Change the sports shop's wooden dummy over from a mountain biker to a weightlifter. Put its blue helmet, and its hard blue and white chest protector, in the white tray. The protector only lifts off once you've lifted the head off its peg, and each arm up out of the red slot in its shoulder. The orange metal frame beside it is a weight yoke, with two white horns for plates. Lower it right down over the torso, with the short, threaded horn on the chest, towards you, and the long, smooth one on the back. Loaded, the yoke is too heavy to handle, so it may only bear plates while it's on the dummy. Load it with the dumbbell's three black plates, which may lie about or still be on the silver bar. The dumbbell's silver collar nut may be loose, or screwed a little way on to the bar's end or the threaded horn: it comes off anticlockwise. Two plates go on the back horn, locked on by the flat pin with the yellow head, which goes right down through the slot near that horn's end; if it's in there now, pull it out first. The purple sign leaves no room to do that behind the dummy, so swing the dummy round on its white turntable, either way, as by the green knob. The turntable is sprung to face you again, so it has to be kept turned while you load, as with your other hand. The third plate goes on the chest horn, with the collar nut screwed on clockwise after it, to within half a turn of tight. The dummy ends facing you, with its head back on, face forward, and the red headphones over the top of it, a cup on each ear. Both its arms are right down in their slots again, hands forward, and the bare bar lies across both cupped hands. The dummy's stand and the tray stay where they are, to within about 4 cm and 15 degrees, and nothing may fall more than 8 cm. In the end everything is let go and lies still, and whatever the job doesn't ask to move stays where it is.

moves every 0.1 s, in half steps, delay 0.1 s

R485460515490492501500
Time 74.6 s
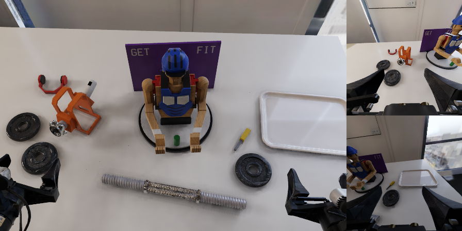C556 R568636304502528596599511494100 L423638315507534594600503491100

R470420528480484501500
R455390551476480501495
R450386567478480501495
R441406582478484499495
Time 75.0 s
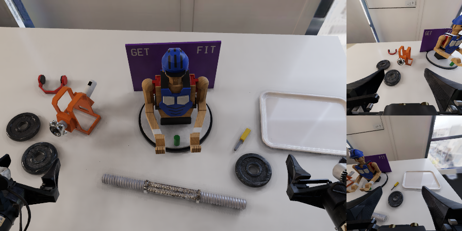C556 R564624309495538592599511501097 L423638315507534594600503491100

R435422588480486497500
R437442582484490493500
R447456575489494491500
R448466567492496493500
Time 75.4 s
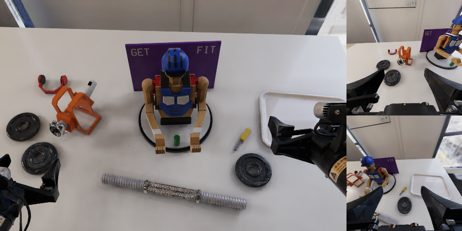C556 R553612323487549586599512508094 L423638315507534594600503491100

R465478546494498494500
R461482545496496496500
R453484549496496494500
R441480558496494494500
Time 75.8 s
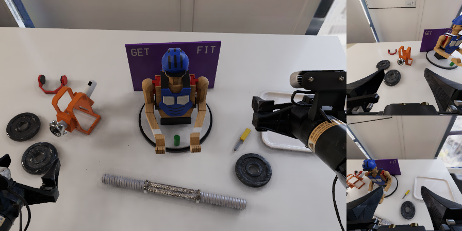C556 R546609331486553584599510510094 L423638315507534594600503491100

R459484543498496494500
R456492541498496494494
R447492543500496494494
R433492554500496494500
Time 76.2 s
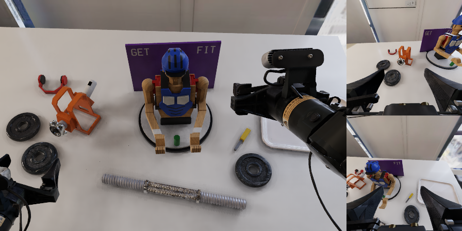C556 R538608339486556581599508512090 L423638315507534594600503491100

R452492539
R452496537500498494500
R444500538500498494500
R431502546500496494500
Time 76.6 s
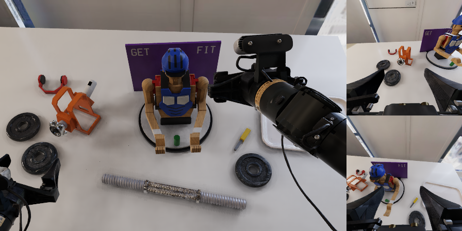C556 R529608346485558580599506514088 L423638315507534594600503491100

R450500533
R448504531502498494500
R440506532502498494500
R432508534502498494500
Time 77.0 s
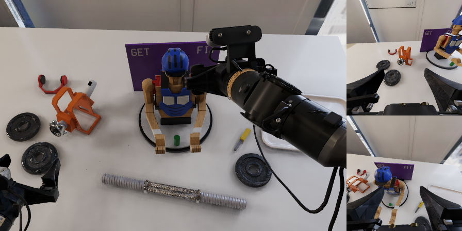C556 R519610351485559580599504516088 L423638315507534594600503491100

R447506525
R457504521504498496495
R461504516504498496495
R463504516
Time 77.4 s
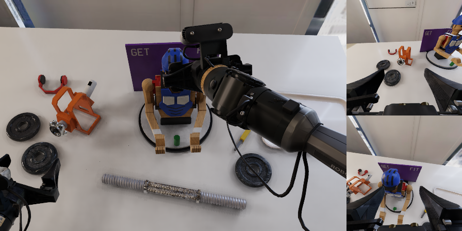C556 R510612355485559579598502518085 L423638315507534594600503491100

R467504514
R475502512
R481500511
R483498509502498498500
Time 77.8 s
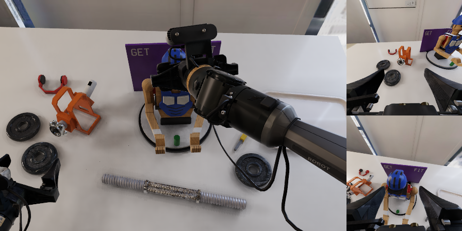C556 R504614357484559579598501519084 L423638315507534594600503491100

R485498509
R485498509
R482500507
R486498505
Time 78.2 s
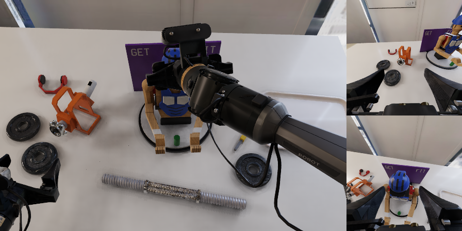C556 R502615358484559579598501519084 L423638315507534594600503491100

R492496502
R496494502
R498492504
R500494504
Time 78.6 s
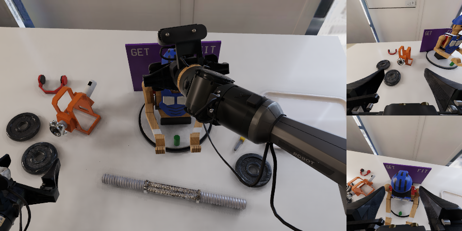C556 R500615358483559579598501520084 L423638315507534594600503491100

R500494504
R500496502
hold
hold
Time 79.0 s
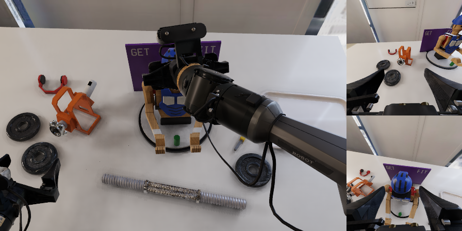C556 R500614359484559579598500519084 L423638315507534594600503491100

hold
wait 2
R495504516504500500500
R488508531506498500500
R486514537
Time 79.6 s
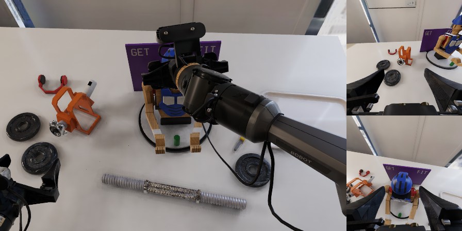C556 R500615360485558580598500519084 L423638315507534594600503491100

R488516537
R496512530
R500508524
R499502516
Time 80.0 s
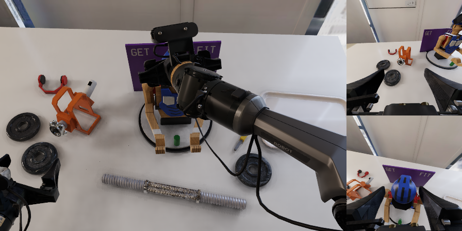C556 R498618364484557580598499521084 L423638315507534594600503491100

R501498510
R502496508
R502496506
R502496506
R502498506
R502498506
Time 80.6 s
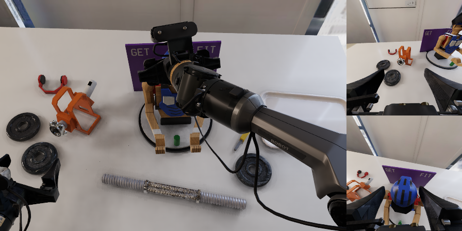C556 R498618365484557581598499521084 L423638315507534594600503491100

hold
R500500502500500500462 L512492501486502493495
R500500500500500500462 L524486502471506484495
R500500500500500500476 L533476508461506480491
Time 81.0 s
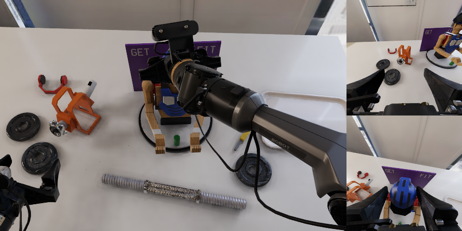C556 R498618366483557581598500521065 L424638314508538592600502490097

R500502498500500500487 L539472514456504477493
R500484498500500500487 L542474523455498479490
R500466498500500500487 L546478529453496481492
R502450498 L553482543453488489488
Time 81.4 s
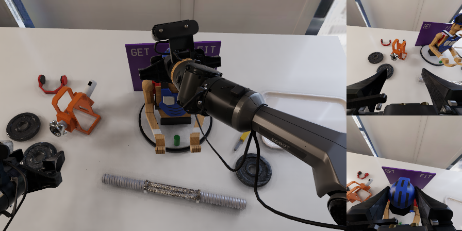C556 R498617366483556581598500521060 L430634317515558580599488489085

R504444496 L555484553454482497491
R526448498 L558490561464476504487
R546454501498502498490 L562496560470476506491
R558460504500502496490 L562502554476478507495
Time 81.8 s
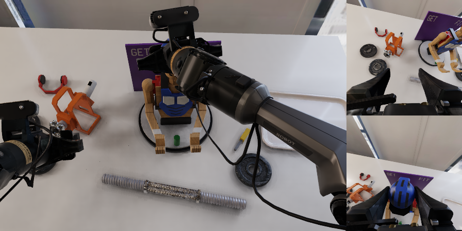C556 R498610367483557581598499521060 L439632325511576564599485501069

R570484506500502494490 L563506552483478509491
R578506505 L567512548489480511491
R582526503498502496490 L571514546493480512495
R556522500 L550508533497486510500
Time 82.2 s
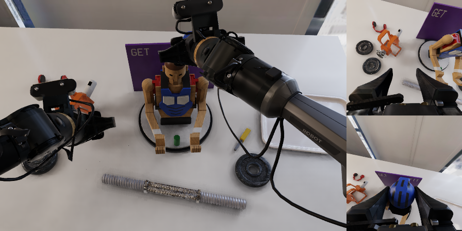C556 R510609368486558581598496519060 L450634333499583555599492514058

R550524503498500498490 L550512529501486510493
R553528507 L558516528503484510493
R565536512500500498490 L570520532505482510500
R549526509 L552514523504488508500
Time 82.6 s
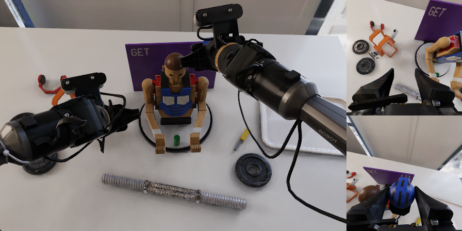C556 R521615370488559580598495518060 L460637339491584554598497521052

R547528511 L553516519508488507493
R549532513500500500490 L559520516511488509493
R559542516 L573526519513486509500
R545532511 L553518515510490507500
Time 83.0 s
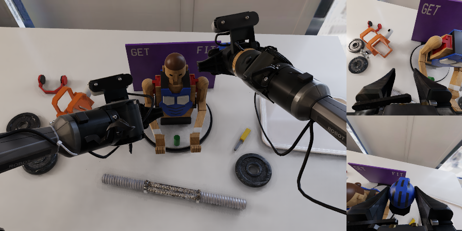C556 R530621372490560580598494517060 L470642342484581556596500527045

R545536513498502500490 L553520511512490505494
R549544515 L561522506516490505494
R559552516498504500490 L572530505518490505500
R545542511 L554520505514492505500
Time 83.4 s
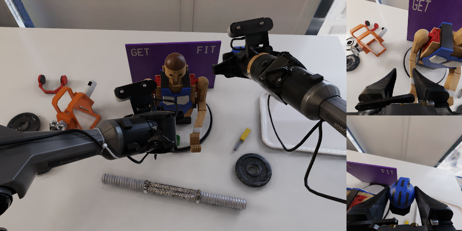C556 R539627375492560579599493516060 L480646343479577560595501532040

R547542509498504502490 L528508502510494503500
R553542509498504502490 L506496502506496504500
R565548508 L500494502
R548538505 L500494502
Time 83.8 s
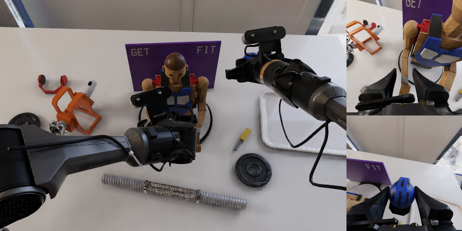C556 R548634377494561579599494513060 L485649344477574563594501534040

R548538501500504500490 L500494502
R554538499500506502490 L500496500
R566546498500508504490
R550536497500506502490
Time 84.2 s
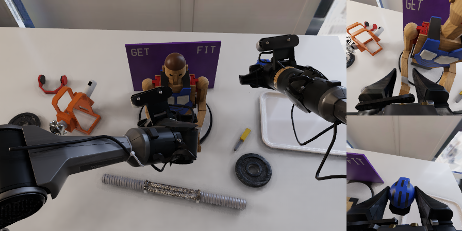C556 R558640378495562578599494510060 L485648344476573564594502534040

R550536495502506502490
R556536491502508502490
R569542490502510504490
R554532491502508502490
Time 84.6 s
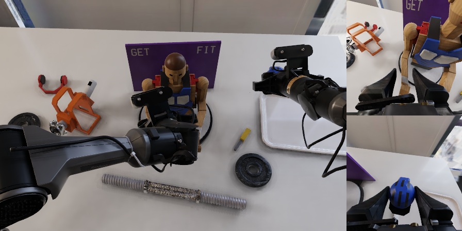C556 R567647377498562578600495507060 L485648344475573564594502534040

R553532487502508504490
R555532485504508504490
R569538480504510504490
R553530485502508502490
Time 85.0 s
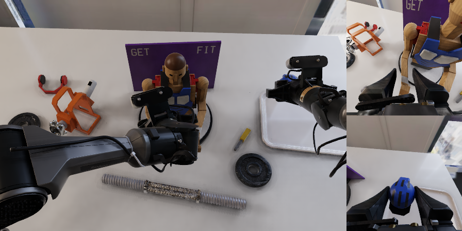C556 R577653374501562579600497501060 L485648344475573564594502534040

R553528481502508502490
R557528476504508502490
R568532470506512504490
R551526475504508502490
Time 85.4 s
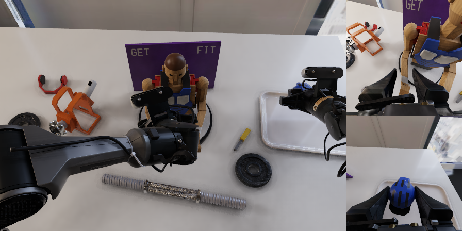C556 R587658371505561579600498495060 L485648344475573564594502534040

R548524471504508502490
R554524469504510502490
R560528464506512502490
R548524469504510500490
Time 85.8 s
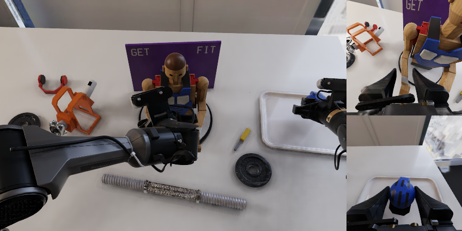C556 R597662366509560580599500489060 L485648344475573564594502534040

R533526476504508500490
R523528483504506500490
R519530487504506500490
R515526487502506500490
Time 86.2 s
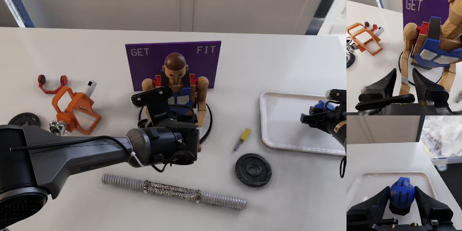C556 R602667363511559580599500486060 L485648344475573564594502534040

R513520489
R511516491
R511514491
R507516492
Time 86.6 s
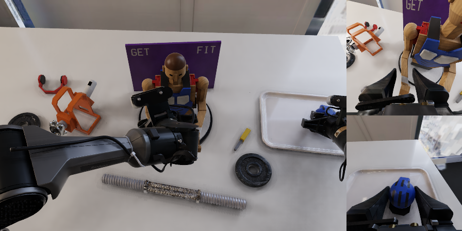C556 R604671361513558580599500485060 L485648344475573564594502534040

R504516494502504500490
R502516496
R502510496
R500504498
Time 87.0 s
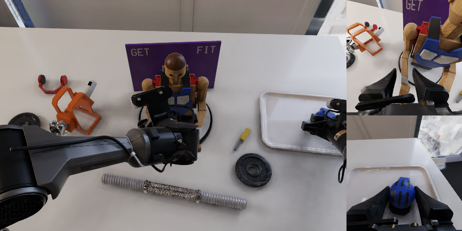C556 R605673361513558580599500484060 L485648344475573564594502534040

R498502496
R498502496
R498502496
R498502496
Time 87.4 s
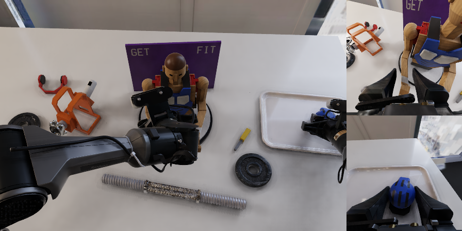C556 R605673361514558581599500483060 L485648344475573564594502534040

R498502496
R498502498
hold
hold
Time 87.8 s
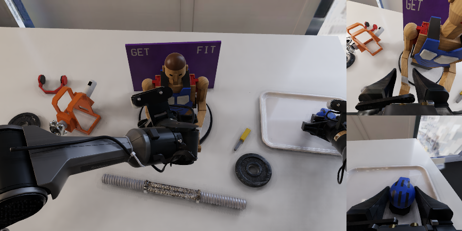C556 R605673361514557581598500482060 L485648344475573564594502534040

hold
L495508514502502496500
L492518527502502494500
L492526531502502494500
L490532533
L492530525
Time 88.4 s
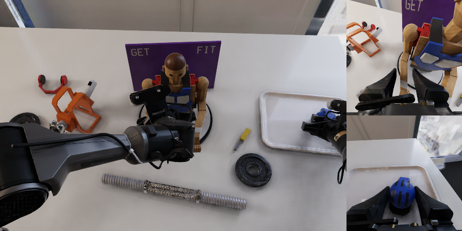C556 R605673361514557581598500482060 L485650347477573565594499534040

L493526518
L495516510
L496512506
L496508502
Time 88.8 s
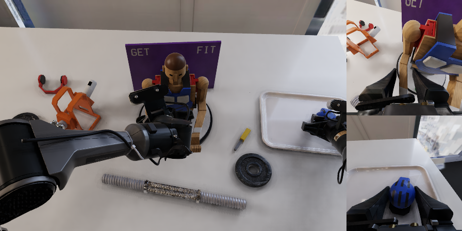C556 R605673361514557581598500482060 L484653350478573565594499534040

L496508502
L496508502
L496508502
L496506502
L498504500
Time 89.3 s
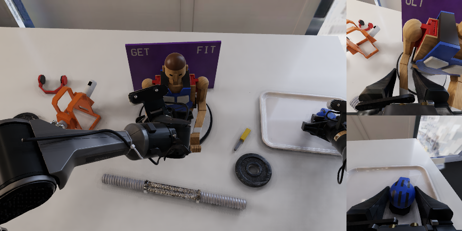C556 R605673361514557581598500482060 L484654350478573565594499534040

L500502500500500500468
L500500500500500500468
L500500500500500500481
L504500500500502498489
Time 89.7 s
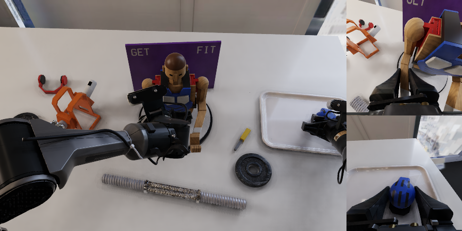C556 R605673361514557581598500482060 L483654350478573565594499534019

L504500500500502498489
L502500500500502498489
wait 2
L500480500
L500460500
L500444500
L502428502
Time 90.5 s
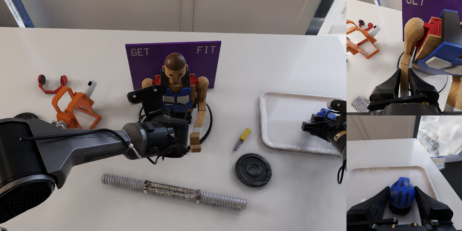C556 R605673361514557581598500482060 L483653350478574564594500533019

L502416504
L502414504
L502434504
L502454504
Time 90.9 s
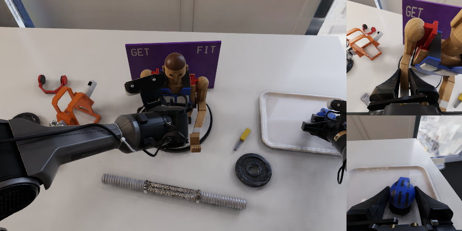C556 R605673361514557581598500482060 L483645350478574563594500533019

L502466504
L502472504
L502472504
L504472504
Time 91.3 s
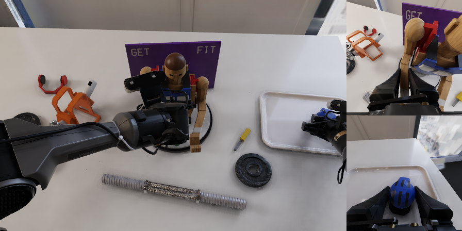C556 R605673361514557581598500482060 L483643350478574563594500533019

L502476504
L500484502
L496498498
L494504498
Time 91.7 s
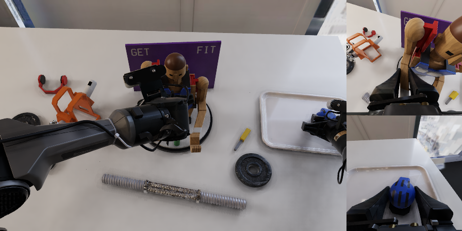C556 R605673361514557581598500482060 L484639350480574565594497533019

L496504498
L498504498
L500504498
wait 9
R500500500500500500525 L477498481492502497490
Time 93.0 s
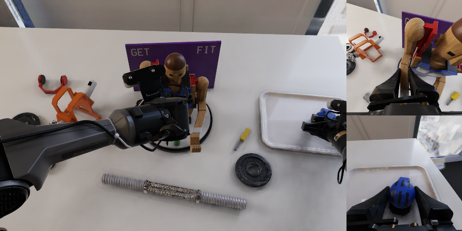C556 R605673361514557581598500482060 L483639350479573565594497533019

R500500500500500500525 L455492461484506493490
R500500500500500500517 L443486447477510487490
R495480476 L451496447473512478490
R491464452 L461510450468514472490
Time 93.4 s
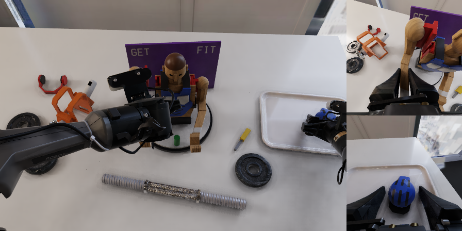C556 R605674360514558580598500482083 L475639344481579558595500531019

R491462456 L480514465476512475490
R478452469502496502500 L495520476480512471490
R459446481502494506500 L501522484482512467490
R457452485500494506500 L505518490484510469490
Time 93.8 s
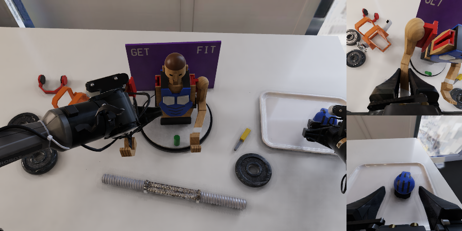C556 R602669353513559580599500483083 L469642338493588546596494527019

R442466500497490508500 L508512501490508467490
R429476512493488510500 L511506511496504462490
R419482519491488513500 L511504517500504460490
R417482519489490511500 L506496528505500460490
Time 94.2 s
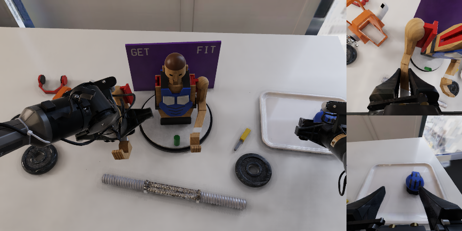C556 R592665352506563578599505488083 L467646337507592538595482526019

R415484517487490509500 L500488538511496459490
R417484515487492509500 L497482544516492461490
R416486509486492507500 L487476551522488467490
R416484505484494505500 L477472556526484470490
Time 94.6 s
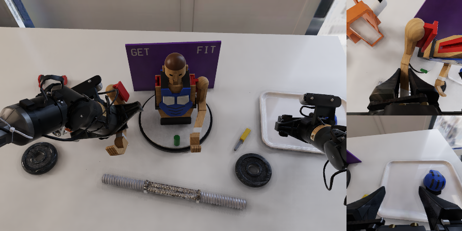C556 R578664353498570571599509494083 L465647341522589540590466527019

R418484503484496505500 L472468558528482472490
R420480499486498503500 L460464561531480476490
R418476495488500501500 L450462561533478480490
R419474493490500499500 L444462560533476484490
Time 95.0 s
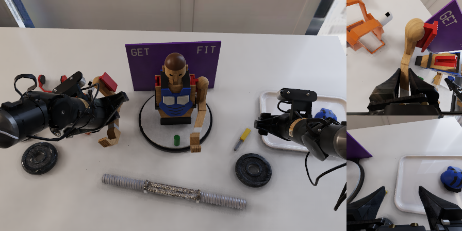C556 R564664352495577563599510496083 L459646348528582550583453531019

R421468489492504497500 L433464554531472490490
R423462485494508496500 L425464551532470494490
R429458484498510494500 L423464547530470496490
R433450484502510494500 L417464543530468498490
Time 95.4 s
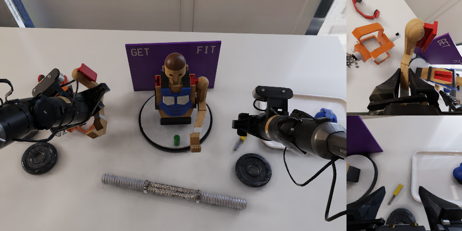C556 R550661349497582557600507495083 L449644354523574563577447535019

R435446482504512494500 L410466538528468500490
R439444480506512494500 L410466534526468502490
R441438480510514495500 L407468526524466504490
R443434480514516497500 L405468520524466506490
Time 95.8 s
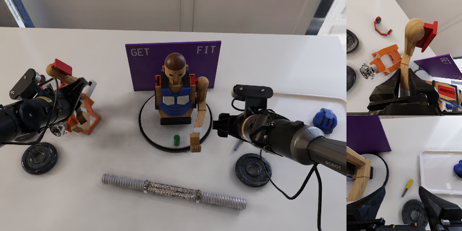C556 R539655345503582557600503491083 L436643358512569572572444541019

R445432479516516497500 L405470516523466509490
R439440488516518499500 L402472508521464513490
R436446494518520499500 L398474502517462515490
R432452498518520501500 L393478495515462515490
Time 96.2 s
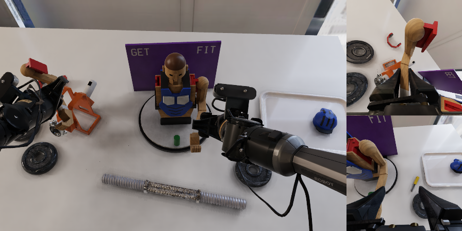C556 R528647341509579561599502484083 L423642359498563577568444547019

R433482512514518497460 L391484487511462515490
R436506526510516497460 L395488481509462515490
R438522534508514496471 L398490476507462516490
R462514526506510498490 L400494470503462516490
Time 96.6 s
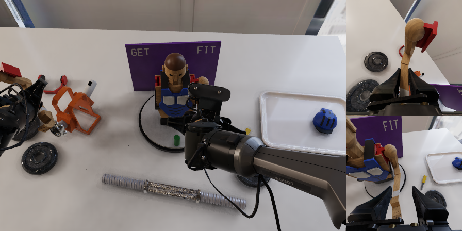C556 R516646342515575564597501476046 L408642357481561577563448557019

R481500515506508500500 L399498462501462516490
R495490508506504500500 L401502460499464518490
R499486508506504500500 L405508454495464516490
R500486508 L409514450491464517490
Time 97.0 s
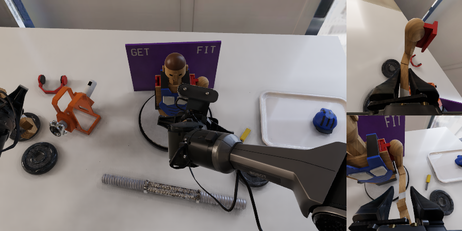C556 R513649344518574564596500473040 L395644351464560572557453568019

R500488508 L415520447487466515490
R498490506 L420530443483466515490
R498494504 L424536439479468513490
L432536442479470513490
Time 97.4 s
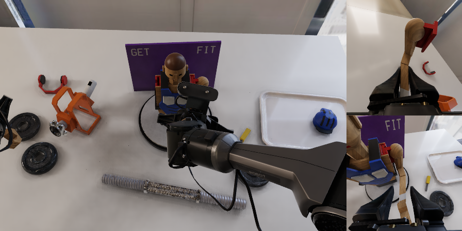C556 R513647345519573566596501472040 L384648344451563561549462579019

L438542440477472511490
L442548437473472510490
L448546441474474508490
L452548437470476508490
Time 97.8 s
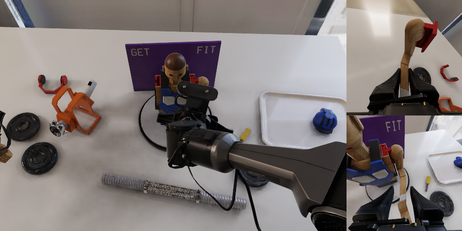C556 R513647345519573566596501472040 L377656336443568546541475588019

L456546433470476508490
L460542434470478508490
L466540444478480507490
L473536456484484507490
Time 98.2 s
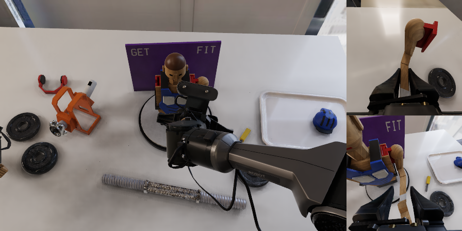C556 R513647345519573566596501472040 L372664328439573530534490594019

L478532465488486507490
L478524473492490506490
L481516477494490506490
L481512479494490506490
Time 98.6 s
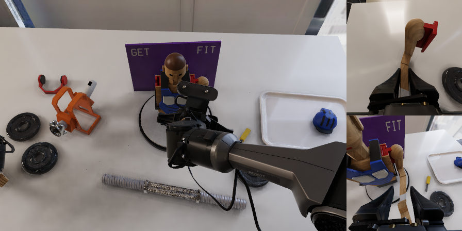C556 R513647345519573566596501472040 L371670324438575523531497595019

L481508481495490508490
L483508483497492508490
L483508487500492508490
L485508489500494508490
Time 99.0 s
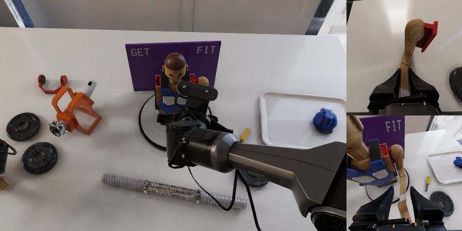C556 R513647345519573566596501472040 L370673322437575520529499596019

L485502489500494506490
L489502489498494506490
L491500487498494504490
L491500487498494504490
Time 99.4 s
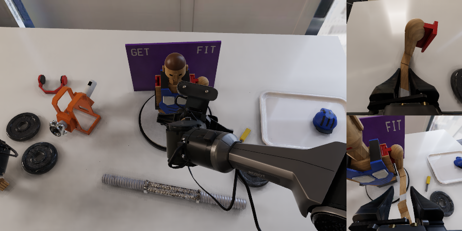C556 R513647345519573566596501472040 L369674323436574520529499596019

L491500487498494504490
L491500487498494504490
L493500488498494502490
L495500490
L496500492
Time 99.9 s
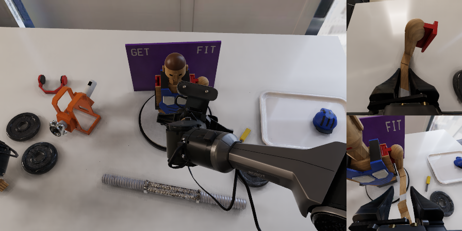C556 R513647345519573566596501472040 L369674322435574519528500596019

L496500494
L498500496
hold
hold
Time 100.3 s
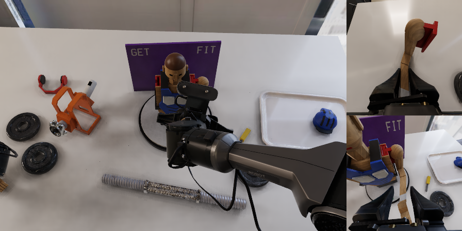C556 R513647345519573566596501472040 L368674321435574518527499596019

hold
hold
R505516514 L500500500500502500521
R512532527498500500500 L500500500500502500521
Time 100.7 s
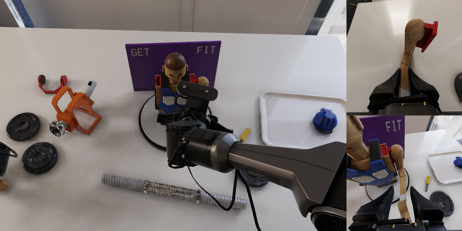C556 R513647345519573566596500472040 L368674321435574518526500596021

R510536531 L500498502500502500515
R510534531 L500498506
R507524524 L520476501
R505518520 L540454494
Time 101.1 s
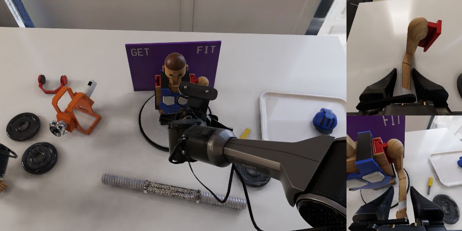C556 R514653349519573565596499472040 L368674320435574517526501596038

R505510514 L540458494
R503506510 L545458511508506498500
R502502506 L548454531514514495500
R502502506 L542456535514516495500
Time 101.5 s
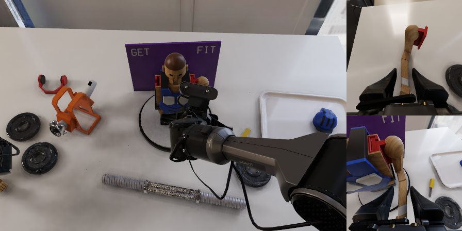C556 R514654350519573565596499472040 L374667320435573520528499596038

R502500506 L539462552516522493500
R502502506 L543468571521528491500
R502502504 L539472574521528491500
L545468581523532491500
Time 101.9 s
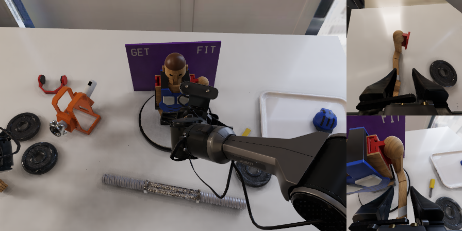C556 R514654351519574565596500472040 L379662326439573531538493592038

L549462585523536491500
L547464575521532491500
L553460575521536491500
L559456574521538489500
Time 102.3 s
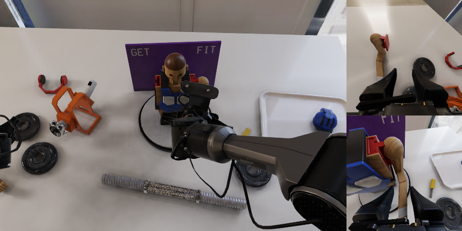C556 R514654351518574565596501472040 L384659336447572546551484584038

L554460563519534491500
R500500498500500500468 L560456560517536491500
R500500498500500500468 L566450560517540491500
R500500500500500500482 L557456551514534493500
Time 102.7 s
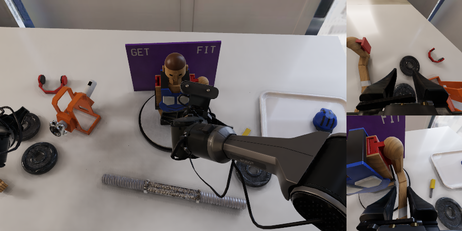C556 R515654351519573565596500472023 L391654344459570559564476573038

R498500500500498502490 L563452546514538493500
R496500500500498502490 L571448544512542495500
R496500498500498500490 L558456534510534495500
R500480500 L562454528506538498500
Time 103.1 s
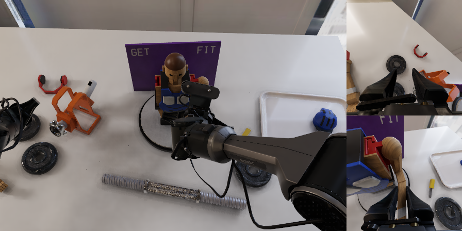C556 R515654351519573565596501471019 L400649350473567569576470558038

R500460500 L569450522504544500500
R498444500 L577446515502550504500
R498430500 L578444505498554506500
R498422502 L565450490493550512500
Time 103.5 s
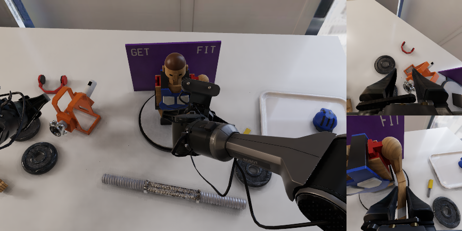C556 R515651351519574564596500472019 L409643353490566574587470539038

R498422502 L555456479487546517500
R498442502 L534464466483540521500
R496460502 L520470461481534523500
R496474504 L512474467485524519500
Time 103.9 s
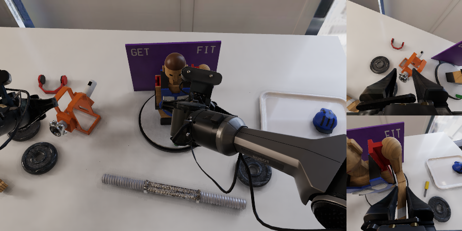C556 R515643351519574564596499472019 L417638349501571570597481517038

R496478502 L500478472489516517500
R498482502 L495480476493510514500
R498482502 L495480480495506510500
R498486500 L493478482495504510500
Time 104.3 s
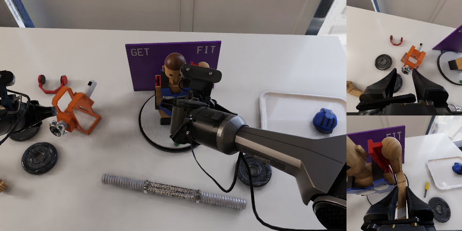C556 R515642351518574565596500473019 L417637344501577564599492508038

R500492498 L493478484495504510500
R502498498 L493480484495504510500
L495480484497504508500
L497482490498504506500
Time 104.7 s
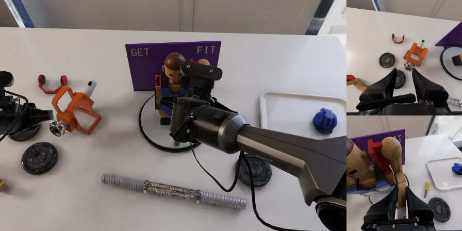C556 R515640351518573565596501472019 L415636342498579561600498506038

L500484496
L502484500
L502484500
L502484500
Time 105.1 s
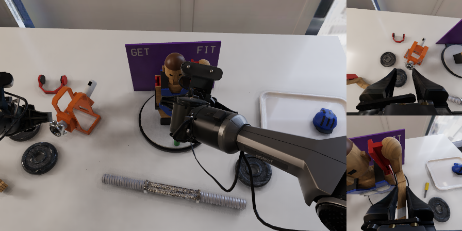C556 R515640351518574565596501472019 L415636341497580560600500505038

L502484500
L502488500
L502492500
hold
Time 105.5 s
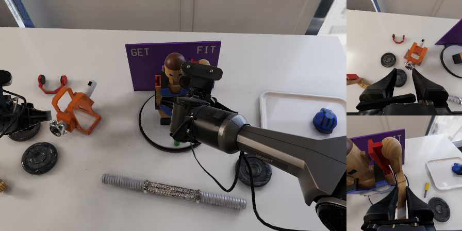C556 R515640351518574565596501472019 L415634341497579561600500505038

hold
hold
hold
R528504496498504500490 L521490517502508500505
R554508491496508498490 L544478535502518500505
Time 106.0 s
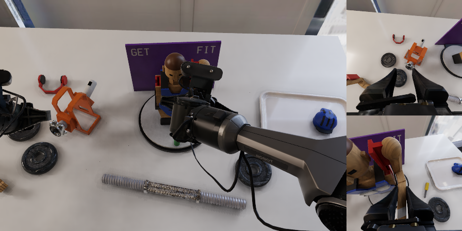C556 R515640351518574565596501472019 L415633341497579561600500505039

R573512487494510496490 L561472546502526500500
R581510509496516496490 L569476548502528498505
R580506531498520498490 L575482545500528498505
R577502543500522500490 L577484541500528498500
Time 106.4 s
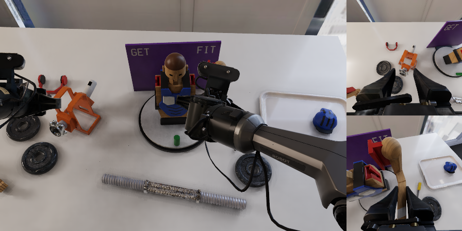C556 R525640351524574562594499465019 L423627348505577564600501492046

R577500549500524500490 L581484539500528498505
R573500552500524500490 L582486535500528498505
R573502550500524500490 L582486533500528498500
R575504549500524500490 L584488531500528498505
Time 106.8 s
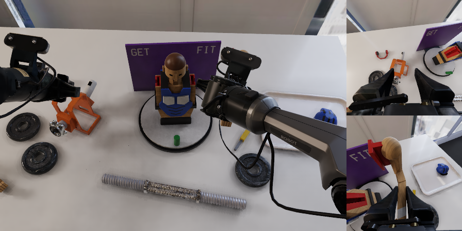C556 R537639359532574560588500453019 L436623355515576564597501476051

R579508549500526498490 L588488527500528498500
R577508549500524498490 L588490525500526496500
R571516554498524498490 L589490520500526496500
R566522560498522498490 L591492516500526496500
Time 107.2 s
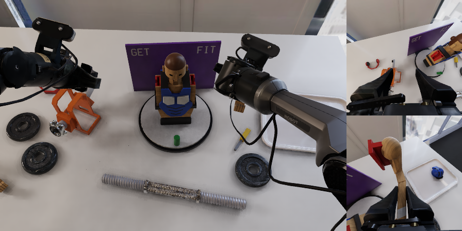C556 R549639367539573556581501442019 L449619359525574562592501462056

R560526562498520500490 L591492514500526498500
R548536563498516500490 L591494508500526498508
R538544566500514500490 L593494506500526498508
R530550566500512498490 L592496504498526498500
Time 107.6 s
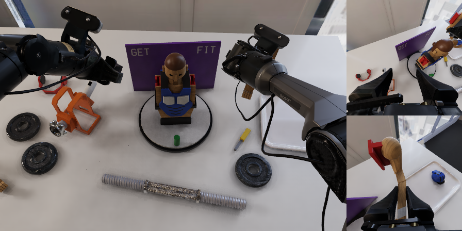C556 R557642378545573551574501433019 L463616362534573559586501449061

R524556567498510498490 L594496500498526498500
R522560565500508498490 L594496496500526496500
R522560563500508498490 L592498492500526496500
R524564557500508500490 L594498490500526496508
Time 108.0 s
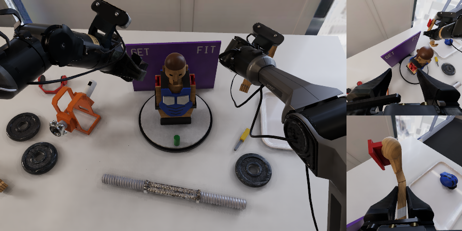C556 R559651388547573549571501430019 L477614362543572555578501437063

R525564555500508500490 L593498486500526498508
R527562548500508500490 L587500485500524498500
R522546535 L563504488498516498500
R517544523 L538508492496510498500
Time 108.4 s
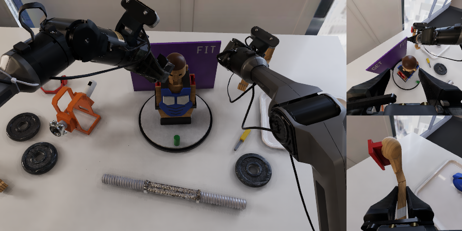C556 R562661397549573547568501427019 L491612361551570550568502427070

R515540517 L518510497
R513538515 L510512497
R513536513 L508512498
R513528513502502500490 L508512500
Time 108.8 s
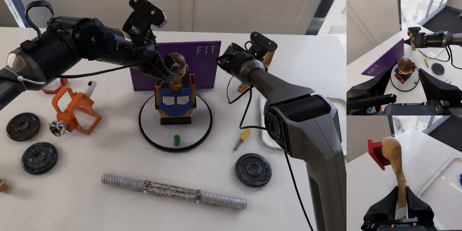C556 R563668398550574545567499426019 L493612360553570548566501425071

R511522513 L506512500
R511518513 L506510500
R511518509 L504506498
R508520507
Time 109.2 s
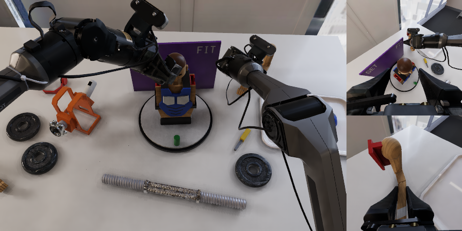C556 R564671399550574545567499425019 L494613360553571547566500425071

R508520507
R508516505
R508512505
R508508505
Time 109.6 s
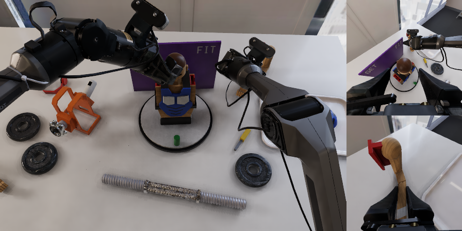C556 R564673399551574545566500425019 L494613360553571547566500425071

R508506505
R508506505
R508504505
R508504503
R506502502
hold
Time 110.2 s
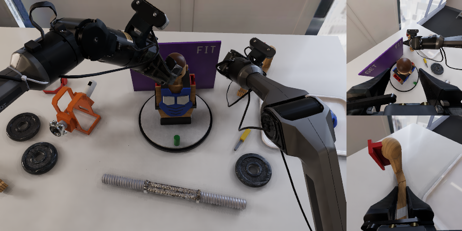C556 R565674400551573545567500425019 L494613360553571547566500425071

hold
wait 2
L513514511
L527528522502500502500
L530532528
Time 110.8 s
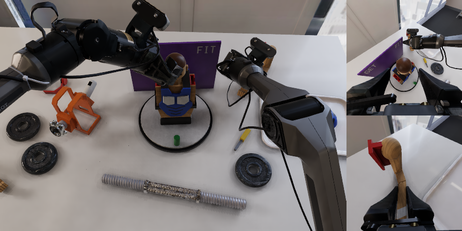C556 R565674400551573546567500425019 L495615360553571546566500425071

L528522530
R500500500500500500521 L520508527506498498500
R500500500500500500521 L515500523508498496500
R500500500500500500515 L509494517506498498500
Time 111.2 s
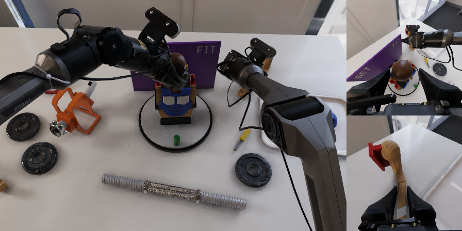C556 R565674400551573545567500425031 L499621363552572545565500424071

L505490514506498498500
R483478485 L503488510
R468458472 L503488510
R468458474 L503488510
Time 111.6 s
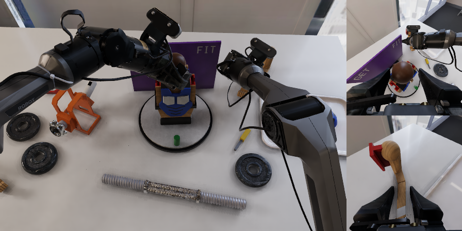C556 R565673399551573545567500425039 L500622363552572545565500424071

R477440479504504500500 L503488510
R491428483506508500500 L502490508
R501430484506510500500 L500494506
R519428491508514501500 L500498504
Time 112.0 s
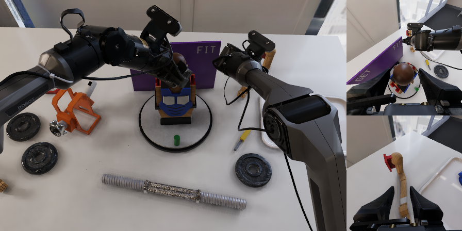C556 R561663397551571548566502425039 L500620364553571547566501425071

R532430500510516501500
R545426507514518503500
R536446506510514503500
R540442501510514501500 L500500500500500500462
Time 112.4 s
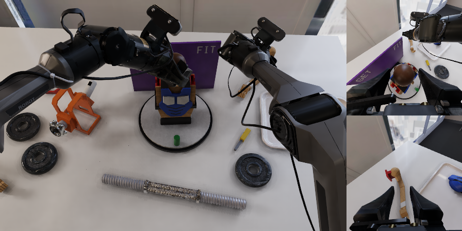C556 R566652398554569548561507421039 L500620365553571547566501425071

R540436501512514501500 L500500500500500500462
R546424501514516501500 L500500500500500500476
R536440502512512501500 L500500500500500500487
R516432495512508499500 L500500500500500500487
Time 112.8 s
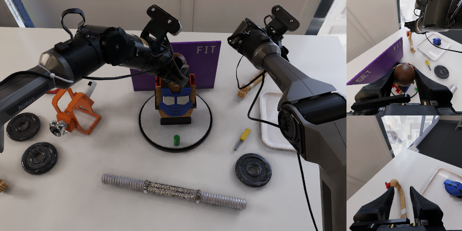C556 R572643399557566549556513418039 L500620365553570547566501425047

R497424488512502497500 L500500500500500500487
R487420487512500497500
R461432480510492497500 L500488500
R432452476504486496500 L500476500
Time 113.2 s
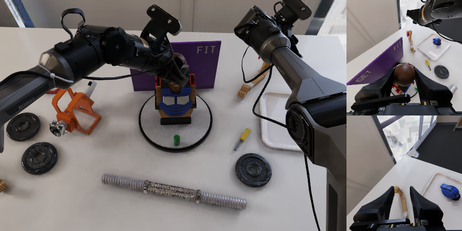C556 R573632399558562552554518418039 L500620365553570547566501425047

R416470471500480496500 L500468498
R408482470498478496500 L498460498
R410486466498476494500 L498458496
R412488465498476494500 L498456496
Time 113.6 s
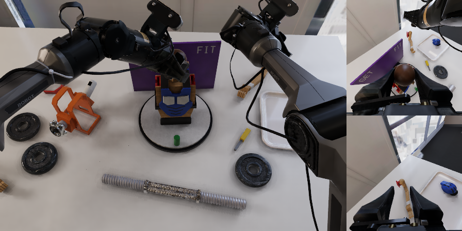C556 R560627394554561558563518424039 L500617365552571547566501425047

R414490463498474494500 L480458503
R413490461500474496500 L461464510
R413492459500474496500 L447466517
R415492457500474496500 L433482520500498498490
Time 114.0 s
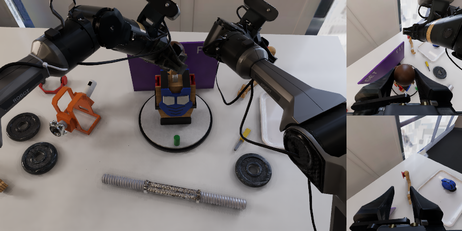C556 R548626388548560564573514433039 L498613367552571547566501425047

R417492453498472496500 L427498521
R419492453498472496500 L421512521500496498490
R442494466500480496500 L443512514
R446496463500480496500 L443512514502496498490
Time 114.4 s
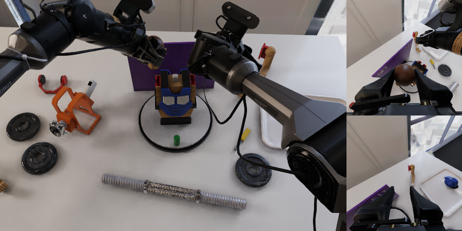C556 R535625381539560570582512443039 L486614371551572547568500426047

R439498456500478496500 L437510514504496496490
R433496446500474496500 L423512519506494494490
R445496459500480498500 L441504514506494496490
R445496455500478496500 L441506518506492496490
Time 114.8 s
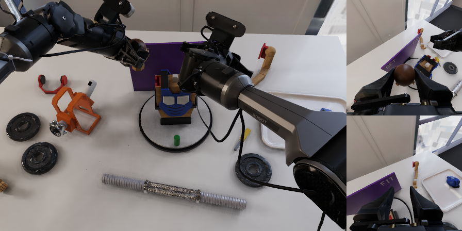C556 R526625374532560573588510453039 L476618374551571549570500428047

R445498449500478496500 L437510522506492496490
R440500440498474494500 L428516527508490496490
R451498455500480498500 L445510519506492496490
R453500451500478498500 L454520529504492498490
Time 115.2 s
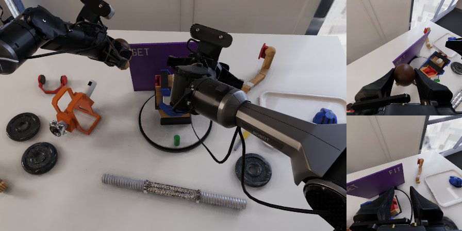C556 R518625366525560576593507464039 L466621378549569553573501432047

R452502443500476496500 L456530539502494498490
R448502431500472494500 L451544551502492498490
R457500449500478496500 L462532538502494498490
R461502446500478498500 L475530544
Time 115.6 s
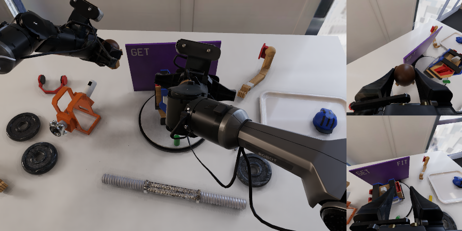C556 R511625358516560579597505477039 L459627384547569555575501434047

R460504438500476496500 L483532551502496498490
R455506427498472494500 L484542563
R464504444500478496500 L487530547
R468506444500476496500 L487534545500498500490
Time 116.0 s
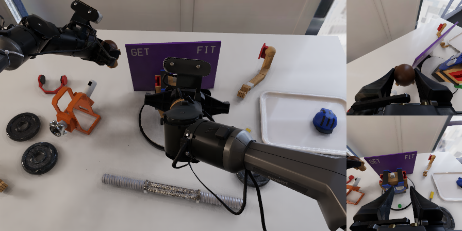C556 R505626348506560580599504489039 L456634392546569556577500436047

R470508436500474496500 L487538549
R467510422500470494500 L486548559500496500490
R472506442500478498500 L487534541
R476508441500478498500 L486538539
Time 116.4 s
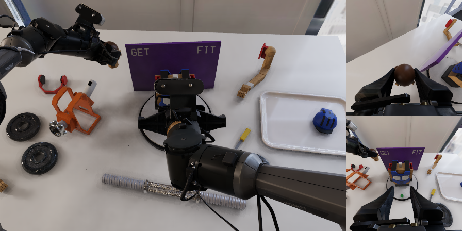C556 R500627338497560580600501504039 L455643400545570555577500436047

R480510435498474496500 L487542543
R479514423498470494500 L485554551500498498490
R480510443500478496500 L486540535
R482508475502484496500 L488544527
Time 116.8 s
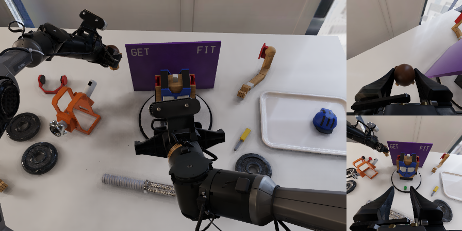C556 R497629328487561578599500516039 L453652406544571555578500437047

R484508499504490498500 L489552523502498498490
R486508507502492498500 L491548523
R496506536502504498500 L491534515
R506506564502514500500 L493516508
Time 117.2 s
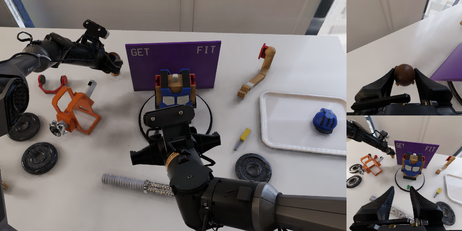C556 R495629327482560578597499523039 L452662409544572554578499438047

R509502580504520500500 L494502506
R506498562502516502500 L496496506
R505498550502512502540 L496494504
R507500544502510502540 L496494502
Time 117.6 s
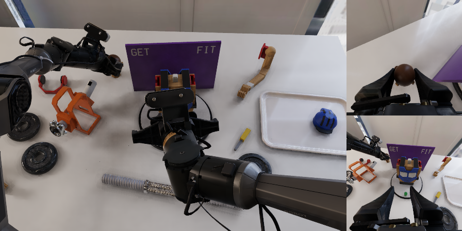C556 R496630337489559580599499514046 L452664410544571555578500438047

R509502542502510500537 L496494502
R506502538502510500517 L496494502
R504500532500508500506 L496494502
R504500526500506500500 L496494500
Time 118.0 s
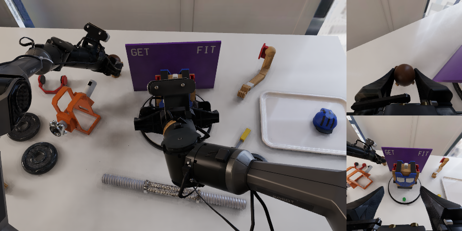C556 R498630343493558581600499509089 L452664410544571555578500438047

R505500522500506500500 L498494500
R505502520 L500496500
R503502520500506500500 L502496498
R503504520 L504496498
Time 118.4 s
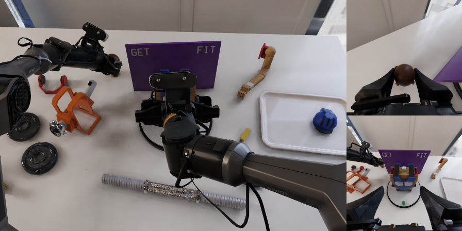C556 R499630347495557582600500505089 L451664410544570556579500438047

R501504514 L502498498
R500504508 L502498498
R498502504
hold
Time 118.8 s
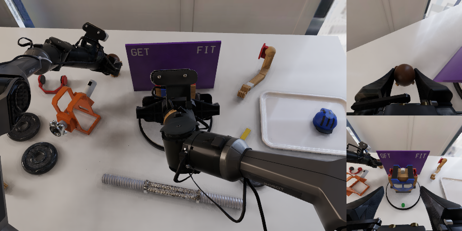C556 R499630348496557582600500504089 L451664410544570556579500438047

hold
hold
hold
hold
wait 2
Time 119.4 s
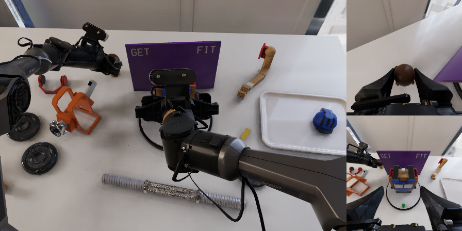C556 R499630349497557582600500504089 L451664410544570556579500438047

R503512518 L500498500500498500525
R504524538 L500498500500498500525
R503528544 L500500500500500500517
R498524538 L502504498
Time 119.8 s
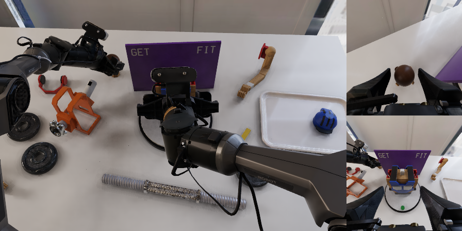C556 R499633352498558581600499503089 L451663410544570556579500438069

R496514526 L489486479
R495508520 L474466462
R495502512 L474466468
R496498506 L459460487502496504500
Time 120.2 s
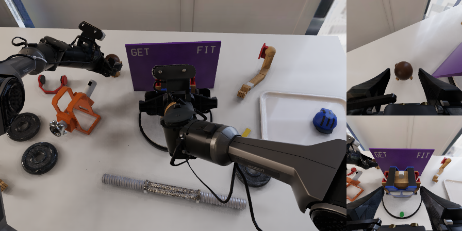C556 R500636356498558581600499504089 L449660407544570556579500439070

R496498502 L444462501502492508500
R498496502 L444470503503492510500
R498496502 L433480510503486512500
R498496500 L425486521503482516500
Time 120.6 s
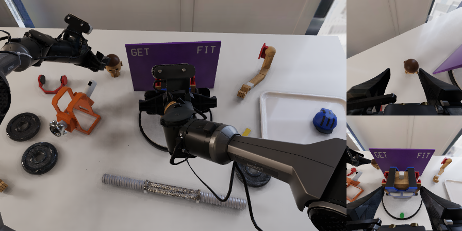C556 R499636357497558581600499504089 L441654407539570560581504442070

R498498500 L417490525503480518500
L407490522505476520500
L401492512507472522500
L400492504507472522500
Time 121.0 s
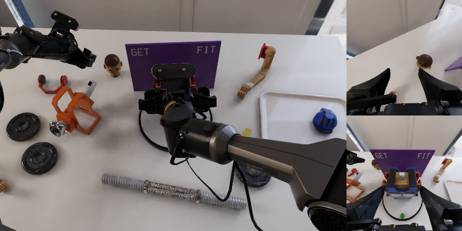C556 R499636357497558582600500504089 L429653409527573563586511450070

L401490492507472522500
L401490486507472522500
L401490482507472522500
R500500500500502500467 L404484478511474521500
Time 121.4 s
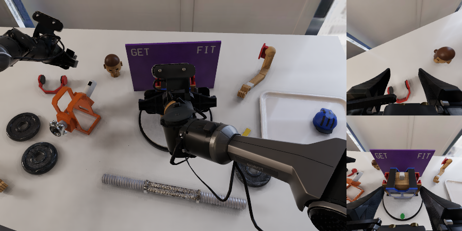C556 R499636357497558582600500504089 L414652407509573567591522464070

R500500500500502500467 L406480472513476521500
R500500500500502500480 L410474470515476521500
R500500500500502500487 L416468465519480519500
R500500500500502500487 L421462461523482519500
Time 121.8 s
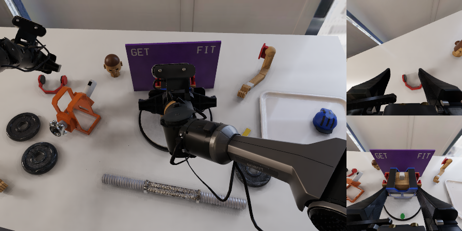C556 R499636357497558582600500504070 L400649402492570571592533478070

R500500500500502500487 L427460456525486518500
R500486498 L445458451527492516500
R500486498 L470466464523498511500
R500474498 L485464459526504506500
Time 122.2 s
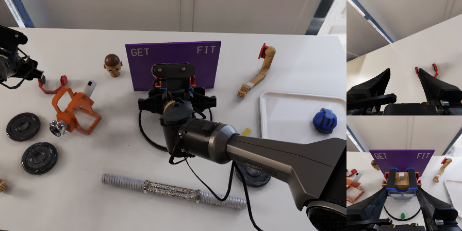C556 R499636357498558581600500503070 L389644393480561577590543489070

R502464500 L493462454528508504500
R502452500 L512466443528514496500
R502444500 L534472440525520490500
R502444498 L550480441521526487500
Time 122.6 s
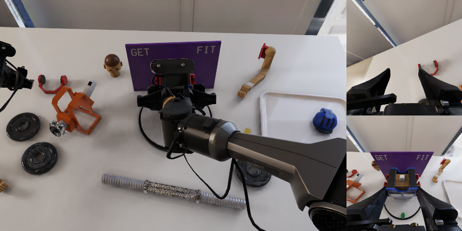C556 R499632357498559581600500502070 L387639384482550584589545493070

R502444498 L563490442515528483500
R502444498 L569498444511528479500
R502444500 L575502443509528477500
R502444500 L577508443504528476500
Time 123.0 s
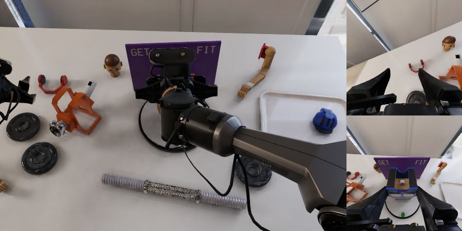C556 R499626357499559581600500502070 L396638374497545589591538484070

R502444500 L577514443500526476500
R502444500 L575516443498526474500
R502444498 L575520443494524472500
R502444498 L571522445492524472500
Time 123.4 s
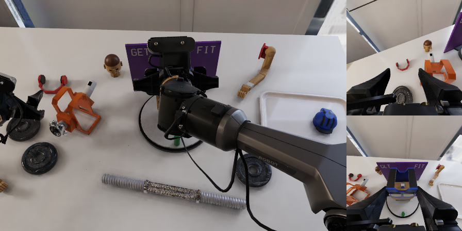C556 R499619358499559581600499502070 L407640364513544589593526473070

R502448498 L563522452492522474500
R502458500 L548516465495516482500
R502462500 L540514471495514484513
R502464500 L535514476493512484513
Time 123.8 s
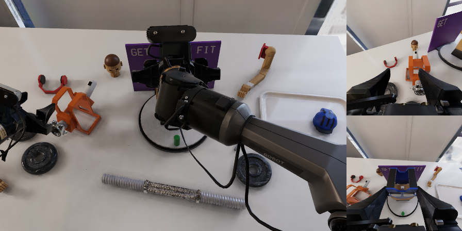C556 R499614357499559581600499501070 L415643357526546585592514464073

R502464500 L533514476493510484507
R502468500 L529512478493510486500
R502470500 L525512482495508488500
R502472500 L523510485495508488500
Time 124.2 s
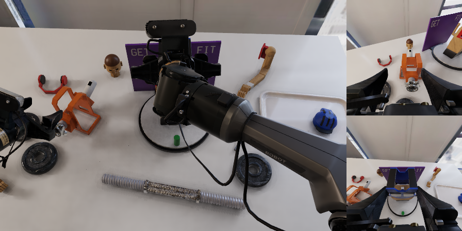C556 R499611357500559581600499501070 L418645354532547582592508461083

R502472500 L523510485495508488500
R502472500 L523512485495508488500
R502472500 L523512485495506490500
R502476500 L517510489496506492500
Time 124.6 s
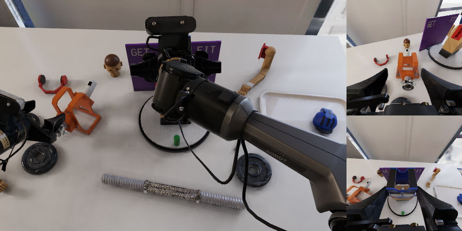C556 R499609357500559581600499501070 L420646352535547581591504458083

R504478500 L513510491496504492500
R502482500 L512506495498504494500
R502482500 L510506495498504494500
R502482500504496502490 L510506495498504494500
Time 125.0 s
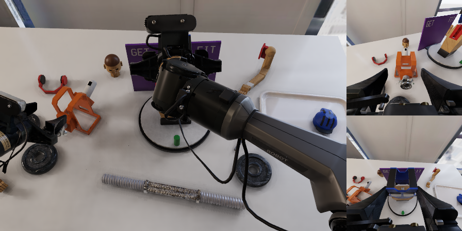C556 R499609357500559581600499501070 L421646351536547581591503458083

R502482500 L510506495498504494500
R502484500 L508506498
R500492502 L506504498
L504504498
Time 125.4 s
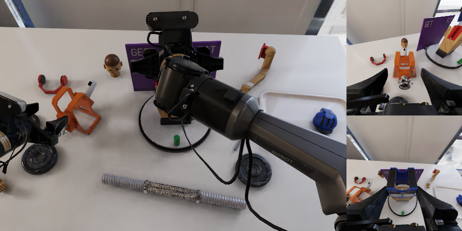C556 R499607357499558581600499502070 L422647351538547580590501457083

hold
hold
hold
hold
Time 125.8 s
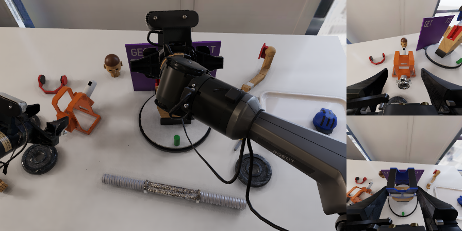C556 R499606357498558582600500503070 L422647351538547579590500457083

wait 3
R526484494500500502490 L505504514
R549468489500498504490 L510512525
R565458486500498506490 L512514535
R573466485500494506490 L508510538
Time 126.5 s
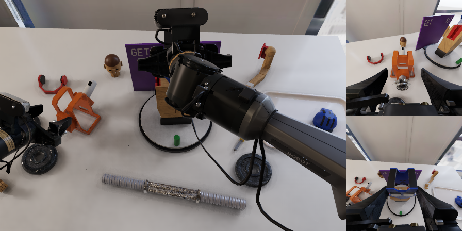C556 R504604357497558582600500504070 L424649352540547579590498456083

R577482487498492504490 L504508536
R571494490496492504490 L500508530
R562522500494492500490 L498506524
R555544509494490500490 L497504520
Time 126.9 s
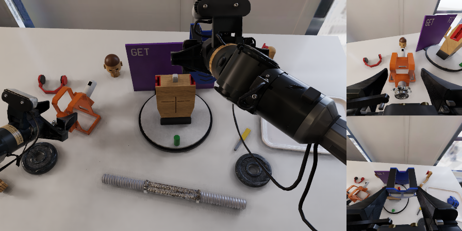C556 R518600355494558581600502506070 L426651356540547579590498456083

R549556513492490499490 L497504518
R545562517492492499490 L495502514
R543562519494494500490 L495500512
R541562519494494502490 L493498510
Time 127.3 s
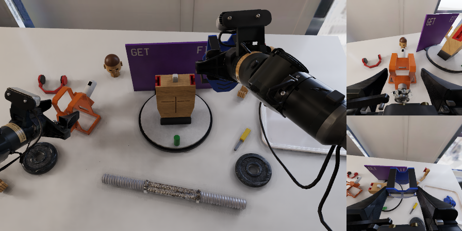C556 R528609357492562578600501510070 L426652357540547579590498456083

R545560517496496504490 L495498508
R549558517 L493498508
R549556515498500504490 L495500508
R555552513500502504490 L494500506
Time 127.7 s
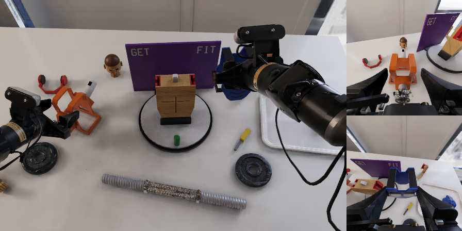C556 R539621359491564576599501511070 L426651358539547579590499456083

R557552510500504506490 L496500504
R559552510500506506490
R563550506502508506490
R566548504504510504490
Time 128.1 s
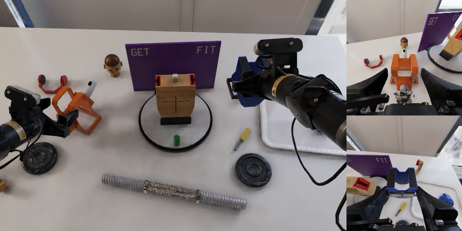C556 R548628360492564576600502508070 L426651358538547579590499457083

R568546504504510504490
R570542500506512504490 L500500500502500500467
R572540496506514502490 L500500500502500500467
R572538494506516502490 L502498500502500500479
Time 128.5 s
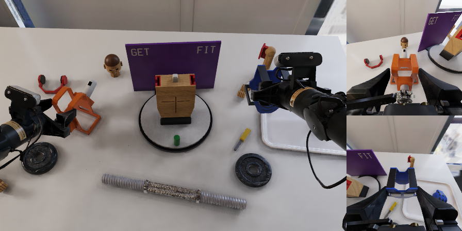C556 R561635359497563578600502502070 L425652359538547579590500457067

R573536489506518502490 L502498500500500500487
R575534487508518500490 L502498498500500500487
R573532485508520498490 L502498498500500500487
R563546486508518498490 L502482500502500498490
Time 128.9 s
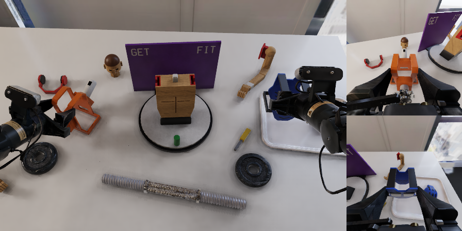C556 R573641356504560580600501494070 L425652359538547579590500457064

R553562489506516500490 L502468500
R534550496504510500490 L502468500
R516534501504506502490 L510442505502500502490
R504518506 L519416513504500508490
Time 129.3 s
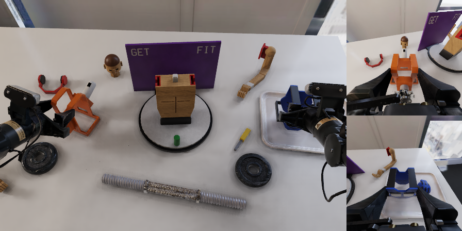C556 R580649353511559580599499487070 L425651357537550578591499457064

R502514506 L523400519505500510490
R504512504 L540398526509496513490
R502508502 L554404527509492517490
R502506502 L560412524509490519490
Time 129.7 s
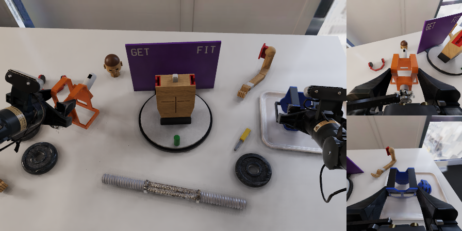C556 R581651353511558581599499487070 L430641359532554578591506458064

R502506504 L555406521513486513490
R502504504 L551398519516484507490
R502504504 L549394515518482505490
R502502502 L551390515518482499490
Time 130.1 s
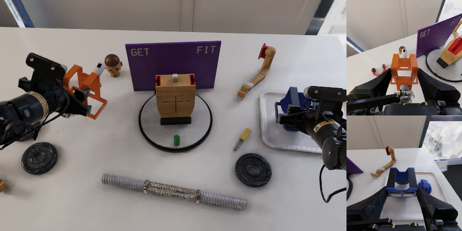C556 R581651354511558581599500487070 L439632361522556580591517463064

L551388515518480495490
L551388515518480493490
L555390517517482491490
L557394518517482489490
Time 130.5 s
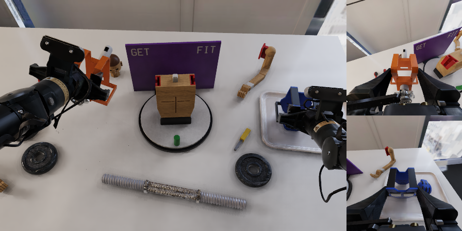C556 R581651354511558581599500486070 L449621363514552584594519472064

L559400520515482489490
L564412522511482489490
L567420522511482489490
L569424520509482487490
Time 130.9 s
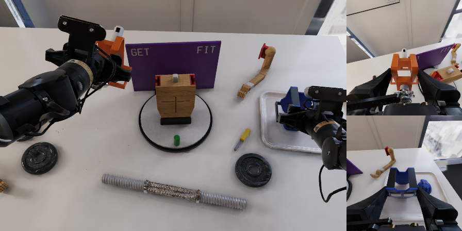C556 R581651354511558581599500486070 L460611366509549587597517481064

L571428512509484487490
L572430503509484487490
L572434500509484487490
L571436490509484485490
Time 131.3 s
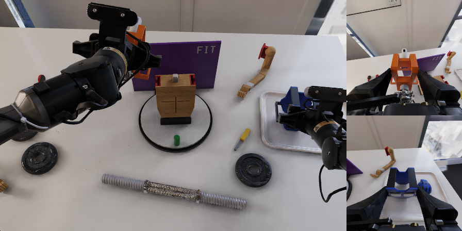C556 R581651354511558581599500486070 L474606367505548587598512488064

L571440484509484485490
L569442478507484484490
L562448472507484486490
L554454471507486486490
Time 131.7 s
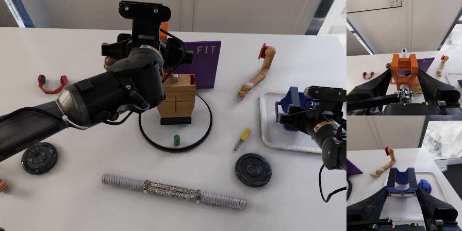C556 R581651354511558581599500486070 L486603364499549587599510496064

L562458468507492480490
L568462468509498477490
L541464481509498485490
L510470495509494491490
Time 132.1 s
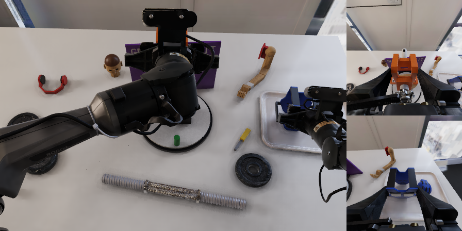C556 R581651354511558581599500486070 L498603358500550586600503498064

L490472505510492493490
L488474507512492495490
L490476505512494495490
L490480507512494497490
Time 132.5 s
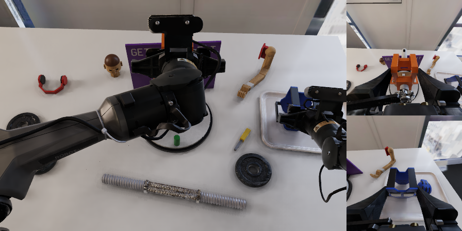C556 R581651354511558581599500486070 L499605357499551586600501500064

L492478506512496497490
L494478506512496497490
L492472506512496497490
L492468506512498497490
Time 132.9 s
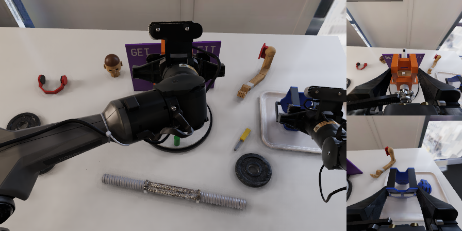C556 R581651354511558581599500486070 L499607356498551586600501502064

L492466506512498497490
L492466506512498497490
L492466506512498497490
L493466508512498497490
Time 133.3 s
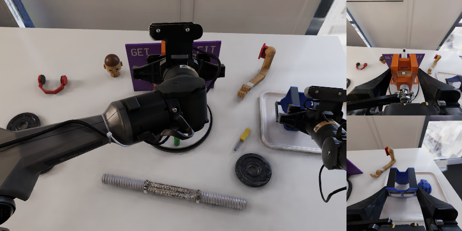C556 R581651354511558581599500486070 L499607356498551586600501502064

L492468506510498497490
L494472504508500498490
L494478502
L496482502
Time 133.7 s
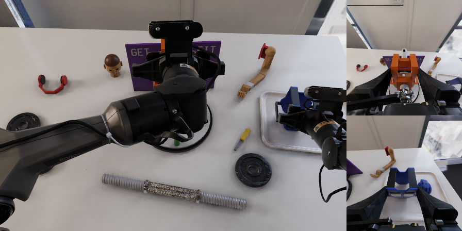C556 R581651354511558581599500486070 L499605357498548588600501502064

L496490500
L498496500
hold
hold
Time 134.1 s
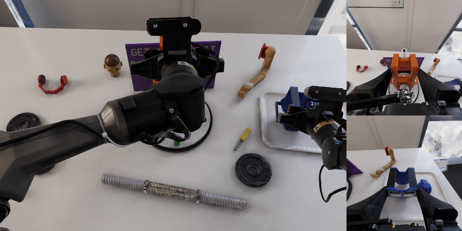C556 R581651354511558581599500486070 L499604357498547588600500502064

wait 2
L500506500
L502512500
L502516502
L500520502
L500518502
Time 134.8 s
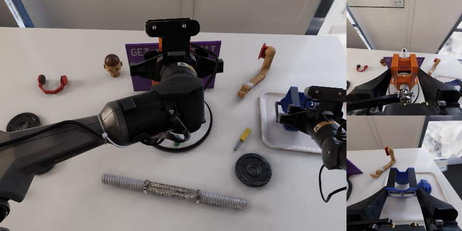C556 R581651354511558581599500486070 L498604357498547588600500503064

L504514500
L506514500
L506518502
L506522502
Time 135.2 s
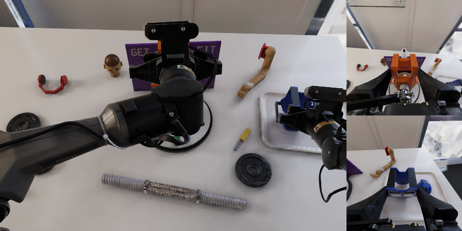C556 R581651354511558581599500486070 L498606357497547588600500504064

L506526502
L506528500
L506528500
L506526502
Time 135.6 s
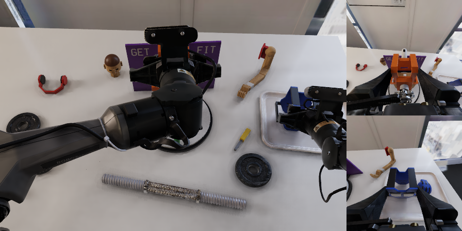C556 R581651354511558581599500486070 L498608357497546589600499504064

L506528502
L506532502
L506538500
L506542500494502504490
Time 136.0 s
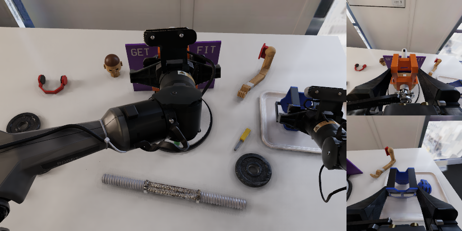C556 R581651354511558581599500486070 L498608357498545589600498503064

L504542500494502504490
L504538500
L504538500
L504536502
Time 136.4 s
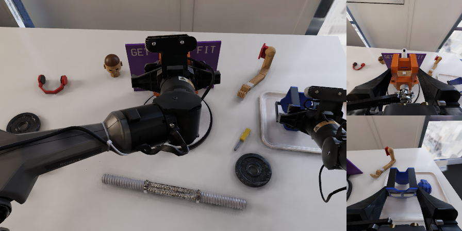C556 R581651354511558581599500486070 L498612357499547588600498502064

L506536502
L504536502
L504536502
L504536500
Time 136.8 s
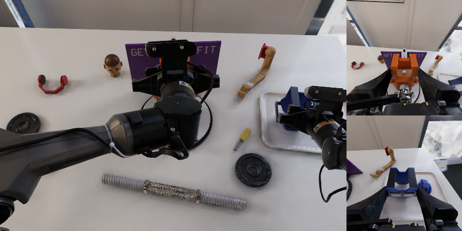C556 R581651354511558581599500486070 L498615357499547588600498502064

L504536500
L504538500
L502538502
L502538502
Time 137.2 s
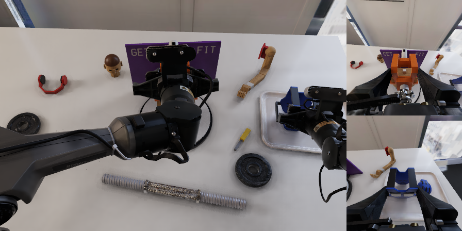C556 R581651354511558581599500486070 L498618357499547589600498502064

L504538500
L504536500
L502538500
L502538500
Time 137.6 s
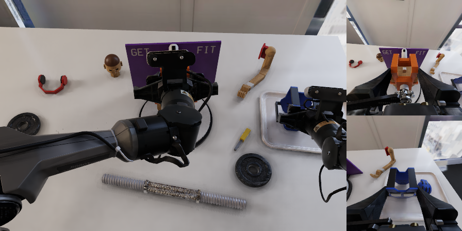C556 R581651354511558581599500486070 L498621357499547589600498502064

L502538500
L502538500
L502538500
L502538500
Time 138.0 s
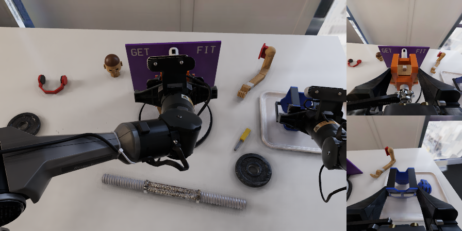C556 R581651354511558581599500486070 L498624357499546589600498502064

L500538500
L500538500
L500538500
L502538500
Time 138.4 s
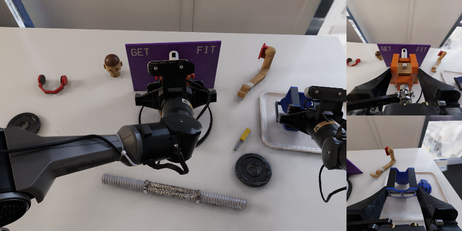C556 R581651354511558581599500486070 L498627357499546589600498502064

L500538500
L500538500
L500538500
L500538500
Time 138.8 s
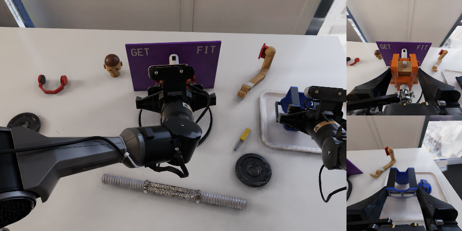C556 R581651354511558581599500486070 L498630357499546589600498502064

L500538500
L500538500
L498536498
L498530498
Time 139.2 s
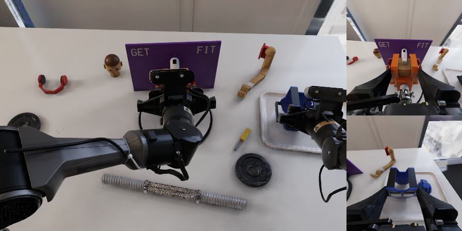C556 R581651354511558581599500486070 L499633357499547589600498502064

L496524498
L496520498
L496520498
L496520498
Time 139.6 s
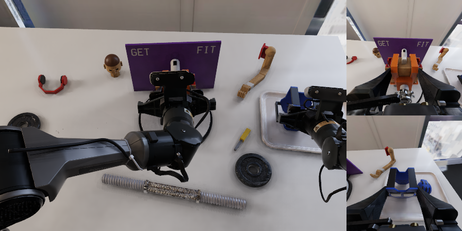C556 R581651354511558581599500486070 L499634357500547589600497502064

L496520498
L496516498
L494510498
L496508498
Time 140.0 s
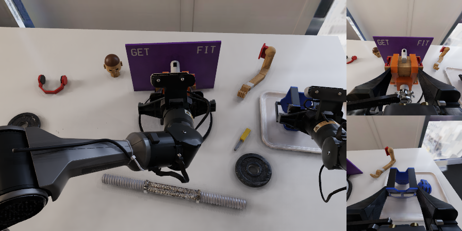C556 R581651354511558581599500486070 L499635357499547588600499502064

L496508500
L496506500
L496506500
L496506500
L496506500
L496504500
L496504500
L498504500
L498504498
L498504498
L498504498
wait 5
R500500500500500500521 L498502500500498500521
R500500500500500500521 L498502500500498500521
R500500500500500500515 L498502500500498500514
hold
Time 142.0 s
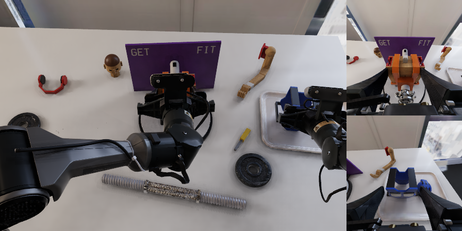C556 R581651354511558581599500486089 L498635357498546589600500503082

L506500500
L504500500
L504500500
R497484476 L504498500
R493468450 L504498500
R493472452 L504498500
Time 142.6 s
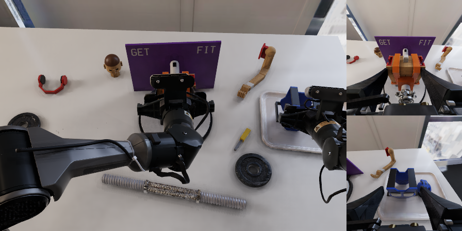C556 R581649353511557582599500486089 L498636357497546589600500503083

R487484451488494495500 L504488472
R479490449479488491500 L504478444498502498500
R479496459481488491500 L503478448
R474510474477484489500 L471474454494498504500
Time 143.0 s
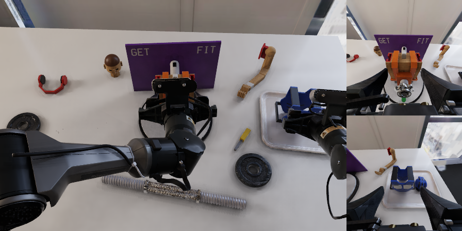C556 R579645345511560579599498488089 L499635353499547588600499502083

R469518488475480486500 L443474457491494509500
R474514494479482487500 L442478468493494508500
R476512494479480487500 L431490478491494511500
R475514492477480487500 L423500489487494511500
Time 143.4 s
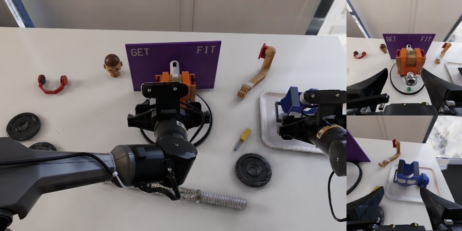C556 R576646343508568573600492497089 L493632347496551586600501504083

R473516492475478486500 L411506494485494513500
R471518490475478488500 L408512496483492511500
R471518490475478488500 L410518496481494511500
R471518490475478490500 L416522495481494509500
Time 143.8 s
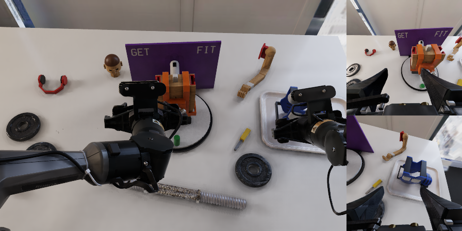C556 R572648342505575566598485509089 L479633345488558581599509509083

R471518492475478490500 L418526495479494509500
R470518494473478490500 L420530495476494507500
R470518496475478490500 L422532495476494507500
R470518496475478490500 L422536495474492506500
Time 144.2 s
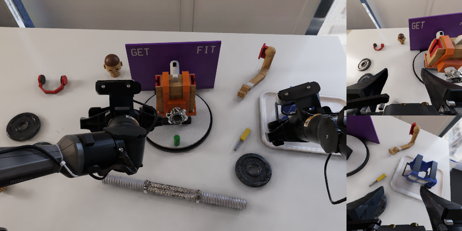C556 R568650342502582557596482522089 L465638344480566572598516512083

R470518496475476490500 L423540493474492504500
R472518496475476490500 L425540493474492502500
R470520498475476492500 L427542491474490500500
R468520500473476492500 L427542491474490498500
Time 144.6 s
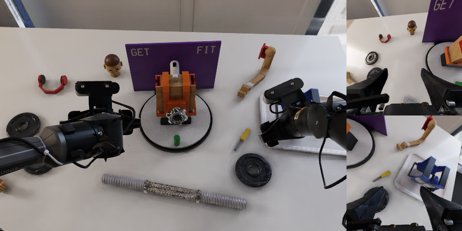C556 R563652342500588547591480536089 L452644343473575560596521517083

R468520500476476494500 L429542490474490496500
R466522500475476492500 L431542486473490492500
R466524500473476492500 L431542484475488488500
R468524500476476494500 L435540484477488487500
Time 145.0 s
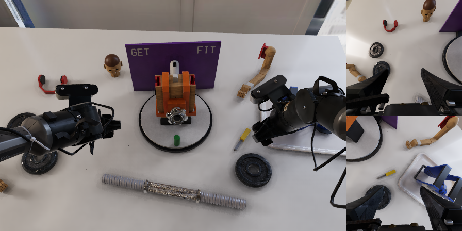C556 R559654344499593536585482549089 L440652341470584545595522521083

R468526500474476494500 L435538482479486485500
R464528500474474494500 L435538480481486481500
R466526500476476494500 L441534482485486481500
R464528498476476494500 L441534480489486479509
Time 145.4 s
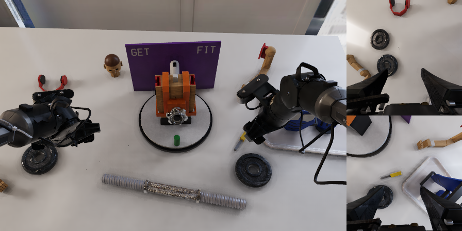C556 R554658346498597524577486562089 L427658338472591530594519528083

R466528496476476494500 L443528482495484478509
R468526494476478496500 L445526485497484478505
R477518491482484497500 L465514492499490484500
R479516491484486497506 L472508496503492488509
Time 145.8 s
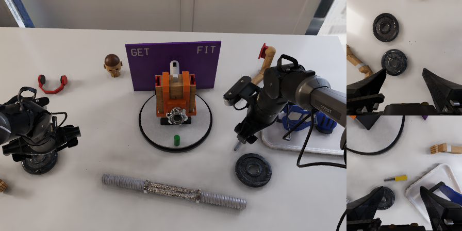C556 R549662347499599513569491572089 L417664334480596521592511537091

R481514491486486499506 L474506498505492490509
R481514491486486499500 L472506498505492490505
R483512489486488499500 L476504500505492492500
R485510489488490499500 L482502499505494492500
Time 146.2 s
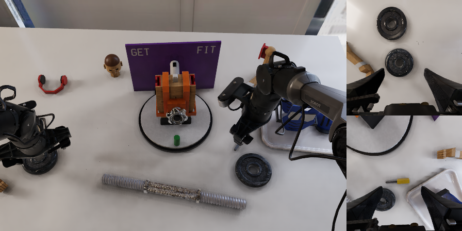C556 R547664347499600508564495576095 L413665332484597520590507542099

R487508489490492499500 L484502501508494494500
R487508489490492499500 L484502501508496494500
R487508489490492499500 L484502501508496496500
R487508491490492499500 L484500501506496496500
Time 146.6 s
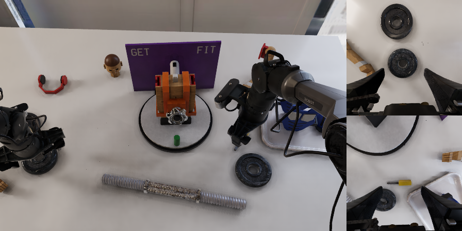C556 R545666347499600504562497579095 L410666332486597520589503546099

R491506491492494499500 L490498503506498496500
R493504490494496498500 L494496504
R495502488494498498500 L498496506
R495502490494498500500 L500496506
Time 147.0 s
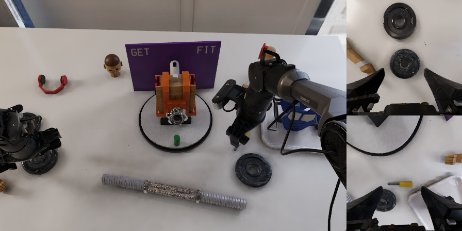C556 R544666347500600503560498580095 L409667331488597520588501548099

R495502490 L500496506
R497502490 L498496506
R498500492 L498496504
R498500494
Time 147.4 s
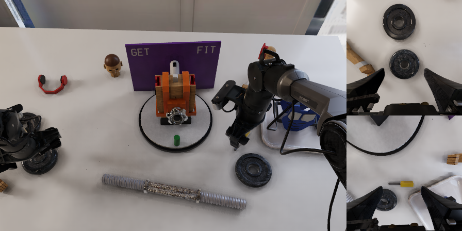C556 R544666347500600501560499580095 L409667332488597521588500547099

hold
hold
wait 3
R498522498500502500500
R498542496500504500500
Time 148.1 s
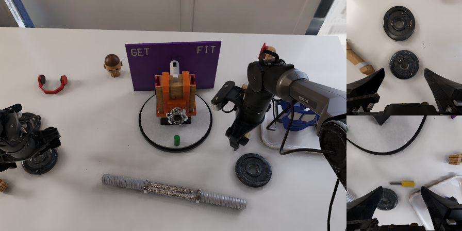C556 R544667346500600500559500580095 L408666332488597522588500547099

R498540496
R498538498
R498534502
R498532502
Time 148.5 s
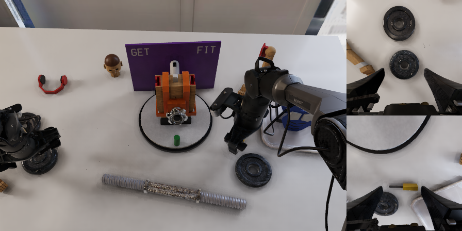C556 R544672345500600499559501580095 L408666332488597522588500547099

R500528502
R500518500
R500510500
R500506500
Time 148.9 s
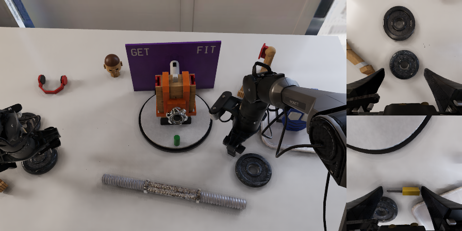C556 R544676345500600499559501580095 L408666332488597522588500547099

R500504500
R500504500
hold
hold
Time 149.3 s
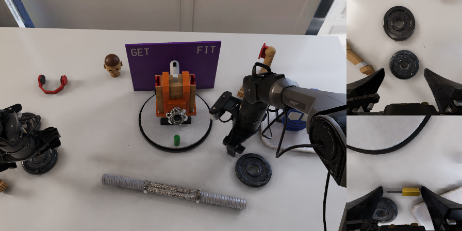C556 R544676345500600499560501580095 L408666332488597522588500547099

hold
R500500500500500500469
R502500500500500500469
R500500498500500500481
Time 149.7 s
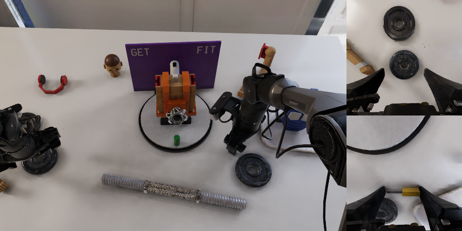C556 R544676345500600499560501580080 L408666332488597522588500547099

R500500500500500500488
R500500500500500500488
R500500500500500500488
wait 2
R502478498
R504456498
R504460498
R502468500
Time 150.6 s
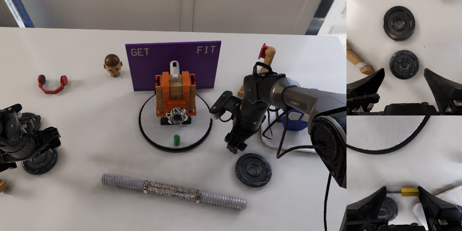C556 R544674345500600499560501580077 L408666332488597522588500547099

R500480504
R498486504
R498486506
R498486506
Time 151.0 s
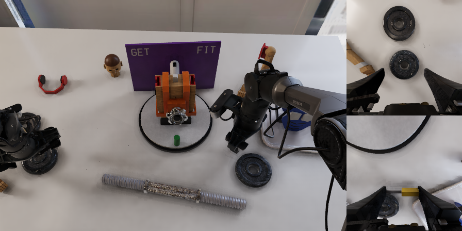C556 R544673344500600499560501580077 L408666332488597522588500547099

R500488506
R500492502
hold
hold
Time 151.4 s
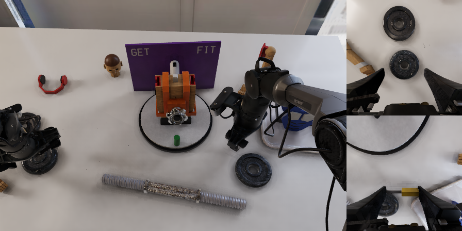C556 R543671345499600500560500580077 L408666332488597522588500547099

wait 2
R495458516510502499490
R488416531520502501490
R484382539530502502490
R486368537532502504490
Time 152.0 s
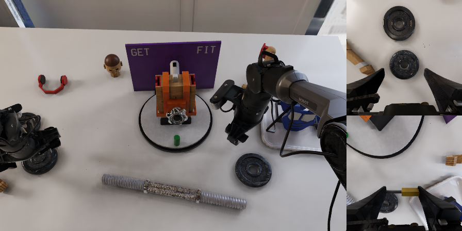C556 R542663348498600506561496579077 L408666332488597522588500547099

R490368527532502504490
R491370521530504502490
R491372519532506502490
R487370521536506504490
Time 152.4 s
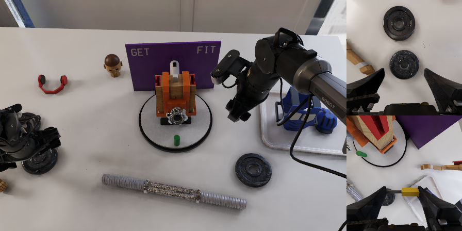C556 R540641353496597524563484576077 L408666332488597522588500547099

R478388535542508505490
R469406548545510507490
R454436561545510509490
R444456570543508511490
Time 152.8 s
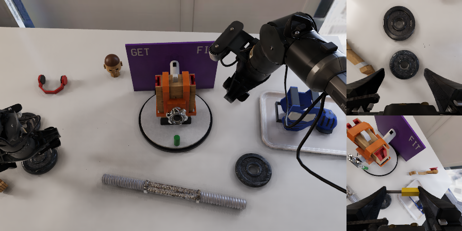C556 R536624358495590544567471568077 L408666332488597522588500547099

R448470561537506512490
R441480558533502514490
R431486556531500514490
R427490555531498514490
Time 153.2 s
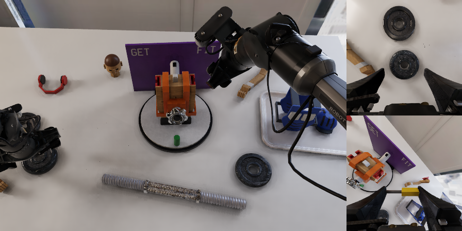C556 R527619366491579560571463559077 L408666332488597522588500547099

R419490547529494516490
R414486541529492520490
R412486538527490520490
R408486528525488522490
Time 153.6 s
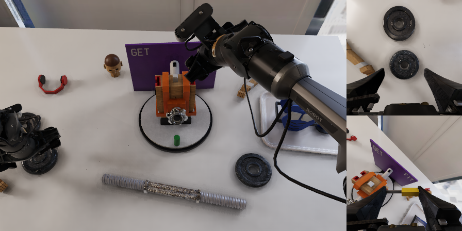C556 R515618373483568571574461555077 L408666332488597522588500547099

R405488520523484523490
R403486514523484523490
R400488506520480525490
R400494498515480523490
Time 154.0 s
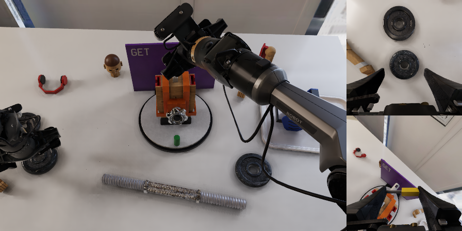C556 R501616376471557577575464555077 L408666332488597522588500547099

R399496492513478523490
R401496484511478523490
R400494478511476523490
R402494474509474523490
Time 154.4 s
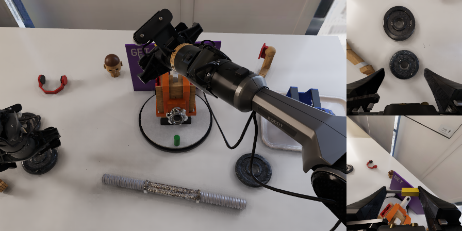C556 R486615374457547577573469560077 L408666332488597522588500547099

R404502468505474524490
R406510464503474522490
R407514462501474520490
R411526459497474518490
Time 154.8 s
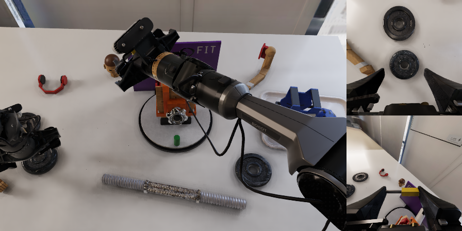C556 R472615370442539572568475569077 L408666332488597522588500547099

R415536457495474516490
R419540457493476514490
R430556462493478508490
R440568466490480505490
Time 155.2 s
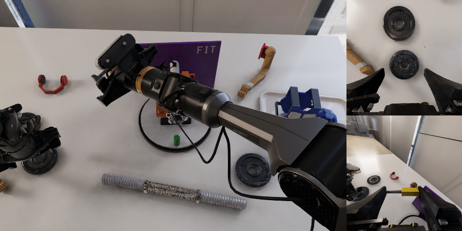C556 R459621364431536563562483577077 L408666332488597522588500547099

R446572471488482503490
R454578475488484501490
R461582478488488499490
R467584482490488497490
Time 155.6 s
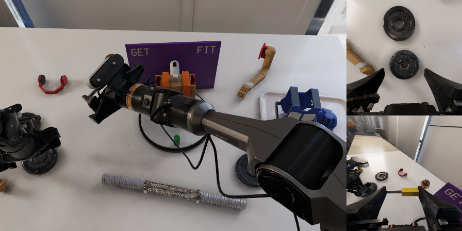C556 R452633359427541555556489582077 L408666332488597522588500547099

R471584482490490497490
R471584480488490497490
R470584476488490497490
R474584476488490497490
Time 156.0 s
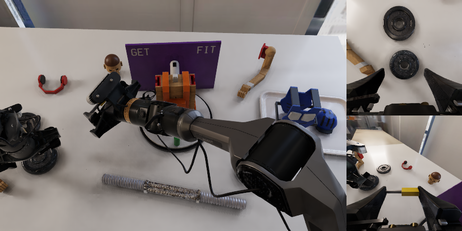C556 R449648357427547550553493584077 L408666332488597522588500547099

R476584473488490497490
R478578473490490497490
R483556479492492499490
R485546483496492500490
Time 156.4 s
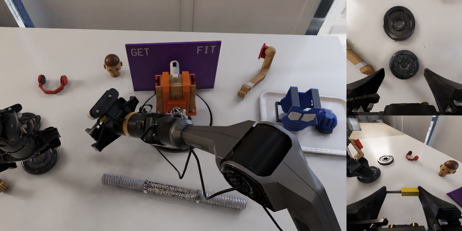C556 R447662354428553544551497586077 L408666332488597522588500547099

R485538487496494502490
R485536489498494502490
R487532491
R489526491
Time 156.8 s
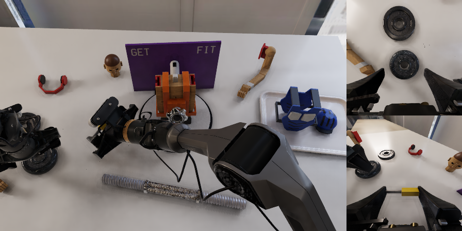C556 R447668352428555541549499587077 L408666332488597522588500547099

R490520493
R490518493
R492514493
R492514495
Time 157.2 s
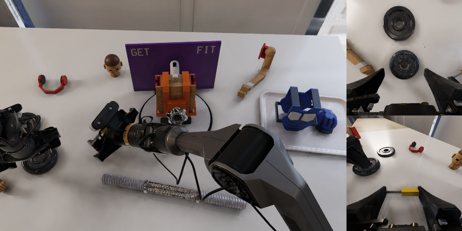C556 R446672352428555541549499587077 L408666332488597522588500547099

R492516495
R492516495
R492510495
R492504495
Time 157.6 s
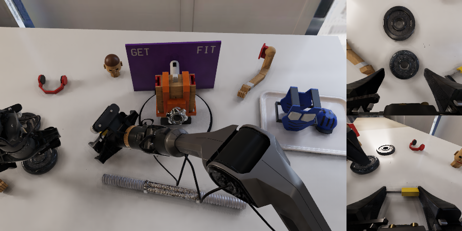C556 R446674351428556541549499587077 L408666332488597522588500547099

R492500495
R492500495
R492500495
R494500496
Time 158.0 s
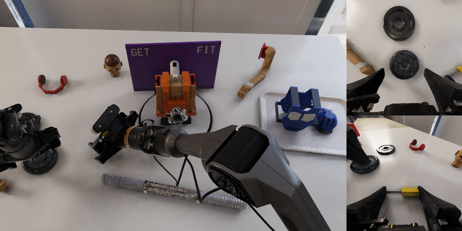C556 R446674351427555541549500587077 L408666332488597522588500547099

R496500498
hold
hold
hold
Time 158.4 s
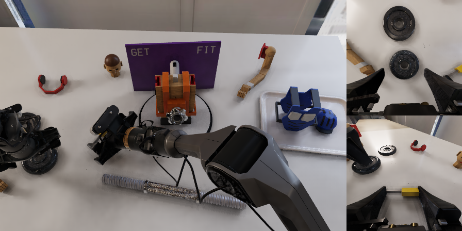C556 R445674351426554540548500588077 L408666332488597522588500547099

hold
R500500500498500500520
R500500500498500500520
R500500500498500500513
hold
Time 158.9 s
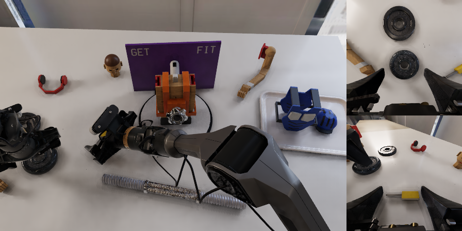C556 R445674351426554540548500588095 L408666332488597522588500547099

hold
hold
hold
hold
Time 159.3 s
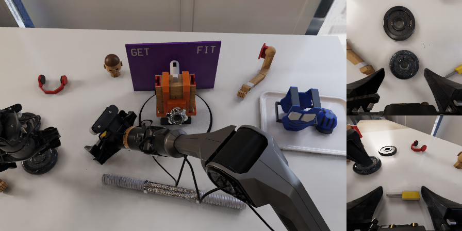C556 R445674351426554540548501588095 L408666332488597522588500547099

R525488488
R547472475
R545472475
R547440485504502504500
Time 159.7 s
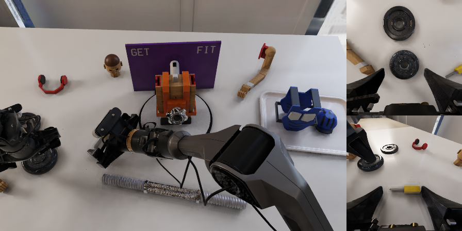C556 R448673347426555538547501588095 L408666332488597522588500547099

R556414491508502507500
R554386497513504511500
R546368505515506517500
R554370505515508517500
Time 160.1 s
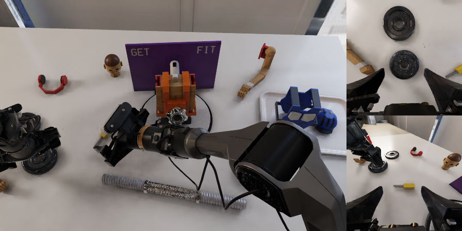C556 R455660345424551541547499588095 L408666332488597522588500547099

R568378502515510517500
R592400496513512513500
R606414493513514511500
R606436489510514507500
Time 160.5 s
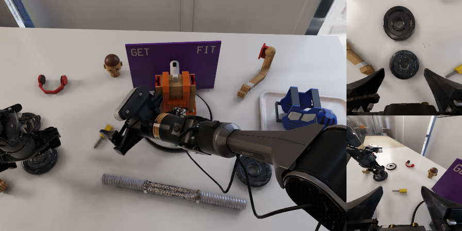C556 R465640344422541548551496586095 L408666332488597522588500547099

R597452488508514505500
R589464486506512506500
R589472482506512506500
R589474478506512506500
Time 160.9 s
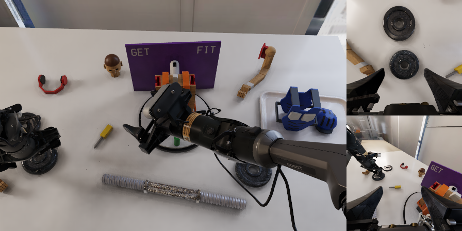C556 R480632341424536554556494583095 L408666332488597522588500547099

R587476475508512503500
R587492475506514502500
R589508476504516500500
R585520479500516500500
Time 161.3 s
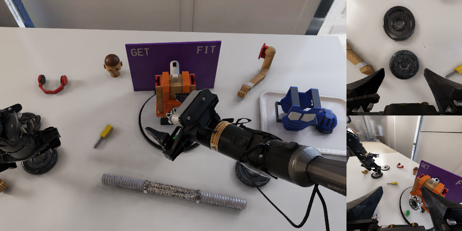C556 R493629337427533560561492579095 L408666332488597522588500547099

R562544492494514496500
R540564503488510493500
R527576512485508491500
R517588517481506489500
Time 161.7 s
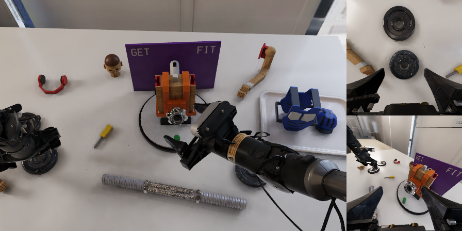C556 R502636335431537562565493576095 L408666332488597522588500547099

R509592517481504489500
R505586518481504489500
R503558516488504493500
R505546514492504495460
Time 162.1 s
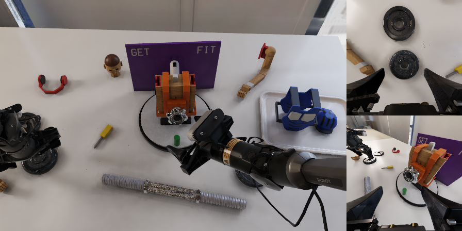C556 R503650336435549558565497576095 L408666332488597522588500547099

R507542512492504495460
R507542510492504495463
R505534510494504496482
R507530510496504496494
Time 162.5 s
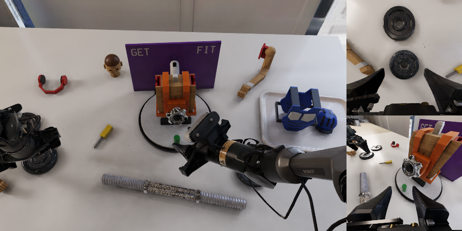C556 R503657337437554556566499576048 L408666332488597522588500547099

R504524508496502498500
R504520508
R504518508498502498500
R504518508496502498500
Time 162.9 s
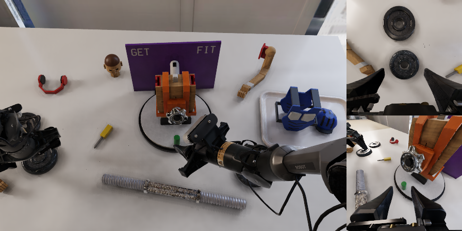C556 R503661338438556555566500575045 L408666332488597522588500547099

R504518508
R506514506
R508510503
R508504503
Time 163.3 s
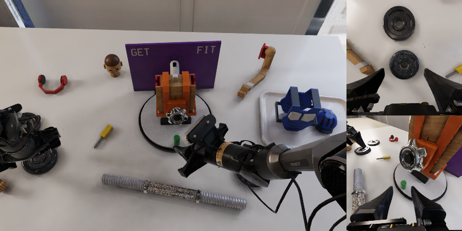C556 R503663338438557554566501575045 L408666332488597522588500547099

R506502504
R506502504
R506502504
R504502502
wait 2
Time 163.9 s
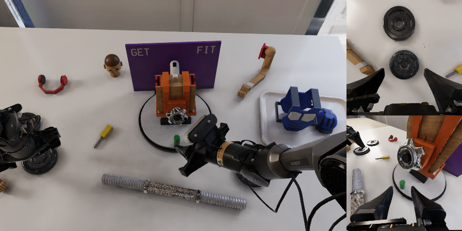C556 R503663339438557554566501575045 L408666332488597522588500547099

hold
R491510509 L496520506
R481520519 L493540512
R473522524 L491548515
R469518524 L493548512
R473510518 L495536508
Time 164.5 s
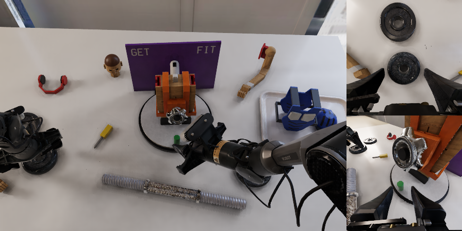C556 R502667341439558554567501574045 L408671333489597523588499547099

R477506513 L494528506
R484502507 L496520502
R488500503 L496514500
R492498500 L498510498
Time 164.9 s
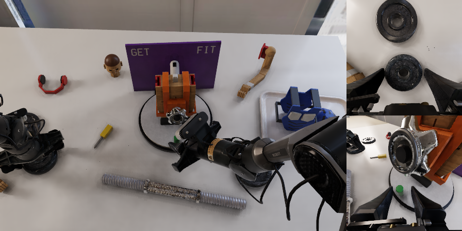C556 R500669343439558554567501574045 L407674335489597523588499547099

R492496500 L498508498
R492494500 L498508498
R492494500 L498508496
R492496499 L498506498
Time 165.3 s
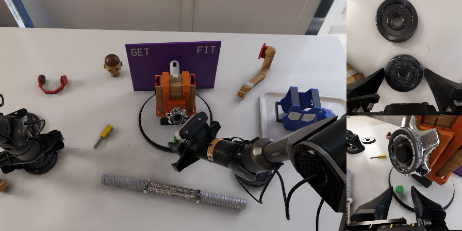C556 R499669344439558554567501574045 L407675335489597523588499547099

R496498500
R498498500502500500462 L500502500500500500480
R500498500500500500462 L500500500500500500480
R500500500500500500476 L500500500500500500487
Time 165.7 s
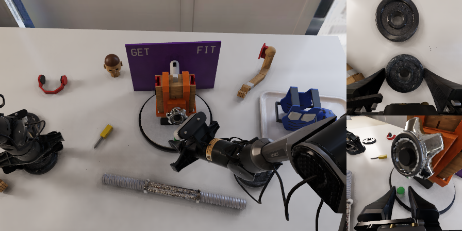C556 R498669343439557554566500575023 L407676334488597522588500547094

R500500500500500500492 L500500500500500500486
R500500500500500500492 L500500500500500500486
R502500500500500500492
hold
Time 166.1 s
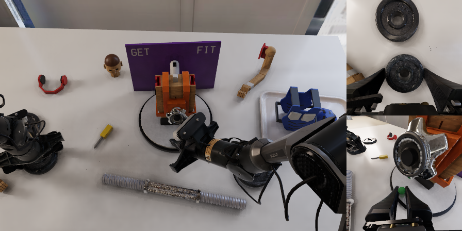C556 R498669343439557554566500575016 L407676334488597522588500547094

hold
R518500503 L500482502
R538500506 L500464502502500502490
R549500511 L502438508506498502490
R555500515 L505410522512498501490
R551500517 L508406534518498501490
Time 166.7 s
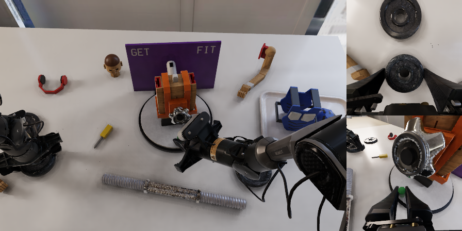C556 R501669343437557553564500577016 L407673332487597520587501548094

R556500525500506498490 L520424561532498498490
R562500530498506498490 L531446576544496495490
R565500540498508498490 L546458587551494489490
R565500548500508498490 L556458595557494484490
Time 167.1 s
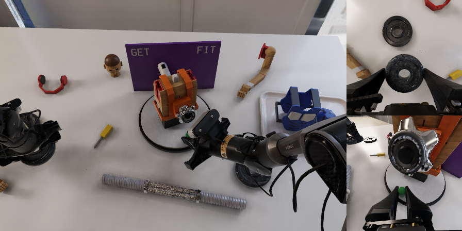C556 R507669345436557552563500578016 L409665338488595530586495551094

R560500556500508498490 L566456590557498480490
R554498563500508500490 L573454584557500476490
R548498569500508500490 L581452575552504471490
R541496574500508500490 L586450567550506467490
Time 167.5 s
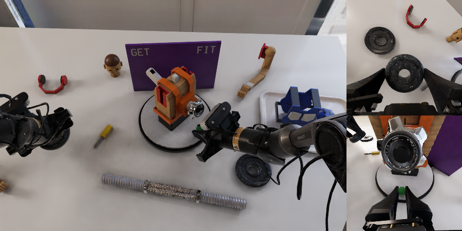C556 R514669351436557551563500578016 L418663348495585552582474550094

R531496576500508500490 L592444558546508463490
R521496573500506500490 L597440552546510459490
R508496570 L601436544541512457490
R500496566 L605432538539512455490
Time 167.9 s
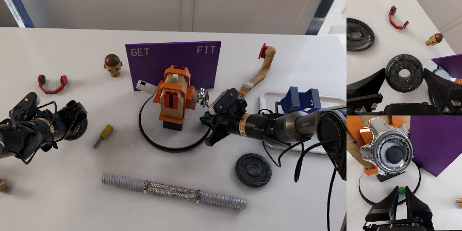C556 R519669361438558554566500576016 L430661353510574566576452543094

R494496563 L604430528537514454490
R490494561 L606426521535514452490
R482494557500490500490 L603424512531516450490
R475494554502482500490 L603422506529518448490
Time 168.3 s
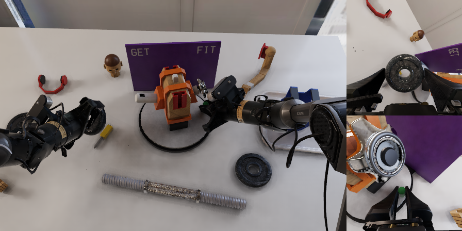C556 R519669371438558554566500576016 L444657354528562573565432533094

R480494535500484500490 L600420496525520446490
R489496517500490500490 L598418492523520448490
R494496506 L572428498520516461490
R496496504 L564430498520514465490
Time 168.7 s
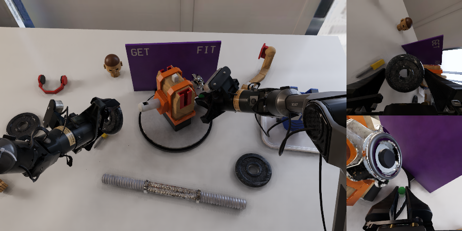C556 R516669376435558549560500580016 L457652351546550573549417526094

R496496504 L558432496518512467490
R496496504 L556434495516512467490
R498496502 L552434497516512469490
R498496502 L548440503516510475490
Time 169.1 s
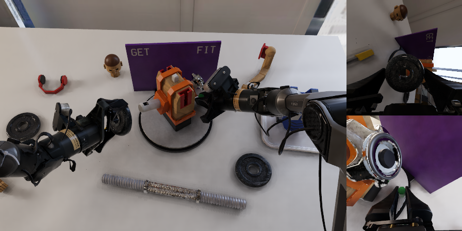C556 R516669377434558548560500580016 L464649349555543571539411524094

L543444507517508479490
L539448512517506481490
L535446516517504481490
L535444520519504481490
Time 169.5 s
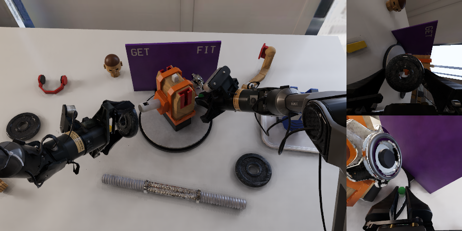C556 R516669377434558548559500580016 L468649347560541569535409523094

L535442520519504481490
L533440522519504481490
L527438522519502483490
L521436523521500485490
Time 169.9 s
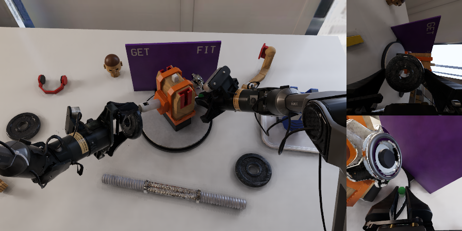C556 R516669377434558548559500580016 L471649347562540568533409524094

L519438523521500485490
L517438523521502487490
L517440521521502487490
L515448517517502489490
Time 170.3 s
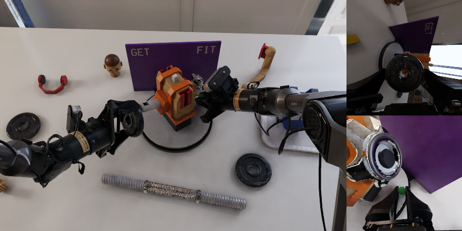C556 R516669377434558548559500580016 L472647348563537569530407522094

L511462511514502493490
L506476506508500496490
L502488502
L500496500
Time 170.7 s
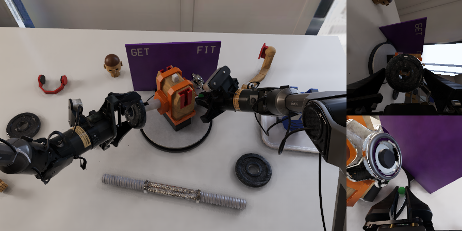C556 R516669377434558548559500580016 L473642350565530570527405516094

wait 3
L504500500498502500490
L508500500498506498490
L510502501
L512504501
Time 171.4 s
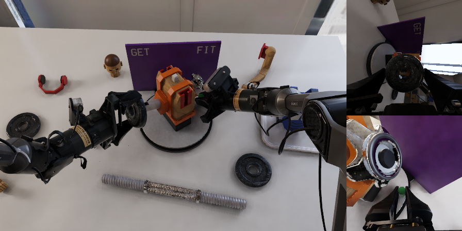C556 R516669377434558548559500580016 L474641350566529570526405515094

L510508501
L510510501
L510512499
L510512499
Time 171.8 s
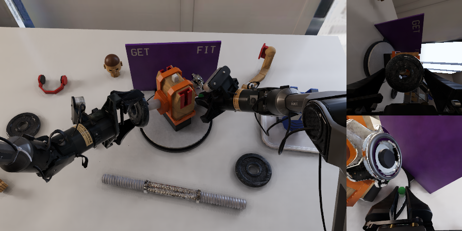C556 R516669377434558548559500580016 L476641350567528569526404514094

L510512499
L510512499
L510514503
L511514509
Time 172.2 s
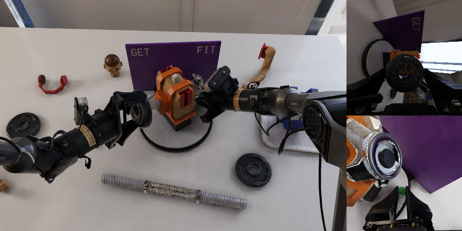C556 R516669377434558548559500580016 L477641349567528569525404514094

L515516511
L517516511
L500500500500500500490
L500500500
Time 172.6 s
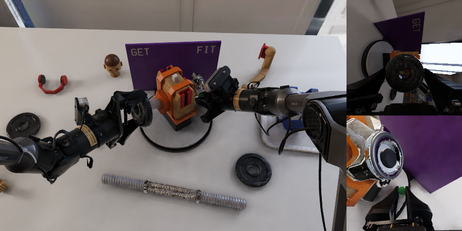C556 R516669377434558548559500580016 L477641350566528570525404514094

hold
hold
L492502497
L484502493498502502490
L484502493
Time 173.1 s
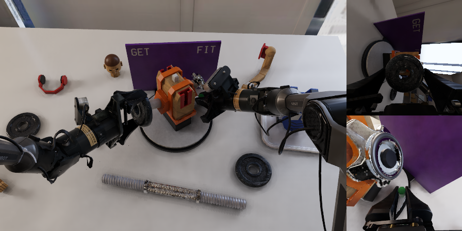C556 R516669377434558548559500580016 L477641350566528570525404514094

L479504491496502502490
L477508491494500502490
L475510492492500502490
L479510491492500502490
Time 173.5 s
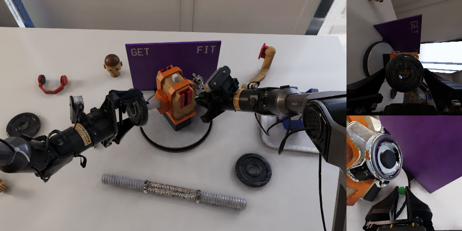C556 R516669377434558548559500580016 L475640350567527569525404513094

L486512493492500502490
L490516493494500502490
L496518496494498502490
L500518502494498502490
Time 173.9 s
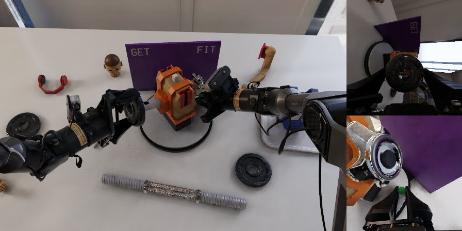C556 R516669377434558548559500580016 L473639349568527568525404513094

L502518502494498502490
L500518502494498502490
L498518504496498504490
L498516504
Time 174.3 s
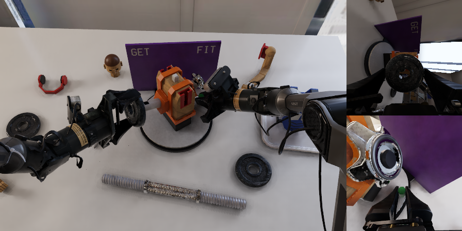C556 R516669377434558548559500580016 L474639349567528568525404514094

L498516504
L498516502494498502490
L496514502
L496510502
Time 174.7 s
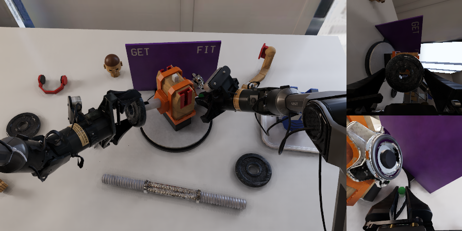C556 R516669377434558548559500580016 L474640349567529569526405515094

L498506500
hold
hold
hold
L502502504
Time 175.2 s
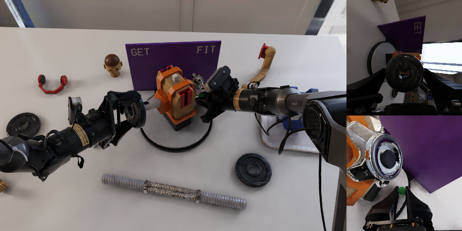C556 R516669377434558548559500580016 L473641349566530568526405516094

L506504508
L510504507
L512500507
L512502501
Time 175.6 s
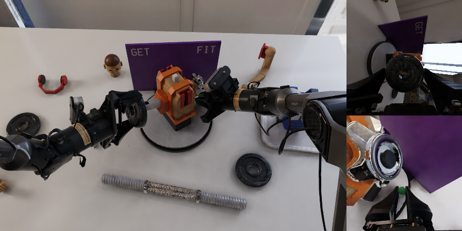C556 R516669377434558548559500580016 L474642350566530568526405517094

L510502499
L508504498
L508504496
L510502495
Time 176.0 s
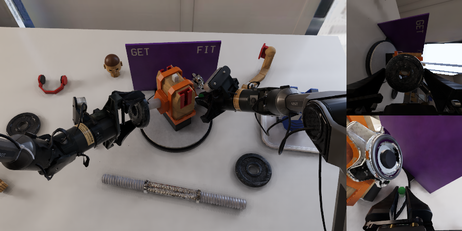C556 R516669377434558548559500580016 L476643350566531568526405517094

L512500495
L514500499
L516500503
L518502505
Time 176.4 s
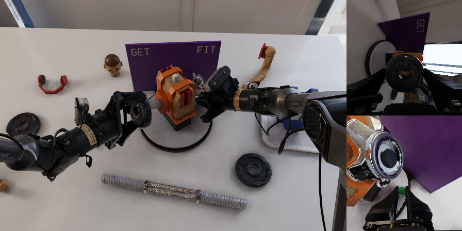C556 R516669377434558548559500580016 L477643351565530569525405518094

L518504503
L518504503
L518504503
L518504505
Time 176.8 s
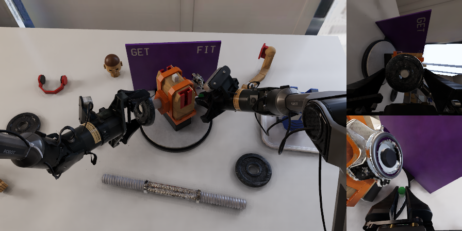C556 R516669377434558548559500580016 L479644352566530569525405517094

L516504505
L516504507
L516504507
L516504507
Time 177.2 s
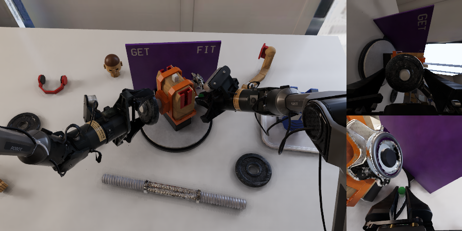C556 R516669377434558548559500580016 L481645354566530569525405517094

L512502507
L512502507
L515502509
L517502509
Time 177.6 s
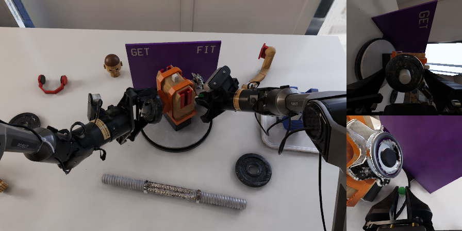C556 R516669377434558548559500580016 L483645355566531568526405517094

L512500507
L512500507
L513500509
L515502511
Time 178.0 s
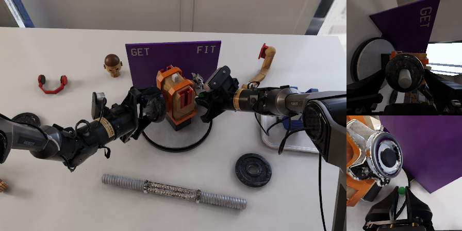C556 R516669377434558548559500580016 L485646356566531568526405518094

L513500509
L508500505
L504498502
L504498500
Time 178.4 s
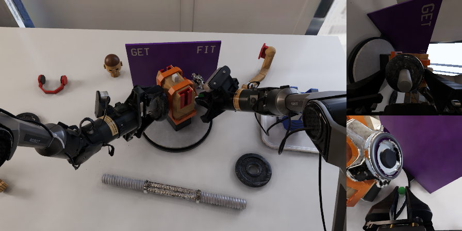C556 R516669377434558548559500580016 L486647358566531568526405518094

L504496500
L504496500
L504498500
L504498500
L504498500
L504498500502500502514
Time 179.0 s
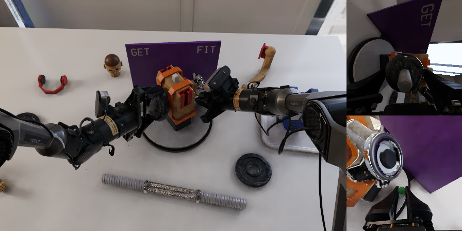C556 R516669377434558548559500580016 L486647358566531569526405517094

L504498500502500502507
L502498500502500500505
hold
hold
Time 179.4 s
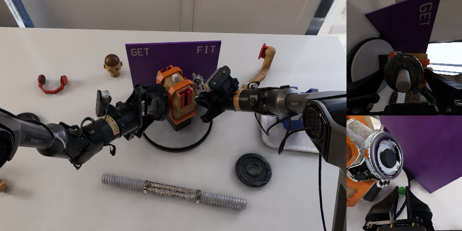C556 R516669377434558548559500580016 L487646358566530569527405516099

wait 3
L479498477498500502500
L457496457
L459498456496500502500
L442504468499498512500
L424516477499494522500
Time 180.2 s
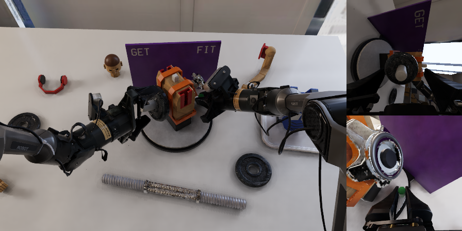C556 R516669377434558548559500580016 L483642354566527570525404513099

L427536479494494526500
L424558495492492537500
L420570509493490545500
L427572511493490543500
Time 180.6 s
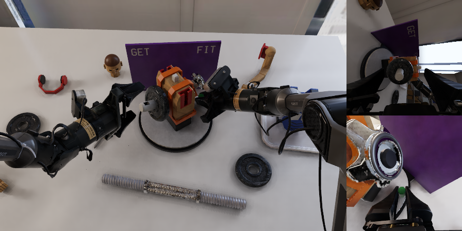C556 R516669377434558548559500580016 L474640355562527574532406508099

L423572511491488545500
L417572513491488547500
L422570509489490543500
L416568509489490543500
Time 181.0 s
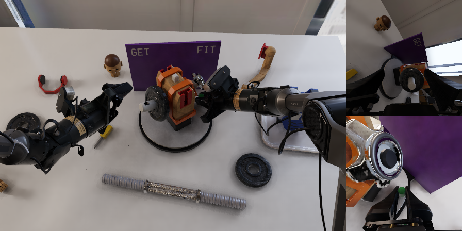C556 R516669377434558548559500580016 L463644359552535578548413507099

L410570508487490545500
L418568505487490541500
L414572499483492543500
L408574498481492545500
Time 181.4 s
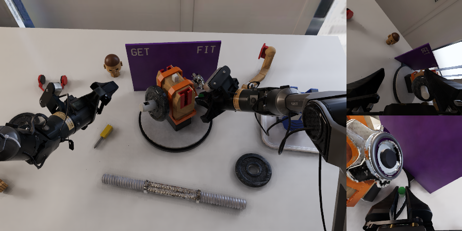C556 R516669377434558548559500580016 L452646363541540582562422507099

L412572496481492541500
L411572490479492541500
L407572486479492543500
L411572482476492540500
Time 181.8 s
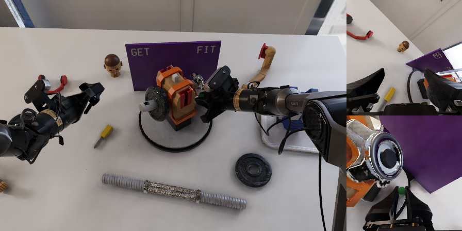C556 R516669377434558548559500580016 L440650366530547583575435510099

L408572478474494540500
L404570474472492540500
L408568472472494538500
L408568466470494538500
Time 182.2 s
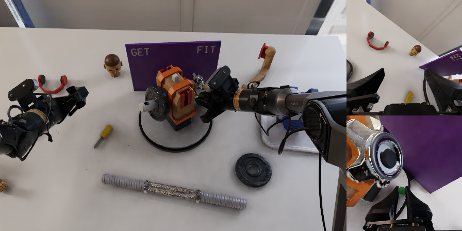C556 R516669377434558548559500580016 L427653366518554582586451514099

L403570462468494538500
L407568458468496536500
L409568452466496536500
L411566447464496534500
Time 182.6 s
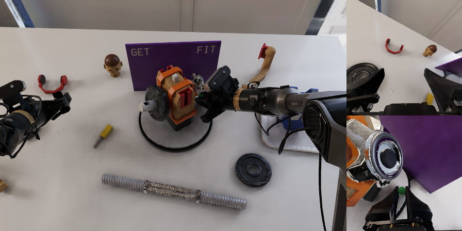C556 R516669377434558548559500580016 L414657365505560580593468518099

L415564447464496532500
L437558452469496520500
L447556451469496516500
L453554451471496514500
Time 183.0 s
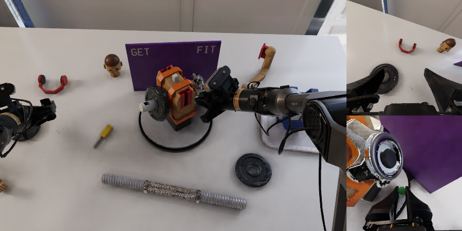C556 R516669377434558548559500580016 L403660362495566575597484520099

L455554449471496514500
L459552450471498512500
L465550452473496510500
L471548454472496508500
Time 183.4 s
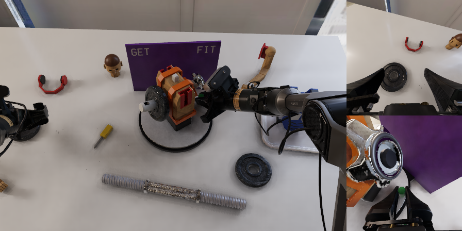C556 R516669377434558548559500580016 L397661360491568573597492521099

L475548455474496506500
L475548455474494504500
L475546455474496504500
L477546455474496504500
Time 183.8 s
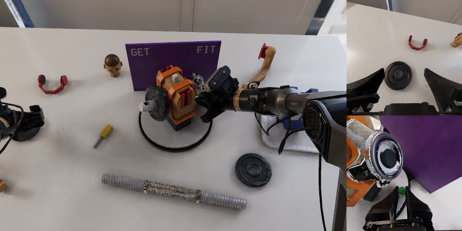C556 R516669377434558548559500580016 L394662359488570571598496521099

L483546459476496503500
L488544461478496501500
L492544462478496499500
L492544462478494497500
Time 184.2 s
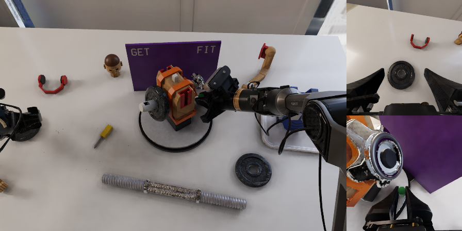C556 R516669377434558548559500580016 L392662358487570570598499520099

L494544462480494497500
L494544462480494497500
L494536466482496499500
L498526472486496499500
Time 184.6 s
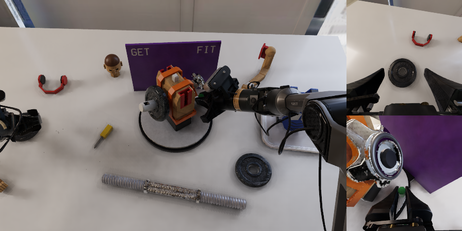C556 R516669377434558548559500580016 L391665356486573566598499521099

L501516482492498499500
L501508492
hold
hold
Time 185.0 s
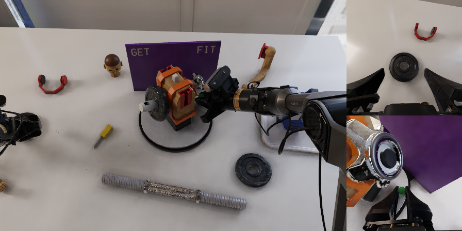C556 R516669377434558548559500580016 L391667353486577563597500522099

hold
hold
L495514516
L490528531
L488528539
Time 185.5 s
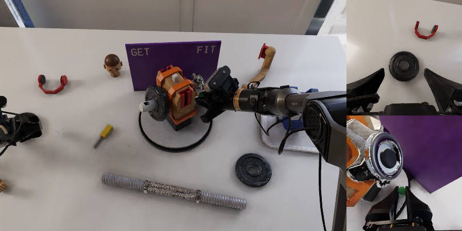C556 R516669377434558548559500580016 L391670353486578561597499523099

L489518543506500504500
L492508539508502503500
L496504532508502503500
L498498526506502502500
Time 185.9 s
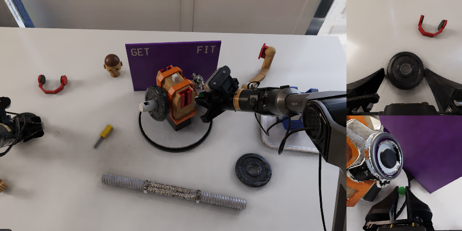C556 R516669377434558548559500580016 L389675357486578560597500523099

L499492522506500502500
L499490518506500502500
L501490516506502502500
L501490516506502502500
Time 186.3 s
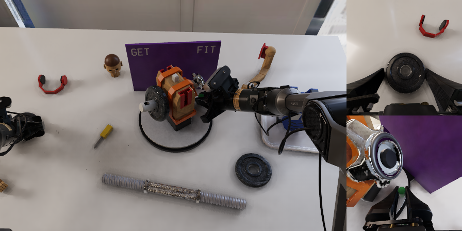C556 R516669377434558548559500580016 L389676358486578560597500524099

L501488516506502502500
L501490514
L501494510
L500496506502500500480
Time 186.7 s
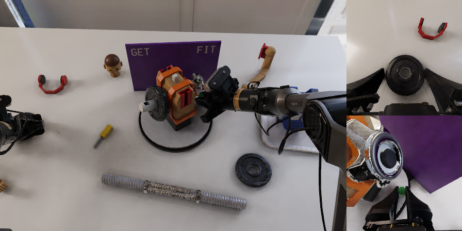C556 R516669377434558548559500580016 L389675359486577562597500523099

L502498502500500500480
L500500500500500500487
L500500500500500500486
L500500500500500500486
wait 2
L500480502
L500460504502500500490
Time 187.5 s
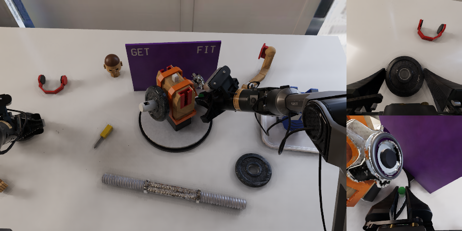C556 R516669377434558548559500580016 L389674360486577563597500523094

L504436504
L506412506506502500490
L530406524514502493490
L553410539521500485490
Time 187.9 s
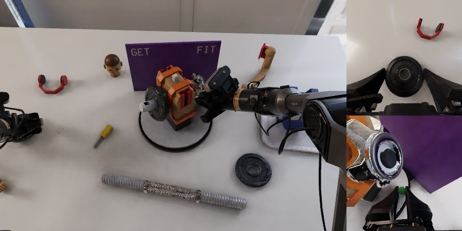C556 R516669377434558548559500580016 L390670357487580559597499523094

L557428539521500483490
L566442536521500479490
L572448536523498477490
L583448539524498474490
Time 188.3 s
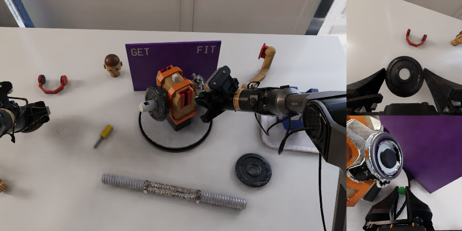C556 R516669377434558548559500580016 L399664361493578563596488525094

L564452534523500481490
L566450528523500479490
L572450526522500475490
L584446525524498470490
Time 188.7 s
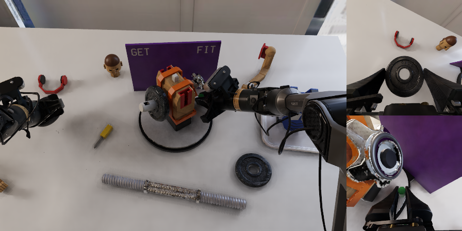C556 R516669377434558548559500580016 L410661364501574567594476525094

L596442526526498466490
L596438526526496464490
L590438524526496464490
L587434519526494462490
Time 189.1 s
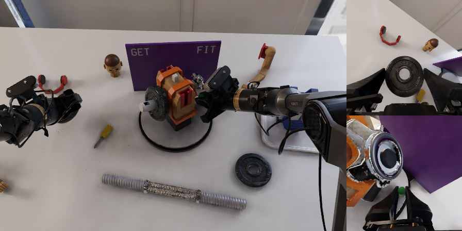C556 R516669377434558548559500580016 L424659365510570571588461526094

L589432514526494460490
L581432515526494462490
L583428511526492460490
L585426509525490458490
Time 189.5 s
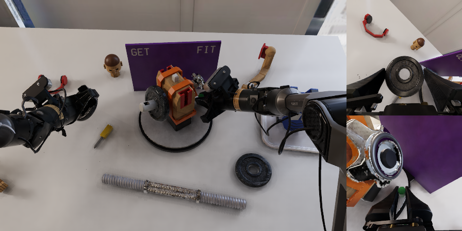C556 R516669377434558548559500580016 L437656365518564575579445527094

L571428508524492464490
L570426504524490460490
L574422497523488456490
L558428500522488463490
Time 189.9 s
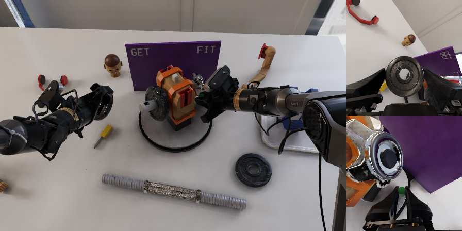C556 R516669377434558548559500580016 L449653363524558578567432529094

L560426494522486461490
L561426488521484457490
L561426478519478451490
L555428475517476451490
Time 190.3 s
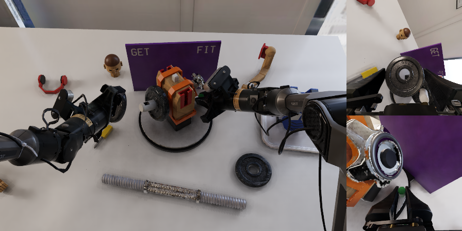C556 R516669377434558548559500580016 L460649359528552581551421534094

L533432486518480463490
L521440487516480467490
L515444485516482471490
L513446483514482471490
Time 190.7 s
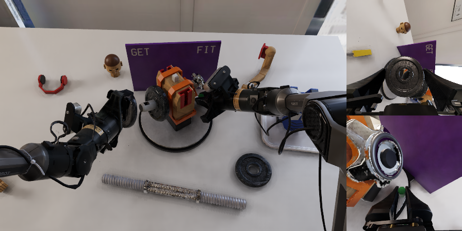C556 R516669377434558548559500580016 L467647353527548584533414539094

L509448487514484473490
L510450497515486479490
L512452505515488483490
L513454509515490485490
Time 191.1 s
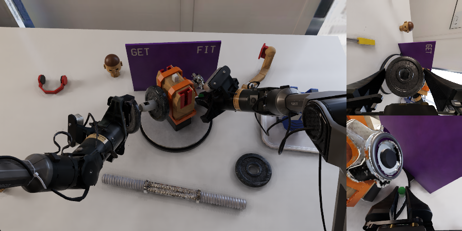C556 R516669377434558548559500580016 L469647349525547585521412542094

L515456513515492487490
L519458515517492487490
L517458517515492487490
L511458517515494489490
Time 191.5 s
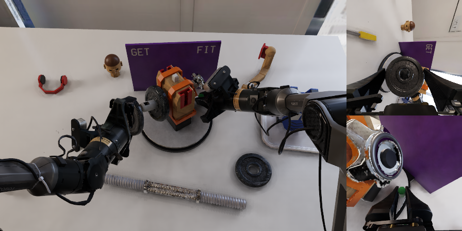C556 R516669377434558548559500580016 L471647348524546585517411543094

L507456518515496491490
L505456518518496493490
L505456518518496495490
L503456518516498495490
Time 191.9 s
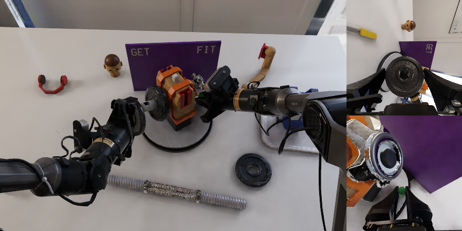C556 R516669377434558548559500580016 L472647348524545586515411543094

L503462516514498495490
L501474510510500497490
L502482506506500498490
L502488502
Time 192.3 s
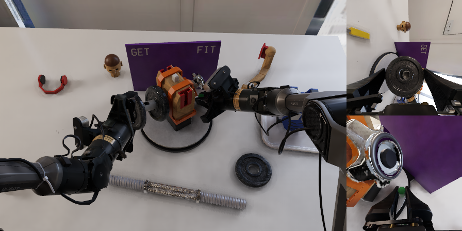C556 R516669377434558548559500580016 L472643350523541588512409539094

L502492500
L500498500
hold
hold
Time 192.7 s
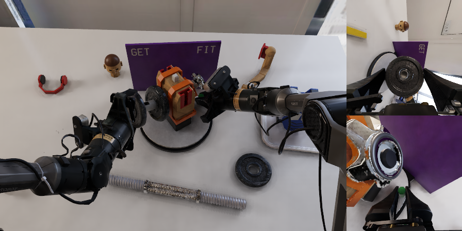C556 R516669377434558548559500580016 L472642350524539589512408537094

hold
L502502500500502498490
L506504502502504496490
L508504501502504494490
L506508502502504494490
L504514504
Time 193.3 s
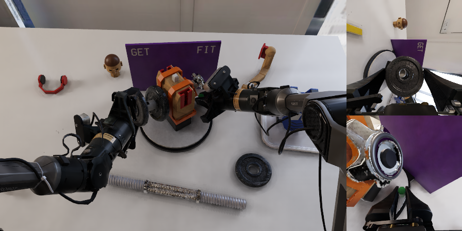C556 R516669377434558548559500580016 L474640350527537589510407535094

L502518504
L502518502
L502514500
L506510500
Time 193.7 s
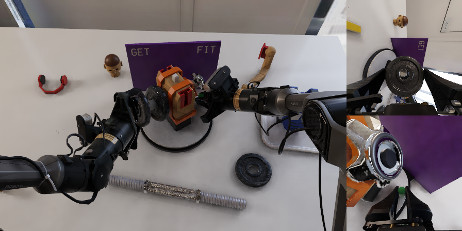C556 R516669377434558548559500580016 L475642350528537589510407535094

L506508500
L508508498
L510508495
L512508501
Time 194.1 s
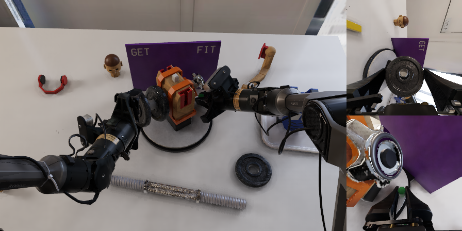C556 R516669377434558548559500580016 L475642350527537589509407536094

L516510505
L521510509
L518508505
L520508507
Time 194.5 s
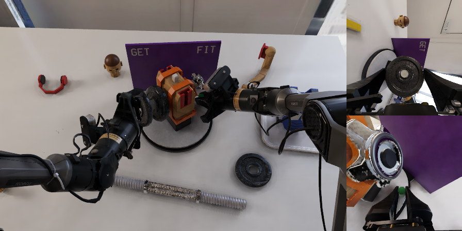C556 R516669377434558548559500580016 L476643352526537589509407536094

L520508507
L521508509
L516508505
L516506507
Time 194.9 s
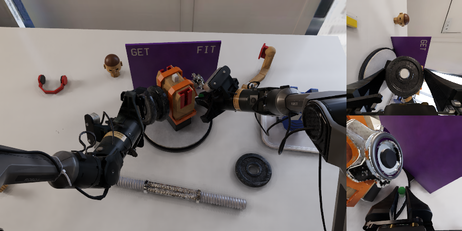C556 R516669377434558548559500580016 L478644353526537589509407536094

L518508507
L519508509
L514506507
L514506507
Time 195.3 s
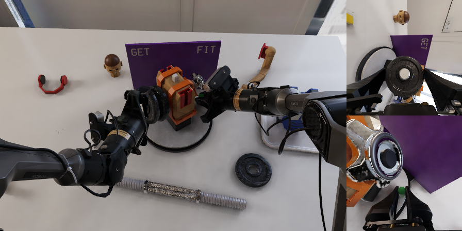C556 R516669377434558548559500580016 L480645354527537589509407536094

L517506509
L519508511
L515506509
L510504505
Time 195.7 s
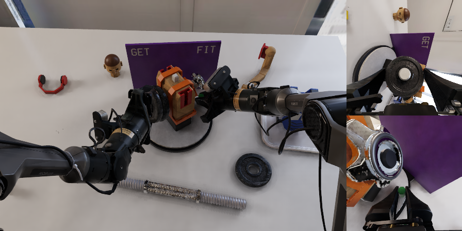C556 R516669377434558548559500580016 L482645356527537589509407536094

L510504503
L510502503
L510504503
L510504503
L510504503
L510502503
L508502503
L510502503500502500514
L510504503500502500507
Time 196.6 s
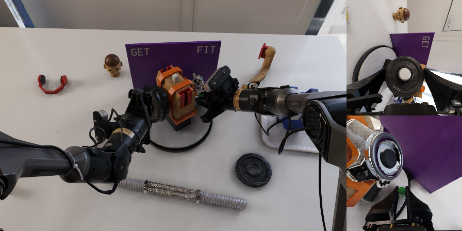C556 R516669377434558548559500580016 L482645356527537589510407536094

L508502503500502500505
L506506502
L504506500
L502504498
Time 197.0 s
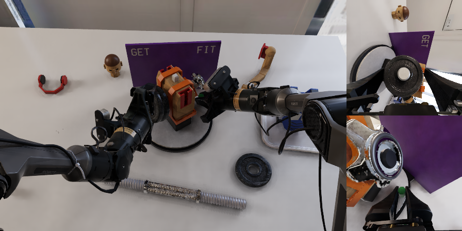C556 R516669377434558548559500580016 L483645356527537589510407535100

hold
L498504498
L490498471496500500500
L480494443
L479494445
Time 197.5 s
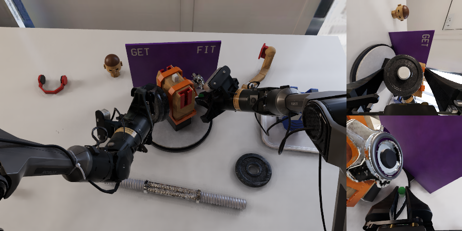C556 R516669377434558548559500580016 L483645355528537589510407535100

L468492438493506510500
L460494432487514519500
L456512431482526529500
L462538432474534538500
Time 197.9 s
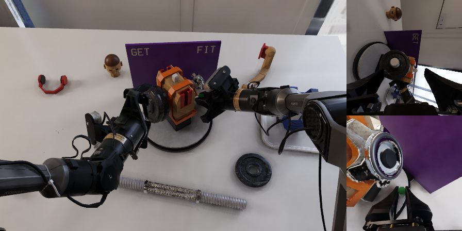C556 R516669377434558548559500580016 L481635347532533589511405531100

L464552434475540542500
L464554434477542544500
L459556428479544545500
L459558424481544545500
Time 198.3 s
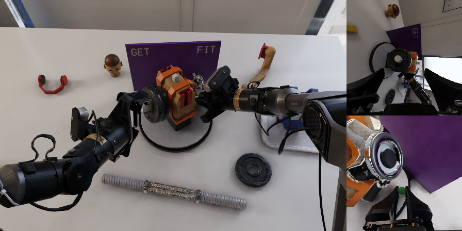C556 R516669377434558548559500580016 L477634341542542580531410531100

L457562425481542545500
L459564424483542545500
L462566430483540547500
L466568434483540547500
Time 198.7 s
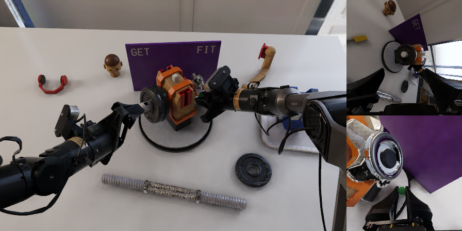C556 R516669377434558548559500580016 L472635333549552570554419523100

L468568442481540547500
L471564448481538547500
L475556457481538545500
L480550467481538545500
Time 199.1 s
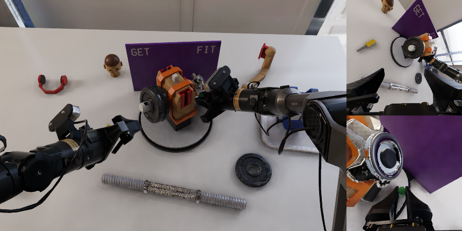C556 R516669377434558548559500580016 L469639329548564560574433512100

L481550479479538545500
L481556485477536546500
L484562497473536546500
L484564505471534546500
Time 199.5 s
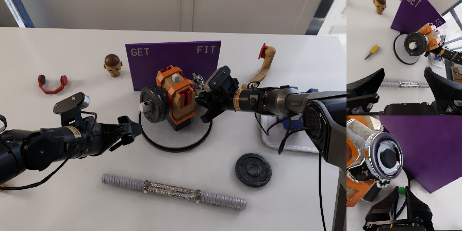C556 R516669377434558548559500580016 L467640331544574551587450497100

L483566513469534546500
L479568517469534546500
L473572520467534544500
L467574520465534542500
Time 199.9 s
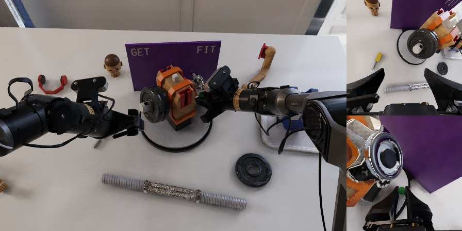C556 R516669377434558548559500580016 L467644340534586539594470484100

L459578521463532542479
L453580519461532543479
L449580513460530539467
L448574503460526535476
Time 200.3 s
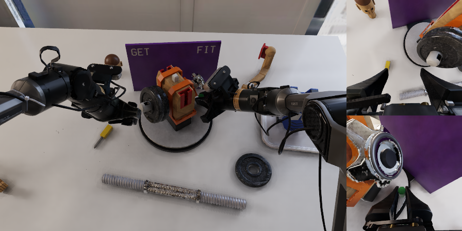C556 R516669377434558548559500580016 L463652350521594527594488469075

L451566493462522528488
L457558483465516524477
L460552476467512518478
L464548472469510516488
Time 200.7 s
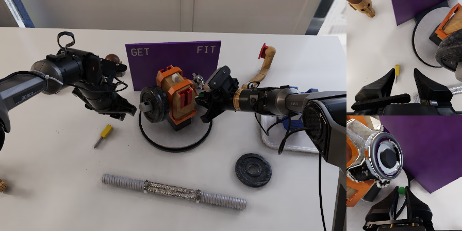C556 R516669377434558548559500580016 L458658357510598517591498459042

L468544468471508514500
L472540464471506512500
L474538464473504510500
L476536463473504510500
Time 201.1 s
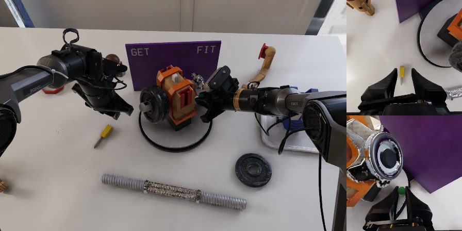C556 R516669377434558548559500580016 L455661359506599513589501455035

L476536463473504510500
L475534459473504510500
L479532457474502508500
L483528455476500505500
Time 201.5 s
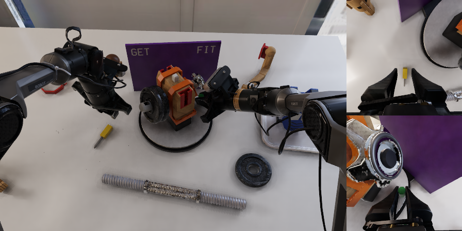C556 R516669377434558548559500580016 L453663361503599510588502453035

L485526453476500505500
L487526453476500505500
L487526453476500503500
L487526453478498503500
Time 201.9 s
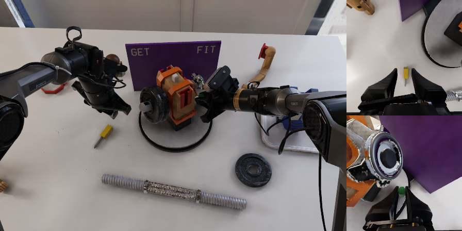C556 R516669377434558548559500580016 L453663361502600509588502452035

L489522459480498503500
L492516468486498503500
L497510480490498501500
L499504490
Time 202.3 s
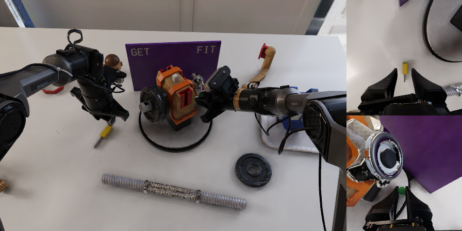C556 R516669377434558548559500580016 L451665356500600502588501452035

hold
hold
hold
hold
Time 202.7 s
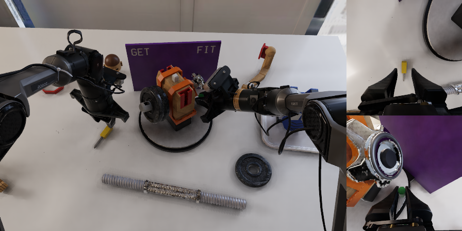C556 R516669377434558548559500580016 L451666355500600500588500453035

L500522500502504500500
L500544500502508500500
L500550502502508500500
L503546510
L505532512
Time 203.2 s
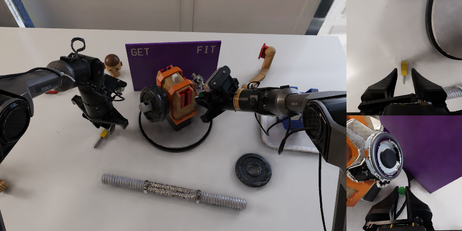C556 R516669377434558548559500580016 L450672354500600498587499450035

L507524512
L507512510
L507506510
L506502508
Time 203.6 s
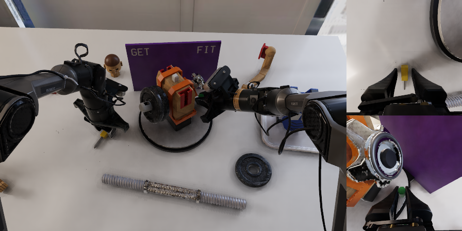C556 R516669377434558548559500580016 L450676354500600498586499450035

L506500508
L506500508
L506500508
L504500506
L504500504
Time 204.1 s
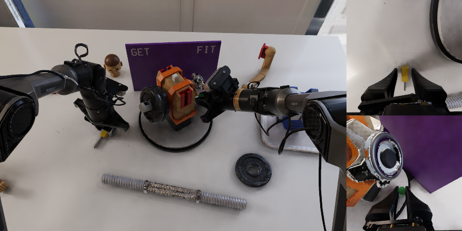C556 R516669377434558548559500580016 L450676355500600499586500450035

L502500502500500500470
L500500500500500500470
L500500500500500500483
L500500500500500500491
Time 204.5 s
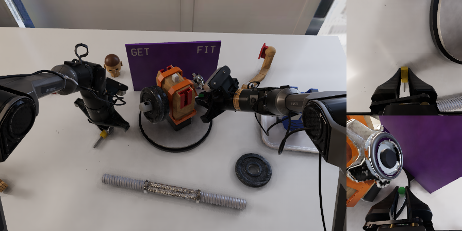C556 R516669377434558548559500580016 L450676355500600500587500450015

L500500500500500500491
L500500500500500500491
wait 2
L500486500
L500472500
L487436491508498501490
L477400485520496505490
L460394474534496506490
L446408463541494509490
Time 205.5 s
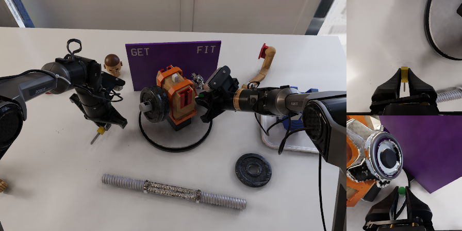C556 R516669377434558548559500580016 L449667354500600506587503451015

L450432477547494507490
L462442500552496503490
L480444527554500497490
L493442545556502495490
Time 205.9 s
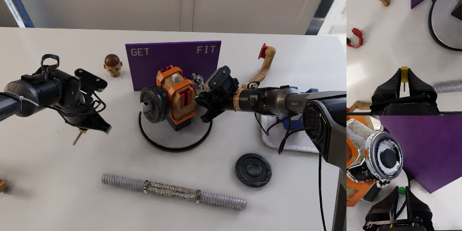C556 R516669377434558548559500580016 L441656349496596529588517455015

L508438558554504491490
L518434565553506487490
L534432566551512483490
L542428567551514481490
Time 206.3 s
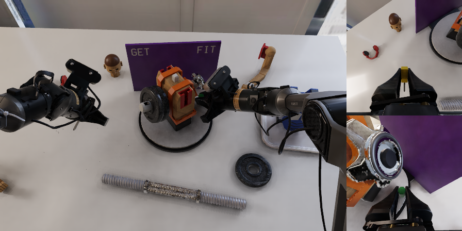C556 R516669377434558548559500580016 L442649358501584554588525459015

L554426563549518477490
L562424556547520475490
L571424544540526473490
L576424533536528472490
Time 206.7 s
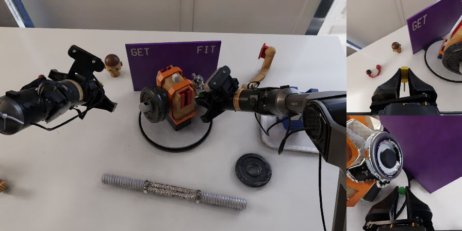C556 R516669377434558548559500580016 L451640367516568572586525456015

L579430519532532470490
L583432509528534468490
L584440495520536469490
L583446483516538469490
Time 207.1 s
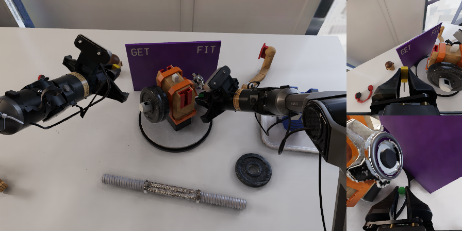C556 R516669377434558548559500580016 L464630371539551577582520446015

L557464486509526479490
L557468478505528480490
L556472470503530480490
L549474475503526482490
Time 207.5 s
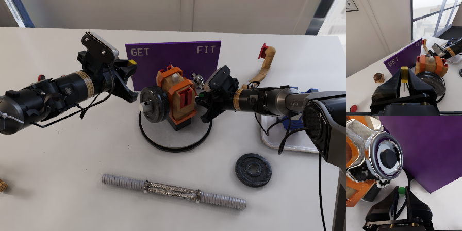C556 R516669377434558548559500580016 L474624368557541571574513434015

L544476471501526484490
L536482472499524486490
L534484470497522486490
L530484474497520488490
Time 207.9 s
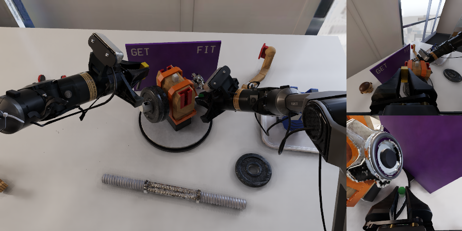C556 R516669377434558548559500580016 L482622363570535562564507424015

L519488483500514492490
L513496485500510494490
L507502488500508494490
L505506488498508496490
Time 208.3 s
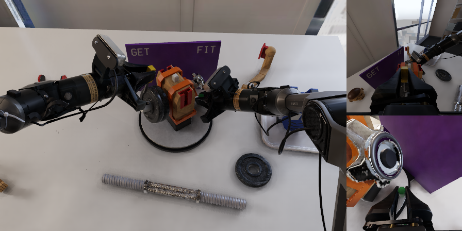C556 R516669377434558548559500580016 L485621359576533556558504419015

L503508488498508496490
L503508488498508496490
L503510486500508496490
L503508490500506496490
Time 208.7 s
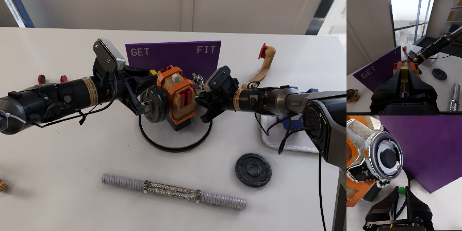C556 R516669377434558548559500580016 L486622357579532552555501416015

L500504496
hold
L496494502
L498496502
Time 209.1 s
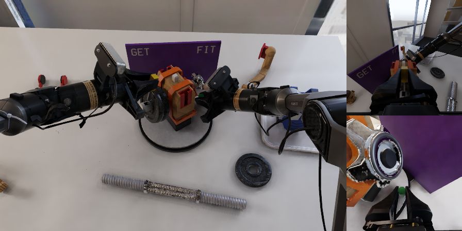C556 R516669377434558548559500580016 L487623356580532550553501415015

L498496502
L498496502
hold
hold
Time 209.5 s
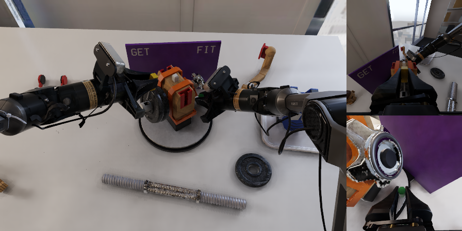C556 R516669377434558548559500580016 L486623356581531550553501415015

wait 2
L498502500
L496502498500498500490
L494508498
L494514498
L496514498
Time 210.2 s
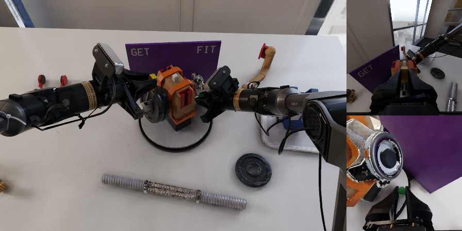C556 R516669377434558548559500580016 L486624356580531551554500416015

L496516496
L496518496
L496518496
L496518498
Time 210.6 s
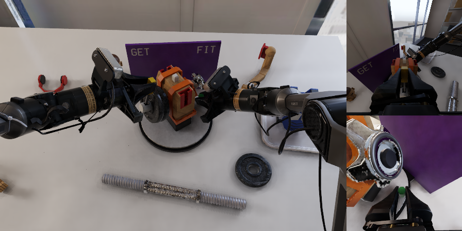C556 R516669377434558548559500580016 L485626356580531551554500416015

L496518498
L494520498
L494518496
L494522496
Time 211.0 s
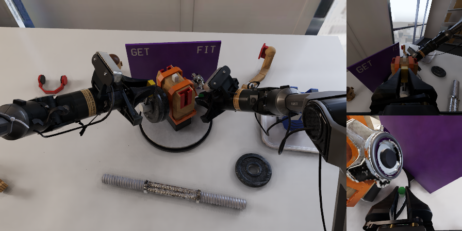C556 R516669377434558548559500580016 L485628355581530551554500416015

L494522496
L492524497
L494520496
L494520496
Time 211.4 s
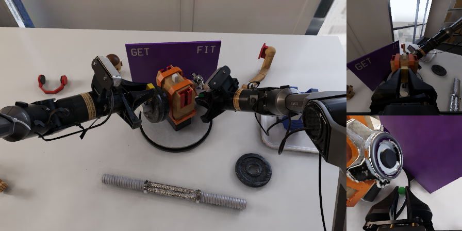C556 R516669377434558548559500580016 L484631355581530551554500416015

L494522496
L494524496
L494522496
L496514496
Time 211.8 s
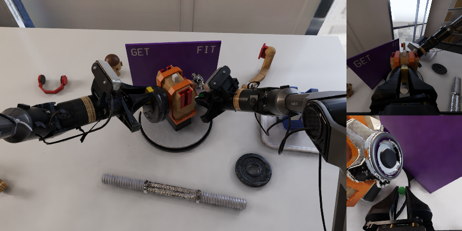C556 R516669377434558548559500580016 L483633355580530551554500416015

L498506498
L498504498
L498504498
L498504498
L498504498
L498504498
L498504498
L498504498
L498504498
L498504498
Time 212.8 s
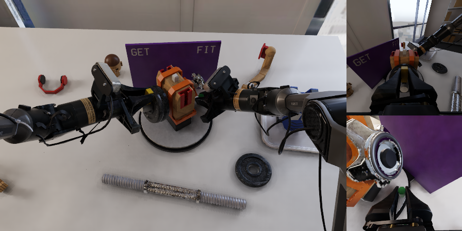C556 R516669377434558548559500580016 L483634354581530551553501415015

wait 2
L498502500498500502521
L498502500498500502521
L500502500500500502515
L504496502
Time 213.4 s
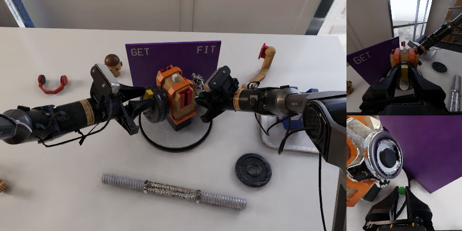C556 R516669377434558548559500580016 L482635354580531551554500416034

L504494502
L504494502
L504494502
L485488491
L471484482
L464482476
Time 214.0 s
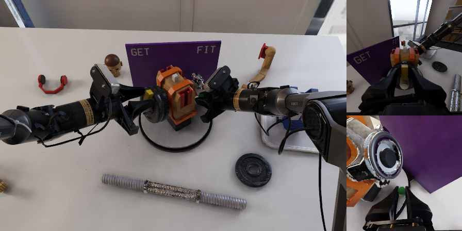C556 R516669377434558548559500580016 L481635354580532551554501416034

L477486479
L483486479
L483484481
L483484481
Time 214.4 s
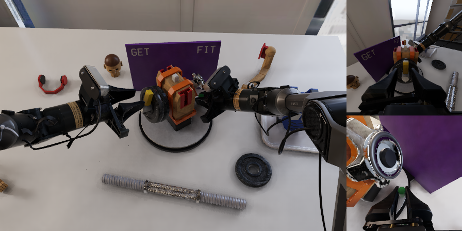C556 R516669377434558548559500580016 L476634351579533552554502416034

L485486481
L487488481
L487488483
L489488483
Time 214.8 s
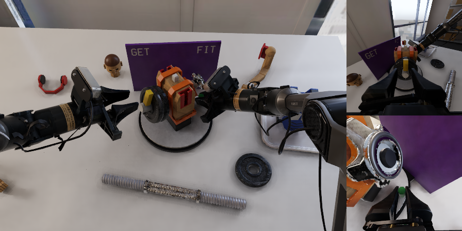C556 R516669377434558548559500580016 L473633349579532552554502416034

L491488485
L495490488
L499490490
L501492492
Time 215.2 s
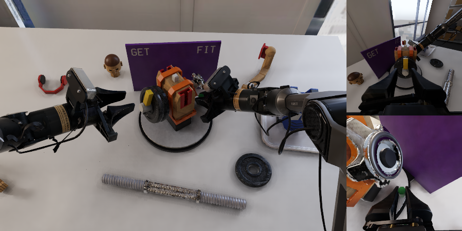C556 R516669377434558548559500580016 L472632348579532552554502416034

L501492492
L502494494
L502494494
L502494494
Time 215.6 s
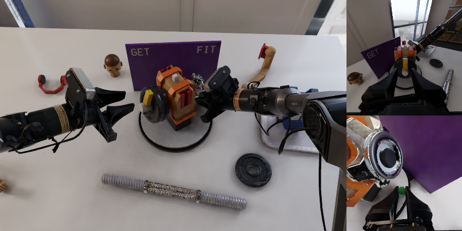C556 R516669377434558548559500580016 L472631348580532552554501416034

L502496496
hold
hold
hold
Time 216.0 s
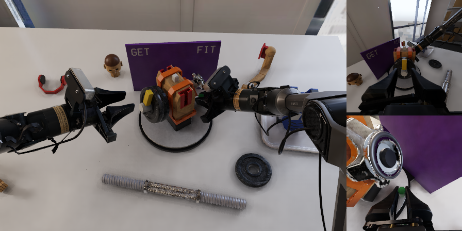C556 R516669377434558548559500580016 L472631347580531551554501416034

R507502484500510500490 L509478521512494495500
R516502469500518500490 L519456541526488492500
R516502471500518500490 L517458541526488492500
R514502465500512500490 L515452551532484492507
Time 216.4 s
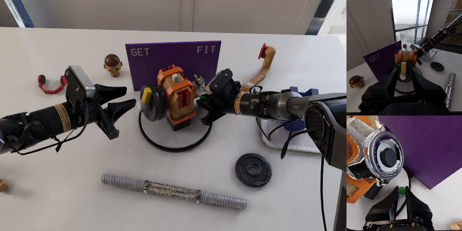C556 R518669374437558552564500577016 L473627350579525555556505417034

R513504459 L516448561534478492507
R511504449 L514442567538472494508
R506504443 L510440571540468496505
R498504440 L502450570536462498506
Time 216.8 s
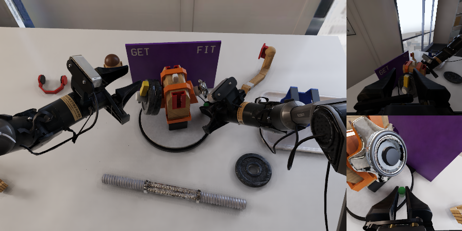C556 R519669368439558555567500574016 L476619358573511567566517426044

R494504440 L498458566532460500500
R488504441 L492468561526456504507
R482504441 L488476557522454507505
R474504443 L483488549517454511507
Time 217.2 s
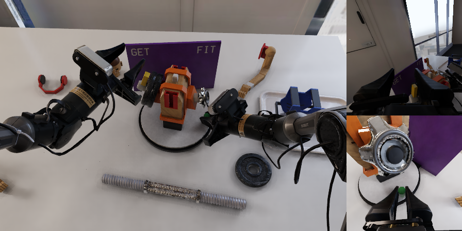C556 R519669359440558555567500574016 L475613367557498582579529446051

R471504446 L481500543511452513505
R463504448 L480514533505452516506
R459504450 L480522527499452518500
R453504457 L479536517491456523506
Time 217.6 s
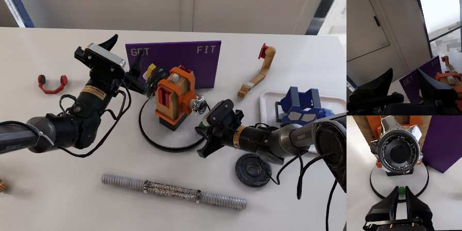C556 R514669351440558555568500573016 L472613373535496594587538469059

R449502461500496502490 L481544509488458525505
R448502469 L484554499482462525507
R452502477 L490556493481468523505
R465502486 L493546490483474519500
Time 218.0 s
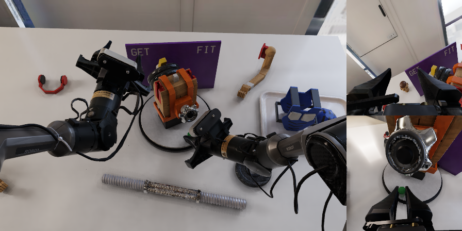C556 R506669345439558554566500575016 L469619374513506599587548486067

R475502492 L497538490485482515500
R482502495 L501530492487488511500
R486502497 L503526492489490509500
R488502497 L506524494491492509500
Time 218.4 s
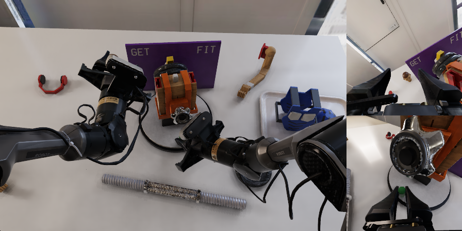C556 R501669344439558554566500575016 L467625372501514599584554491068

R488502497 L508524494491494509500
R490502497 L508522494493496508500
R488502497 L508520494493496508500
R492502497 L510518495494496506500
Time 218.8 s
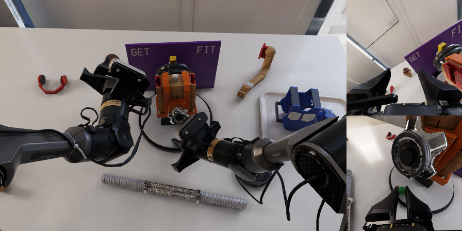C556 R499669343439558554567500575016 L466628370497519598582557492068

R496504498 L510512497496498504500
L510508499
L510504501
L510504501
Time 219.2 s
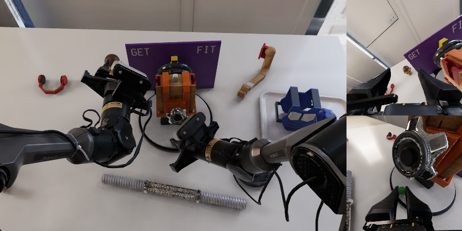C556 R498669343439558554567500574016 L466629370495520598581558492068

L512504501
L512504501
L510504501
L506502502
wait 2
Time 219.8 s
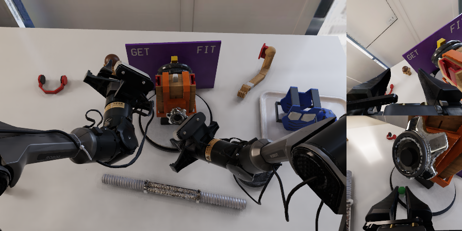C556 R498669343439558554567500574016 L467629370495520598581559492068

hold
hold
R500502500500500500529 L498504470496504502500
R500502500500500500529 L498506440494508506500
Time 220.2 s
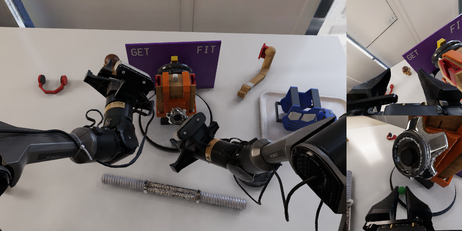C556 R498668343439557555567500575019 L467629370495520598581559492068

R502502498498500498521 L495508426493510508500
R521500483496500494500 L511498425495512508500
R536490470494500494500 L528492428496512506500
R542484463496500494500 L534490436498510504500
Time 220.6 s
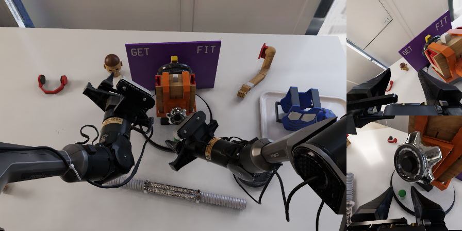C556 R498666343437555555566500575043 L470631359501524597577562484068

R558486460494504492500 L540488439498510504500
R574490461491508491500 L544488439498510504500
R580494463489508491500 L545488445498508504500
R584506467487510491515 L549490447498508502500
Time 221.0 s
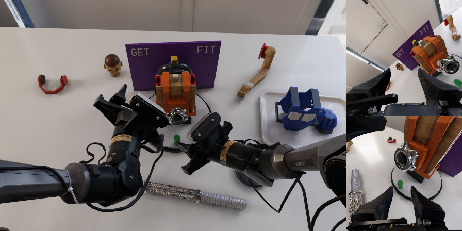C556 R507661339439556556568500574043 L478630348507526596574564478068

R588514470485512489515 L553494451498506502500
R588520472483514487508 L555498450496506504500
R590522468483516487514 L556518464495504508500
R592526462483518487514 L555536477495500512500
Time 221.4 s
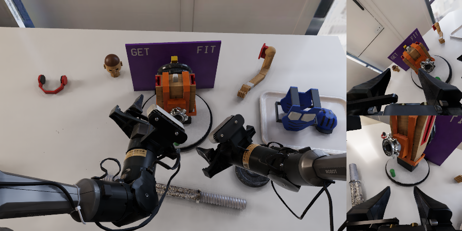C556 R520661336445561557573501569061 L487629340510527596572565474068

R590526460483518487508 L553546487495498514500
R587526454483518487515 L546556499495496514500
R585526453483518487514 L541560507497496514500
R579526451485518487507 L533558514497494512500
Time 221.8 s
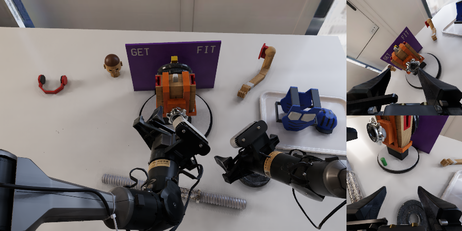C556 R533663331454567558579502561081 L496637338508531595567569472068

R558524462487512489500 L523542511499496508500
R548522463489510491515 L510520507
R542520465490512493515 L500504504
R540520465490510493508 L496498504
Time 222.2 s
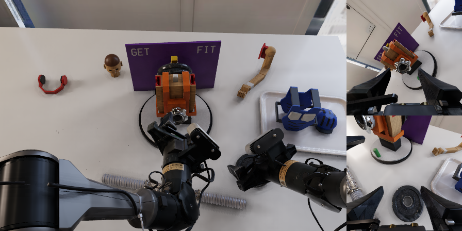C556 R542665326460571558583501556095 L500644339505532595564572472068

R536520468490510493500 L496498504
R530518472490508493500 L496498504
R526516472490508493500 L496498504
R524516474492506493500
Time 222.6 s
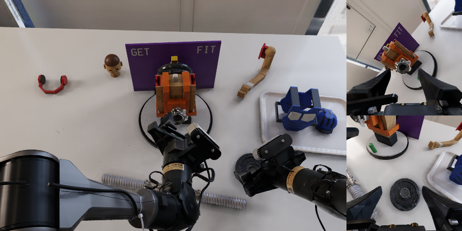C556 R546666323464573558585501552099 L500644339505532595564572473068

R524516474492506495500
R525516476492506495500
R521514479492506495500
R515514481494504494500
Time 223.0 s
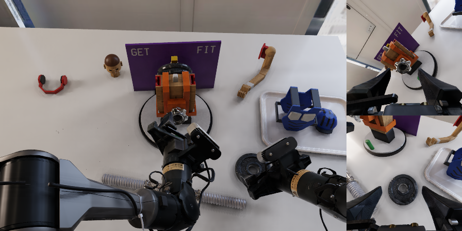C556 R549666321466575557587501550099 L500644339505532595564572473068

R513512483494504494500
R511512485494504496500
R509512487494504496500
R509512487496502496500
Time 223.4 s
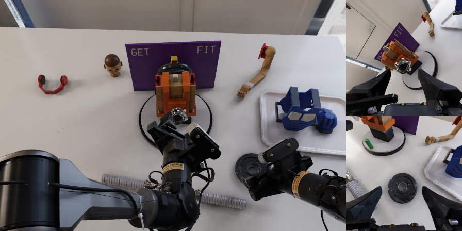C556 R550666321467575557587501549099 L500644339504532595564572473068

R509512485496502496500
R507510490
R506506494
hold
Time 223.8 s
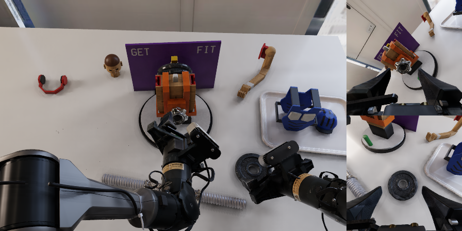C556 R551668319468577556587501549099 L500644339504532595564572473068

hold
hold
hold
L499502512500494500500
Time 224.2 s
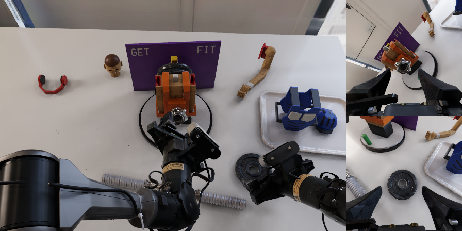C556 R551668319469577556587500549099 L500644339504532595564572473068

L499504520500490498500
L500506526500486498500
L497510522498488500500
L497510516498490500500
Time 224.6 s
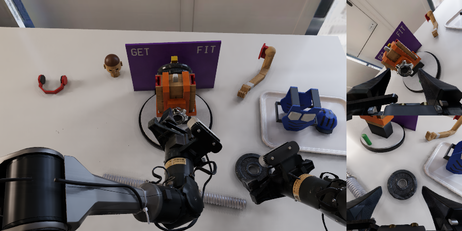C556 R551668319469577556587500548099 L500643343500531595566571476068

L499510514
L499510514
L499510516
L501510516
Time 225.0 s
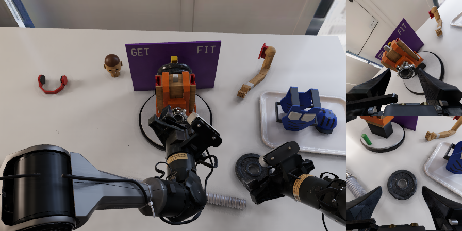C556 R551668319469577556587500548099 L499644345497531595567571479068

L505510510
L508508503
L510508499
L510508499
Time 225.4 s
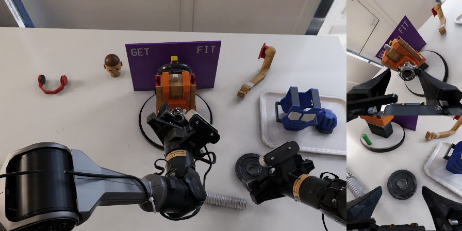C556 R551668319469577556587500548099 L498644347495531595567571480068

L510508499
L510508499
L510506499
L508504500
L504502500
hold
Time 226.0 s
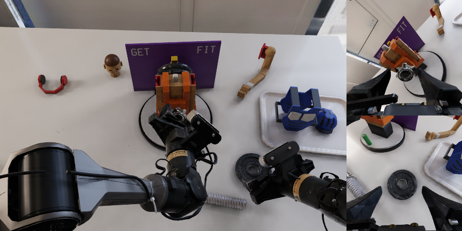C556 R551668319469577556587500548099 L499645347496532595567571479068

hold
hold
L500500500500500500460
L500500500500500500460
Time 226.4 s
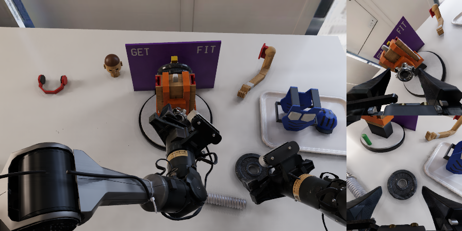C556 R551668319469577556587500548099 L499645347497532595567571478062

L500500500500500500468
L498498500502500500478
L498498500502500500478
L498500500500498500478
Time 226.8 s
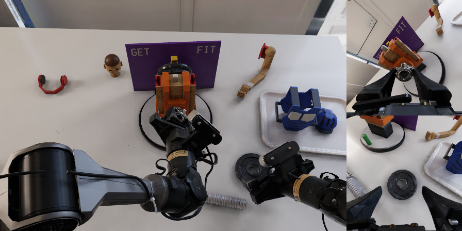C556 R551668319469577556587500548099 L500645347497532595567571478045

L498500500501486456490
L498498500505472414490
L498500498504460379490
L498500498506456365490
L498500498505456363490
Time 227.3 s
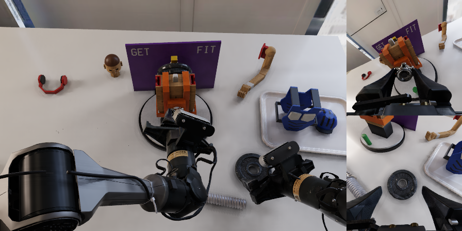C556 R551668319469577556587500548099 L500645347497531595593535491045

L500500498503456362490
L500500498503456362490
L500500498503456362490
L500500498503456362490
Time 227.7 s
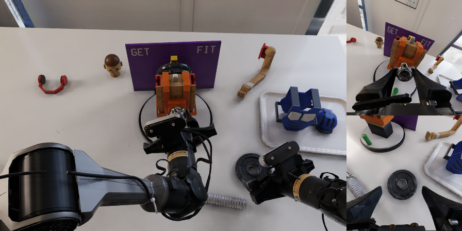C556 R551668319469577556587500548099 L499645347497531595591462516045

L500500498503456362490
L500500498503456362490
L500500498503458362490
L500498498503458362490
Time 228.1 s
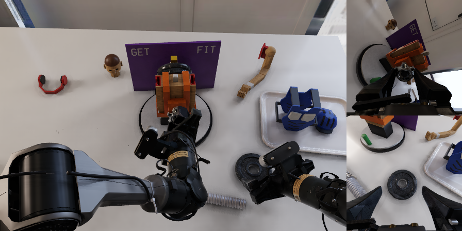C556 R551668319469577556587500548099 L499645346495530595533411530045

L500498498503458362490
L500498498503458362490
L500498498503458364490
L500498498503460364490
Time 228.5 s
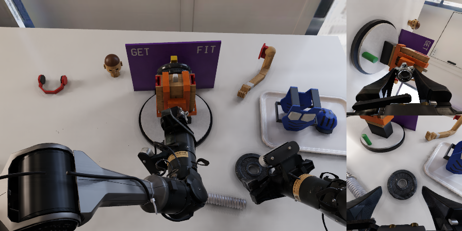C556 R551668319469577556587500548099 L499645346495531595455414526045

L500496500505460363490
L500496496502472406490
L500496494501486450490
L500494492501496484490
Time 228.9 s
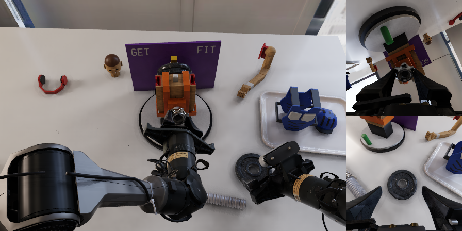C556 R551668319469577556587500548099 L499646346495532595409460509045

L499492490
L498492492
L498492492
L498492492
L498492492
L498492492
L498492492
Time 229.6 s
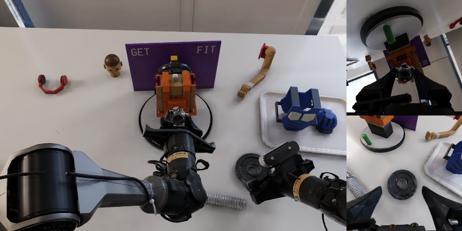C556 R551668319469577556587500548099 L499646346495532595407463507045

L500494494
L500494496
L500496498
L500496498
L500496498
L500496498
L500496494
L499494490
L500494492
L500494492
L501494492
L501494492
L501494492
L501494492
L501494492
L501494492
L500496498
L500498504
L500500508
L501500510
L501500510498512534490
L501500510498522568490
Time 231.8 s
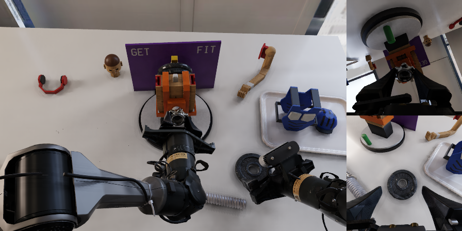C556 R551668319469577556587500548099 L499645345495532595408462508045

L501500510496530594490
L500500508497532604490
L500500508497534606490
L500502508497534606490
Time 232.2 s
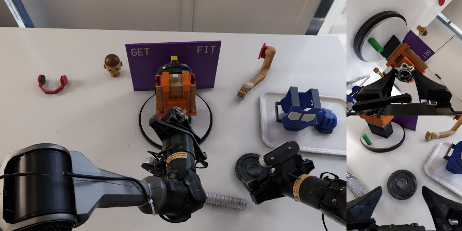C556 R551668319469577556587500548099 L499645345495531595437425522045

L500502508497522572490
L500502508499512540490
L502502508499504514525
L502502508498502506525
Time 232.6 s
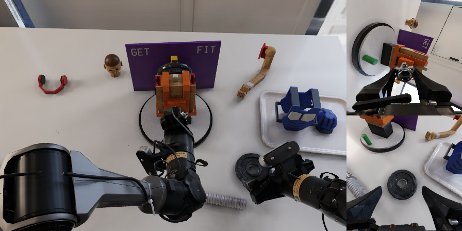C556 R551668319469577556587500548099 L499645346495531595472408529048

L502502508498500504519
L500504508
L500506506
L498508504
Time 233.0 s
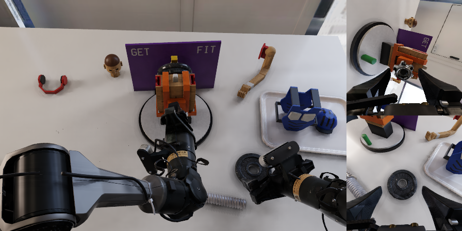C556 R551668319469577556587500548099 L499644346496531595473408529069

L498508504
L498508504497514544500
L500506502495528586500
L500506500495538619500
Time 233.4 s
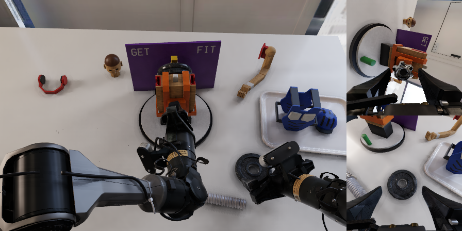C556 R551668319469577556587500548099 L499644346496531595485406530069

L502508500494542631500
L502508500494542633500
L502508500494542635500
L500506500494542635500
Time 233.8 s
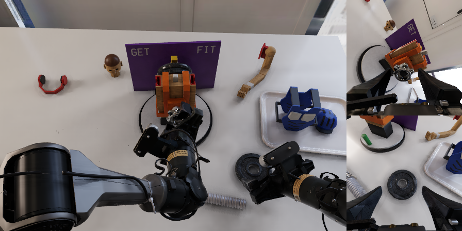C556 R551668319469577556587500548099 L499644346496531595556422528069

L500506500494542635500
L500504500494542635500
L500504500496542634500
L500504500496542634500
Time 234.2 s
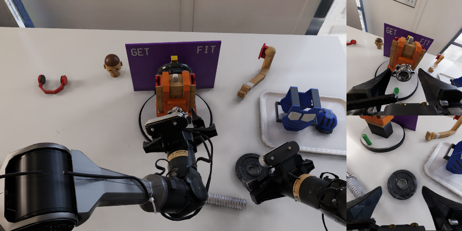C556 R551668319469577556587500548099 L500644346497532595598483509069

L498504500496540634500
L498502500496542634500
L498500500496542632500
L498500500498542632500
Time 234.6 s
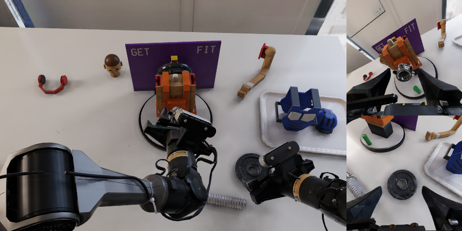C556 R551668319469577556587500548099 L500645346497533594582554484069

L498500500498542632500
L498500500500528590500
L498500500501514548500
L498500500503504516500
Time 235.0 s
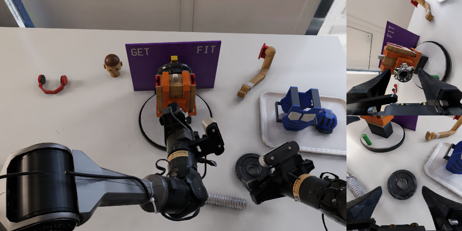C556 R551668319469577556587500548099 L500645346497533594530590469069

L496500500
hold
hold
hold
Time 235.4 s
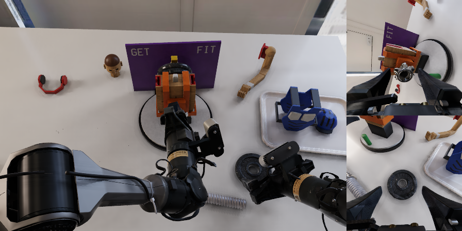C556 R551668319469577556587500548099 L500645346497533594526591469069

hold
hold
hold
hold
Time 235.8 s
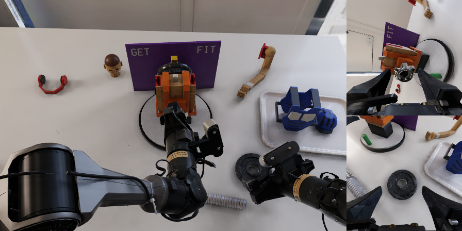C556 R551668319469577556587500548099 L499645346496532595526592470069

hold
hold
L500500500500500500460
L500500500500500500460
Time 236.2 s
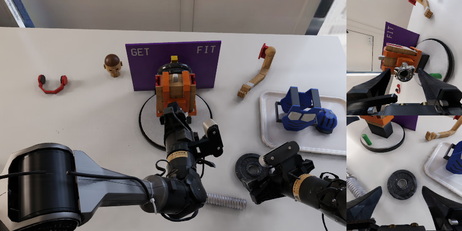C556 R551668319469577556587500548099 L499645346496532595526592470062

L500500500500500500468
L500498500500500500478
L500498500500500500478
L500498500500500500478
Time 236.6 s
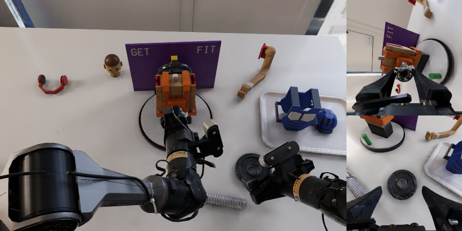C556 R551668319469577556587500548099 L499645346496532595526592470046

L502500498501486456490
L500500498502472412490
L500498498504462377490
L500498498503458364490
L500500498503456362490
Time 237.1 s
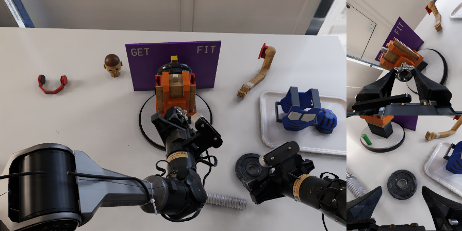C556 R551668319469577556587500548099 L499645346497531595567571479046

L500500498503456360490
L500498498503456360490
L500498498503456360490
L500498498503456360490
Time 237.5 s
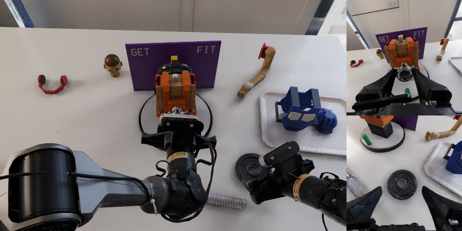C556 R551668319469577556587500548099 L499645346497530595600504502046

L500498498503456360490
L500498498503456360490
L502498498501456360490
L500500498501456360490
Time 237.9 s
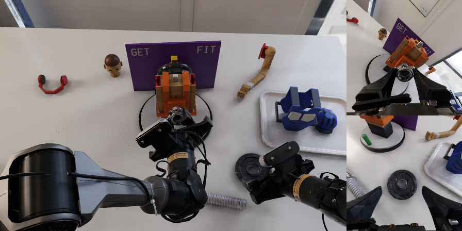C556 R551668319469577556587500548099 L499645346496530595571434523046

L502498498501456360490
L502498496501458358490
L502498496501458358490
L502500496501458360490
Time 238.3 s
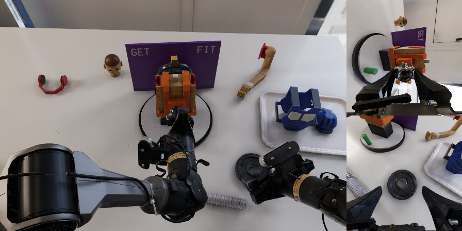C556 R551668319469577556587500548099 L499645346495530595497405530046

L502500496501458362490
L502498496503458362490
L502498496503458362490
L500498494502472406490
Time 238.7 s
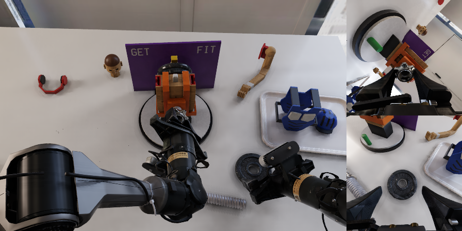C556 R551668319469577556587500548099 L499645346495531595425436517046

L500498492499486450490
L499496488499496486490
L501494486
L501494488
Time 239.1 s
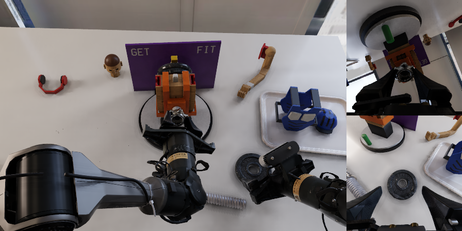C556 R551668319469577556587500548099 L499645345495531595408461508046

L501494490
L502492494
L500492496
L502490496
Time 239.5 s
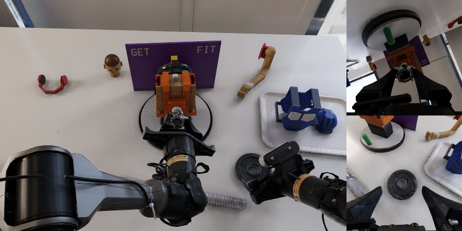C556 R551668319469577556587500548099 L499645344495532595408461508046

L502490496
L502490498
L500492500
L500496500
hold
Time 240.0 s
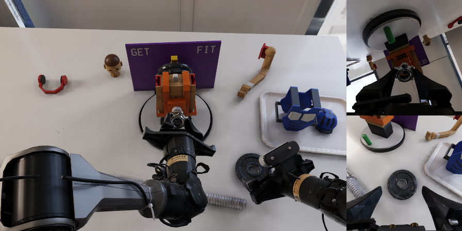C556 R551668319469577556587500548099 L499645344495532595408462508046

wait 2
R493514514 L489492485500512504490
R486526527 L476484469501522510490
R484530531 L452482475499522514490
R486524531 L439484488499518514490
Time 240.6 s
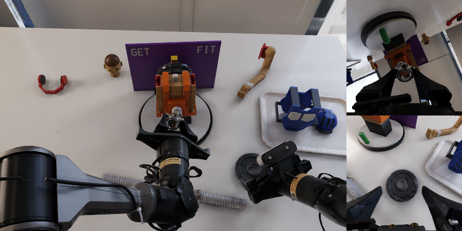C556 R550671320469577555588501548099 L495642341498531595410459512046

R488516525 L442488500499514512490
R489512519 L443486522500508508490
R491510515 L442482542502504506490
R491508513 L447480547504502504490
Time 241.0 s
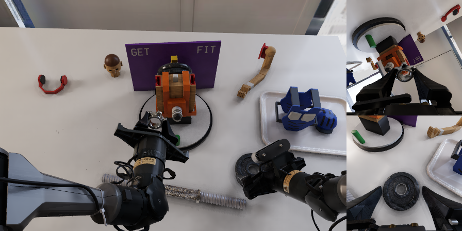C556 R549674323470577556588501547099 L485639341502531595413454517046

R491506511 L447480551504502504490
R493502508 L447478553504500504490
R494502506 L449480551504500502490
R494500504 L451480555506498502490
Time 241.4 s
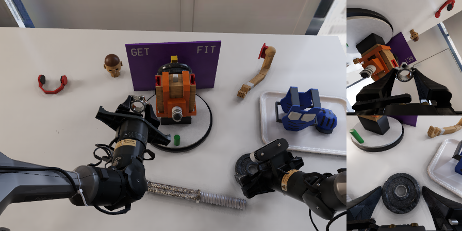C556 R549675324470577556588501547099 L475634350501528596413452514046

R494500504 L452480559506498504490
R494500504 L455482557504498502490
R496502504 L474484566504496498490
R498502504 L491488577506494494490
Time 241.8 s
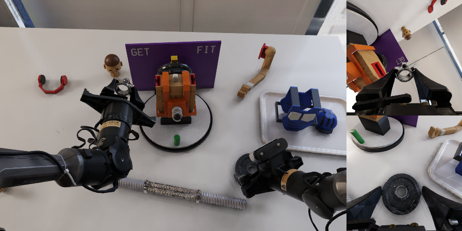C556 R548675324469577556588501548099 L467630359497524597414450510046

L505490580506492494490
L509500554504496496490
L508506528
R500500500500500500480 L507510512
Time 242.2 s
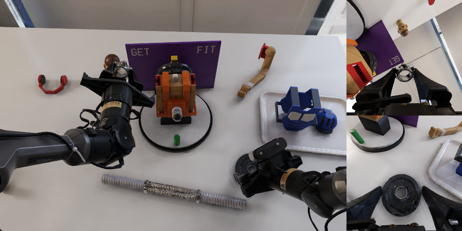C556 R548675325469577556588500548099 L466628369494520598412452504046

R500500500500500500480 L505510510
R500500498500500500487 L505508510
R500500498500500500487 L504508508
R500500500500500500487 L504506506
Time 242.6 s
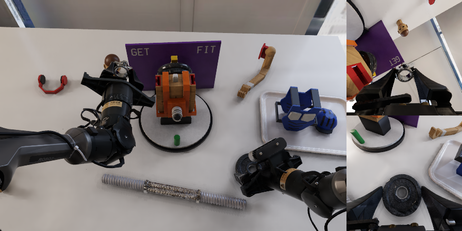C556 R548675325469577556588500548094 L466628369494521598413452505046

L504504504
hold
R500482500
R498462502502500502490
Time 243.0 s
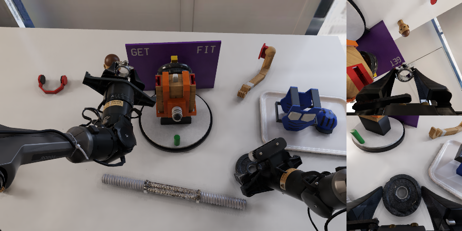C556 R548675325469577556588500548094 L467629370494521598412452505046

R498442502
R493422508504498502490
R481414519512488499490
R471418522518480497490
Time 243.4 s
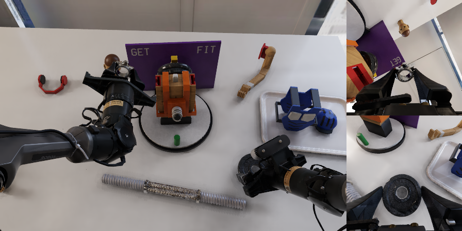C556 R548669323470579553587501549094 L467629370494521598412452505046

R457436523524468495490
R447450525526462492490
R444456528529460490490
R440456530532458492490
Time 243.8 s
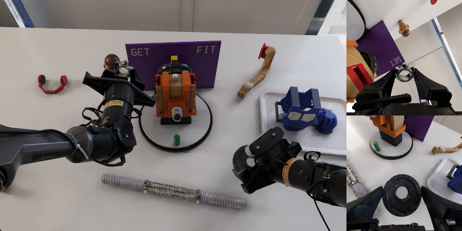C556 R543662325465576554578492562094 L467629370494521598412452505046

R440456530534460492490
R440456530534460494490
R440456528536460494490
R438454528538462494490
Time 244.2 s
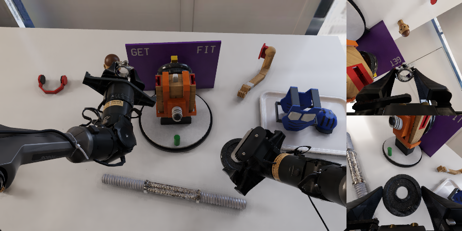C556 R535659327458572555561478576094 L467629370494521598412452505046

R438452528540462494490
R438450528540464494490
R438448528542464493490
R438446528542466493490
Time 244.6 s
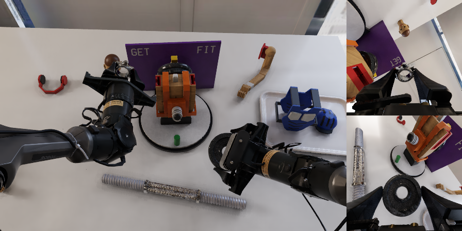C556 R528657329451567556541461583094 L467629370494521598412452505046

R438446528544466493490
R437444526544468493490
R437442526546468493490
R437440526546470493490
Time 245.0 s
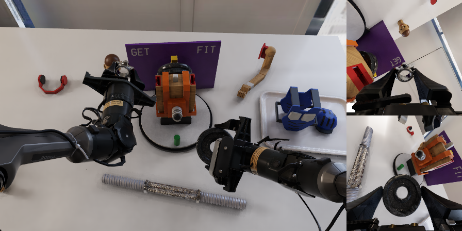C556 R520655331446563557521445581094 L467629370494521598412452505046

R439440526548470493490
R439438524548472495490
R441438522550474493490
R441436522550474493490
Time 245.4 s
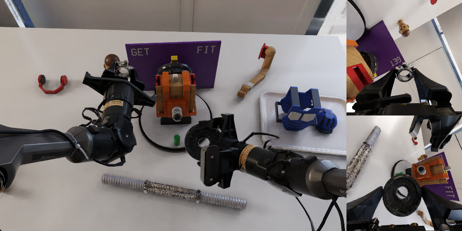C556 R513653332443558558501429571094 L467629370494521598412452505046

R441436524550476493490
R443436524552476493490
R445436521550478493490
R449436521548482495490
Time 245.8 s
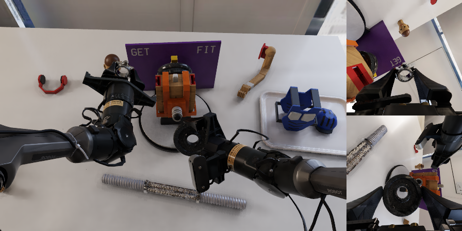C556 R506651333440553560482418554094 L467629370494521598412452505046

R457438521540486500490
R466442526532490504490
R472446530526494506490
R474448532523496509490
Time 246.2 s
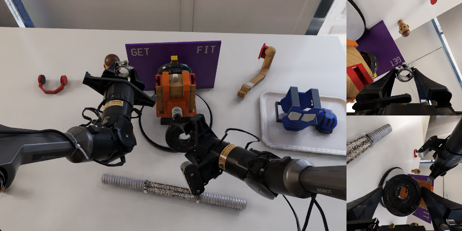C556 R502650334439549562470413540094 L467629370494521598412452505046

R474448532521496511490
R474446532521496511490
R476446530521496513490
R479446523519496513490
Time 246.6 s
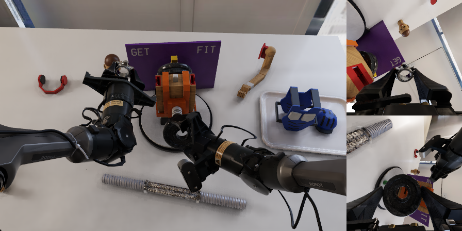C556 R501650337439549562467413537094 L467629370494521598412452505046

R481444519517498515490
R483444519515498515490
R485444519515498513490
R485444519515498515490
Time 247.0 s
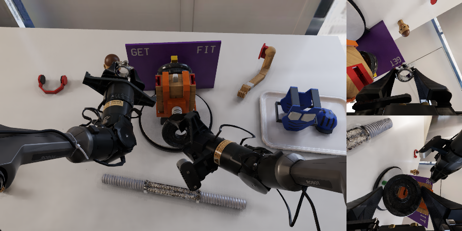C556 R500650337438548562467412535094 L467629370494521598412452505046

R487452515513500513490
R491464509509500509490
R496478504506500506490
R500492500
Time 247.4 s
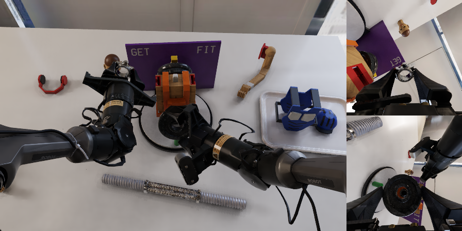C556 R498644340435541564471409530094 L467629370494521598412452505046

hold
hold
R502504500
R502504498
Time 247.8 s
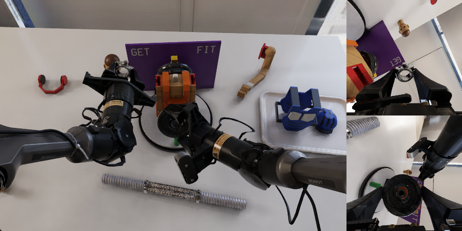C556 R498643340435540565473408529094 L467629370494521598412452505046

R502506502496500498490
R504508506494500496490
R505510510492500497490
R505510514494498496490
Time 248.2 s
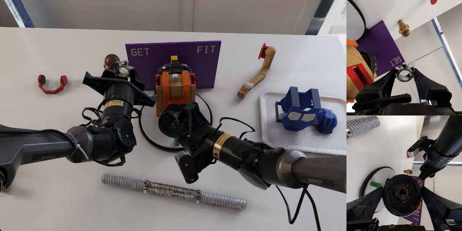C556 R498644340436541565473409530094 L467629370494521598412452505046

R503510514
R501510514
R499514512
R499514510
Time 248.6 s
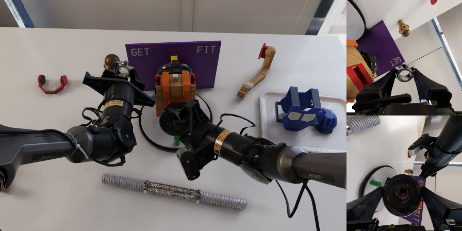C556 R499644342435542564471409531094 L467629370494521598412452505046

R501508510
R501502510
R501498510
R499496510
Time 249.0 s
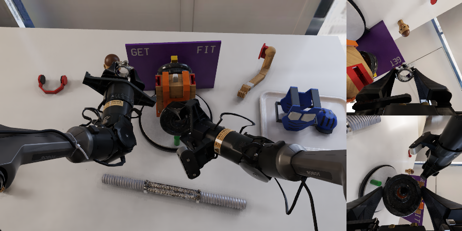C556 R499645343435543563471410531094 L467629370494521598412452505046

R500502508
R504508508
R504512508
R506514508
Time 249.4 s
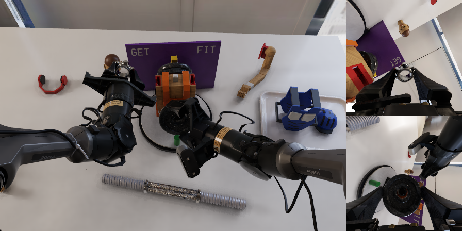C556 R499644343435542563471409531094 L467629370494521598412452505046

R507512510
R507508510
R505508514
R503510520
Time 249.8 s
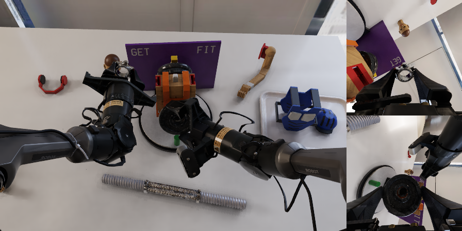C556 R499645343434542563471409530094 L467629370494521598412452505046

R504512526
R504512526
R501512524
R501512524
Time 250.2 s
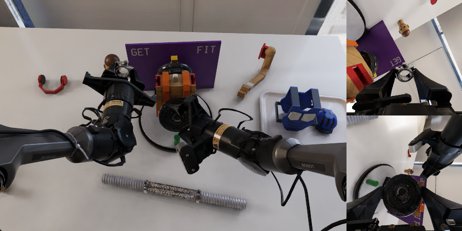C556 R498645346435542563471409531094 L467629370494521598412452505046

R500512524
R499510522
R501508516
R501508510
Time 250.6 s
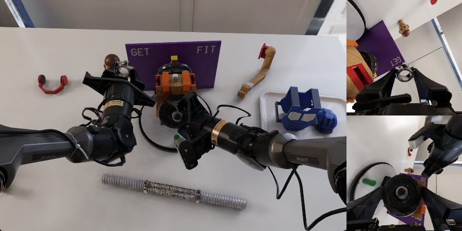C556 R498646349435542563471409531094 L467629370494521598412452505046

R500506508
R500506506
R502506506
R502506506
R502506504
R502504502
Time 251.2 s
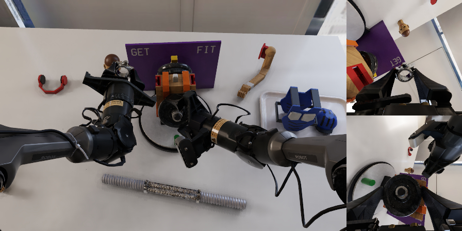C556 R498647349435542563471409531094 L467629370494521598412452505046

R502504502
R502504502498502500514
R502504502498502500507
R502504502498502500506
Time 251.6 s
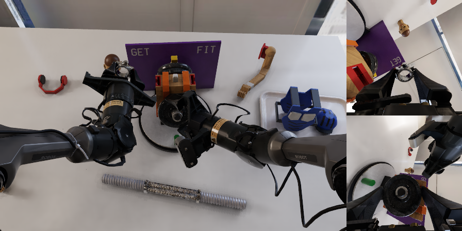C556 R498646350435542563471409531097 L467629370494521598412452505046

R502506500
R502506500
R502506500
R502506500
R502506500
R523500479498500496500
R543492457496500494500
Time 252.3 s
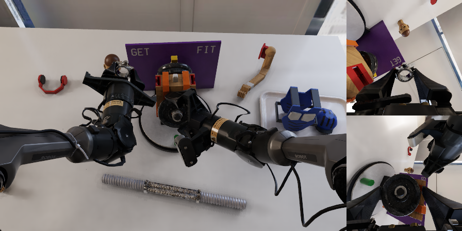C556 R498646350435542563472409532100 L467629370494521598412452505046

R541494457496500494500
R554496461492506495500
R570508464488514495500
R572520465484516493500
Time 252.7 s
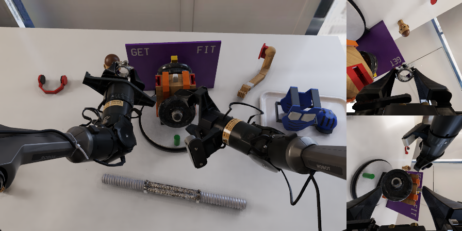C556 R505640347436539566475408531100 L467629370494521598412452505046

R577532487478524493500
R579536507476532494500
R561538506478526493500
R557538520478528495500
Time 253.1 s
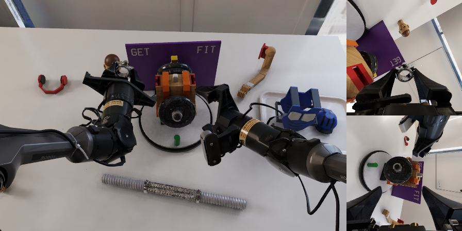C556 R516639348445543572481410539100 L467629370494521598412452505046

R558532536478532499500
R550528535480528499500
R553534539476530501500
R557538545474532502500
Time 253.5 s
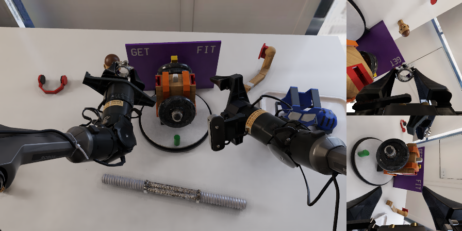C556 R523638355456545577490412546100 L467629370494521598412452505046

R550538537476528501500
R553540541476530503500
R555540545474532506500
R546538535476528503500
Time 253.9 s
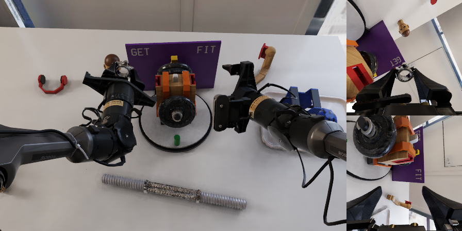C556 R530638364466549580502415553100 L467629370494521598412452505046

R550540537474530506500
R555542541472532508500
R548542529476526507500
R552542531475528510500
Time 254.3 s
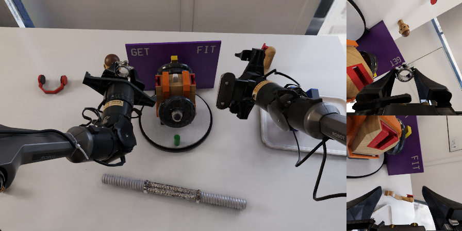C556 R537639373476553582517420557100 L467629370494521598412452505046

R556544535473532512500
R544542523476526507500
R548544523475526510500
R550546527473528512500
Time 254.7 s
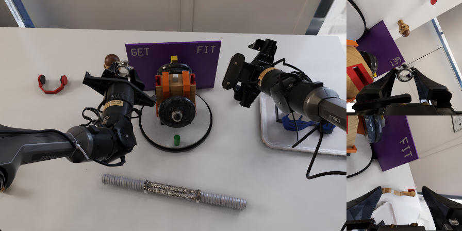C556 R544640381484557581533426558100 L467629370494521598412452505046

R560546534471534520500
R564548534469536524500
R562550530470534526500
R556552527470532528500
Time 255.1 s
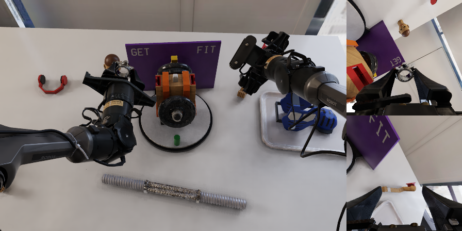C556 R553642390493562578553436555100 L467629370494521598412452505046

R550552523470530528500
R545552521470530530500
R543552519468528532500
R541552517470528534500
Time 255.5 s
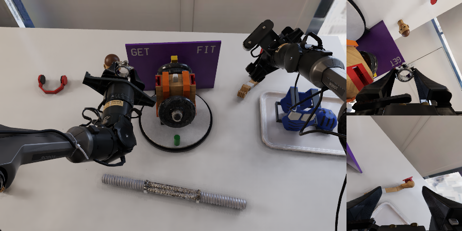C556 R562644397496568573572451549100 L467629370494521598412452505046

R537554514470526536500
R535554512470526538500
R531558508470524538500
R524560504472520536500
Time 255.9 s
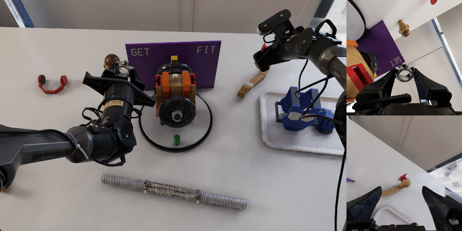C556 R570648404494573568588471539100 L467629370494521598412452505046

R514556495476514528500
R505556490477508521460
R501554486479504517460
R499552484481504513460
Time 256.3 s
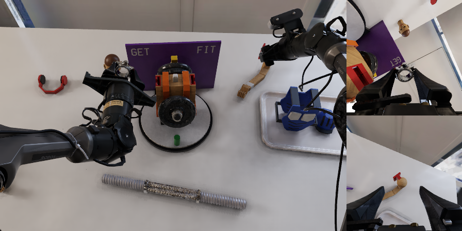C556 R574652407489576564594487531077 L467629370494521598412452505046

R499550484481502511472
R499548484483502511484
R499548482483502511495
R499548482483502511500
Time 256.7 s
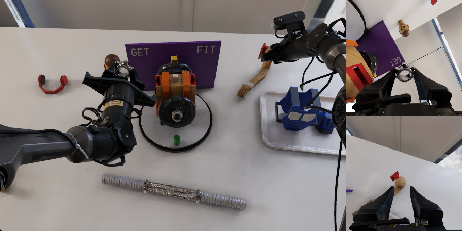C556 R575655407486577562596494528039 L467629370494521598412452505046

R497544482483500509500
R495538480484498505500
R491532479486496503500
R493532478486496501500
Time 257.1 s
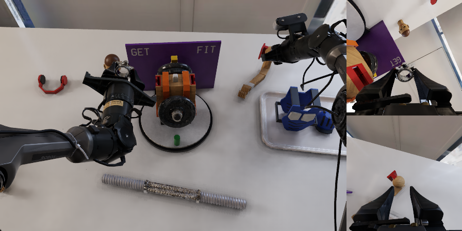C556 R575657408485578561597498526039 L467629370494521598412452505046

R493532478486496501500
R493532478488496501500
R495526480490496501500
R497520486492498500500
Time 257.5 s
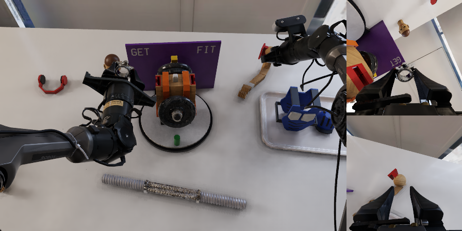C556 R575659407484579559596500526039 L467629370494521598412452505046

R497512490
R500506494
R500502498
hold
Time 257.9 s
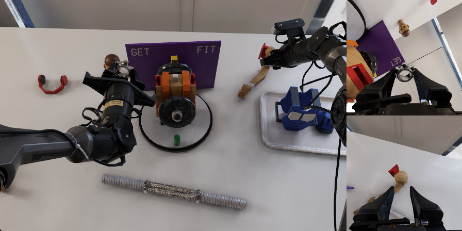C556 R574661405483581556596501527039 L467629370494521598412452505046

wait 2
L519496477500502494490
L539492455499504490490
L552488441499506486490
L552484429499504484490
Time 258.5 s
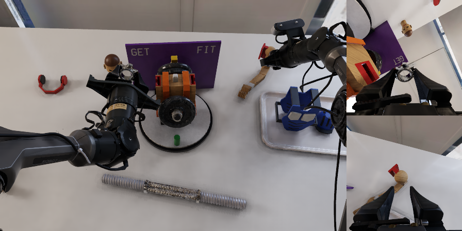C556 R575661405483581556596501527039 L471629366497523597411454508046

L543482425499502484490
L537484426497502484490
L537492426495502486490
L539502425493502488490
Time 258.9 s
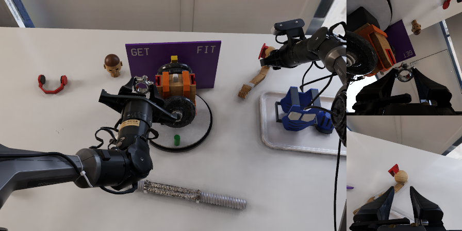C556 R575661405483581556596501527039 L480627355502524597408462511046

L542506429493500490490
L547522445492498495490
L550536461492496499490
L548548473492494502490
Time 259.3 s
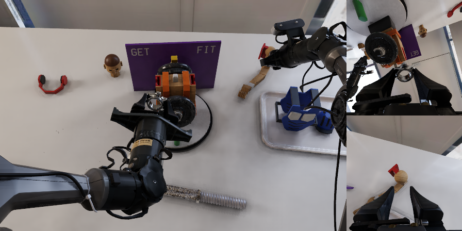C556 R575661405483581556596501527039 L488629345505528596406468514046

L531538482494494504490
L521534489496494504490
L516530495498494504490
L516532497498496506490
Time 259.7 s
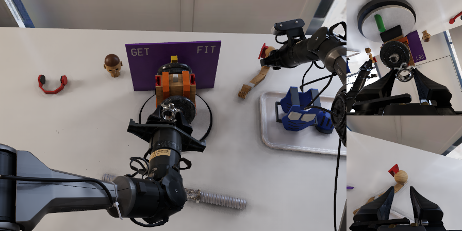C556 R575661405483581556596501527039 L495636342502531595406467513046

L516530497498496506490
L512524497
L510518497
L508516496
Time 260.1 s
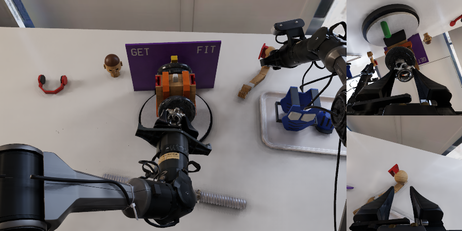C556 R575661405483581556596501527039 L497640343500532595407465512046

L506516496500498504490
L506516496
L506514496500496504490
L502508496
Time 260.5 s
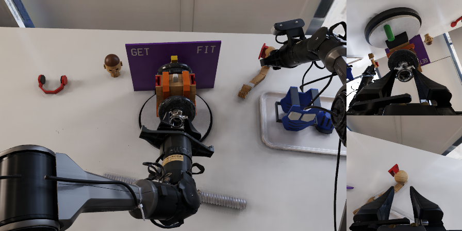C556 R575661405483581556596501527039 L499643343499533594407464512046

L500504496
L498502496
L498500496
L496500496
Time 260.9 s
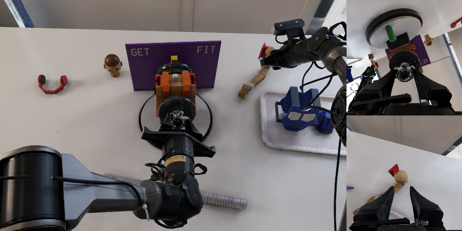C556 R575661405483581556596501527039 L499644343498533594407464511046

L496502496
L498502496
L498502496
hold
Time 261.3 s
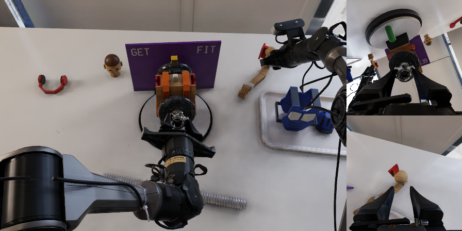C556 R575661405483581556596501527039 L499644342498532595407464510046

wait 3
L498504506498498498490
L497506510
L497508514498496496490
L499508516498496496490
L499506518
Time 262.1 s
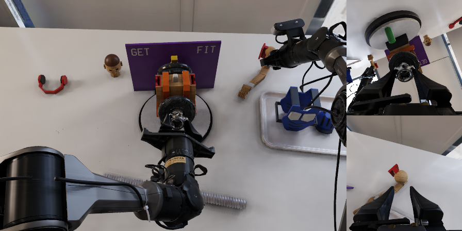C556 R575661405483581556596501527039 L499644343497533595408463509046

L501506516
L503506516
L505504512
L507502510
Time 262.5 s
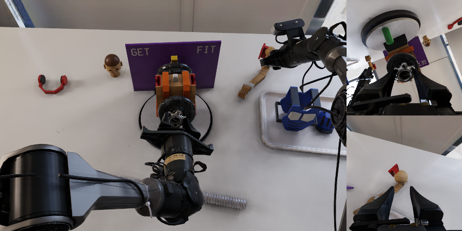C556 R575661405483581556596501527039 L498645344495533594407463508046

L506502508
L504502508
L504502508
L504502508
L504502508
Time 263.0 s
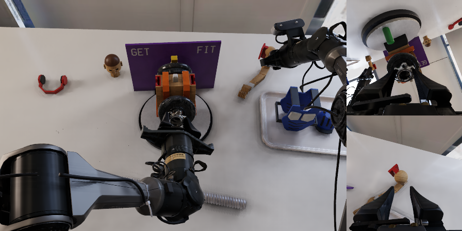C556 R575661405483581556596501527039 L498645345495533594407464508046

L504502506
L502502504
L502502504
hold
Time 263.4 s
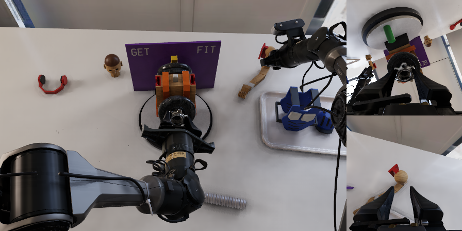C556 R575661405483581556596501527039 L499645345496533594407465509046

hold
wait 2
L498502500497516544490
L498502500496530590490
L498504500496542625490
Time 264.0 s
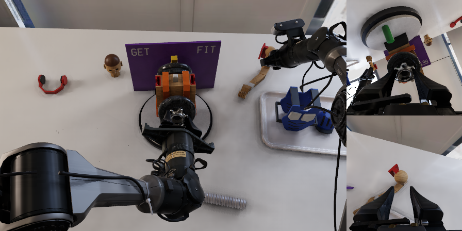C556 R575661405483581556596501527039 L499645346496533594411455512046

L498502500495546637490
L498502500495546639490
L498504500495546641490
L498502500495546641490
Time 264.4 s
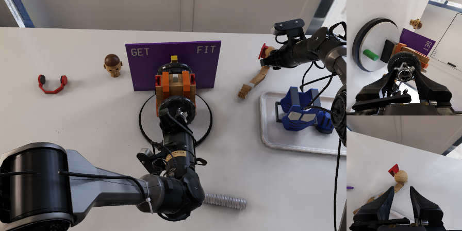C556 R575661405483581556596501527039 L499645346497533594469410530046

L498502500497546640490
L498502500497544640490
L498502500497544640490
L496502500497544640490
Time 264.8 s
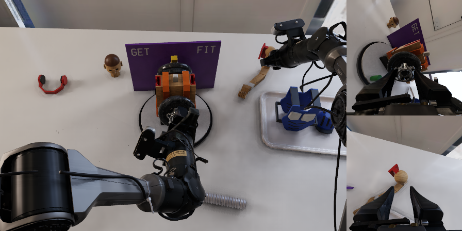C556 R575661405483581556596501527039 L499645346498533594547417530046

L496502500497546642490
L498502500497546642490
L496502500497546642490
L496502500497546640490
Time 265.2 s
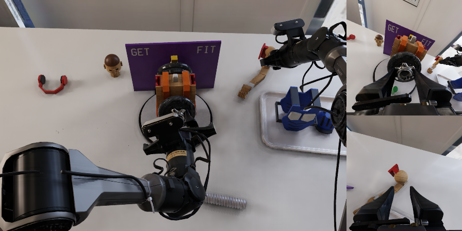C556 R575661405483581556596501527039 L499645346498533594597477510046

L496502500497546640490
L496502498497546640490
L496500498497546642490
L498500498497546642490
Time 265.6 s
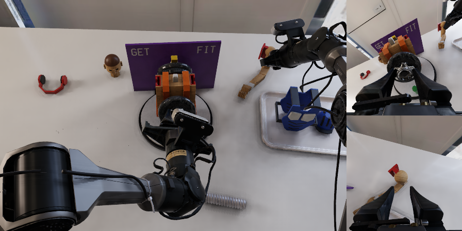C556 R575661405483581556596501527039 L499645346498534594585550484046

L498500498499546640490
L498500498500532596490
L496500498501516552490
L498498492501506518490
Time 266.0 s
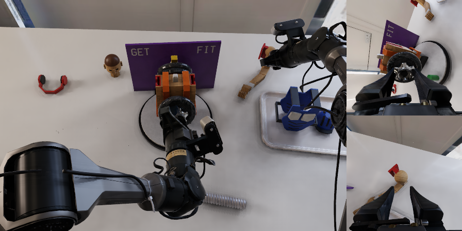C556 R575661405483581556596501527039 L499646347498534594531590468046

L497498488500502506490
L497496486
L497496484
L497496484
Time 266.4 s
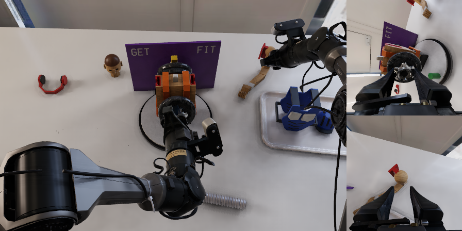C556 R575661405483581556596501527039 L499646347497534594527591468046

L495496486
L495496486
L495496486
L495496486
L495496488
L496498492
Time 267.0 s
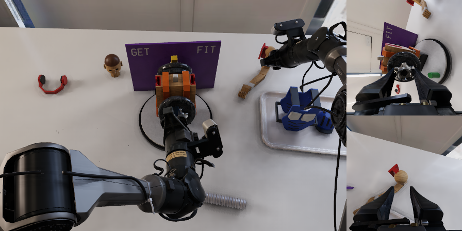C556 R575661405483581556596501527039 L499645346498534594526591468046

L498500492
L498498494
L498498500
L498498506
L501498510500498498490
L501498510500498498525
L500498508500498498525
L500498508500498498519
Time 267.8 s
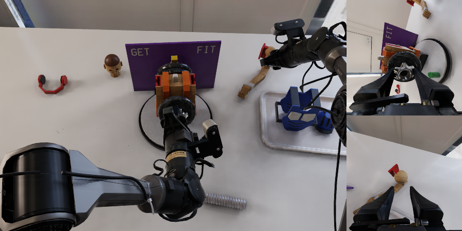C556 R575661405483581556596501527039 L499645346498534594526591468058

L502498508
L502498508
L502498508
L502498506
L502498506501484454500
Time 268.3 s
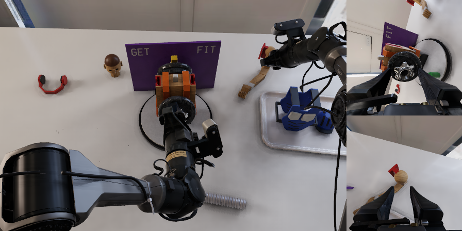C556 R575661405483581556596501527039 L499645346497534594526591468069

L502500504502470412500
L500502502504460375500
L500504502503456364500
L500504500503454362500
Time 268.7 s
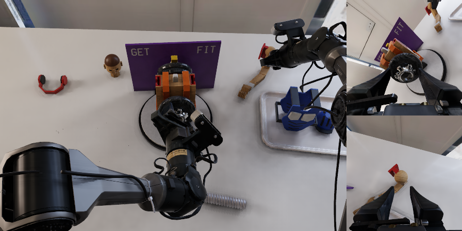C556 R575661405483581556596501527039 L500644346498533594568569477069

L500504500503454362500
L500506500503454362500
L500506500503454362500
L502506500503454362500
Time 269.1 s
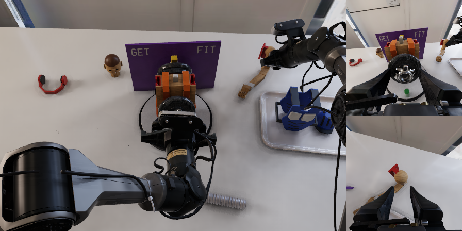C556 R575661405483581556596501527039 L499644347497532595600501503069

L502506500501456362500
L502506500501456362500
L502506500501456362500
L502504500503456362500
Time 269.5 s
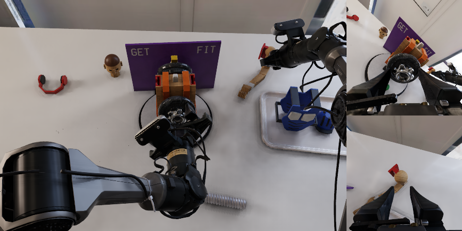C556 R575661405483581556596501527039 L499644347497532595569432526069

L502504500503456362500
L502502500503456362500
L502502500503456364500
L502502500503456364500
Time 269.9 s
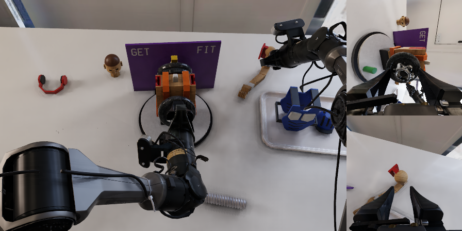C556 R575661405483581556596501527039 L499645347495533594493406532069

L502502500503458364500
L502502500503458364500
L502502500503458364500
L502502500502472408500
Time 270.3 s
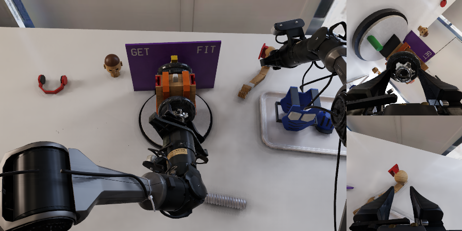C556 R575661405483581556596501527039 L499645347495533594423439517069

L500502500501488452500
L500502500499498486460
L500502498500502498460
L500500498500504500467
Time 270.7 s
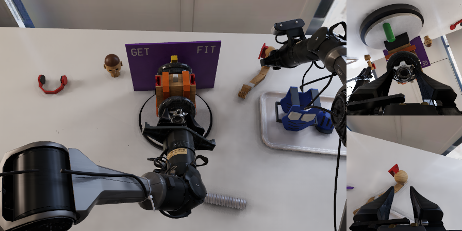C556 R575661405483581556596501527039 L499645347495534594407465508051

L500500498500502502478
L500500500500502502478
L500500500500502500478
hold
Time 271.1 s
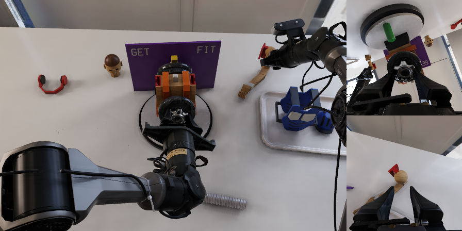C556 R575661405483581556596501527039 L499645347496533594407465509045

hold
hold
hold
L500500500499514544490
L500500500498528588490
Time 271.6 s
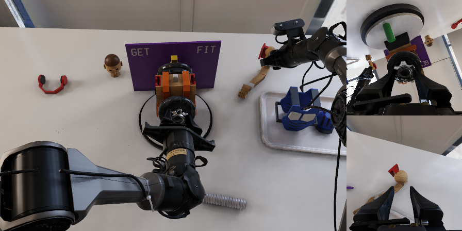C556 R575661405483581556596501527039 L499645347497533594408463510045

L500500500496540625490
L498500500497544636490
L498500500497544638490
L498498502497544638490
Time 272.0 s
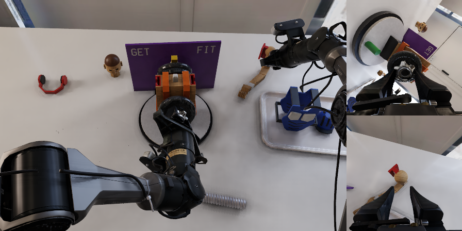C556 R575661405483581556596501527039 L500645347497533594451418528045

L498498502497544640490
L498500502497544640490
L498498502497544640490
L500498502497546642490
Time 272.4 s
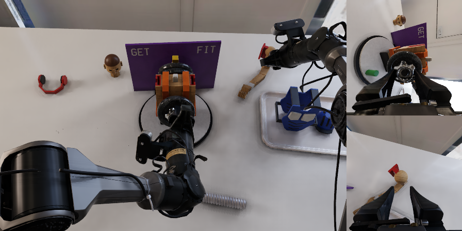C556 R575661405483581556596501527039 L499645347497534594528410533045

L504496502499548642490
L506494502499548642490
L500500500500500500490
L500500500500500500490
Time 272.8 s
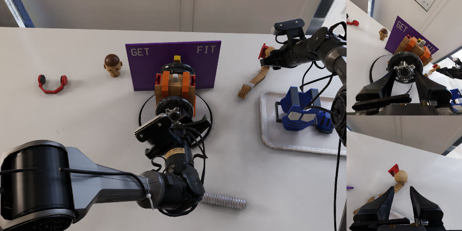C556 R575661405483581556596501527039 L498646347496535594585452521045

L500500500501492478490
L500500500501496492490
hold
hold
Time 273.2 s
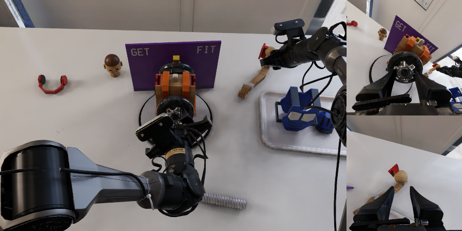C556 R575661405483581556596501527039 L498646347497535594583449522045

L502498500504500498525
L504496500506502498525
L502496500506502500519
L502496500
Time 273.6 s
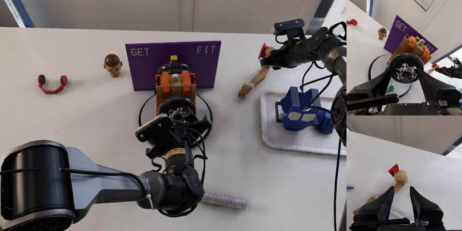C556 R575661405483581556596501527039 L499646347498534594582447521067

L500496500504488466500
L500498500503474428500
L500498500504464398500
L500498500505462387500
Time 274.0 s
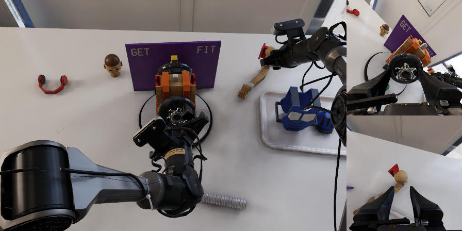C556 R575661405483581556596501527039 L499646347498533594566430527069

L500498500505462385500
L500498500503462386500
L500498500503462388500
L502496500503462388500
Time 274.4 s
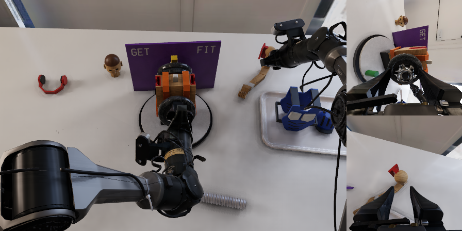C556 R575661405483581556596501527039 L498646347497533594503406533069

L502496500503464386500
L502496500505464385500
L504496500505464383500
L504496500503464384500
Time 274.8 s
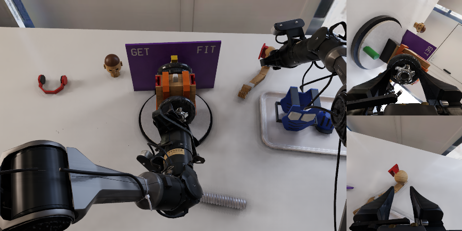C556 R575661405483581556596501527039 L498646347497533594439424525069

L504496500501476422500
L502498500501488460500
L504498500501498490500
L504498500
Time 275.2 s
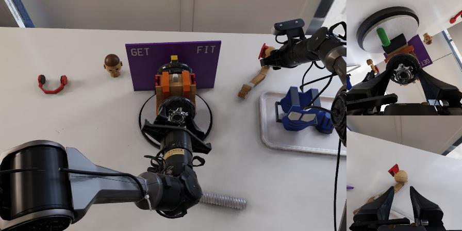C556 R575661405483581556596501527039 L498646347497534594411456513069

L504498500
L504498500
hold
L504498500500500498500
L506498500500496496500
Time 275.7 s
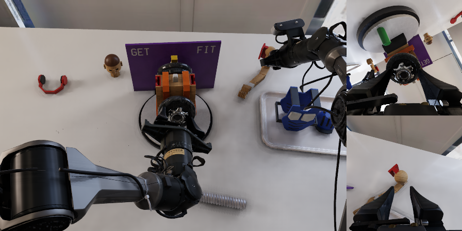C556 R575661405483581556596501527039 L498646347497533594411456513069

L506498500501494486500
L504498502501490478500
L500502500501490480500
L500502500499494488500
L498502500500496494460
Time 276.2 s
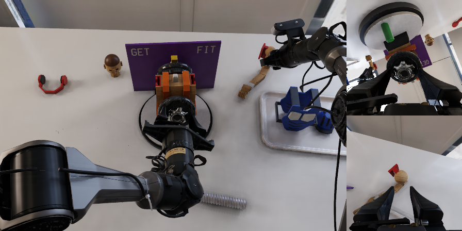C556 R575661405483581556596501527039 L499645347497533594407464510069

L498502500500496498460
L498504500500496498468
L498502500500496500478
L498502500500496500478
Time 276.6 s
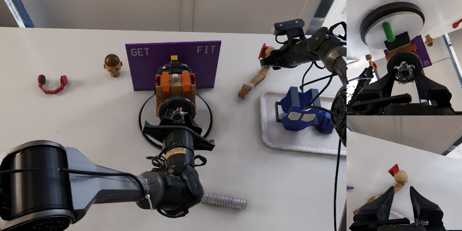C556 R575661405483581556596501527039 L499645347497533594407465510045

L498502500500498500478
hold
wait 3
L498502500499514544490
L498502500498528588490
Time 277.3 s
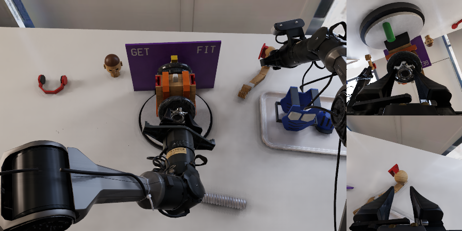C556 R575661405483581556596501527039 L499645347497533594407464510045

L498502500496540625490
L498502500497544636490
L498500500497544640490
L498500502497544640490
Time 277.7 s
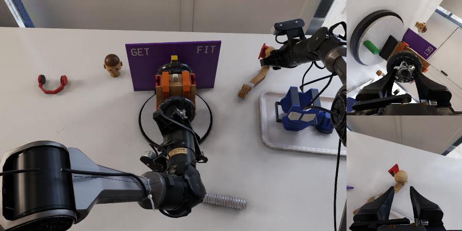C556 R575661405483581556596501527039 L500645347497533594449418527045

L498500502495544641490
L496500502495544641490
L496498502497546640490
L496498502497546640490
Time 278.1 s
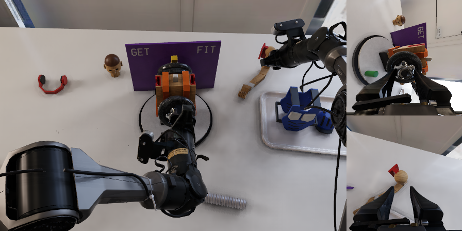C556 R575661405483581556596501527039 L500646347496533594528410532045

L496496502497546640490
L498496502497546640490
L498494502497546640490
L498494502499546640490
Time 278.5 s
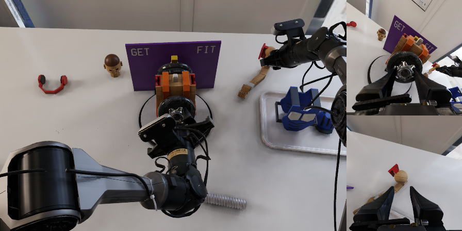C556 R575661405483581556596501527039 L499646347497533594589458518045

L500494502499546638490
L500494502499548638490
L500494502497548640490
L502494504497548640490
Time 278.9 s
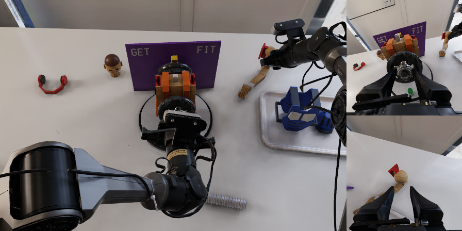C556 R575661405483581556596501527039 L499646347496533594594532493045

L502494504497548640490
L504494502497550638490
L506496502498536594490
L506496502499522550490
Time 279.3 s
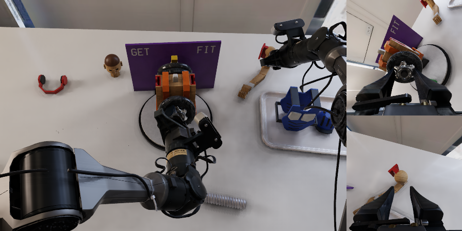C556 R575661405483581556596501527039 L499646347495533594542586472045

L506496502499510516490
L506496500500506504490
L508496500
L506496500
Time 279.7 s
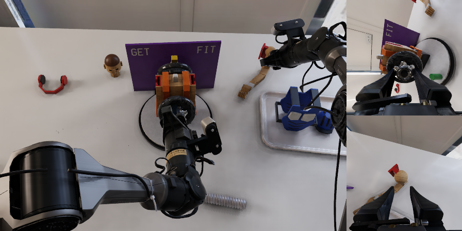C556 R575661405483581556596501527039 L498646348495533594528591470045

L506496502
L506498502
L506498500
L506498500
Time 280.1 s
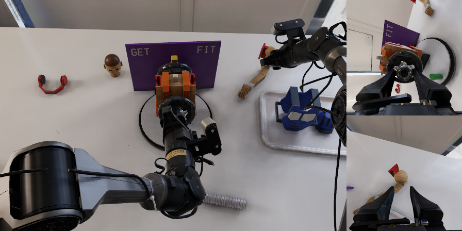C556 R575661405483581556596501527039 L499646348496532595527592470045

L506498500
L506498500
L504498500
hold
hold
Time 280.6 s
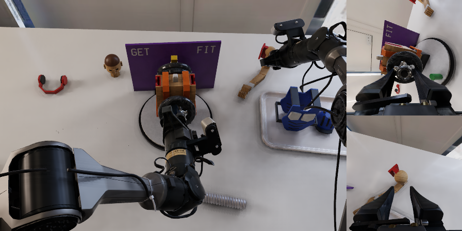C556 R575661405483581556596501527039 L499646348496533594527591469045

hold
hold
L502498498500500498525
L502498498500500496525
L500498498501486454519
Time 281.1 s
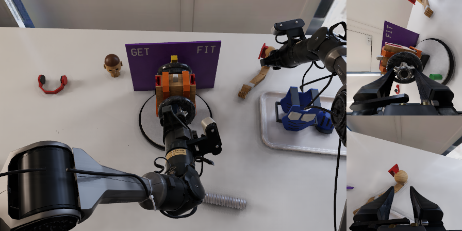C556 R575661405483581556596501527039 L499646348498533594527591469058

L494500498502468412500
L492502499502456380500
L492502499502454368500
L492504499502452366500
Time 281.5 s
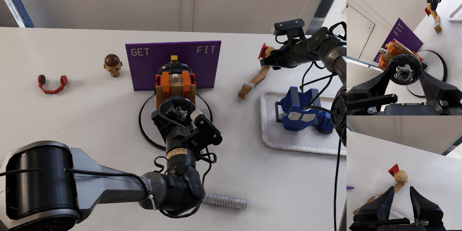C556 R575661405483581556596501527039 L500645348499532595568569477069

L492504497502452366500
L492504497502452366500
L492506497500452366500
L490506497500452366500
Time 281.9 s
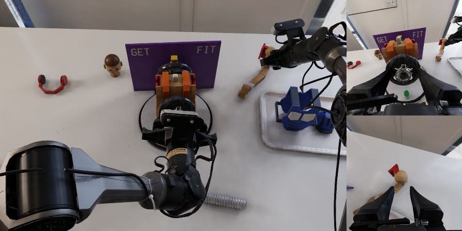C556 R575661405483581556596501527039 L500645348499531595600504500069

L492506497500452366500
L492506497500450366500
L490506499500450366500
L490506499500452366500
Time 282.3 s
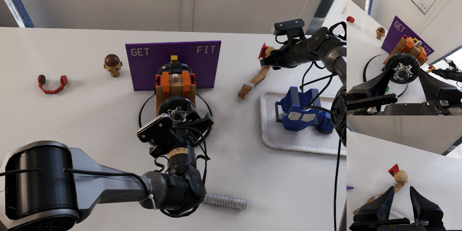C556 R575661405483581556596501527039 L500645348498531595573435523069

L490506499500452366500
L490506497500452366500
L490506497500452368500
L488506499500466412500
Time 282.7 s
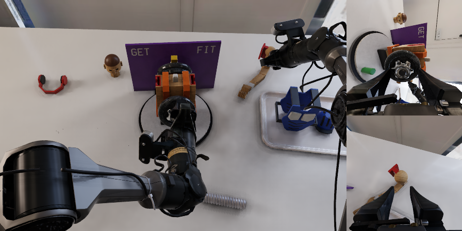C556 R575661405483581556596501527039 L501644348498532595500405532069

L488508499499480456500
L488508499499490488460
L488508499498494500460
L488508499498496502468
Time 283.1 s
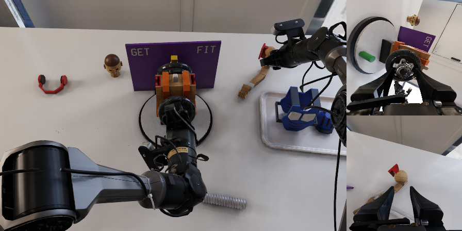C556 R575661405483581556596501527039 L501645347498533594469410531050

L486504499500496504478
L488504499500496504478
L488504499500496504478
L488504499
L490502501
L490502501
L490502501
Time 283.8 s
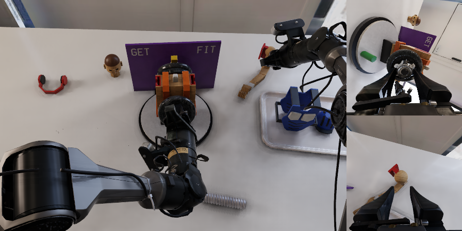C556 R575661405483581556596501527039 L501645347498533594469410531045

L492502500
L492502500
L494502500
L494502500
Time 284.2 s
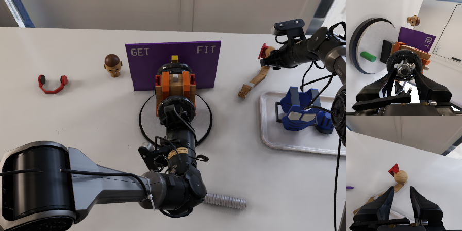C556 R575661405483581556596501527039 L500645347498533594470410531045

L496502500
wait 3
L498502500499506522490
L498502502499514542490
L498500502500518560490
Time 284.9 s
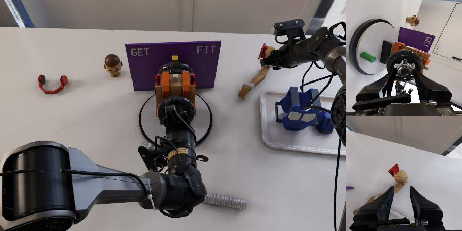C556 R575661405483581556596501527039 L500645347498533594475408531045

L498500500498520566490
L500500502498522568490
L500498502498522568490
L500498502500522568490
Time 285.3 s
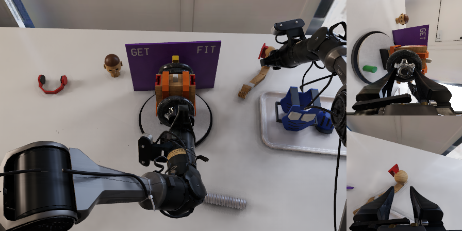C556 R575661405483581556596501527039 L500645347498533594512406533045

L500496502500522568490
L500496504500522568490
L500494504500522568490
L500494504500522566490
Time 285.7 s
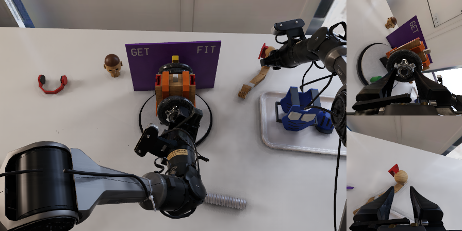C556 R575661405483581556596501527039 L500646347498533594550419530045

L500492504500520566490
L500492504500520566490
L500490504500522568490
L500490506502522566490
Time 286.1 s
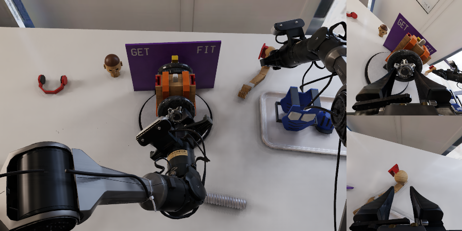C556 R575661405483581556596501527039 L500647347498533594579443522045

L500500500500500500490
L500500500500500500490
hold
hold
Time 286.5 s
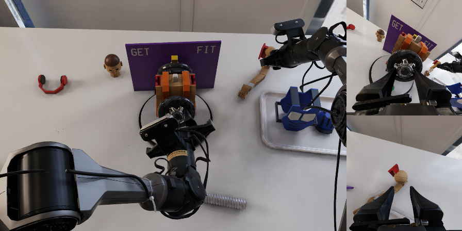C556 R575661405483581556596501527039 L500647347498534594587455518045

hold
R499512508 L502498500500500498525
R497522514500498500500 L502498502500500498525
R495530520 L504498502500500498520
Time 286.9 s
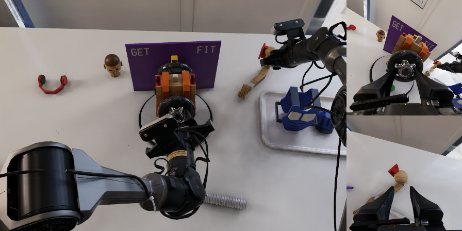C556 R575661405483581556596501527039 L499647347496533594587455519058

R496536524500496500500 L514498501
R494534524 L520484473500514500500
R492532525 L521468449502524502500
R493520516 L519470453502522502500
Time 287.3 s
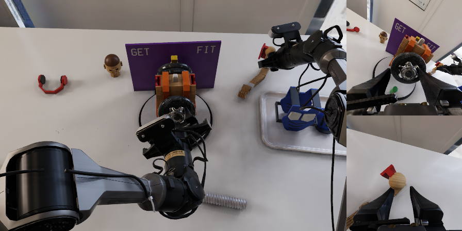C556 R575667409483581556596501528039 L497646346496533594588456519069

R493514512 L497468452500526504500
R495510508 L475466451497528508500
R495510508 L471470454497526508500
R496508504 L462478466495524508500
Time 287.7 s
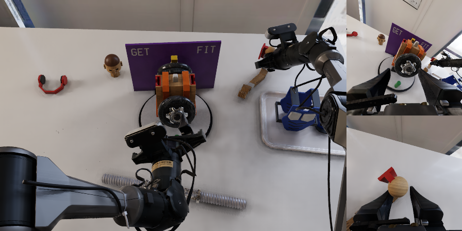C556 R573669411482581556596501529039 L494640338505533594591459510069

R498506502 L448486477493520508500
R498504500 L435488482491520511500
L455492489493514508500
L454500499493510508500
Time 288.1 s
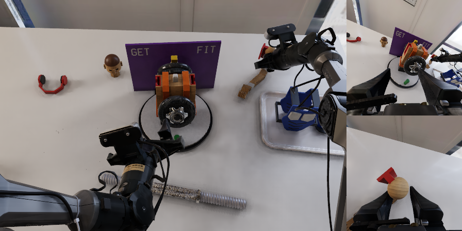C556 R573670411482581556596501529039 L483637334510536593593464503069

L446506505491510511500
L431510510489508513500
L452508507491508511500
L457510511491506511500
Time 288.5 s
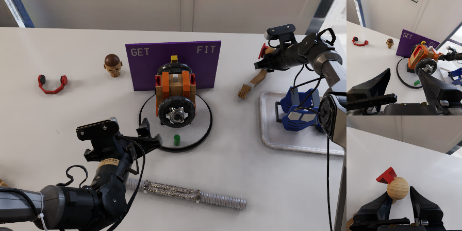C556 R573670411482581556596501529039 L472638336509541591595470504069

L451514517489504511500
L435518524487502513500
L455514517491504509500
L457514519491504509500
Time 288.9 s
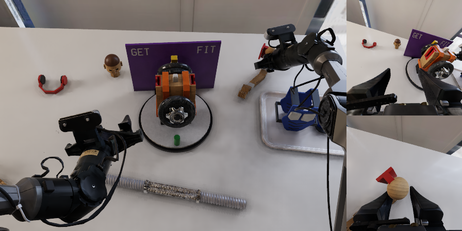C556 R573670411482581556596501529039 L461640339504546589597477507069

L451514523489502511500
L438518528487500513500
L457514519489502509500
R500500500500500500472 L457514515488502507500
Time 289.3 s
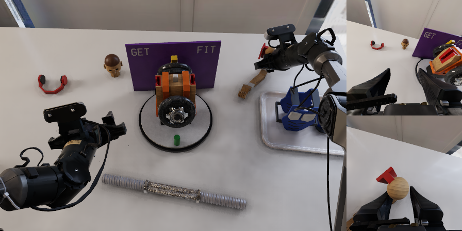C556 R573670411482581556596501529039 L450642344498551586598484512069

R500500500500500500472 L449512515489500509500
R500500500500500500484 L435514520487498509500
R500500500500500500488 L455510513490502507500
R500500500500500500488 L454512507488502507500
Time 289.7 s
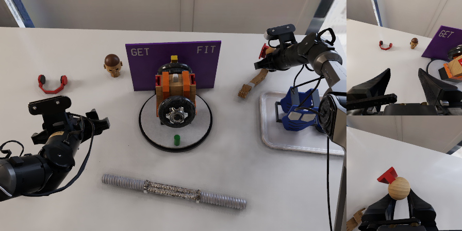C556 R573670411482581556596501529024 L439644347492556582598490517069

R500500500500500500488 L446512505488502507500
L432514504484500507500
L454510503488502505500
R500490500 L456510497488504505500
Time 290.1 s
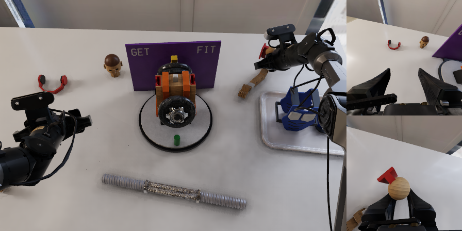C556 R573670411482581556596501529024 L427646348486561578598495521069

R500480500 L447510493488502503500
R500474500 L433512490486500503500
R502474502 L455510491490504503500
R492454495 L457508485490504503500
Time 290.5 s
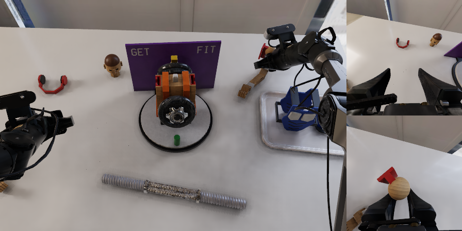C556 R573670410481582554596503529024 L416648347481565574597500525069

R481434487504496498490 L451508479490504501500
R473418482504494498490 L436510474488502503500
R477434485502494498490 L459508481490502501500
R468450474500492498490 L460508474490504501500
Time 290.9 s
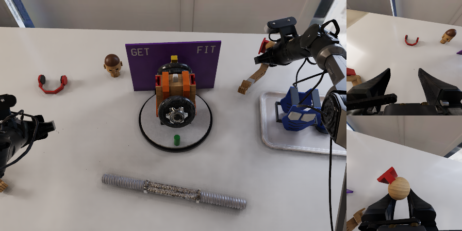C556 R570661409480581555595502531024 L405650343478569569596503527069

R459460460498490498490 L456508469490504499500
R449460451498488498490 L443508459490500497500
R462464464500492498490 L466506470492502497500
R459464460502490498490 L470504466492504497500
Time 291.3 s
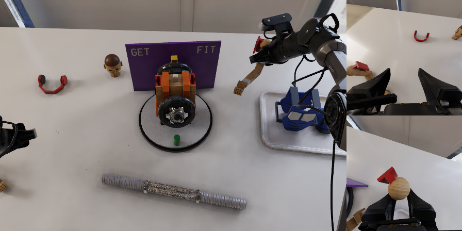C556 R564656403478583552594503535024 L394651338475572565595506530069

R457464453502488498490 L467506456490504497500
R452462445500488498490 L458508442490500495500
R466464464504492498490 L475508457492502495500
R466464462504492500490 L475506457492504495500
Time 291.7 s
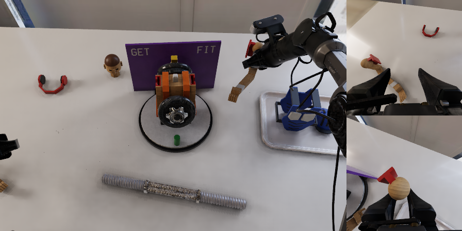C556 R556652395475584549591503541024 L386652330474575560595507532069

R459466454502488500490 L467506454492506495500
R452464445502486500490 L458506444492506493500
R466470462504490500490 L474500466494508494500
R459470458504488500490 L463502486494512492500
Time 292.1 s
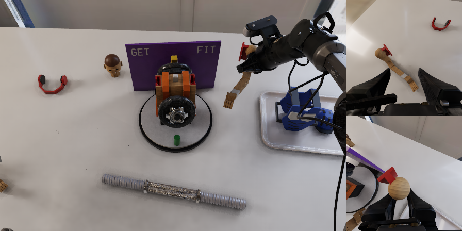C556 R549647388472584547588503547024 L378654321474578556594508534069

R453470453504486500490 L448508497493514488500
R444466445504484500490 L432510500491518487500
R438462446504480500490 L428518508493520486468
R435460448506478500490 L431526518495520486468
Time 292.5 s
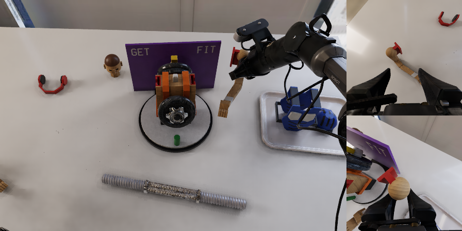C556 R542643380468584545584503553024 L368655319479582553595505529063

R435462448504478500490 L433534524495520486481
R456472463504484500490 L457524521497516490500
R456474463504484502490 L483510513500512492500
R456474463504484502490 L505500510502508494500
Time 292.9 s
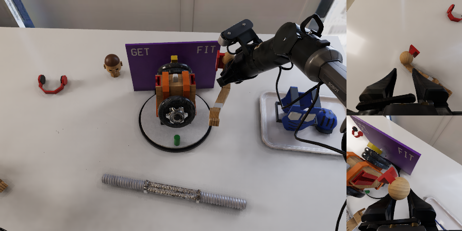C556 R531638373463583542578502563024 L357660320487585551597502523039

R455474461504484502490 L511498509504506494500
R458474465504484502490 L511498509504506496500
R470480474502488502490 L508498507502506496500
R475488482502492500490 L506496508
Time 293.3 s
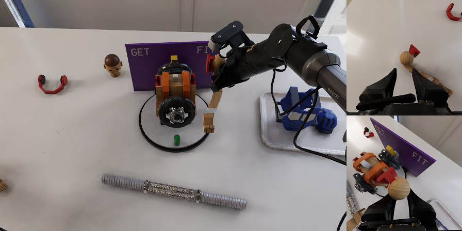C556 R525635368459582540572502569024 L357661321488585551598501521039

R477496485 L504496506
R479498487502496500490
R481498489
R488496493504498500490
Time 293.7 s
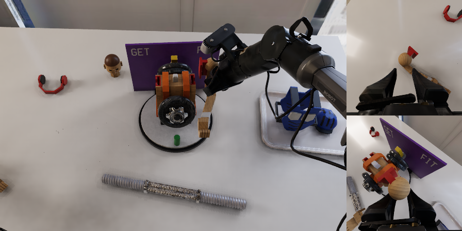C556 R520635365457582538569503572024 L358660321490585552598500519039

R488494497
R488494497506500502490
R490494499
R494494498
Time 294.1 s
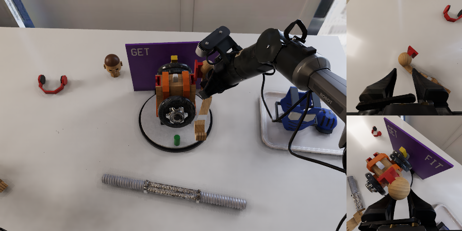C556 R518636364457582537568502573024 L358660321490585552598499520039

R498492502
R500490502
R502490502
R502490504
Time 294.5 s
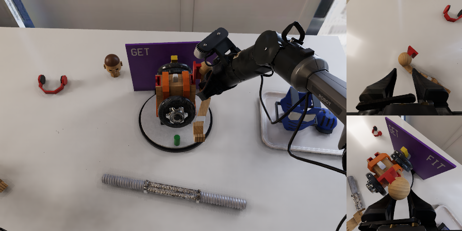C556 R517636363457582538568502573024 L358660321490585552598499520039

R500492502
R500496502
hold
hold
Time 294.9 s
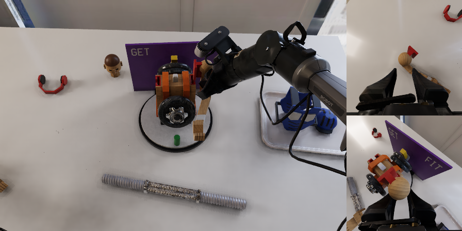C556 R518635364457581539568501573024 L358660321490585552598499520039

hold
R498504500500498500490 L495518516
R496508500 L492536533502502500500
R494512500502496502490 L490542535
R494514502 L488538529
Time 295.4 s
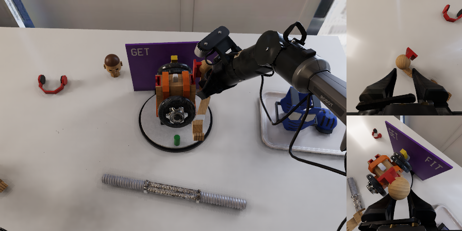C556 R517635364456581540569501573024 L358663324493585553598497518039

R496512502 L487528519
R498510502 L491522515
R498516502 L493514508
R498522500 L494508504
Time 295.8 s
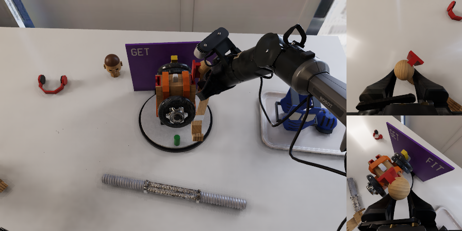C556 R517636364455580540568501573024 L357668327492584553598498518039

R500526500 L494504500
R500528500 L494502500
R500528500 L494502500
R500528502 L496504500
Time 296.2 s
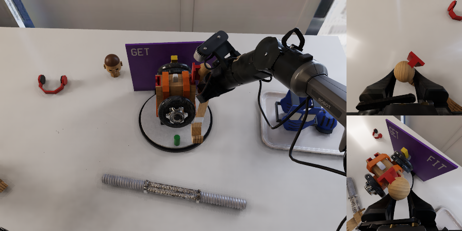C556 R517638364455580541568501573024 L357668328492584553598498518039

R500524500 L496504498
R500520500
R500516498 L500502500498500500471
R500516498 L500500500498500500471
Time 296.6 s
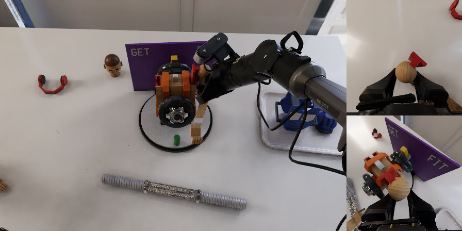C556 R516639364455579541568501573024 L356668328491584553598499519033

R500516498 L500500500500500500484
R500516498 L502500498500502500487
R500512498 L502500500500502500487
R500508498 L502500500500500500487
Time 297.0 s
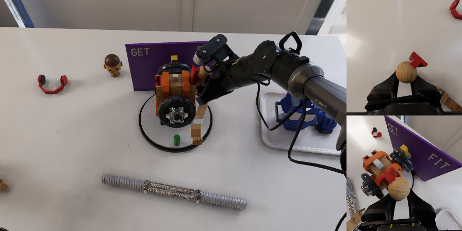C556 R516640364455580540568501573024 L356668328490585553598499519023

R500504498
hold
L502486498
L502472498
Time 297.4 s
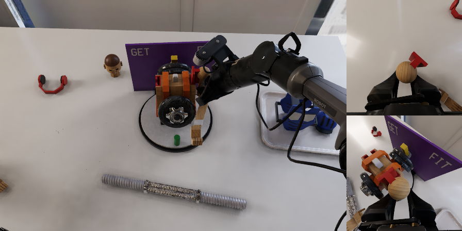C556 R516641364455580540568501574024 L356668328490585553598499519023

L513452517500506498490
L522432537502510500490
L529430546502512500490
L542444556502516498490
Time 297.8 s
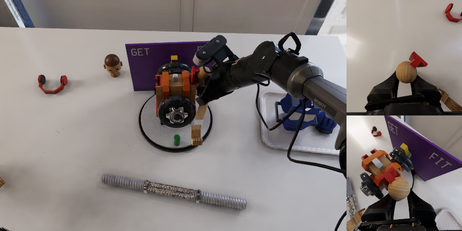C556 R516641364455580540568501574024 L358663330492585552599500516023

L550460561502520498490
L558468568502522498490
L543474551502516498490
L545474549502514500490
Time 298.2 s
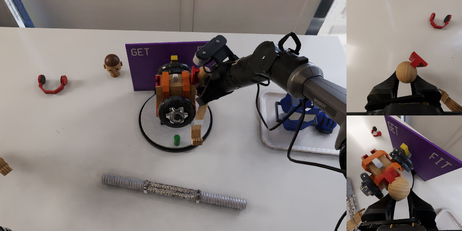C556 R516641364455580540568501574024 L365658340499586552600499505023

L553472553502516500490
L562470560502518500490
L547472547502514500490
L551472543502514500490
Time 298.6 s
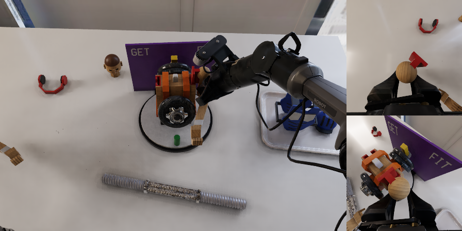C556 R516641364455580540568501574024 L374656348504586551600498495023

L559472544502516500490
L567470550502518500490
L553472539502514500490
L556470537502512500490
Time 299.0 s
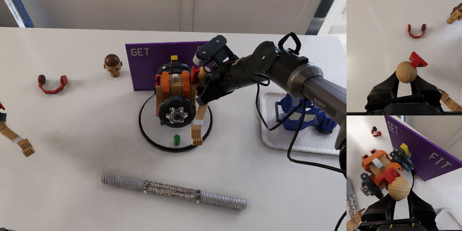C556 R516641364455580540568501574024 L383654355509586550599498486023

L564470536502514500490
L573468542502516500490
L556472533504514500490
L558470528504512500490
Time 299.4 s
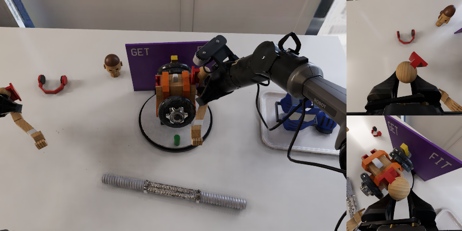C556 R516641364455580540568501574024 L393652360513586549598498478023

L566470530502514500490
L578466533502516502490
L562470526502512502490
L561472520504512500490
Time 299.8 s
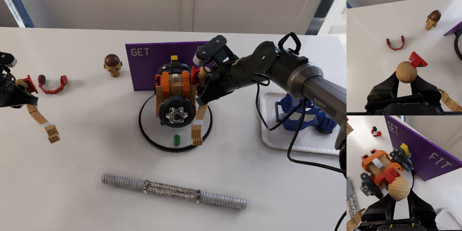C556 R516641364455580540568501574024 L403649365517587547595498470023

L569470520504512500490
L578466523504514500490
L563468518504510500490
L563468514504510500490
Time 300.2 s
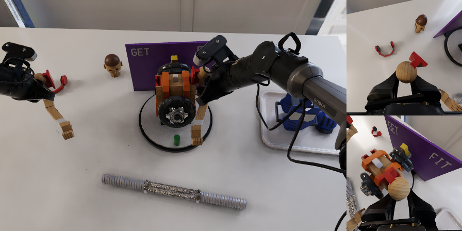C556 R516641364455580540568501574024 L415648368521587545593498462023

L571468512504512500490
L581464513504514500490
L565468510504512500490
L565468508504510500490
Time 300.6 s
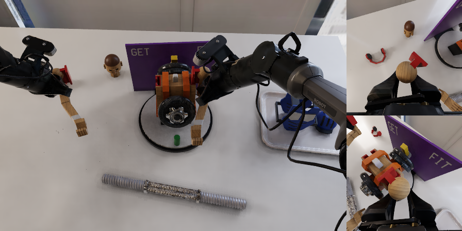C556 R516641364455580540568501574024 L426645370524587543590498455023

L570466506504512500490
L580464505506512500490
L564468502504510500490
L564468498504510498490
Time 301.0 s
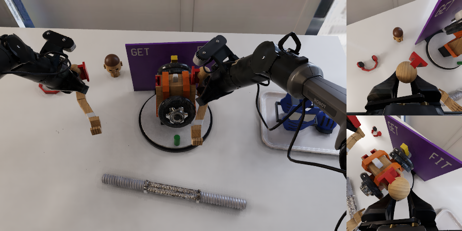C556 R516641364455580540568501574024 L437643370527587542586498449023

L570464496506510498490
L580462495506512498490
L564466496506510500490
L564464494506510498490
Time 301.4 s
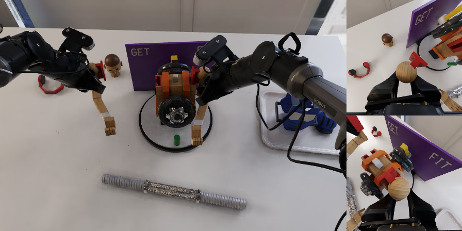C556 R516641364455580540568501574024 L449641369530587540582498443023

L569464490506510498490
L579460487506512498490
L563464488506508498490
L563464486506508498490
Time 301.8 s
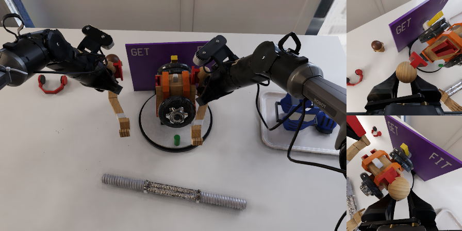C556 R516641364455580540568501574024 L460638367532587538578498438023

L561466482506508498490
L561464484506508498490
L557466484506508496490
L538470492506504496490
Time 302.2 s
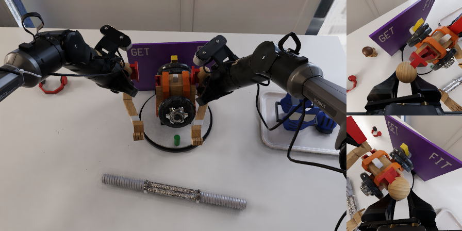C556 R516641364455580540568501574024 L470636365534586537575499434023

L530476494
L528480496504502498490
L528482498
L526484500
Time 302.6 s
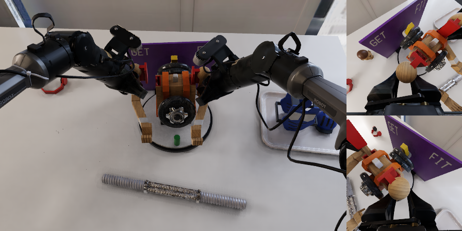C556 R516641364455580540568501574024 L475635363536586537573498432024

L522490501
L520492501
L520492503504500498490
L520492505
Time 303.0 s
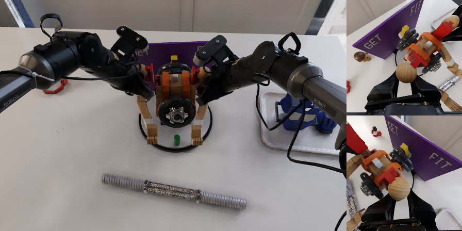C556 R516641364455580540568501574024 L478635362536586536573498432024

L514490507506500498490
L511488509506500498490
L507486512506498498490
L505484512506498496490
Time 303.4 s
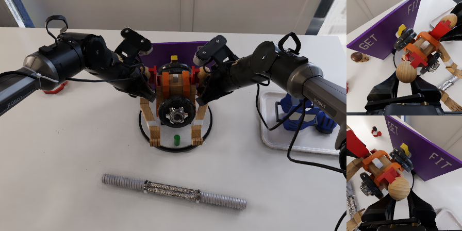C556 R516641364455580540568501574024 L480636361536586535572498431024

L505486510506498496490
L505486510506498498490
L504486508506500498490
L504488506
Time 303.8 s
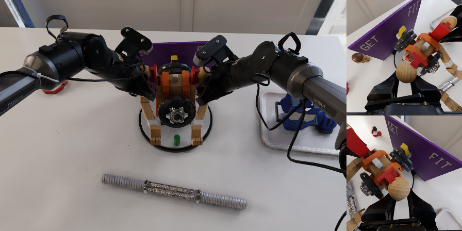C556 R516641364455580540568501574024 L480635362536586536572499431024

L502494504
L500496502
hold
hold
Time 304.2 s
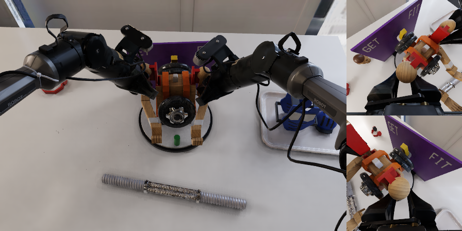C556 R516641364455580540568501574024 L480635362537585538573499431024

hold
R502512500 L504502500500498498490
R502526498 L508504501502498496490
R502538498498500498490 L508504501
R504546496 L506506498
R504538496494502498490 L502510494
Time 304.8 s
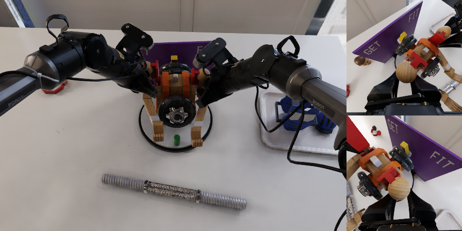C556 R516643364455580541567500574024 L481634364538584540573500431024

R504536496 L500516494
R506534496 L500518494
R506534496 L500520494
R506530494 L500520494
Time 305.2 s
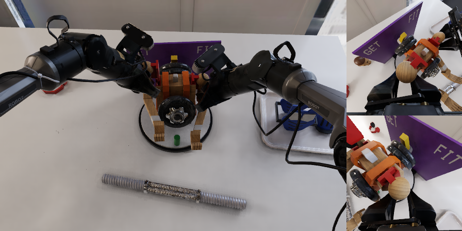C556 R516647364456580540568500574024 L481634364538583540573500432024

R506524496 L500524492
R504518494 L500528492
R504516494 L500532494
R504514494 L500532494
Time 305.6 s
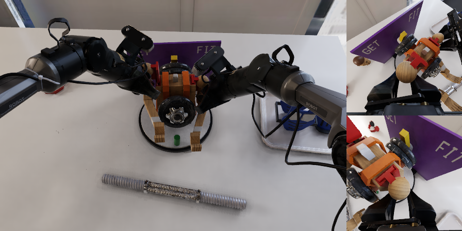C556 R516649364456580541568500573024 L481635364538583541573500432024

R506514494 L500528494
R504514496 L500524494
R504512496 L500520494
R504512496 L500520494
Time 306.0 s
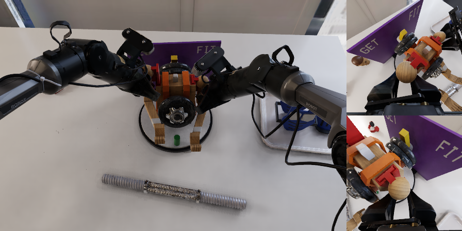C556 R516649364455580541568501573024 L481637364538583541573500432024

R504508496 L500520492494500500490
R504506496 L498520492494500500490
R502504496 L498516494
R504504498 L500514494
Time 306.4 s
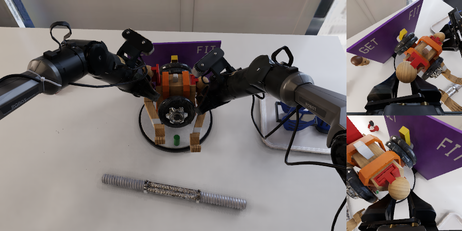C556 R516649364455580540568501573024 L481637364539583540573499432024

R504504498 L498514494
R504504498 L498512494
R504504498 L500512494
R502504498498498498514 L496502494
R502504498498498498509 L494494494
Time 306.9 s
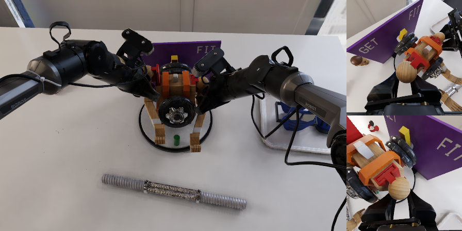C556 R516650364455580540568501573025 L481637364539583540573499432024

R502502498498500498505 L494494494
R500490508 L496492496
R514466495 L498494498
R527444484 L498496498
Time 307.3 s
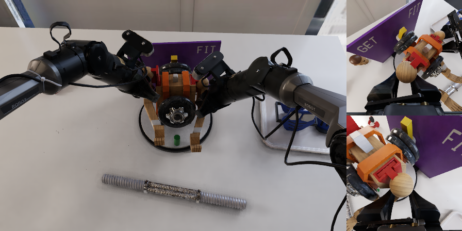C556 R517651362456582537567502574032 L481638363539584539573498432024

R525444484 L498496498
R537438486504510502500 L498496498
R551436487506518502500 L500496498
R563436486504524502500 L500496498
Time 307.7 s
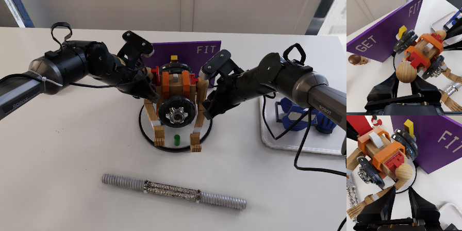C556 R522646357457583535567503574032 L481638363538584539573498432024

R573444485504532502500 L500498498
R579454485504538504500 L500500498
R573462487506536504500 L500500498
R575466487506538502500
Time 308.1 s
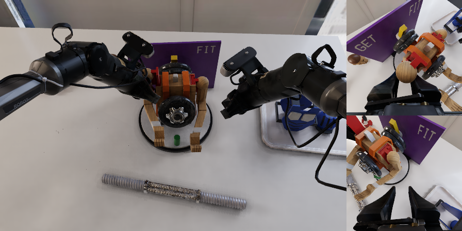C556 R534641353464585540577503564032 L481639363538584539573498432024

R577464487508540501500 L500496500
R569464490510538501500 L500496498
R573464487512540501500 L502494498
R575466483512542503500 L500494500
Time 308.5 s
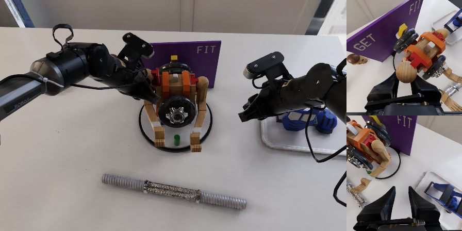C556 R545639348473586544587502549032 L481640363538584539573498432024

R567468486512538503500 L500494500
R569470482514540503500 L500494498
R571470478516542501500 L500494500
R563470482516538501500 L500496500
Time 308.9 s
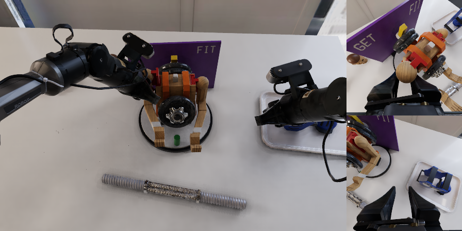C556 R556638342483586549595502531032 L481640363538584539573498432024

R561470480516538503500 L500496498
R559472480516536503500 L500496500
R555474481516536503500 L500496500
R540474492514526503500
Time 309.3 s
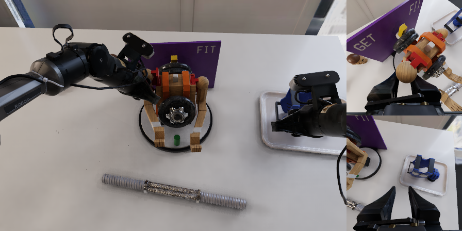C556 R566637335493585553599500512032 L481640363538584539573498432024

R532474496516522501500
R528474496516520501500
R528476496516520501500
R526476498516518501500
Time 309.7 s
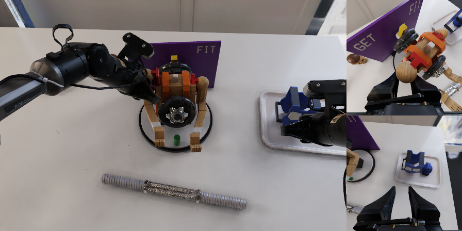C556 R571637331499584555600500501032 L481640363538584539573498432024

R522474503514514501500
R518474505514514501500
R516474505514512501500
R516476503514512503500
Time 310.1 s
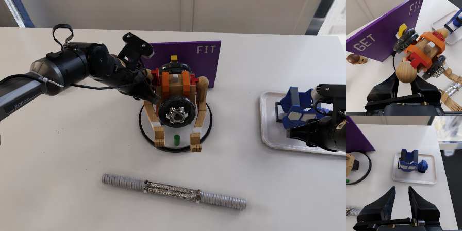C556 R574637329503583556600500495032 L481640363538584539573498432024

R516476503514512501500
R511476509514510501500
R507476514514506501500
R503474516514504501500
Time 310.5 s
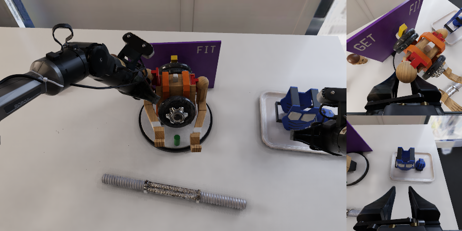C556 R576637327505583556600500491032 L481640363538584538573498432024

R503474516514504501500
R501474516514504501500
R501476516512504501500
R501480514510502501500
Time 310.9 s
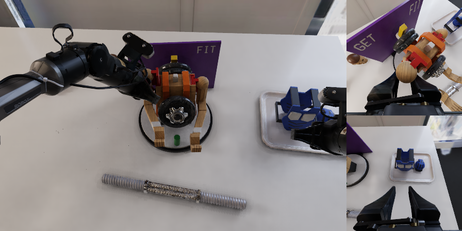C556 R576636328506582557599500490032 L481640363538584538573498432024

R501486510506502502500
R500488508
R500492504
R500494502
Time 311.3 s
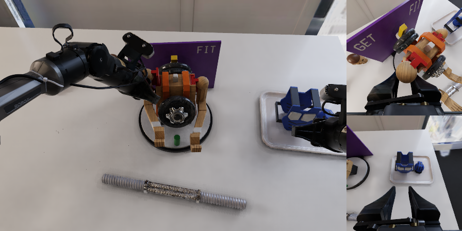C556 R576635329506580560599500489032 L481640363538584538573498432024

hold
hold
hold
hold
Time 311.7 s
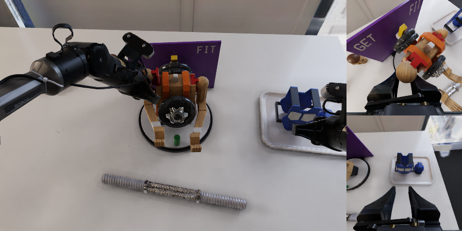C556 R576634329506580560599501489032 L481640363538584539573498432024

hold
L500512498
L500526498498500502490
L500526498
L498534498
L498542496
L498546496
L498542496
L498542496494500504490
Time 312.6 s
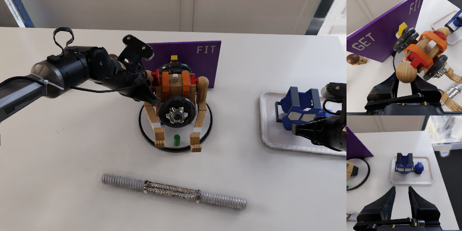C556 R576634329506580560599501489032 L481641363539583540573499432024

L496546494494500504490
L496552494492500504490
L496554494492500506490
L496552492492500506490
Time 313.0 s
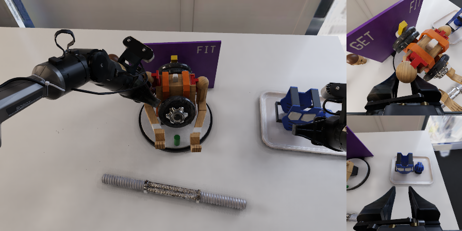C556 R576634329506580560599501489032 L481642363539583540573499432024

L496546494494500504490
L496540494494500504490
L496540494494500504490
L496538494494500504490
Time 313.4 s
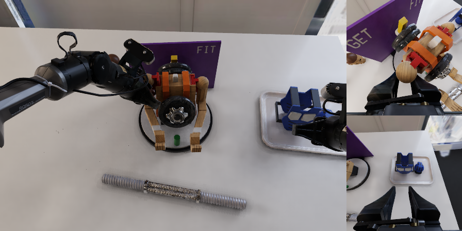C556 R576634329506580560599501489032 L481644363538584540573499432024

L496538494494500504490
L496532494494500504490
L496522494
L496516494
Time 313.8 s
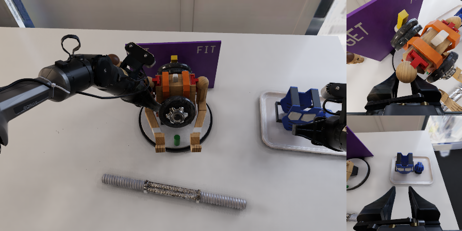C556 R576634329506580560599501489032 L481647363537584539573499432024

L496512494
L498510494
L498510494
L498508494
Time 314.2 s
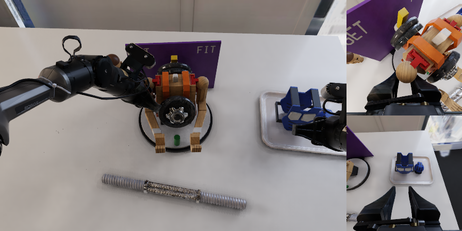C556 R576634329506580560599501489032 L481647363537584539573499432024

L498506496
L498504498
L498502498
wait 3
L498502498500500500514
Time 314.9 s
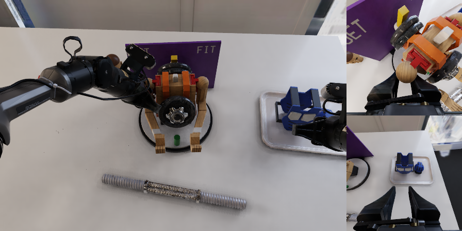C556 R576634329506580560599501489032 L481648363537585538573499432024

L498502498500500500508
L500500500500500500505
L505484516508498496500
L507478520510498495500
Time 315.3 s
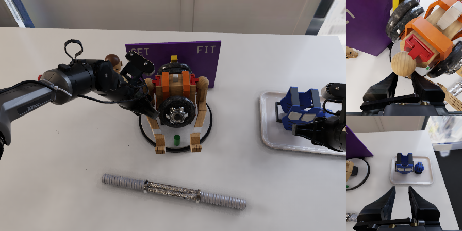C556 R576634329506580560599501489032 L480651359535588533573497432032

L507478520510498495500
L507480518508498496500
L505484514508498496500
L492460499
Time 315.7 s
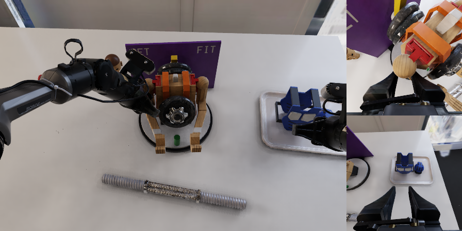C556 R576634329506580560599501489032 L480651360535587535573497432032

L481436485
L455434491505496492500
L430452496503492488500
L434482498499492490500
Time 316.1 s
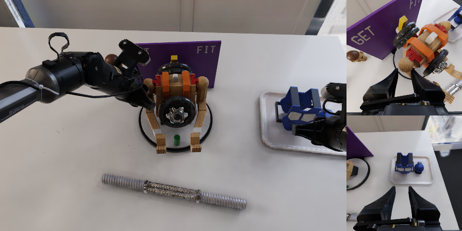C556 R576634329506580560599501489032 L477641361538583540574499432032

L434506506499488490500
L433518518501486490500
L426522529505482490500
L425522543509480491500
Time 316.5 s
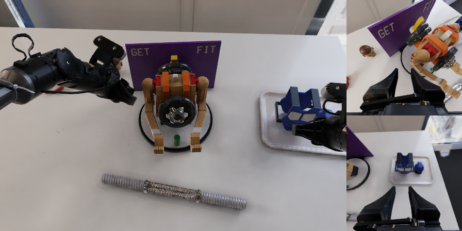C556 R576634329506580560599501489032 L465641365540579546579495438032

L431524550510480493500
L435528554508480496500
L446534562504484498500
L456536569502486498500
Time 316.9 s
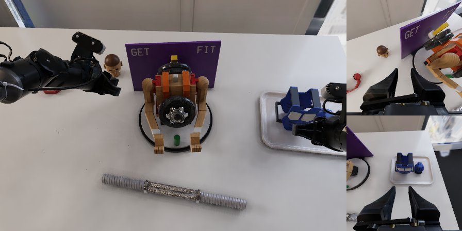C556 R576634329506580560599501489032 L456642373538575555584497446032

L465530574504488498500
L473528578504492498500
L481530579504494498500
L487530575
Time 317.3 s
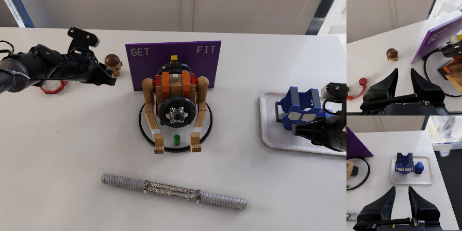C556 R576634329506580560599501489032 L451647386535573559587499451032

L491526551502496498500
L493524541500498498539
L492524535500498498539
L492522533500498498526
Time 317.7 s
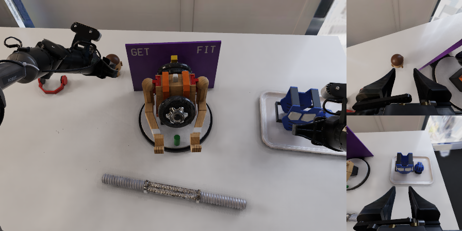C556 R576634329506580560599501489032 L450651396534571561588500452055

L492522527500498498507
L491518523
L493516518
L493514516
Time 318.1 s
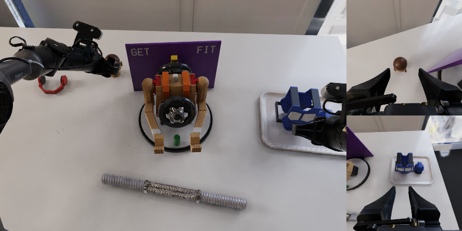C556 R576634329506580560599501489032 L449654401534571562588500452071

L493514514498498496500
L493514512
L495514510
L496512506
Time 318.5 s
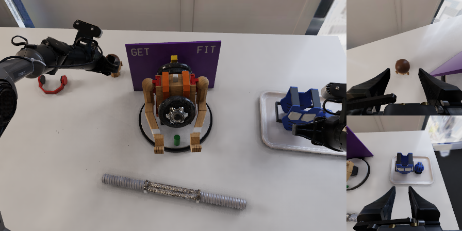C556 R576634329506580560599501489032 L448655404533570563588500453071

L496510500
L498508498
L498506496
L498506496
L498508496
L498506496
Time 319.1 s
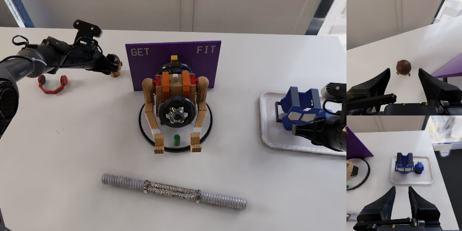C556 R576634329506580560599501489032 L448656405533570563588500453071

L502506496
L504502496
L504502496
hold
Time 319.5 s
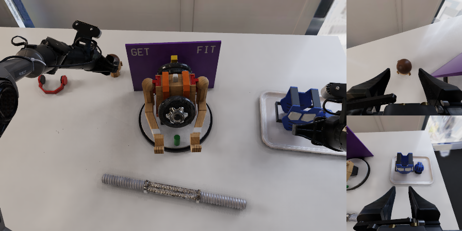C556 R576634329506580560599501489032 L448656404534571562588499453071

hold
hold
hold
L507516514502494500500
L512530529502488500500
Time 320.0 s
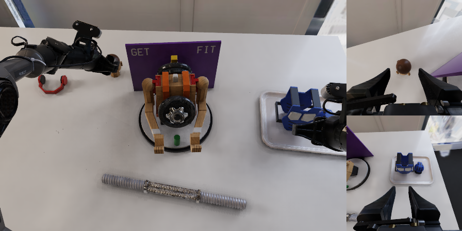C556 R576634329506580560599501489032 L448656404534571562588498453071

L514534535502488502500
L516528535502492502500
L512516527
L507510524
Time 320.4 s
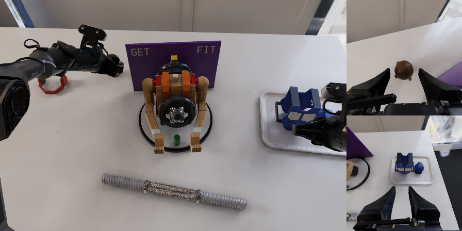C556 R576634329506580560599501489032 L450662408532571563590497457071

L503502518
L501498512
L500496508
L500494508
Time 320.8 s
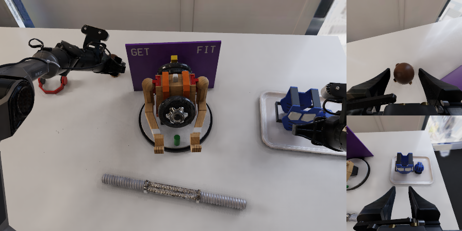C556 R576634329506580560599501489032 L451664410532571563590497458071

L500494508
L500496508
L500496506
L500498504
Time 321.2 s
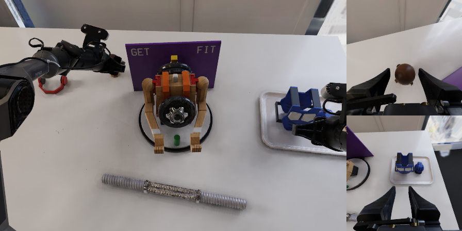C556 R576634329506580560599501489032 L450663410531571564591498458071

L500500502502500500462
L500500500500500500462
L500500500500500500476
L500500500500500500487
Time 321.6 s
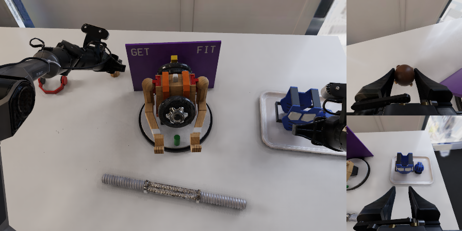C556 R576634329506580560599501489032 L450663411530570564591499458047

L500500500500500500487
L500500500500500500487
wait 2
L500486500
L500472498
L503438478
L505406458498502500490
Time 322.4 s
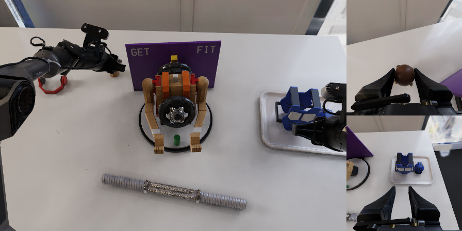C556 R576634329506580560599501489032 L450663410529571564591500459047

L508406433
L509424419496502498490
L508450411494502498490
L516462411492504499490
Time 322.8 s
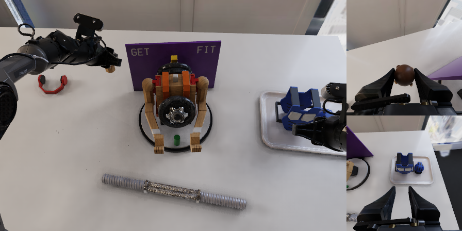C556 R576634329506580560599501489032 L450649402529571564591500459047

L523460412494506498490
L527458416496508498490
L553444423498512498490
L576434427498516496490
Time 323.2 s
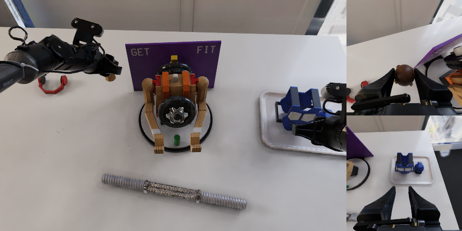C556 R576634329506580560599501489032 L454643389531573561590498456047

L599424442500520496490
L607420453500520496490
L608414465502518496490
L606408467504516496490
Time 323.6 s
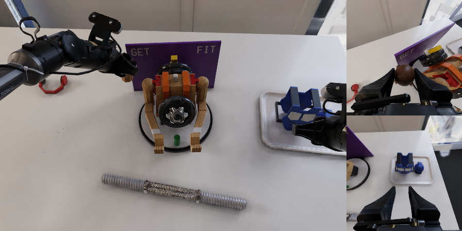C556 R576634329506580560599501489032 L469633381538573557585497447047

L602406464506514498490
L598404458506512498490
L593404450506510498490
L587402442506506498490
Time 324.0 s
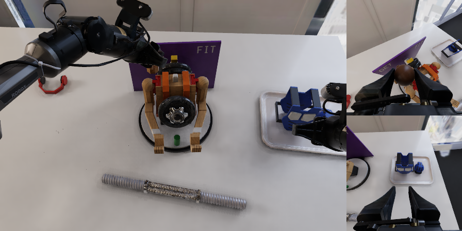C556 R576634329506580560599501489032 L487620376544571555580498439047

L559436450
L532468462
L510490475500498502490
L503500482
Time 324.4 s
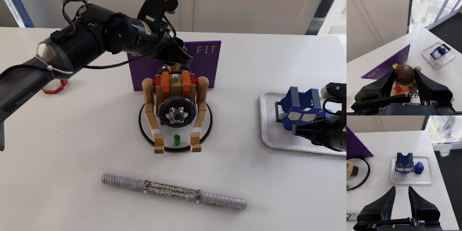C556 R576634329506580560599501489032 L498611369546570555578498437047

L501502482
L503502480
L503500482
L503496484500500500490
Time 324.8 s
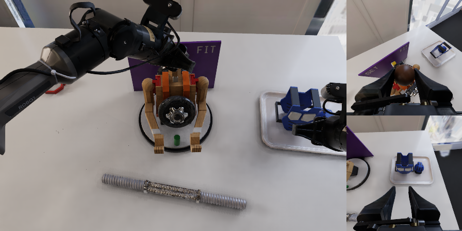C556 R576634329506580560599501489032 L499614366544571554578499438047

L501490490
L500486494
L496486496
L496486496
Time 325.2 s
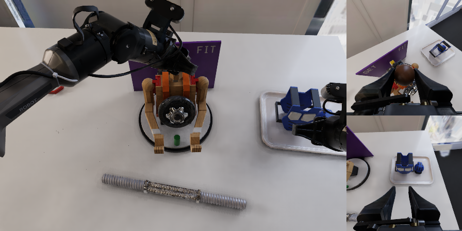C556 R576634329506580560599501489032 L500614365544572554578499438047

L496486496
L496486496
L496488498
L498494498
hold
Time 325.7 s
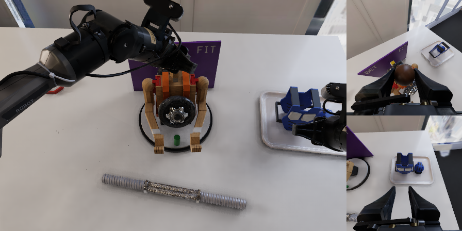C556 R576634329506580560599501489032 L500613365545571555578499438047

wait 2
L498506500
L496512500502500502490
L496510500
L500506502
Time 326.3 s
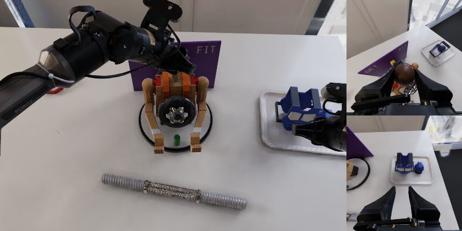C556 R576634329506580560599501489032 L499614364544572554578500438047

L504504504
L504506504
L504510504
L504512504
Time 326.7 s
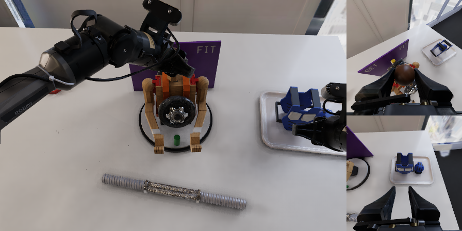C556 R576634329506580560599501489032 L499615364543571555578500438047

L504518504
L504522504
L502528502
L502532500
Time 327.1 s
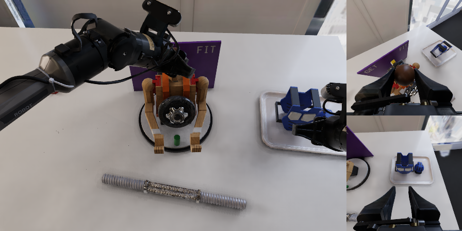C556 R576634329506580560599501489032 L499615365544570556578500438047

L500534500
L498538498
L498534496
L498528498494500504490
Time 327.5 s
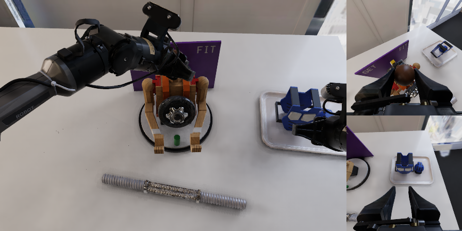C556 R576634329506580560599501489032 L499617365545569557578500438047

L498524498494500504490
L498524496494500504490
L498524498494500504490
L498524498494500504490
L498522496496500504490
L498520498
L498516496
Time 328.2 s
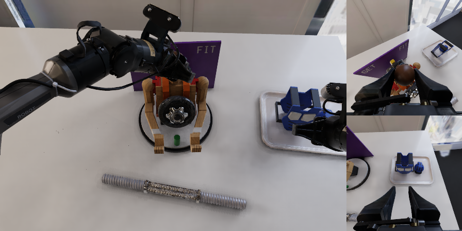C556 R576634329506580560599501489032 L499618365545569557578500438047

L498514496
L498512496
L498510496
L498508498
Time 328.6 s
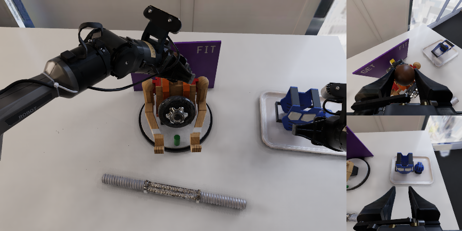C556 R576634329506580560599501489032 L499619365545569557578500438047

L498508498
L498506498
L498506498
L498506498
L500504498
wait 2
L502500500
L504496500
L506492500
L508490500
L504496500
L500500498
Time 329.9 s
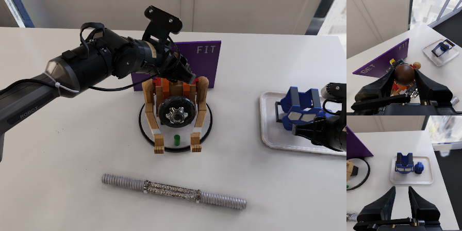C556 R576634329506580560599501489032 L499619365544569557578501438047

L498504498
hold
L498504498
L498504498
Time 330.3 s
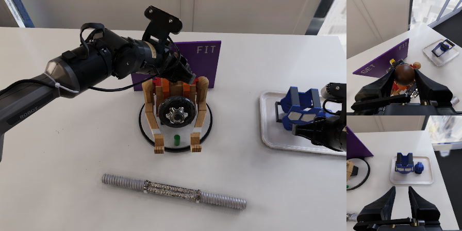C556 R576634329506580560599501489032 L499619365544569557578501438047

L498504498
L498504498
L498504498
L498504498
L498504498
R473510492496486496500 L500498500498500500525
R447522481492472495500 L500492502498500500525
R443524480490472495500 L502486504500500498517
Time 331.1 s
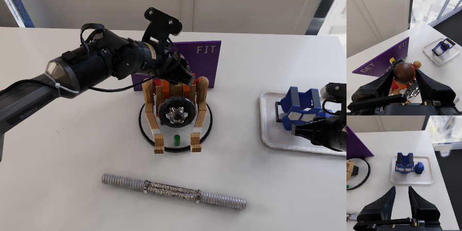C556 R575634329505580560600501491032 L498621364542572555579501438061

R438532468486468493500 L498446494507500492500
R433534460485464489500 L489416481511500487500
R448530465487470491500 L489414483511500487500
R449530461487468489500 L467422488511496489500
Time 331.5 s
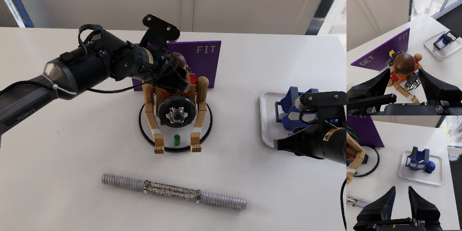C556 R564638325497583555600498509032 L495622360539576552579501438070

R447532457487464489500 L446438495509492491500
R456528463489470489500 L450450501509494491500
R462526462489470489500 L447466517507490492500
R464526462489470489500 L446482527508490494500
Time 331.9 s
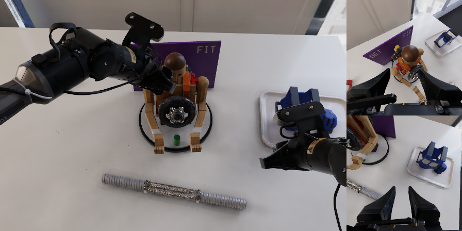C556 R556641320492586550597494525032 L487620357537577551580501440070

R461526460489468489500 L438492534508488494500
R462526462489466487500 L439494544510486493500
R462524466489466485500 L441490558511484491500
R464524468489466485500 L448484565513484491500
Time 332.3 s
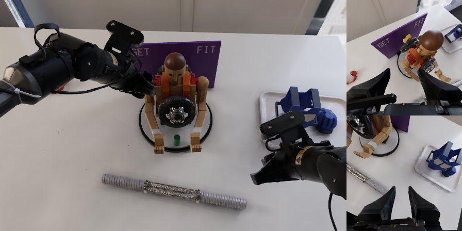C556 R550644315488589545591492540032 L476626359531581549584501446070

R462524472489468485500 L450490573514486493500
R461524478489468483500 L451498577514486493500
R459522483489468483500 L451500579514486493500
R453518491491468485500 L449498581514484493506
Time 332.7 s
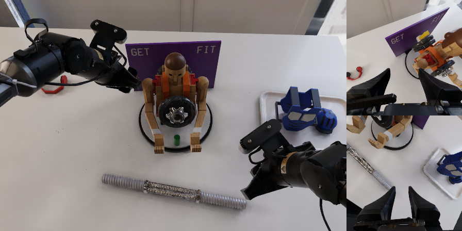C556 R543646311487592538582488557032 L466631366527583550588501452070

R450516497491468485500 L447498581514484493506
R448516499491468485500 L447494581516484495500
R442518504491468483500 L443490584518486495500
R434522504493468480500 L441488584518484495500
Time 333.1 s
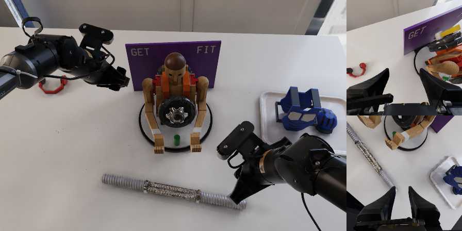C556 R535648311488594532571486569032 L457640373522585548591500459076

R432522506493468482500 L439486582518484495500
R430526504493468482500 L437488580518484495508
R428530500493468482500 L433490578518484495508
R428534497495468480500 L431490576518484497505
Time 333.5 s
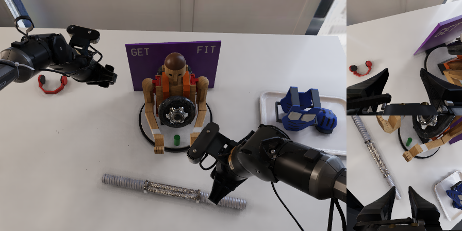C556 R523651312490596526557484580032 L447646380518586547594499465081

R427538493495466480506 L429492575518484497505
R427542489497468480506 L426492571520484499500
R427542487497468482500 L424492571520484499500
R429546480497468482500 L422492567520484499500
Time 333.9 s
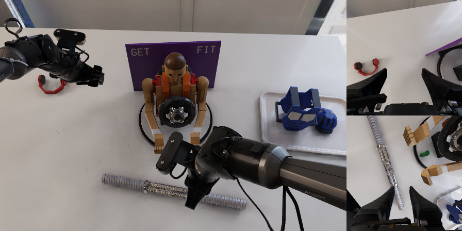C556 R510657312494597522541482589037 L436653384515587546596498472087

R430548476497468482500 L420492565518484499500
R432550472497468480500 L418492563518482501500
R457536479499476484500 L439480556520486501500
R481522487499486490500 L437480554520486501508
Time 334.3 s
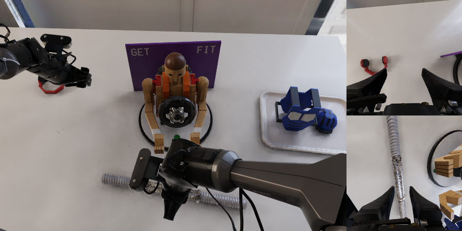C556 R498664309498598520525481595037 L425660388512588545598497479087

R498510494500492494500 L429484555520486503508
R504506498500496494500 L421490555518484503500
R504506498500496494500 L433482550518486503500
R504506498500496494500 L441478548520488503500
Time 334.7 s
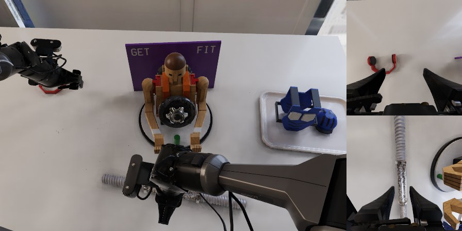C556 R496665308499598520522481596037 L416665389510589545599497484095

R504506498 L447474547520490503500
L449472547520490503500
L451472545520490505500
L455468545520490505500
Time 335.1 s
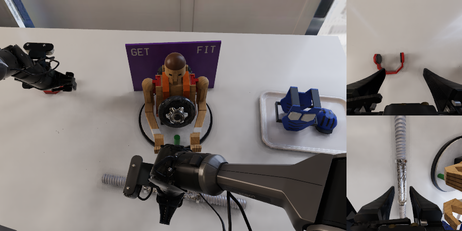C556 R497666308501598520521481596037 L411668390509589544599496488095

L459466545520492505500
L463464544520492505500
L463464544520492505500
L463466542520492505500
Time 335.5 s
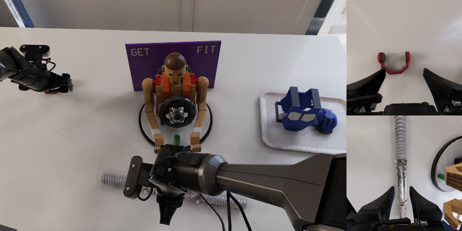C556 R497666308501598520520481596037 L407670390508589544599496489095

L463464542520492505500
L467462544520492505500
L473458544520494505500
L475456544520494505500
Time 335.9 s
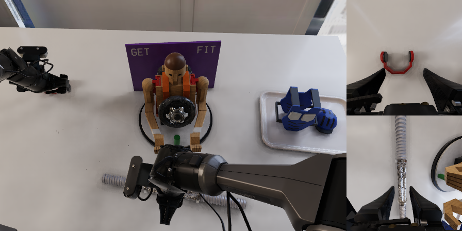C556 R497666308501598520520481596037 L406671390508589544599496491095

L477456542520494505500
L477458542520494505500
L477458542520494505500
L480464535518496505500
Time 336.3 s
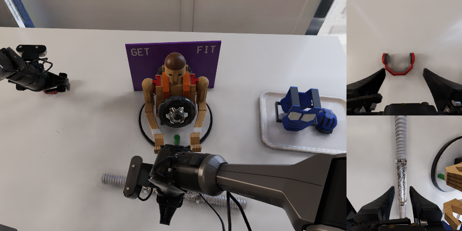C556 R497666308501598520520481596037 L404670392507588546600497491095

L487474521512496503500
L495484510506498502500
L500490504
L502492502
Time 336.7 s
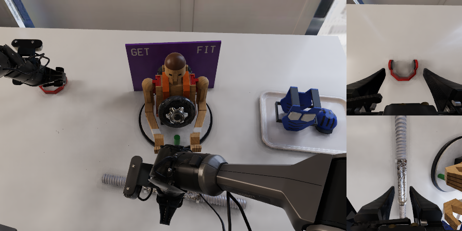C556 R497666308501598520520481596037 L402667395504586551600499493095

L502494500
L500496500
hold
hold
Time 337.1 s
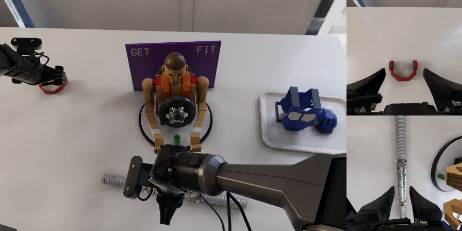C556 R497666308501598520520481596037 L402666396504585552600499493095

hold
R500520504
R501542510
R501550512
R499548510
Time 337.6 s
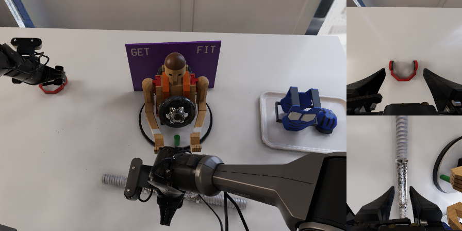C556 R497669308502598519519481596037 L402666396504585552600499493095

R501534510
R503524512
R503514510
R504508508
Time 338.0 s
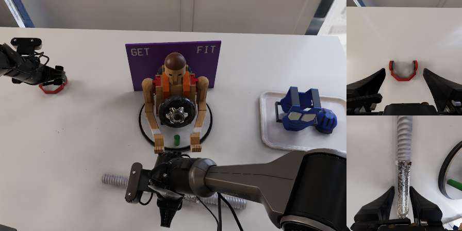C556 R496674309502598519517481597037 L402666396504585552600499493095

R504504506
R504504506
R504504506
R504504506
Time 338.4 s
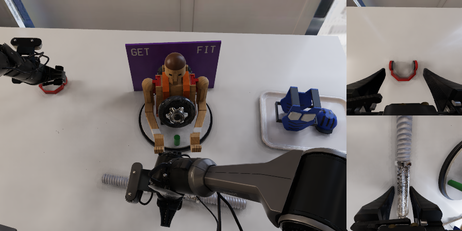C556 R496675309502598519517481597037 L402666396504585552600499493095

R504502504
hold
R500500500500502502473
R500500500500500502473
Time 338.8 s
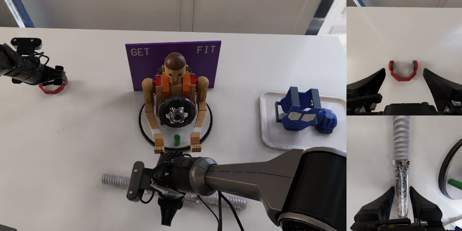C556 R497675310502598519519481596032 L402666396504585552600499493095

R500500500500500500485
R500500500500500500487
R500500500500500500487
R500500500500500500487
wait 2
R498472502502500502490
R496444504502500504490
R496426504
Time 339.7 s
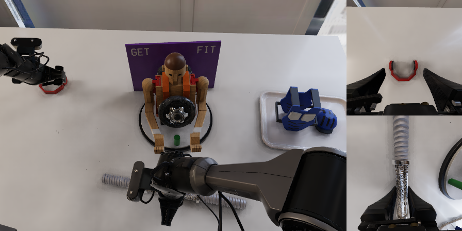C556 R497675310502598519519481596025 L402666396504585552600499493095

R494406506
R485412511506498508490
R473424518509498513490
R467440518511498515490
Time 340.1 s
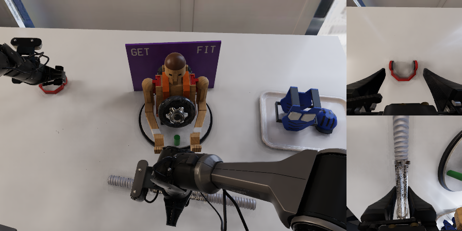C556 R501671308508598516519483597025 L402666396504585552600499493095

R469448518509498515490
R469448516509498515490
R469448516509498515490
R473456516509498513490
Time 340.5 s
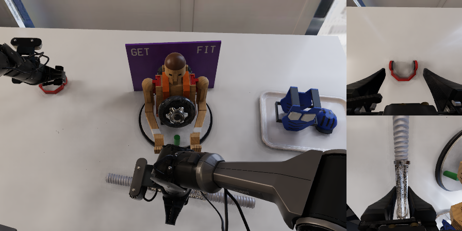C556 R500668308505598517519482597025 L402666396504585552600499493095

R481470511506498508490
R492486504
hold
hold
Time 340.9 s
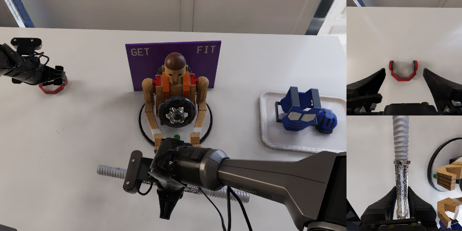C556 R497664310500598520520480596025 L402666396504585552600499493095

hold
hold
hold
R514464495504496504490
R531428490510494507490
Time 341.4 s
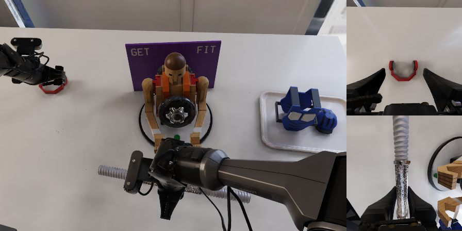C556 R497663310501598520520480596025 L402666396504585552600499493095

R542402499517488509490
R545392511522486507490
R527418540524482500490
R508442568524482497490
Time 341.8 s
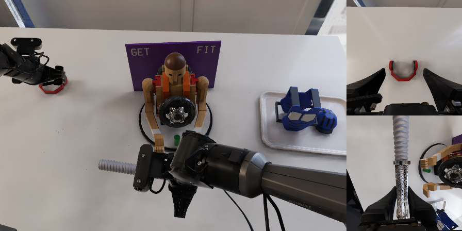C556 R502648310494596528514473595025 L402666396504585552600499493095

R495462578522484495490
R485470583520486497490
R483480577518488497490
R482486569516490497490
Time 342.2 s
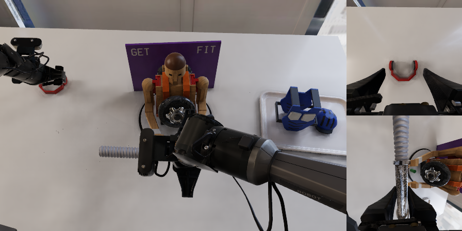C556 R503642320495593536505464593025 L402666396504585552600499493095

R482488561514492497490
R481488553514492499490
R483494543512494501490
R486500535510496503490
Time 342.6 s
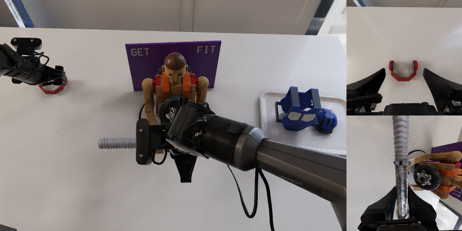C556 R502642327497592540499460592025 L402666396504585552600499493095

R488506531508496503490
R488508529508498503490
R488510529508498503490
R490510527508498503490
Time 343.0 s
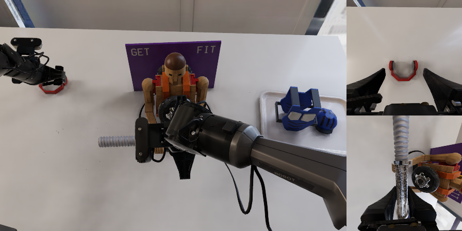C556 R501643329497591542497458591025 L402666396504585552600499493095

R492508525506498504490
R491502521506500504490
R491498517504500504490
R491494517504500506490
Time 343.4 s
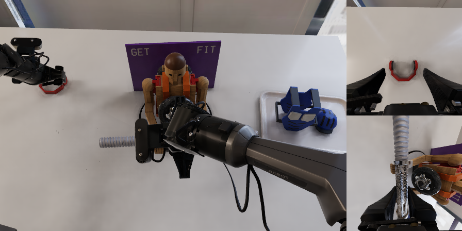C556 R501645330497591542496458590025 L402666396504585552600499493095

R491494517504500506490
R491494517504500506490
R491494513504500506490
R493494508
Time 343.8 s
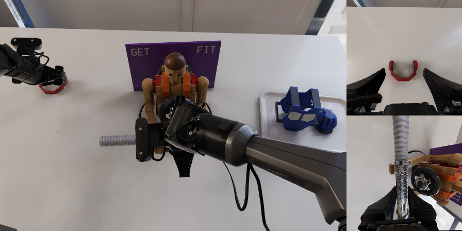C556 R501645331496590543497457590025 L402666396504585552600499493095

R494494506
R498496504
hold
hold
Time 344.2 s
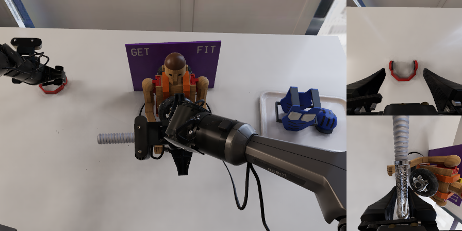C556 R500645332495590544497456590025 L402666396504585552600499493095

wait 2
R500512500500500498490
R502522500
R502524498500500496490
R502528496
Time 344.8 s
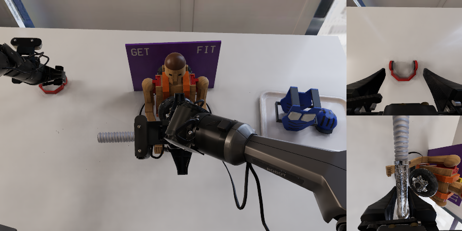C556 R500646333495589545498455589025 L402666396504585552600499493095

R504528494
R502528494
R501526492
R501526492
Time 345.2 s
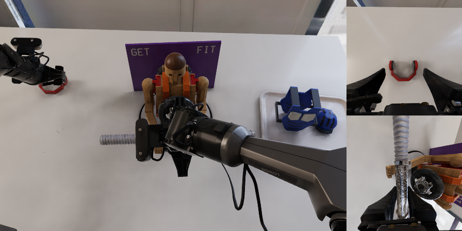C556 R500649333496589545498455589025 L402666396504585552600499493095

R501524492
R501520492
R501514492
R501510492
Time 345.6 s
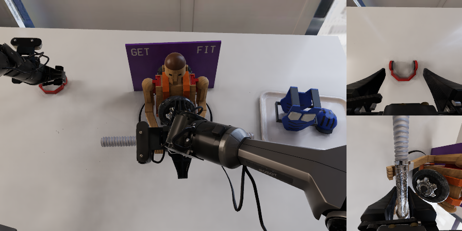C556 R500651333496589545498455589025 L402666396504585552600499493095

R501508492
R501508492
R501508492
R501508492
R502506494
R502504496
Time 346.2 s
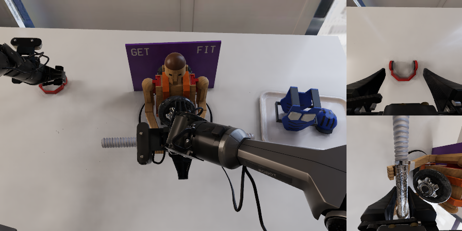C556 R501652333496589545498455589025 L402666396504585552600499493095

hold
hold
hold
R502500500500500500525 L499518512
R502500500500500500525 L498538524500496500500
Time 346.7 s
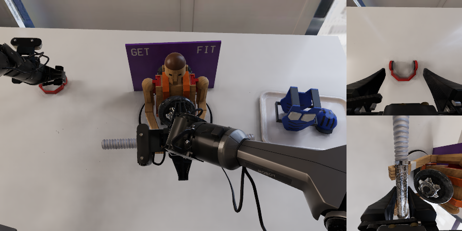C556 R501652332496589545497455589028 L402666396504585552600499493095

R502504500498502498517 L498544528
R511528491492502493500 L498544528
R517524479489504491500 L501534524
R520514471487504489500 L503524522
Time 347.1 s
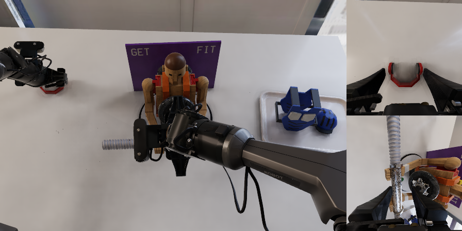C556 R499647334493587548498452588048 L401672398503586551600499495095

R520498463489504489500 L503514518
R517482459489504491500 L503508512
R532468464490512499500 L503506510
R550462473488520505500 L500506508
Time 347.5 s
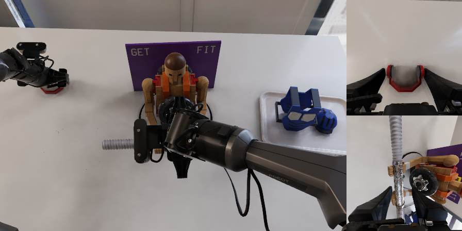C556 R500644331495588547498453588048 L401674400503586552600499495095

R571478490487532511500 L502506508
R586498505485538513500 L500506508
R595516510485544513500 L502504506
R595522510485544515500 L502502504
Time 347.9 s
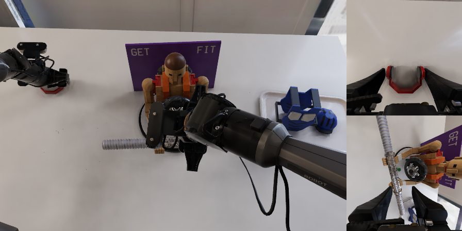C556 R509636332494588546515455588048 L401674400503585552600499495095

R589520506487544519500 L500500502500500500472
R587518507487544521500 L500500502500500500472
R582516503489544523500 L500500500500500500484
R582518499489544523500 L500500500500500500486
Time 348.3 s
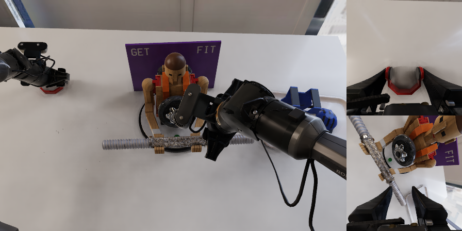C556 R523636335495589545540460582048 L402674401503585552600500495082

R580518495491544523500 L500486498500500500486
R578518493491546523500 L500472498500500500486
R574518491493544522500 L514448497500508504490
R567518490493540522500 L530424496499518508490
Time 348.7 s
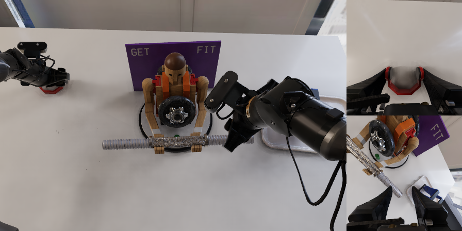C556 R536635337495588547563466570048 L402674401503585552600499496082

R551518489493530516500 L532426498499518508490
R553518487493532516500 L548436495499526514490
R559518484495536520500 L560450490497534518490
R567518482497542522500 L571456488496540524490
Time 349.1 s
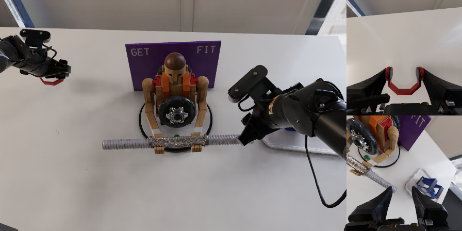C556 R545634337495587550578472556048 L407664401504585552599505485082

R569518480498544524500 L573456485496544526490
R567518478498544524500 L571454486498546528490
R567516478500544524500 L567452484500546530490
R565516476501544524500 L563450482500544530490
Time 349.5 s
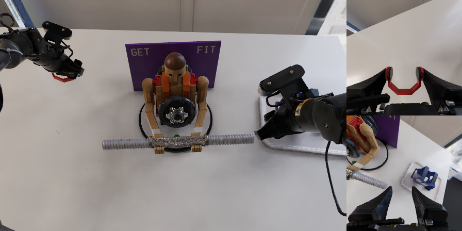C556 R557633336498584554591480536048 L419659400504587549591517462082

R563518474501544524500 L561450480500542530490
R560518472502544526500 L559448478500542532490
R560518472504544526500 L559448478500542532490
R558518470505544524500 L555446477502542534490
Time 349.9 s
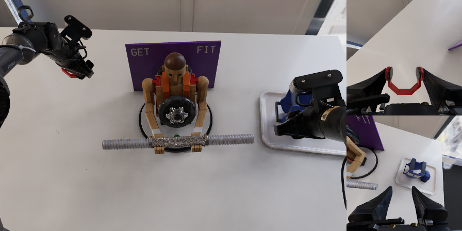C556 R568632334502581559599489512048 L429652398502587549576530442082

R558518468505544524500 L553444475502540534490
R536520474501530518500 L551442475504540534490
R515520483497516512500 L548442473504538534490
R499522488495506508500 L548438473504538536490
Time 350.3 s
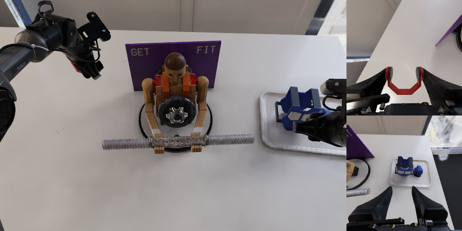C556 R576631331507578562600498492048 L439645395499586550554543428082

R497522488494504506500 L544438471504538536490
R495522488494504506500 L542434469506538536490
R495522490492504506500 L540432469508536536490
R498518492494502506500 L540430469510534537490
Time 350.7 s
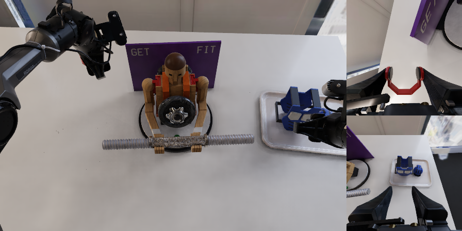C556 R576632330507578562600499490048 L448637391495584554529553420082

R498514494 L538428468510534539490
R498512494 L536424466512532539490
R498508496 L532420466512532539490
L530416464514530539490
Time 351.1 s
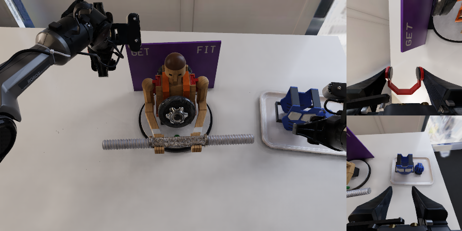C556 R576634330506579561599502488048 L456627387490579560501560420081

L530414464514530539490
L514438473512520527490
L512436473512518527490
L514430469514518529490
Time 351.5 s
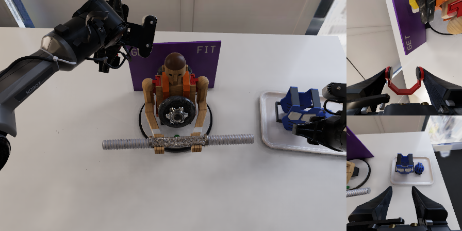C556 R576634329506579561599502489048 L463616383488573568478564427081

L506440472512514527490
L512432469514514527490
L512424467516516529490
L506430470516512525490
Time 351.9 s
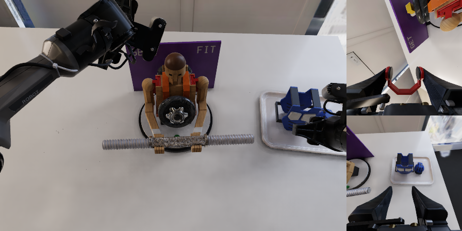C556 R576634329506579561599502489048 L467607379486566574462565434081

L508424465518514527490
L508420463520514529490
L504432468516512527490
L508436467516514531490
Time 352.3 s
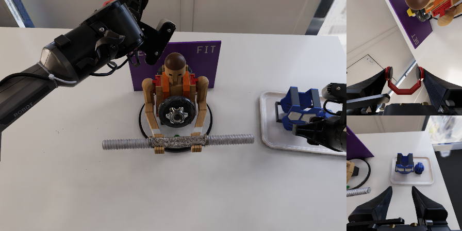C556 R576634329506579561599502489048 L471597374486557581447564445081

L512438467518514535490
L520452471519518541490
L526466474517518543490
L529494482513518547490
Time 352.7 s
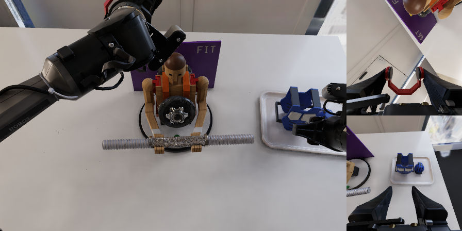C556 R576634329506579561599502489048 L476589370487547587430558458081

L531518488509518550490
L536542496505520550490
L542560501503520552490
L548570501501522550490
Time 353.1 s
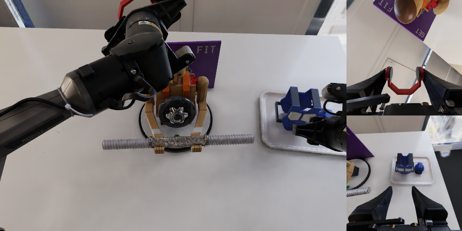C556 R576634329506579561599502489048 L483591368488539591414542470081

L552572499501524550490
L550568495501524546490
L542558495502522540490
L532548494502518534490
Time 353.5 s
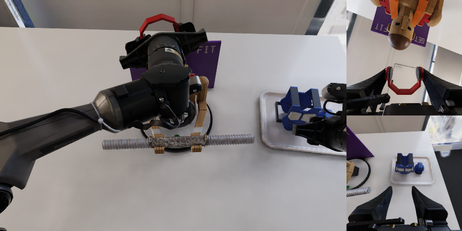C556 R576634329506579561599502489048 L492602368491537592404521483081

L518530497503512524490
L510524497503508520490
L506524498503506518490
L504526498501506516490
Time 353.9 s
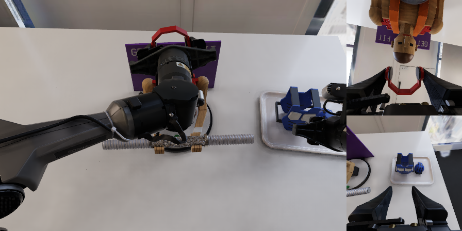C556 R576634329506579561599502489048 L496608367495536593401511491081

L504526498501506514490
L504522498501504514490
L502520498503504514490
L502518498503504512490
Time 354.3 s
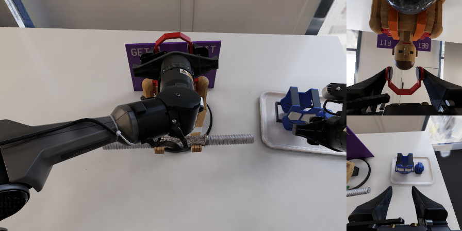C556 R576634329506579561599502489048 L498611366496536593400506494081

L502520500501504512490
L500514500501502510490
L496510500500500508490
L494504500502500506490
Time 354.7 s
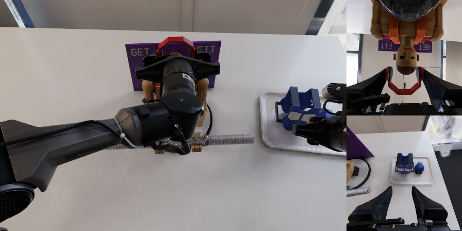C556 R576634329506579561599502489048 L499614366497536593400503496081

L494504500502500506490
L494504500502498506490
L492502500502498506490
L492502500
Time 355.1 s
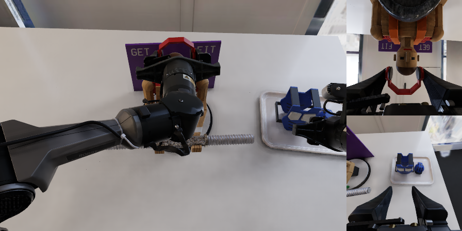C556 R576634329506579561599502489048 L499614366498535593400502497081

L492500500
L492500500
L494498500
hold
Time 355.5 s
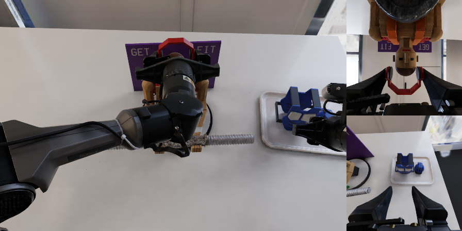C556 R576634329506579561599502489048 L499614366497535594400500496081

hold
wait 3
L500504498
L500508496
L500510494
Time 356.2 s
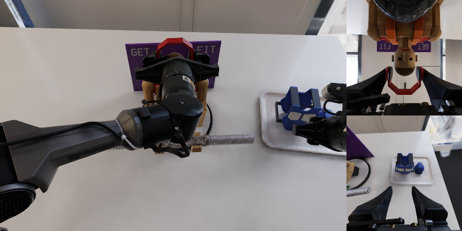C556 R576634329506579561599502489048 L498614366496535594400500496081

L502512494
L502508496
L500506500
L498508500
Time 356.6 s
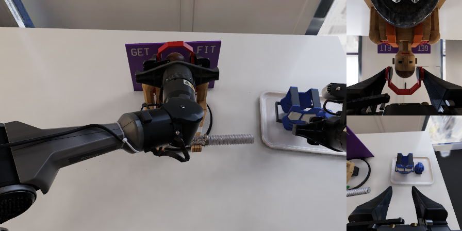C556 R576634329506579561599502489048 L498616365496535594400500496081

L498512500
L500516502
L500518502
L500518500
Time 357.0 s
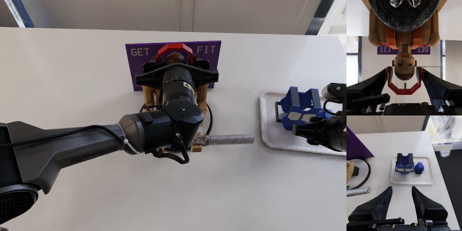C556 R576634329506579561599502489048 L498617365496534594400499496081

L500518500
L502520500
L502520500
L502522500
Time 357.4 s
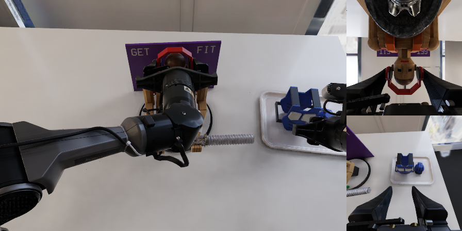C556 R576634329506579561599502489048 L498620365495534594400499495081

L502522502
L502520502
L502514500
L502508500
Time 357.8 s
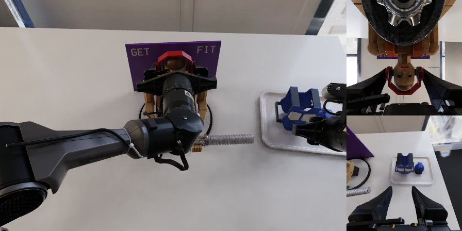C556 R576634329506579561599502489048 L498622365495534594400499495081

L502504500
L502504500
L502504500
L502504500
L502504500
hold
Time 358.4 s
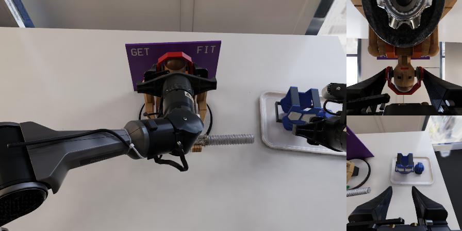C556 R576634329506579561599502489048 L498623365495534594400500495081

hold
hold
L502500500498500500518
L502500500498500500518
L502500500500500500513
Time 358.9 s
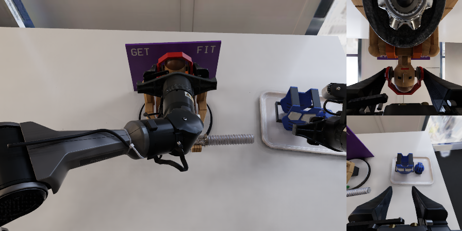C556 R576634329506579561599502489048 L498623365496534594400500496091

hold
hold
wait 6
L499492480
L499486458
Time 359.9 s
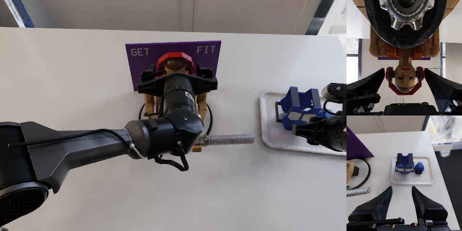C556 R576634329506579561599502489048 L499623365496534594400500496098

L498480440
L496474432
L492472432
L490472435
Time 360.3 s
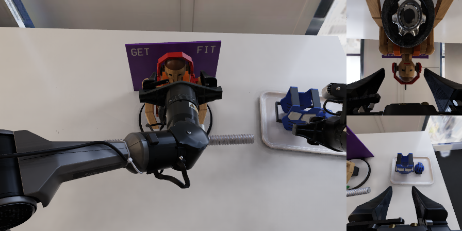C556 R576634329506579561599502489048 L500621356497534594400500496098

L483468445496492496500
L475464455493488490500
L459460493493480480500
L451454525492472470500
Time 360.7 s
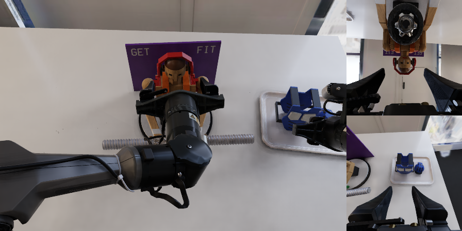C556 R576634329506579561599502489048 L499617348494537593400503493098

L445452548492470464500
L437452556492468462500
L431456554490468463500
L431462550490470461500
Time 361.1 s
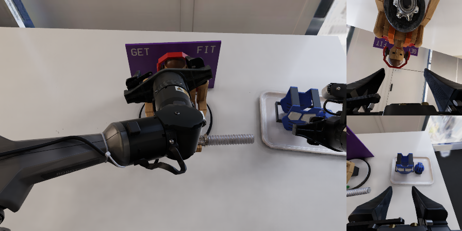C556 R576634329506579561599502489048 L491610355486543589405519476098

L425474545488472461500
L422484539488474463500
L447490525490484473500
L447498517490486473500
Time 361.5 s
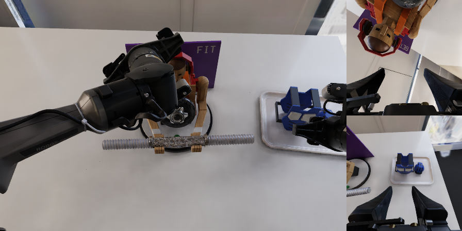C556 R576634329506579561599502489048 L478608362478552582416533457098

L439506516488484471500
L449504511490486475500
L440516504488484475500
L434526498486484473500
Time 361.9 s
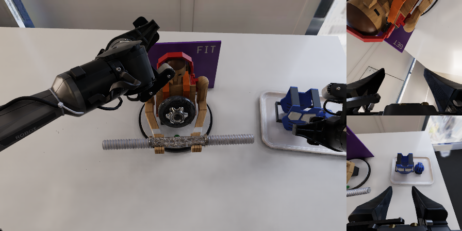C556 R576634329506579561599502489048 L469609365477560577426541446098

L444524498489486477500
L439526494488484475500
L437532488488482473500
L447526487490486475500
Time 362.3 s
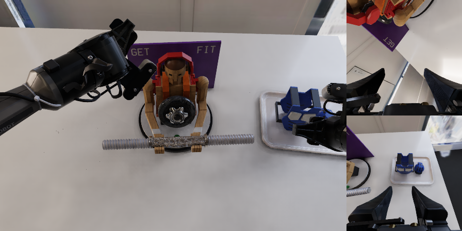C556 R576634329506579561599502489048 L458613364478569569437544436098

L445528483490482473500
L441532480490480469500
L457524483494484474500
L455524481496482472500
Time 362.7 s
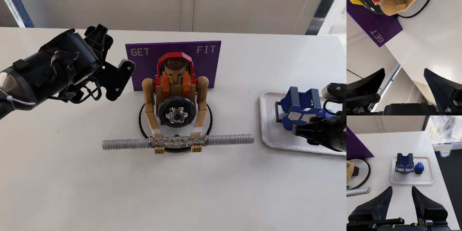C556 R576634329506579561599502489048 L448619361479576562452547426098

L452524477496478468500
L444528471496472462500
L442528470497468458500
L448526469499468458500
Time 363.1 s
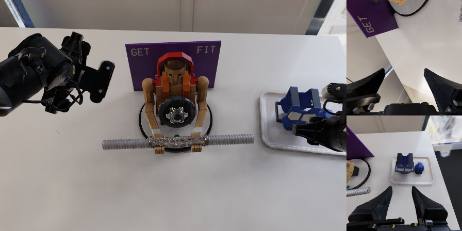C556 R576634329506579561599502489048 L439623357484582556470549418098

L452522469501468460500
L456520471504466462500
L458518471506466462500
L460516472510464461500
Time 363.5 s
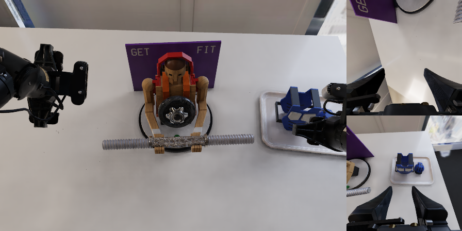C556 R576634329506579561599502489048 L430628351490585551496551414098

L462514474512464461500
L462510476512464463500
L464508476514462465500
L477504485511474477500
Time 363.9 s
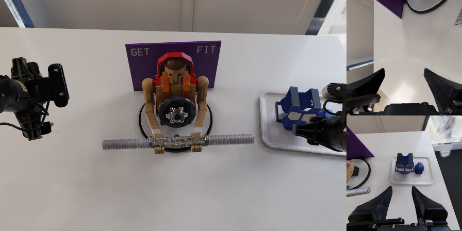C556 R576634329506579561599502489048 L423631346495585552523552418098

L479502487511476479500
L479500489513476479500
L477500489513476479500
L486500493511482485500
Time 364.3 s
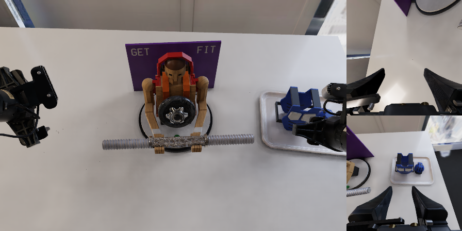C556 R576634329506579561599502489048 L420633343497584554540551424098

L488498495509484487500
L486498495511484489500
L484498495511482487500
L484498495511482487500
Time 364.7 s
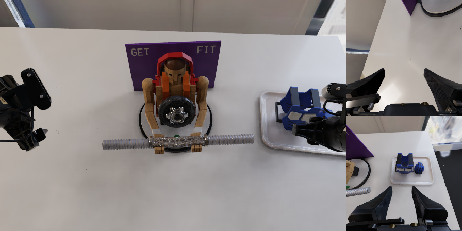C556 R576634329506579561599502489048 L417633342498583556548550428098

L484498495511482487500
L488496497509486489500
L492496500508490494500
L496494502508494496500
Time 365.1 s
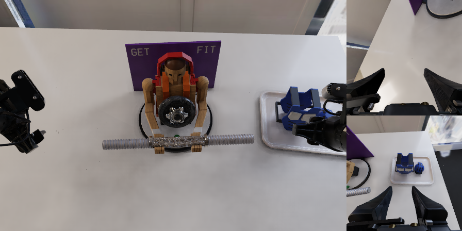C556 R576634329506579561599502489048 L415634340498582558556549433098

L498494502508496498500
L496494502506496498500
L496494502506496498500
L498496502506498498500
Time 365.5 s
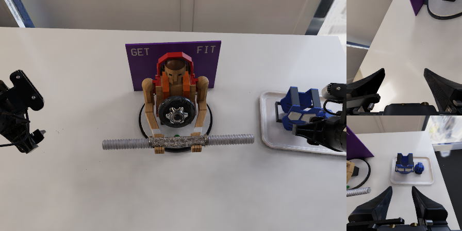C556 R576634329506579561599502489048 L415634341498581559557549435098

hold
hold
hold
hold
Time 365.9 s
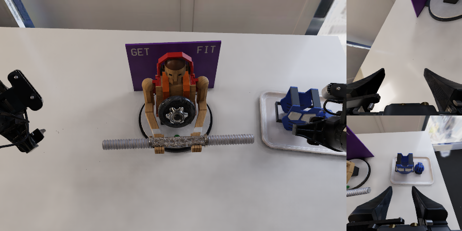C556 R576634329506579561599502489048 L415633341498580561558550436098

hold
hold
hold
hold
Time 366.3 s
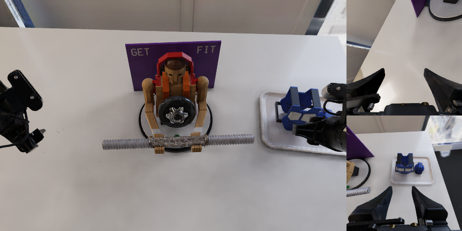C556 R576634329506579561599502489048 L415633341498580561558550436098

hold
hold
hold
hold
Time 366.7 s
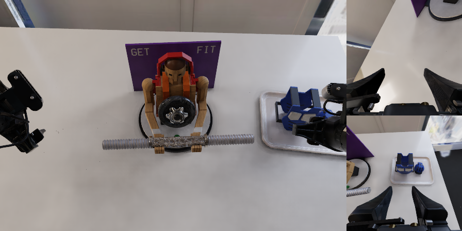C556 R576634329505579561599502489048 L415633341498580561558550436098

hold
hold
hold
hold
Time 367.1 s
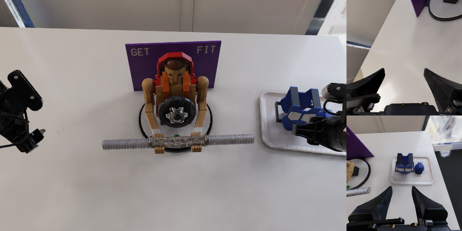C556 R576634329505579561599502489048 L415633341498580561558550436098

done
